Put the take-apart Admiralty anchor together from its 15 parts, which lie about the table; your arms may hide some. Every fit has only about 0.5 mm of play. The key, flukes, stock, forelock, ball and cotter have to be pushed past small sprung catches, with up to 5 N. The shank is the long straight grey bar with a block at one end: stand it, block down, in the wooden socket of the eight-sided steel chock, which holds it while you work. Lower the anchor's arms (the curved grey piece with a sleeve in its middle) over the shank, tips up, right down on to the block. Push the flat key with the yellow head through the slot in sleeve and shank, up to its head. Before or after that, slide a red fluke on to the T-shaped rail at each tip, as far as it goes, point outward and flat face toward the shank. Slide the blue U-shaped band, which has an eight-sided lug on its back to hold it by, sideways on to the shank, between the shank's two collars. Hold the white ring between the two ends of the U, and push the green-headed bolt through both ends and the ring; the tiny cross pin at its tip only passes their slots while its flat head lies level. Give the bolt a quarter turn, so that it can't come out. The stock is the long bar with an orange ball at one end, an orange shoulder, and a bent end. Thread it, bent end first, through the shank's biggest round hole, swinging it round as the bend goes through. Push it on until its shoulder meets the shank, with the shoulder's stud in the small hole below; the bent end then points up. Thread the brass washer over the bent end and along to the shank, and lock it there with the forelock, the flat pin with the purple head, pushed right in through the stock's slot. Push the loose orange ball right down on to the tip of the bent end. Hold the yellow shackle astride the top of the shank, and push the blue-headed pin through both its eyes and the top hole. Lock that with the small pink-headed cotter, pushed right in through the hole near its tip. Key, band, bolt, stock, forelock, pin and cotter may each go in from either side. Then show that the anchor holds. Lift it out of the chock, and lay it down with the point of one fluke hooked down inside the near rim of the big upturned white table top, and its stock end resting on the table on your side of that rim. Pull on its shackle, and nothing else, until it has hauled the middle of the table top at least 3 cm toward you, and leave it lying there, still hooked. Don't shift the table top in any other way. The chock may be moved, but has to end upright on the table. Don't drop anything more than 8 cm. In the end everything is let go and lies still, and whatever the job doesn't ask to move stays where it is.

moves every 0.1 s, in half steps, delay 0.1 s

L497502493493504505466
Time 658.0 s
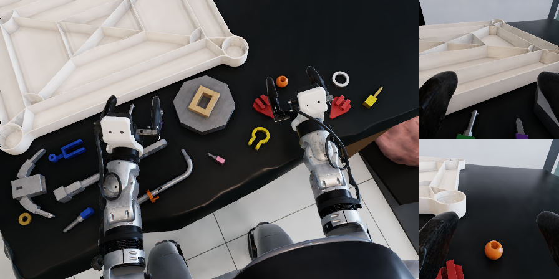C571 R539659341475507596596491526069e556643253 L463658325503512599600496497064e469641235

L494504489486508509466
L492506480475514515479
L491508476470516519500
L489508473466518520500
L489510473466518520500
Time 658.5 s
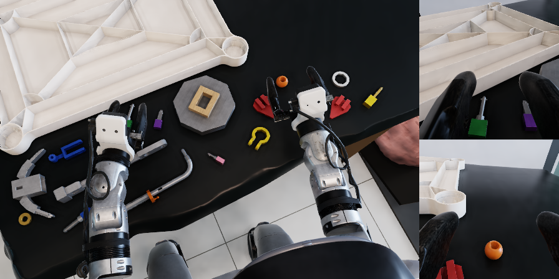C571 R539659341475507596596491526069e556643253 L460659320510531595599507487037e463639232

L485510471464518519500
L486512469464518519500
L484510468464518519500
L485508471466518520500
L483508470466516520500
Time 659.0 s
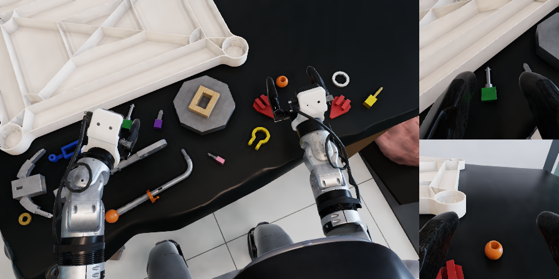C571 R539659341475507596596491526069e556643253 L458661314517554582594515471037e455634232

L481508470465516522500
L477508471465516522500
L475508471465516522500
L474508468465514522500
L474508468465514524500
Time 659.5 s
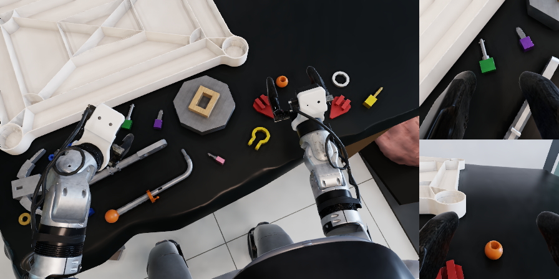C571 R539659341475507596596491526069e556643253 L455663307518578560585519451037e447626236

L474508468465514524500
L472508468465514524500
L468510467465512524500
L468508467467512524500
L467508469467512524500
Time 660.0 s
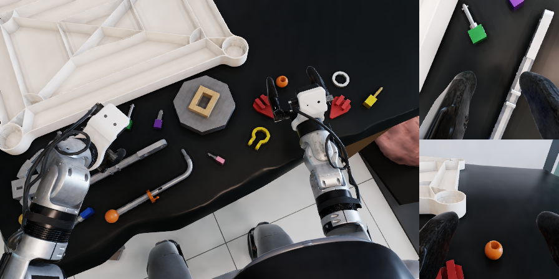C571 R539659341475507596596491526069e556643253 L452664300511593536574517434037e444618242

L465506469467514524500
L465506469465514524500
L463504468466512526500
L465504471466512526500
L465504471469512524500
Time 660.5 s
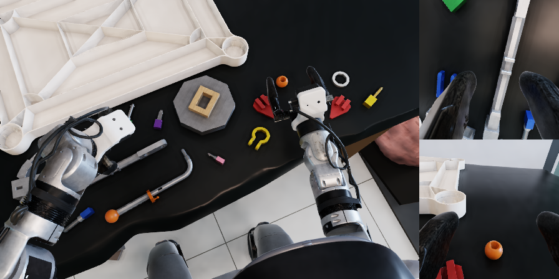C571 R539659341475507596596491526069e556643253 L449666294500599513562510422037e443612247

L469500482480506518500
L473500484483506515500
L475496491485504513500
L475494491485506515500
L479494494489504514500
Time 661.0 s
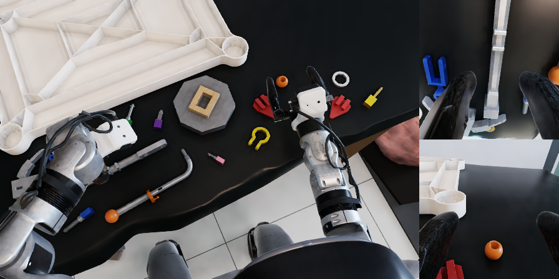C571 R539659341475507596596491526069e556643253 L446667289489599495554502416037e444609251

L479494494489504514500
L479494494487504514500
L482494497492502511500
L484494501496500507500
L486492507
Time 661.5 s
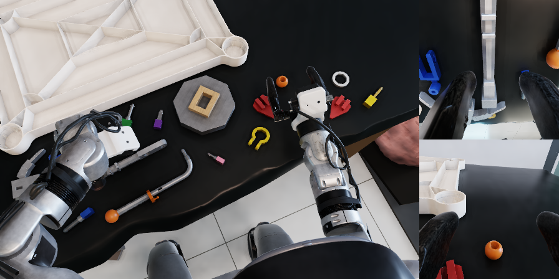C571 R539659341475507596596491526069e556643253 L444668287484598487549497413037e445609252

L488490510504496503500
L489490512505496503500
L489490512505496503500
L492490511505496503500
L495492507
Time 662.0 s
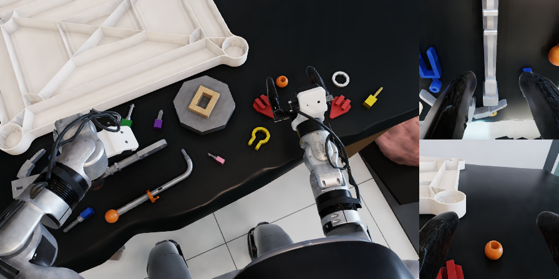C571 R539659341475507596596491526069e556643253 L443667288482598488550499414037e445609253

L497496504
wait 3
L504506503
L507512505
L513522509
L515530509
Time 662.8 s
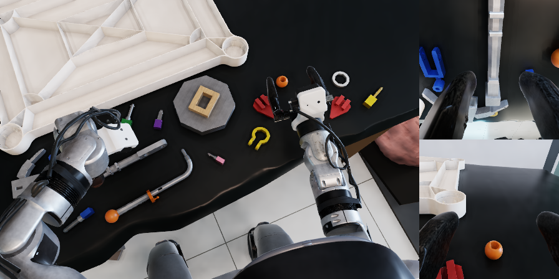C571 R539659341475507596596491526069e556643253 L445669289483598489551499414037e446610254

L509536504
L502538498
L501528496
L500524498
L499522496
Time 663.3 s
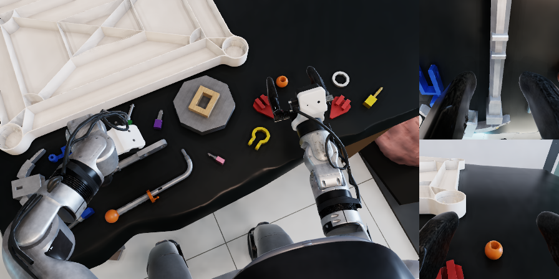C571 R539659341475507596596491526069e556643253 L445674290482598489551500414037e449613255

L499524496
L499520496
L499520496
L499522494
L501520494
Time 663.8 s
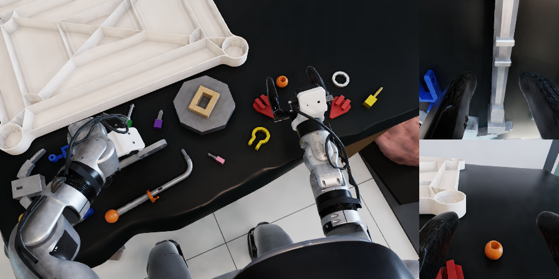C571 R539659341475507596596491526069e556643253 L444677290482598489551500414037e450615255

L501514494
L503508495
L503508495498502498463
L503506495498502498463
L503506495498500498478
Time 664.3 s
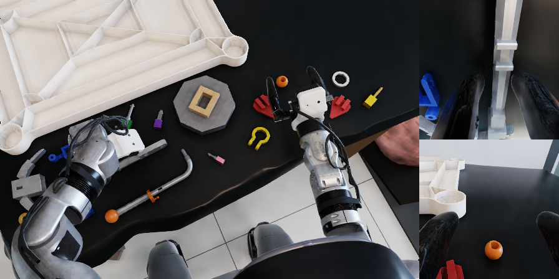C571 R539659341475507596596491526069e556643253 L444679290482598489551500414014e450615255

L503506496498500500487
L501504496498500500487
L501504496498500500487
L503504496
L503504496
L503504496
L503504496
L503504496
L503504496
L503504496
L503504496
L503494496
L503482496
L518466510510496492490
L530452524520492483490
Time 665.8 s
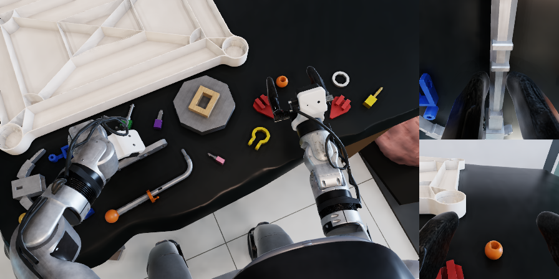C571 R539659341475507596596491526069e556643253 L445676290484598491552501414014e449615254

L545448539529490475490
L551452541532490472490
L553452543532488470490
L554448545535488468490
L552444547535486468490
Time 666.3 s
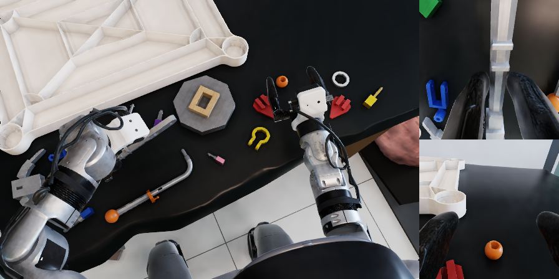C571 R539659341475507596596491526069e556643253 L456667297505599512560507421014e446614251

L552438547536488470490
L552436547536488470490
L554436547536488470490
L554436547535488468490
L552434547537488469490
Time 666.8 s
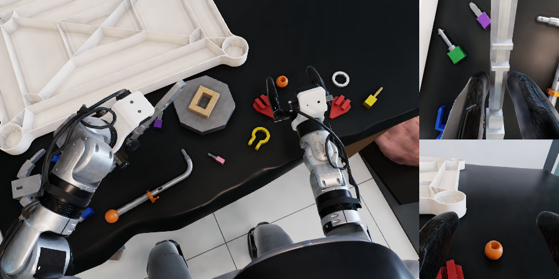C571 R539659341475507596596491526069e556643253 L465657305521592534569511429014e447617249

L550436545536488470490
L552438545536488470490
L550442545536488470490
L548446544536488470490
L546452544536488470490
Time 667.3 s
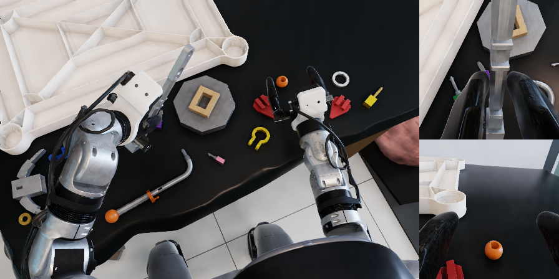C571 R539659341475507596596491526069e556643253 L478646315536572559579510440014e454625249

L546454544538490473490
L548462544538490473490
L548466544540490473490
L548476544540488473490
L545484541538488475490
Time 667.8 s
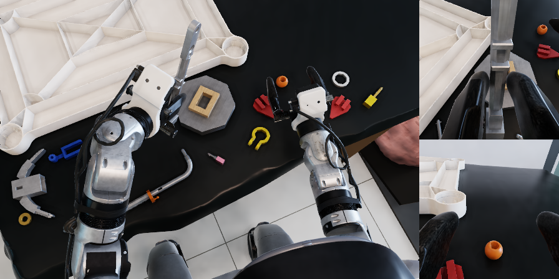C571 R539659341475507596596491526069e556643253 L488643324542548577587504450014e463633248

L531484529527494485490
L528488524525496487490
L528494522525496489490
L537498521523498484490
L531494518523498488490
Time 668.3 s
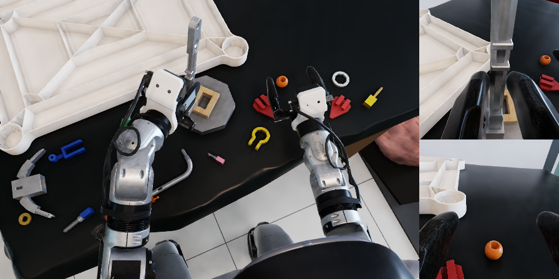C571 R539659341475507596596491526069e556643253 L492645329541532586590501457014e471638245

L524490511516502493490
L523490509513502494490
L525488509513502494490
L527490509515502495490
L527492507515502495490
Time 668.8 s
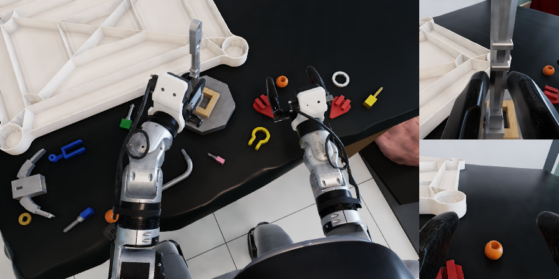C571 R539659341475507596596491526069e556643253 L494647331540526588591500459014e474638245

L525494507513502494490
L526490505511504494490
L522486502511504496490
L520482502509504498490
L520480500509504498490
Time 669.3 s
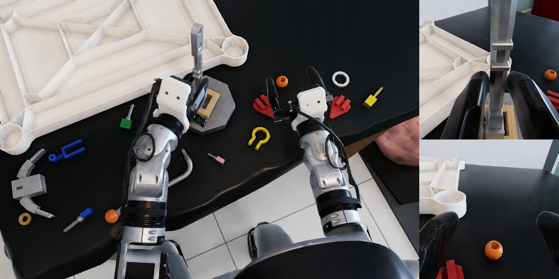C571 R539659341475507596596491526069e556643253 L495648332539522590592499460014e475639245

L518482500506506499490
L518480500508506500490
L516482499506506499490
L510486500
L506492501
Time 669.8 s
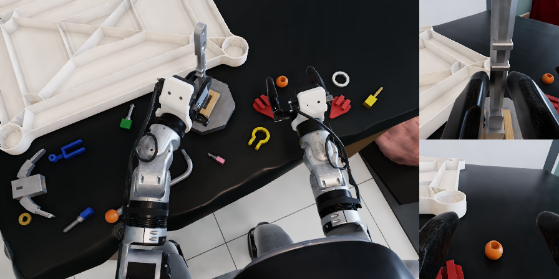C571 R539659341475507596596491526069e556643253 L497647332540519589591500459014e476639245

L504496501
L502496500
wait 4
L500506500
L500512498
L500516498
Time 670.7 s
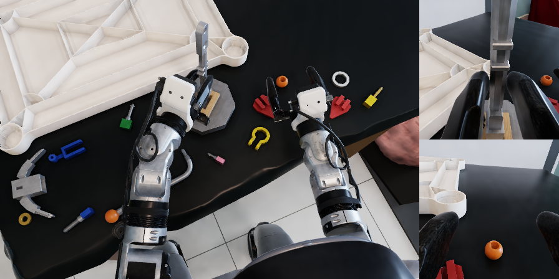C571 R539659341475507596596491526069e556643253 L497646332541518589591500458014e476639245

L501518496500500498490
L501516496
L499512496
L498508498
L498508498
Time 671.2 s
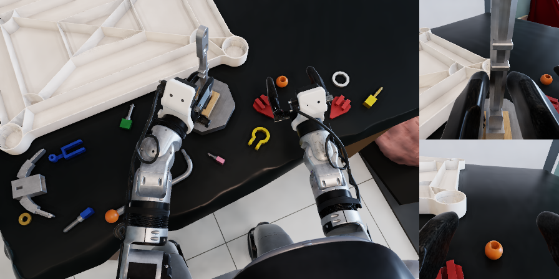C571 R539659341475507596596491526069e556643253 L497648332541518589591500458014e476639245

L498508498
L498506498
L498504498
hold
hold
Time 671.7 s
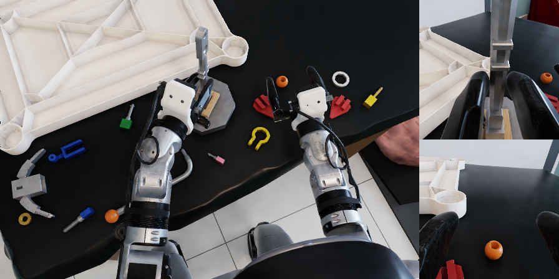C571 R539659341475507596596491526069e556643253 L497649331541518589591500458014e476639244

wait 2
L500502500
L500504500
L500506500
L500508500
L500508500
L500506500
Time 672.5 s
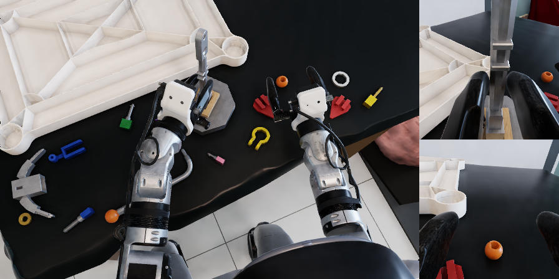C571 R539659341475507596596491526069e556643253 L497650331541518589591500458014e476639244

L500506500
L500508500
L500506500
L500504500
hold
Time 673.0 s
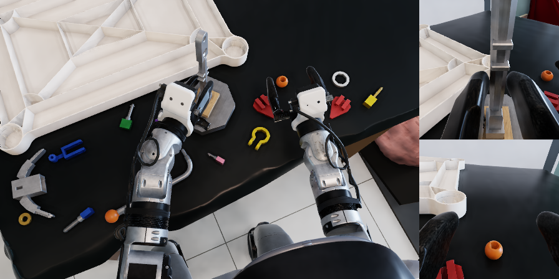C571 R539659341475507596596491526069e556643253 L497650331541518589591500458014e476639244

hold
L500508500
L500512500
L500514500
L500514500
L500516500
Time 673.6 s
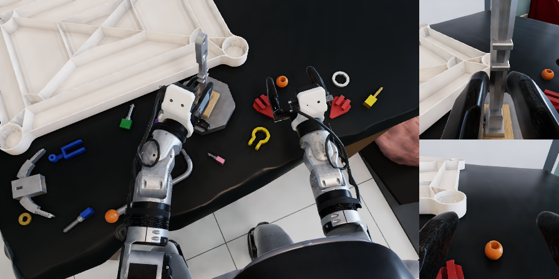C571 R539659341475507596596491526069e556643253 L497652331541517590591499458014e476639244

L500516500
L500512500
L500508500
L500506502
L500504502
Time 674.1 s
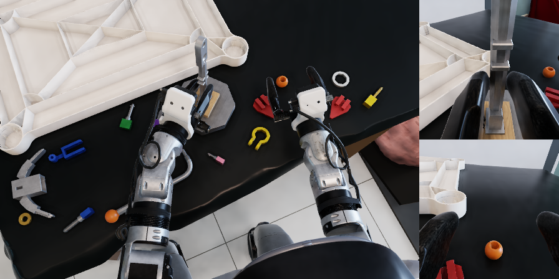C571 R539659341475507596596491526069e556643253 L497653331541517590591499458014e476639245

L500504500
L500504500
L500504500
L500504500
hold
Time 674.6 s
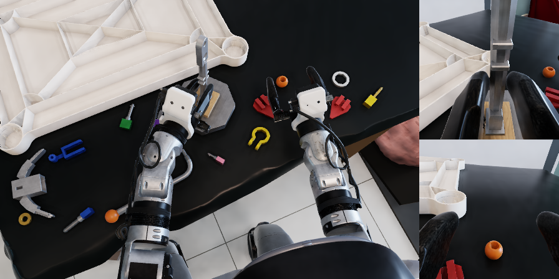C571 R539659341475507596596491526069e556643253 L497654331541517589591500458014e476639245

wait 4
L500502498
L500500498500500500514
L500500498500500500513
L500500500500500500511
hold
hold
hold
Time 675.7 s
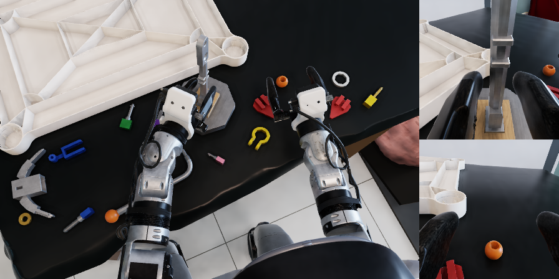C571 R539659341475507596596491526069e556643253 L497654331541518589591499458026e476639244

hold
L496496491
L491496482
L475494462498498500500
L461494448494496501500
L445496446488492500500
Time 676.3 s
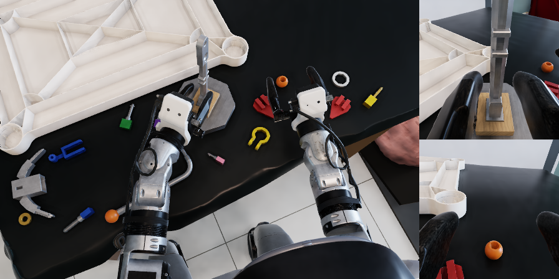C571 R539659341475507596596491526069e556643253 L492654324539521590592499460026e474641238

L435498457484486499500
L430506464482484500500
L426510463478482500540
L424512461478482500540
L424514461478482500530
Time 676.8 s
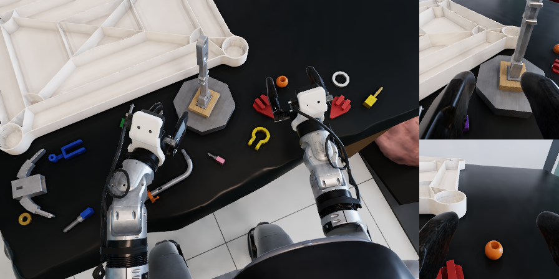C571 R539659341475507596596491526069e556643253 L478656315529534590596495471062e469641230

L425514459478482500511
L423514458476482499500
L423514458476482499500
L421516458475482501500
L421518456475480501500
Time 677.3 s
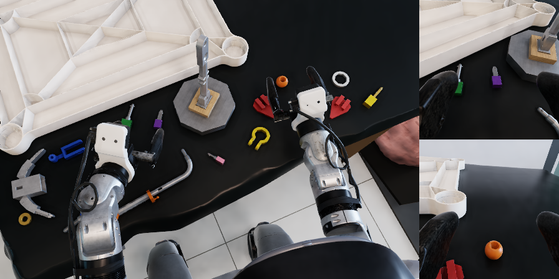C571 R539659341475507596596491526069e556643253 L464658308519547586598492483068e465640226

L421518456477480502500
L421516456478480500500
L418516453476480499500
L419516454476480499500
L419518454475480501500
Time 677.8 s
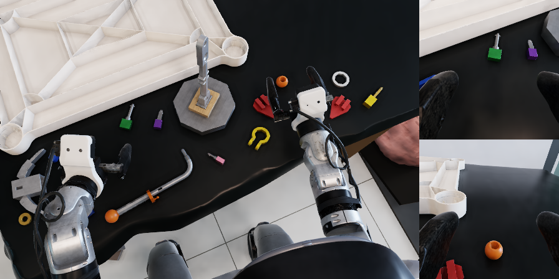C571 R539659341475507596596491526069e556643253 L447662299506563578600492498068e458637223

L418520451475480501500
L418518451475480501500
L416518451476480499500
L416518451476478499500
L418514453477478502500
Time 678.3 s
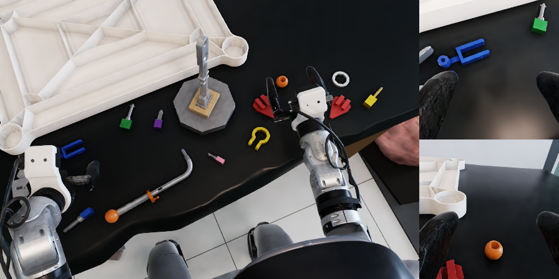C571 R539659341475507596596491526069e556643253 L433665290498574567599494510068e453633222

L419512454477478502500
L423512456479480502500
L430510460482482500500
L440508466485484501500
L454502475489488502500
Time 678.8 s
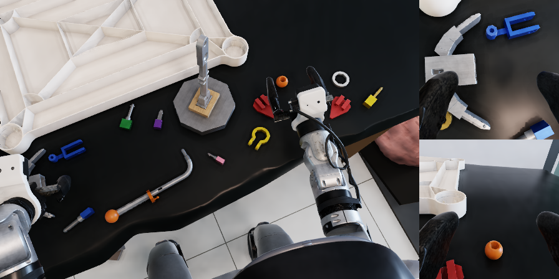C571 R539659341475507596596491526069e556643253 L419668282491583554597496522068e448629223

L462502478491490502500
L465500481493492503500
L465500481493492503500
L469498484493492505500
L471496484493492505500
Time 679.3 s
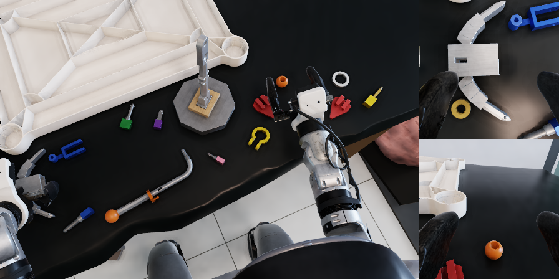C571 R539659341475507596596491526069e556643253 L415669280489586551597497525068e446627224

L471496484493492503500
L469496482495492503500
L473498484495494503500
L478496488497496504500
L482494490497496504500
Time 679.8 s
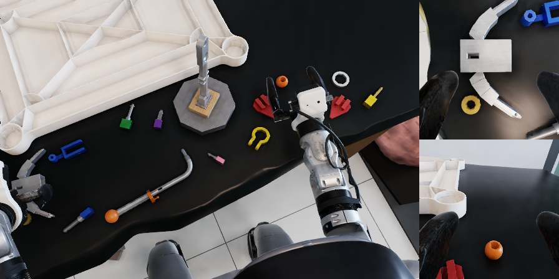C571 R539659341475507596596491526069e556643253 L413670278488587547596498528068e445626225

L483492493
L483492493
L483492493
L487494493
L493496496
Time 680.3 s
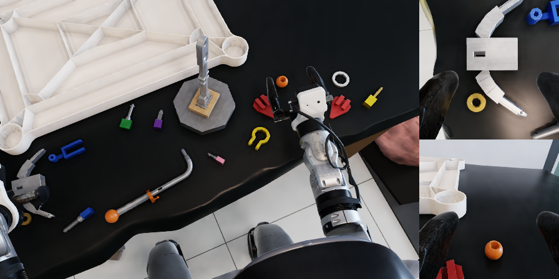C571 R539659341475507596596491526069e556643253 L411669278486587547596500528068e445625225

L496498497
hold
hold
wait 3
L497508505
L496514511
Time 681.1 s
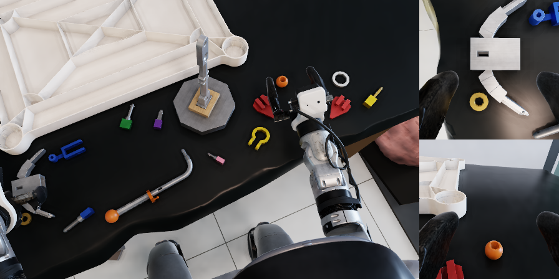C571 R539659341475507596596491526069e556643253 L411669278486587547596500529069e445625225

L494528519
L498534522
L499530514
L500526510
L500524512
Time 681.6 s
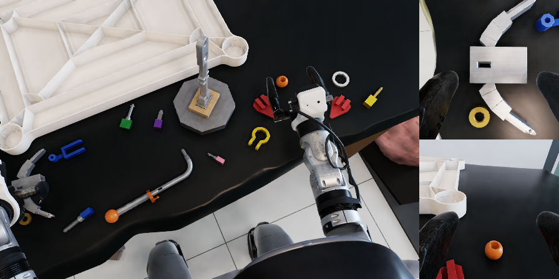C571 R539659341475507596596491526069e556643253 L409674281486587547596500529069e445625229

L501522515
L502520513
L502516509
L502514511
L502516511
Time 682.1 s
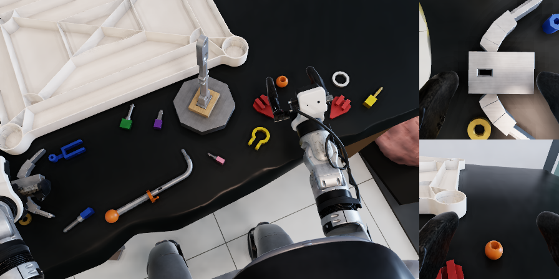C571 R539659341475507596596491526069e556643253 L408677282486587547596500530069e446626232

L504518513
L504514509
L505510507
L505504505
L507502507500502500460
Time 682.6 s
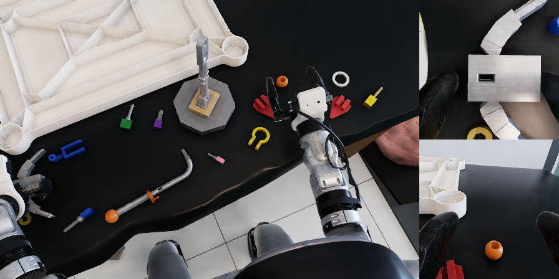C571 R539659341475507596596491526069e556643253 L408679283486587547595500530069e446625234

L507502507502502500460
L505502505500502500460
L505502505500502498460
L505502503500502498460
hold
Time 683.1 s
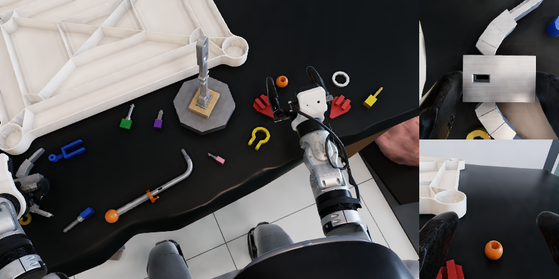C571 R539659341475507596596491526069e556643253 L408679284485587547596500529056e446625234

hold
hold
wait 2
R497498493505494495476 L502490498
R496496487509488487476 L502480498
R492494476516478479486 L524460505510506502490
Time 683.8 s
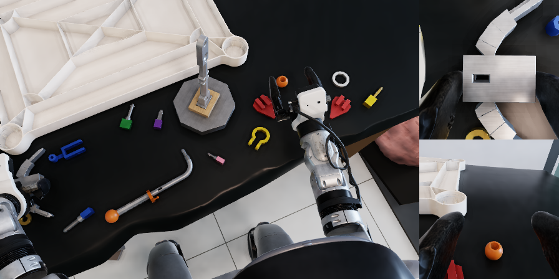C571 R538659339471505595594486530047e557643253 L410679283487588546596500528056e447626232

R491494472520474473500 L540442514523514507490
R492496480516480481500 L531446518523512507490
R492496480516480481500 L542448527527516505490
R492496476516478479500 L551452522531518506490
R496494481514484482500 L542462516526516505490
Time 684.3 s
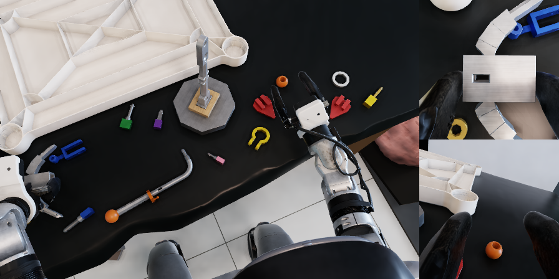C571 R537657335455499589585467542046e561642252 L421672284492580560599498516056e449630223

R494496480516482481500 L542452525531518508490
R494498476517480477500 L548450524533520511490
R497500483514484480500 L540460516527516507490
R495496483516482481500 L545454519529518508490
R496498481519480477500 L551452518533520509490
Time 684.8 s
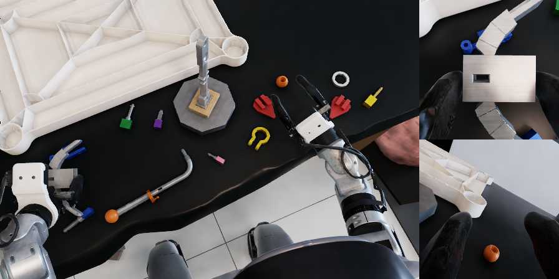C571 R535657331445497583574453548046e565641254 L430667287496569572600500505056e454633215

R499496485516484481500 L544462515527516507490
R497498483516484481500 L546458517529518508490
R497498483519482477500 L556458517531520508490
R500498488516486481500 L545466511523516507490
R499500485516484481500 L550462514527518507490
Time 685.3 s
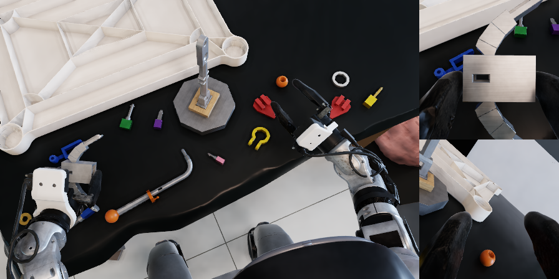C571 R534656328432496573557435550046e568638257 L442660289506553584600503491056e459635210

R499498484519482477500 L557460513529522510490
R500498488514486482500 L545468511525518507490
R499502485514486480500 L551464512527520509490
R498498487519484477500 L559462512529520508490
R502498492514488480500 L549470508523516507490
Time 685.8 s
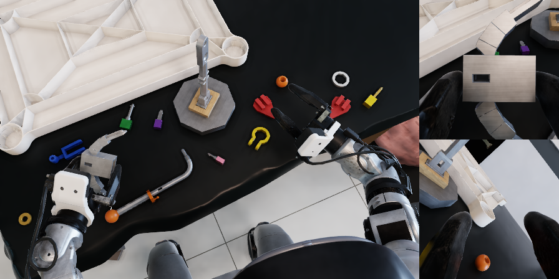C571 R533656324422500563537420546046e570635262 L455654292517537591597510478056e463636208

R502502490514486480500 L553466508527518507490
R502498490519484477500 L561464510529522508490
R504502491514488480500 L551470508524518505490
R502504490514488480500 L554470507526520505490
R502498492521486478500 L562468508529522506490
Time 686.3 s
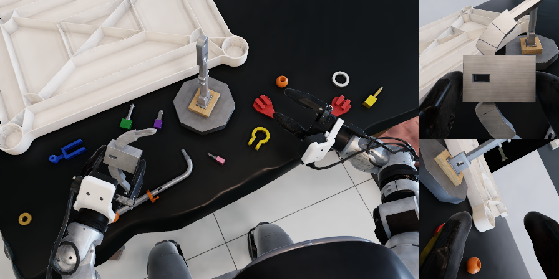C571 R532656322416504554522411541046e573631265 L464649293527524593593518468056e466637207

R503500496516488481500 L552472506524518505490
R503498496516488479500 L556470507526518505490
R503498496519486475500 L564466508529520506490
R504496499516490481500 L554470507524518505490
R502498498518488479500 L546474505520514504490
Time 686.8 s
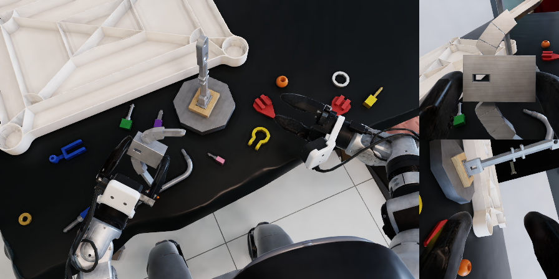C571 R532656319411513544501405530046e575628266 L477643295540507591587529460056e468638209

R502496500521488476500 L542476504520514504490
R502498500527484469500 L534478505516510503490
R502496502529482469500 L518488502510506502490
R504500503527482467500 L506494499
R504500503527484467500 L504492499
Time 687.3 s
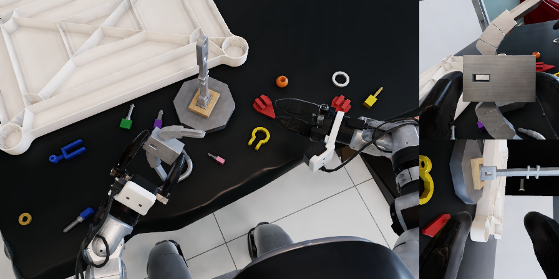C571 R531657318410528533474404510046e577625267 L482641296545502589584534457056e469639210

R503500505527484467500 L502494500
R503498507527484467500 L502494500
R504502509527484465500 L502494500
R504500511527486465500 L502496500
R504502513527486465500
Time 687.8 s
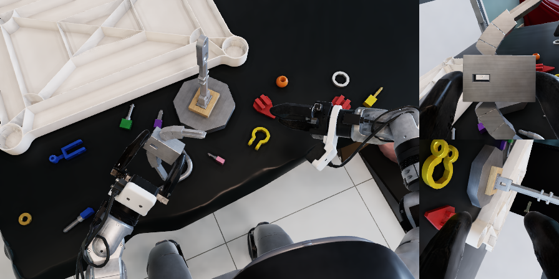C571 R531659317415546526450414488046e579622268 L482640296546501589584534457056e469639210

R506500513527486465500
R505500515527486465500
R507502518527486465500
R504502521527488465500
R506504522528488463500
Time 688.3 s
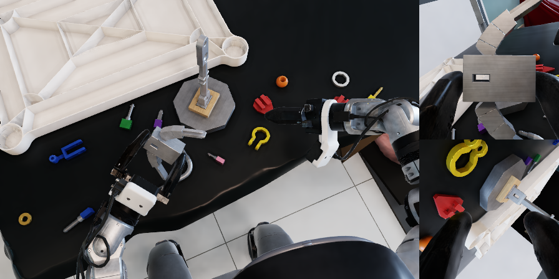C571 R530661318425562524434432468046e579620270 L482640296546501589584534457056e469639210

R508504522526490462500
R509504524526490462500e499474516
R509506528526490462500e496472520
R507508526524490462500
R502510523521490463500
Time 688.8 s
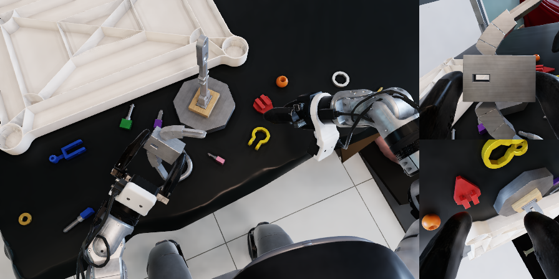C571 R531664321444578529422463449046e578616273 L482640296546501589584534457056e469639210

R504510529522492462500
R508504524515496474500
R508502524514498478500e491478516
R511500525514498478500e493474517
R507502526514498478500
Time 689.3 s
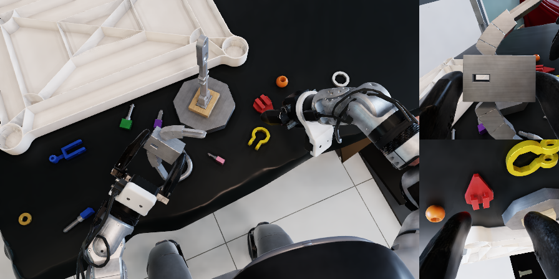C571 R532666324459585534421486441046e575615276 L482640296546501589584534457056e469639210

R503504517509500485500
R504500523509500485500
R507498528512500482500
R507498526511500486500e487478516
R508494522508502491500e496478511
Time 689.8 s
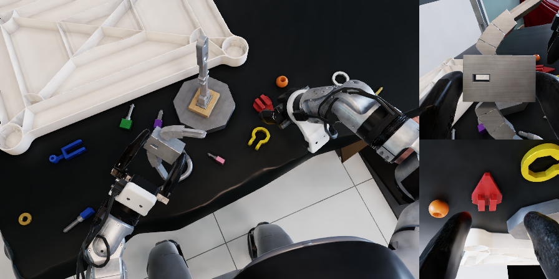C571 R531669326469588537423499436046e572613279 L482640296546501589584534457056e469639210

R507492516504506499500
R502494511502506502500
R499488514503506505500
R502488513503504505500
R500488512503504505500
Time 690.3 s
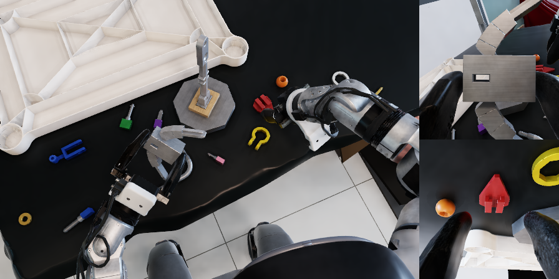C571 R533669327471588538422501438046e572611280 L482640296546501589584534457056e469639210

R498490510
R499494506
R499496504
hold
hold
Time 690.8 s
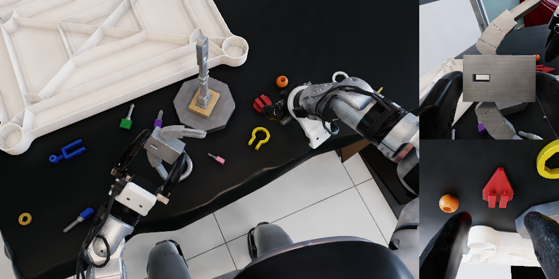C571 R532668328470587539421501438046e572611280 L482640296546500589584534457056e469639210

hold
hold
R497508504
R493516507
R489528512
R493536515
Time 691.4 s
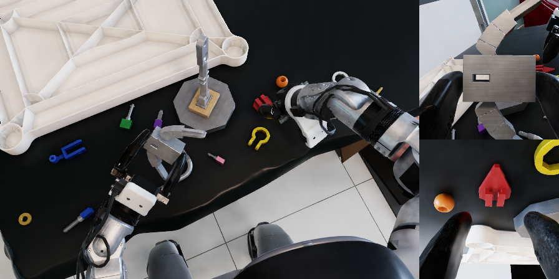C571 R530670329468587539421499439046e570611281 L482640296546500589584534457056e469639210

R498528512e480496510
R500524510e482492511
R501526506
R498532502
R499524504
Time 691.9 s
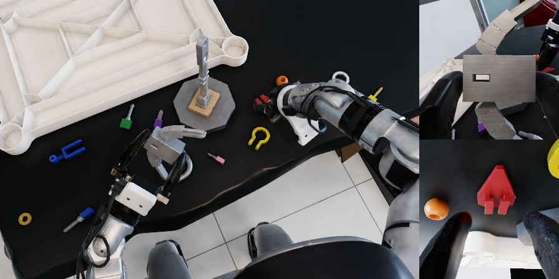C571 R528675332469586539421499439046e565612283 L482640296546500589584534457056e469639210

R502516502
R503516505
R503518505e484494507
R501520504e482494507
R504518501
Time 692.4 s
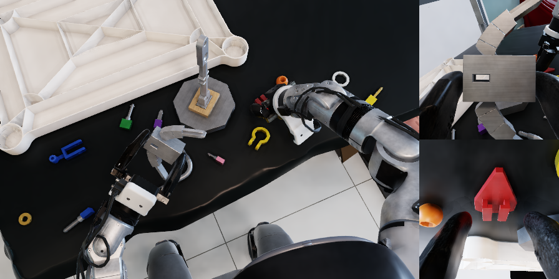C571 R527677333469586540422501438046e562613283 L482640296546500589584534457056e469639210

R505516497
R504508499
R505506497498498498460
R505504497500498498460
R505504497500500498468
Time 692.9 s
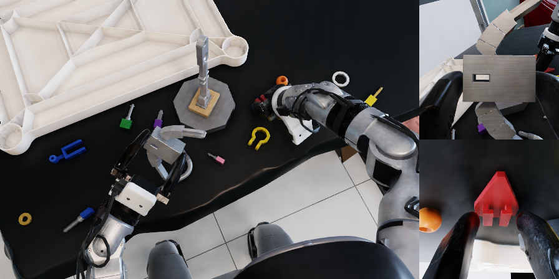C571 R527678333469586540422500438023e561613284 L482640296546500589584534457056e469639210

R504504499500500498477
R502504498498500500477
R502504498498500500477
R501504496
R501502496
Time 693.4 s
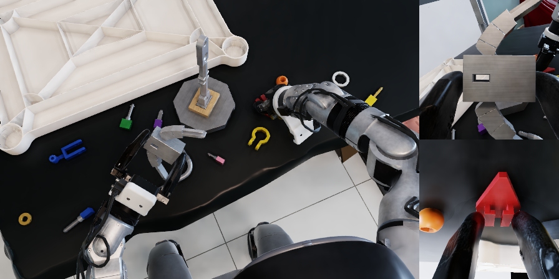C571 R527678333469586540422500438023e561613284 L482640296546500589584534457056e469639210

R499502496
R502502498
hold
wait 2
R498492498 L500498502503506505490
R498482498 L499496504508510512490
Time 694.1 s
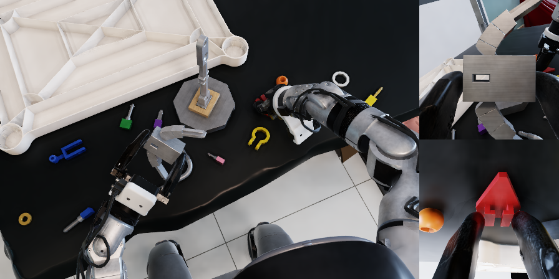C571 R528678333470587539422501438023e563611284 L482639296547500588582536456056e468639212

R491460484499494504490 L497498505512518521490
R479438471498490510490 L493500505515520525490
R474440475498490512490 L491502502512516521490
R464444464495486515490 L491502502511514518490
R459442457495484515490 L493500505511514518490
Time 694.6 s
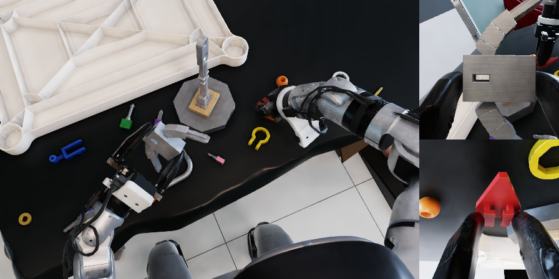C571 R526670326464587533426495433023e568606283 L482638297559499581569552450056e463639217

R462440456497484516490 L493498505512516521490
R454438452497482518490 L491500504511512516490
R455436450494482519490 L491502502509510516490
R458438453495484517490 L491502504507508514490
R459438451495484517490 L491502502504504509490
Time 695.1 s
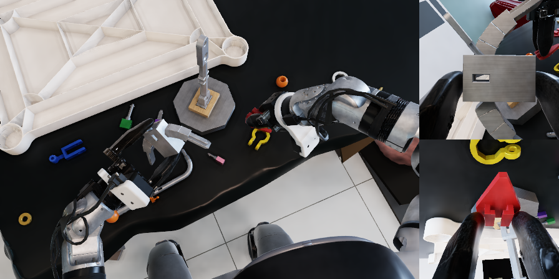C571 R520660316454585524435485426023e572602282 L482638298567499574559562448056e460638221

R459436449494482519490 L491504502
R461436451496482520490 L492502500
R459436449496482520490 L491502502
R458434447494482519490 L493502503
R461438451495484517490 L494502501
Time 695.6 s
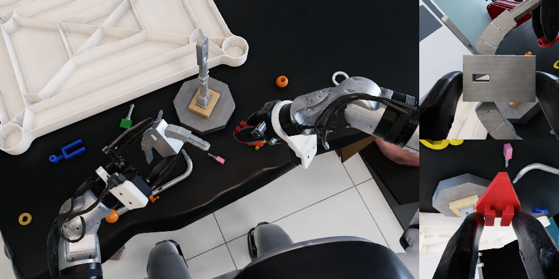C571 R512648303442581511448474419023e575598280 L482638298567500574557563448056e459637222

R464440454495484517490 L496500501
R468444457495486515490
R469448461497488516490
R474456468497490514490
R479466482498494510490
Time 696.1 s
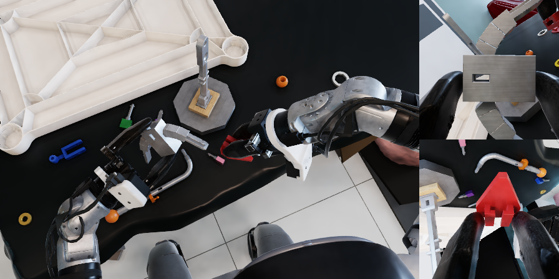C571 R507640294436576501458466415023e575595280 L481638298567500574557564448056e459637222

R482468486500494510490
R484472489500496508490
R484472489500496510490
R485474491500496508490
R485474491500496508490
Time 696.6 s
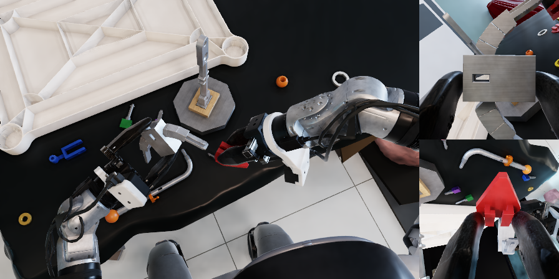C571 R505637291434575498462464415023e575594280 L481638298567500574557564448056e459637222

R485474491500496508490
R486474489500496508490
R487480493500498508490
R490484498501500506490
R491486502501500506490
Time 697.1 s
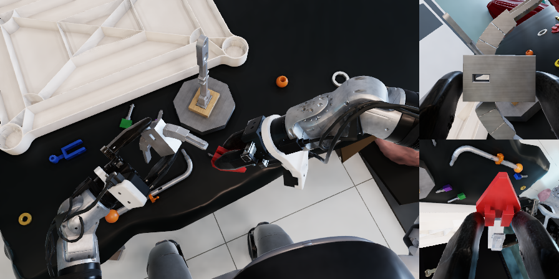C571 R504635289433574496465463414023e575593280 L481638298567500574557564448056e459637222

R493486505501502506490
R493486505503500507490
R493486503
R493490503
R497496504
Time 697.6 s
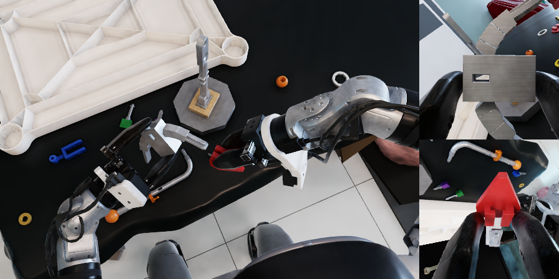C571 R503634289431572496466462414023e575593280 L481638298567500574557564448056e459637222

hold
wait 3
R498498502
R493494505498502500490
R491492506
R491492506
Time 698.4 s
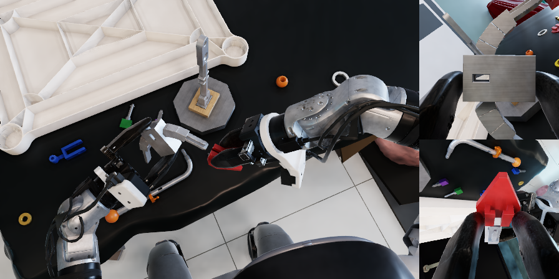C571 R502633290430572496466462414023e575593280 L481638298567500574557564448056e459637222

R494496501
hold
hold
hold
R498498500
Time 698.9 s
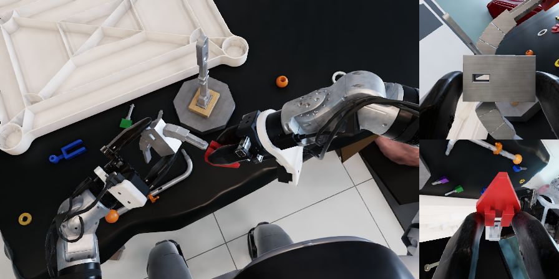C571 R501632290430572496466462414023e574593281 L481638298567500574557564448056e459637222

hold
R498500502
R496500501
R493500503
R495498503
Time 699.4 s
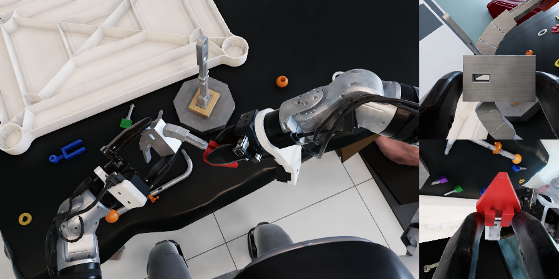C571 R500632291430572496466462414023e573593282 L481638298567500574557564448056e459637222

R495498503
R495498503
hold
hold
hold
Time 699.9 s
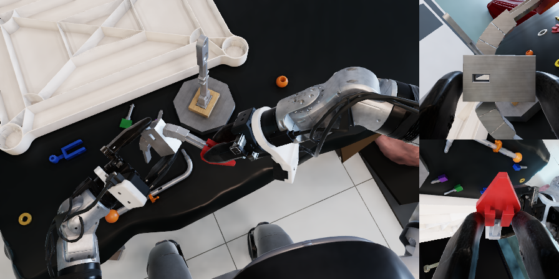C571 R500632291431572496465462414023e572593282 L481638298567500574557564448056e459637222

hold
R493498503
R489498504
R489498504
R487496506
R485496505 L504500499
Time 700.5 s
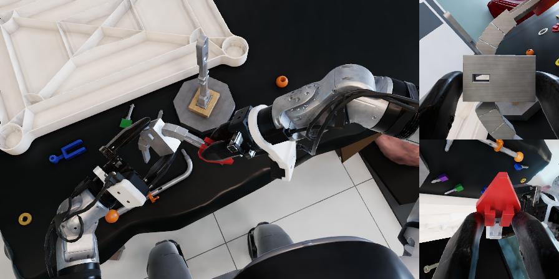C571 R498632292431572496465462414023e570593283 L481638298567500575557564449056e459637222

R487496506
R487498506
R487496506
R489498506
R489498506
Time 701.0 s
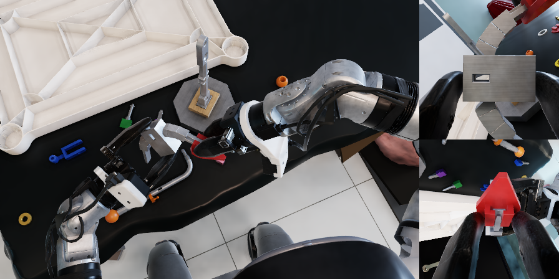C571 R495631293431572496465462414023e568592284 L481638298567500574557564448056e459637222

R487498506
R487498506
R487498506
R487496506
R489498504
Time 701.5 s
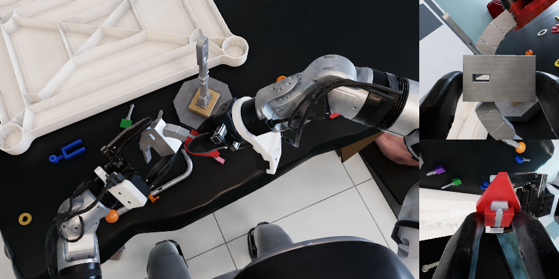C571 R493631294431572496465462414023e565592285 L481638298567500574557564448056e459637222

R493498503
R496498501
R496498501
R496496499
R496498501
R496498499
R496498501
R496498501
R498498502502502500514
R498498502502502500513
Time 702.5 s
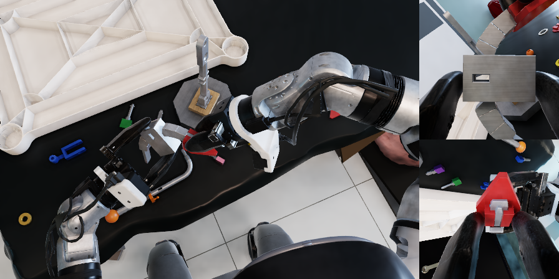C571 R492631295431572496465462414024e564592285 L481638298566500575558563449056e459637222

R498498502502502500511
R504502499 L493504503
R504502499 L493504503
R504502499 L495502503
L496502501
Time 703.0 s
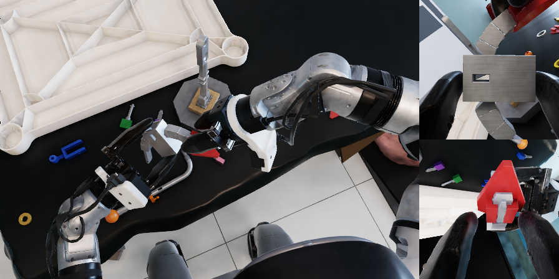C571 R492631295431572497464462414035e565592285 L481638298567500574557564448056e459637222

R510492500
R516484501
R535478497498506498500
R548474493498514498500
R553492488497528493500
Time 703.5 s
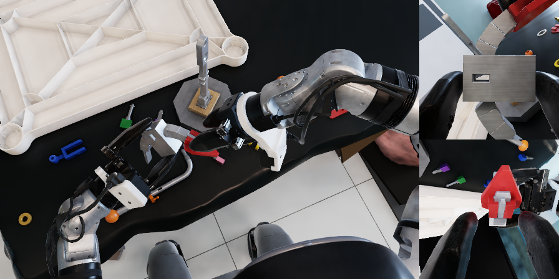C571 R498628296432573501459463416035e569590283 L481638298567500574557564448056e459637222

R549510481498534491500
R545520480496540491510 L482490498496498491490
R550526485494544489510 L466480497493496482490
R531518490495528493506 L446470495488494469490
R514512493495512497500 L436462493485492460490
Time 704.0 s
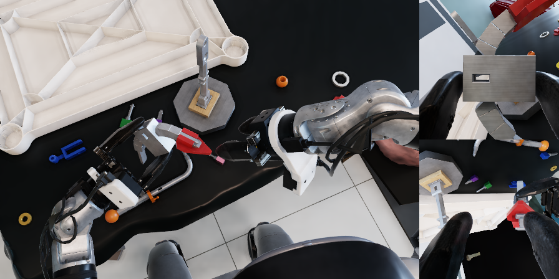C571 R508630293440578518436467430045e578589277 L476635298565497576563557447056e457636221

R503508496 L432462495484490456490
R502508498 L434462495485490454490
R502508500 L440464496487490455490
R502508500 L444466497485490454490
R502504500 L449472498485492454490
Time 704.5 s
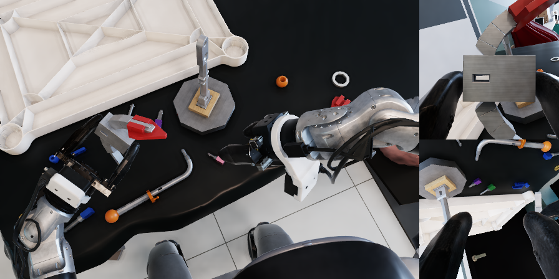C571 R509630293440578518436466431045e579589276 L462628297556486582582526449056e454634218

L453474499484492456490
R520506502499518496500 L459478500486492456490
R540512502500532492500 L462482499486490456490
R553514502498542489500 L467486502486490456490
R555514503498542489500 L471488502484490456490
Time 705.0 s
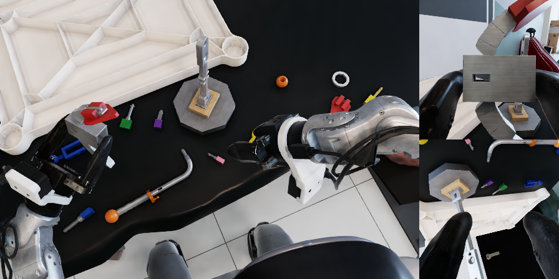C571 R514632294447580527424469442045e582588274 L453625297543479588589491455056e453632216

R555512509498544489500 L479492504484492456490
R557512511496544487500 L483494503486492458490
R558514518496544487500 L489498504486492458490
R561518520496544487500 L493502505486492456490
R564520525498546489500 L499508506486492456490
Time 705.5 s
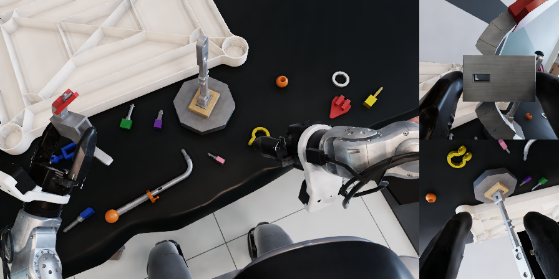C571 R529635298468585542406477475045e586588268 L449625299527479594583454467056e455633213

R564522529498544489500 L503510507486492456490
R564526535498544487500 L511514508486492458490
R566528539498544487500 L516516509486492456490
R566532546500546488500 L522520511488494459490
R566536550502544488500 L527524509488494459490
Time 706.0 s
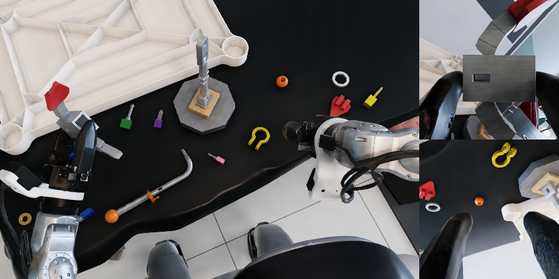C571 R541640304488588545401484505045e588589266 L450629300513483598567429479056e459636212

R548526538502530490500 L523516507491498474490
R546528538502528490500 L527518507493498474490
R549532540502530490500e496528511 L529520510491496472490
R545532539502528490500e496528511 L529520508493496474490
R544528547506526491500 L533518509492498476490
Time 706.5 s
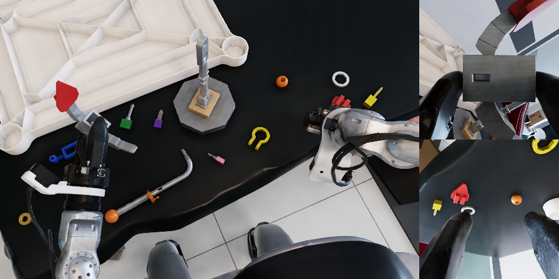C571 R552650310506590543405492530045e587593269 L454634302504489599550414489056e466639213

R544528556510526492500 L535522509493498474490
R549540550506528491500 L538524512493498472490
R550544549504528491500 L540524512493498472490
R546542546504526491500 L538522512494498476490
R543540541504524493500 L538518512496498479490
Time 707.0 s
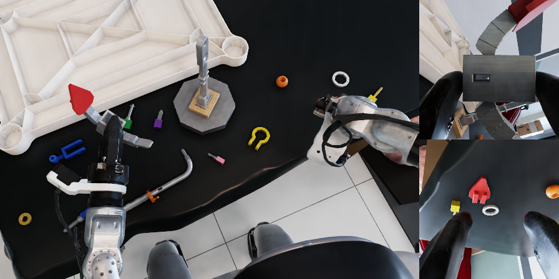C571 R560659320519589542412496548045e584599273 L460640304498496600532405497056e472641214

R538532536504520493500 L533514509497500483490
R528518526503512495500 L527508507500502490490
R522514523503508495500 L525506507500502492490
R519512518503506495500 L525506507500502492490
R513514517503506496500 L525502507502502492490
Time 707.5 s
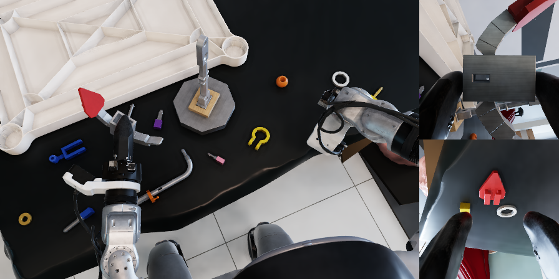C571 R565665325526588540418499557045e581603275 L463644305495500600522402501056e477642215

R513510515503504496500 L525502507501502494490
R511508514503504496500 L523500507
R511508514 L523500507503504496490
R509508514503502496500 L523500507503504496490
R512508513503504496500 L523498507503504496490
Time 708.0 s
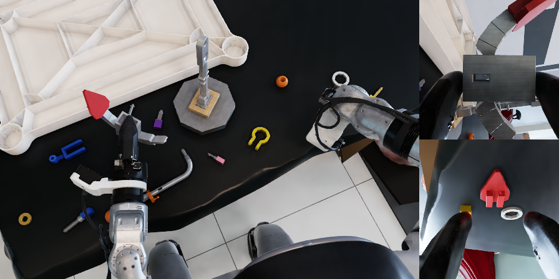C571 R567668327529587539421500561045e579605277 L465646306493502600517402503056e479642216

R509502508 L522494504
R505498507 L520492504
R503496505 L518492503
R503496505 L516492503
R501496504 L516490503
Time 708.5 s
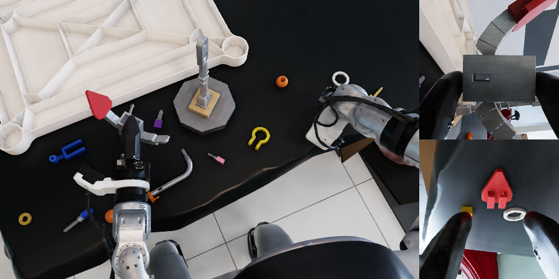C571 R568669327530587538421500562045e578606277 L466647306493502600516401503056e479643216

R503494505 L514492503
R503494505 L510492502
R502496502 L506496501
R500496502
hold
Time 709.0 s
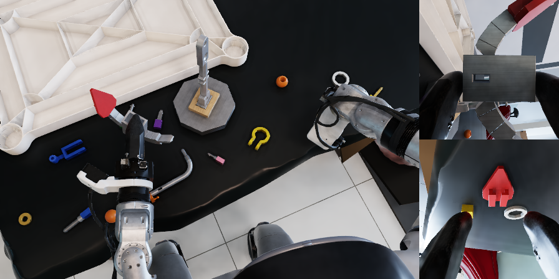C571 R569668328531587539421500562045e578606277 L467646306495501600517401502056e480643216

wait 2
R501508506
R504516509
R507528516
R513534515
R511530508
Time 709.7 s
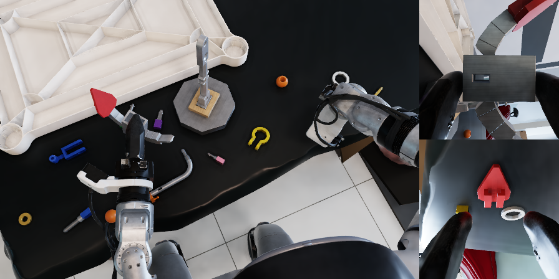C571 R569672331530586540421499561045e576608278 L467646306495501600517401501056e480643216

R513524505
R511524504
R509526504
R509522504
R508516502
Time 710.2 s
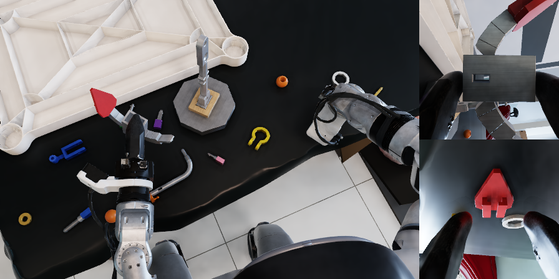C571 R570675333530586540421499561045e573610279 L467646306495501600517401501056e480643216

R508516500
R508518500
R508520502
R508516500
R507512497
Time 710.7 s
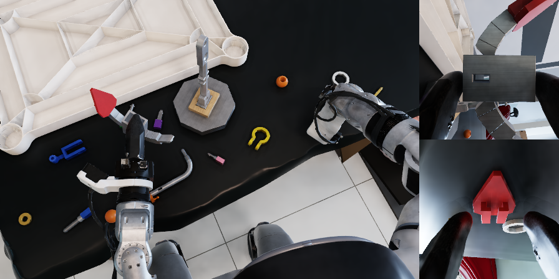C571 R571678334530586541421499561045e572612280 L467646306495501600517401501056e480643216

R505508495
R503508495496498497460
R503506495498498498460
R503506495498500500468
R501504496498500500477
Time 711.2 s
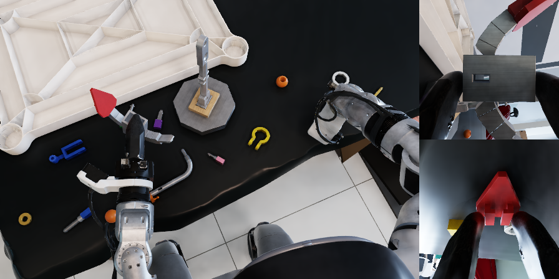C571 R572678334530586541421499561023e571612280 L467646306495501600517401501056e480643216

R501504496498500500477
R501504496498500500477
R499504496
R501504496
R500504498
R498504498
R501504496
R499504496
R499504496
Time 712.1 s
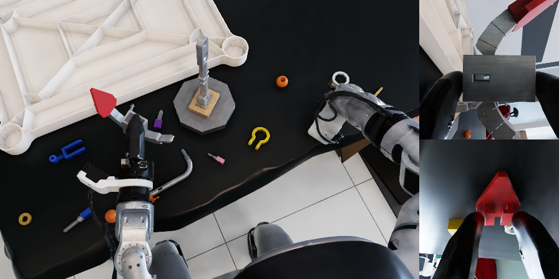C571 R572678334531586541421500561023e572612280 L467645306495501600517401501056e480643216

R499504496
R499492496
R499482496
R480468490495504515490
R463454489494508529490
R444456485494512542490
R436462483493514546490
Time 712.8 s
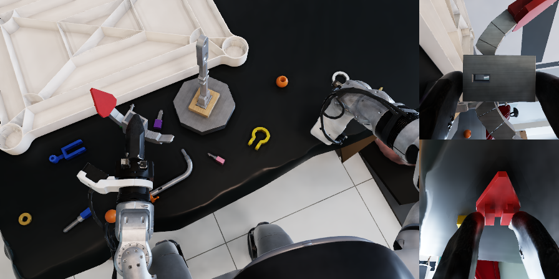C571 R569673330521592534424493565023e576608278 L467645306495501600517401501056e480643216

R430468484493514547490
R436468483490514549490
R436470481490514549490
R437468479490514549490
R434466481493514547490
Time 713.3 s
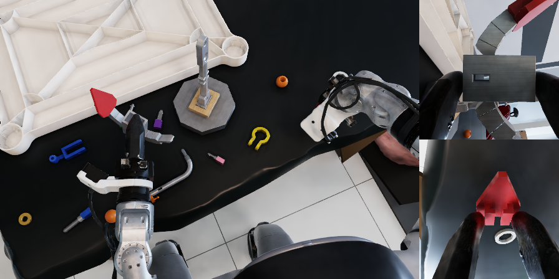C571 R558669325497597526435478573023e579606276 L467645306495501600517401501056e480643216

R434464481493514547490
R434464483492514549490
R434462483492516549490
R436460485492516549490
R434460485492516549490
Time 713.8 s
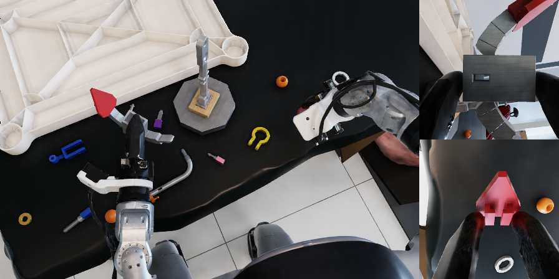C571 R546664319466592520456466583023e583606273 L467645306495501600517401501056e480643216

R436460485492514549490
R436458483493514547490
R438456486495514548490
R436456485495516548490
R438456486492516549490
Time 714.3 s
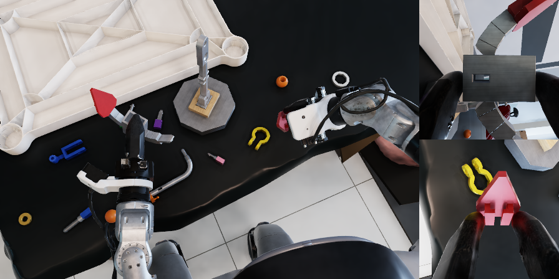C571 R535660314443580518475462589023e585607270 L467645306495501600517401501056e480643216

R438454484492514549490
R440454484492514549490
R438452484494514550490
R438452484494514550490
R436450483494514550490
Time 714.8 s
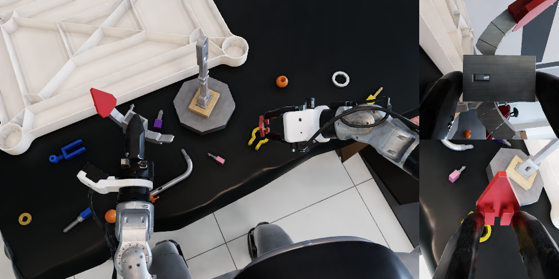C571 R523655309423560521497464593023e586611267 L467645306495501600517401501056e480643216

R438450484493514547490e499534485
R440452482493514547490e495538485
R442450484495514548490
R445448487497514548490
R444448483494514550490
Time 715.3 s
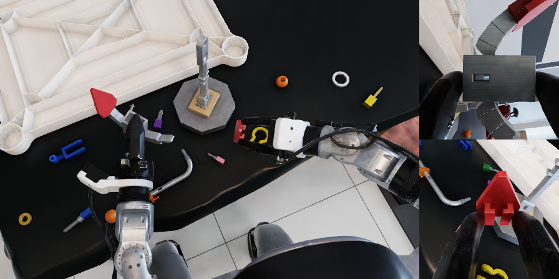C571 R510649304409532527520475595023e584619263 L467645306495501600517401501056e480643216

R446450483493514547490
R449452482493514547490
R449454482493514547490
R451456480493514547490
R453458479495512544490
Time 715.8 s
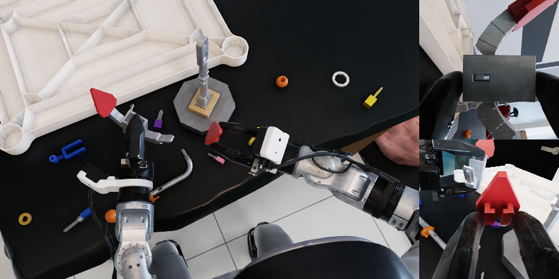C571 R498642300407502537537492593023e579628260 L467645306495501600517401501056e480643216

R471470484499508528490
R476474487499506524490
R478476488498506522490
R476476485497506524490
R480480488498504520490
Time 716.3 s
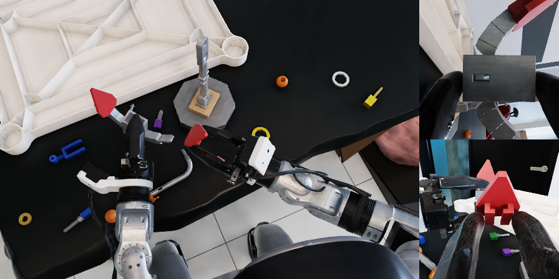C571 R492638297410488543543502590023e573635258 L467645306495501600517401501056e480643216

R488484489499502514490
R488484489499502514490
R488482489499502514490
R484482489499504516490
R484482487499502516490
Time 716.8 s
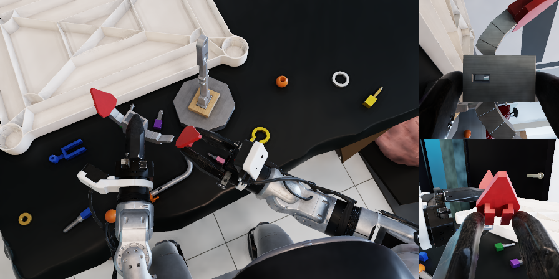C571 R490637296413482545545506589023e570638256 L467645306495501600517401501056e480643216

R490486490500502512490
R496486491503500507490
R499488494
R497488493
R497488493
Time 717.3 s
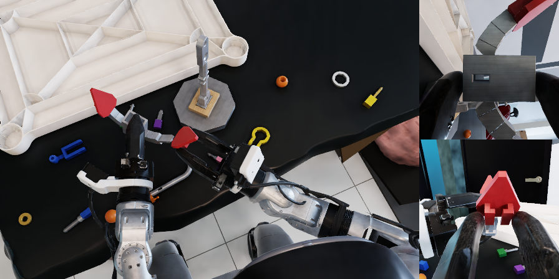C571 R488636296414479546546508589023e568639255 L467645306495501600517401501056e480643216

R497488493
R497490493
R499494496
R498496498
hold
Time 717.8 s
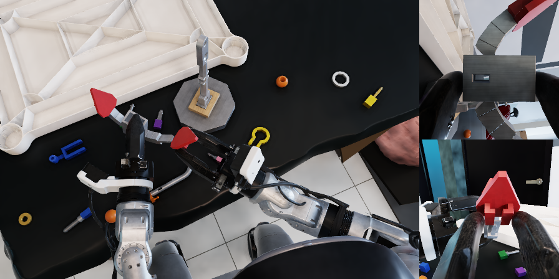C571 R488635295414478546545508589023e568639255 L467645306495501600517401501056e480643216

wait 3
R496504501498498502490
R493506503
R491508506
R491506506498498502490
R493504505
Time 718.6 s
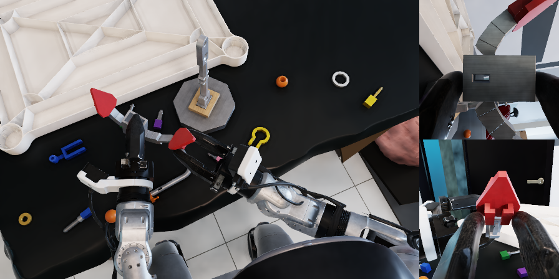C571 R487636295413478545544509589023e567639255 L467645306495501600517401501056e480643216

R497502505
R501500504
R501498504
hold
hold
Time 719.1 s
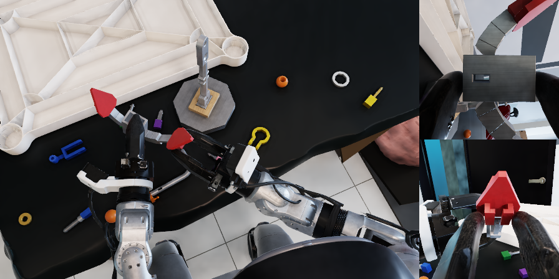C571 R486636295413478545544509589023e566640255 L467645306495501600517401501056e480643216

hold
hold
hold
hold
R498502502
hold
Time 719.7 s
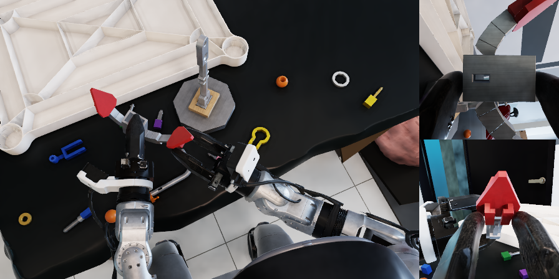C571 R486636296413478545544510589023e566640256 L467645306495501600517401501056e480643216

R498504502
R496504501
R496504501
R496504501
R496504499
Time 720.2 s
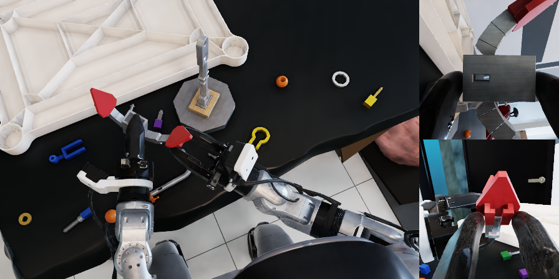C571 R486637296414478545544510589023e565640256 L467645306495501600517401501056e480643216

R496504499
R496504499
R498504500
hold
hold
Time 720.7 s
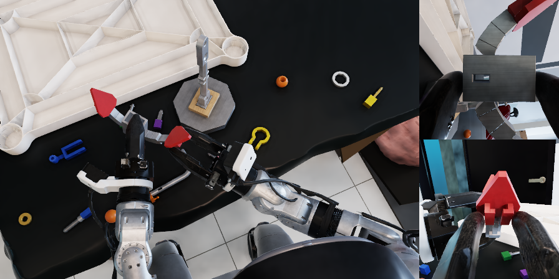C571 R485638296414477545544510589023e564640256 L467645306495501600517401501056e480643216

hold
R496506501
R491510502
R491510502
R491512502
R491514504
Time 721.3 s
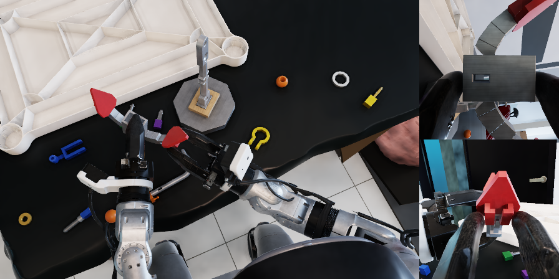C571 R484639297414477545544511589023e562641256 L468646306495501600517401502056e480643216

R491512502
R491510502
R491512504
R491510504
R493512503
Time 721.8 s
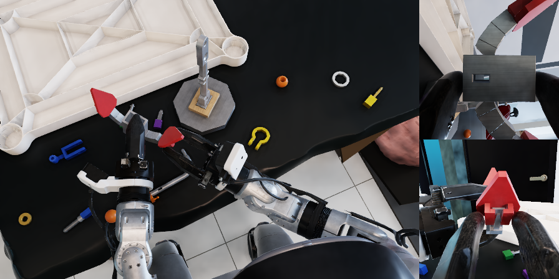C571 R482641298413478545543511589023e560641256 L468646306495501600517401502056e480643216

R493512503
R491510502
R491512504
R491512504
R493510503
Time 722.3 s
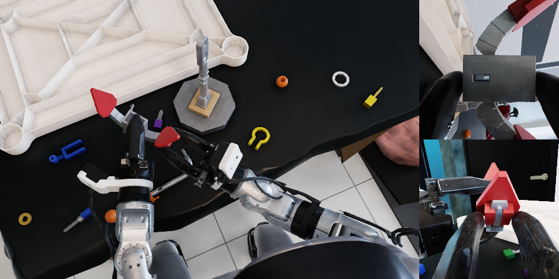C571 R480643298414477545544511589023e557642257 L467645306495501600517401501056e480643216

R496506501
R498506502
R498506502
R500506500
R500506500
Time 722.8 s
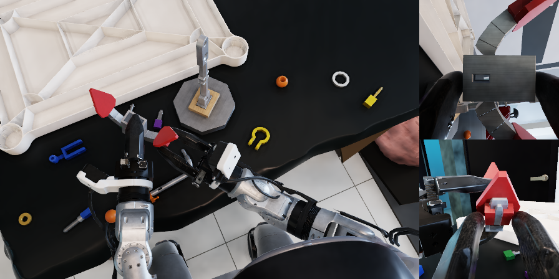C571 R480643298414476545543510590023e556642257 L467646306494501600517401502056e480643216

R500506500
R500506500
R500504500
R500504500
hold
hold
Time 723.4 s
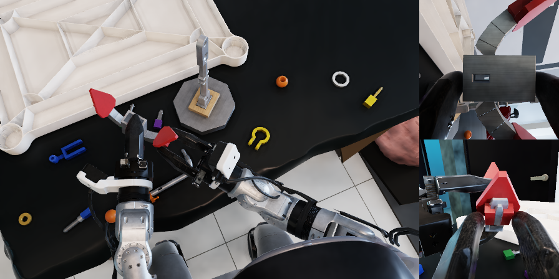C571 R480644298413477544543510590024e556642257 L467646306494501600517401502056e480643216

hold
R500502500500500500514
R500502500500500500513
R500502500500500500511
R500488498 L496504501
R500488498 L496504501
R500492498 L496504499
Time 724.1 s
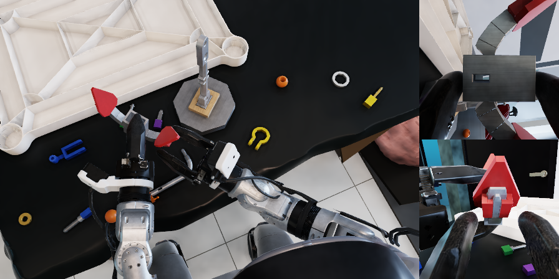C571 R480645299413479545544510589035e556642257 L468645307495500600517401501056e480643216

R500494500
R507498495
R516502493
R536504483501498496500
R549504477504494491500
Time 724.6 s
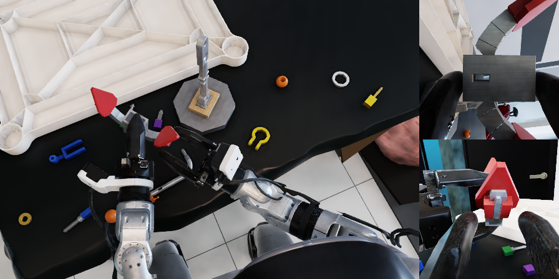C571 R484645297413478545544509589035e561640256 L468645307495500600517401501056e480643216

R549494477508486481500
R538486481509480473500
R532480484508478469516 L511500496500508498490
R531478490508478469516 L522498494503516496490
R531478490508478469509 L539494487507530495490
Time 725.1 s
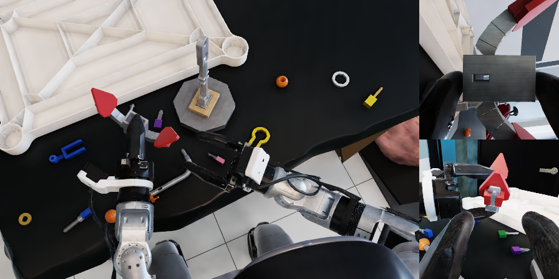C571 R494643293405496530530493595050e575632259 L469646306501500600516401500056e478642215

R532478492508478469500 L550488485511538494490
R536476495508480469500 L556490483511544494490
R535476497510480469500 L559490481512544492490
R537476497510480469500 L559490481510544492490
R537476499510482469500 L557488481512542492490
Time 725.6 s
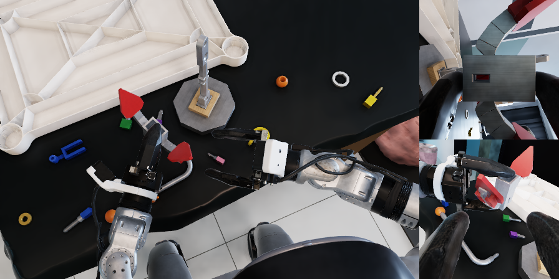C571 R502639291403518513509480597051e585619263 L481644302531493595511401489056e471641214

R539476500510482469500 L555488480512542492490
R539474500510482469500 L555488480512542492490
R533478500509484475500 L555488480510544492490
R528480503508488479500 L553490480510544492490
R517486507504494489500 L551490478510542492490
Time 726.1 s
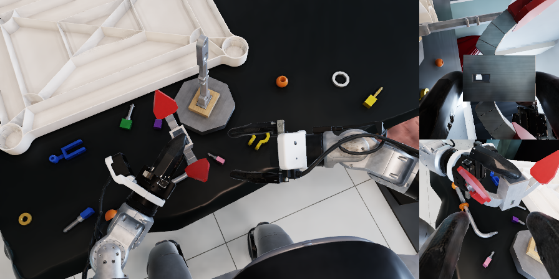C571 R509635289407537501491473596051e589609264 L493642298559484579502402479056e465640218

R510490510503500495500 L549492479510540492490
R504494511 L533496486507528495490
R504492513 L527498489505524497490
R504492513 L523496488505520497490
R504492513 L522494490505520497490
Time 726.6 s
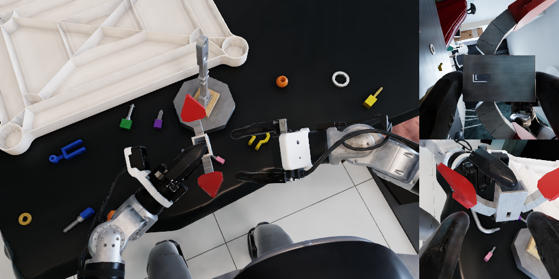C571 R509635289408538500489473596051e589607264 L500641295573478565494403475056e462639223

R504494511 L518494491505516497490
R502496509 L511496496502512498490
R503498507 L509496496502510498490
L511494496504512499490
L513494494505512497490
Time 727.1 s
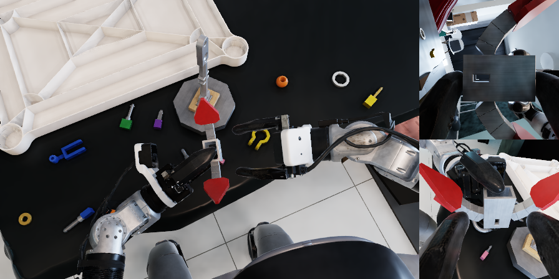C571 R510634291407538502491472596051e589606264 L504641293579476557490404474056e461639226

L511496496504512499490
L506496499502506498490
L502496502
L497496504
L497496504
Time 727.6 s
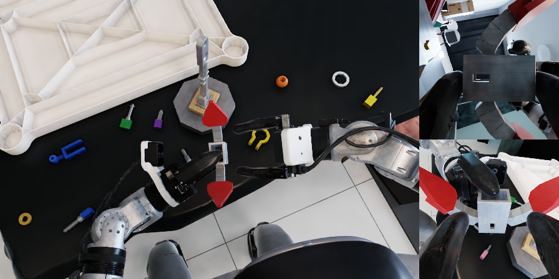C571 R510634291407538502491472596051e589606264 L505640292582475552488404473056e461638227

L497494504
L497494504
L497494504
L497496504
L497496504
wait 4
R492504498
R486506499
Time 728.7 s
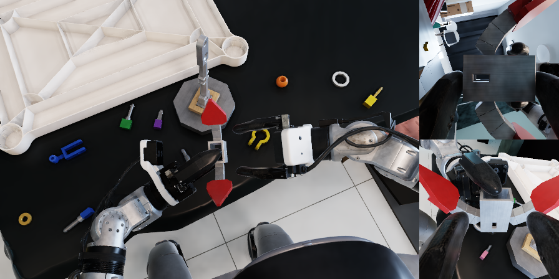C571 R509634291407537502491472596051e588607265 L505640292581475552488405473056e461638228

R476510499500500498500
R474516499
R480516498
R484516499
R486514499
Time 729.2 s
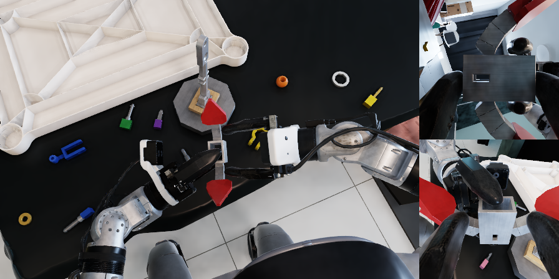C571 R504635291407537502491473596051e586610267 L505640292581474552488405473056e461638228

R484512499
R486512499501500496500
R485512501
R484512501
R486510499
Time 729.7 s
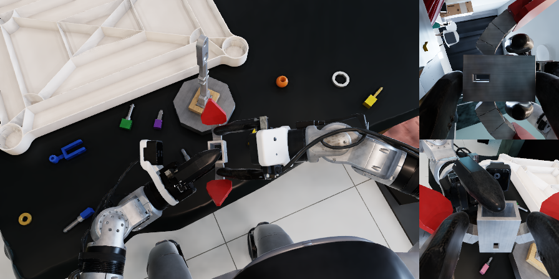C571 R501637291407538502491473596051e584612269 L505640292581474552488405473056e461638228

R492508498
R498506500
R498504500502500498460
R498504500502500498460
R498504500502500498462
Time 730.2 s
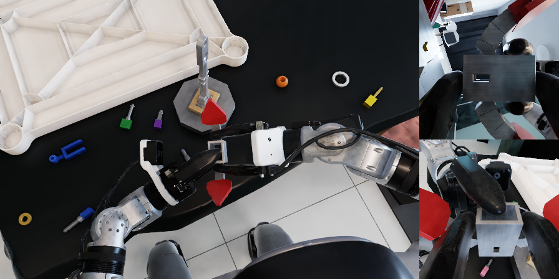C571 R501637291408538502491474596036e584612269 L505640292581474552488405473056e461638228

R498502500502500498464
R500502498502500498464
R500502498500500498464
hold
hold
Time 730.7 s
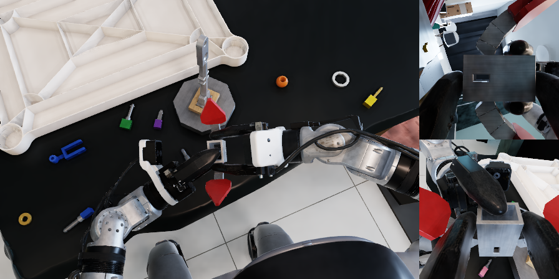C571 R500637291408538503492473596036e584612269 L505640293581474553487405472056e461638228

hold
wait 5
L500500498500500500514
L500500498500500500513
L500500498500500500511
R498494500
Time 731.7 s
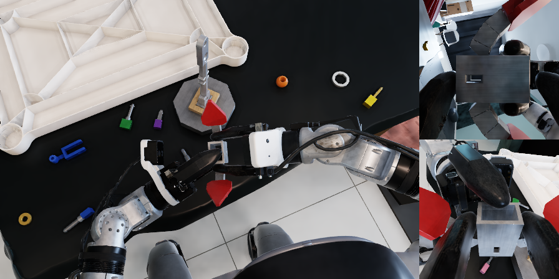C571 R501638291409540503491473596036e584612269 L505640292582474552488405473067e461638228

R498494500
R498494500
R500496502
L489504496
L482506490
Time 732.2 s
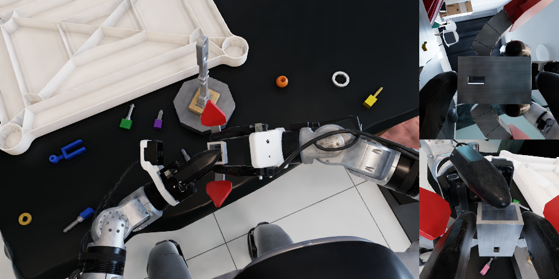C571 R500638291408540502491473596036e584612269 L505640292581474552487405472067e460638227

L458512484499496506500
L441518478500492510500
L431518486498482522500
L433512499498476530500
R498474508504508501490 L433508509499472535500
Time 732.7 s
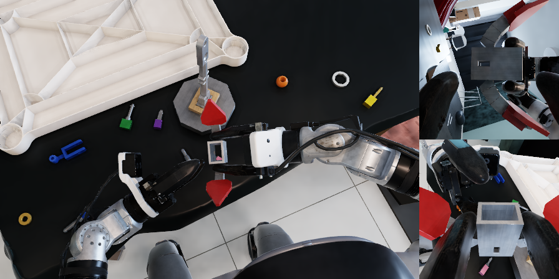C571 R500638291408539503491473596036e584611270 L494643288579484559499403474067e456635221

R499448514508516502490 L430504513501470535500
R497428524507524504490 L438504512500472531500
R497422528505526505490 L445504512500476529500
R497422534503528505490 L449504510499478524500
R500450522500518502490 L462502507500486518500
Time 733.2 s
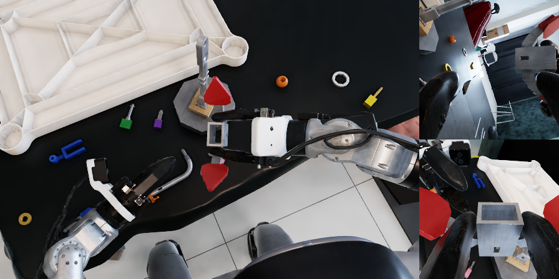C571 R500624297409536520507467594036e584607271 L482645290569500573524406477067e454633215

R498454530495518505490 L462502505500484518500
R500450541495522507490 L458506506500482520500
R499432555494526511490 L450508506499480524500
R500456539495518507490 L464506505498486518500
R497462544490516508490 L462506505498486520500
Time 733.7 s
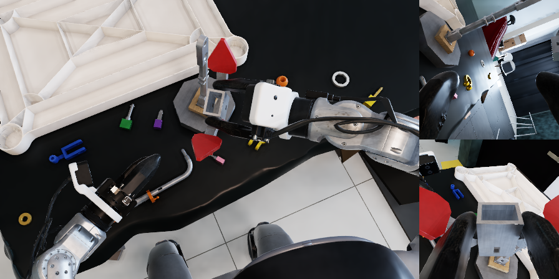C571 R499612304410532531521470593036e582603274 L475645291560508580538409480067e453631212

R497460558488520510490 L458506504498482522500
R496448573485524515490 L448508506497478526500
R494458580480522517490 L444508505499478528500
R490470584477518516490 L444508507499478528500
R488476583477514516490 L444508505499478528500
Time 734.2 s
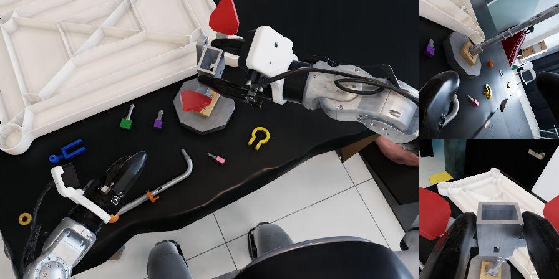C571 R497604317412527539535483592036e576601279 L466647292547517586553416488067e453630210

R486488581475512513490 L438508506498474532500
R485496578475508511490 L429510506497472536500
R490498553484506507490 L421508507497470538500
R500500529494504501490 L419508506496468540500
R504496509 L418508504496468540500
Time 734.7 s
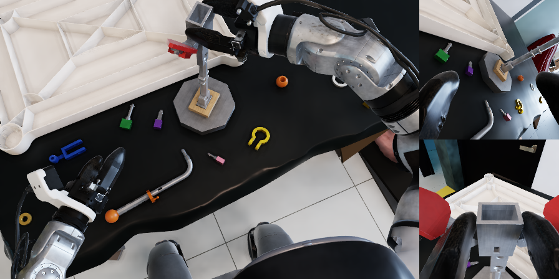C571 R494603330412526540542502591036e568601284 L454649293526527593571430501067e453629208

R500494502 L422508503499468538500
R500492502 L443506501499478528500
R500492502 L451506501497480524500
R500494502 L451504501497482524500
R500496502 L451504501498482522500
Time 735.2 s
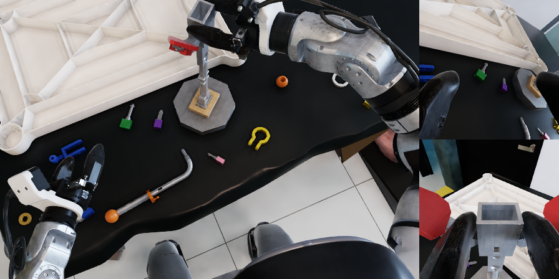C571 R494603330412526540542501591036e568601284 L443650294505531595582444514067e454630208

L457502500498484520500
L467502500499488514500
L471500500499490514500
L471500500499490514500
L469502500497490514500
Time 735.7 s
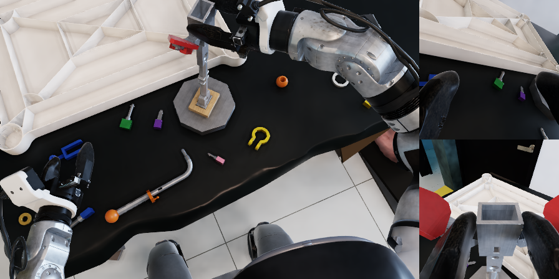C571 R494602331412526540542500591036e568601284 L438651295496532595585452520067e454630208

L469502500497488514500
L474502499498490512500
L480500498498492510500
L486500497499496506500
L490500498
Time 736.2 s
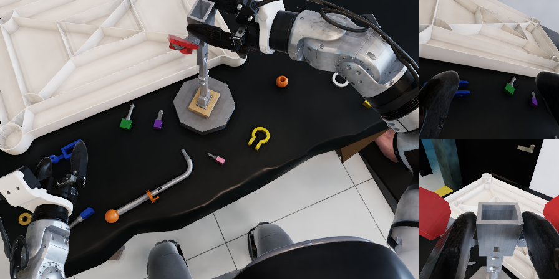C571 R494602331412526540542500591036e568601284 L435651295490532594586456524067e454631209

L490500498
L490500498
L492500498
L494498501
L496498501
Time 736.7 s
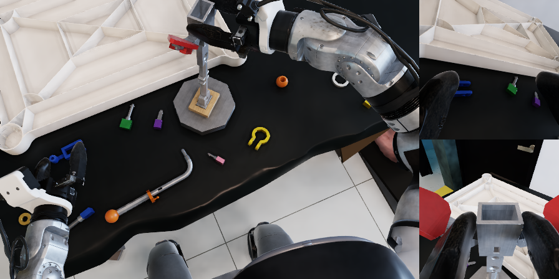C571 R494602331412526540542500591036e568601284 L434651295489532594587457525067e454631209

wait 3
R500504500
R500508500
R502512502
R502516502
R500512500
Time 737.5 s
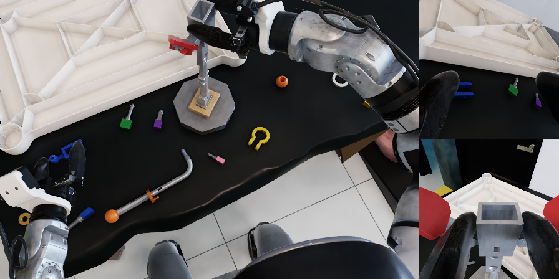C571 R494604331412527540542500591036e568601284 L434651295489532594587457525067e454631209

R500508500
R500504500
R500504500
R500504500
hold
hold
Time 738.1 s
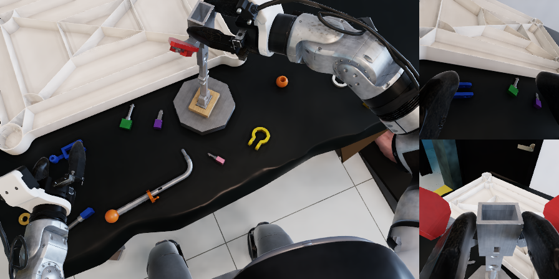C571 R494604331412526540542500591036e568602284 L434651295488532594587458525067e454631209

R500504500500502502490
R500504500
R500504500
R500500500
R500502500
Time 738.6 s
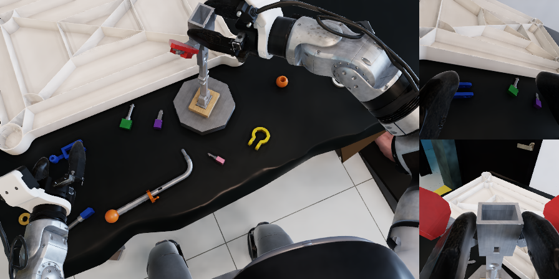C571 R494606331412526541542501591036e568602284 L434651295488532594587458525067e454631209

R500504500
R500504500
R500504500
hold
hold
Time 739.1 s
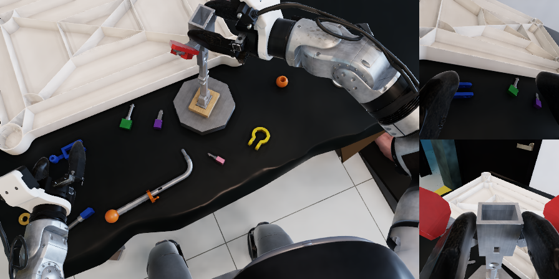C571 R494606331412526541542501591036e568603284 L434651295488532594587458525067e454631209

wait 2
R500506500
R500512500
R500516500
R498516500
R498516500
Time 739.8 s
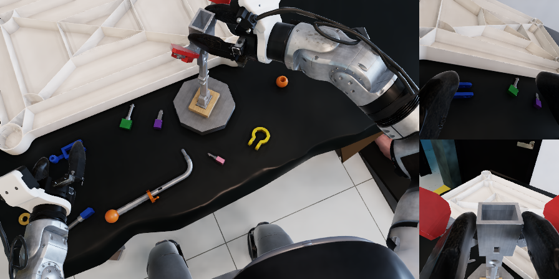C571 R494609331412526541542501591036e568605283 L434651295488532594587458525067e454631209

R500516500
R500510500
R500510500
R498512500
R500516500
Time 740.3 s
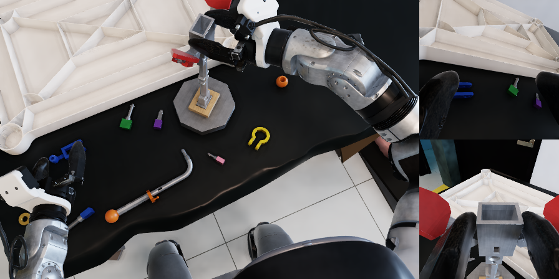C571 R494612331413526541543501590036e568606283 L434651295488532594587458525067e454631209

R500516500
R500514500
R500516500
R500510500
R500510500
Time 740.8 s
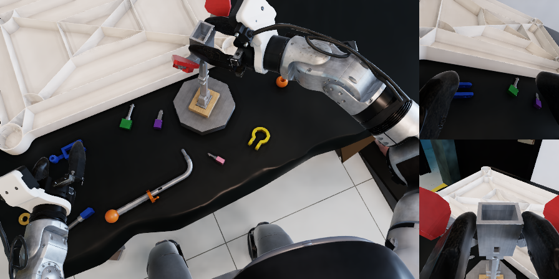C571 R494616331412526541542501591036e568608283 L434651295488532594587458525067e454631209

R500512502
R500516502
R500518502
R500518500
R500516500
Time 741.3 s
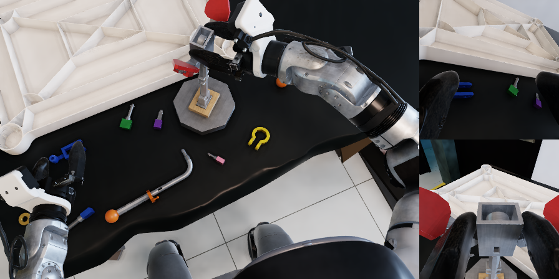C571 R494619331412526541542501591036e568610282 L434651295488532594587458525067e454631209

R500510500
R500510502
R500514500
R502518500
R502516500
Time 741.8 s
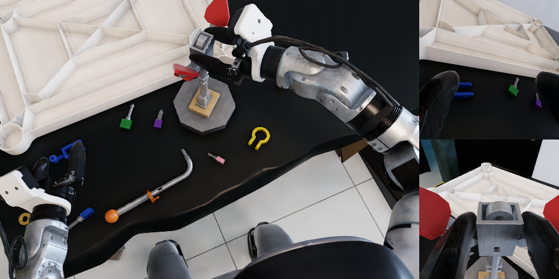C571 R494622331412526541542501591036e568611282 L434651295488532594587458525067e454631209

R500516502
R500516502
R500512500
R500512500
R500514500
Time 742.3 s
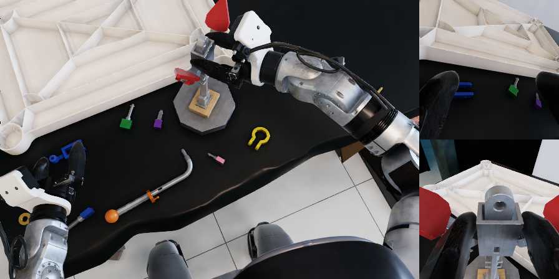C571 R494625331412526541542500591036e568613281 L434651295488532594587458525067e454631209

R500516500
R500518500
R500518500
R500518500
R500512500
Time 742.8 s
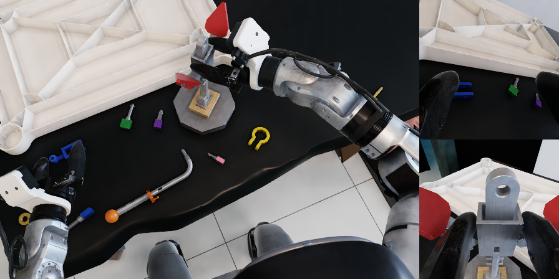C571 R494629331413526541543500590036e568615281 L434651295488532594587458525067e454631209

R500512500
R498514500
R500516500
R500518500
R500518500
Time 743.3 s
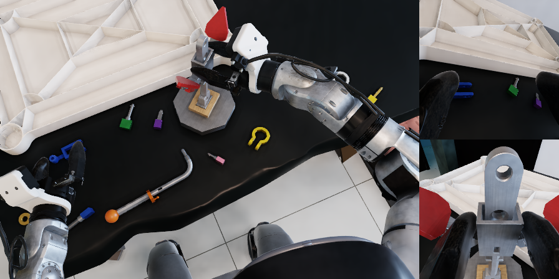C571 R494632331413526541543500590036e567616280 L434651295488532594587458525067e454631209

R498518498
R500512498
R500512498
R498514500
R498518500
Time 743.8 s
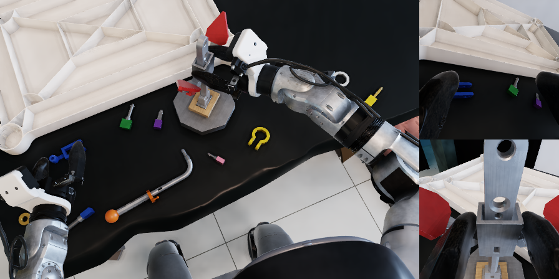C571 R494635331413526541543500590036e567618280 L434651295488532594587458525067e454631209

R498518500
R500518498
R500518498
R500512498
R498512498
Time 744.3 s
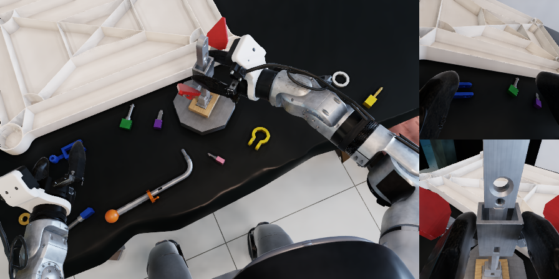C571 R494638331413526541543500590036e566620279 L434651295488532594587458525067e454631209

R498514498
R498520498
R498520500
R498520500
R498520498
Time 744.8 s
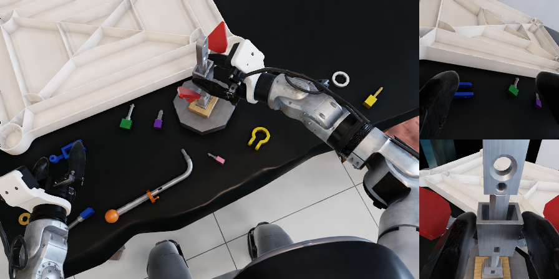C571 R494642331413526541543500590036e565621279 L434651295488532594587458525067e454631209

R500514498
R500514498
R498514498
R498518498
R499520496
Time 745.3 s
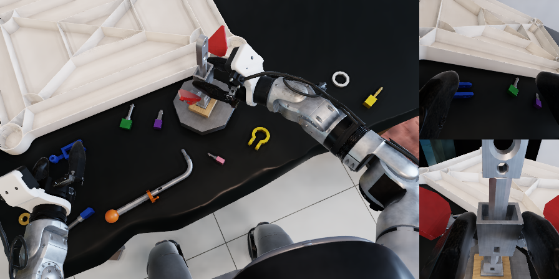C571 R494644331413526541543500590036e564622278 L434651295488532594587458525067e454631209

R498520498
R499520496
R498514498
R499516496
R497516495
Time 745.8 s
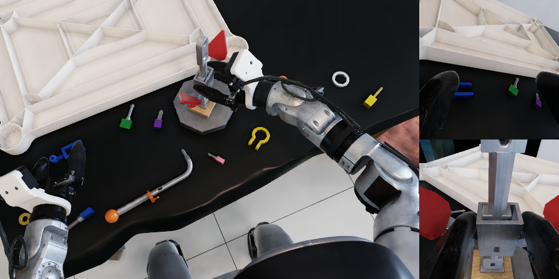C571 R494648331413525541543500590036e562624278 L434651295488532594587458525067e454631209

R497520495
R498520498
R498520498
R499520496
R499516496
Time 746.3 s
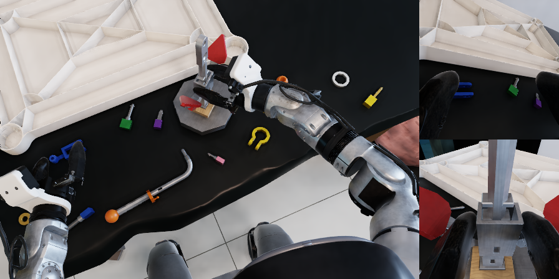C571 R494651331413525541543500590036e561625277 L434651295488532594587458525067e454631209

R499510496
R499506496
R497504495
R497504495
R497502495
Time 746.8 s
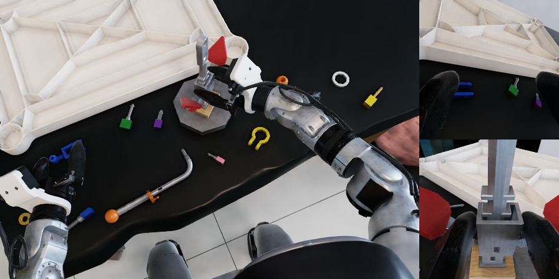C571 R494652331413526541542500591036e560626277 L434651295488532594587458525067e454631209

hold
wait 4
R500502500
R500504500
R502506500
R500506500
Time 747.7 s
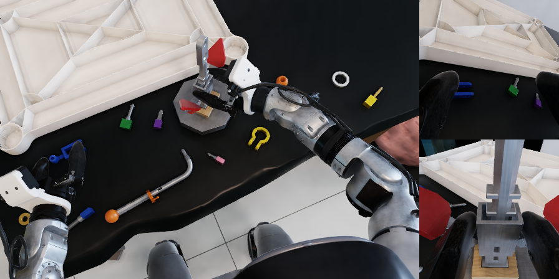C571 R494653331412526541542500591036e560626277 L434651295488532594587458525067e454631209

R500506500
R498506500
R500506500
R500506500
R500504500
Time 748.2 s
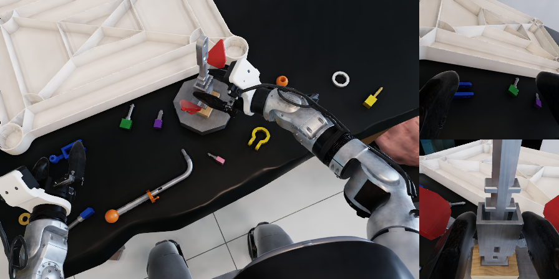C571 R494654331412526541542500591036e559626277 L434651295488532594587458525067e454631209

hold
hold
hold
R498508500
R500514500
R500514500
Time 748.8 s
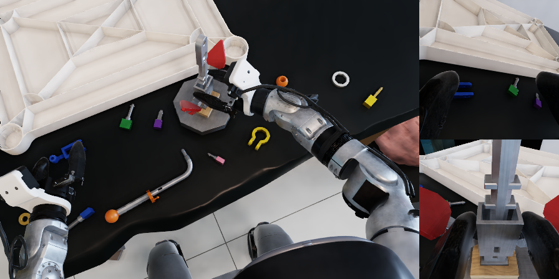C571 R494655331412526541542501591036e558627277 L434651295488532594587458525067e454631209

R500514500
R500514500
R500512500
R500512500
R500514500
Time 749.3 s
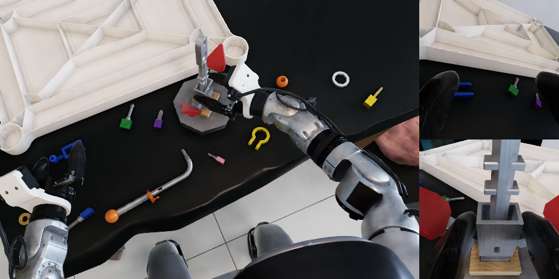C571 R494658331412526541542501591036e556628276 L434651295488532594587458525067e454631209

R500512500
R498512500
R500514500
R500512500
R500504500
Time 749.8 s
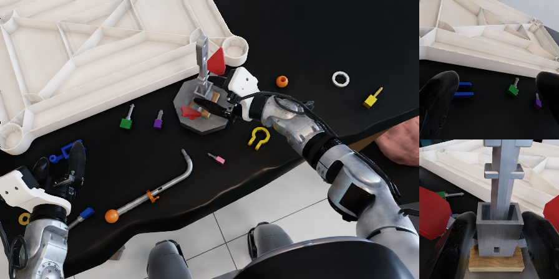C571 R494660331412525541542500591036e554628276 L434651295488532594587458525067e454631209

R498504500
R498504500
R498504500
R498504500
hold
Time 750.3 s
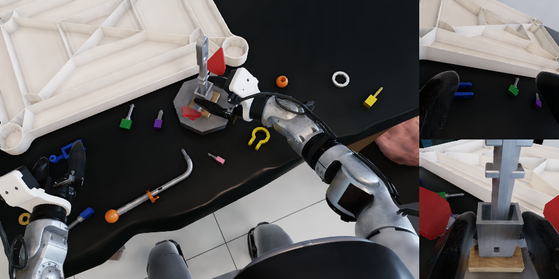C571 R494660331412525541542500591036e555629275 L434651295488532594587458525067e454631209

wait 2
R497502495498506500490
R496500491498512500490
R493500482500518500490
R492502478500520500490
R492502480500514502490
R488502477498512502490
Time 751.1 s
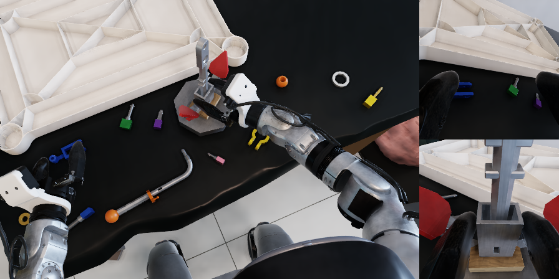C571 R494660330420525554555499583036e559631273 L434651295488532594587458525067e454631209

R489502475498512502490
R487502473498512502490
R485502473498510502490
R485502473498510502490
R488504477
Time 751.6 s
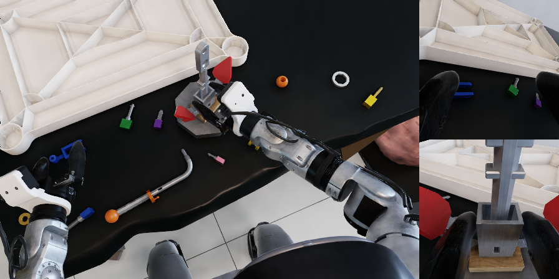C571 R495660328428525564566498575036e561632271 L434651295488532594587458525067e454631209

R488504479
R487504481498494502490
R487504481498492502490
R487504481498492502490
R487504481498492502490
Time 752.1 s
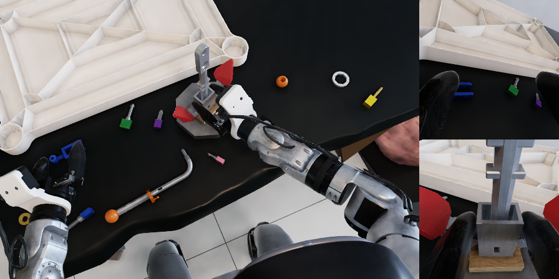C571 R495660328429526565567498574036e561632270 L434651295488532594587458525067e454630209

R487504481498492502490
R487504481498492502490
R492502488498496502490 L496500497498502510500
R496502497500498500490 L495500497496502520500
R497502495500498500514 L491502496493504533500
R497502495500498500505 L488504498492506539500
R502500488 L487504495490508543500
R512498482 L485504495489508545500
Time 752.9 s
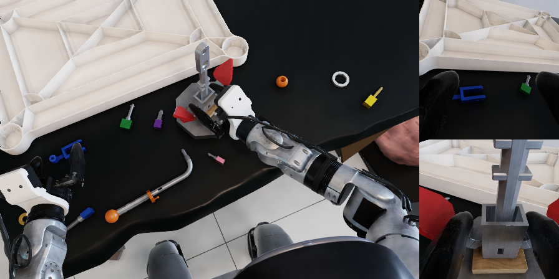C571 R495660327428525565567498575041e563633269 L431651294484534593596482523067e452629208

R534494470498504502500 L487504495489506545500
R552494463496510501500 L487504495491506545500
R566500474491524502500 L485506495491506545500
R569502491491534502500 L485504495491508545500
R573506502489542502500 L485504495490506539500
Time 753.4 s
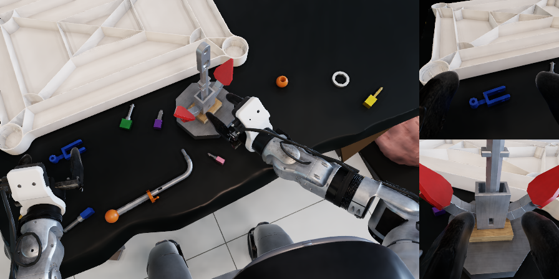C571 R507660323438528574577500564040e571633264 L429651294479534592597515517067e450627208

R576510505489544502500 L489502494491504533500
R578512505489544502500 L493504495494502519500
R580514506489544502500 L496502497498500510500
R582514506489544502500 L498500500
R583514504489544502500
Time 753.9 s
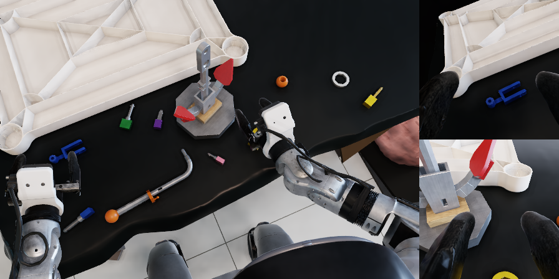C571 R522663324462533587592503539040e575633259 L428652293476534591595526515067e450626208

R583514504492544500500
R583514504492544500500
R583514504490544500500
R583514502489546502500
R582516500489546502500e498510477
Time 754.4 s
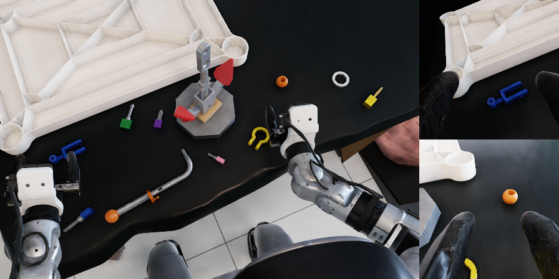C571 R540665325495538592600505504040e576634255 L427652293476533591595527515067e450626208

R582520498490544500500
R586520501490544500500
R589520501488546498500
R586520499488546500500
R586522497488546500500
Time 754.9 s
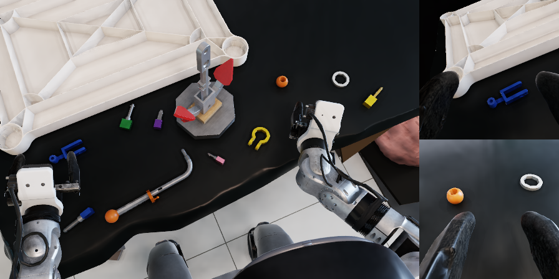C571 R555668326521544587596505474040e575636253 L427652293476533591595527515067e450626208

R586520499490544500500
R582518500490542500500
R560512497494530499500
R550512496494526499500
R545510497494524499500
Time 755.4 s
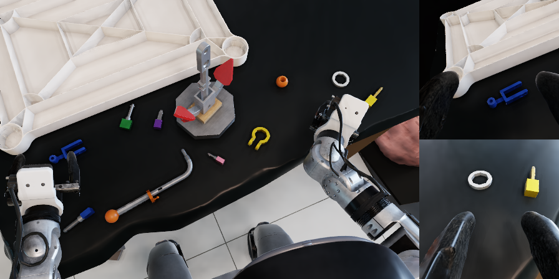C571 R570671327545548575585502448040e574636255 L427652293476533591595527515067e450626208

R545510499494524501500
R539508498494520501500
R529508496496514499500
R524506494496510499500
R521506496496510499500
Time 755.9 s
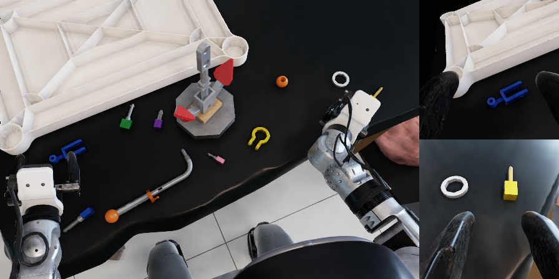C571 R575672327552551569579501439040e572636256 L427652293476533591595527515067e450626208

R523504496498510500500
R525506497496512499500
R525506497496510499500
R519506498498508500500
R513504494
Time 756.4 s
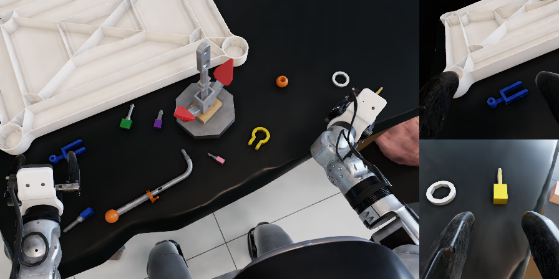C571 R579673327557552564574500433040e572636257 L427652293476533591595527515067e450626208

R509502496
R505502497
R505502497
R505502497
R505502497
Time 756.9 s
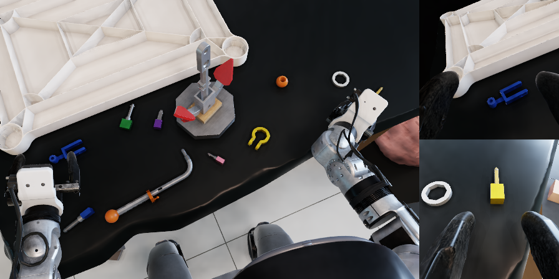C571 R580673327557552564574501433040e572636257 L427652293476533591595527515067e450626208

R505502497
R505502497
hold
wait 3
R505504507
R509508514
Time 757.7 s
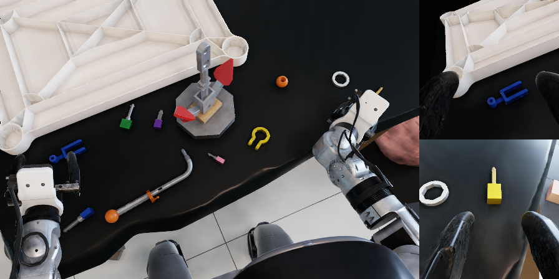C571 R580673326558552563574500433040e572636258 L427652293476533591595527515067e450626208

R518516522
R519518526
R515514519
R513512515
R509512516
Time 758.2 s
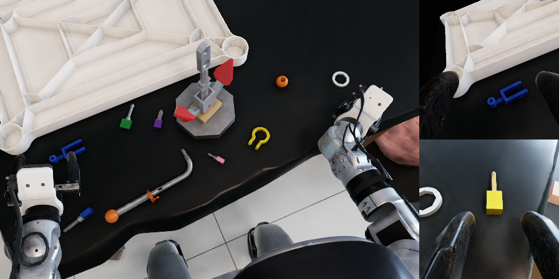C571 R585677331558552563574500433040e570635261 L427652293476533591595527515067e450626208

R509512518
R509510514
R506506509
R504504511
R504504513
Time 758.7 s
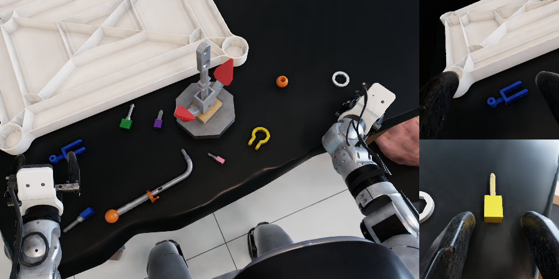C571 R587679333558552563574500432040e568635263 L427652293476533591595527515067e450626208

R505506515
R504504511
R498502508
R497498505
R495496505500498498460
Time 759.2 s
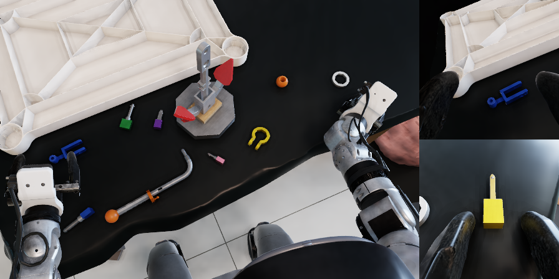C571 R588680334558552562573500432033e567634265 L427652293476533591595527515067e450626208

R495496505500498498460
R495496505500498498474
R495496505500498498483
R495498503500498498483
R498500502500498498483
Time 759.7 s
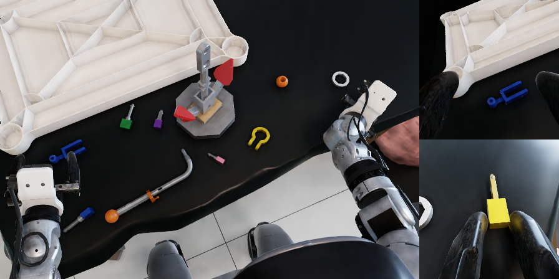C571 R587680334558552563574500433018e567634265 L427652293476533591595527515067e450626208

hold
hold
hold
hold
R498488500
R498476500
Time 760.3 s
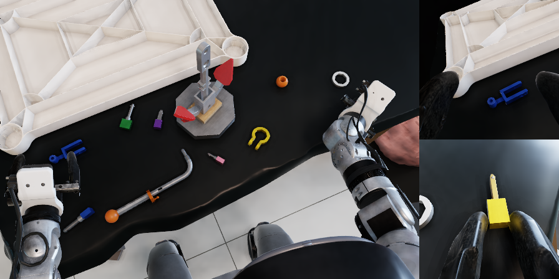C571 R587679335558551563574500433018e568634264 L427652293476533591595527515067e450626208

R474468495500484500490
R452474486498472502490
R428482484497460504490
R416488483499456504490
R418492482500454502490
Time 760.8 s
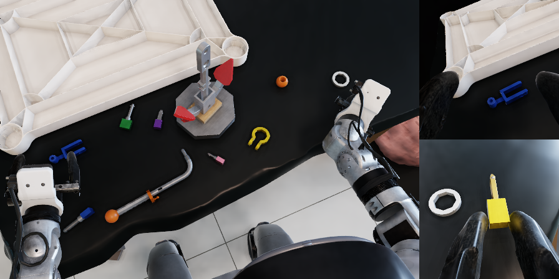C571 R576673332542551575588499452018e574634259 L427652293476533591595527515067e450626208

R418494482500454502490
R420494482500454500490
R420494480500454500490
R423494479500454500490
R423494479500454500490
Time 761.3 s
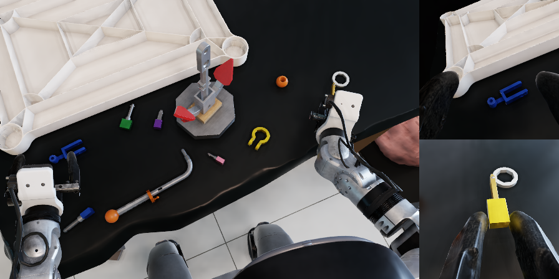C571 R559672329513551585599499485018e578633255 L427652293476533591595527515067e450626208

R423496479500454500490
R423496477500454500490
R423498477498454500490
R423498477498454500490
R423496479500454500490
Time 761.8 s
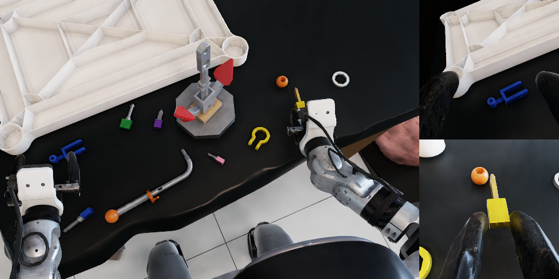C571 R543671325486551585599500517018e580631256 L427652293476533591595527515067e450626208

R425494479500454500490
R425494479500454500490
R425494477500454500490e492502511
R425494477500456500490e487504514
R429494480500458500490
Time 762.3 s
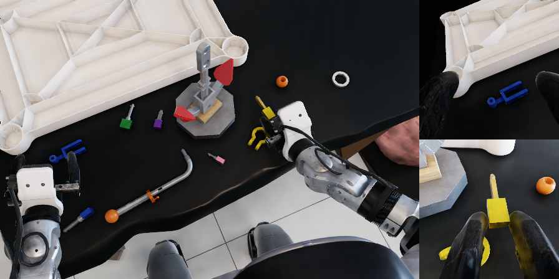C571 R526670320457551574586500550018e579630259 L427652293476533591595527515067e450626208

R453492491502472500490
R460500488500476500490
R465500489500480500490
R463498491500478500490
R469498492498482500490
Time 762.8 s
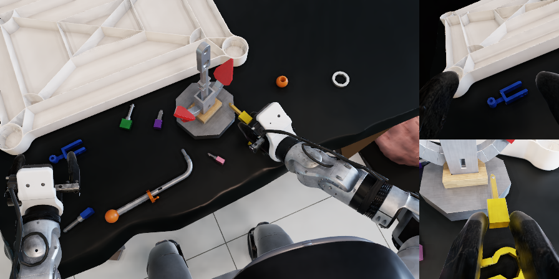C571 R516669318442550565574499567017e577630262 L427652293476533591595527515067e450626208

R481500494498488500490
R485500495498492502490
R484498497500492502490
R482496497500492502490
R482496497500492502490
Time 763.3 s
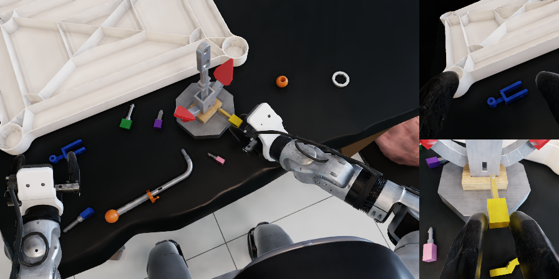C571 R511669317436550558567499574017e575630264 L427652293476533591595527515067e450626208

R484496497500492502490
R488496500500494502490
R494496501
R496498501
R500496502
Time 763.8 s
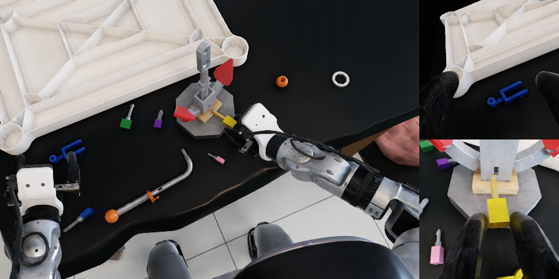C571 R509669316434550556564499577017e574630265 L427652293476533591595527515067e450626208

R499496504
R499496504
R499496504
R500496502
R501496504
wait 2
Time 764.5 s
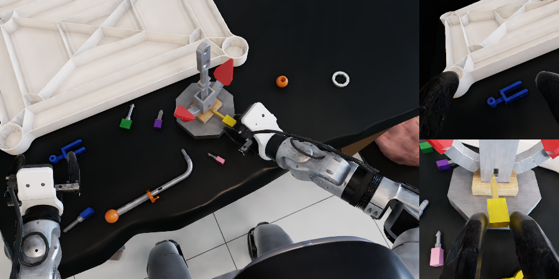C571 R509668317434550556564499577017e574630265 L427652293476533591595527515067e450626208

hold
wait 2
R498502500498506500490
R496502501498514498490
R494502501496518497490
R494502501496518499490
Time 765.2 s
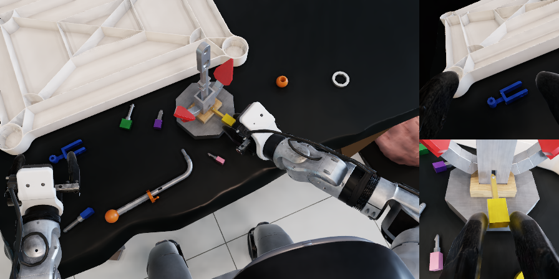C571 R508668317439551561570499572017e573631265 L427652293476533591595527515067e450626208

R498502500496512499490
R500502498498506500490
hold
hold
hold
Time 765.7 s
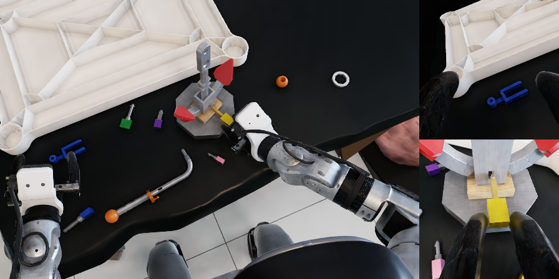C571 R508669317441552562573499569017e572632265 L427652293476533591595527515067e450626208

hold
R498500500
R496500499
R496500501
R495500503
R495500505
R495498505
R495498505
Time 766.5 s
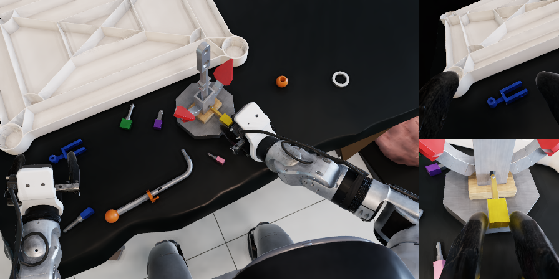C571 R508669317442552562573500569017e571632265 L427652293476533591595527515067e450626208

R495498505
R493498507
R495498507
R495500505
hold
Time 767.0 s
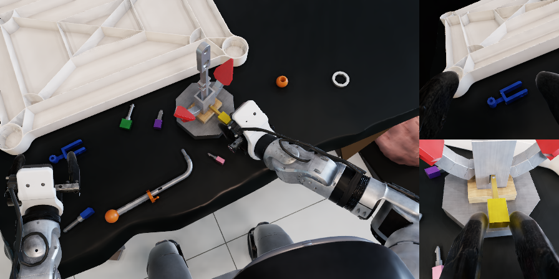C571 R507669318442552562573500569017e570632265 L427652293476533591595527515067e450626208

hold
hold
hold
R495498505
R490500508
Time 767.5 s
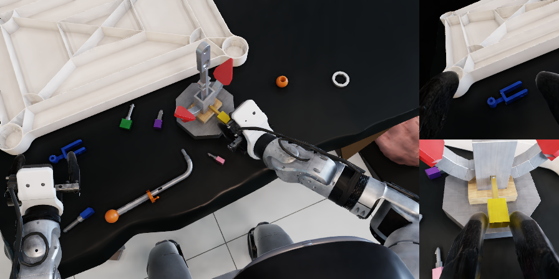C571 R506669319441552562573499569017e570632266 L427652293476533591595527515067e450626208

R493500507
R491500506
R490500508
R491500506
R491500506
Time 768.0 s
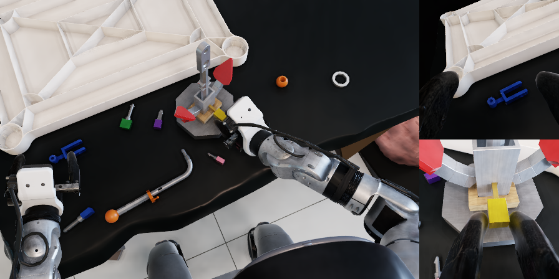C571 R504669320442552562573500569017e568632267 L427652293476533591595527515067e450626208

R490500508
R493500507
R490500508
R490500510
R492500509
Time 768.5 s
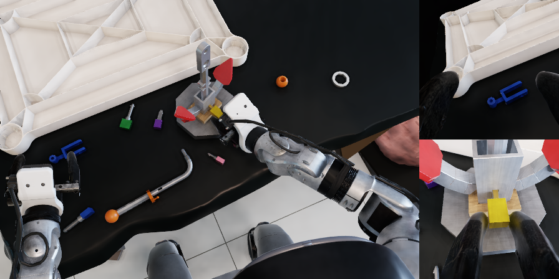C571 R502669322441552562573500568017e566632268 L427652293476533591595527515067e450626208

R490500508
R490500508
R493500507
R497500504
R500500500500500500490
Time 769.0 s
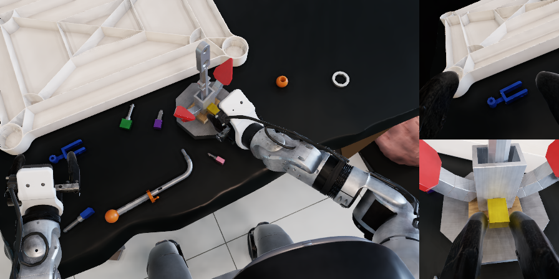C571 R501669323441552562573501569017e564632269 L427652293476533591595527515067e450626208

hold
R500498498
R501498496
R499498496
R500498498
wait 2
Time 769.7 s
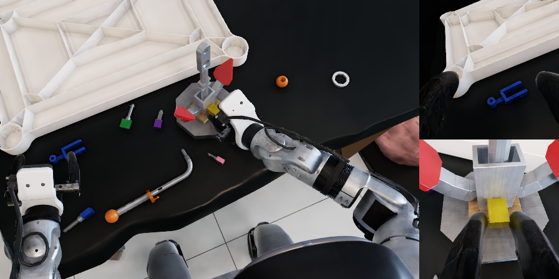C571 R501669323441552562573500569017e564632269 L427652293476533591595527515067e450626208

L496512497497494495462
L495524497494488489462
R500500500500500500514 L491542496491480482475
R500500500500500500512 L489550496489476475494
R505494493500500500510 L487558493487474473500
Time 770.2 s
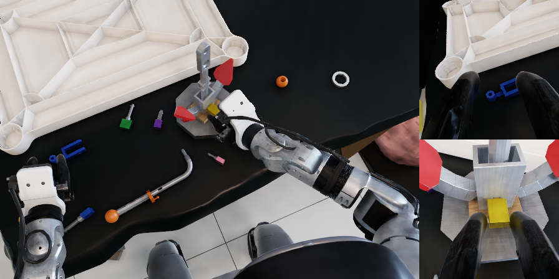C571 R501668322441552562573500569028e566632268 L426658293469540586595518526031e451629210

R513490488 L487558493485472471500
R535480478502504500500 L487560493487472471500
R554472472502506500500 L487560491487472471500
R571472481506510499500 L489548492488478477500
R573476494508514500500 L491534494491484484500
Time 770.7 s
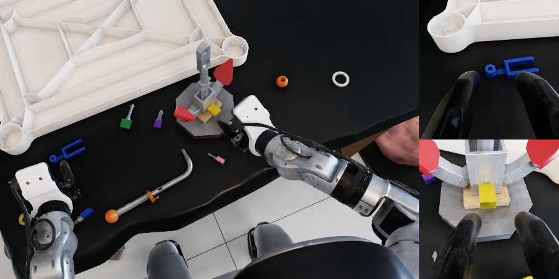C571 R512665318445551566575497566028e574630264 L423670291463554575590503543031e454632214

R575482505511518498500 L495524497494488489500
R576480507512518500500 L496514499498492491500
R582482510513518498500 L500506502
R583482512513518498500
R581480512513518498500 L503498505
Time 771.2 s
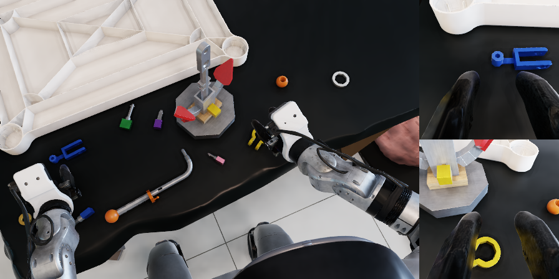C571 R530663319455548576583492555028e584626257 L422672290461557572588500547031e454633216

R583480512513518498500 L503498505
R584482510515518497500 L503498505
R585482513515520497500 L503498505
R587482513515520497500
R591482514513520494500
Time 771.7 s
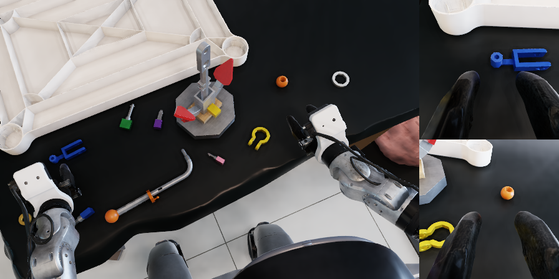C571 R546660320466542584589487543028e590621251 L422672291462557573588500547031e454633216

R591484512513518494500
R584486510511518496500e511488474
R573488510511516496500
R561488510509514496500
R545490509507508495500
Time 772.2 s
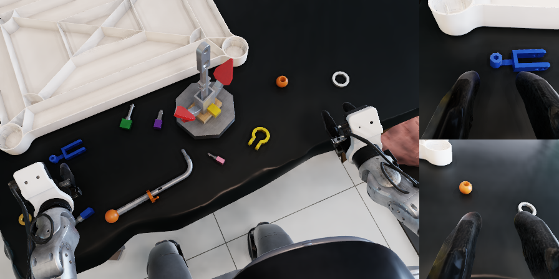C571 R561658322476537590593483531028e592618246 L422672291462557573588500547031e454633216

R540494506505508495500
R536496503505508495500
R536498501503508495500
R533498500503506495500
R530500502501506496500
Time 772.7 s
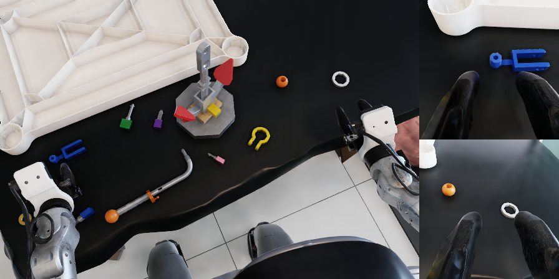C571 R567656322481534592594481527028e593617244 L422672291462557573588500547031e454633216

R528500501501506496500
R530500502501506496500
R529502500501504496500
R522502500
R516502499
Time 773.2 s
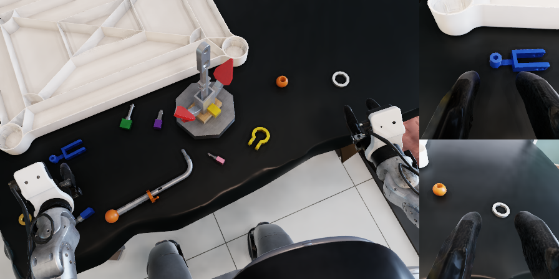C571 R570656323482532593595480525028e593617244 L422672291462557573588500547031e454633216

R515502499
R513504498
R513504498
R513504498
R510504500
R506502501
hold
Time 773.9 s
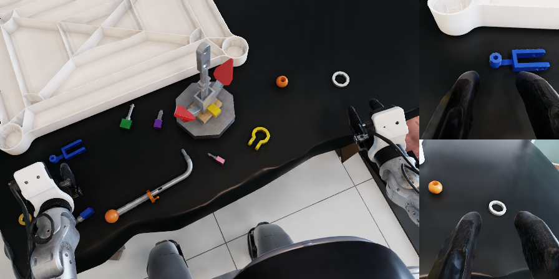C571 R572656323484533593595478524028e593616244 L422672291462557573588499547031e454633216

hold
hold
L497506505500500500489
L494510511500500500489
L489514514500498502494
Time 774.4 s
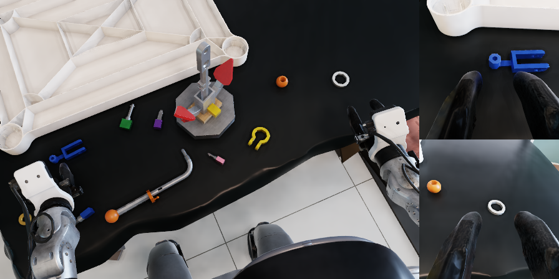C571 R572656323484533593595478524028e593616244 L422672293462557573588499547021e454634218

L487516514
L489516512
L490514508
L493510505
L493508505
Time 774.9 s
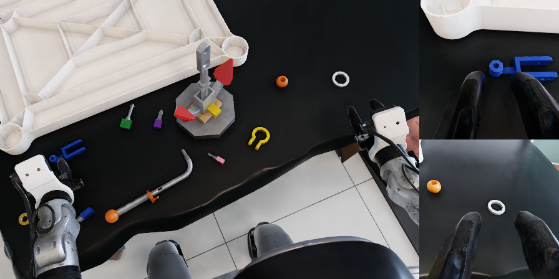C571 R572656323484533593595478524028e593616244 L420675295461557572588499548020e454634222

L492508509
L494510511
L495508505
L496504499
L498500500
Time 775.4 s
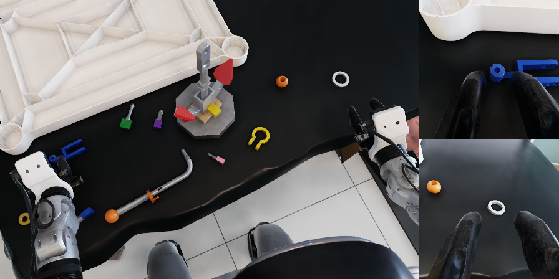C571 R572656323484533593595478524028e593616244 L419676297461557572588499548020e454634224

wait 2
L497502504
L495504505
L495506507
L495508507
L496508507
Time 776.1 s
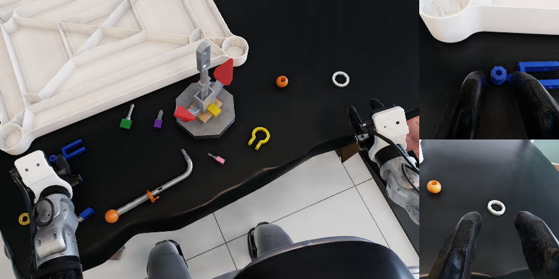C571 R572656323484533593595478524028e593616244 L419677298461557572588500548020e454634226

L496508507
L496508507
L496506507
L496506507
L496506509
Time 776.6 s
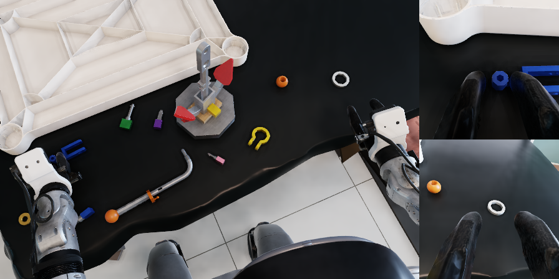C571 R572656323484533593595478524028e593616244 L418678299460557572588500548020e454634228

L497506505
L500504502
L502502500500500500480
L502500502500502500480
L502500502500502500487
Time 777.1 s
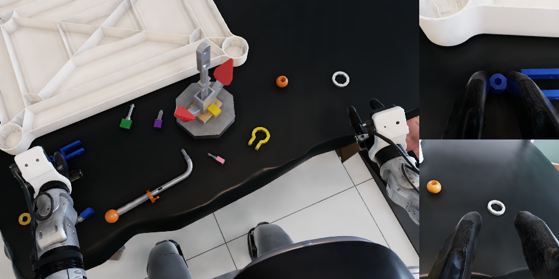C571 R572656323484533593595478524028e593616244 L417679300461557572588500548013e454634229

L502500500500500500487
L500500500500500500487
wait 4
L500488500
L500476500
L527458518500514500490
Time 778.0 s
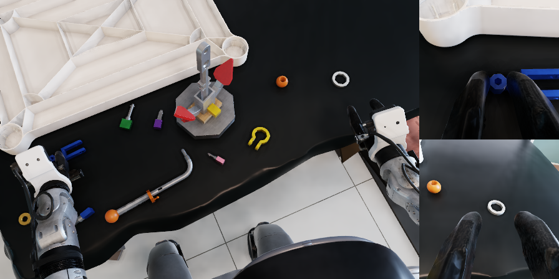C571 R572656323484533593595478524028e593616244 L418677300462557573589500546013e454634229

L550448534500526500490
L569452544500536500490
L575462545498538498490
L564470539500532498490
L564472539500532498490
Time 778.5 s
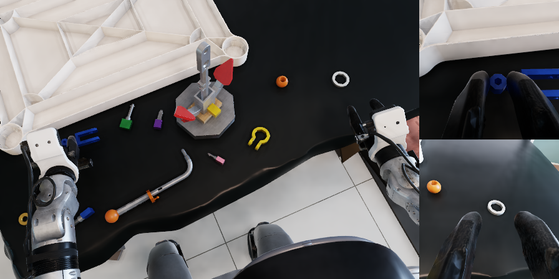C571 R572656323484533593595478524028e593616244 L430668308478557579596501526013e451632230

L566472539500534498490
L560472536500530500490
L560474536500530500490
L564472537500532500490
L557474534500530500490
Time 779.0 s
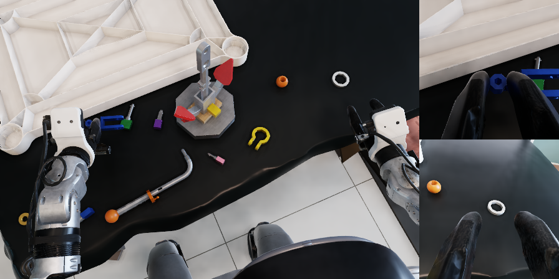C571 R572656323484533593595478524028e593616244 L443663317498557582600500503013e450629235

L557474534500532500490
L560472538500534500490
L552476535498528502490
L555478533498528502490
L559476534498532500490
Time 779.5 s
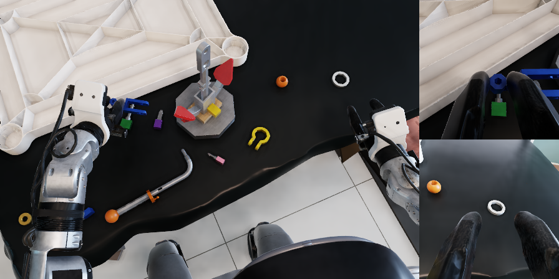C571 R572656323484533593595478524028e593616244 L455657325516558580598501480013e450626244

L557476534500530500490
L557478534500530500490
L562474539500532498490
L556474536500530498490
L553478533498528500490
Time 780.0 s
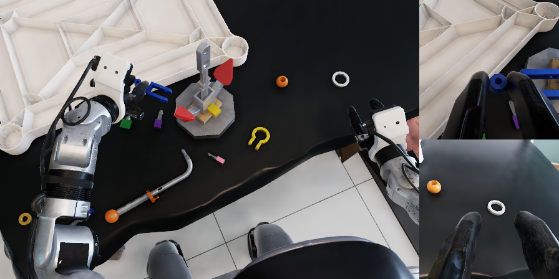C571 R572656323484533593595478524028e593616244 L469651333535557574590500457013e453621254

L547480530500526500490
L545480529500522500490
L534484523500518500490
L523486517500512500490
L520486514502512500490
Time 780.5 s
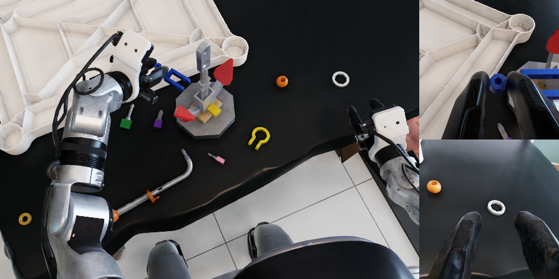C571 R572656323484533593595478524028e593616244 L477648338546559567582500443013e458616262

L520486514502510498490
L522484514502510498490
L520486514502508498490
L518486512502508500490
L518484512502510500490
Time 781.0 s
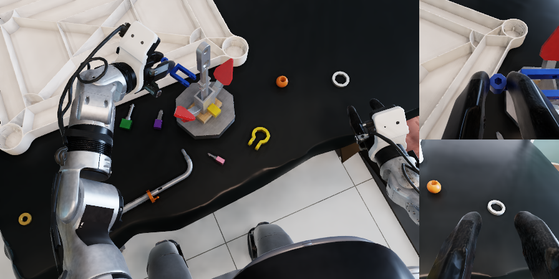C571 R572656323484533593595478524028e593616244 L480647340551558563578499438013e462612266

L518484512502510500490
L513488509502506498490
L507492505
L505490505
L505490505
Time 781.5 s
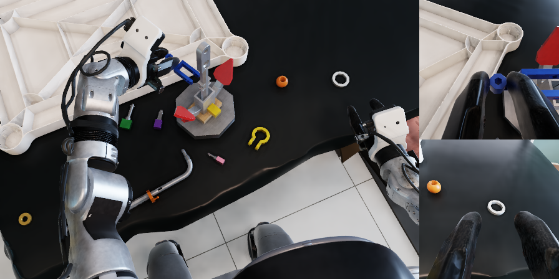C571 R572656323484533593595478524028e593616244 L481647341552558562577499436013e464610268

L507490504
L509486504
L507488504
L502494502
hold
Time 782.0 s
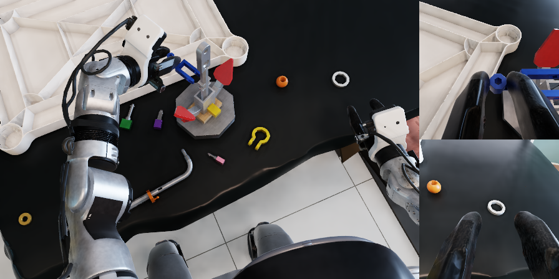C571 R572656323484533593595478524028e593616244 L482645341553558562576500435013e464610268

hold
hold
hold
L506500499
L511502496502502498490
L513502494
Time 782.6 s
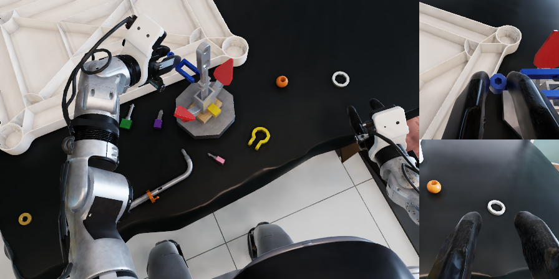C571 R572656323484533593595478524028e593616244 L484645341554557562576500434013e464610268

L505504495
L503502496
L498504498
L498504498
L496506499
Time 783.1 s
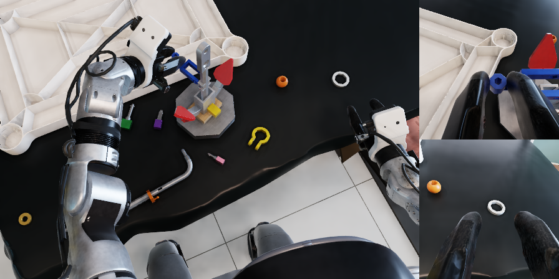C571 R572656323484533593595478524028e593616244 L485645341554557562575500434013e464612267

L496506499
L496504499
hold
hold
L502502498
L505502497
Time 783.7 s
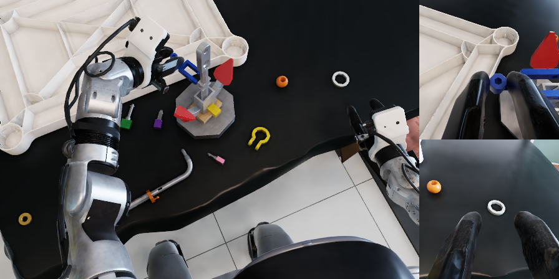C571 R572656323484533593595478524028e593616244 L484646340554557562575500434013e463612267

L505500495
L503500495
L503498496
L505498497
L505498497
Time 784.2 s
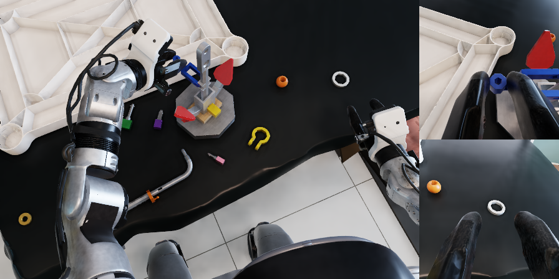C571 R572656323484533593595478524028e593616244 L486646339554557562575500434013e462613266

L503500495
L503500495
L503500495
L503500496
hold
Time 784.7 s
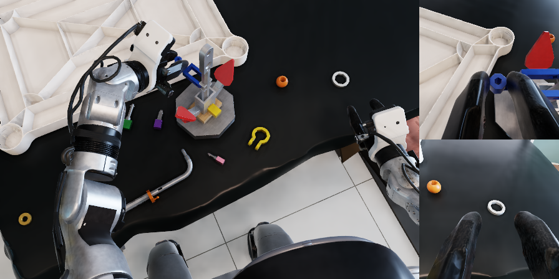C571 R572656323484533593595478524028e593616244 L486645339553557563576501435013e461614265

hold
hold
L505502495
L510502490500502500490
L510502492
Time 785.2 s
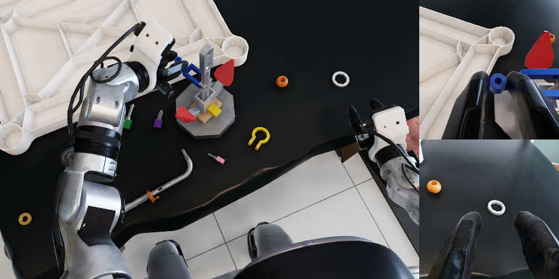C571 R572656323484533593595478524028e593616244 L487645338554556562576500434013e461615265

L508500491
L506500491502498502490
L505500493
L507500493
L507502493
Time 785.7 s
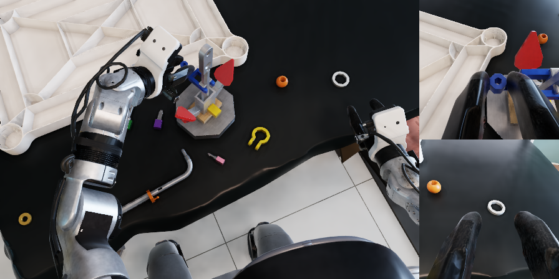C571 R572656323484533593595478524028e593616244 L489645336554556562575501434013e460617263

L505502493
L505502493500500502490
L506502491
L504500493
L505500493
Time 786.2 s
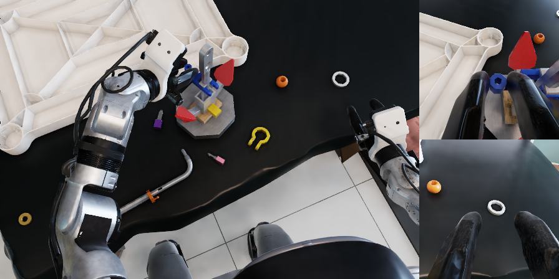C571 R572656323484533593595478524028e593616244 L492645334554557562574502433013e459618262

L507500493502498502490
L503500495
L505500493
L506502491
L503502495
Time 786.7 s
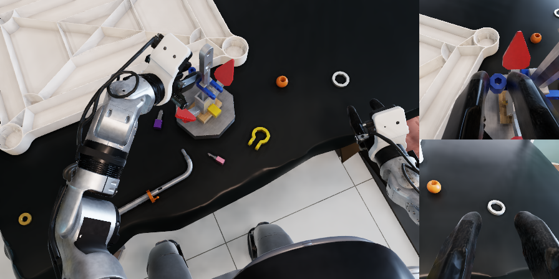C571 R572656323484533593595478524028e593616244 L493645333552556564575504434013e459619261

L503502496
L503502496
L503502496
L503502496
L503502496
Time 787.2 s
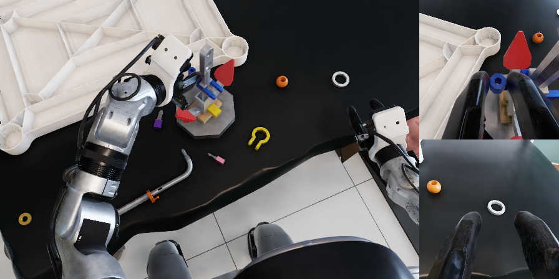C571 R572656323484533593595478524028e593617244 L493645333552556564576504435013e459619260

hold
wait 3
R500508508497508504531 L500502500
R500518518495514507531 L498502502
R500536529487524512519 L495502503496500497490
R504550533483528513500 L495502505
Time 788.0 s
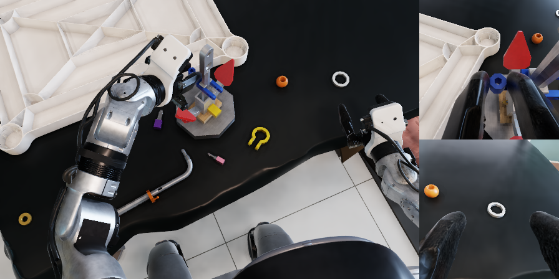C571 R571659327490534593597484516059e590621247 L493645333553556563575503434013e459619260

R503556537481532515500 L495502505498498500514
R507558536481532515500 L495502505500498500506
R507558536481532515500 L488496498
R507556536481532515500 L483488495
R506548532481528513500 L463476479504492503500
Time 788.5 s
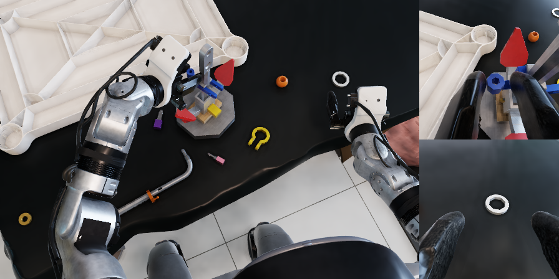C571 R571669336507545589600497494059e583629254 L491646331554557561575500434019e457620258

R505542525484524509500 L449468468505490503500
R506526511491514504500 L434476463511480506500
R502514502496506501500 L429486468515474507500
L432492472517472507500
L427490475519470508500
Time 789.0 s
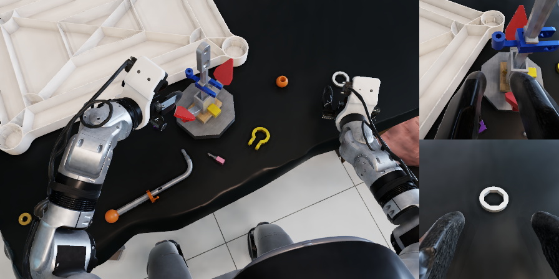C571 R572673339513549586599499485059e578631259 L480646322546557568582503442019e450623248

R496500501 L421490474518468510500
R496500501 L423490477518470510500
R496500501 L423488477518470510500
R496500501 L420492474520468510500
L420492474518470510500
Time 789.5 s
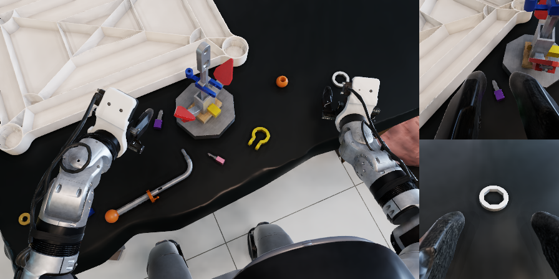C571 R571673338513550586599499485059e578631259 L467648313529553580591510460019e447626234

L419490476520470512500
L413490475520468514500
L416494473518468514500
L414492471518468514500
L412494468518468514500
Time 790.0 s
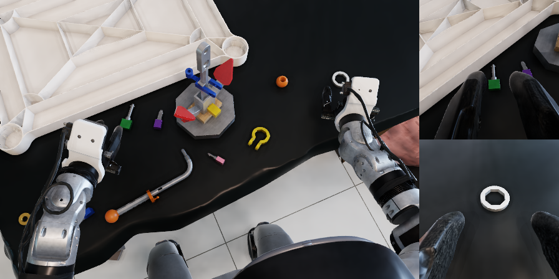C571 R571673339513550586599499485059e578631259 L452650306510547588597516480019e448628221

L418496470516470513500
L418496470516470513500
L422498470514472513500
L430498472512474513500
L440498476510478510500
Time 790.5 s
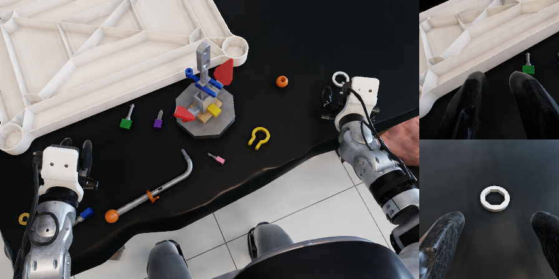C571 R571673339513550586599499485059e578631259 L438651298491539592598522500019e450629212

L455498481506484509500
L458498484504486509500
L462498484504486509500
L464500485502486509500
L468500486502488509500
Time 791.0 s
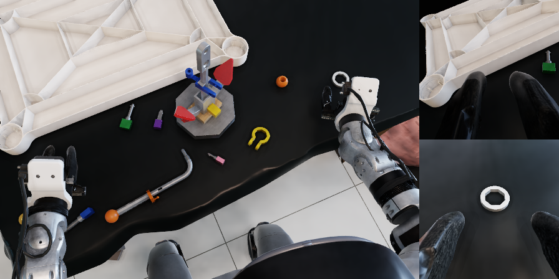C571 R571673339513550586599499485059e578631259 L433652296484536592597523508019e452629210

L470500486502488509500
L468502486503488507500
L468502486503490507500
L472500486503492507500
L482500490501494506500
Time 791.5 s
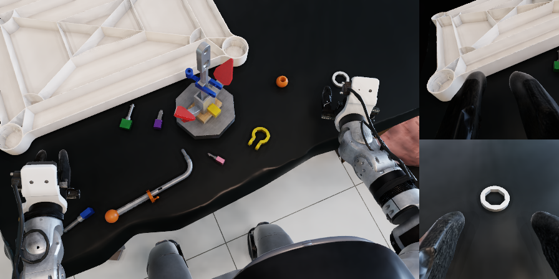C571 R571673339513550586599499485059e578631259 L429652294480534592596524512019e452629209

L485498493499494506500
L487498493499494506500
L487498493499494506500
L487498493501496506500
L491498496499498506500
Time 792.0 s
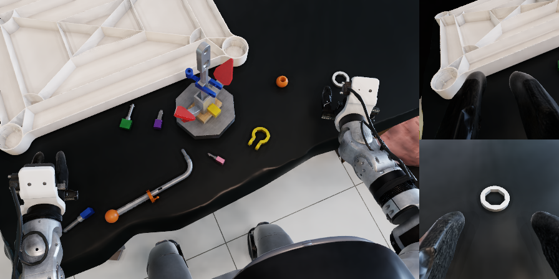C571 R571673339513550586599499485059e578631259 L428652294478534592596525514019e453629209

L492498498
L495500497
hold
hold
hold
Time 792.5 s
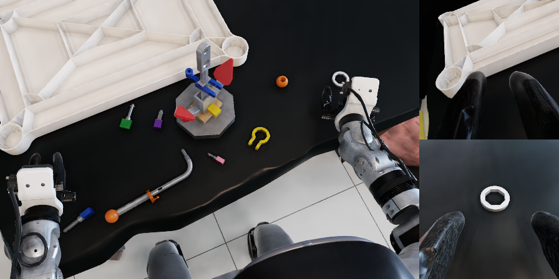C571 R571673339513550586599499485059e577631260 L428652293477534591595527514019e452629208

hold
R500504508
R503508517
R505516527
R508522530
R508518520
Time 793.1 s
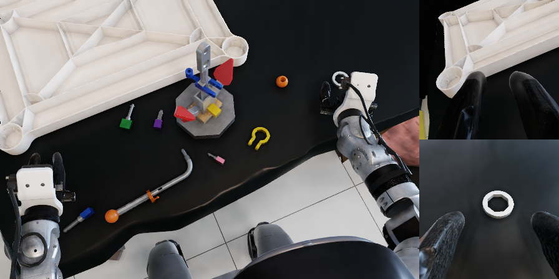C571 R571675343512549586599502485059e574631263 L428652293477534591595527514019e452629208

R511518514
R507514516
R505514517
R507512514
R505510507
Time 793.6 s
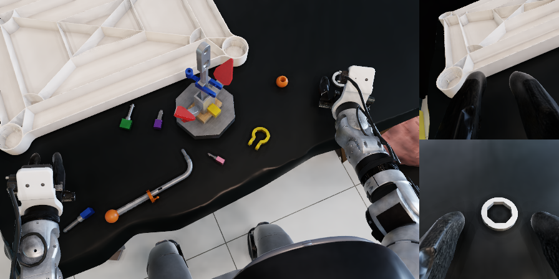C571 R572678347513550586599501484059e569631268 L428652293477534591595527514019e452629208

R503510507
R502508511
R501510515
R504508509
R506508501
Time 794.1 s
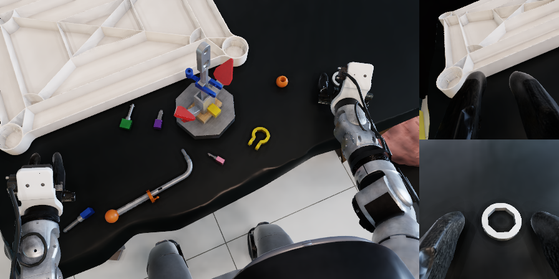C571 R572679350513550586599502484059e564630271 L428652293477534591595527514019e452629208

R507504497
R498500500498496498460
R495496503500496498460
R498498502500496498460
R500504498498498498464
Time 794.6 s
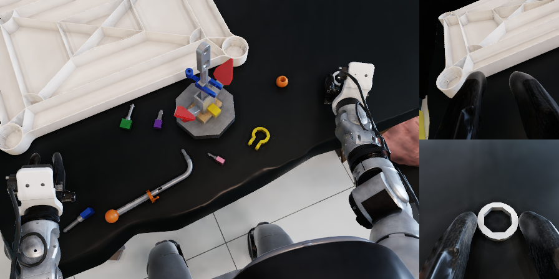C571 R573679349513550586599501485037e563630272 L428652293477534591595527514019e452629208

R498502500498498498464
R498502500498500500464
hold
hold
hold
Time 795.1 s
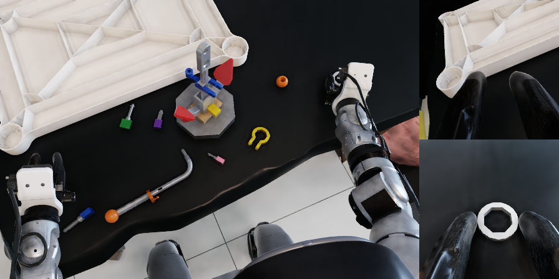C571 R573679350513550586599500485037e564630272 L428652293477534591595527514019e452629209

hold
R498490498 L514512511499504496525
R498478498 L529524520496510491525
R481466492498494512490 L547542532491518486515
R463458489497490526490 L557554534487522483500
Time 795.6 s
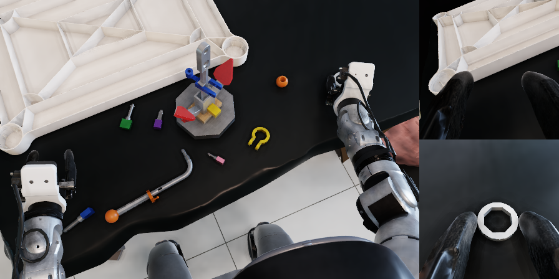C571 R572677348512552585599499487037e568630270 L431654296483536592597523509043e452630211

R463462491499492526490 L548548528489518486500
R455466491498490530490 L548550526487518483500
R456470485495490534490 L553552531487520483500
R468474486496492530490 L548544528489516486500
R462472486498492532490 L550548526487518485500
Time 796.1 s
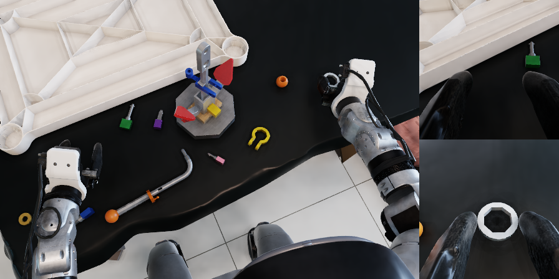C571 R563672344493557582598518495037e575629265 L441663303500544590599512494043e452632219

R458472486497490536490 L555548529487520483500
R470474488496492530490 L548544526489518486500
R464470487495492534490 L543540521490516488500
R459468482495490538490 L542536523492516488500
R448466475493488544490 L533526519496512491500
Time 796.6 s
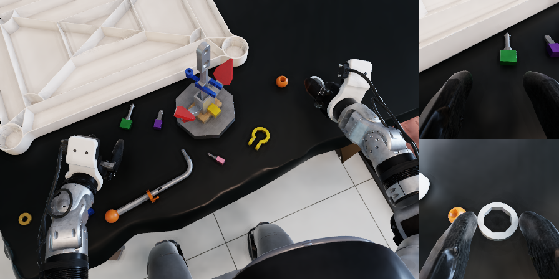C571 R554669340473558577592540502037e578629263 L450671309515550586598501482043e454634226

R445462477493486546490 L519516508497506495500
R445460477493486546490 L510504502
R447460477493486546490 L511498504
R448462475493486546490 L511498506
R447460477493488547490 L509500504
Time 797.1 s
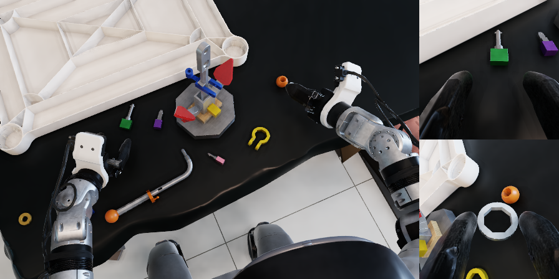C571 R539663333445550566573568509037e578629261 L452673309518551584598499480043e454634229

R445460477493488547490 L507500504
R445460477493486547490 L504500503
R448460475493486547490e478522496
R450462476491486547490e473526495
R451460478493488546490
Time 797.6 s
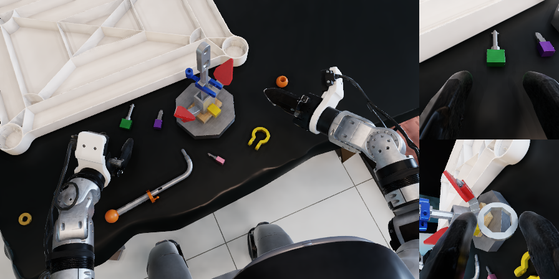C571 R526657326424534555546588510037e576631261 L452673309518551584598499479043e454634229

R459466480492488541490
R453462479493488544490
R453460481491488543490
R468468488496492532490
R474474489497492528490e471516500
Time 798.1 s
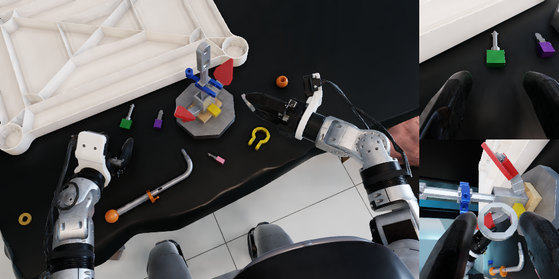C571 R516652321412515545521598507037e571635261 L452673309518550584598499479043e455634229

R477476491497494526490e469516500
R480478496497496524490
R490480498498498518490
R492484498499500514490
R492484500500500512490
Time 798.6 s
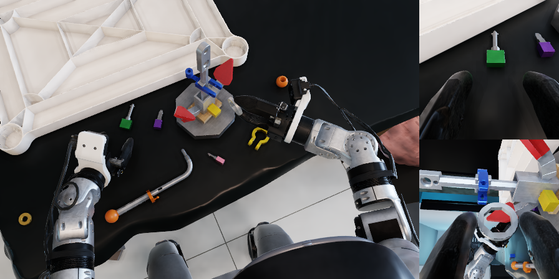C571 R510649318408504539506600505037e566637261 L452673309518550584598499479043e455634229

R492484500500500512490
R490484500497498514490
R488484498497498516490e480508500
R488484498497498516490e478508500
R496488501500502510490
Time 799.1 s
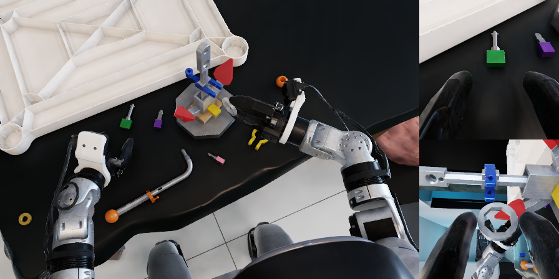C571 R506647316407497536498600502037e564638262 L452673309518550584598499479043e455634229

R507492507
R505490507
R505492505
R503492505
R503492505
R503494505
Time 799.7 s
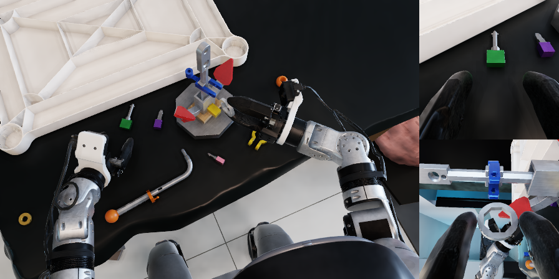C571 R507647317407496537497600503037e562638262 L452673309518550584598499479043e455634229

R504496503
hold
hold
hold
hold
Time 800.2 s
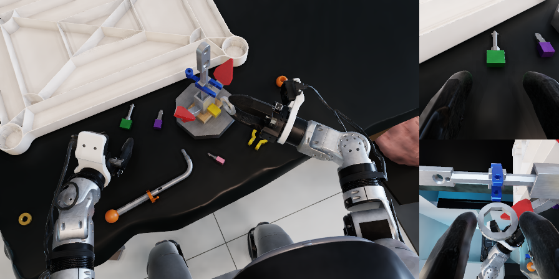C571 R507646317408495538496600503037e563638261 L452673309518550584598499479043e455634230

hold
L502504509
L503508517
L505516525
L505522527
L504520519
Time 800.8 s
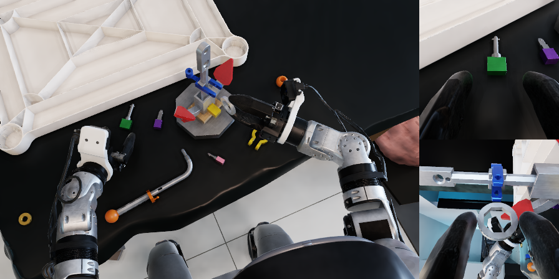C571 R507646317408495538496600503037e563638261 L453675315518550585598499480043e456635234

L503518515
L504516513
L505514515
L504514513
L504510509
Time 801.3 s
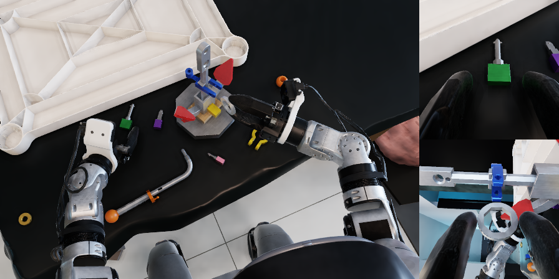C571 R507646317408495538496600503037e563638261 L454677318518550585598499480043e458634239

L503510507
L504508509
L506508513
L504508509
L504506503
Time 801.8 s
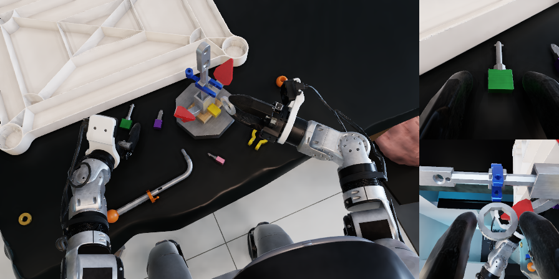C571 R507646317408495538496600503037e563638261 L454679320518550585598499480043e459634243

L502504500
L504500501500502502460
L504500501500502500460
L505498503500502500470
L502502500500502500479
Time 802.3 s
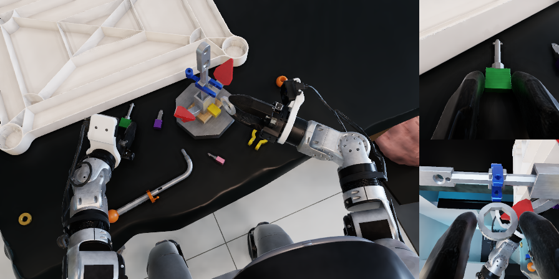C571 R507646317408495538496600503037e563638261 L454679320518550585598499480022e459634244

L502500500500500500479
L502500500500500500479
hold
hold
hold
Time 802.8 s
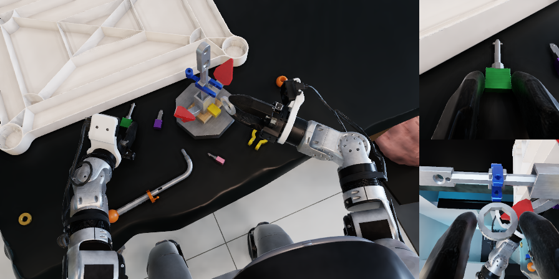C571 R507646317408495538496600503037e563638261 L455679320519550584598499479022e459633243

hold
L498492500
L500480500
L509446506502504500490
L518416512504508499490
L535394517506514499490
L550390516509518498490
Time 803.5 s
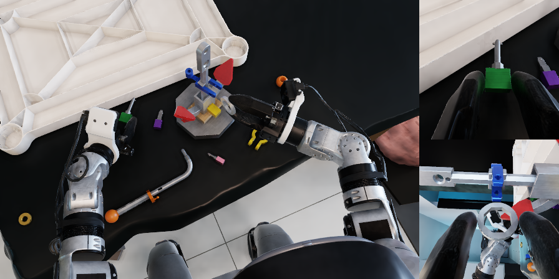C571 R507646317408495538496600503037e563638261 L459666322524549584596500472022e456632240

L564396508507522497490
L571400502506526499490
L575416492504528501490
L574434484502528500490
L567452479502526500490
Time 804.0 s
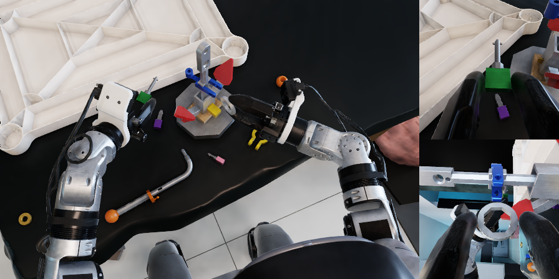C571 R507646317408495538496600503037e563638261 L473650321538547580590501457022e453630240

L562468474500526502490
L557480470499524504490
L551486471499520504490
L542488476502516502490
L526492483500510502490
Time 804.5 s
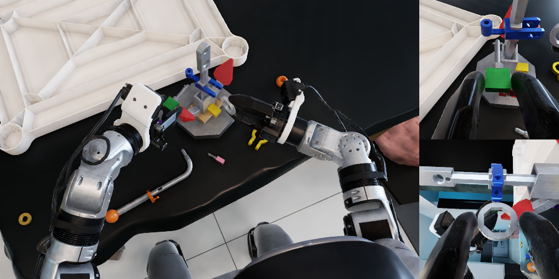C571 R507646317408495538496600503037e563638261 L486646315550549571581503441022e452629240

L517498485500508502490
L513500484500508502490
L513500486500508500490
L511500488500506500490
L510500490500504502490
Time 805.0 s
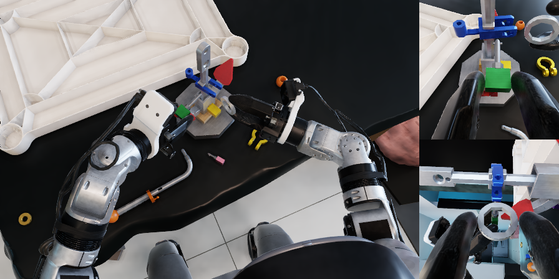C571 R507646317408495538496600503037e563638261 L489646312554550568577503436022e451629240

L510500490502504502490
L508502489500504502490
L504500493
hold
L496498499
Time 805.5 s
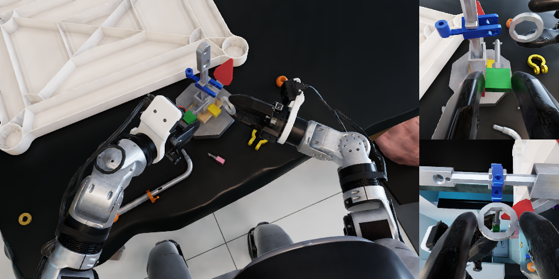C571 R507646317408495538496600503037e563638261 L492647310556551565575503434022e451629239

L496498501
L494498501
L496498501
L495496503
L497496504
hold
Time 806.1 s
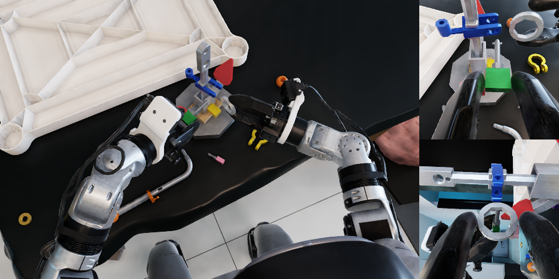C571 R507646317408495538496600503037e563638262 L491647310555551566575503434022e451629239

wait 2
R499500506496492497490
R498498512495486495490
R496500509493486493490
R497506505491486492490
R496506507491484492490
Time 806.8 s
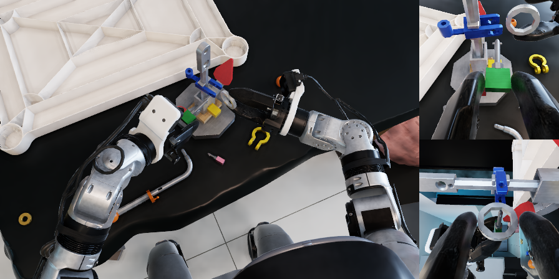C571 R507645319405498531498600500037e563634267 L491647310555551566575504434022e451629239

R498504510493486493490
R495510507493492493490
R491510504497496495490
R488504508
R486502507
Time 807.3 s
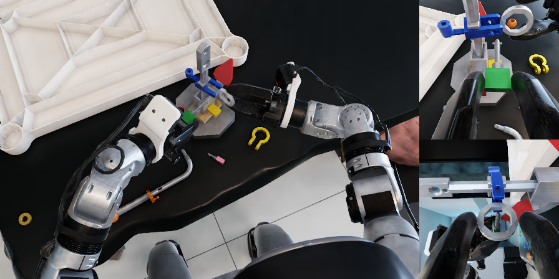C571 R506646321403501526501600496037e561630273 L491647310555551566575504434022e451629239

R486502509
R488500510
R487500512
R486500511
R486502509
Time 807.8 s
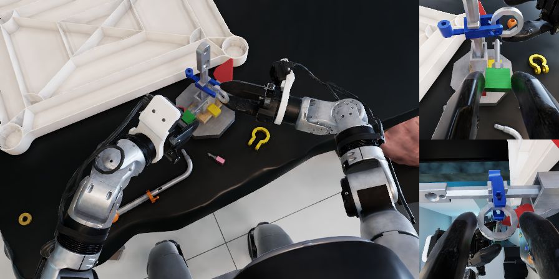C571 R503645323403501526500600496037e559629275 L491647310555551566575504434022e451629239

R491502506
R497502504
hold
hold
R497498504
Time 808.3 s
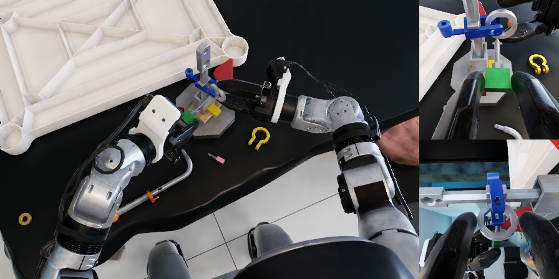C571 R502646323403502526501600496037e558628276 L491647310555551566575504434022e451629239

hold
hold
hold
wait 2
L504500501498492498490
L507500504497484495490
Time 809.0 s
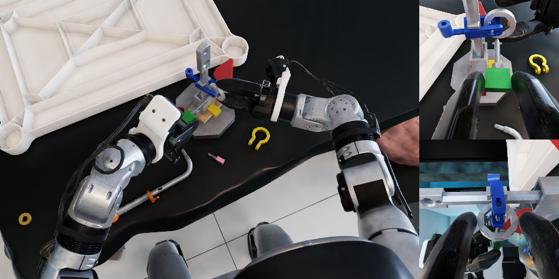C571 R502646323403502525502600497037e558627276 L491647311555551566576503435022e452630239

L513498505497478493490
L512502502495476493490
L506502499497484495490
L503504496496494497490
L501504496
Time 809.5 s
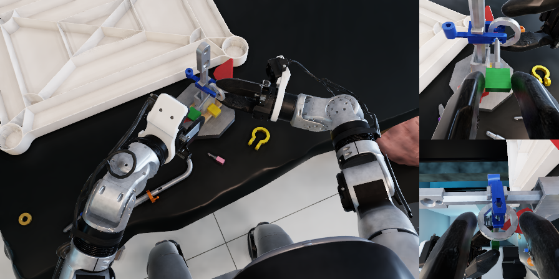C571 R502646323403502525502600497037e558627276 L493646312547550573584500446022e456633240

L503504496
L501504496
L503502496
hold
hold
hold
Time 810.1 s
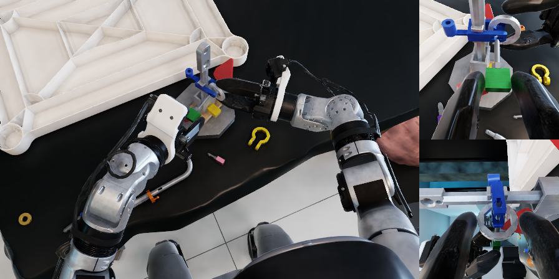C571 R502646323403502525502600497037e558627276 L493646312548550572584499445022e456633240

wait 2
L502500500502500500490
L502500502
L503500507
L505500507
L504500509
L504498509
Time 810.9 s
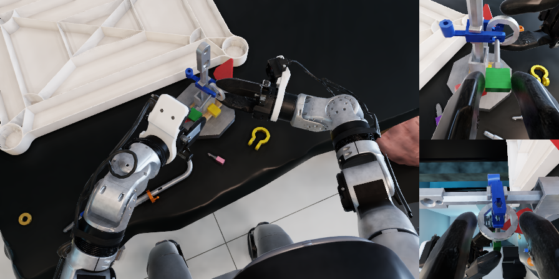C571 R502646323403502525502600497037e558627276 L494646312548550572584498445022e457633240

L504498509
L504500509
L506500509
L505500507
L503500505
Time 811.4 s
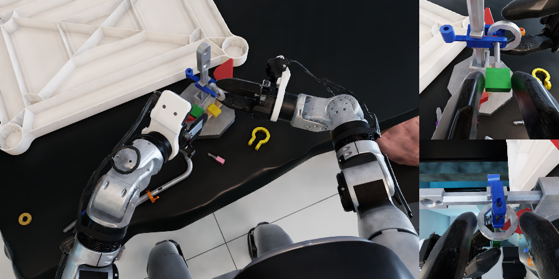C571 R502646323403502525502600497037e558627276 L495646314548550573584499446022e457633242

hold
hold
L503500507
L506500511
L509500514
L509500516498500502490
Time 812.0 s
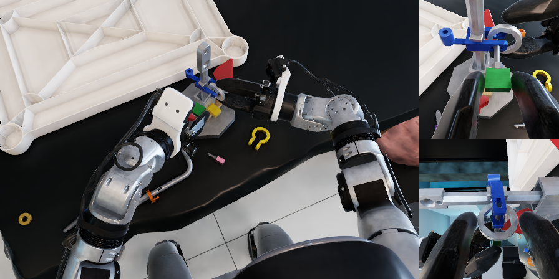C571 R502646323403502525502600497037e558627276 L496646315548550572584499446022e458633243

L509500516
L509500514
L506500509
L506500509498500502490
L508500512
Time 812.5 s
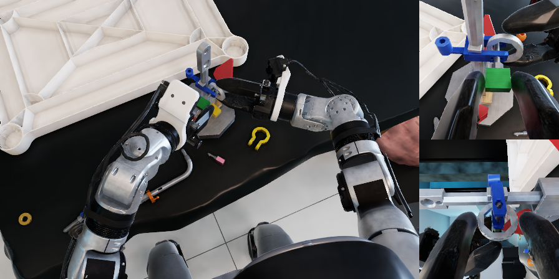C571 R502646324403502526502600497037e558627276 L497646318547551572584498446022e460632247

L506500509
L506500509
L508500512499500504490
L506500509
L503500505
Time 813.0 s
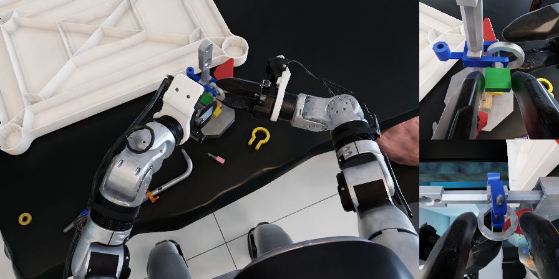C571 R502646324403502526502600497037e558627276 L499646320547552571584499446022e461632249

L500500500
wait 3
R500500500500502500522
R500500498500500500522
R502496500500502502519
R502496500
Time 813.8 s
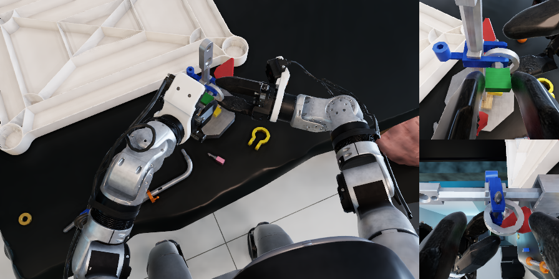C571 R502646323403503525502600497057e558628276 L499646320547553571584499446022e461632249

R502496502
hold
hold
R511502498
R522502494
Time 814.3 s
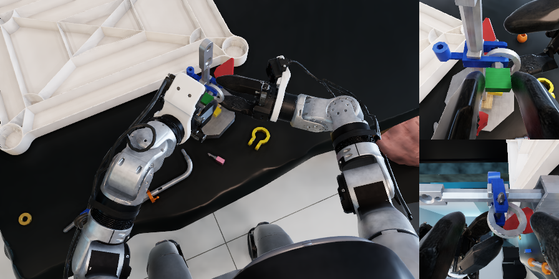C571 R502646323404502526502600497057e560629275 L499646320547553571584499446022e461632249

R545502490503502495500
R564500488508506491500
R569500493514514482500
R564498498519518475500
R560496504524522472500
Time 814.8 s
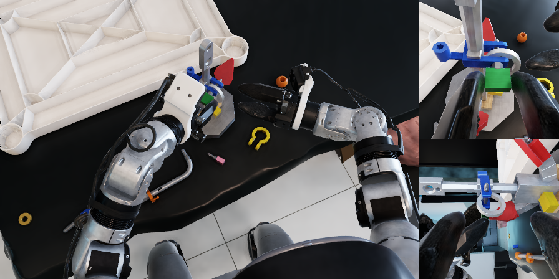C571 R515649321406511532512599500057e567632268 L499646320547553571584499446022e461632249

R564496508527524469500
R564498507525526468500
R564498507525526468500
R566500507525526468500
R567502509525526466500
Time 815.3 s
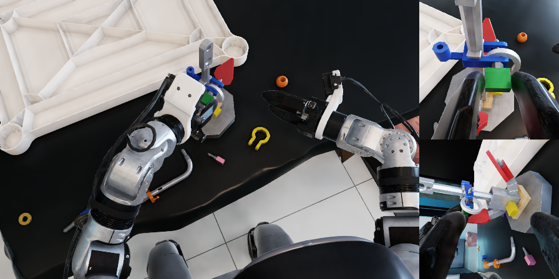C571 R528650321417524550535593512057e574635257 L499646320547553571584499446022e461632249

R570508508523526464500
R572506506523526464500
R574506506523526464500
R574508506526526462500e506506458
R574508506526528462500e502506458
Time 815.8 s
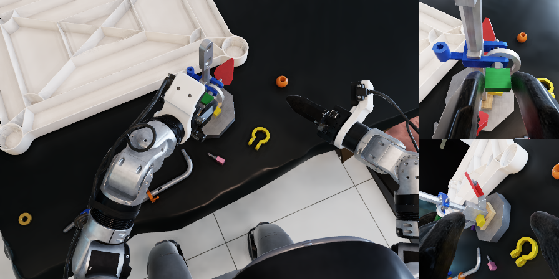C571 R541652321434533568558579518057e577636247 L499646320547553571584499446022e461632249

R576508505524528462500
R576506505524528462500
R571506504523524464500
R553504502515518474500
R549504501513516476500
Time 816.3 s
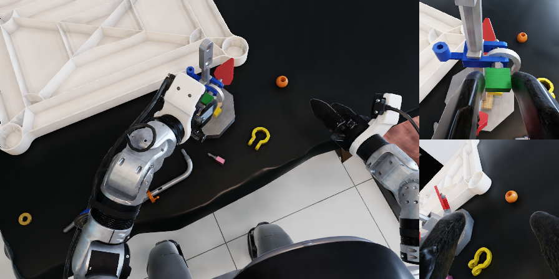C571 R555653322456534583578560518057e578637239 L499646320547553571584499446022e461632249

R543504500512514480500
R543506498512514478500
R539506500510514482500
R529504498507510485500
R525506497505508487500
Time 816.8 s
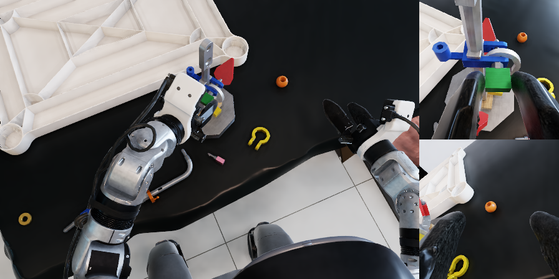C571 R560654322465531588584551515057e578637236 L499646320547553571584499446022e461632249

R527506497505508487500
R527506497505508485500
R527508495505508485500
R525510495503508486500
R517508495502506492500
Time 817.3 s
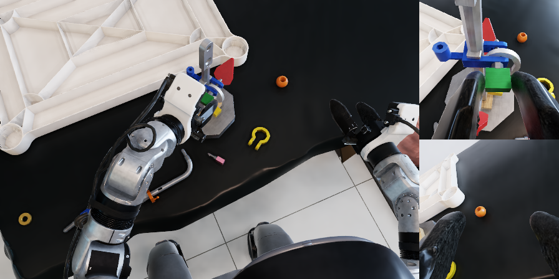C571 R564654322471529591588545514057e577637235 L499646320547553571584499446021e461632249

R513508496499504494500
R511510494497502493500
R511510494497502493500
R509508494497502493500
R509508496497502493500
R507506497
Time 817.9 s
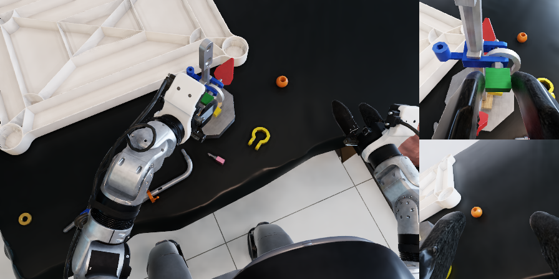C571 R565654322473530591589543512057e577637234 L499646320547553571584499446021e461632249

R504502499
hold
hold
hold
L500500500507500507490
L498502498511500514490
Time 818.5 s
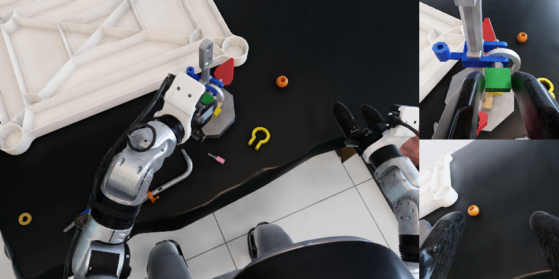C571 R565655322473531591590542512057e577637234 L499646320545553572584502446021e461632249

L498502498520500524490
L498502498524500533490
L498502498527502538490
L498502498527502540490
L498504498527500540490
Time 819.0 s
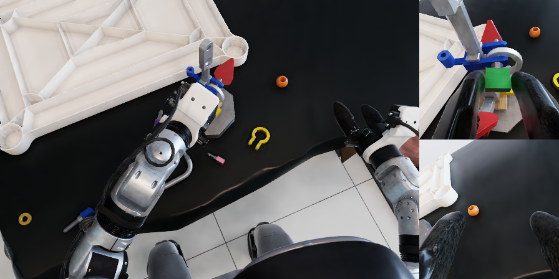C571 R566655322473531591590542512057e577637234 L499646320535549580580529447021e460632248

L498504498525500540490
L498504498525500540490
L498504498525500540490
L496504497525500540490
L496504499524500542490
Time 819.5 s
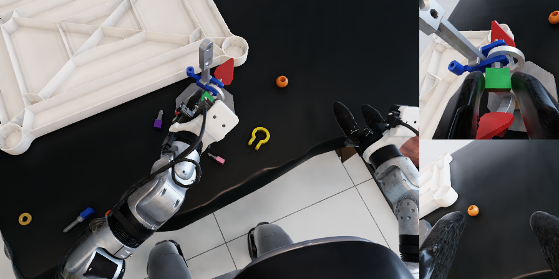C571 R566655322473531591590542512057e577637234 L499646320521539590565563457021e459631248

L496504499524502542490
L496504499524500542490
L494504499525500540490
L494502499527500540490
L494502499525500540490
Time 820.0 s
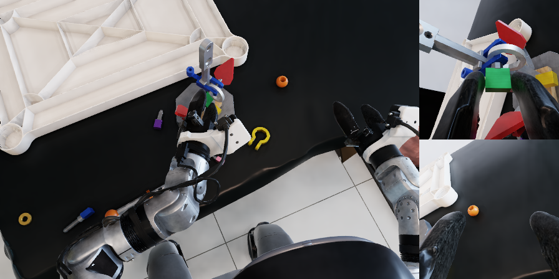C571 R566655322473531591590542512057e577637234 L499646320512526596543586471021e460631249

L494502499524500542490
L494502501526498542490
L492502500526498542490
L492502500527498540490
L494500501527498540490
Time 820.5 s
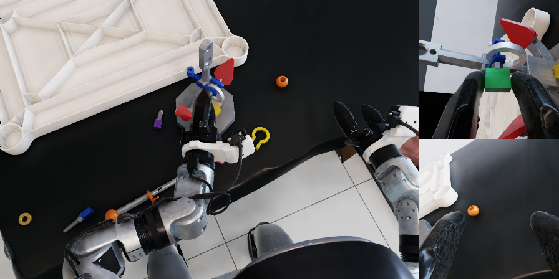C571 R566655322473531591590542512057e577637234 L498646320508512599518598487021e461631250

L492500500524498535490
L492500500520498531490
L494500499511498518490
L494500501506498509490
L494498501
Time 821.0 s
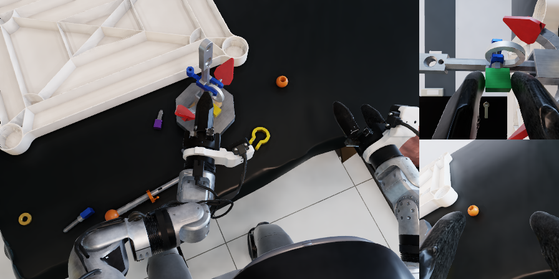C571 R566655322473531591590542512057e577637234 L498646320507501600500600499021e463631251

L494500501
L496498501
L496498501
L496498501
L496498499
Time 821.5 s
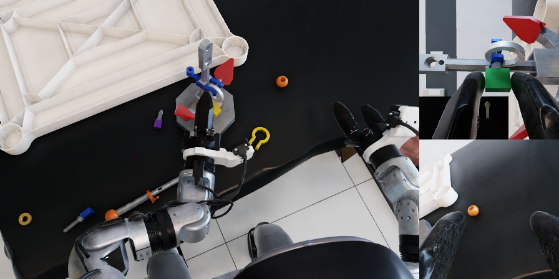C571 R566655322473531591590542512057e577637234 L498646320507500600500600500021e463631251

L496500499
hold
hold
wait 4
R476500499505492497494
R453502499507484493494 L498502498502500498490
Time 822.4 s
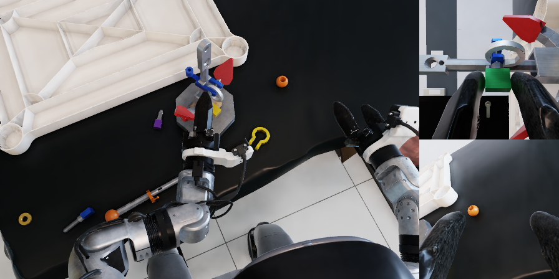C571 R565655321473531591590542513055e577637234 L498646320507500600500600500021e463631251

R425502497510476490500 L498502498502500498514
R413502499511472486500 L498500498502500500513
R418500500511474488500 L500500500500500500511
R417502498513472488500 L502500490
R413502497513472488500 L502500482
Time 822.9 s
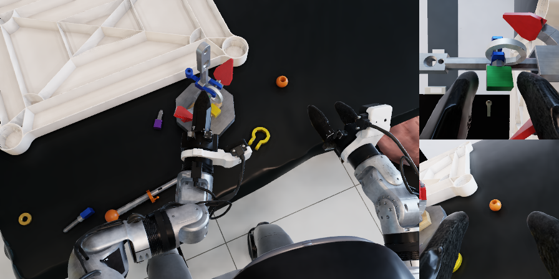C571 R550655321460528587589532531052e575638236 L497646319506499600500600501033e462631250

R419502498511474488500 L504500480
R417504498511474488500 L494490468498500498500
R413504497511472488500 L482480458497498495500
R419504496511474488500 L480476455497498493500
R422506495511474488500 L472466466496496487500
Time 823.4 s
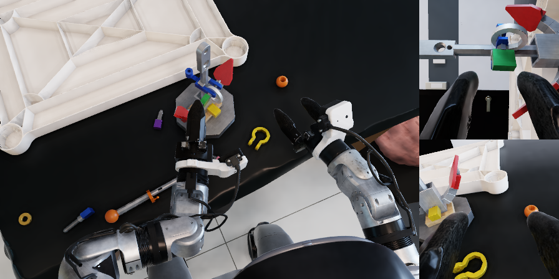C571 R534655321446525580584521550052e573640241 L493644312503500600502600500033e458631246

R422506495511474488500 L456460475495494483500
R418504494511474488500 L439452480496490481500
R442504495505480493500 L462464488497494483500
R440504494505480493500 L458476486496492481500
R434502495508478491500 L444486483492490478500
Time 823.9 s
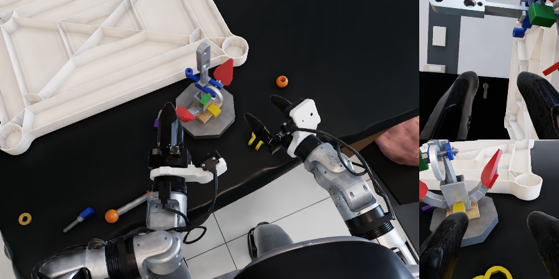C571 R521657321436525573577512563052e570641246 L483636309498501600512599499033e450627240

R419500496511474488500 L427484479492488476500
R442502495508482491500 L453484489496494481500
R452504495505484493500 L455492489498492479500
R454502495505486495500 L444504485496490479500
R446498495507482493500 L424510481494486476500
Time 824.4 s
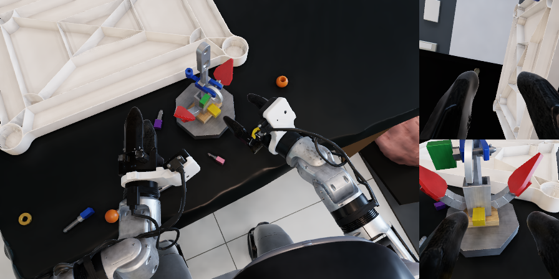C571 R509657320429526565568502574052e567641251 L467636304487509599527596495033e445624229

R458498496505486497500 L449500490498492481500
R474498495504492499500 L451506492500492480500
R484496497 L443518487498490479500
R488494498 L426528481494488476500
R488496498 L449514490497492483500
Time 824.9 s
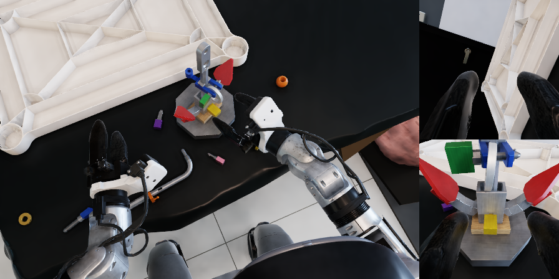C571 R506657320427526563565500576052e565641253 L453640300480514597541591496033e442620219

R488496498 L447514492498492481500
R492496498 L441522488496490481500
R494496499 L424532481494486476500
R496496499 L447522488497490483500
R498496502 L445518487498490481500
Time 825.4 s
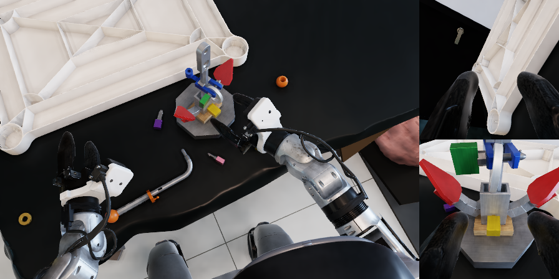C571 R505657320426526562564500577052e565641253 L441644297474518595552585497033e442617214

L443518487496490481500
L436522483494488480500
L445516487495490483500
L461512490496492487500
L467508491498494489500
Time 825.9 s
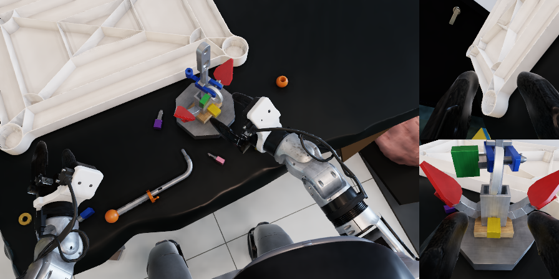C571 R505657320426526562564500577052e565641253 L431648295470524592561579499033e441615212

L471506492498494491500
L473506491498494491500
L475504491498496491500
L477504491497496493500
L479502494497496493500
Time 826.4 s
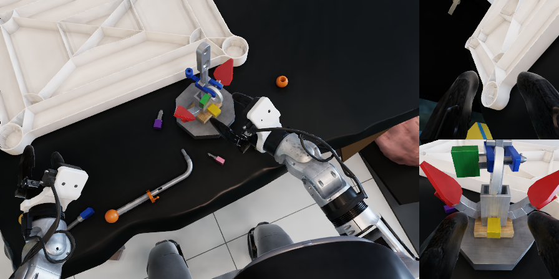C571 R505657320426526562564500577052e565641253 L426648294469526591564576500033e441615211

L479504494497496493500
L479504492497496493500
L485502493499496496500
L493500496
L495500497
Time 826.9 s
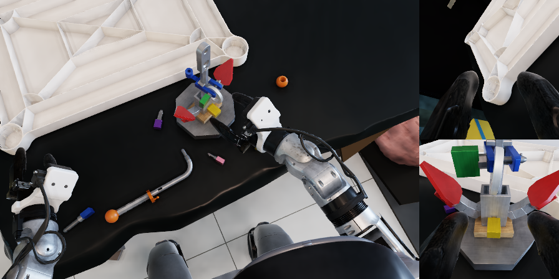C571 R505657320426526562564500577052e565641253 L424649293468527591566575501033e441614211

L495502497
L496500497
L496502497
hold
hold
hold
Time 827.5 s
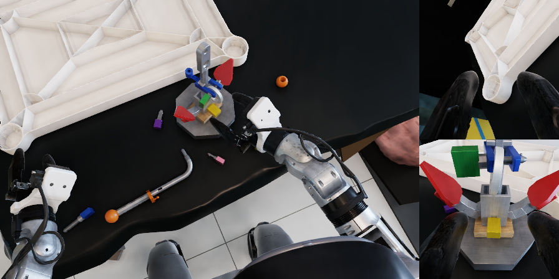C571 R505657320426526562564500577052e564641254 L423649293468528590567574501033e441614211

R493502505
R486506511
R478512520
R473516521
R481516513
R484514511
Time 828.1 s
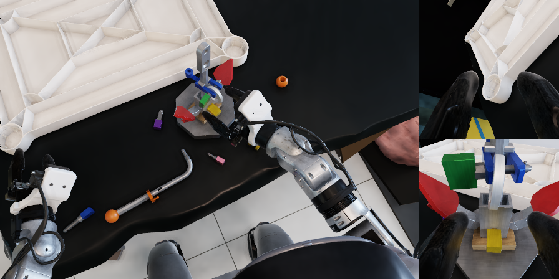C571 R500658324426525562564501577052e560641257 L423649293468528590567574501033e441614211

R484512511
R483510513
R484510509
R491508504
R489506504
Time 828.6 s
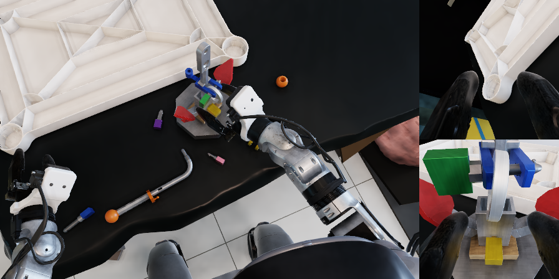C571 R498659326426525562565501576052e557640260 L423649293468528590567574501033e441614211

R489506506
R486506509
R489506506
R493504503
R496504499
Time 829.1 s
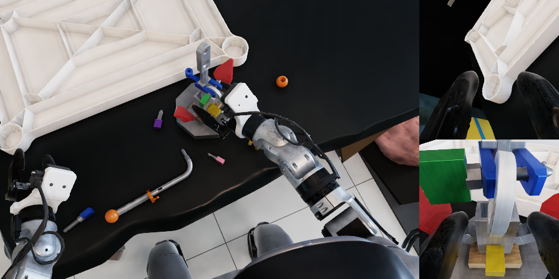C571 R496660328426526562565501576052e555640261 L423649293468528590567574501033e441614211

R496500497500498498460
R496500497500498498460
R496500497500498498461
R498500500500500498465
R498500500500500498465
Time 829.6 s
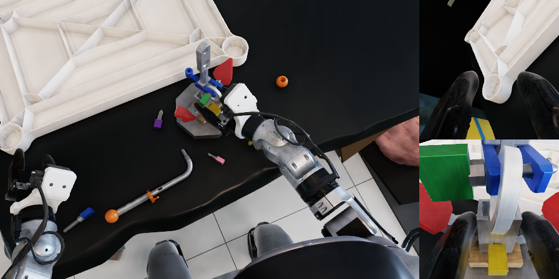C571 R496660328426526562564500577036e555640261 L423649293468528590567574501033e441614211

R500500500500500500465
hold
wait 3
R500500498500494500490
R501500496500488500490
R504500493500480500490
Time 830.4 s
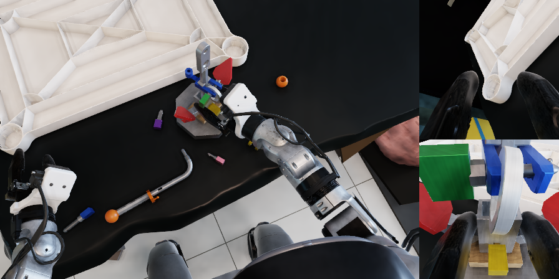C571 R496660327424526559561499579036e556639263 L423649293468528590567574501033e441614211

R504500489500476500490
R505500487500472500490
R503500484500470500490
R502500482498468502490
R502500480498468502490
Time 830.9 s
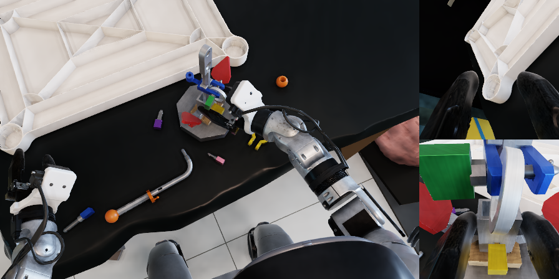C571 R497660326415527546547498588036e557637266 L423649293468528590567574501033e441614211

R502500480498468502490
R500502480498468502490
R500502478498466502490
R500502478498466502490
R500502478498470502490
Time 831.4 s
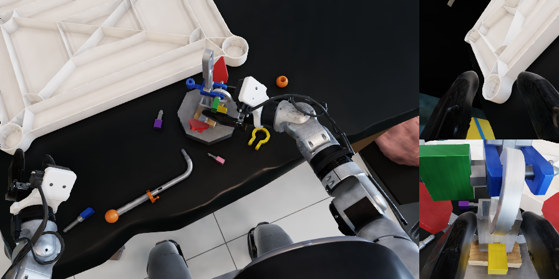C571 R498660324407527526526498597036e556633271 L423649293468528590567574501033e441614211

R500502478497474504490
R500500482497482504490
R499500484497488504490
R497500485498492502490
R496500487498494502490
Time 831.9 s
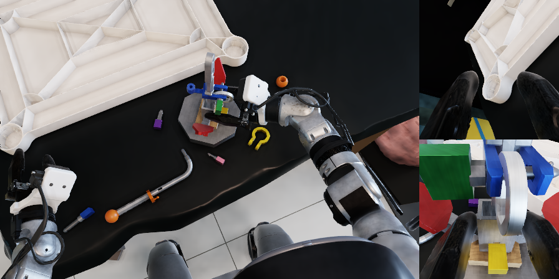C571 R498660323406527519520498598036e554631274 L423649293468528590567574501033e441614211

R496500487498494502490
R496500487498494502490
R496500487498494502490
R496500487498494502490
R497500483498490502490
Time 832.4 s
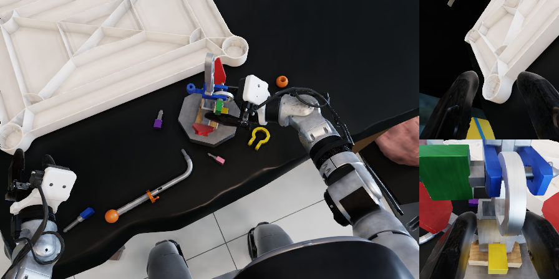C571 R498660323406527520520498598036e554631274 L423649293468528590567574501033e441614211

R498500479498486502490
R497502475498482502490
R497502473498480502490
R496502477496484501490
R496500479496486501490
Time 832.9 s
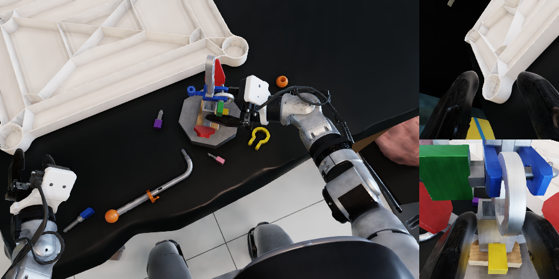C571 R498660322405527514514498599036e554630275 L423649293468528590567574501033e441614211

R496500481496490501490
R495500483495490503490
R495500483497492504490
R497502485498492502490
R495500485498492502490
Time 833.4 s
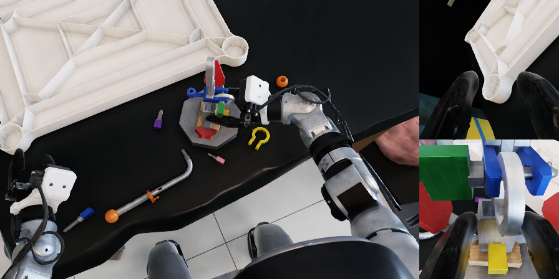C571 R499660321405527513513498599036e553630275 L423649293468528590567574501033e441614211

R495502483496492501490
R495502483496492501490
R496500491498496502490 L496508487500498490513
R498498498500498500490 L491518474500496480513
R499500496500498500516 L482530456500492467508
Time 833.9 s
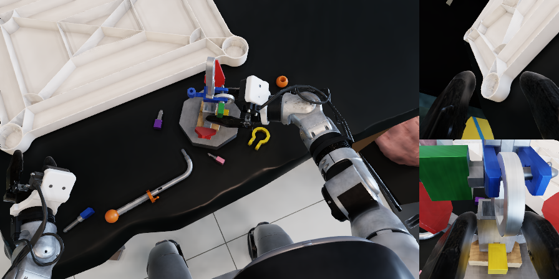C571 R498660321405527513513498599036e554630275 L422652289468531589572570501045e442614209

R499500496500498500516 L478536449502488460500
R509496494500498502514 L477540442503486456500
R521496496 L477538442505486454500
R547490497498506500500 L475540442505486454500
R565482499498512500500 L473540440503486454500
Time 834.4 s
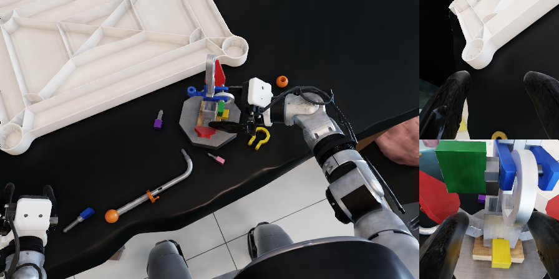C571 R504660320405529513513498599050e560631271 L418661277472541587590543509046e445616204

R579480503502526500500 L474542438503486454500
R576478507504538501500 L474542436503486454500
R576480509504544501500 L474544436503486454500
R577476511506546499500 L472544433501486453500
R579478514506546499500 L477538442500486459500
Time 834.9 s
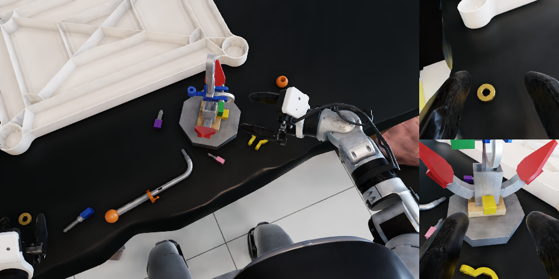C571 R520660319412532535536495593050e573633261 L413670265479548585598513517046e448619202

R585480515507546497500 L479532451500488467500
R587482515505548497500 L490520469500492480500
R589482513505548497500 L496514481500494490500
R589484512505548497500 L500506492
R591484512507548495500 L499504494
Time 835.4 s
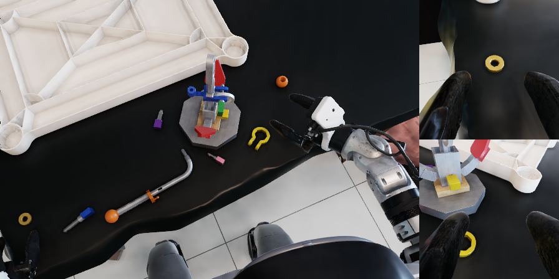C571 R539658321433534565566489574050e582632248 L410673259481550584598500522046e449621203

R593486512507548495500 L501504496
R596486511505548493500 L501502496
R598488509505548493500
R593492506504544493500
R568492505503532496500
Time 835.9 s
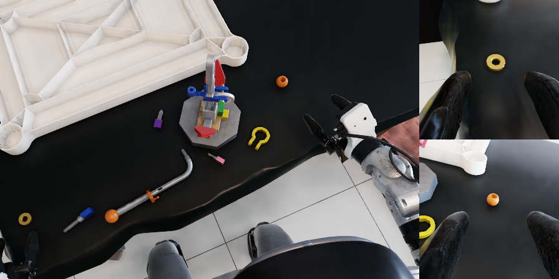C571 R556657322458534584585483549050e585631240 L410673259481550584597499523046e449621203

R558494503503528496500
R556496503503526496500
R557498501501526496500
R551500500501522496500
R539500498500518498500
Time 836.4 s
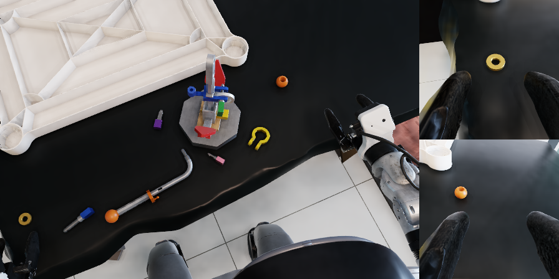C571 R564656323472533590591480536050e585630237 L410673259481550584597499523046e449621203

R533500496500514498500
R531500496498514498500
R533502498498514498500
R531502496498514498500
R533502496498514498500
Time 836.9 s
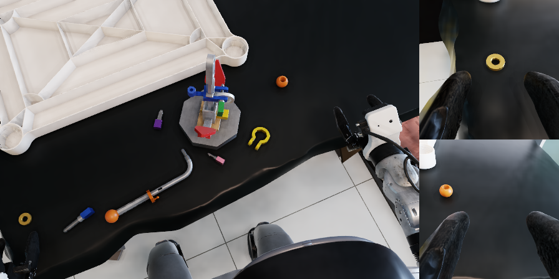C571 R568655323479532592593479529050e585631236 L410673259481550584597499523046e449621203

R531502496498512498500
R523502496498508498500
R519502496
R517504495
R515504495
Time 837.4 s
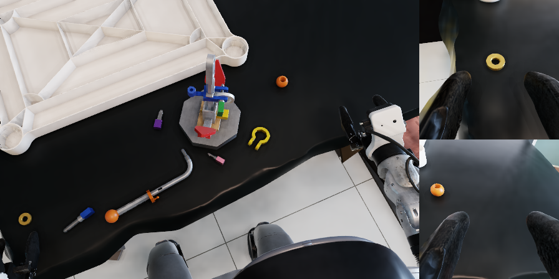C571 R570655323483532593594478525050e585631236 L410673259481550584597499523046e449621203

R515504495
R515504495
R511502496
R506500499
R504500499
hold
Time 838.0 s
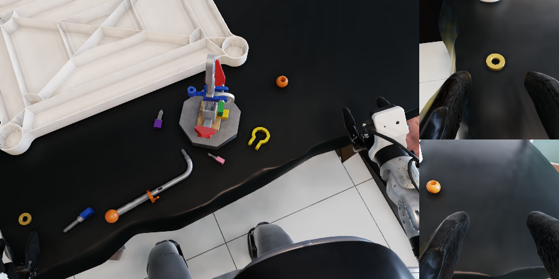C571 R572656323484533593595478524050e585630235 L410673259481550584597499523046e449622203

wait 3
L498506508500498500500
L499510514500494500500
L495518524498490500500
L494522529498490500500
L497518524498494500500
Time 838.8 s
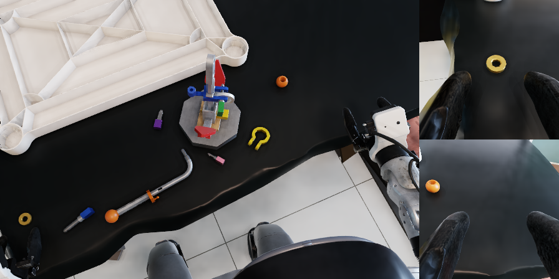C571 R572656322484533593595478524050e585630235 L410675263477549584596498527046e449623205

L495518515
L495514513
L495514517
L495514513
L498510510
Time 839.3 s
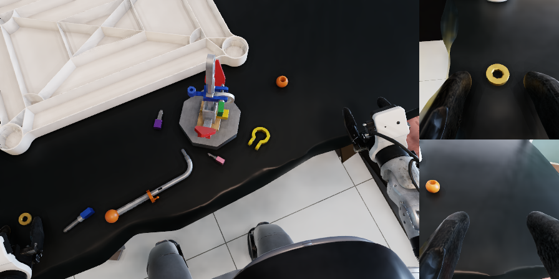C571 R572656322484533593595478524050e585630235 L409678266475550583595499530046e449626209

L498510508
L500508512
L497510516
L498508512
L499506506
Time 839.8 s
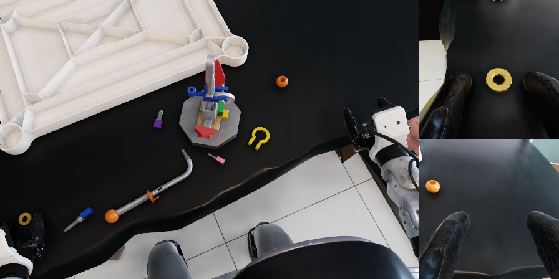C571 R572656322484533593595478524050e585630235 L408680268475550583595498530046e449627212

hold
L504500503500502502460
L503500505500502502460
L503500505500502502468
L502500502498502500478
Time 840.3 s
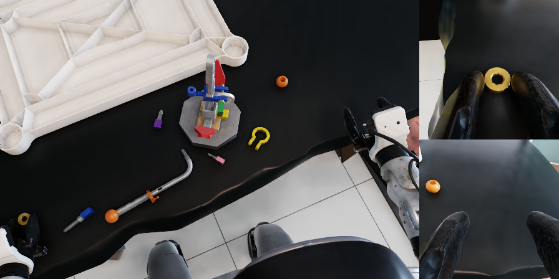C571 R572656322484533593595478524050e585630235 L408680269476550583596499529023e449628213

L502500502500500500478
L502500502500500500478
hold
hold
hold
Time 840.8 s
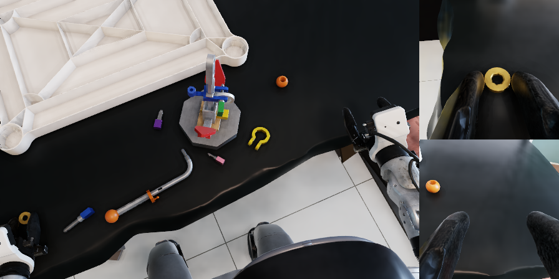C571 R572656322484533593595478524050e585630235 L408680269476550583596499529023e449627212

hold
R483496495504492499489 L500488500
R467490489509482498489 L500478500
R444484483513472494493 L522460511508506491490
R431482478516466491500 L540444522519510485490
R444486483514472493500 L538450524519510487490
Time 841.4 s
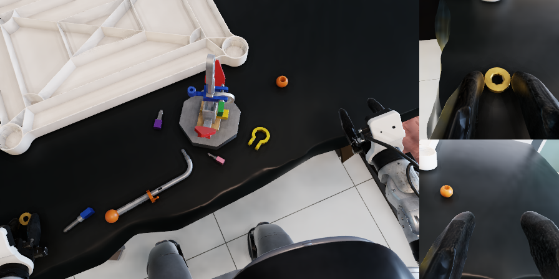C571 R564653320471527592590474536040e585630234 L413675269482549585597494524023e449625208

R445486481514472493500 L546452527521510486490
R439486478514468493500 L553454529524512482490
R445490479512472492500 L550460526522512484490
R443488479514470493500 L552460525524512482490
R437488477514468493500 L558458526524514480490
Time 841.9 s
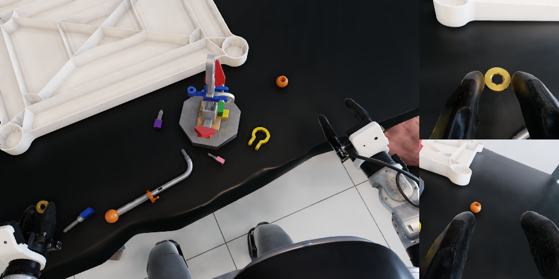C571 R554650317456520587581467549040e585630233 L423668274494539592597481515023e450623204

R445490479512472492500 L551462522522512482490
R443488481514472493500 L553460523522512482490
R437484477516468493500 L559458524524514480490
R443486481513472494500 L553462521522512482490
R443490479512472492500 L555462521522512482490
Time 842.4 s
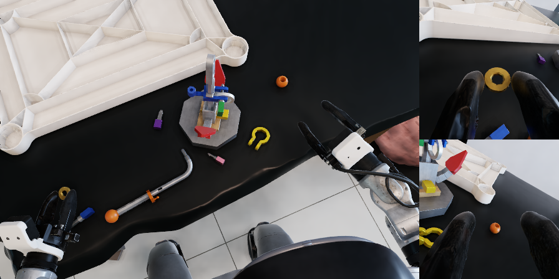C571 R542646313439514578567457561040e585630235 L436660279508524597594466501023e452625202

R437488477514468493500 L563460523525514478490
R443488479512472492500 L555464519522512482490
R443488477513472494500 L555464519522514482490
R440490476514468493500 L563458523524516480490
R445488479513472494500 L557464521522514482490
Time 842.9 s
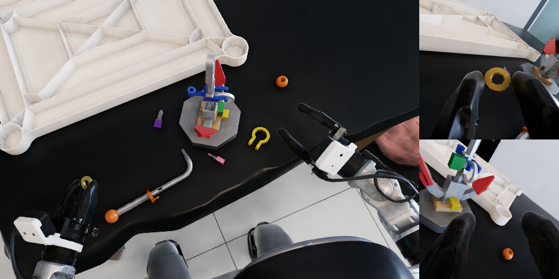C571 R529642308423509563550447569040e585630239 L450653284521506598587454484023e455628203

R445492477512472492500 L559462520524514480490
R440490474512470492500 L563458523525514478490
R445490477511472494500 L555462519522512482490
R443490477511470494500 L559460520522514482490
R440490476514468493500 L565458521524516480490
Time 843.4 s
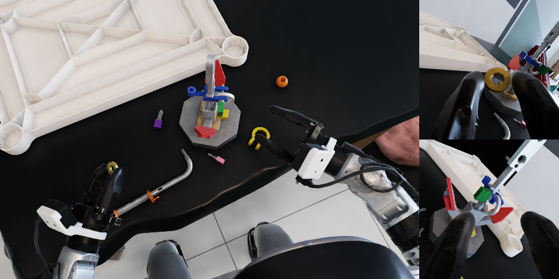C571 R518639304412508546532438571040e583631245 L462646288529488595578446469023e458632206

R447492479511472494500 L560462518522516482490
R446494475511472494500 L560462518522516482490
R440490474512470492500 L566460519524516480490
R445490477511474494500 L558464518522514482490
R451494480509476494500 L555468513520514483490
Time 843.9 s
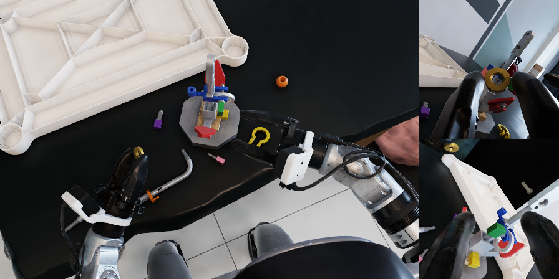C571 R507635300404508528515430570040e580632252 L474639293536469588567442453023e462636210

R455496481509478496500 L551472512517514485490
R456494483509478496500 L551472512517512485490
R464498485507480495500 L541476510514510489490
R474498489505486497500 L531482506512508492490
R478498489503490496500 L526484505509508494490
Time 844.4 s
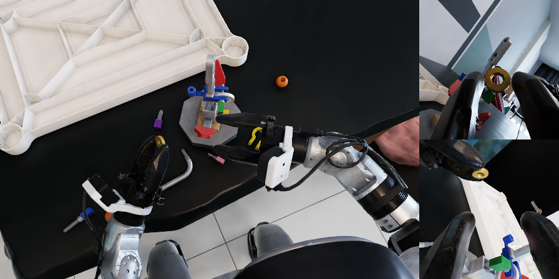C571 R500634297402510516504425567040e577633257 L481635295538458583558442444023e466639215

R479498492502490498500 L526484505509508496490
R479496492504490499500 L526484505509506496490
R481496494504490499500 L524486503509506494490
R481496492504492499500 L524486503509506494490
R481496494504492499500 L524484505509506494490
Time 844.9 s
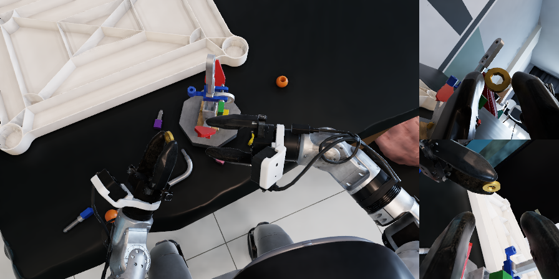C571 R497633296401511511499424565040e575633260 L484633296539453579555442439023e467640217

R483498495502492498500 L520486504507506495490
R489498496 L516488501505504497490
R493498496 L513490498
R493498496 L511490498
R494496499 L511492498
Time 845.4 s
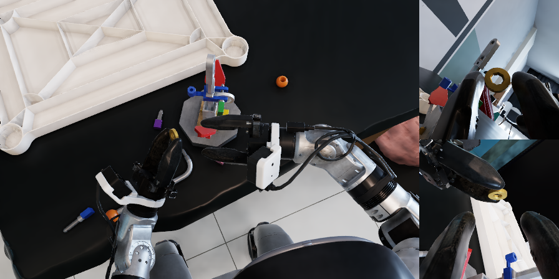C571 R496634296401512509497423564040e574633261 L485633297539452579554443438023e468641218

R494496499 L508492500
R496498499 L506494499
L504494499
L504496501
hold
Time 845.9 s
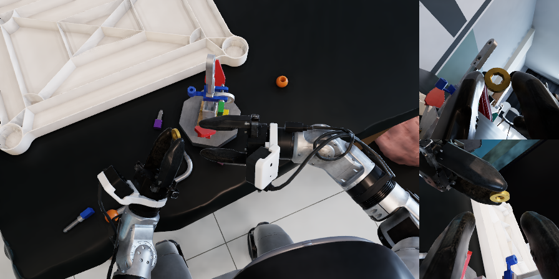C571 R496633296401511508496423564040e574633261 L487632297539451578553443437023e469641218

hold
hold
hold
R493498503502502502500
R487498504505502503500
R478498506507502505500
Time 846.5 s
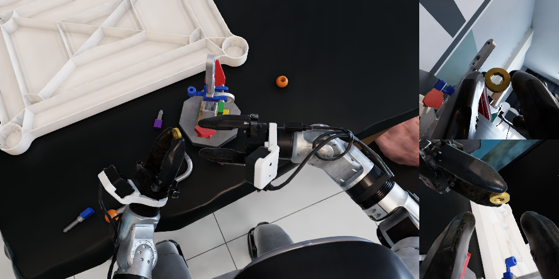C571 R495632296401509508498423564040e573633262 L487632297539451577553443437023e469641218

R474504507509502504500
R481504504507502504500
R483506503
R483506503
R481504502
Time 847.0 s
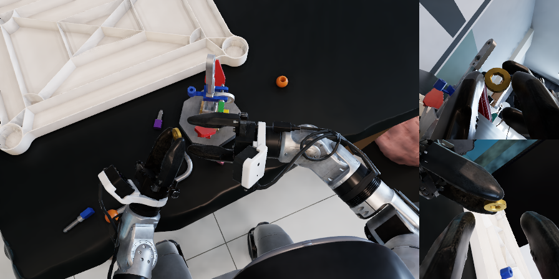C571 R489632297401505509501421561040e569635263 L487632297539451578553443437023e469641218

R483506503
R483506503
R483506503
R485506503
R492506500
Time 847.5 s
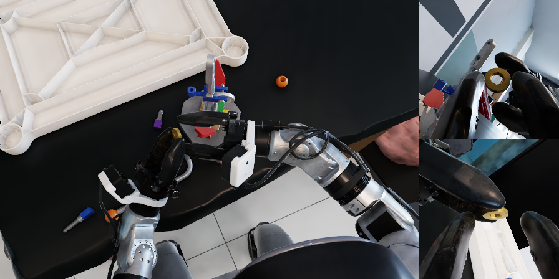C571 R486633297401506509501421561040e567635264 L487632297539451578553443437023e469641218

R496504501
R498502500502500498460
R500502500502500498460
R500502500502500498474
R500502502502502498477
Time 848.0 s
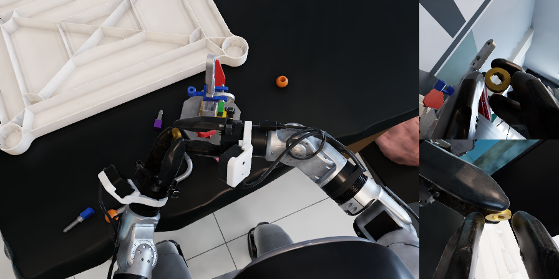C571 R486633297401506509501421561023e566635264 L487632297539450577553443437023e469641218

R500500502502502498477
R500500502502500500477
hold
hold
hold
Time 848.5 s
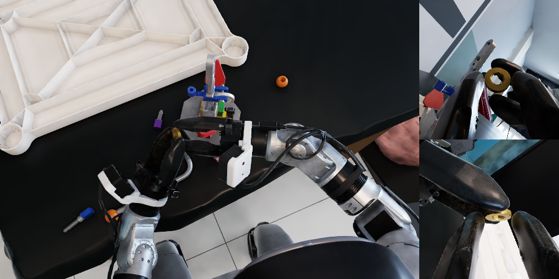C571 R486633297401506509501420560023e566635264 L487632297539450577553443437023e469641218

hold
L500500498500502500514
L500500498500502500514
L500500498500500500511
R499498496
R501500496 L496498499
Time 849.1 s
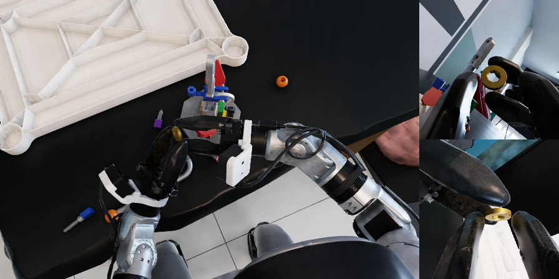C571 R486633298401506510501420560023e566635264 L487632297540451577552443437035e469641218

hold
hold
L493506493
L491512484
L481524470496502507500
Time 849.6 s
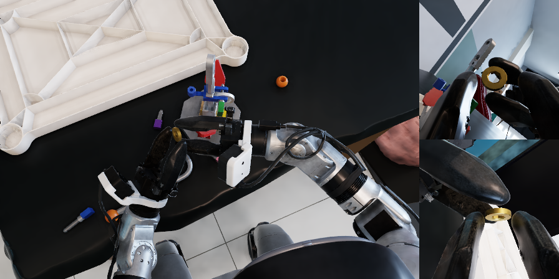C571 R486633297401506509501420560023e566635264 L486633295540451577553443437035e467640216

L471534460493504515500
L472534468489510526500
L479530482485512534500
R522498504491504504490 L484528489484514538500
R544496507484508509490 L486526489484514540500
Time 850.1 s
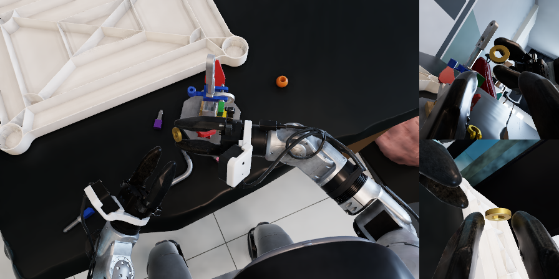C571 R488634297401506510502422562023e568635263 L482640289556469577559450437035e460636212

R567492513477512514490 L484526491482512537500
R575484515474512517490 L483524493483512535500
R565484513478510516490 L487518495488508528500
R567482513476510518490 L485518495488508528500
R573484514474512517490 L483518495488508530500
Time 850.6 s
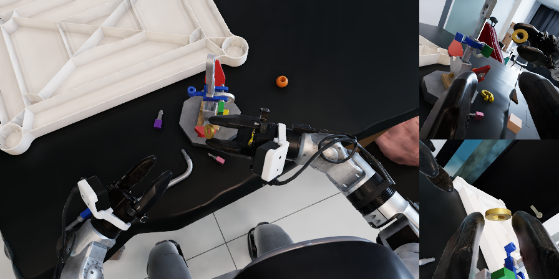C571 R503633299402499518515436576023e576634256 L480645287568492573564457436035e452630212

R566486515477512516490 L483516495489508526500
R568484516478512516490 L483516495489508526500
R575484515476512518490 L483518495488508530500
R568490516477512516490 L482514497490508529500
R570488518477512516490 L482514498490508529500
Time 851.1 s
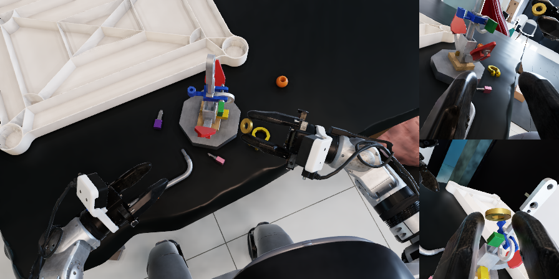C571 R516631301404493527527452584023e582631251 L478649284573512567566464435035e448625212

R576490517474514517490 L480516498490508531500
R572492516477514514490 L480514498490506529500
R572488516477514516490 L480514498490508529500
R578488517475514515490 L478514498490508531500
R572492518477512514490 L480512498490508529500
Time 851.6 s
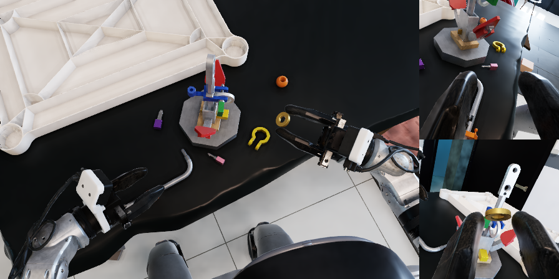C571 R531629303408488536538472588023e587627246 L475653283573532560568472432035e444620213

R574492519477512514490 L480514498490508529500
R580494518475514515490 L480516498490508531500
R574496517475514511490 L480514498490506529500
R568492516479514512490 L478516496488508530500
R566492515480512510490 L476520495487510536500
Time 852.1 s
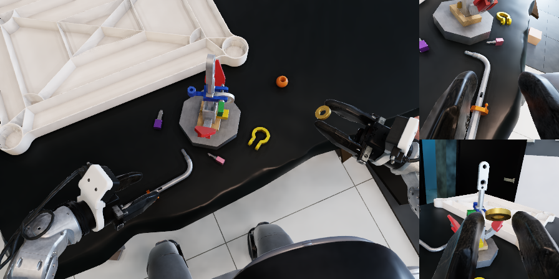C571 R546628306413485547548495587023e590623242 L473657281569554549567481428035e440614216

R549496512486508507490 L473524495486514542500
R527498509493506503490 L473524493483514544500
R511502504 L471524492483512544500
R507502504 L469526492483512544500
R506502501 L469526492483512544500
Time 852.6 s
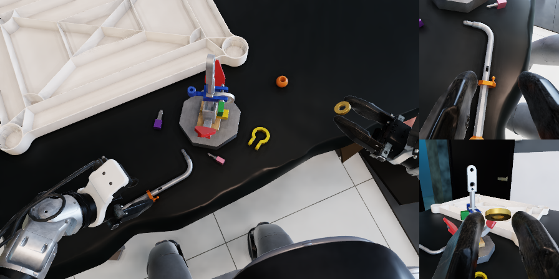C571 R550627307414485550550500586023e591621241 L470662278554577532561490421035e438610221

R506502501 L469524492485510544500
R506502501 L474516495489506533500
L476514495491504527500
L476512499491504525500
L476512499493506527500
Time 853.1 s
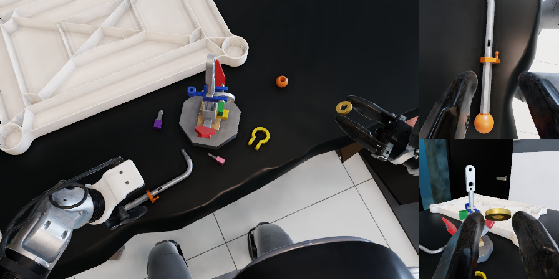C571 R551627307415485550551500586023e591621241 L467666276538590521556496417035e437609227

L479508502494504521500
L479508502494504521500
L479508502493504523500
L481506502496502520500
L485502503498500512500
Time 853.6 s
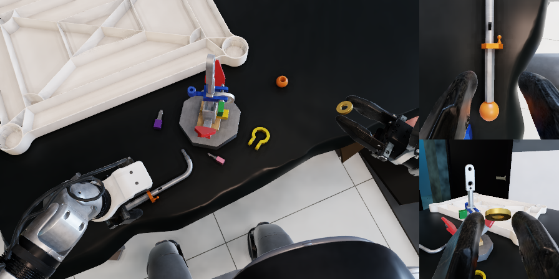C571 R551627307415486551551500586023e591621241 L465669274527595514552498414035e437609230

L488498508
L489494512
L489494514505496503500
L489492514505496503500
L489492514505496503500
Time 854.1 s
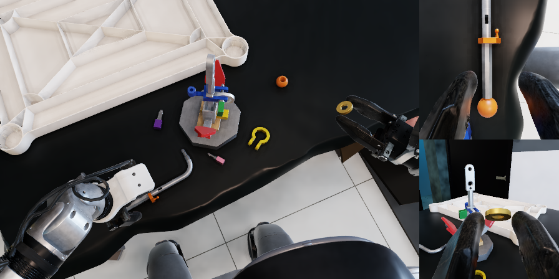C571 R551627307415486551551500586023e591621241 L464668274526596513552498414035e437609231

L493496507
L495498505
L497498504
hold
hold
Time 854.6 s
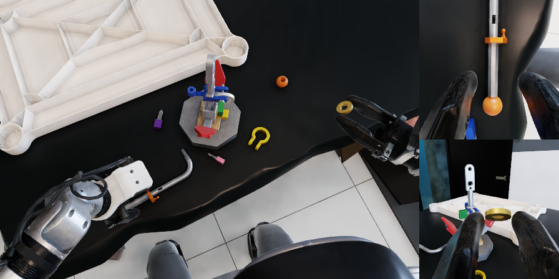C571 R551627307415486551551500586023e591621241 L464668275525596515553500415035e438610231

L502508502
L505518503
L509532506
L511538504
L508528502
L506524501
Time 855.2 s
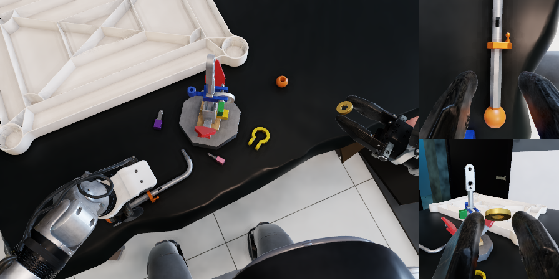C571 R551627307415486551551500586023e591621241 L464673277524596515553500415035e439613232

L508524502
L510524502
L508522502
L508514500
L508514500
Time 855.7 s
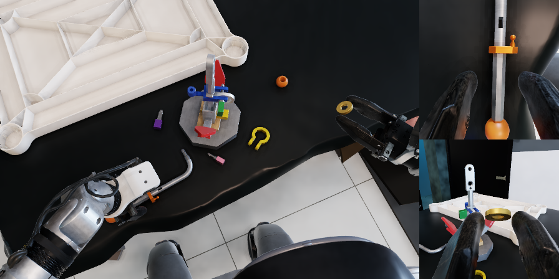C571 R551627307415486551551500586023e591621241 L465677277524596515553500415035e440615233

L508514500
L510518500
L508514500
L506508499
L504504499
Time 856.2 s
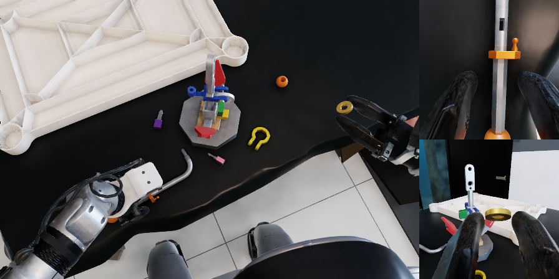C571 R551627307415486551551500586023e591621241 L466680278524596515553500415035e441617234

L506502499500502498465
L507502497500502498465
L506502499500502498478
L505502497498502498489
L503502496498502500489
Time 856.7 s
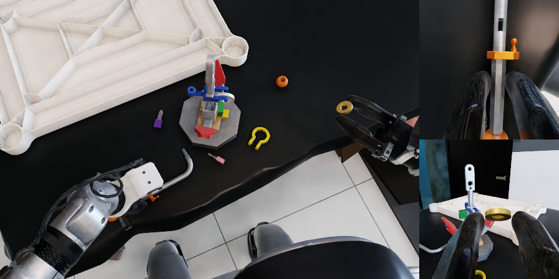C571 R551627307415486551551500586023e591621241 L466680278525596516553501415012e441617234

L500502498498500500489
hold
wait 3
L500490498
L498478498
L485450491505510507490
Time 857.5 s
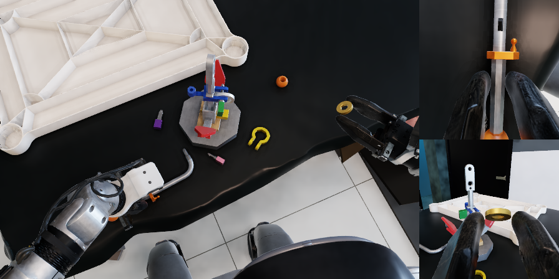C571 R551627307415486551551500586023e591621241 L466678277523596515552500415012e440613233

L473424491510522512490
L465414491515532517490
L473418495515538515490
L473422503519540518490
L476426506518540520490
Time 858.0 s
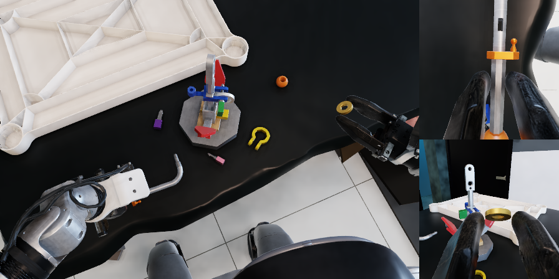C571 R551627307415486551551500586023e591621241 L458663275515597518533512406012e436602229

L477428512518540520490
L478428516517540520490
L483428525518540522490
L486428530518540522490
L489430535518538522490
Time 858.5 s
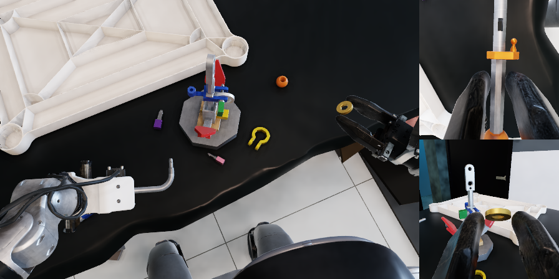C571 R551627307415486551551500586023e591621241 L453647278506596527499527404012e436590225

L489432537518538524490
L490434543518538524490
L491434545517536526490
L494436550517536526490
L498438553517536526490
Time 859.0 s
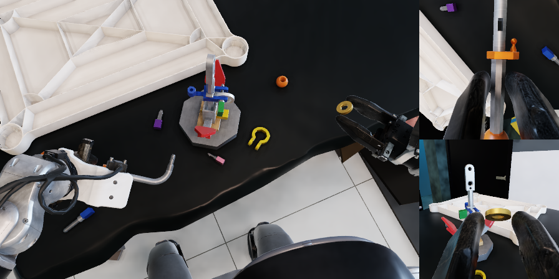C571 R551627307415486551551500586023e591621241 L453635286500593536470534411012e436589228

L499440555518536524490
L501440555518534524490
L505442556517534526490
L509444559517534526490
L511450557515534525490
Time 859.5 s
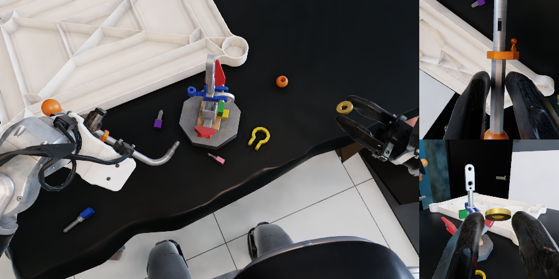C571 R551627307415486551551500586023e591621241 L457623298497587549439537430012e437592237

L513452558515532525490
L517454558516532523490e519482551
L519456559516532523490e521476549
L521462559514534523490
L529466559512534523490
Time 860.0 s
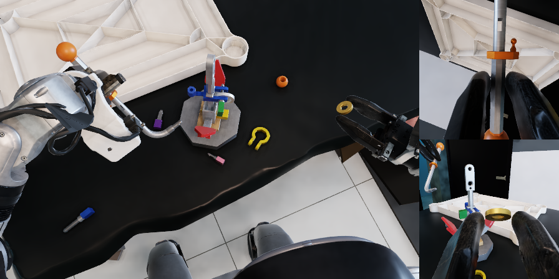C571 R551627307415486551551500586023e591621241 L462614312497580559417531454012e441590249

L531462559516534523490
L532460557516534523490
L534464556516534523490
L538464554516534522490
L539466552516534522490
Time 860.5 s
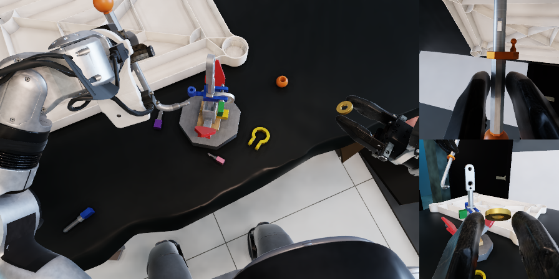C571 R551627307415486551551500586023e591621241 L472607324502573568404520482012e449587259

L538468546516532522490
L522478531511522514490
L520480524510518512490
L522480523510516510490
L526478522510518510490
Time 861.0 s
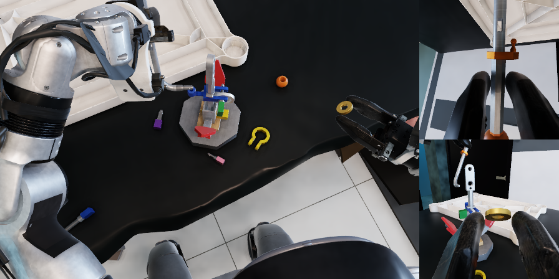C571 R551627307415486551551500586023e591621241 L479604332508568572400509503012e455584265

L519480518508514510490
L514482513507510507490
L512484511507508505490
L512484511507508504490
L516482509507508504490
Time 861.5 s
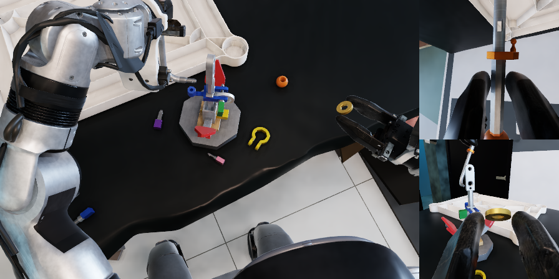C571 R551627307415486551551500586023e591621241 L482603334511566574401503512012e459582266

L516482509507508505490
L515480509507508505490
L509482508505506503490
L503486505
L502488502
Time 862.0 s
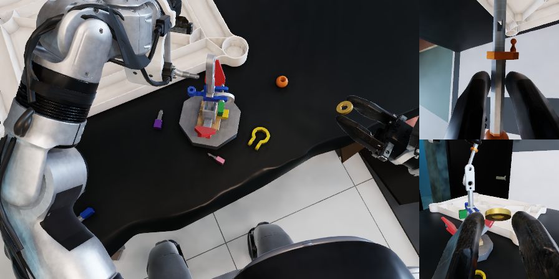C571 R551627307415486551551500586023e591621241 L484602336513565575401500517012e461581267

L504486501
L502486500
L502486500
L502488500
L502492500
L500494500
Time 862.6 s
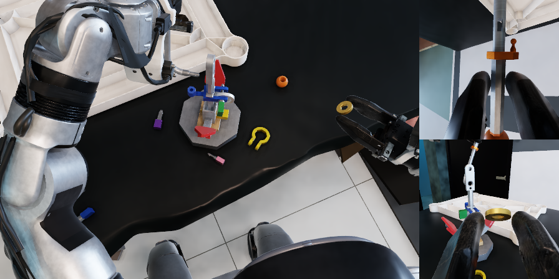C571 R551627307415486551551500586023e591621241 L485601336513564575401500517012e461580267

hold
hold
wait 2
L504498501
L508498500502498500490
L513498498
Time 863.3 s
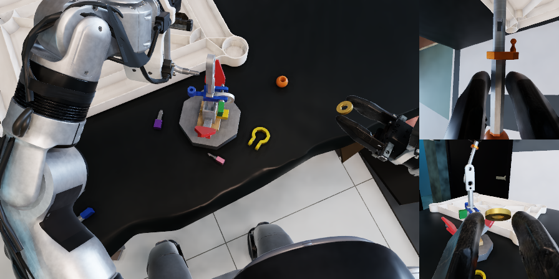C571 R551627307415486551551500586023e591621241 L485600336512564576401500516012e461580267

L517498497
L513502498
L506504499
L504504501
L504502501
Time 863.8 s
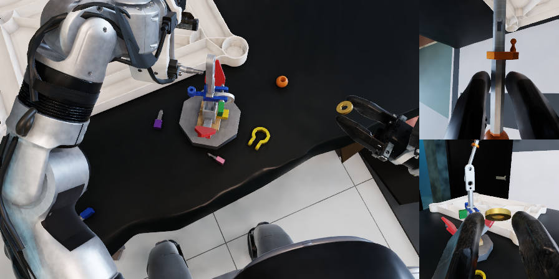C571 R551627307415486551551500586023e591621241 L486600336512563576401500516012e461580267

L502504500
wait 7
L504500499500498498490
L507500497
L511500498
L513498498
L515498499
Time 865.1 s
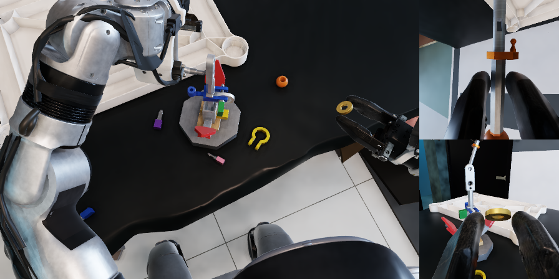C571 R551627307415486551551500586023e591621241 L488600336512563576401500515012e462581268

L515498497
L515498497
L515498497
L515498497
L513498498
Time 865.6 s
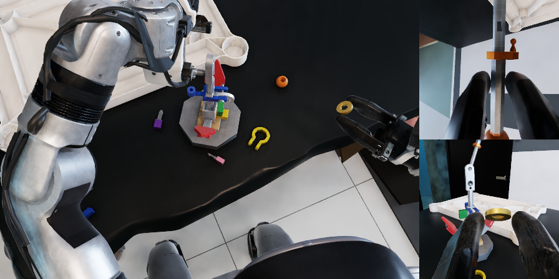C571 R551627307415486551551500586023e591621241 L491600335512563577401500515012e463581268

L515498497
L515498497
L515498497
L515498497
L515498497
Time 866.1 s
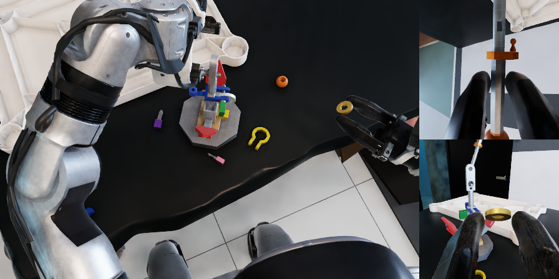C571 R551627307415486551551500586023e591621241 L493600335511563577401500514012e464581269

L517498497
L519500496
L523500496
L521500496
L519500498499504496490
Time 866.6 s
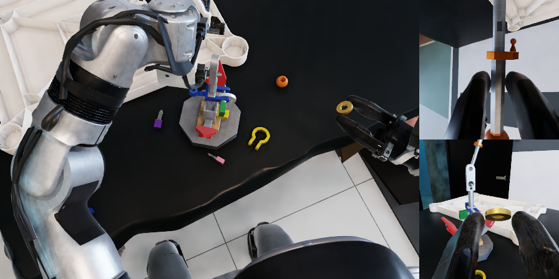C571 R551627307415486551551500586023e591621241 L493600335508563577401498512012e464582269

L519500496499506496490
L519500496499506496490
L519500496499506496490
L519500496499506496490
L515500497499506496490
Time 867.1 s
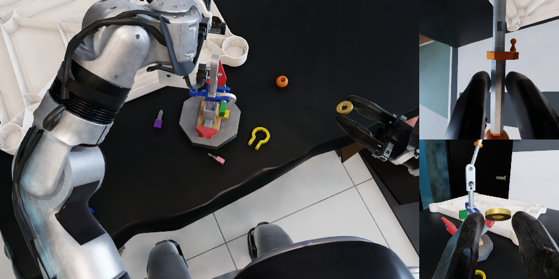C571 R551627307415486551551500586023e591621241 L494600335508563577401498512012e465582269

L513500496499506496490
L519500496498506498490
L525500495
L524500494
hold
hold
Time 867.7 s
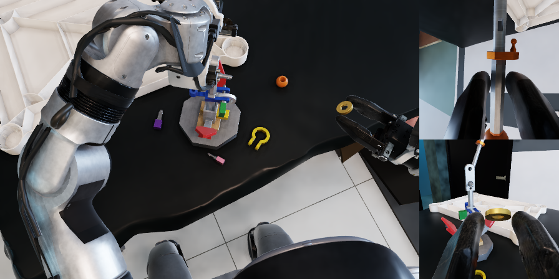C571 R551627307415486551551500586023e591621241 L498600334512563577401500515012e465582270

hold
hold
L488504500498496489490
L477506502496492479490
L471508500496488471490
L471510500496488469490
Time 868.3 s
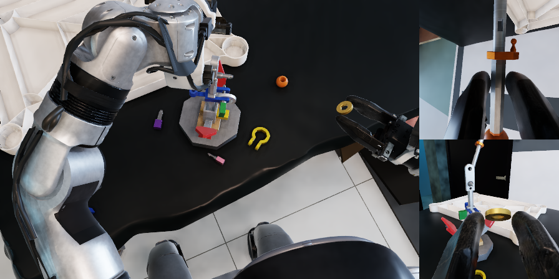C571 R551627307415486551551500586023e591621241 L494600334516563576401513510012e462584269

L471512500496488469490
L474512499496490469490
L482508498496494481490
L486508499497494483490
L486510499497494483490
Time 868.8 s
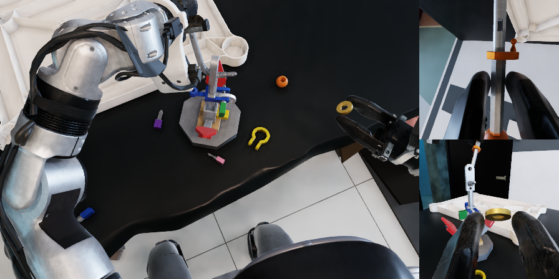C571 R551627307415486551551500586023e591621241 L490602334522562576404529503012e457588267

L482510498496492479490
L490506498498496487490
L490508498498496487490
L488508498498496487490
L486510497497494483490
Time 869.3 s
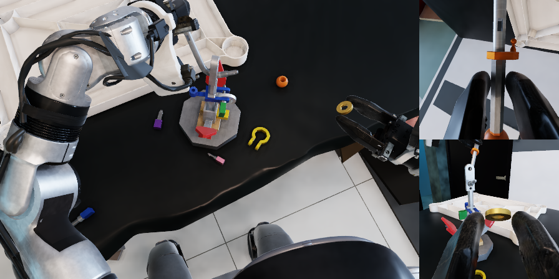C571 R551627307415486551551500586023e591621241 L487604334526560576409542498012e455591265

L490510498497496485490
L494506499498498491490
L498502498
hold
hold
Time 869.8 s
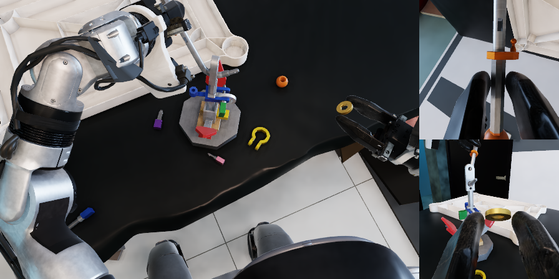C571 R551627307415486551551500586023e591621241 L486606334528559576412547496012e452594264

L491508496498496487490
L485516495496492477490
L481520494496490471490
L483520495495490473490
L483520495496490471490
L485522493496490471490
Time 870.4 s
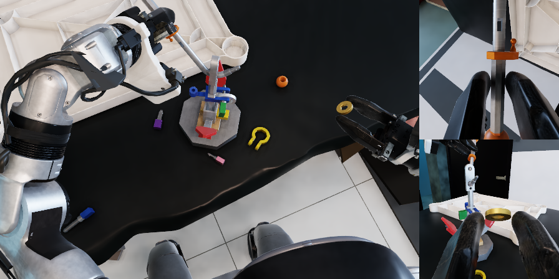C571 R551627307415486551551500586023e591621241 L482609333533556576423563488012e450598261

L485522493496490471490
L487522493496490471490
L489522492496490471490
L489524492496490471490
L492522490496490471490
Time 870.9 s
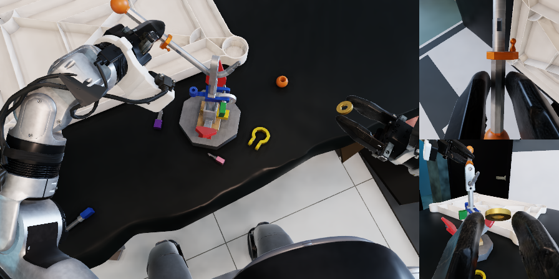C571 R551627307415486551551500586023e591621241 L479615331539550577442578479012e447605256

L492524490495490473490
L494524491495490473490
L494524491496490471490
L496524489496490471490
L498524489496490471490
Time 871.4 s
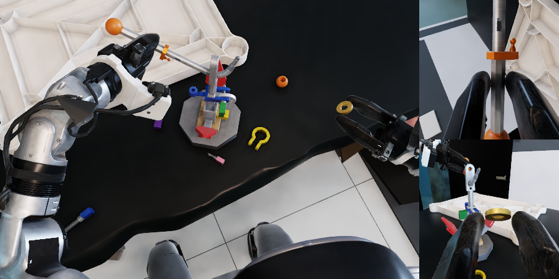C571 R551627307415486551551500586023e591621241 L477621330543543579464589472012e446612252

L498522489497490473490
L498522491497490473490
L499514494497494483490
L499510494497494485490
L499510494499494485490
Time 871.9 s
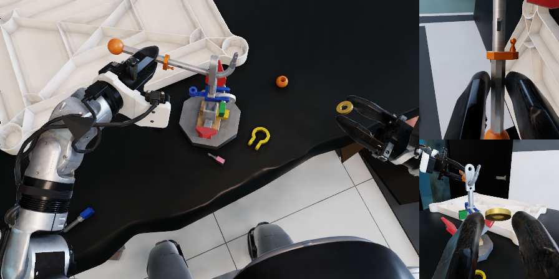C571 R551627307415486551551500586023e591621241 L478626328546537581484593467012e446618248

L500514492499494484490
L499508496500494488490
L501506496498496489490
L503508495498496489490
L503506495500496492490
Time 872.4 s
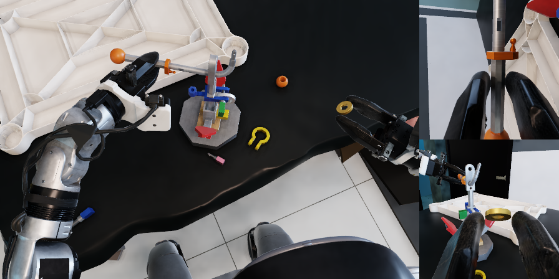C571 R551627307415486551551500586023e591621241 L478629327546533582495594465012e447620246

L505500497
hold
hold
hold
hold
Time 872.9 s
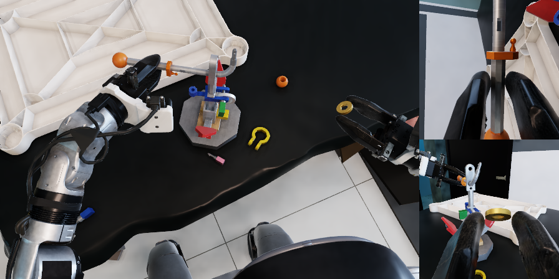C571 R551627307415486551551500586023e591621241 L479629327546533583497593465012e447622245

L506496499510500502490
L513496498518500500490
L521496496529500498490
L527496495535500497490
L531496496537502497490
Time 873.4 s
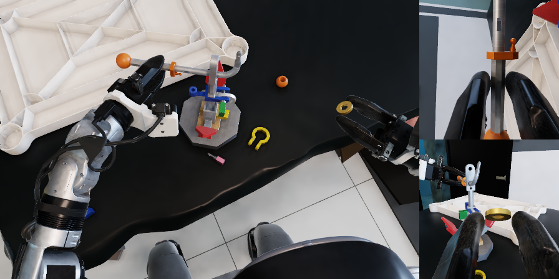C571 R551627307415486551551500586023e591621241 L481628326546520587499598478012e449624243

L531496496533502498490
L525498495525502499490
L521500496516500499490
L519500496510500500490
L521500496506502499490
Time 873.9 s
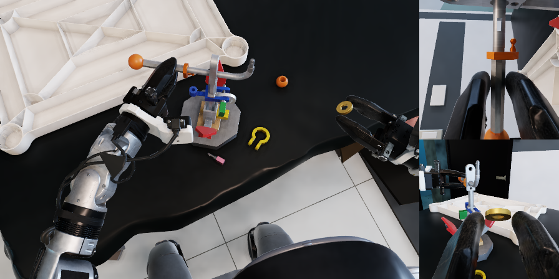C571 R551627307415486551551500586023e591621241 L487628325546503589501600496012e452629241

L521500496506502499490
L523502496506502499490
L517502495
L511502496
L507500497
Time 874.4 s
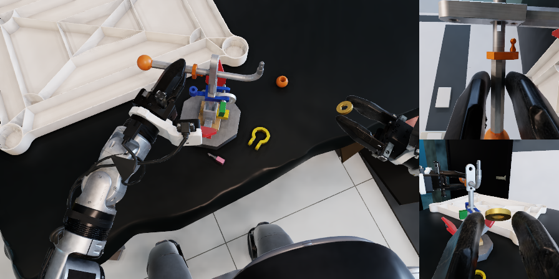C571 R551627307415486551551500586023e591621241 L489628325546500589501600499012e453630241

L507502497
L507502497
L507502497
L505502497
hold
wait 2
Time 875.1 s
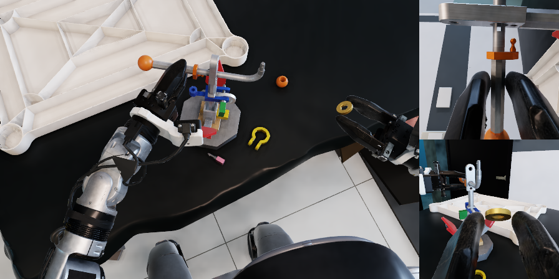C571 R551627307415486551551500586023e591621241 L490628325547500589501600499012e453630241

hold
L506500499
L513500498499500504490
L511500498
L511500498
L513500498
L511502498500500502490
L511502498
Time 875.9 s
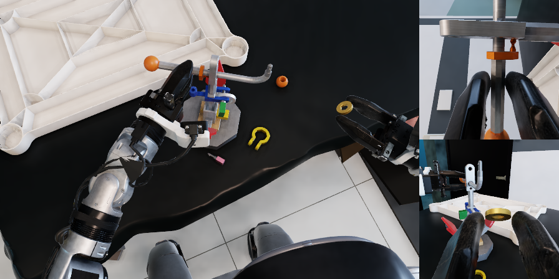C571 R551627307415486551551500586023e591621241 L492628324547501588499600499012e454631242

L513500498501500504490
L511502498
L513500498
L517500497499502504490
L515502497
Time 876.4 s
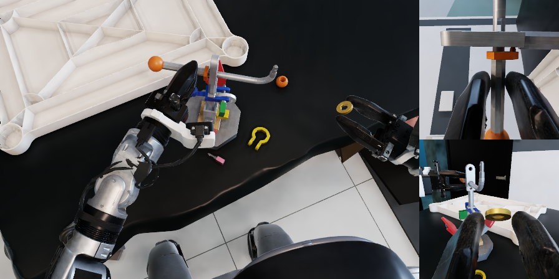C571 R551627307415486551551500586023e591621241 L495627324546501589498600500012e455631242

L509502498
L506502499
L506502499
L506502499
L506502499
L506502499
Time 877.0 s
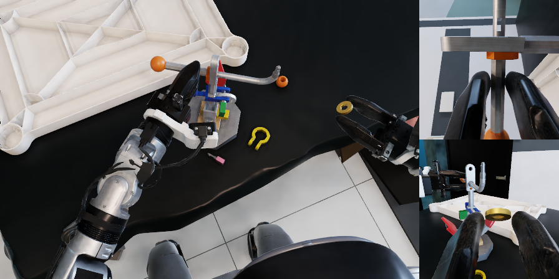C571 R551627307415486551551500586023e591621242 L495627324546502589497600500012e455631242

L504502499
L504502499
R496496501505496493490 L500502500500502498490
R491490502513492486490 L496502499499500496490
R487484504523488478490 L492502500
R485480503530486473490 L488502500499500494490
R483478503532486472490 L488502500499500494525
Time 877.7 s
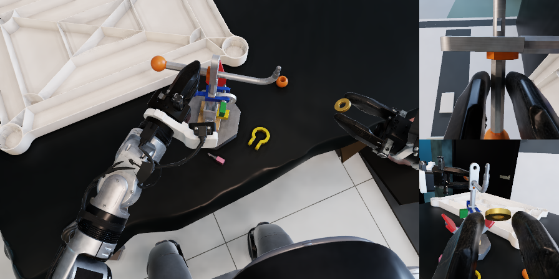C571 R549625308411490544545486588023e592620244 L495627324547501588498600500012e455631242

R483478503532484470490 L490500500499498496525
R483480503532484470490 L487502504498494498520
R485482503532484470490 L483502505498492498500
R485484503532486470490 L476502506498494500500
R485484503532486470490 L470502506498494500500
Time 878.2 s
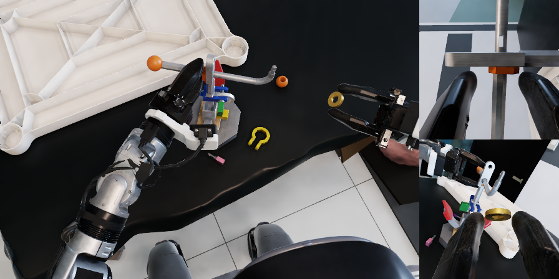C571 R545621309405503530525454585023e591618251 L495627324549500587499600500035e455631242

R485484505532484470490 L468502508
R487484506532484470490 L468500508
R487488506532484470490 L468498508
R487490504531484469490 L468496508
R485490505531484469490 L474496507
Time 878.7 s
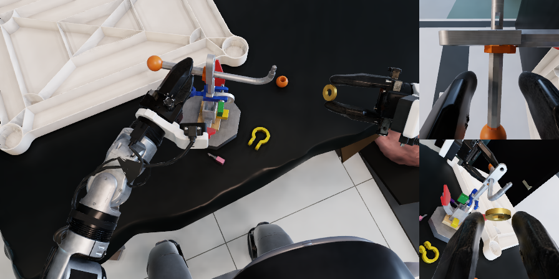C571 R542617310404517521504433574023e590615257 L491628324548501587499600499035e453630241

R487490506531486469490 L480496506
R487492506531486469490 L485496505
R487492506532486470490 L487496506
R486492507532484470490 L487496506
R486492507532484470490 L489498504
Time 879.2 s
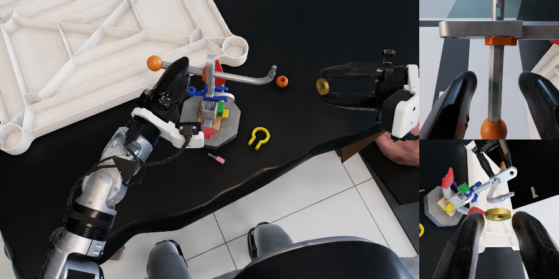C571 R539615311407534516479419555023e588612263 L490628325548501588499600499035e453630241

R486492507530484471490 L493498503
R485496505530484471490 L496500501
R484496507530484471490e491472523
R484496507531486469490e492468521
R486496507531486469490
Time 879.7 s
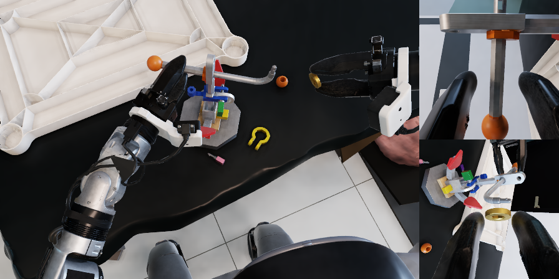C571 R536613312415551515455416530023e585608269 L489628325547501588500600500035e453629241

R484496507530484471490
R484496507532482472490
R484496507532484472490
R484498507530484471490e491468516
R484496507532484470490e491464515
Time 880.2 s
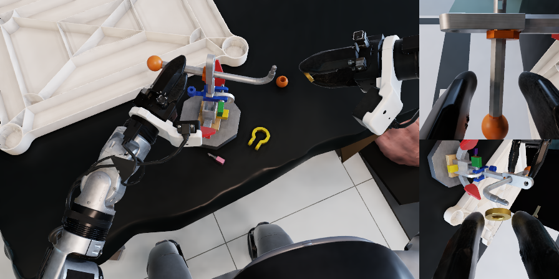C571 R533611314427565520433425501023e582603274 L489628325547501588500600500035e453629241

R484500507531484469490
R482502507530484471490
R480498506532484472490
R482496509532484470490
R482496509532484470490e486472511
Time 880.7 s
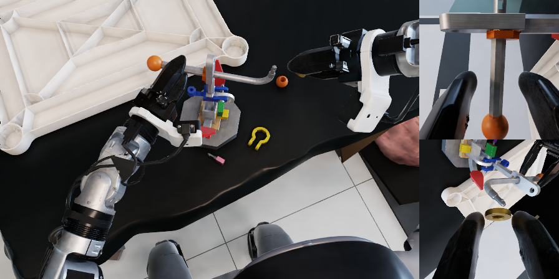C571 R530611315438574527421442479023e580598277 L489628325547501588500600500035e453629241

R482498509532484470490e488470510
R486502507532484470490
R482504507531482469490
R480500506532482472490
R482498509532484472490
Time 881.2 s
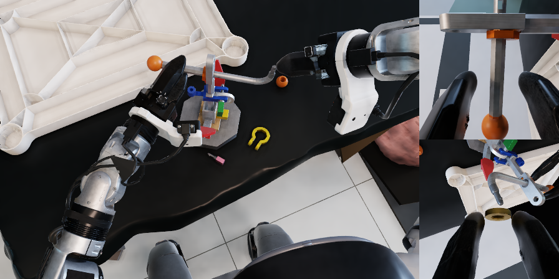C571 R526611317452579539416471455023e577594279 L489628325547501588500600500035e453629241

R489498506524490480490
R486496507524490482490e491482504
R486496507527488479490e491480504
R486496507522490482490
R489500506518492483490
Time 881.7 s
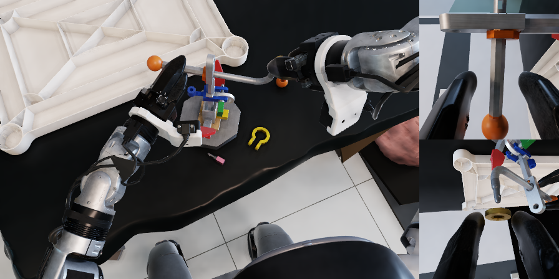C571 R524611318459578548417490446023e575593281 L489628325547501588500600500035e453629241

R487498504517492485490
R491496504514494489490
R493494503509496496490
R497492504
R495492503
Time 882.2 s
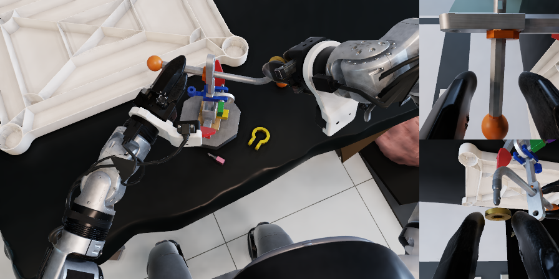C571 R523612318463577552418500442023e573593281 L489628325547501588500600500035e453629241

R495492503
R495492503
R496492501
R498494502
R498496500
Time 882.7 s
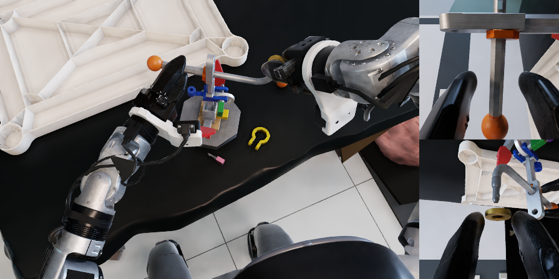C571 R522611318462576553419500441023e573593282 L489628325547501588500600500035e453629241

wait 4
R500504500
R502510500498500502490
R502514500497500504490
R504516503497500505490
R502510502
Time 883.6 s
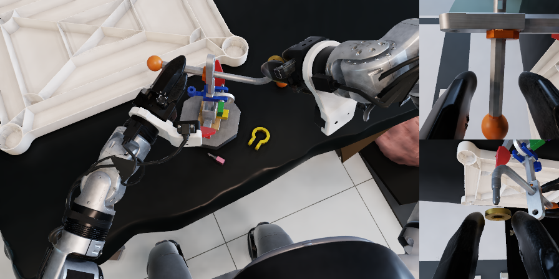C571 R522613319460576552419497442023e573594281 L489628325547501588500600500035e453629241

R502504500
hold
R502504498
R502504500
R502504500
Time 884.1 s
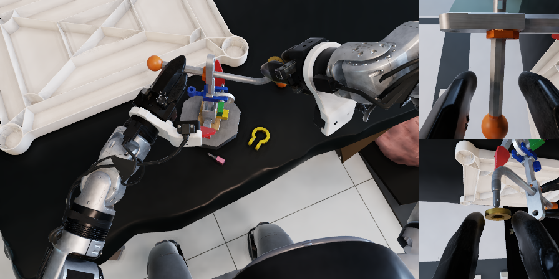C571 R522613318460576552419497442023e574595281 L489628325547501588500600500035e453629241

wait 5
R500502500
R500506500
R500508500
R498510500
R498512500
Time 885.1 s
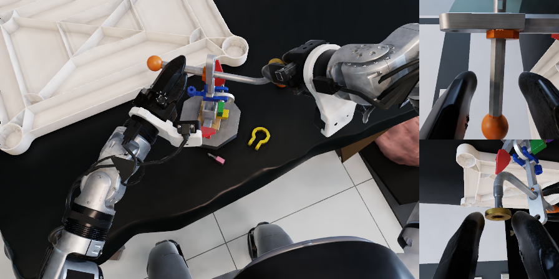C571 R523615319460576551419497442023e574596281 L489628325547501588500600500035e453629241

R498512500
R498510502
R496510501
R496510499
R496512499
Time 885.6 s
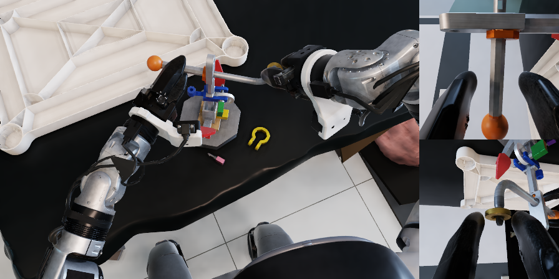C571 R523618319460576551419497442023e574598281 L489628325547501588500600500035e453629241

R496510499
R496512499
R498506500
hold
hold
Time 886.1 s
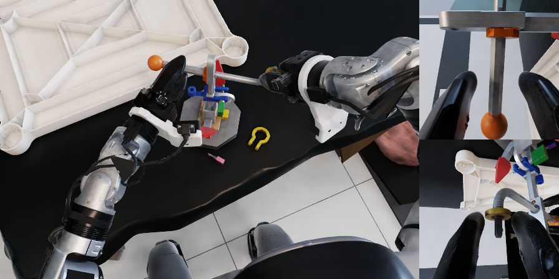C571 R523620318460576551419497442023e574601281 L489628325547501588500600500035e453629241

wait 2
R496506501502498502490
R492514500501500506490
R492514500503500517490
R494504501507500528490
R493496503510500533490
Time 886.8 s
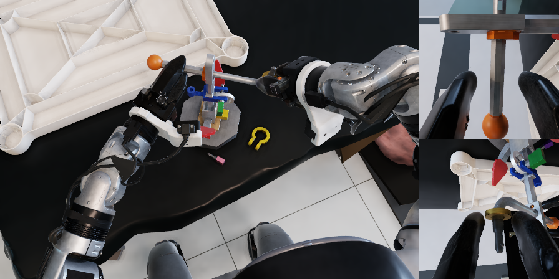C571 R522624318454573551419490442023e575606279 L489628325547501588500600500035e453629241

R491490504511500535490
R491490506511500535490
R493490505511500535490
R495490507512500533490
R495490505510500533490
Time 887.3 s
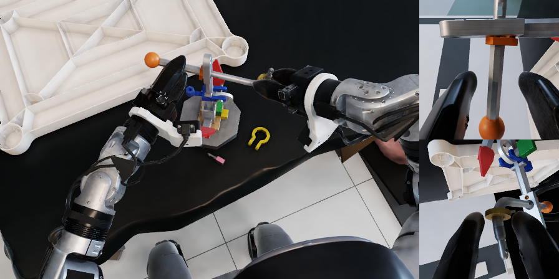C571 R520625318436555554425470441023e577619272 L489628325547501588500600500035e453629241

R495492505510502533490
R495494503510502533490
R497494504510502533490
R497496504510500533490
R495496503510500531490
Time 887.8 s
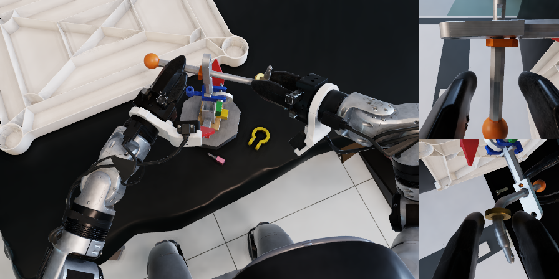C571 R519625318426537557433456441023e576628265 L489628325547501588500600500035e453629241

R495496503512500531490
R494496501510500533490
R494498499510500533490
R492496498509498528490
R492496498508498522490e509504477
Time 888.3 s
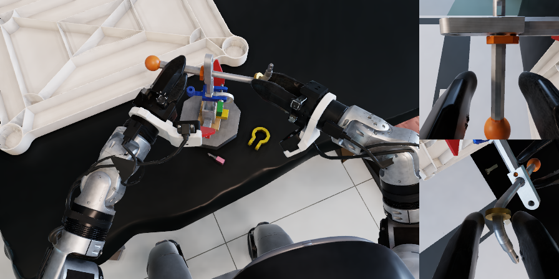C571 R518626319421515559444444439023e574634258 L489628325547501588500600500035e453629241

R493498496506498513490e513496488
R491500492501496506490
R488498489499494504490
R490500490
R489500492
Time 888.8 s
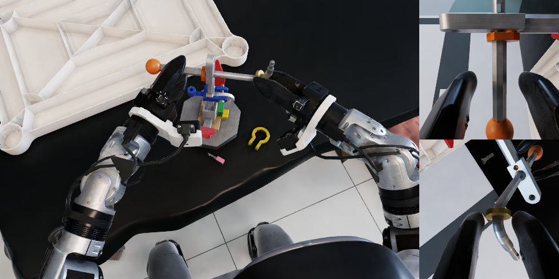C571 R519626320421510560446443438023e575635256 L489628325547501588500600500035e453629241

R489500492
R493498493
R495498495
R496498497
hold
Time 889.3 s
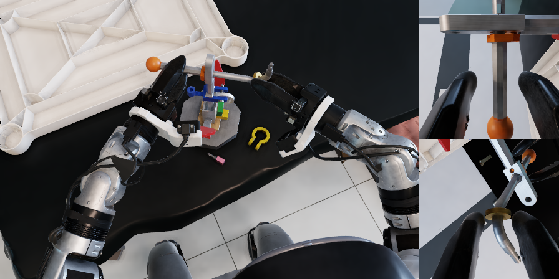C571 R518626319420510559447443437023e576635256 L489628325547501588500600500035e453629241

hold
hold
hold
R498500500500502508490
R496500499501502515490
R498500502501502525490
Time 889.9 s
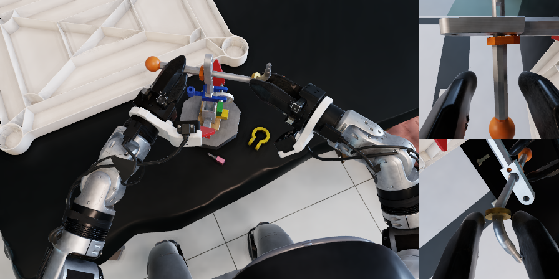C571 R517625318419504558452440437023e575636255 L489628325547501588500600500035e453629241

R499504506503504527490e497508483
R499506506502504531490e499508484
R497506504504504531490
R493504503503502535490
R495506503506502534490
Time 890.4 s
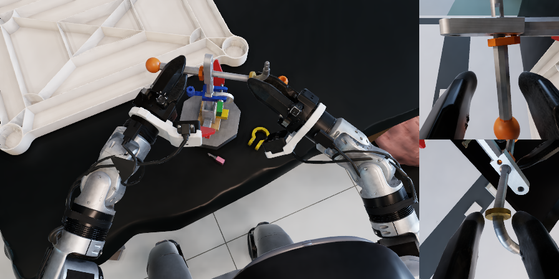C571 R515625319421484559465431436023e572638252 L489628325547501588500600500035e453629241

R497508504506502532490e489508494
R498510502506502530490e492504498
R496508499506502532490
R492504500505502536490
R485504501504500523490
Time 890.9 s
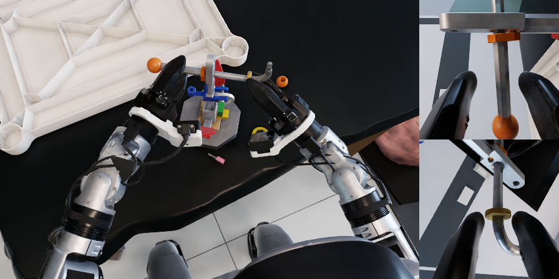C571 R514626319429462559482428433023e568640251 L489628325547501588500600500036e453629241

R483504503502500509490e499496516
R479504502e511490518
R480504500
R480504500
R481504502
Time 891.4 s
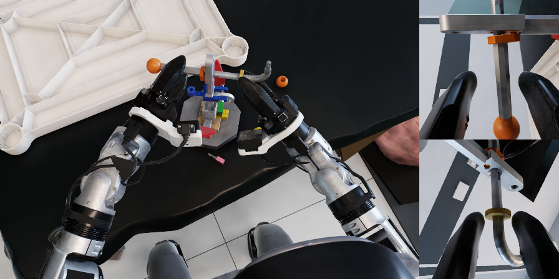C571 R511626320430459559485428432023e567640254 L489628325547501588500600500036e453629241

R484502501
R490502500e506494511
R494502499e510492510
R496502499
R496502499
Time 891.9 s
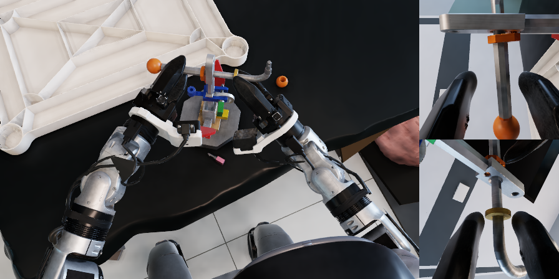C571 R509626320430459559485428432023e566640255 L489628325547501588500600500036e453629241

hold
hold
hold
R494500499499500496490
R490498500500500492490
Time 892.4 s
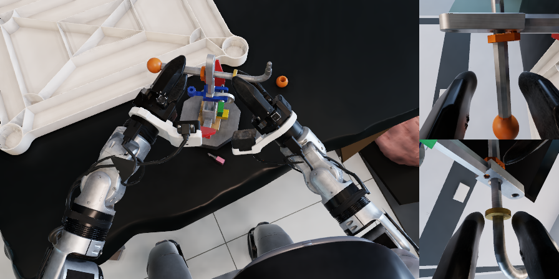C571 R509626321430460560484428433023e567640255 L489628325547501588500600500036e453629241

R487494502500500488490
R484494501500500488490
R484496499500500490490
R482498498e507490518
R486498499e507488518
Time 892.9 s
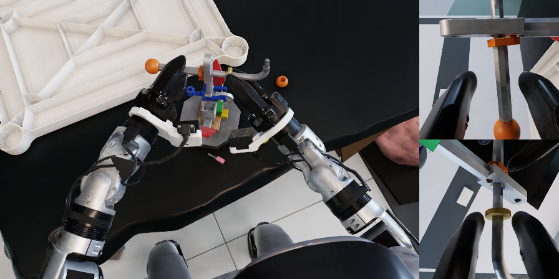C571 R506626321427466560478429433023e567639257 L489628325547501588500600500036e453629241

R487500502
R487500502
R489500502
R489500502
R487500504
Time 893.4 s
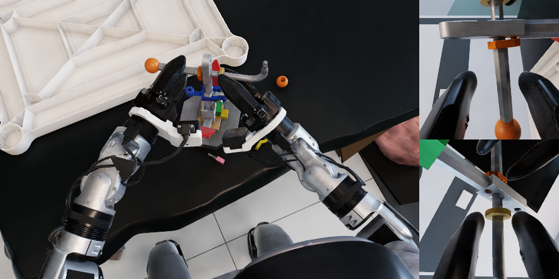C571 R503626321428466560479428434023e567638260 L489628325547501588500600500036e453629241

R489500502e499492516
R487500502e501490516
R487500502
R489500502
R489500504
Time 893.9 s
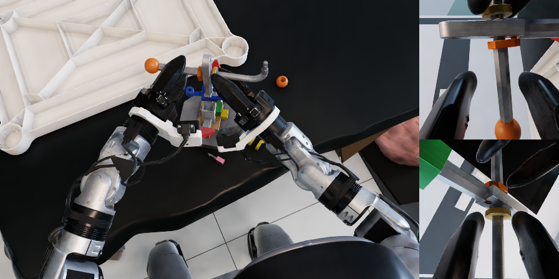C571 R500627322427466560479429433023e566637262 L489628325547501588500600500036e453629241

R487500504
R489500502
R494498501
R494498499
R494498499
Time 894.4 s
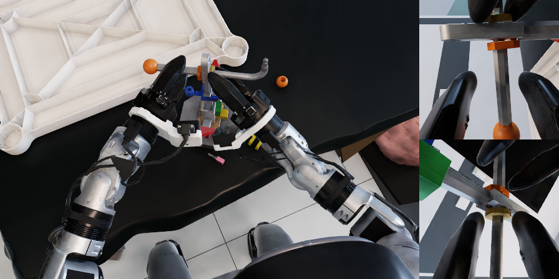C571 R500627322428465560479429433023e565637262 L489628325547501588500600500036e453629241

R500500500
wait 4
L500500500500500500464
L500500500500500500464
L500500500500500500478
L500498500500500500489
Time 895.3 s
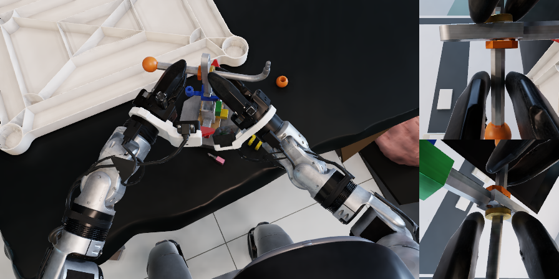C571 R500627322428465560479429433023e565637262 L489628325547501588499600500012e453629241

L500498500500500500489
L500498500500500500489
L502498500
L504498499
L506498499
L508498500
L509500498
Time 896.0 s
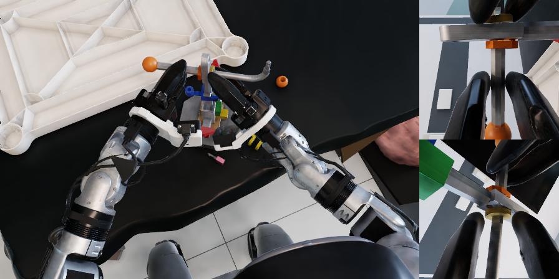C571 R500627322428465560479429433023e565637262 L489628325547501588499600499012e453630241

L506498499
L506498499
L506498499
L506498499
L506500499
L504498499
L504498499
hold
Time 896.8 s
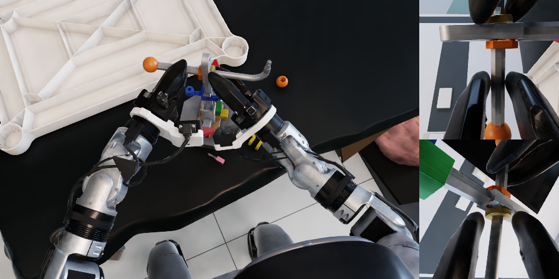C571 R500627323428466560478429433023e565637262 L489628325546501589500600499012e453630241

hold
L506498499
L508500500
L506500499
L506500499
L505500497
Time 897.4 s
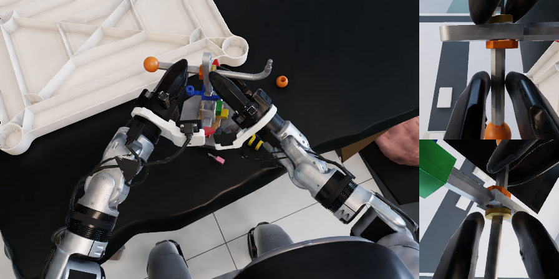C571 R500627323428466560478429433023e565637262 L490628325546501589500600499012e453630241

L505500497
L505500497
L504500499
L504500499
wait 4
R500500500500502500514 L500500500
R500500500500502500513 L498500500
R507504493500502500511 L498500500500500500514
R515508487 L498500500500500500513
R536518472496504501500 L491500492498498500510
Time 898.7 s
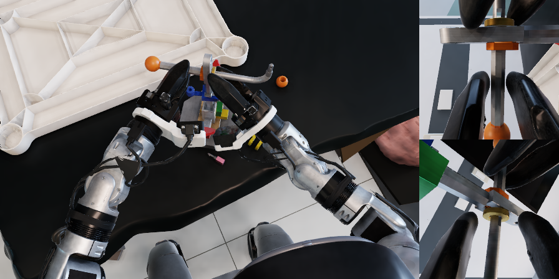C571 R500626321427464559481429433035e566637261 L493627324550500587499600500022e453630241

R558526465494510501500 L474502489498492500500
R550518475496512501500e541494469 L473504491498492500500
R555508478491520502500e540492465 L464510485495490495500
R564516474483526505500 L460516476492488488500
R569516471480526506500 L458516473492488488500
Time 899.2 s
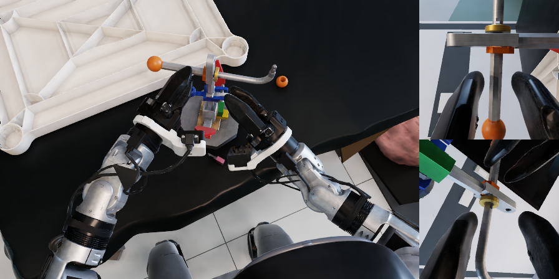C571 R510631313432468566477424439035e573637253 L490629319549501587502600498023e452631238

R574514478480528506500 L464518485489484482500
R581514483480530506500 L466526495484482477500
R576514488481528504500 L467530500484482477500
R578514495481528504500 L467532500483482474514
R586518499478530506500 L467538500481480474514
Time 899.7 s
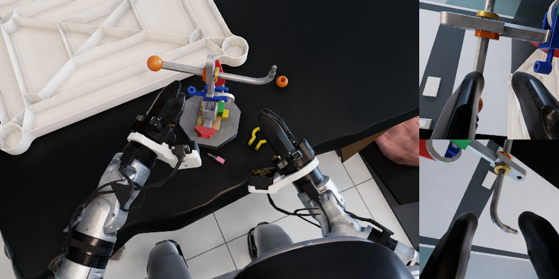C571 R523633307445475579472416454035e580634241 L487633316543501590518598491029e453633232

R581520502481528504500 L467538500482482476508
R584520508481528504500 L467538500482482476500
R589522512479530504500 L468542498481482474500
R587522511479528504500 L470542498480482476500
R588520517479528504500 L468542498480482478500
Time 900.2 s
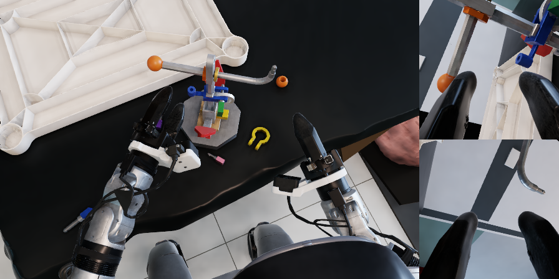C571 R540637308462485591470408473035e585629235 L485639316535503594539590482036e457636228

R591522522477528504500 L470542496480482476500
R595524525477528504500 L471544494480484476500
R596524529477528504500 L471544494480484476500
R595524535477526502500 L471546494478484475500
R597526537477528502500 L475546493478484475500
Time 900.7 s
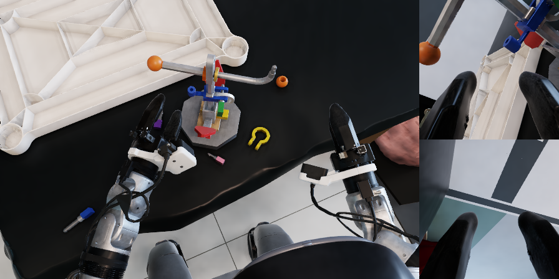C571 R555639314476495597472405488035e589625234 L482645315529506595555580478036e459638226

R598528540477528502500 L473548493478484475500
R598526542479526502500 L473548491478484475500
R597522544480526500500 L475550491478484475500
R593520543480524500500 L474554489475484471500
R591520543482524500500 L472560488472482466500
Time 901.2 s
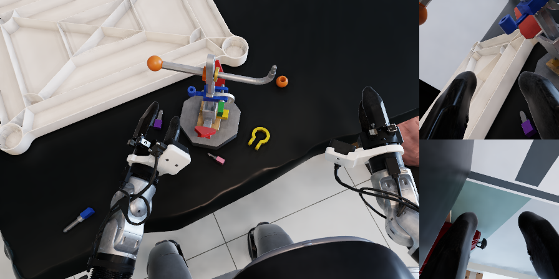C571 R572643324491509599476403506035e591622238 L479652314522512597574563475036e463639225

R568516528486518497500 L470564486470482464500
R547512511491514496500 L473566484469482463500
R531506500495508495500 L475566483469482461500
R527502499497508495500 L475566483469482461500
R527502499497508493500 L475568483469482461500
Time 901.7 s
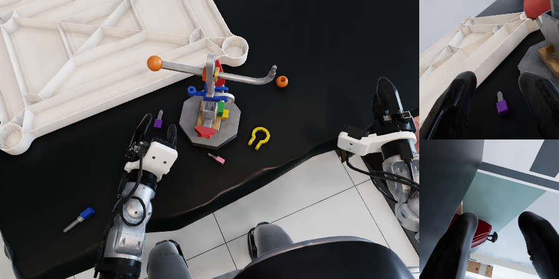C571 R576644326495512599477403511035e591622240 L476661313516523596591535476036e466641224

R527502499497508493500 L475566483470484464500
R523504498497506495500 L483552482476488475500
R515502499 L485548483480490480500
R506502499 L487544483480490480500
L489544484480492480500
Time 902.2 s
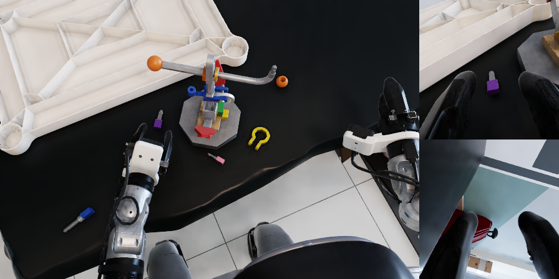C571 R579644326498514599476404513035e591621240 L473668311513530594597515481036e469641224

L489540486481492482500
L493534486484494489500
L493534486486496489500
L493532486486496487500
L493534486485494485500
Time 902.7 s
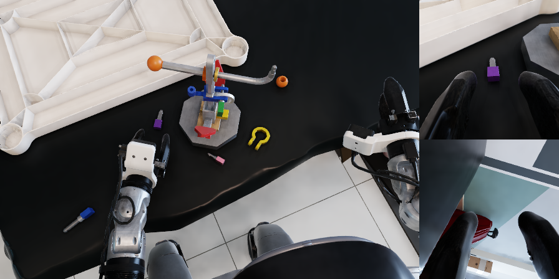C571 R579645326498514599476404513035e591621240 L471671311512534593599505485036e469642224

L494528489486496487500
L496524489489498494500
L498520489491500496500
L498520487492500498500
L500518488492500498500
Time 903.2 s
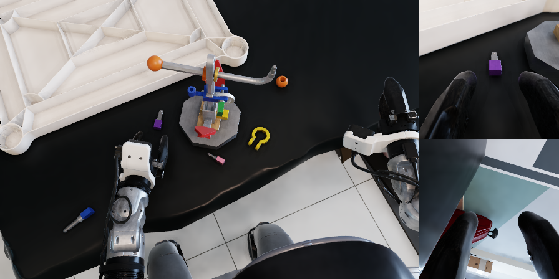C571 R579645326498514599476404513035e591621240 L471672310512536593599500487036e470642224

L500518490492500498500
L500514490494500499500
L500510492
L501508494
L500504498
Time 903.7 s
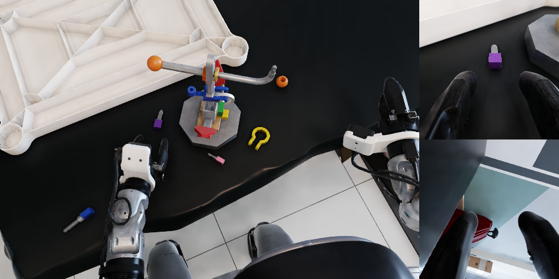C571 R579645326498514599476404513035e591621240 L471674309512538592599499487036e470642224

hold
hold
hold
L500502508
L502506519
L504512531
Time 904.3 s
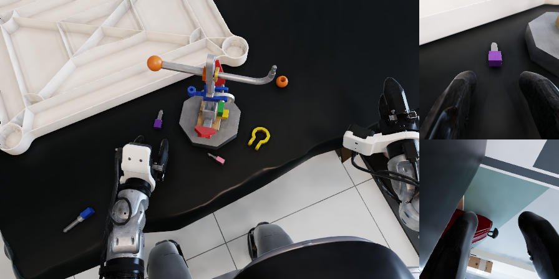C571 R579645326498514599476404513035e591621240 L471675311512538591599499487036e470642226

L507514536
L506512524
L504512519
L504508521
L504506523
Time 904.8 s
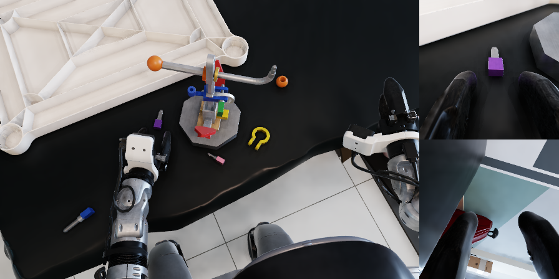C571 R579645326498514599476404513035e591621240 L472677316513539591599499487036e470642231

L502506519
L502504513
L503502515
L503502517
L504502519
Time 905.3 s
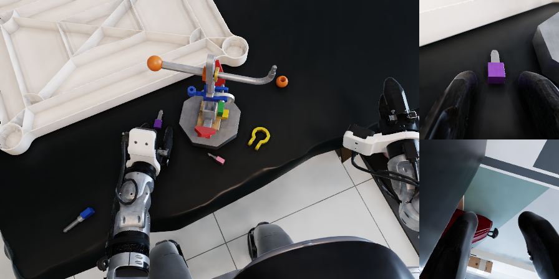C571 R579645326498514599476404513035e591621240 L472679319513539591599499487036e471641236

L501502515
L502500509
L501498506
L503496505502502502464
L503496505500502502464
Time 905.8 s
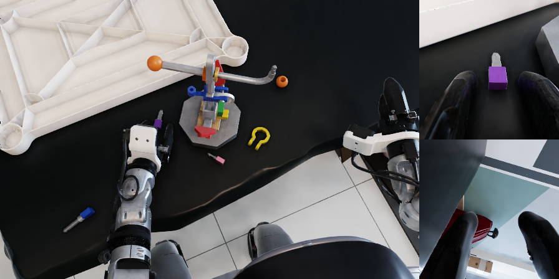C571 R579645326498514599476404513035e591621240 L472680320512539591599499487019e471640238

L503496505500502502477
L501496504500500500487
L501496504502500500487
L502496502502500500487
hold
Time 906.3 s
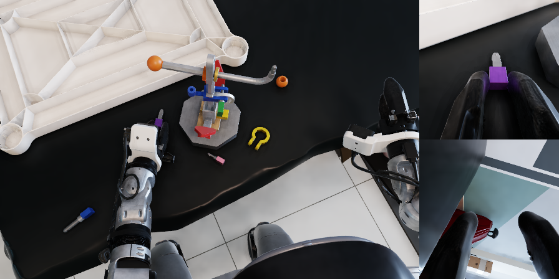C571 R579645326498514599476404513035e591621240 L472679320513539591599499486014e471640238

hold
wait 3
R500500500498502510500
R498500500497502518500
R496502497496504532500
R492500498494506542500
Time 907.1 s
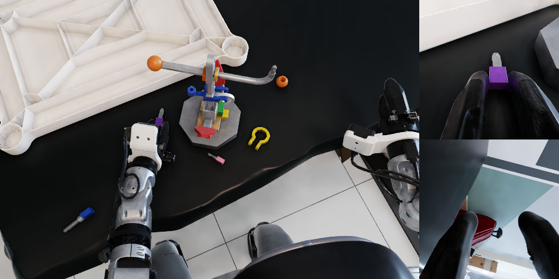C571 R579645326498516599484403515035e591622239 L473679321513539591599500486014e471640238

R492500498493506546500
R490498498493506547500
R490498498493506547500
R490498498493506547500
R490498498493506546500
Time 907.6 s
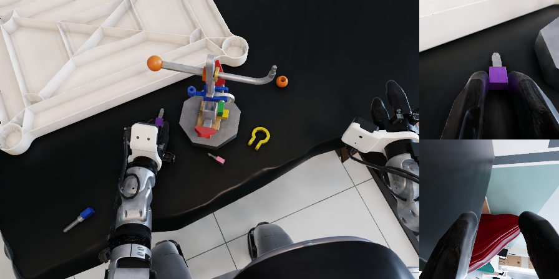C571 R578647325499522598518404522035e590624237 L473679320513539591599500486014e471640238

R491500496493506546500
R490498498493506546500
R490498498493506547500
R488496498493506547500
R488496498495506548500
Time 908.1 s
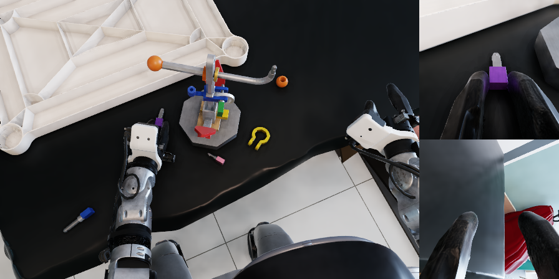C571 R576648324496528596552419526035e587627235 L473679320513539591599500486014e471640238

R488494498495506546500
R490494500495506546500
R488494500495506546500
R488494500495506548500
R488494500493506547500
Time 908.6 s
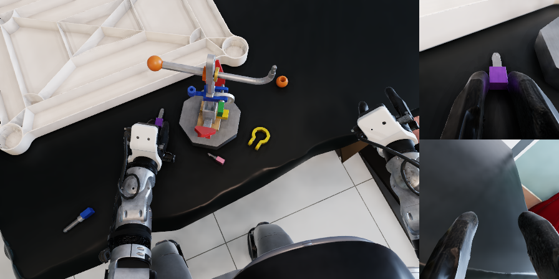C571 R575649323492532595575440527035e585630234 L473679320513539591599500486014e471640238

R488492500493506547500
R488494500495506546500
R488494498495506546500
R488494500496504540500
R490494500497504534500
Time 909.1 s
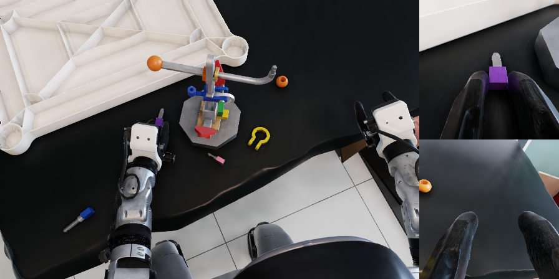C571 R573649322487534593593471524035e582633234 L473679320513539591599500486015e471640238

R492492500500502522500
R494492501500500512500
R493492503
R491492502
R493492503
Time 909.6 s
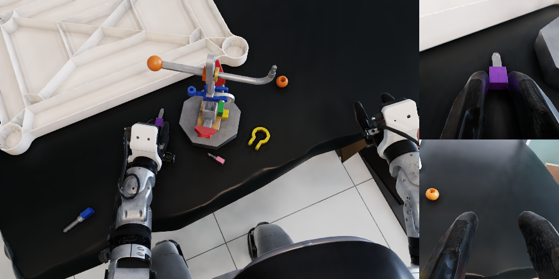C571 R573649322485534593595478523035e581634234 L473679320513539591599500486015e471640238

R493492503
R493494503
R496496501
hold
hold
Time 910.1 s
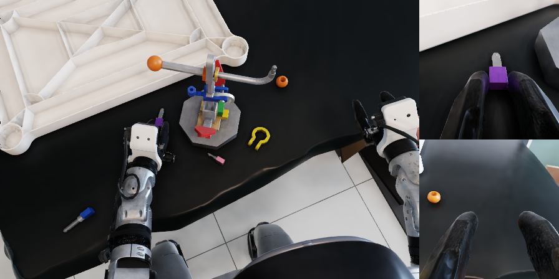C571 R572648323485533593595478523035e581634234 L473679320513539591599500486015e471641237

hold
L500490500
L500478500
L495442497504496499490
L487410491508494500490
L486380489513490496490
L486368489517488495490
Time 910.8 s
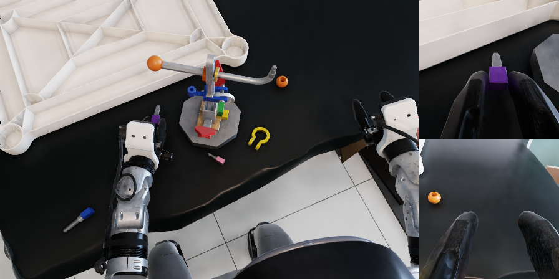C571 R572648323484533593595478523035e581634234 L471667319510535593599500489015e470641232

L486366487518488493490
L487366483516488493490
L489368482514488493490
L494372478514488491490
L505374476513490488490
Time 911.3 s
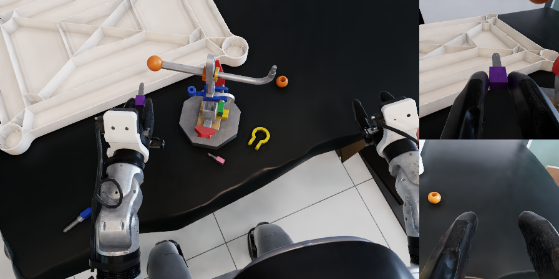C571 R572648323484533593595478523035e581634234 L469638316502523597600496499015e470641232

L513376474509494487490
L538392471502500490490
L559412469495504493490
L574466474488508500490
L580508479482510507490
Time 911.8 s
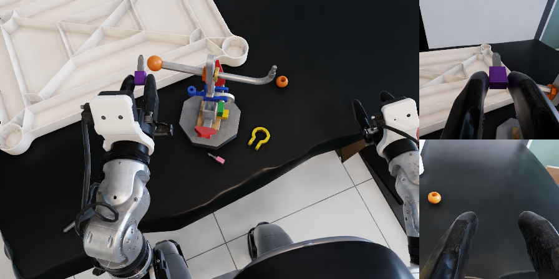C571 R572648323484533593595478523035e581634234 L478612312502516599599488500014e475639244

L582530486482514511490
L591534492486520509490
L580540495488518510490
L570540497492514511490e475506481
L553534500494510509490e472502486
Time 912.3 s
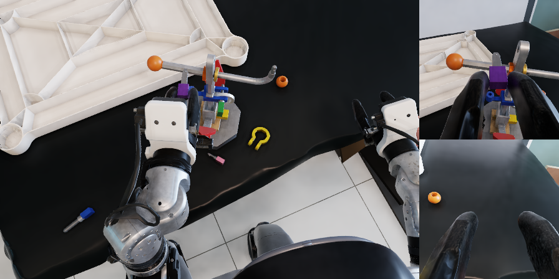C571 R572648323484533593595478523035e581634234 L492619310507525597600496494014e478639246

L543526498495510505490
L537522499496508501490
L525522499495504503490
L520522500495502505490
L516520501e482496500
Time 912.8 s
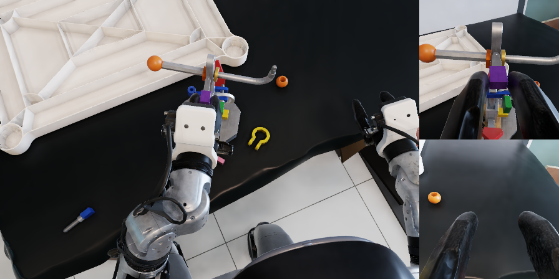C571 R572648323484533593595478523035e581634234 L499624309511527596599500488015e475639244

L516518501497502504490e480496500
L518516500
L520512500498504500490
L512514500
L505512503
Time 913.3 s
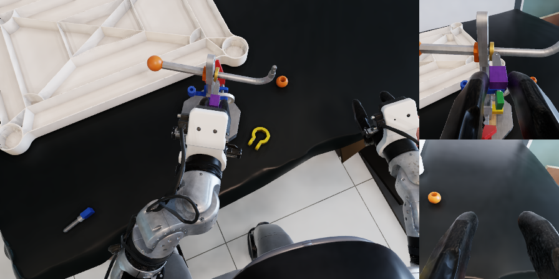C571 R572648323484533593595478523035e581634234 L502626309512528595599501487015e473639244

L502508502
L500506502
L500504502
hold
L498504502
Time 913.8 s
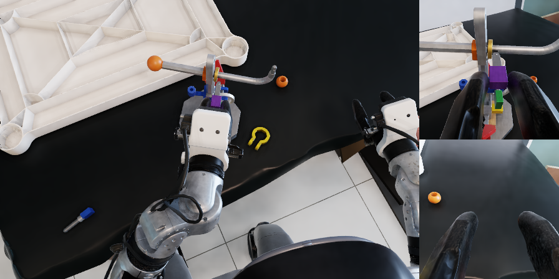C571 R572648323484533593595478523035e581634234 L502627309511529595599502488015e473639243

hold
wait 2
L499502504
L498504508
L500504510502500500490
L502502511
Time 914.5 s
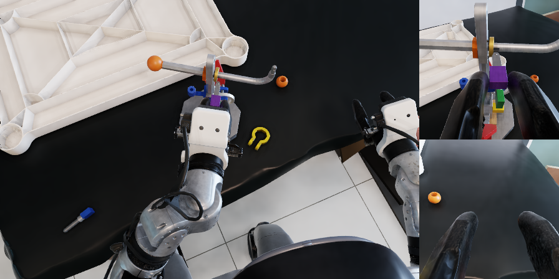C571 R572648323484533593595478523035e581634234 L502628310511529595599502488015e472639243

L503500507
L501498504
hold
hold
hold
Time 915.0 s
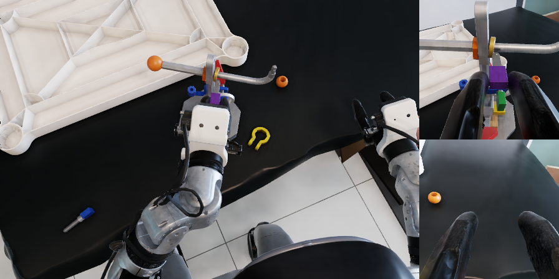C571 R572648323484533593595478523035e581634234 L502628311511528595599502488015e472639244

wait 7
L502500500
L502500502502502500490
L501500504
L503500507
L502500509
L502500509
L502500509
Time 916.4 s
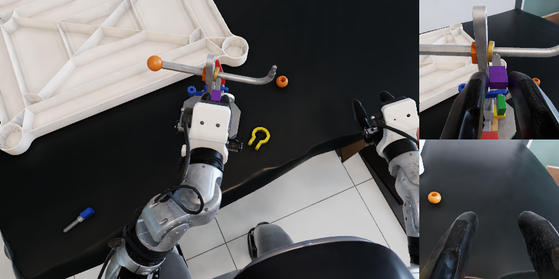C571 R572648323484533593595478523035e581634234 L502628312512528595599503487015e471638244

L503500507
L501500506
L500500508
L502500509
L500500508
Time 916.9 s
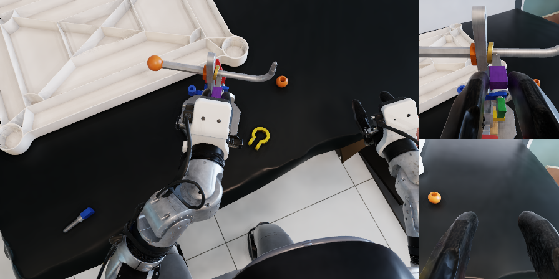C571 R572648323484533593595478523035e581634234 L503628314512528595599503487015e471638245

L501500506
hold
hold
hold
L501500506
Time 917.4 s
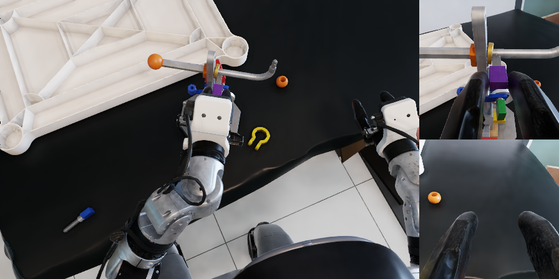C571 R572648323484533593595478523035e581634234 L503628315512528595599503487015e472637246

L502500511496500501490
L502500511
L502500513
L504500513494500499490
L502500513
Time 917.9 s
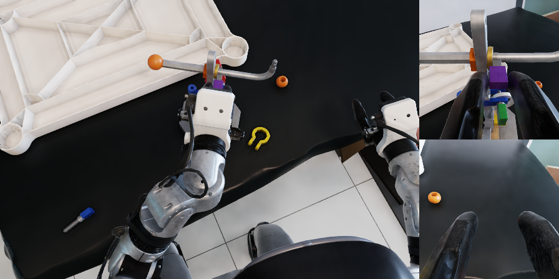C571 R572648323484533593595478523035e581634234 L503628317511529595599504487015e472637248

L503500507
hold
hold
L500500500
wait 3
R484514509498498502512 L498500498502500500490
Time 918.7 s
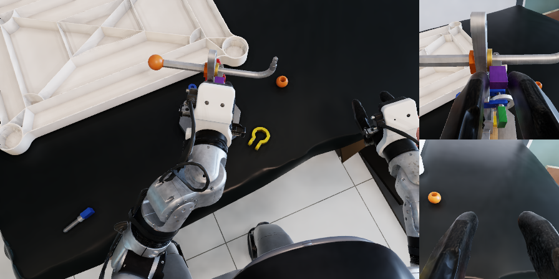C571 R572649323484533593595479524038e580635236 L504628318511531595599503487015e473636249

R466526518493498505512 L499500496504500499490
R450542527488498508507 L499500494
R444554528484496507500 L498500491504500499490
R449554522485496505500 L497500493
R449554522485496505500 L499500496504500499514
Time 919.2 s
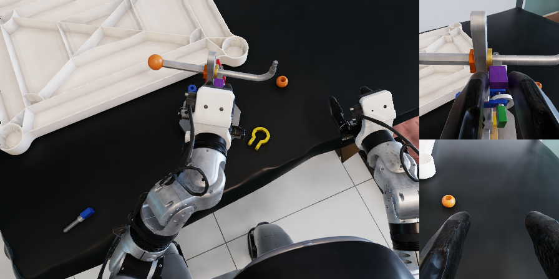C571 R562655328480538590595486527047e576638241 L503628317511529595599503487015e472637248

R444552526485496505500 L498500498502500500513
R448548524487496506500 L500500498502500500511
R446552524487496506500 L498498489
R444552526487496506500 L497496483
R446546526487496506500 L498496481
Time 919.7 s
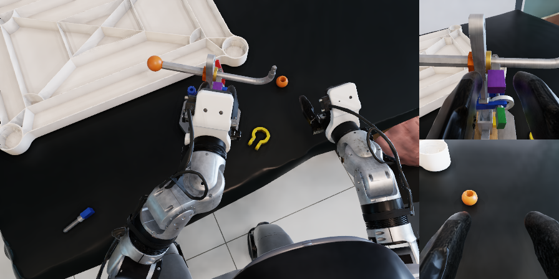C571 R550666333475545586595495530047e570640249 L503627316511527596599503487026e472638246

R451544523489496504500 L480498466496496497500
R453542523489496504500 L461502450493492493500
R466528516493496503500 L439510455492486490500
R482512507 L429514470492482490500
R491500502 L420522482492478490500
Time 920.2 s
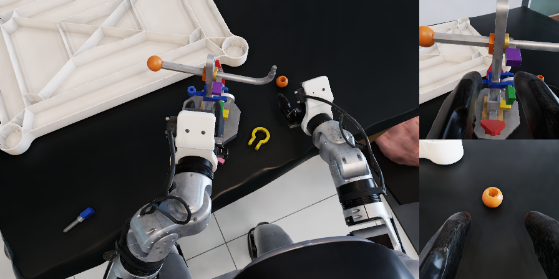C571 R543673337473550582595501531047e564641255 L492630307504532595600498497026e470640238

R491494502 L447516488493486493500
R491494504 L445516489497486493500
R491494504 L440518486497486495500
R493496503 L422526483497482495500e458492447
R496498501 L447512490499488496500e466490465
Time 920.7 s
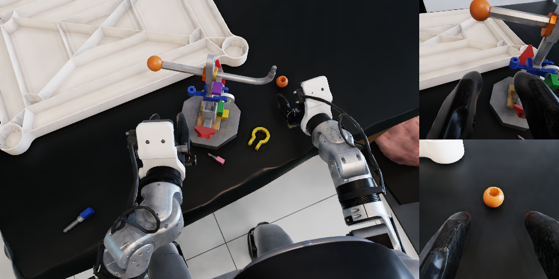C571 R542673337472550582595500532047e564641256 L478634304493535593599495510026e465640230

R496498501 L447514490500488498500
L441520488500488500500
L420528482499484504500
L441514490502488502500
L441512490503490507500
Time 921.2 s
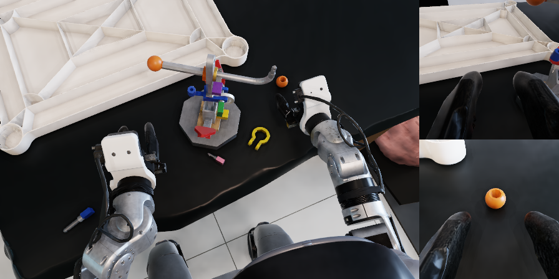C571 R542673337472550582595500533047e564641256 L467639302486536592598495517026e459637221

L433516489502492509500
L416524481501490515500
L439514490502492509500
L439512490504494513500
L431516486501496515500
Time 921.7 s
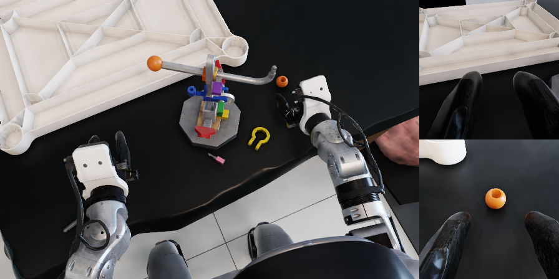C571 R542673337472550582595500533047e564641256 L455642300480534592598501521026e456634214

L414524481500496520500
L437512488501496515500
L437512488501500516500
L438514486498502518500
L428518482496502522500
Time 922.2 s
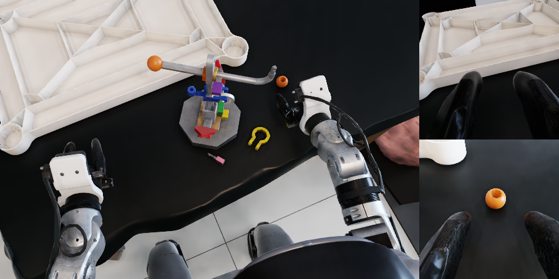C571 R542673337472550582595500533047e564641256 L442647297477533592597512520026e454631210

L438514486497500518500
L453508489497500514500
L461506490498500510500
L465504489498500510500
L465504489498500510500
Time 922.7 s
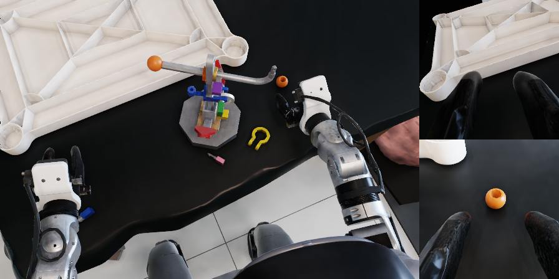C571 R542673337472550582595500533047e564641256 L434650295477532592596520517026e452628208

L469502490498500510500
L469502490498500510500
L471502490496500507500
L471502490496500507500
L473500491498500508500
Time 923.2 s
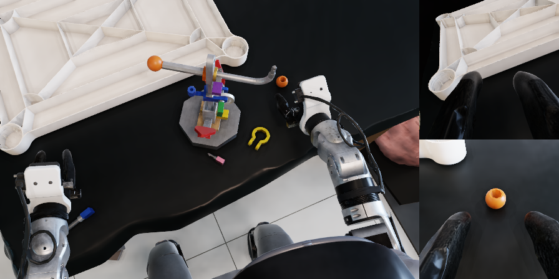C571 R542673337472550582595500533047e564641256 L430652294477533592596524515026e451627208

L479498494499498506500
L483496495
L487494495
L487494495
L487494495
L489494496
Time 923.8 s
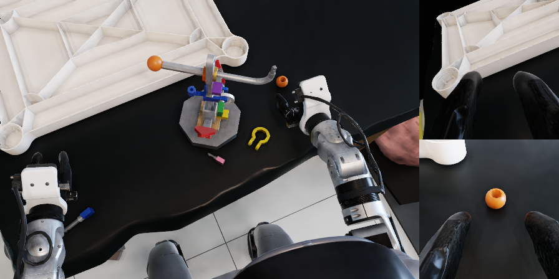C571 R542673337472550582595500533047e564641256 L428652294477533592595526515026e450627208

L491496496
L495500497
hold
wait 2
R496504507500502500500
R495508515500504500500
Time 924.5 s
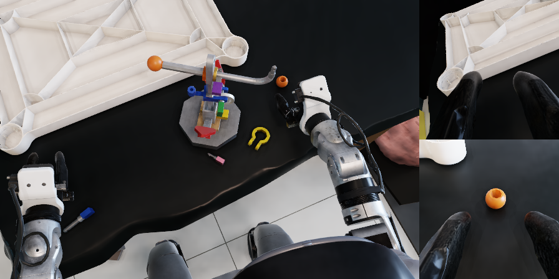C571 R542673337472550582595500533047e563640257 L428652293476533591595527515026e450627208

R491516525500508500500
R492522529498508500500
R494520519498506500500
R501520516
R499516516
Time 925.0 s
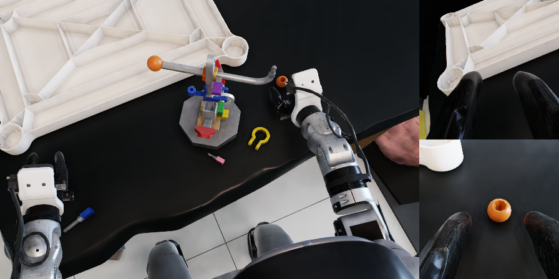C571 R539676343475550583596500529047e559639262 L428652293476533591595527515026e450627208

R498512518
R499512514
R500510508
R498508510
R498508512
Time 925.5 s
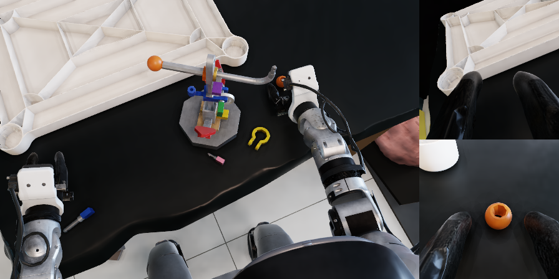C571 R539678345475550583596500528047e557637265 L428652293476533591595527515026e450627208

R497508514
R500508508
R501504504
hold
R500498502502500500460
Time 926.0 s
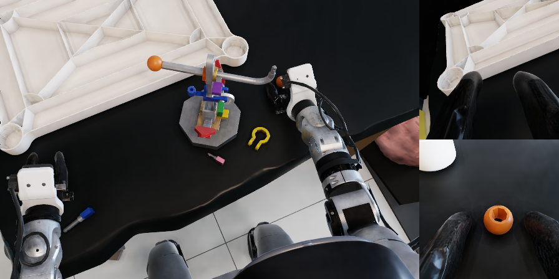C571 R539679347476550583596500528040e555636268 L428652293476533591595527515026e450627208

R500498502502500500460
R498498502502500500466
R500498502500500500475
R500498502500500500475
R500498500500500500475
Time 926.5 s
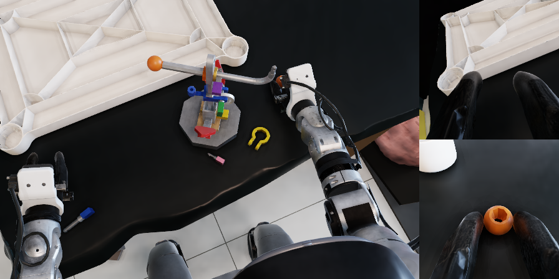C571 R538679347475550583596500528025e555636268 L428652293476533591595527515026e450627208

hold
hold
hold
R502504498
hold
hold
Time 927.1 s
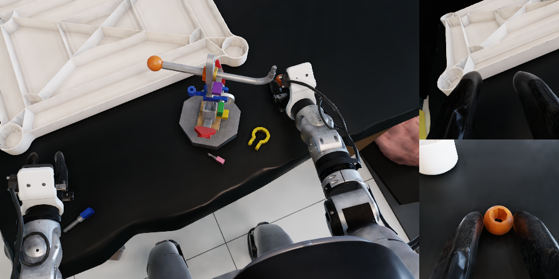C571 R538679347475550583596500528025e555636268 L428652293476533591595527515026e450627208

hold
hold
R500488500
R500476500
R498436510504496503490
R496404522507490505490
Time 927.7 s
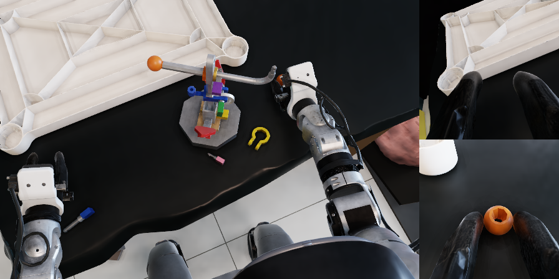C571 R539673348475549584596499530025e558635268 L428652293476533591595527515026e450627208

R491378527511484508490
R487372526510480510490
R477362522512476513490
R475362515512474513490
R469366500510470510490
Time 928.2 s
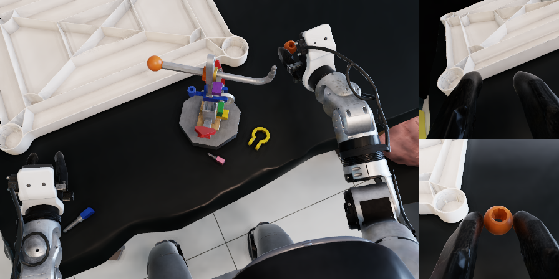C571 R536645354459540582590501544025e563630272 L428652293476533591595527515026e450627208

R467366491508468510490
R460370474507462507490
R457374461507458505490
R454392442504454501490
R453404430500452498490
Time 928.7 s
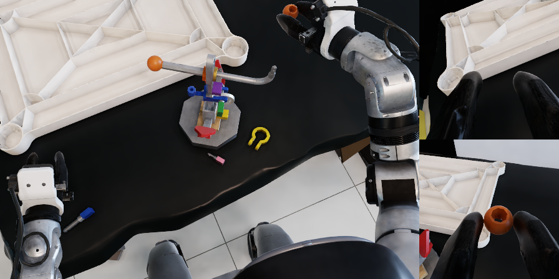C571 R530620349439534571576499565025e568621277 L428652293476533591595527515026e450627208

R458432422497454493490
R465452420493458493490
R474470434493468495490
R480482437493472493490
R485490440493476493490
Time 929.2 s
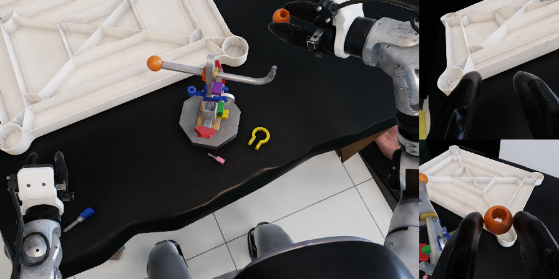C571 R523611334424541551555498584025e572614279 L428652293476533591595527515026e450627208

R488492445495478493490
R489492453495482495490
R494492470496488497490
R497496475496490499490
R498496479496492499490
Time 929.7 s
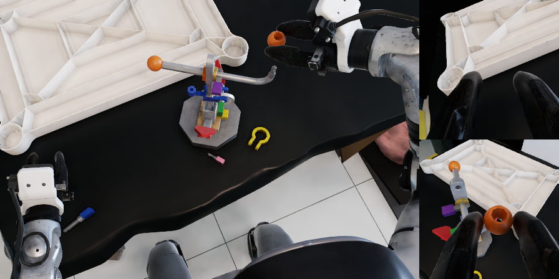C571 R521610325421546539544498590025e575612278 L428652293476533591595527515026e450627208

R500496480496494499490
R502500482496494497490
R500498482496494499490
R502498482496494499490
R502500482496496499490e513488494
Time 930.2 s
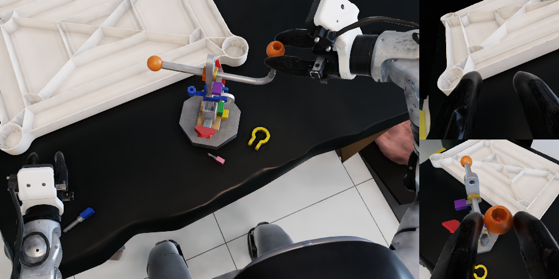C571 R521611320420549534538498592025e576610277 L428652293476533591595527515026e450627208

R502498490e513490494
R501498496
R498496500
R502494502
R504494503
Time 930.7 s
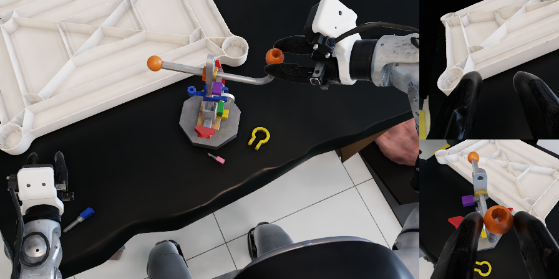C571 R521611319420550532537499593025e577610277 L428652293476533591595527515026e450627208

R502494502
R502494502
R502494502
R502496500
hold
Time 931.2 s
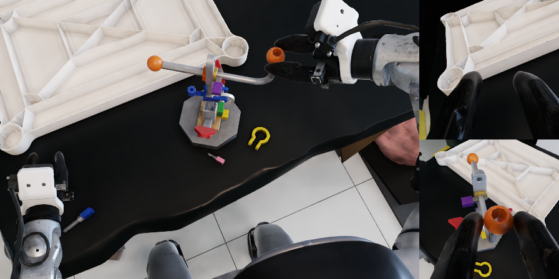C571 R521611319420550533538500593025e577610277 L428652293476533591595527515026e450627208

hold
hold
hold
R500506498498502500490
R501512496498504502490
R501512496
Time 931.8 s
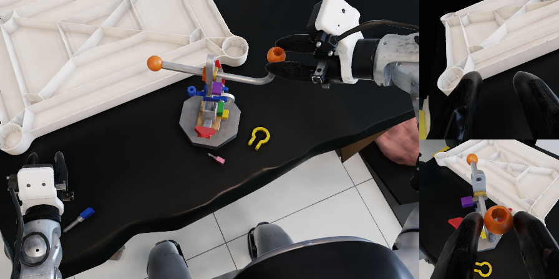C571 R521611319420550534539500592025e577610276 L428652293476533591595527515026e450627208

R501512496500504502490
R501512496500504502490
R501512496
R500506498
hold
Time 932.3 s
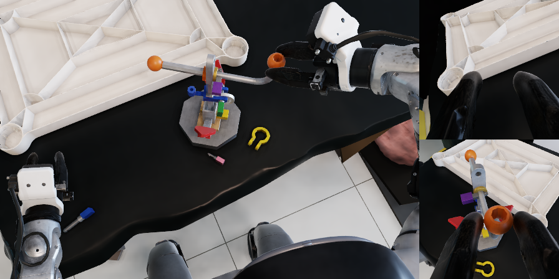C571 R522613319420549535541501591025e578613275 L428652293476533591595527515026e450627208

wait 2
R498504498
R498506498
R498506498
R500506500
R498504500
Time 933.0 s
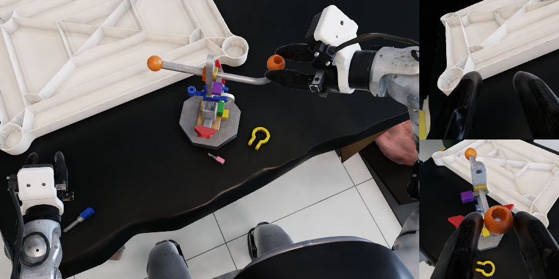C571 R522614318420549535541501591025e578613275 L428652293476533591595527515026e450627208

R500506500
R500506500
R500506502
hold
hold
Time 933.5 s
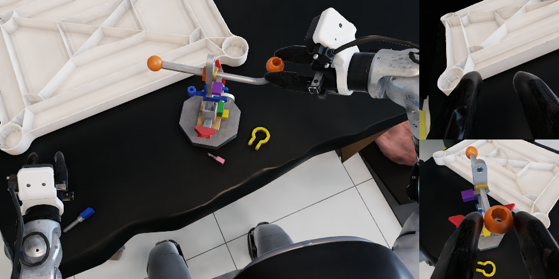C571 R521615318420548535540502591025e578614275 L428652293476533591595527515026e450627208

hold
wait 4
R500508500
R502514500
R500510500
R498508500
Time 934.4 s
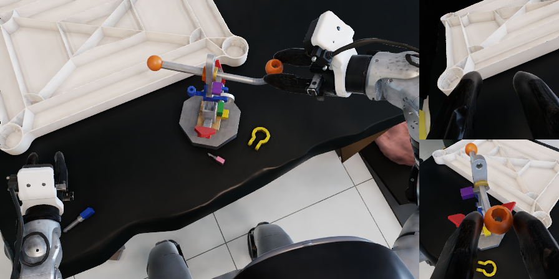C571 R521617318420549535541502591025e578615274 L428652293476533591595527515026e450627208

R498510500
R498510500
R498512498
R498514498
R498512498
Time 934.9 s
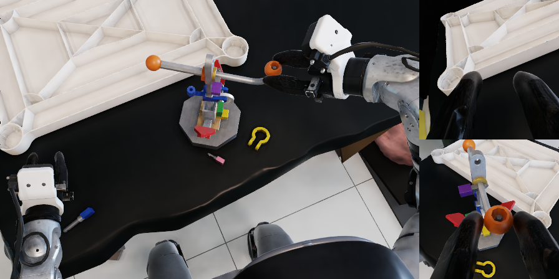C571 R521619318420549535541502591025e578617273 L428652293476533591595527515026e450627208

R498512498
R498512500
R498510498
R498508498
R499508496
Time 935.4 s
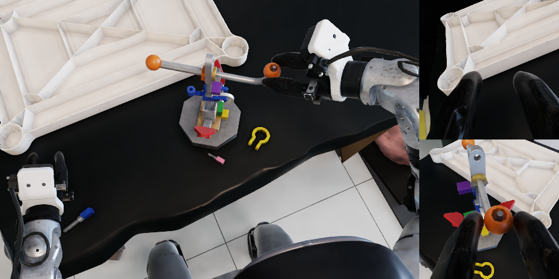C571 R521620319420547536541500591025e578618272 L428652293476533591595527515026e450627208

R499510496
R499510496
R499508496
R501508496
R501508496
R501508496
R500506498498500500490 L525504497499504494511
R502502498500500502490 L550510496498506489511
R502502498500500502514 L576514497495508483506
R502502498500500502513 L588516499494508480500
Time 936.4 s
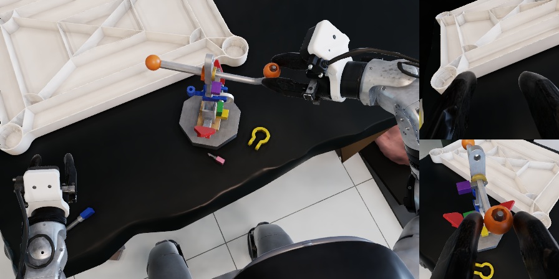C571 R521620319419547536541500591026e578618272 L434653293479535591596523513037e451627207

R500502498500500500511 L588516499493508482500
R504490499 L588518499493510482500
R511486496 L590520499493512482500
R515484495 L589520501493512484500
R528482493504504503500 L591518502493514484500
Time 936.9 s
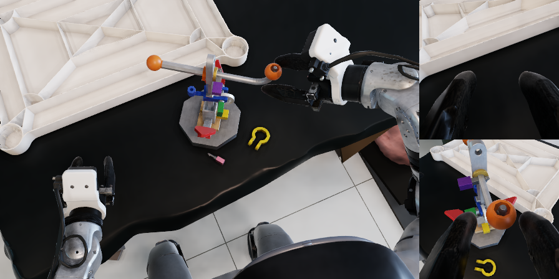C571 R523621318420548536541501591037e580618270 L451656293489541591599512506037e454630206

R538484491505506503500 L593514504493516486500
R545484490505508503500 L593514506493516486500
R545496497510514502500 L595514506492516488500
R546510505514522501500 L595516506492518488500
R545520509515526499500 L593516504492518490500
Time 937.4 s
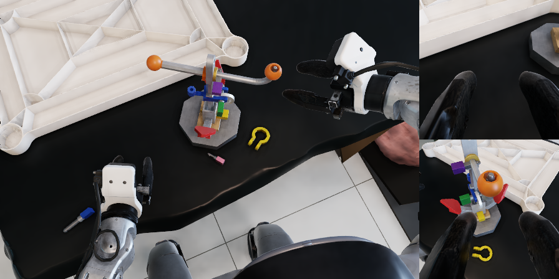C571 R532624316424549543549501587037e584620264 L469658294502545589600503496037e457633210

R546518513516528499500 L593516506491520492500
R550518516519528498500 L597516505491522492500
R550522516517528497500 L595516504491522492500
R550520516519528498500 L595518504491524494500
R550522516517528497500 L595520504491524496500
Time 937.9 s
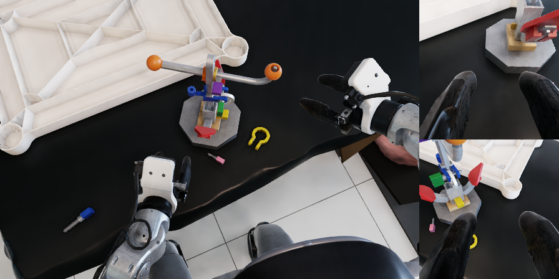C571 R542633317435546561566495575037e585627253 L487661297517549585598497482037e461637217

R550522516517528497500 L593520504490526498500
R550524516517528495500 L593522504490528500500
R552528514515528495500 L593524504489530502500
R552528514515528495500 L591526504491530502500
R557532513515530495500 L589532503491534506500
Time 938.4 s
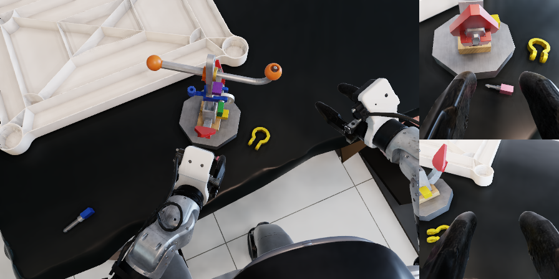C571 R554643320453542578582488556037e582633242 L505666300532555577593497463037e465640227

R562536514515534495500 L589536505492536509500
R549528510513526494500 L571530502493530507500
R541526508511522496500 L551522500495524505500
R537524507511520496500 L537516499497518505500
R535524507509520496500 L536510501499516504500
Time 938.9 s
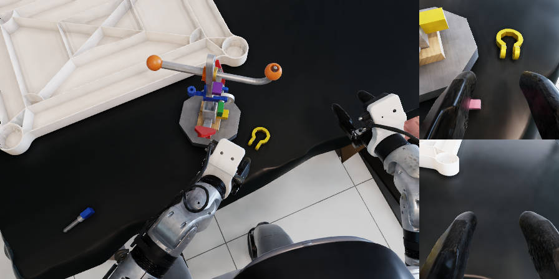C571 R564651322471537588591483537037e578636236 L515672301541560568586499449037e468640235

R529518506509516496500 L535508501502514502500
R520510504507510497500 L526502501502512502500
R516510501505508497500 L520498500502508500500
R514508501505506497500 L519494498502506498500
R512508500505506497500 L517494497502506498500
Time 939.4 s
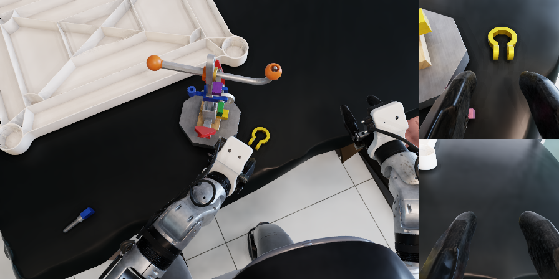C571 R569654322479535591594481529037e576638235 L517673301542561567584501446037e469640237

R512506502504506499500 L517494497502506498500
R512506502504506499500 L517494497
R512506502504506499500 L510494500
R508500502505504497500 L508496500
R504496503 L504498499
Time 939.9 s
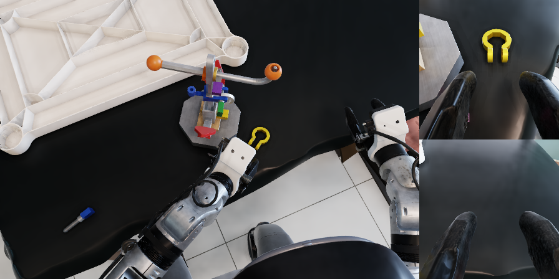C571 R572657323484535592595480524037e575639234 L518672301544561566583500444037e469640238

R498492502
R498494502
R496492501
R496492501
R496492501
R498494500
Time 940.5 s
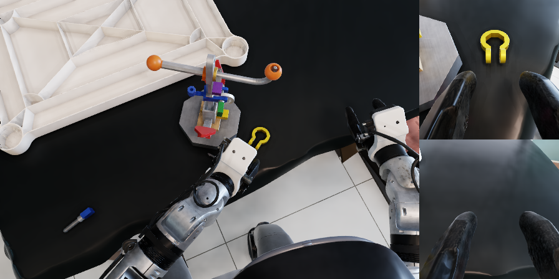C571 R572656323484533593595479524037e575639234 L519672301545560566583501444037e469640238

hold
hold
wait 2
L505504507500500500509
L508510512500500500509
L513520519498500500505
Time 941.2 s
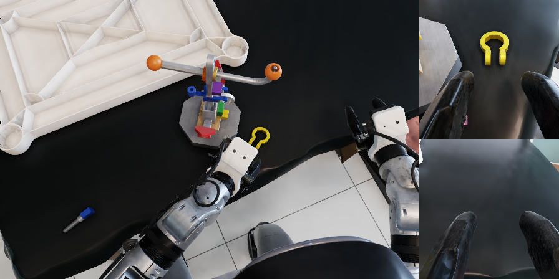C571 R572656323484533593595479524037e575639234 L520673303545560566583501444045e470640239

L514524521
L511520516
L507518514
L506516511
L510514512
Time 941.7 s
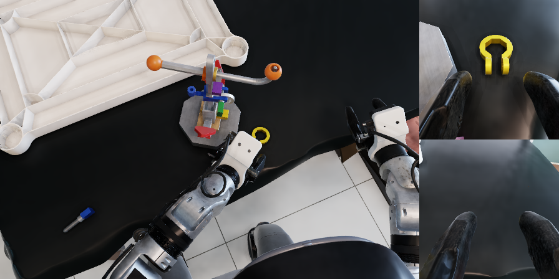C571 R572656323484533593595479524037e575639234 L522676306545560566583500444045e473640242

L508514512
L505510507
L505510507
L507510507
L508510510
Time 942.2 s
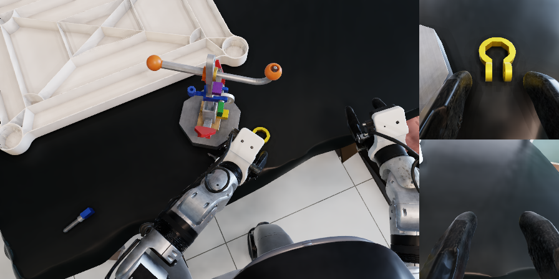C571 R572656323484533593595479524037e575639234 L523678308545560566583500444045e475639244

L505508507
L502504502
L500502500500500500460
L502500500500500500460
L502500500500500500469
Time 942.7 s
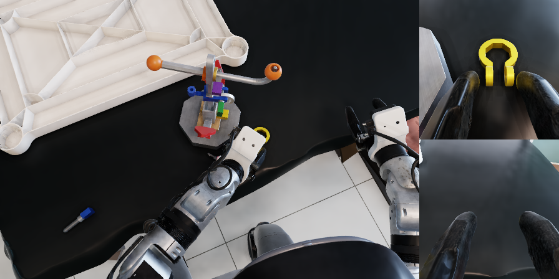C571 R572656323484533593595479524037e575639234 L524679309545560566583500444023e476639244

L502502500500500500478
L502502498500500500478
L500502500500500500478
hold
hold
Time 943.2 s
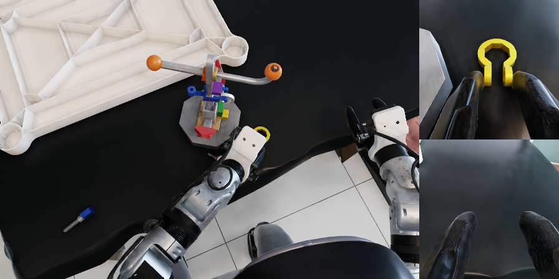C571 R572656323484533593595479524037e575638234 L524679309545560566583500444023e475639244

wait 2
R483496493496494507492 L500490498
R468490486493488513492 L498480498
R452486476489480522495 L493462474509502498490
R444482473489476526500 L487452455518502493490
R450484476489480524500 L487452451520504492490
R448482475489480522500 L492448447526506491490
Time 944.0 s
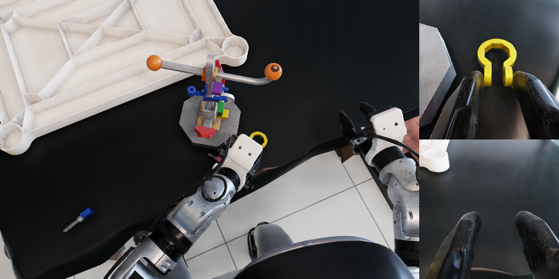C571 R563653318468536588593492537029e576638233 L522674302546557568582502442023e470640238

R444484473487478524500 L487448444533506490490
R450486474488480522500 L486454446531506490490
R445484471487478526500 L488446449535508487490
R438480465484474529500 L482442447540508485490
R452486472489480522500 L485454460531506490490
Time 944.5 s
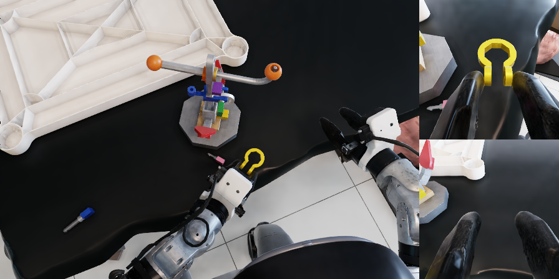C571 R552649313449536578586511550029e577637232 L517666290552538576579510440023e462638225

R449484471487478524500 L486450469533508488490
R439480468486476528500 L480448469535508487490
R426476461483470533500 L468446467540508485490
R423472458483468533500 L466442475542510484490
R423472458483468535500 L463440491544508484490
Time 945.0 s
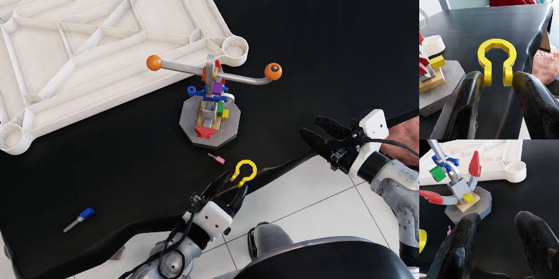C571 R538644305428530563569534564029e576638234 L511654284560509579577520439023e455634219

R421472456483466535500 L459444500544508486490
R419474455481466535500 L456446514544508486490
R423476456483466533500 L457450522541508488490
R443482466487476526500 L466466518526504491490
R451486470488480522500 L473476515518502491490
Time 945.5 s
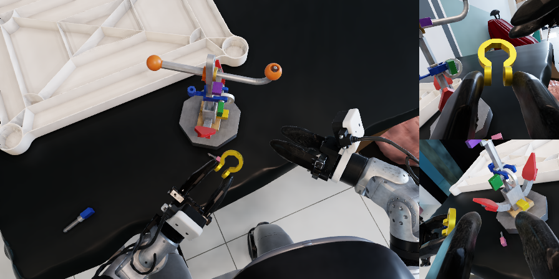C571 R525639298413519545548552571029e574639237 L505645287565483574575531441023e454634221

R456486475488482520500 L477482516512500492490
R456486475490480518500 L478484518511500494490
R462488478491482516500 L479488514509498496490
R471492482493486513500 L482490511507498497490
R474492485493490513500 L487494506
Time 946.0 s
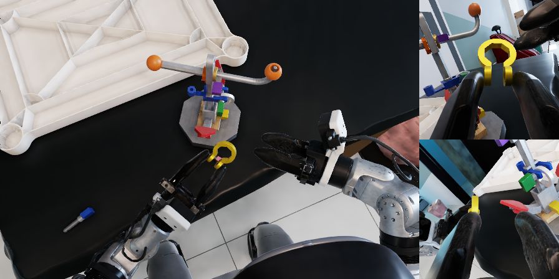C571 R518637294407512535535560572029e572640238 L502642290566475571575534442023e454634225

R478492486494490511500 L489496504
R476490485494490511500 L489498502
R476490485494490511500 L491498502
R476492485494490511500 L491498502
R478492488494490509500 L491498502
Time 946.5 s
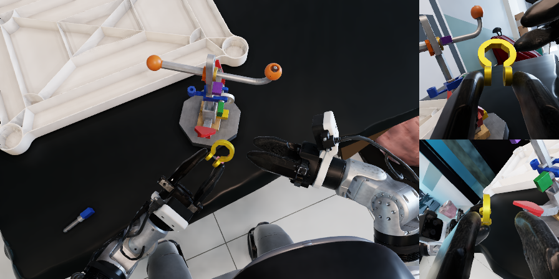C571 R515635292405507531528564572029e570641239 L502642290565474571575534443023e454634226

R484494491496492507500 L494500501
R487496493497494505500
R491496494497496504500
R491496494497496504500
R491496494497496504500
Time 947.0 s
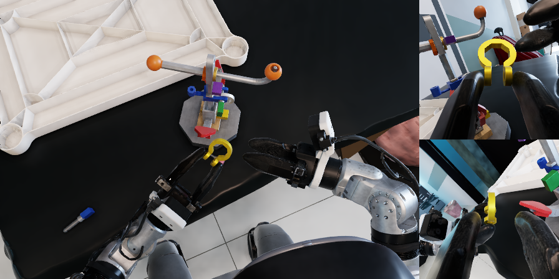C571 R514635292405507529527565571029e570641239 L501642290565474572576533444023e454634225

R493494496499496504500
R495496497
R496498497
hold
hold
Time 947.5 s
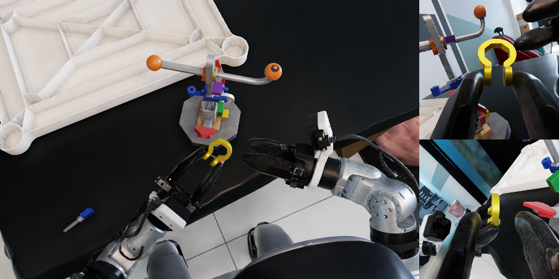C571 R513635291404506528525565572029e569642240 L501642290565475572576533444023e454634225

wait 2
R493502503500500502491
R485500505500500502491
R476502509502502502495
R473504511
R482506509
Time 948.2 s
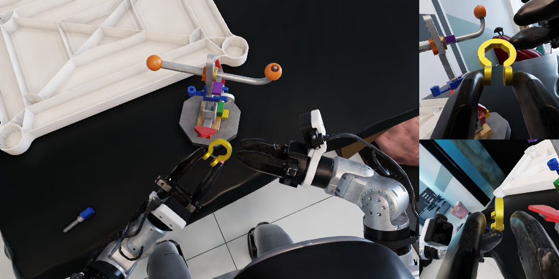C571 R509634292404503528523566571021e567642241 L501642290565475572576533444023e454634225

R484504507
R484504507
R482504507
R486504507
R486504507
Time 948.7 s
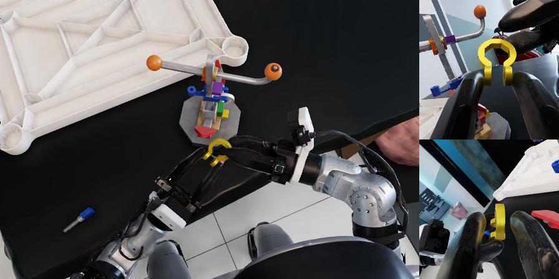C571 R506635293404504528523566571021e565643242 L501642290565475572576533444023e454634225

R486504507
R487504506
R493504505
R497502504
R500502502500500498478
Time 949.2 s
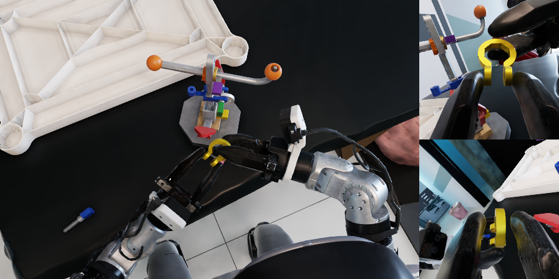C571 R504635294404504528524566571015e563644244 L501642290565474572576533444023e454634225

R500502502500500498478
R500500502500500498491
R500500500500500500493
R500500500500500500493
R500500500502500500493
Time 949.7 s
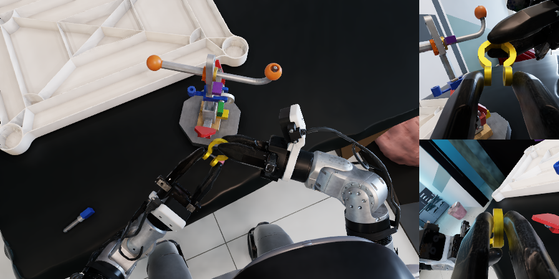C571 R504635294404504528524566571008e563644244 L501641290565474572576533444023e454634225

hold
hold
hold
hold
hold
hold
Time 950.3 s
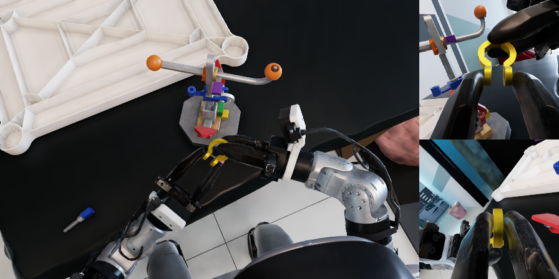C571 R504635294404504528524565572008e563644244 L501642290565475572576533444023e454634225

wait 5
L500500500500500500514
L500500500500500500513
L500500500500500500511
hold
hold
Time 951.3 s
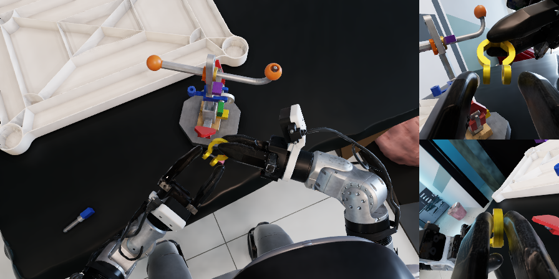C571 R504635294404504528524565572008e563644244 L501642290565475572576533444035e454634225

hold
hold
L493502493
L487506485
R499486504507500493493 L490508467504508503500
R496472509514498489493 L498508457507514505500
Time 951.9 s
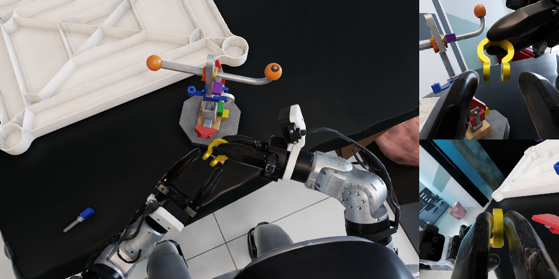C571 R504635295404505528525565572008e563643246 L500643288565475572575533443035e454634225

R495452513524496482493 L527502456512526513500
R495446517529496479493 L555498460515534517500
R494444519531496478493 L567496462518540520500
R494446519531496476493 L567498460518540522500
R494452519531496476493 L561500457518540522500
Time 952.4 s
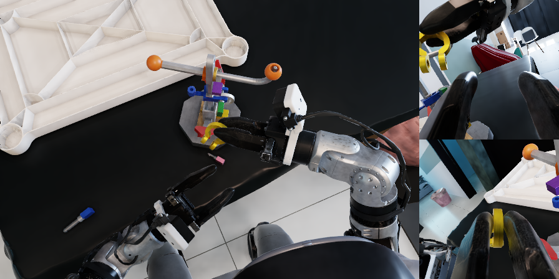C571 R502623299405514527530542586008e563639258 L509642280583477551556548432035e453633226

R496456520531496476493 L558500454518540522500
R496460522531496476493e521448561 L550502453518538522500
R494460521531496476493e525442558 L546504452518538522500
R492464521531494476493 L538508450520536522500
R488462522531494480493 L532508451520536522500
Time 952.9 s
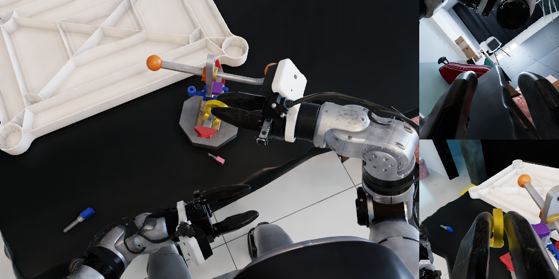C571 R500614303407526528531512594008e566629272 L520643270596486523526564428035e452632231

R491468527531496478493 L524512450522536523500
R494470531533500478493 L520512451522536523500
R496472532533500476493 L512516451522536523500
R494472531535500478493e514440523 L507516453522536523500
R493476533535500478493e513442519 L499518455522536523500
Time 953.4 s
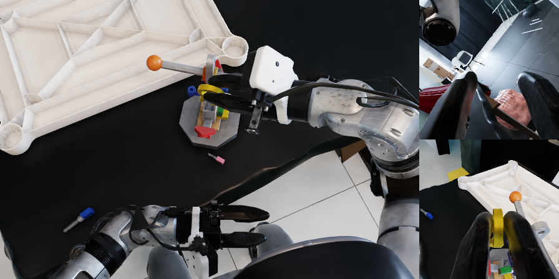C571 R498608307412537530524481595008e568615280 L524646259600504493493578438035e451630236

R493478533535498478493 L494518456522536523500
R493480533537498479493 L488520459522534525500
R495480536537500479493 L483522462522534523500
R496482532532500482493 L476524465522534523500
R498482530529500487493 L472524468522534523500
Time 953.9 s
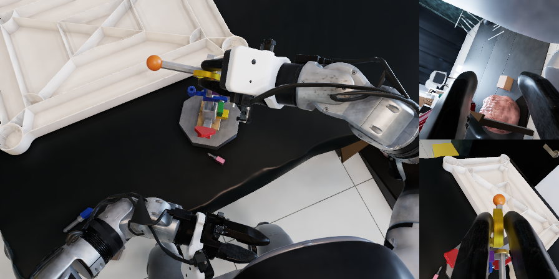C571 R496606310417544534514457589008e569607283 L521650252594522472467583455035e449627240

R501484525520502494493 L465526473522534525500
R504482519512504500493 L462524476522534525500
R503480515507506504493 L455526481522534525500
R505478515507506505493 L450526486522532525500
R505478515505506505493 L445526491522532525500
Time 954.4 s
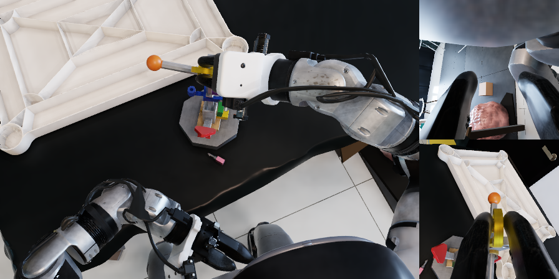C571 R495607311418545536511452587008e569604283 L512656247578544456444580480035e448622245

R505478515505506505493 L442528497524532525500
R504480513505504505493 L436528502524532525500
R502486509 L432526505524532525500
R501492504 L426524512521532527500
R502496500 L425522518521532527500
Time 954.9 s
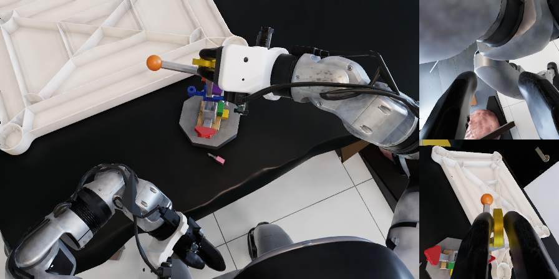C571 R496605313418543538514450585008e569604283 L499661247556564448429569509035e447618249

L422520523521532529500
L419520527523532529500
L418516533523530527500
L414516534523530529500
L437512520514520521500
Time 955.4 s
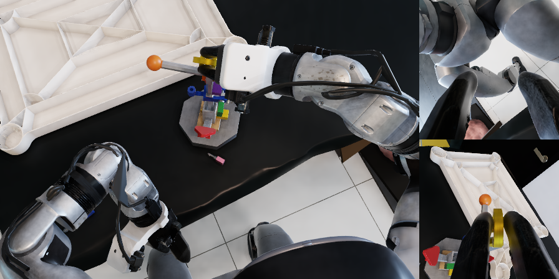C571 R496604313418542539514450585008e569604283 L483665252530581450422551537035e447612254

L438510523512520521500
L433508530514522523500e501468515
L439506531514520521500
L437506532512520521500
L431506537514520523500
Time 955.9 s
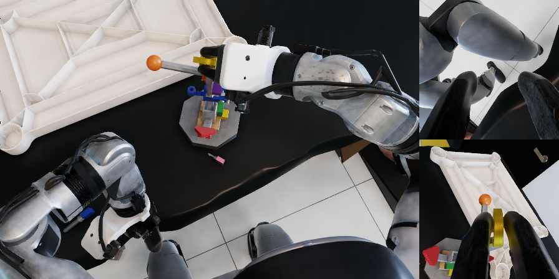C571 R496604313418542539514450585008e569604283 L470667257509588454424536554035e447604257

L437504539516518522500
L437502539516518523500e505460515
L432500544516520523500e509456518
L440500537512518521500
L441504531510514520500
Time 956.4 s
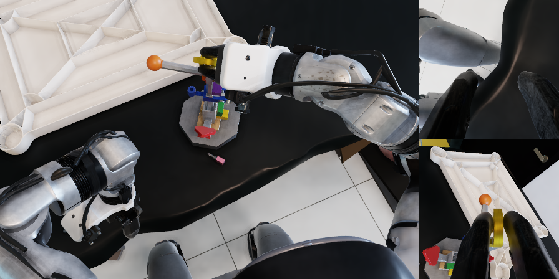C571 R496604313418543539514450585008e569604283 L459667264490592462429520567035e448598259

L446500534511514518500
L448498537513514519500
L456498528509512516500
L467498522507506514500
L471496523508506512500
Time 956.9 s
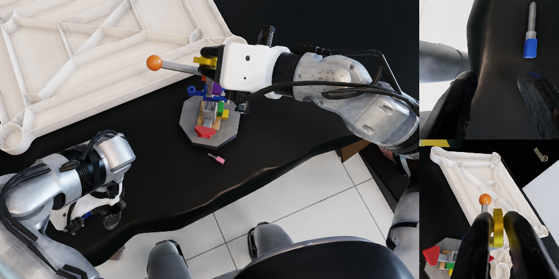C571 R496604313418543539514450585008e569604283 L450668268478592468434510575035e450594262

L475496524508504510500
L475494526508506510500
L477494524508506510500e514480511
L475494524508506510500e516480511
L478496518507502507500
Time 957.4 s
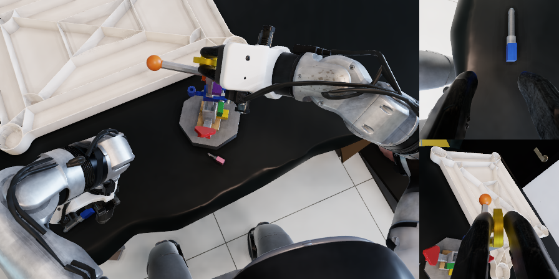C571 R496604313418543539514450585008e569604283 L447667271472592472438505578035e452592263

L479496514505500507500
L485494515505500505500
L489494516505500505500
L491494516505500503500
L491492516505500505500
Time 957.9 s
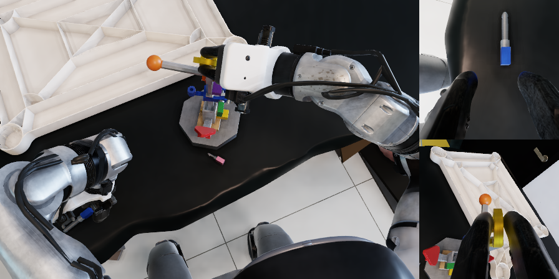C571 R496604313418543539514450585008e569604283 L445668271470591472438503578035e453591264

L491492515505500503500
L491492515505500505500
L492494511505500503500
L495496507
L497498504e505492503
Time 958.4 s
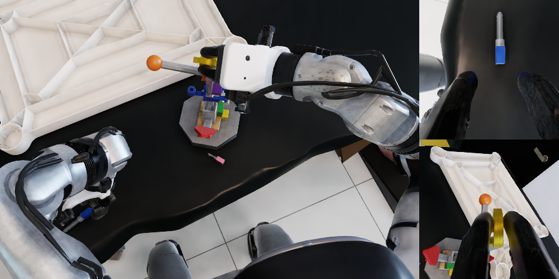C571 R496604313418543539514450585008e569604283 L444667273469592474438501578035e453590264

Le507494505
hold
L501502496
hold
hold
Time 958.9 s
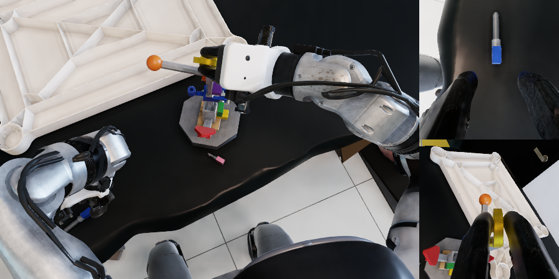C571 R496604313418543539514450585008e569604283 L444667273469592475438501578035e453590264

hold
hold
hold
hold
hold
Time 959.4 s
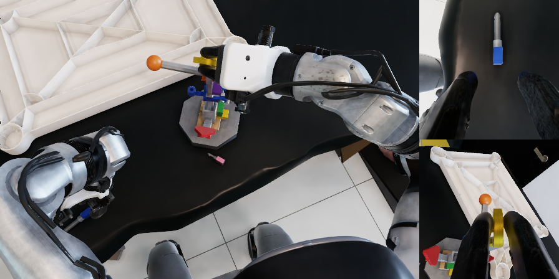C571 R496604313418543539514450585008e569604283 L444667273469592474438501578035e453590264

L498508500
L494516499
L489530494
L487534491500498502500e510518510
L489526496e514510511
L491522494
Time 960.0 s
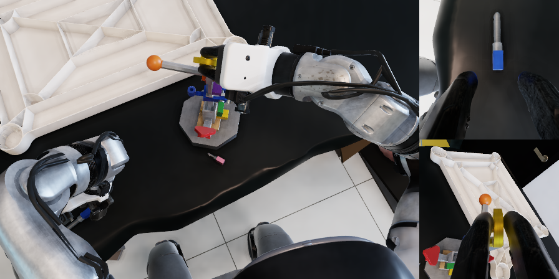C571 R496604313418543539514450585008e569604283 L443672272469591474438500578035e454593265

L487520493
L489520494
L491518494
L493512496
L493512496
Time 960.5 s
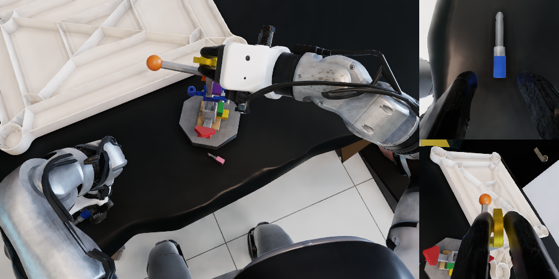C571 R496604313418543539514450585008e569604283 L441676271469592474436501577035e455595266

L491514496
L489516494
L491512496
L493506496
L495502497
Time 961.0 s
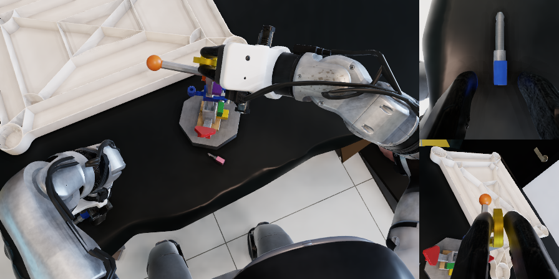C571 R496604313418543539514450585008e569604283 L441678271469592474437500577035e455597265

L495500497500502502465
L495500497500502502465
L497502495500500502479
L496500497500500500490
L498500498498500500490
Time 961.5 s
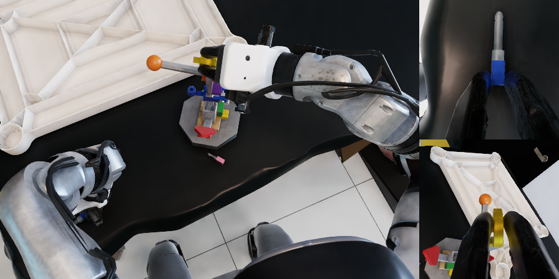C571 R496604313418543539514450585008e569604283 L440678271469592475437500578010e455597265

L500500498498500500490
hold
hold
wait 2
L500490500
L502478498
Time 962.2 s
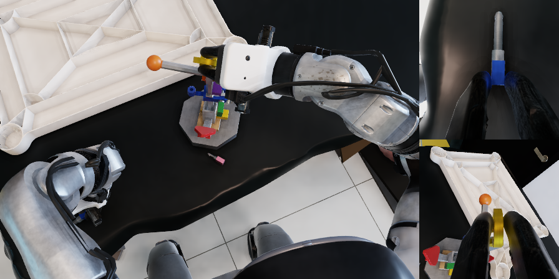C571 R496604313418543539514450585008e569604283 L440678271468591475437500578010e454596265

L516456499502490490490
L531442500503478482490
L545440499503470474490
L555448501502468470490
L556452505504466468490
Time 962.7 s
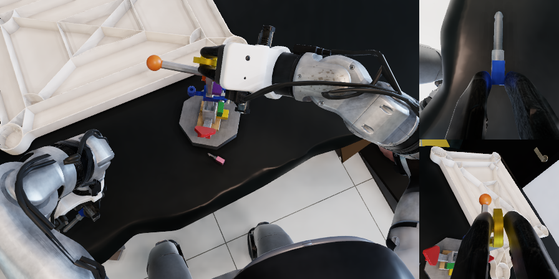C571 R496604313418543539514450585008e569604283 L445667271482595473427505568010e451587262

L557452509505466466490
L555452513507466467490
L554452515507466467490
L553454519507466467490
L553454523507466467490
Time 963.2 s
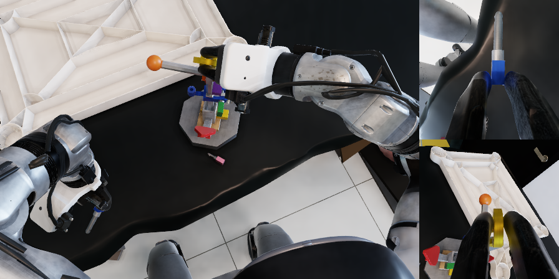C571 R496604313418543539514450585008e569604283 L455656273513596477414523545010e448581257

L549452528507466467490
L549452530509466467490
L547452532509466467490
L546452534509464467490
L546452538509466467490
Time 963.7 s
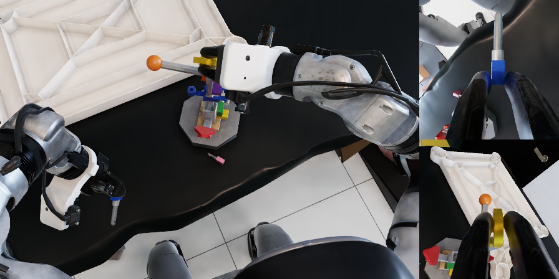C571 R496604313418543539514450585008e569604283 L463647278538591487411540523010e447579254

L545452539509466467490
L543452541509466465490
L542452543511464465490
L540454547511464465490
L537454548511466465490
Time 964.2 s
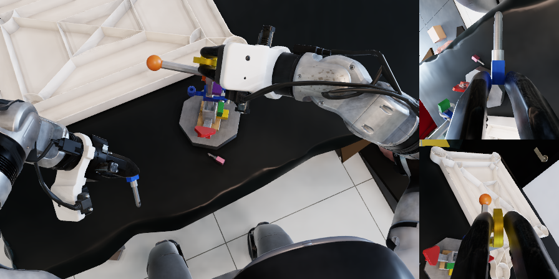C571 R496604313418543539514450585008e569604283 L470640285558581504419558502010e446578252

L535454550511466465490
L533454551511464465490
L532456553509464465490
L530456557511464465490
L527458558511464465490
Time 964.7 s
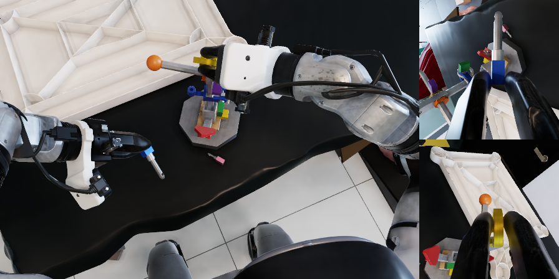C571 R496604313418543539514450585008e569604283 L475633295571566525435575486010e445579251

L525456560511464465490
L523458562511464465490
L518458563511464465490
L515460566511464465490
L515460566509464465490
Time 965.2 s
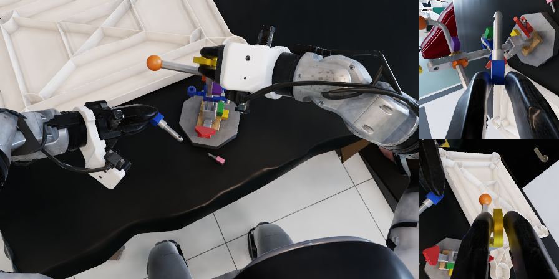C571 R496604313418543539514450585008e569604283 L478627307574549547458587476010e444581251

L515458568511464465490
L511460567511464467490
L511468549509474477490
L510468545508478479490e497514504
L508470542508480479490e499514504
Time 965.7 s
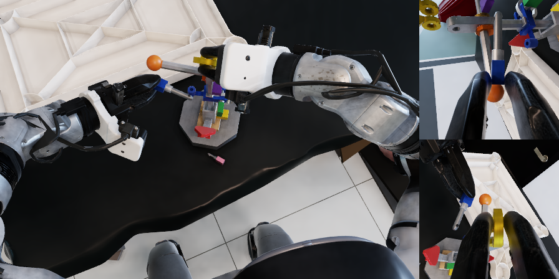C571 R496604313418543539514450585008e569604283 L480624316569536563478593471010e444583253

L506466542510482480490
L507464538510484482490
L504470529509488485490
L505472525509490487490
L506474524507492487490
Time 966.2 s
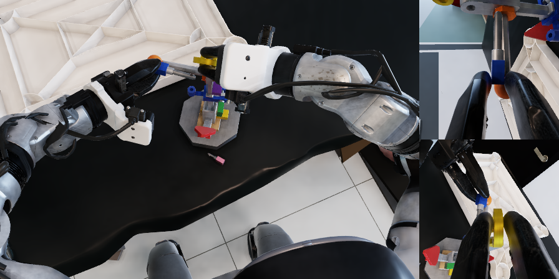C571 R496604313418543539514450585008e569604283 L480622321565530570487595472010e445585253

L505474525507490487490
L503474527507488487490
L501474525509488487490
L505476517506494489490
L506478511505498493490
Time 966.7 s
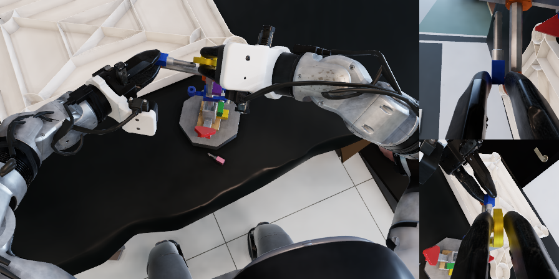C571 R496604313418543539514450585008e569604283 L480622325562526574493596473010e445586254

L506478509505498495490
L505480507505498495490
L505478507505498495490
L505478507505500495490
L503482507505500495490
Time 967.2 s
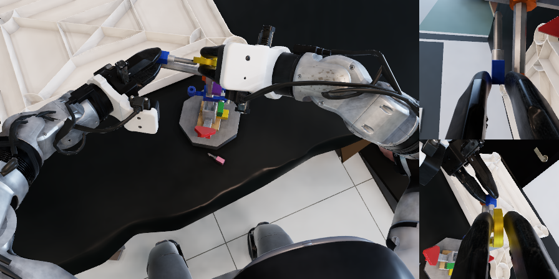C571 R496604313418543539514450585008e569604283 L480621325562524574494596473010e445586255

L501486504
L502492502
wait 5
R499502504
R499506506498500498493
R500508508
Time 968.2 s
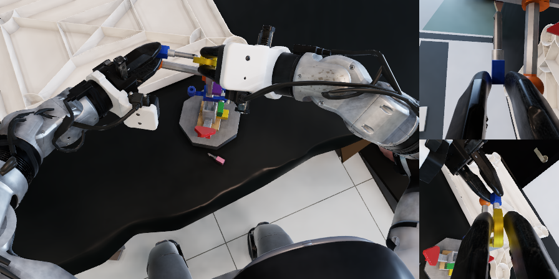C571 R496605313418543538514450586008e569604283 L480619326563522575496597475010e445586255

R502510511499502496493
R502508511
R502512513
R500510510
R502514511
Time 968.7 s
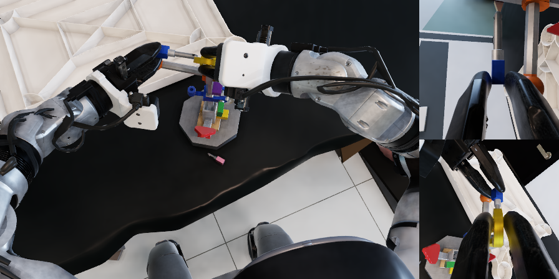C571 R496607315419544538514451586008e569605283 L480619326563522575496597475010e445586255

R502514511
R500512510
R500512510
R502514511
R500514508
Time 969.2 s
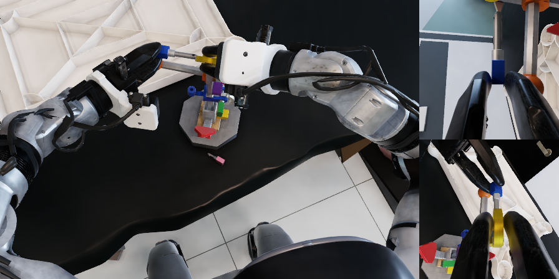C571 R496610317419545538514451586008e570606283 L480619326563522575496597475010e445586255

R501508506
R501502504
hold
hold
L505500497500502500490
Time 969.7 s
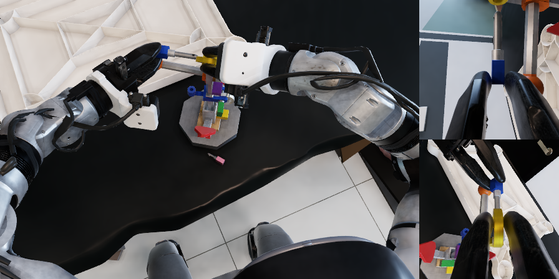C571 R497611318419544538514451586008e570607282 L480619326563522575496597475010e445586255

L511500494498504500490
L514500493498506498490
L509498494
L505498497
hold
hold
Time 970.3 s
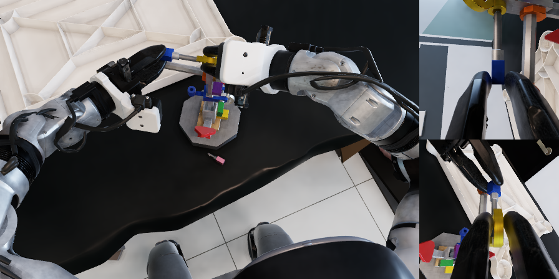C571 R497611318419545539514451586008e570607282 L482619325565522573497597474010e445586255

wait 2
L502500500
L504498501
L506498499
L508498500
L508498500
L506496499
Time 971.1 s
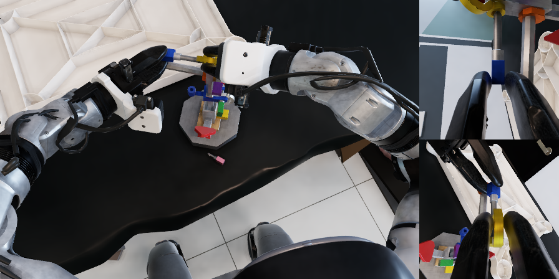C571 R497611318419545539514451586008e570607282 L483619325565522573496596474010e445586255

L509496498
L509496498
L506498499
L504498499
hold
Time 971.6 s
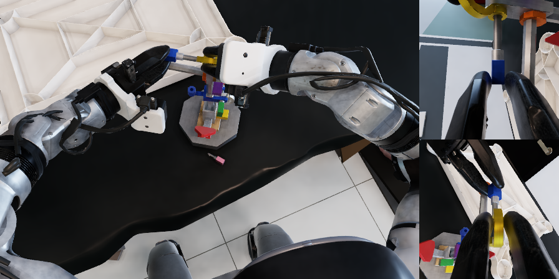C571 R497611318419545539514451586008e570607282 L484619324565522573496597474010e445585255

hold
L508498500
L513498498
L513500498
L515500497
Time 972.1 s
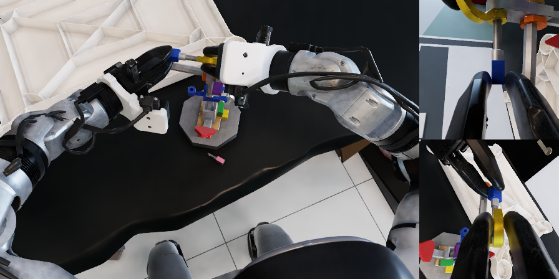C571 R497611318419545539514451586008e570607282 L485619324565522573496597475010e446585255

L515500497
L513500496
L513500498
L515500497
L513500498
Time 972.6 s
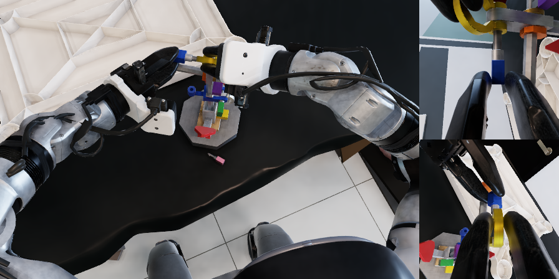C571 R497611318419545539514451586008e570607282 L488619324565522573496597475011e446584255

L515500497
L517500497
L515500497
L515500497
L517500497
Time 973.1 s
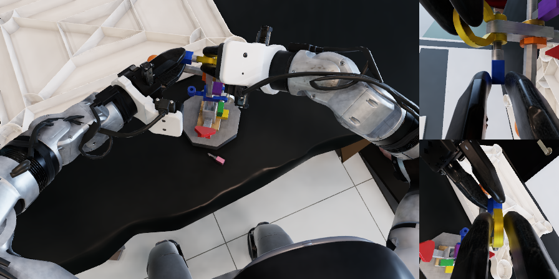C571 R497611318419545539514451586008e570607282 L490619323565522573496597475011e446584255

L515500497
L511500498
L506500499
L504500499
L504500499
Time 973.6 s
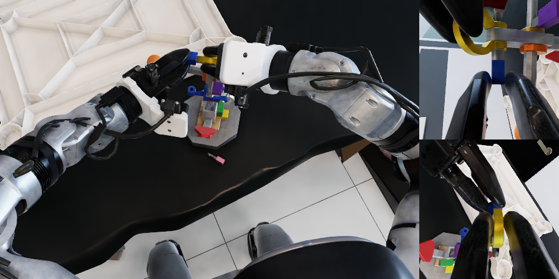C571 R497611318419545539514451586008e570607282 L491619323564522573496597474011e446584255

L504500499
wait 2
R498502498508500500493 L502500500
R499502496515500497493 L500500500
R498504491527500495493
R498508489534500494493
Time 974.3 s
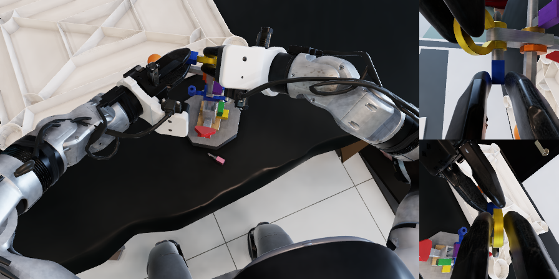C571 R497611318420543542513445582008e570607282 L492619323564522573496597475011e446584256

R496506491534500494493
R498506491529500496493
R497504495519500498493
R498502498510498500493
hold
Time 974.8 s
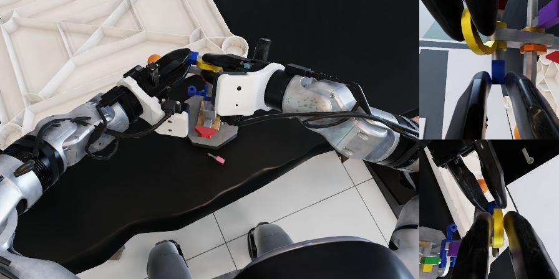C571 R497612316422538549511430571008e572608281 L492619323565522573496597474011e446584256

hold
hold
hold
R498500500500500500521
R498500500500500500521 L498500498
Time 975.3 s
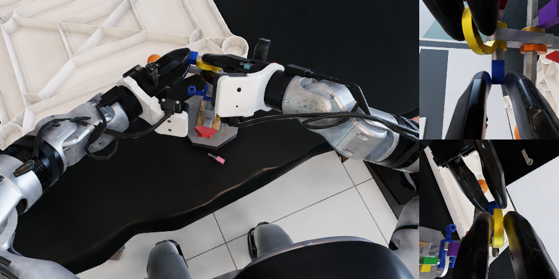C571 R496612316421536549512429570012e573608280 L492619323565522573496597474011e446584255

R509502494498500498515 L498500500502498500514
R520500490 L493500503502496500513
R533496478501496494500 L486498497502496500511
R541496469504490491500 L480498488
R529506469513480484500 L465500471498496498500
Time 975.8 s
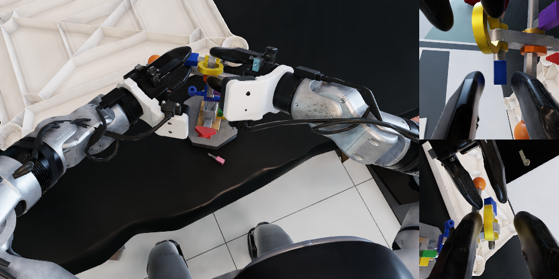C571 R501611314422537550508427568027e576607278 L491618322565520574497597475023e445584253

R511514474518472481500 L454502456495492493500
R502522480523470478500 L447514459493482484500
R503532484523470476500 L450530466490476478500
R507536487522472474500 L448538473487472473500
R507538487522470474500 L443534479488468469500
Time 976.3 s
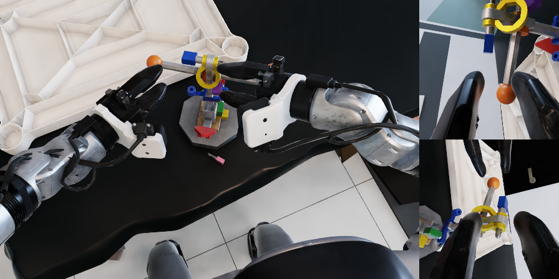C571 R503614309417541538483417553027e582604274 L479621314556517581512595472023e441585246

R508540489522472474500 L443534479488466469500
R508538489523472474500 L445534477490466469500
R509542487523472474500 L443532477490468469500
R511542488522472474500 L441534476489468471500
R510542490523472474500 L441534476488468469500
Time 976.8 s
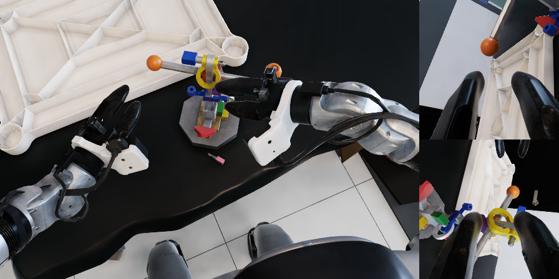C571 R504621307418550528458414530027e582604274 L467628310539513591540587471023e438588241

R510542490523472474500 L440536476488466469500
R510540492523472474500 L440536476488466469500
R508540489523472476500 L440536476487466471500
R508542489523472476500 L440534476487466471500
R508544489523472476500 L438536473488466469500e494520480
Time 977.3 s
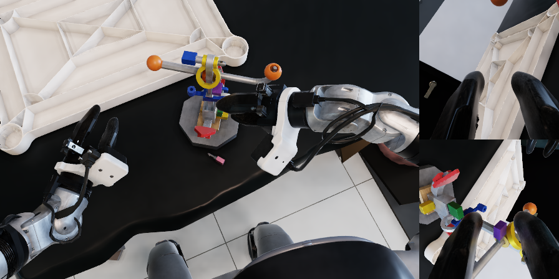C571 R505629304423560521439421502027e581604275 L456635305519514597564573477023e437592238

R506544491523472476500 L436536473488466469500e494520480
R508544491523474476500 L438532475492466470500
R508546491523474476500 L443526481491466472500
R508544491523472476500 L440534476489466471500
R506546491523472476500 L440536474488466469500
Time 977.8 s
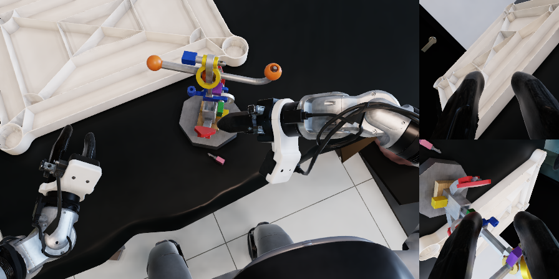C571 R507638302430569517429435473027e579605276 L443642300498519598582556491023e436595235

R508548491523472476500 L439540470488466469500
R508550491525474476500 L441540470488466469500
R507548493525474476500 L441540470488466469500
R505548493525472476500 L446536473489472473500
R506550491525472476500 L454532475490476478500
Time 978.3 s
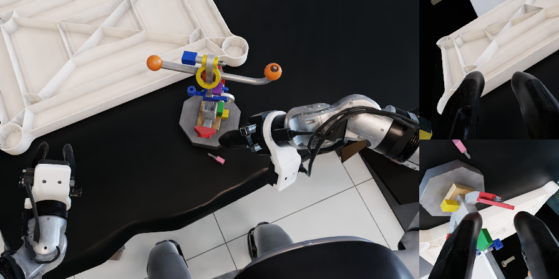C571 R508649300440578517429458444027e576607278 L430649295479529593593534510023e436598234

R506552491525472476500 L473522480492486488500
R506552491525472476500 L486514487493492495500
R506554489525472476500 L496510489494498499500
R506552489523474478500 L496510489
R505538493515482485500 L496508489
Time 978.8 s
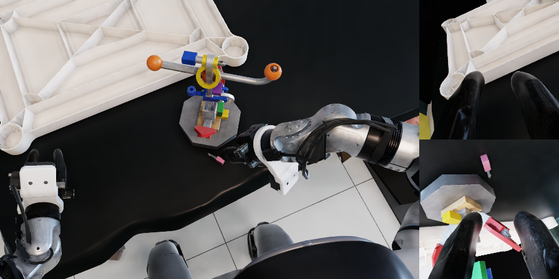C571 R509659299450584521438482424027e573610280 L428650294476531592594531514023e436598234

R504534491513484488500 L496508489
R504532491511486488500e492520498 L498508491
R502532490510486490500 L497506493
R502524492510490492500 L499504496
R502514500507494495500
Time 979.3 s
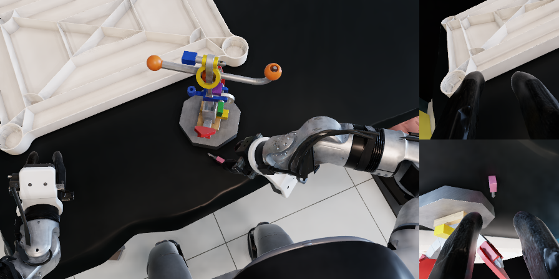C571 R509665298454586523445493417027e571612280 L427651293476533591594531513023e436598234

R499516494505494495500
R502518492504494493500
R502520492505494493500
R504522493505492493500
R501516494505494497500
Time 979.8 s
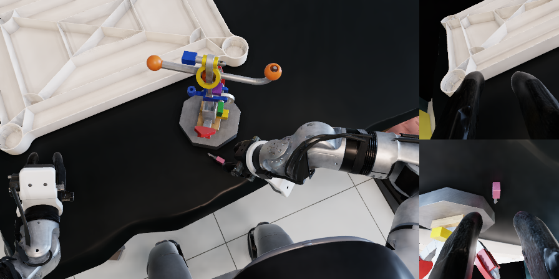C571 R510668297457587525450501413027e570614280 L427651293476533591594531513023e436598233

R499510494
R499506494
R497502493
R498502491
R500504492
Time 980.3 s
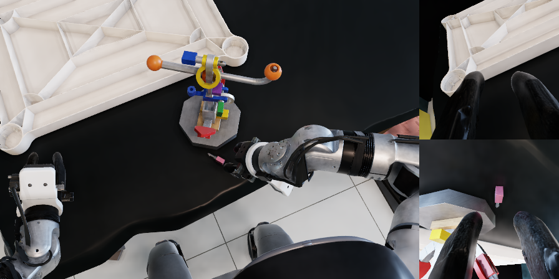C571 R510669297457587526451502413027e569614280 L427651293476533591594531513023e436598233

R499502494
hold
hold
hold
R496508501
R491516502
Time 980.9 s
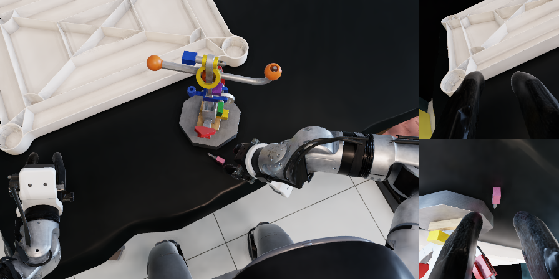C571 R509669297457587525451501413027e569615280 L427651293476533591594531513023e436598233

R486528509
R487534514
R491526513
R494522511
R492520509
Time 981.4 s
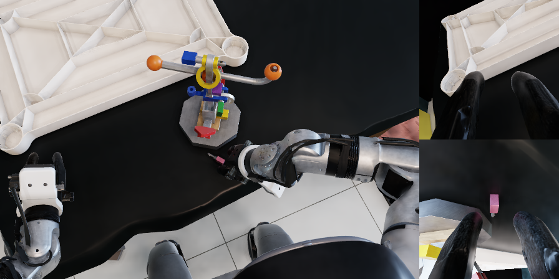C571 R506675298457587524451500413027e566617280 L427651293476533591594531513023e436598233

R490522508
R494518509
R496512507e490492508
R496512507e488490510
R495514505
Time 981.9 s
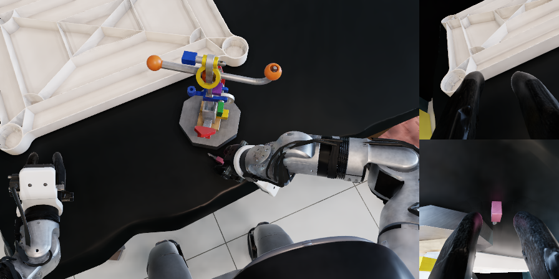C571 R505678299457586526451502413027e564618281 L427651293476533591594531513023e436598233

R495516503
R495510505
R497504505
R499502504
R500500502500500500472
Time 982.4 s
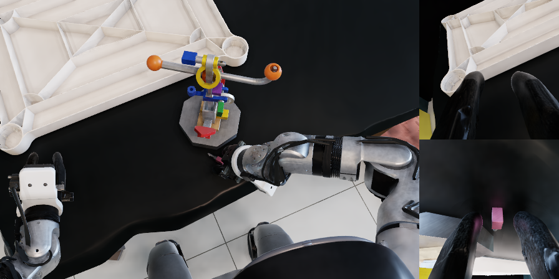C571 R504680299457587525450500413027e562618281 L427651293476533591594531513023e436598233

R500500502500500500472
R499500504500500498486
R499500504500500498492
R500500502500500498492
R502500500500500500492
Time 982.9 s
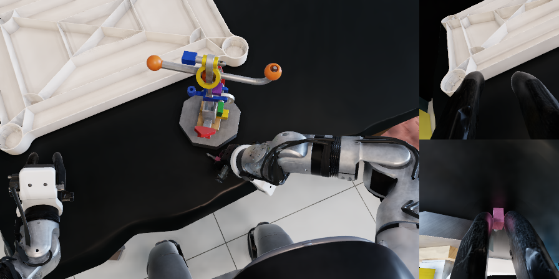C571 R504680299457587524450500413008e562618281 L427651293476533591594531513023e436598233

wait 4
R500488500 L500500500500498498500
R500476500 L500502500501498496500
R499458494489512502492 L500502500501498494500
R496446487478522506492 L502500500504498493500
R497446483470530508492 L504498503503500495500
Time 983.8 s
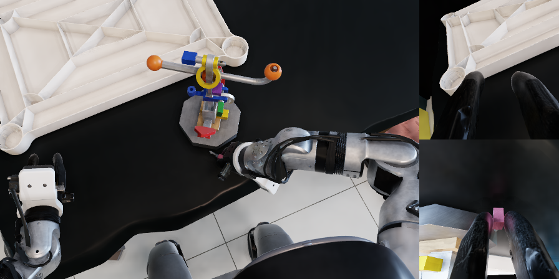C571 R506674299459589523444495418008e564616282 L427652293476533591595529515023e436598233

R498450481467532510492 L503498505
R497452483465534511492 L503498505
R497452483465534511492 L501498504
R495448485465534511492
R494448487465532511492
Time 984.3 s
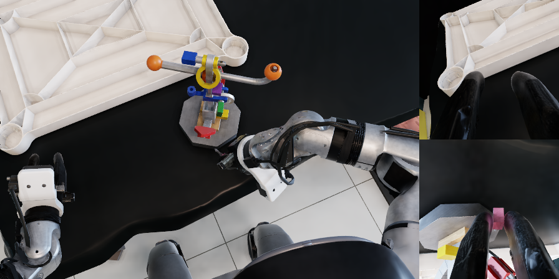C571 R507666296460591513427477435008e566613282 L428652293476533591595528515023e436598233

R494446489465534511492
R496446491465534511492
R495444493463536511492
R493442493463536511492
R493442495463536511492
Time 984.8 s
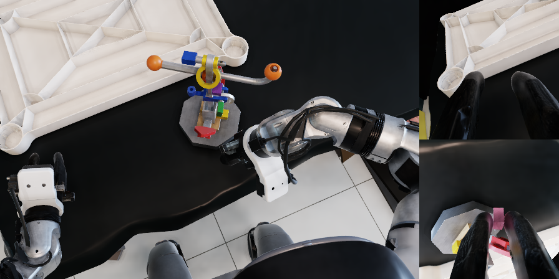C571 R508655295456590500415459466008e569609282 L428652293476533591595528515023e436599233

R495442495465536511492
R495442497465534511492
R494440499465536511492
R492440498463534511492
R494440501463536511492
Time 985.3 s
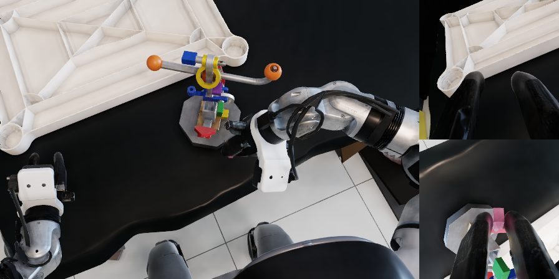C571 R508644294450586491413450500008e572605282 L428652293476533591595528515023e436599233

R491440502463536511492
R493440507465536511492
R493440507465536511492
R494442509465534511492
R494442511466536510492
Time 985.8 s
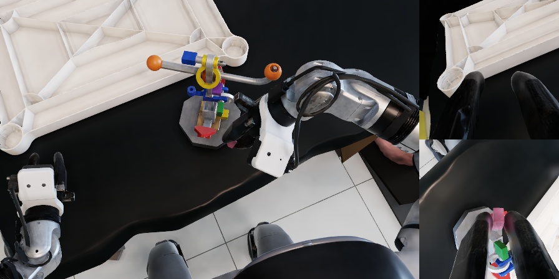C571 R508635295443581485420449531008e574602281 L428652293476533591595528515023e436599233

R493442513466536510492
R493444515464536509492
R493446515463536511492
R494448519463536511492
R494448521465536511492
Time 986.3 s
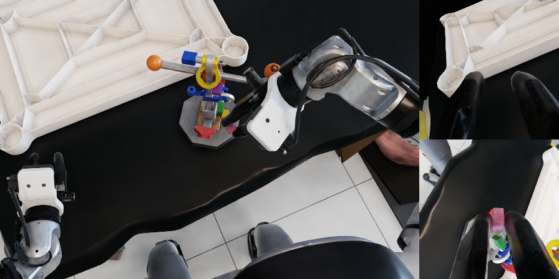C571 R507625298435574481434457561008e574599281 L428652293476533591595528515023e436599233

R493448523465536511492
R493450525465536511492
R495454527465536511492
R494456529466536510492
R492458529466536510492
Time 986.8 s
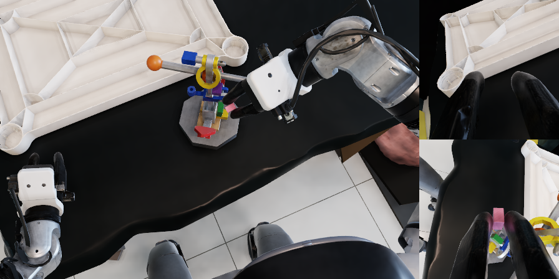C571 R506616304426565483457474587008e573596282 L428652293476533591595528515023e436599233

R492460531465536511492
R493466533465536511492
R493468535465536511492
R493470537465536511492
R493472537465536511492
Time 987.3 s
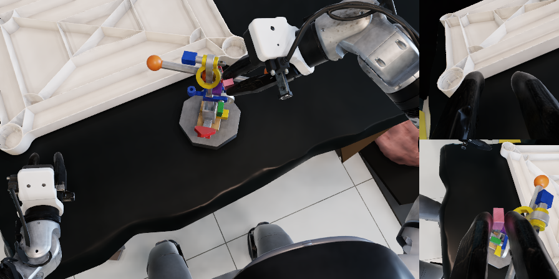C571 R504611311419557489483495598008e571594283 L428652293476533591595528515023e436599233

R494476540465534511492
R494478540467534510492
R494484529478524508492
R495486524480520506492
R496488522482516507492
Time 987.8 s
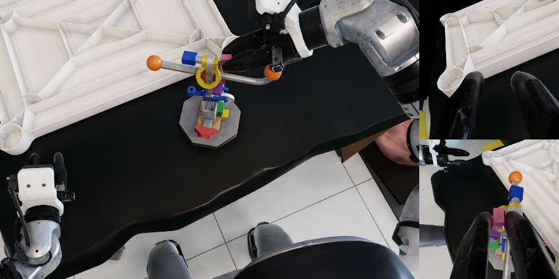C571 R504610317415553496502512599008e568594284 L428652293476533591595528515023e436599233

R496488522482516507492
R496488522486516507492
R497488514491510506492
R496488511491508506492
R496490511491510506492
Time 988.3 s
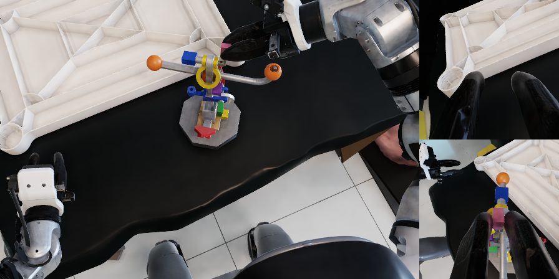C571 R504610322414550500513522597008e565594285 L428652293476533591595528515023e436599233

R493490513489512506492
R494488511491510504492
R495490505493504503492
R498488502
R496490499
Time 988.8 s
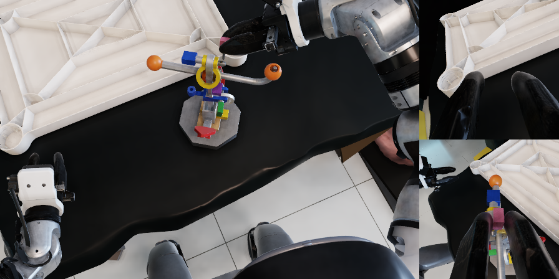C571 R503610324413549502517527595008e564594286 L428652293476533591595528515023e436599233

R496490499
R496490499
R498494498
hold
hold
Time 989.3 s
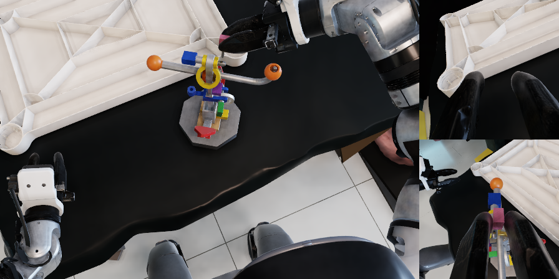C571 R503609324413549502517527595008e564593286 L428652293476533591595528515023e436599233

hold
hold
hold
R498504500507504493492
R496510499515508487492
R496508497512506490492
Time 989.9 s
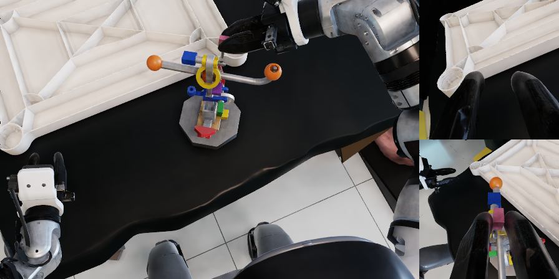C571 R503610324415552505520523595008e564593286 L428652293476533591595528515023e436599233

R498504498505502495492
hold
hold
hold
hold
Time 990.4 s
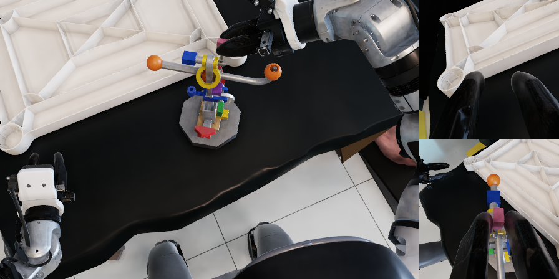C571 R502610323416553507521520596008e565593285 L428652293476533591595528515023e436599233

R502502502496500501492
R500504502491500502492
R500502502493500503492
hold
hold
hold
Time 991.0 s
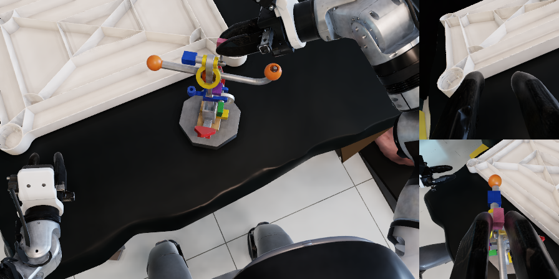C571 R502610323415552505520524595008e564594286 L428652293476533591595528515023e436599233

R500502498
hold
R500504498
R502506500
R502508500
R500508498
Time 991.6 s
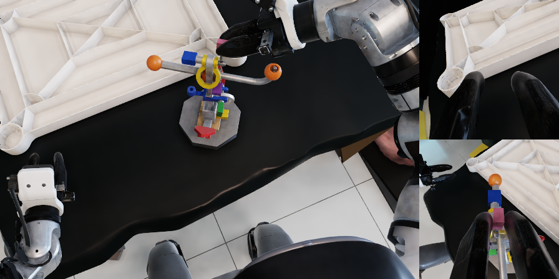C571 R502611323415552505520524595008e565594286 L428652293476533591595528515023e436599233

R500508498
R500506498
hold
hold
hold
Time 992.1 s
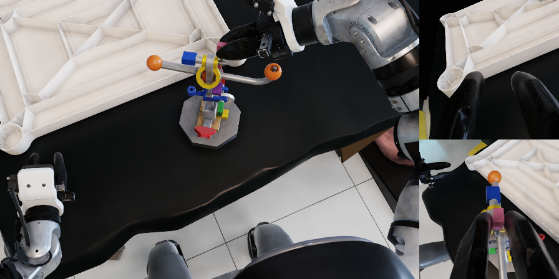C571 R502612323415553505521523595008e565594286 L428652293476533591595528515023e436599233

hold
hold
R500504498
R500510498
R501512496
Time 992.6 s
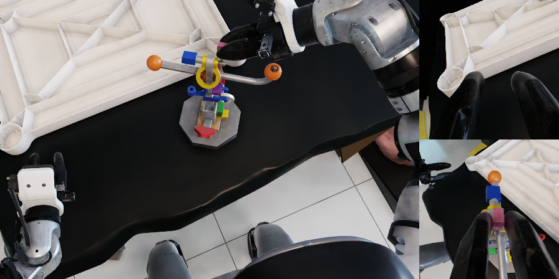C571 R502613323415552505520524595008e565595285 L428652293476533591595528515023e436599233

R499514496
R499516494
R499520496
R499510496
R500504498
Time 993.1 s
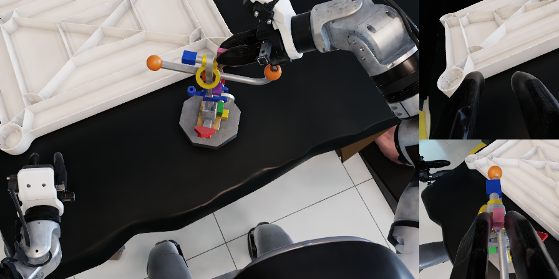C571 R502615322415552505520523595008e566597285 L428652293476533591595528515023e436599233

R500504498
R500504498
R500504498
R500504498
R500504498
R500504498
R500504500
R500504500
R500504500
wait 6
L525496507500504498507
R500500500 L548490514501506494507
R500500500500500500514 L574486519502510492500
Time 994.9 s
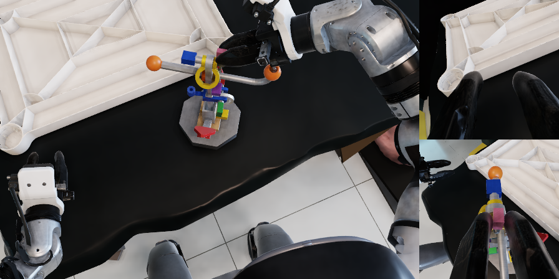C571 R502615322415552505520524595009e566597285 L432650295478532592596526514029e436598234

R500500500500500500513 L580486518502512492500
R500498500500500500510 L578486517502512492500
R505484503 L582484520502514492500
R511480504 L583482523502514490500
R514478503 L581484522502512490500
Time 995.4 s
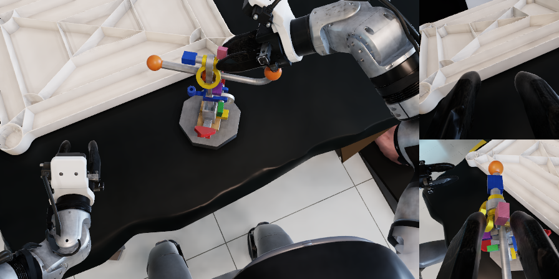C571 R503616322415553504521526594020e567597285 L447647299487532594598520507029e437597237

R526472501505504503500 L582484520502512490500
R540466502506508501500 L584482521504512493500
R545460499508508502500 L580480520504512493500
R544468496508514502500 L582478520504514491500
R545472497512520500500 L581476522504512491500e509514524
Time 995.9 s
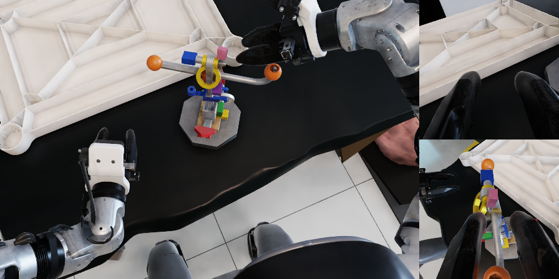C571 R512611323417554512527521594020e573595281 L463644304496531595599514499029e439599243

R545476497512522500500 L579478522504512491500e511518527
R545484497514522501500 L579478524504510491500
R547494497514524501500 L581476524504512491500
R545498497515524499500 L577476521504512491500
R541502498516524501500 L575476521504510491500
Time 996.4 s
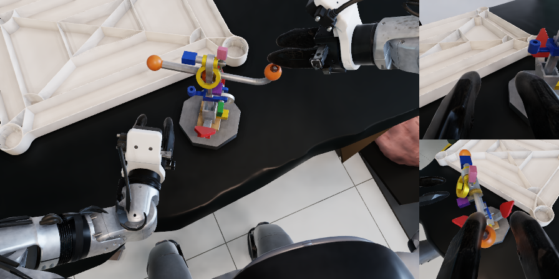C571 R524612323423556532546513588020e583596274 L480641308506529595599507491029e443602251

R543510500518524502500 L579476522504510491500
R543514500518524502500 L577474521504512491500
R544516503520524502500 L563476521504510493500
R548524503522526500500 L555478519505508493500
R542520504520524502500 L548480516505506495500
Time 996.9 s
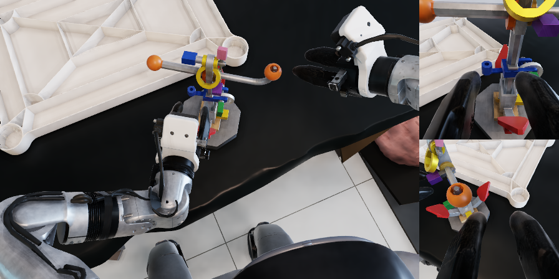C571 R538623322436555553565502576020e591596262 L496637313516528595599501483029e448605258

R537516507522522502500 L529484510505504497500
R539522510522524502500 L513486505
R545530509522524500500 L507488504
R545528511524524501500 L508488502
R547532511525524499500e508518479 L508488502
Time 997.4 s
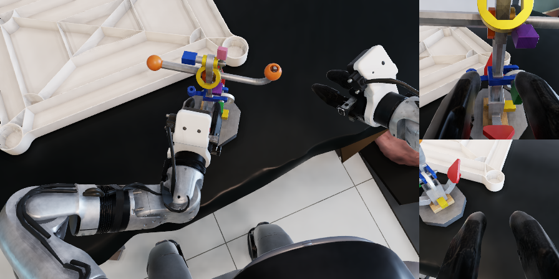C571 R548634322448550569578495562020e594596253 L498637313516527595599501483029e450605260

R549536510521524496500e508534481 L508488502
R553540510522526494500 L506490501
R555538513524526492500 L504494501
R555544509520526494500 L504496501
R556550503514524493500 L502498500
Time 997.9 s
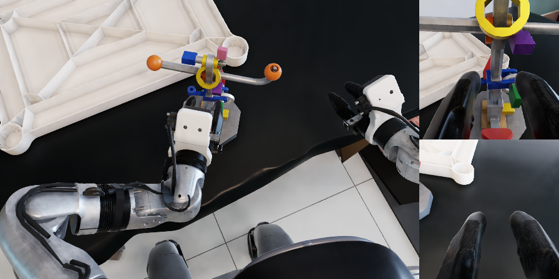C571 R558644323463542583588488546020e595603249 L498636314517526595598501483029e451605260

R553544500512522492500
R545538499512520492500
R537530497509516494500
R527524497507510493500
R525518497505508495500
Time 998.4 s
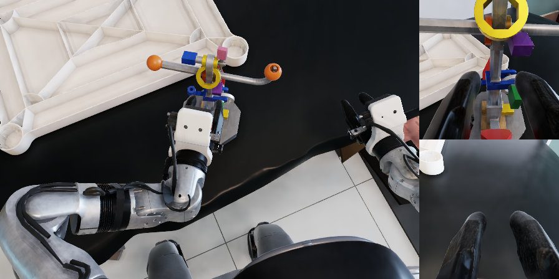C571 R567652323477536590593482531020e594612246 L498635314517526595598501482029e451605261

R521516498505506495500
R519512498505506497500
R517512495503506496500
R517510497503506496500
R517512497503506496500
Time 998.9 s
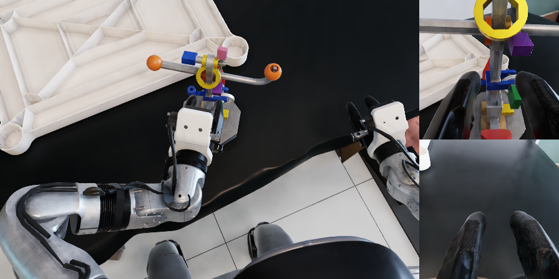C571 R570654323482534592595480526020e594615245 L498635314517525595598501482029e451605261

R515512495503506496500
R509506496
R503502496
R503502496
hold
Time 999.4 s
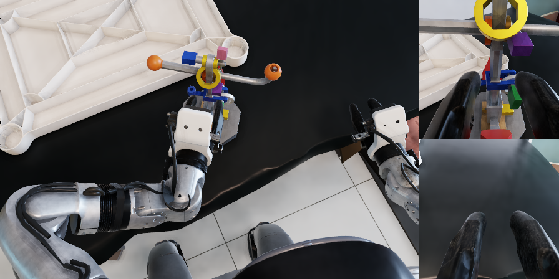C571 R572656323485533593595479523020e593616244 L498635314517525595598501482029e451605261

hold
hold
hold
hold
hold
hold
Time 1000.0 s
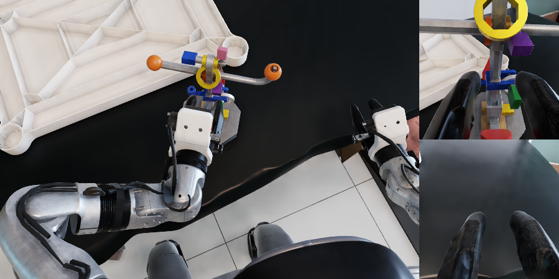C571 R572656323485533593595478523020e593616244 L498635314517525595598501482029e451605261

hold
L502502509
L503506517
L504508531498498500500
L503508537
L502506531
L499504526
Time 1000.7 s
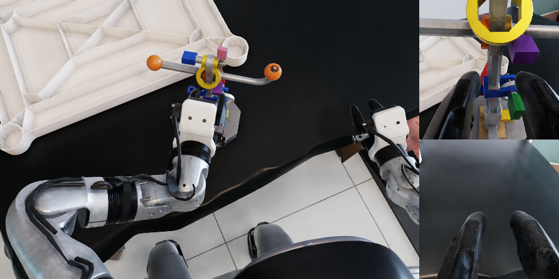C571 R572656323485533593595478523020e593616244 L500637319517526595598500482029e453606262

L499502524
L501502525
L499502524
L499500516
L499498516
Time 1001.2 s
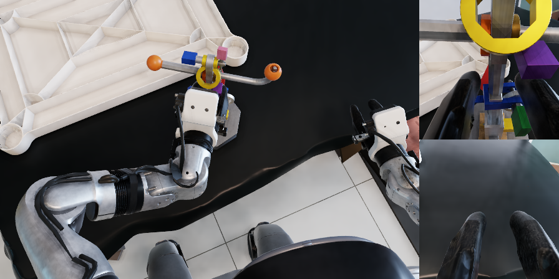C571 R572656323485533593595478523020e593616244 L500639323517526595598501483029e455607264

L501500516
L500500520
L499498516
L498496510
L499496506
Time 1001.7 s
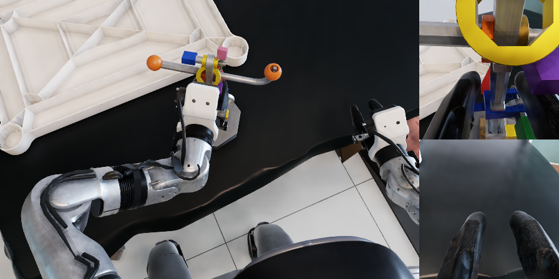C571 R572656323485533593595478523020e593616244 L501639325517527595598501483029e456607264

L499496504500498500471
L497496504500498500471
L499496504500498500484
L499496504500498500487
L499496504502498500487
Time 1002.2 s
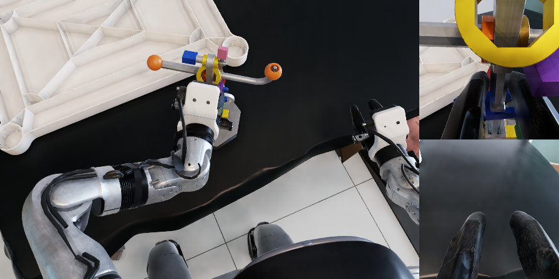C571 R572656323485533593595478523020e593616244 L501639325516527595599501483014e456607265

L500496502502500498487
L500496502
L500496500
L498496502
L498496502
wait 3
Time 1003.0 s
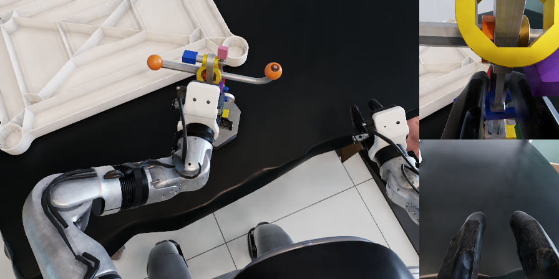C571 R572656323485533593595478523020e593616244 L501639325517527595598500483014e456607265

hold
L500496500
L502494500
L502492502
L502490502
L501488504
L501484504
L501480504
L501476504
L501474504
L499474504
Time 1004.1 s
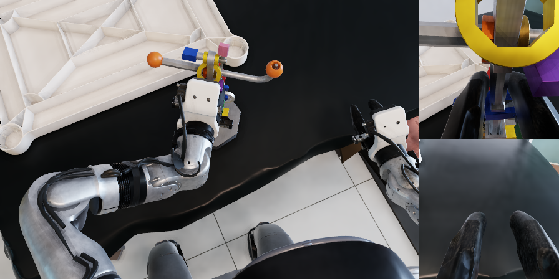C571 R572656323485533593595478523020e593616244 L501637325517527595598501482014e456605265

L499474504
L500476502
L502476502
L504482503
L506488501
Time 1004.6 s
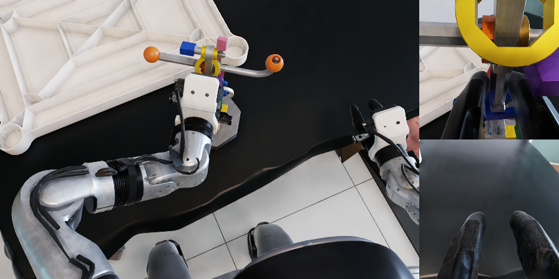C571 R572656323485533593595478523020e593616244 L500634326516527595599501483014e455603265

L504490503
L504492501
L502490502
L504490503
L502492502
L502496500
hold
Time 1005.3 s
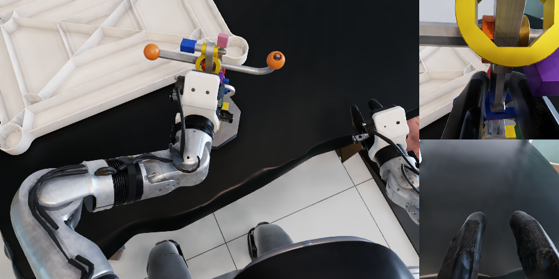C571 R572656323485533593595478523020e593616244 L500633326516527595599500483014e455602265

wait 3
L500488498502500500490
L499474496504502501490
L495468485515510505490
L492470476527518507490
L494476470537526511490
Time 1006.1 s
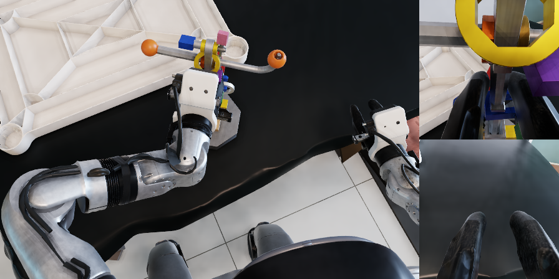C571 R572656323485533593595478523020e593616244 L499627325519519596598504480014e452601263

L496484467536530513490
L496488467536530515490
L494490468534530515490
L494492470533530517490
L491494472533528519490
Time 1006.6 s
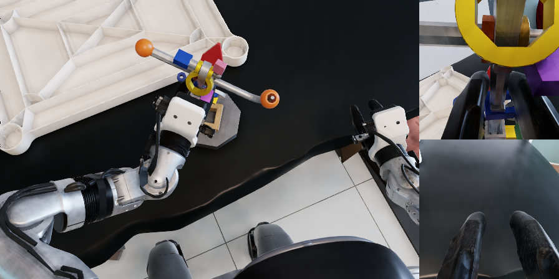C571 R572656323485533593595478523020e593616244 L497623318541496591589525461014e447602257

L491496472531528520490
L489498473528528522490
L484502477528526524490
L484504477526526525490
L482506478526524525490
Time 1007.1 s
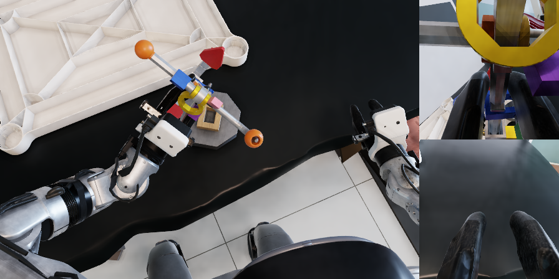C571 R572656323485533593595478523020e593616244 L496622314560487579574548452014e444602254

L479506482523522527490e493508486
L479510484523522527490
L476506487523520529490
L477502491523520529490
L477504491521518529490
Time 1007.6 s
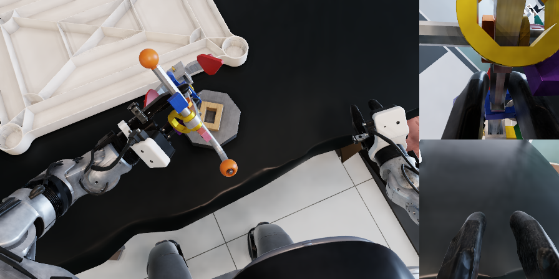C571 R572656323485533593595478523020e593616244 L492624309579492561546574450014e443602253

L474504495521516529490
L474504495522516531490
L476506497520516533490
L476506499520514533490
L473506503520510533490
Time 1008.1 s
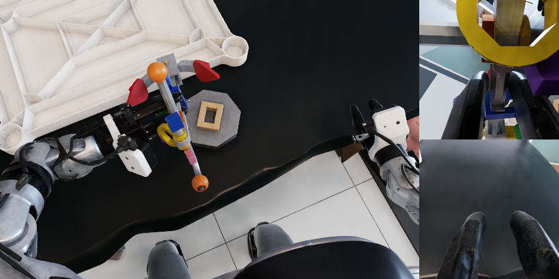C571 R572656323485533593595478523020e593616244 L489626307588507547515589458014e444601254

L473508505520510533490
L472506507520508533490
L472506509520508534490
L471508511518506534490
L471510513518504534490
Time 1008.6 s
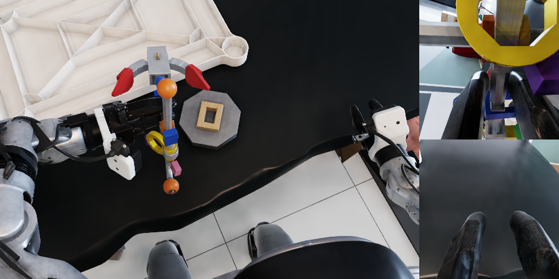C571 R572656323485533593595478523020e593616244 L484630306588529538483594470014e445598256

L473510513519504536490
L473510513519504536490
L472510517519502536490
L472514517519502536490
L472516519519500536490
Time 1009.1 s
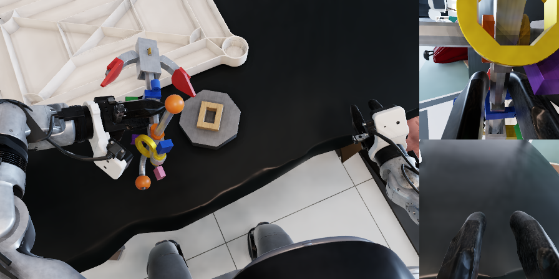C571 R572656323485533593595478523020e593616244 L479634306579551534452586482014e445593256

L472516519521500539490
L473516521521498539490
L473516521521498539490
L475518524519498538490
L473520523519498538490
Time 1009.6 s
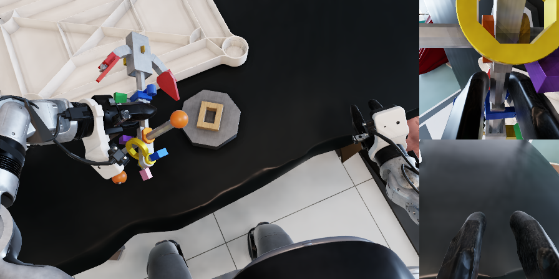C571 R572656323485533593595478523020e593616244 L474639308563568538429570493014e444590254

L473522525519496540490
L471522525521496541490
L472522527521494541490e493508493
L472522529521494541490e495510495
L471520531523494539490
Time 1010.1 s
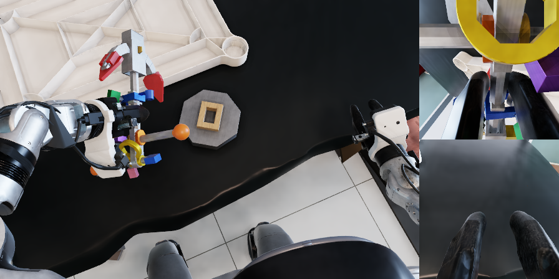C571 R572656323485533593595478523020e593616244 L468645310538581544409542500014e443590252

L471518533523494539490
L471522531523492539490
L469526531521490541490
L470530529521490541490
L470528529521492541490
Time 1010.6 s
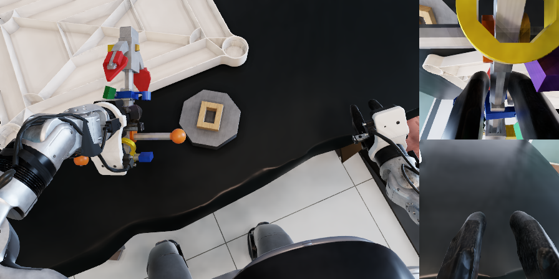C571 R572656323485533593595478523020e593616244 L463651314512583554401512503014e443592253

L475518522517492528490
L477514522516492523490
L478514520515492519490
L480514518515492519490
L478512516513492519490
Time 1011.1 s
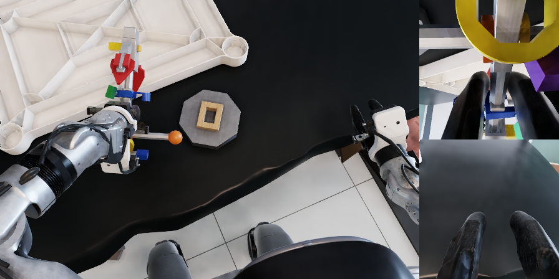C571 R572656323485533593595478523020e593616244 L461655317496580560400492503014e445595256

L483506515510492512490
L485508513510494510490
L481508515512492513490
L479510514511492514490
L483506513510494512490
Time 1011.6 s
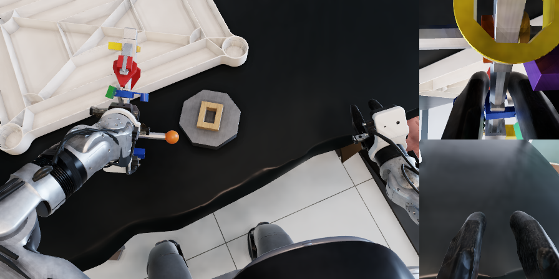C571 R572656323485533593595478523020e593616244 L459658319487576563402482502014e446597257

L484502509509494508490
L486500507507494504490
L489500506506494499490
L491498506506494499490
L491498506506494499490
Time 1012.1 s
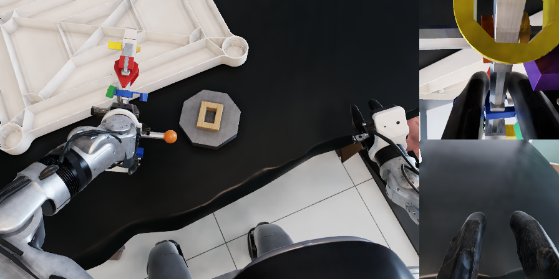C571 R572656323485533593595478523020e593616244 L458658319484574565402479500014e447598258

L493498505
L493500503
hold
hold
hold
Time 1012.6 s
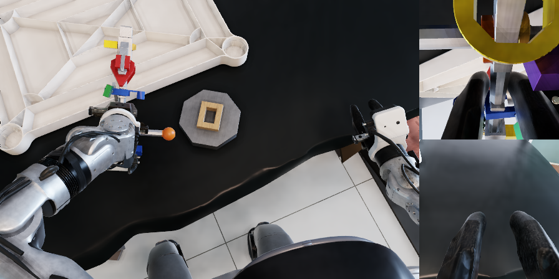C571 R572656323485533593595478523020e593616244 L457658320483573566402479498014e447599257

hold
L502504500
L500508500
L500512500
L502516500
L502512502
L502512502
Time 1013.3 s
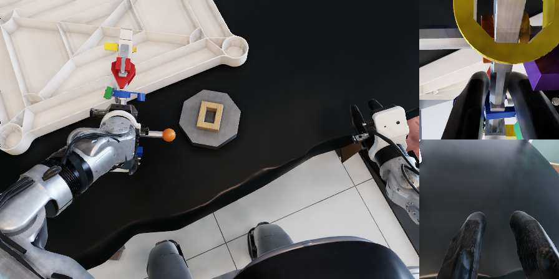C571 R572656323485533593595478523020e593616244 L457661320483573566402479498014e447600258

L500512502
L502512500
L502514500
L500514500
L500512500
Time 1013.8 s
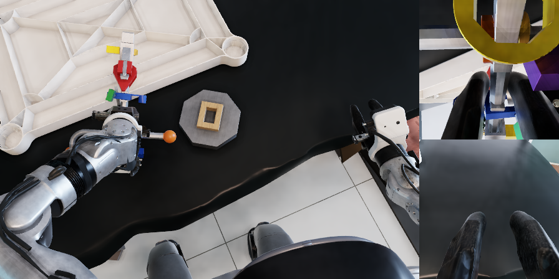C571 R572656323485533593595478523020e593616244 L457664320483573566402479498014e448602258

L500512500
L502514502
L502512502
L500514500
L500514500
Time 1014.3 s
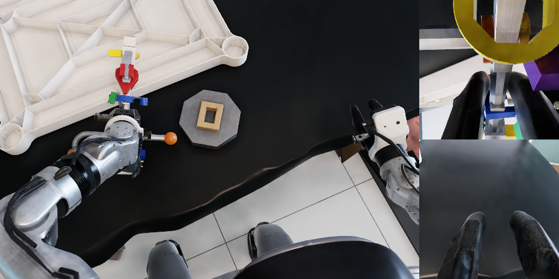C571 R572656323485533593595478523020e593616244 L457666320483573566402479498014e448604259

L502512500
L500510500
L500510500
L500512500
L502514500
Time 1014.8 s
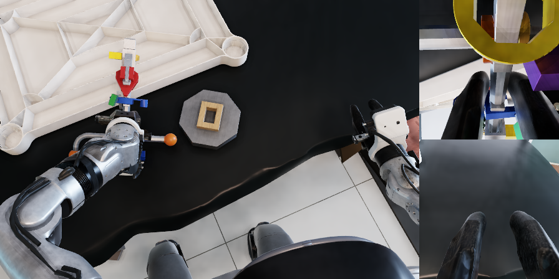C571 R572656323485533593595478523020e593616244 L457669320483573566402479498014e449606259

L500512500
L500510500
L500510498
L501514496
L501512496
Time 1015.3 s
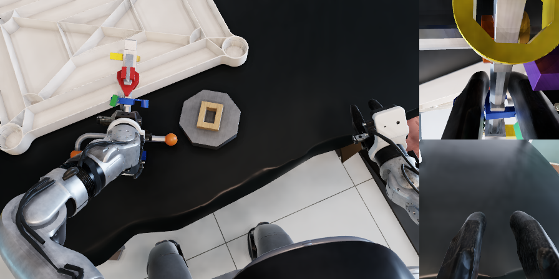C571 R572656323485533593595478523020e593616244 L457670321483572567402479497014e450607259

L501510496
L501508494
L502508492
L502508492
L504508493
L501508494
L501508494
L501508494
L501506494
L501506494
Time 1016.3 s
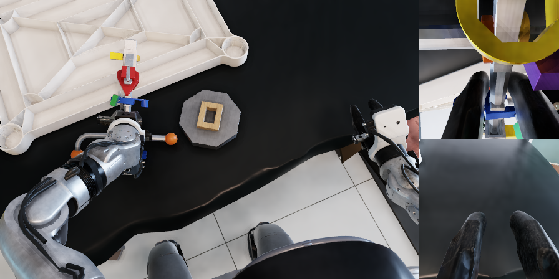C571 R572656323485533593595478523020e593616244 L457670321483572567402479497014e450607259

L501506494
L501506494
L501506496
L501504496
L501504496
L501504496
hold
L500502498
L500502498
L500500498500500500514
L500500500500500500513
L502500500500500500511
L500492508
L503492507
L501492506
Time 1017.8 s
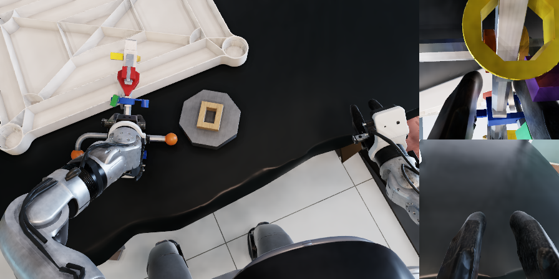C571 R572656323485533593595478523020e593616244 L457671320483573566402479498025e450607259

L501494506
L501488496
L504482489
L511462467496500497500
L520448451493500496500
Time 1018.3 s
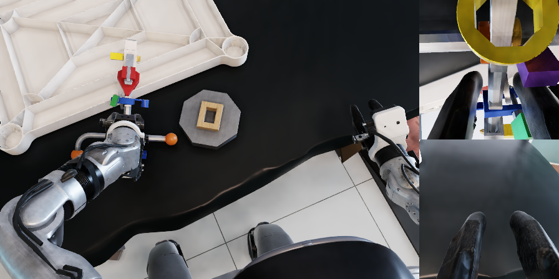C571 R572656323485533593595478523020e593616244 L457668318482573566402479497025e448605257

L520454431485498495500
L525474427481500494500
L521486433481500494500
L517488446483500495500
L513494464489500496500
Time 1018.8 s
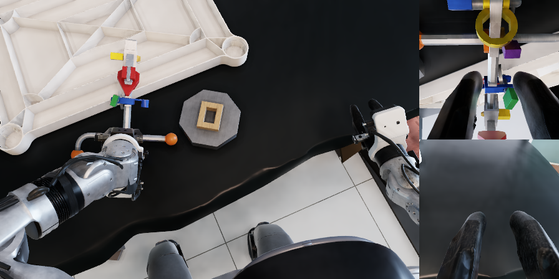C571 R572656323485533593595478523020e593616244 L460660305483580557402481497025e443598252

L505506473492500498525
L500514478494500501525
L496518479493500503515
L494518478
L494518478
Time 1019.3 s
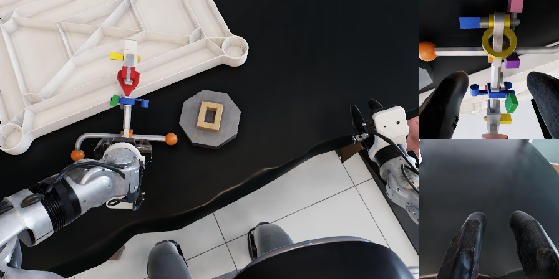C571 R572656323485533593595478523020e593616244 L460661301483582555402481498050e442597251

L494516480
L493516482495500503500
L495516483
L498512487
L500510490
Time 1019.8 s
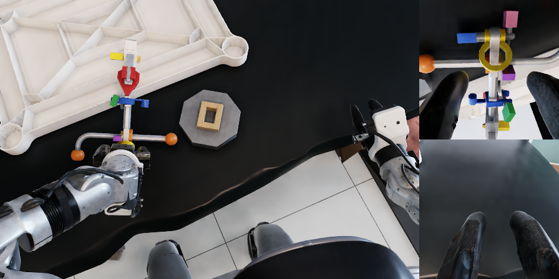C571 R572656323485533593595478523020e593616244 L459663299481582553402480497050e441598250

L500506492
L500506492
L500506492
L499506494
L499506496
L499504496
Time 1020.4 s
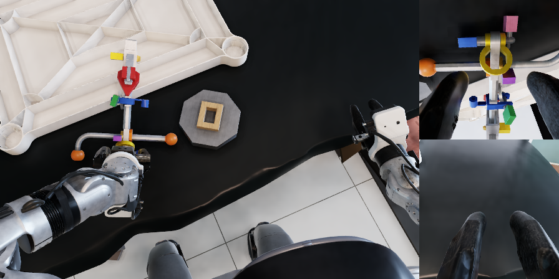C571 R572656323485533593595478523020e593616244 L459664298481583553402479498050e441598249

hold
hold
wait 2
L499506504502500498500
L498512510
L495520517505498497500
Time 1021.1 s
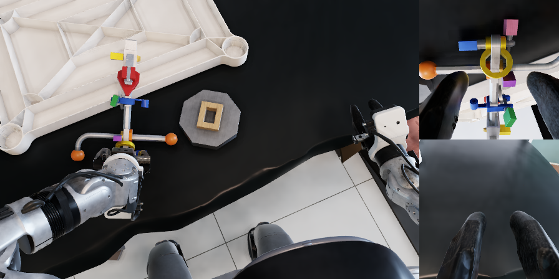C571 R572656323485533593595478523020e593616244 L459665298482583553402480498050e441599250

L494524521507498497500
L495518515
L495514515
L497512514
L495514513
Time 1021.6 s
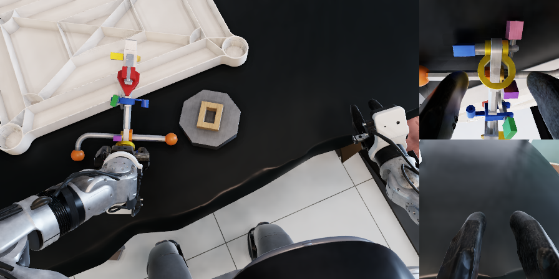C571 R572656323485533593595478523020e593616244 L458670301483582555402481497050e442602251

L496512511
L498512512
L498514512
L498512510
L497506505
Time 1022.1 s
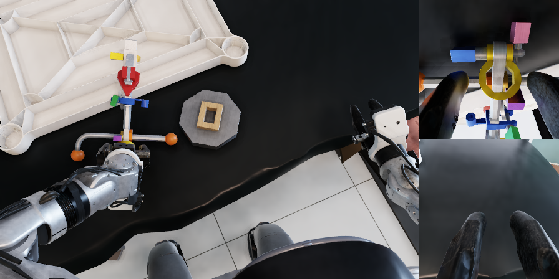C571 R572656323485533593595478523020e593616244 L457672303483582555402481497050e443604252

L499502504
L502500502500500500460
L500500502500500500460
L502500502500502500462
L502500502500502500464
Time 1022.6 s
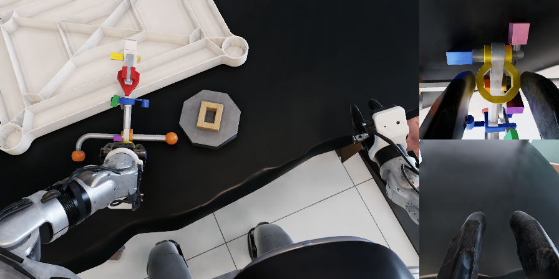C571 R572656323485533593595478523020e593616244 L457673304482582555402481497037e444604252

L500500502500500500464
L500500500500500500464
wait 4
L505500493
L507500483
L511500476
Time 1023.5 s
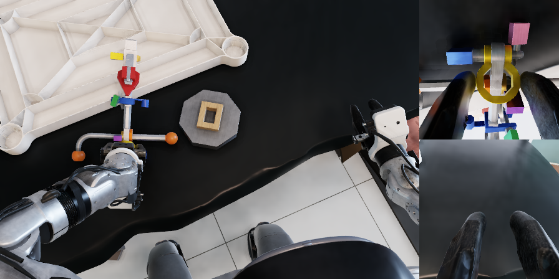C571 R572656323485533593595478523020e593616244 L458672302483581556402481497037e443604252

L511500474
L511500474
L512502472
L512502470
L515506466
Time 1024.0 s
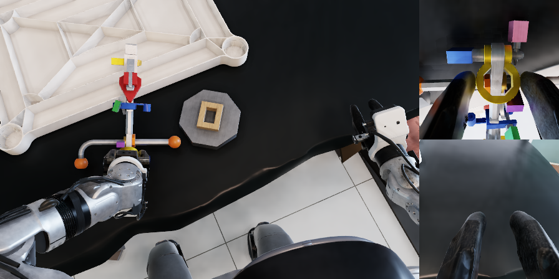C571 R572656323485533593595478523020e593616244 L459671300482580558402481495037e442604250

L516508462
L516508462
L515506464
L514506468
L514506472
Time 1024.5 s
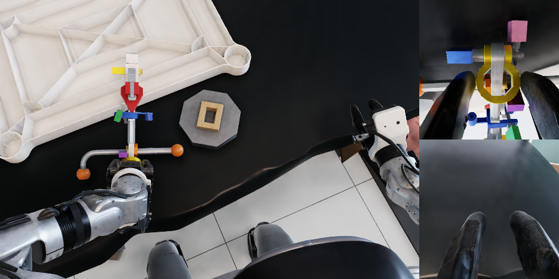C571 R572656323485533593595478523020e593616244 L461671294481580557402480495037e441605248

L514508472
L514508472
L514508472
L513508476495502497490
L510506480495502497490
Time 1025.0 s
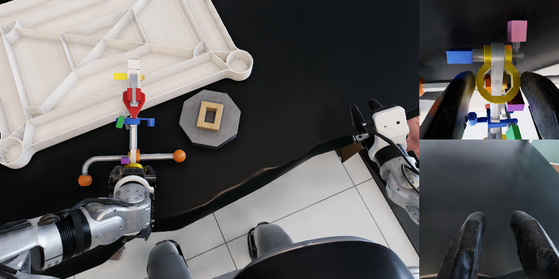C571 R572656323485533593595478523020e593616244 L462671291480580557402480494037e441605247

L507506483494504499490
L507508485494504499490
L507508485494504499490
L509508487
L507508487
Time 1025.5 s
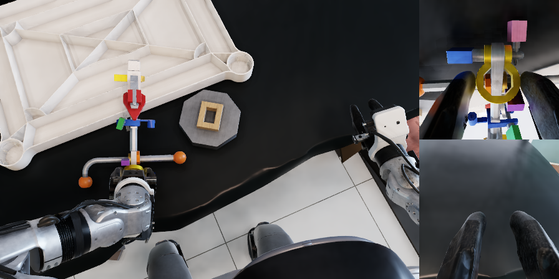C571 R572656323485533593595478523020e593616244 L463671291481580557402480495037e441605247

L506506491
L505504493
L505502495
L505502497
hold
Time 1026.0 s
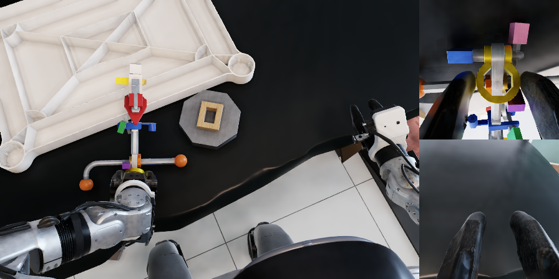C571 R572656323485533593595478523020e593616244 L463672290481581556402480496037e441606247

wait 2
L502500500
L500500500
L500500500500500500514
L500500500500500500514
L498500500500500500511
L486492509505494505500
L486492509505494505500
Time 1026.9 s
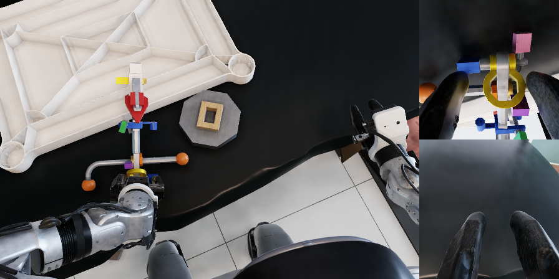C571 R572656323485533593595478523020e593616244 L465673288484582554402482499049e441606247

L488494510504496503500
L495496507
L498490502
L501484496
L505472485
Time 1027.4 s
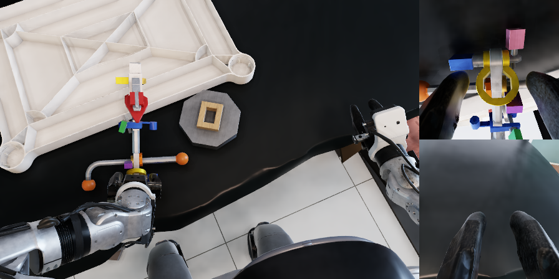C571 R572656323485533593595478523020e593616244 L463672288482582555402481497049e440604246

L511464478
L511442476
L514426478
L512426482
L514440482
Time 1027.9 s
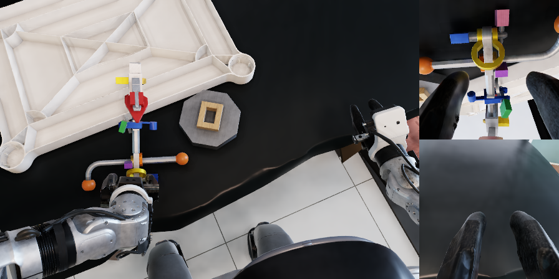C571 R572656323485533593595478523020e593616244 L464659285482581556402480496049e438598243

L509468487
L508488491
L505500495
hold
hold
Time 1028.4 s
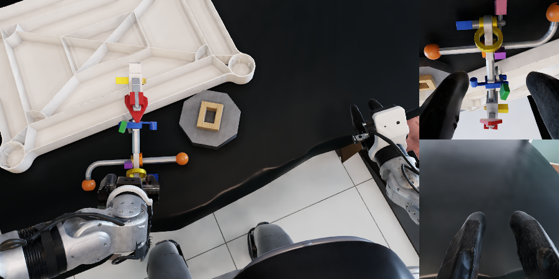C571 R572656323485533593595478523020e593616244 L465655284483581555402481497049e438594241

hold
hold
hold
hold
hold
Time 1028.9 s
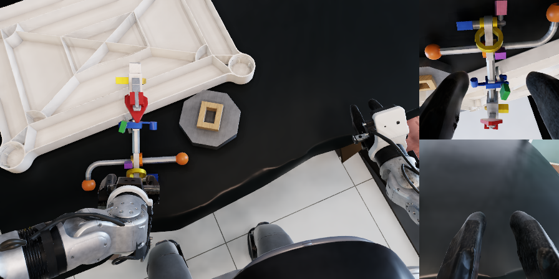C571 R572656323485533593595478523020e593616244 L465655284483582555402481497049e438594241

hold
hold
hold
hold
hold
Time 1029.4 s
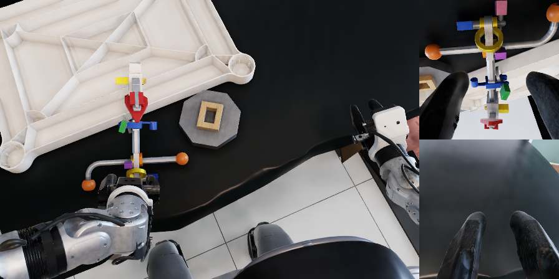C571 R572656323485533593595478523020e593616244 L465655284483582555402481497049e438594241

hold
hold
hold
hold
hold
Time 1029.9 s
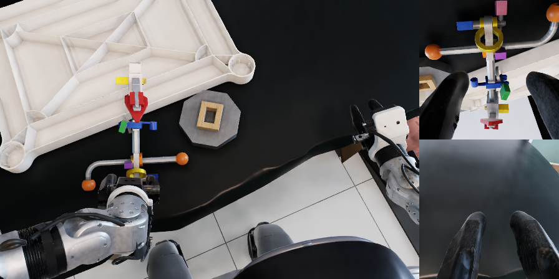C571 R572656323485533593595478523020e593616244 L465655284483582555402481497049e438594241

done
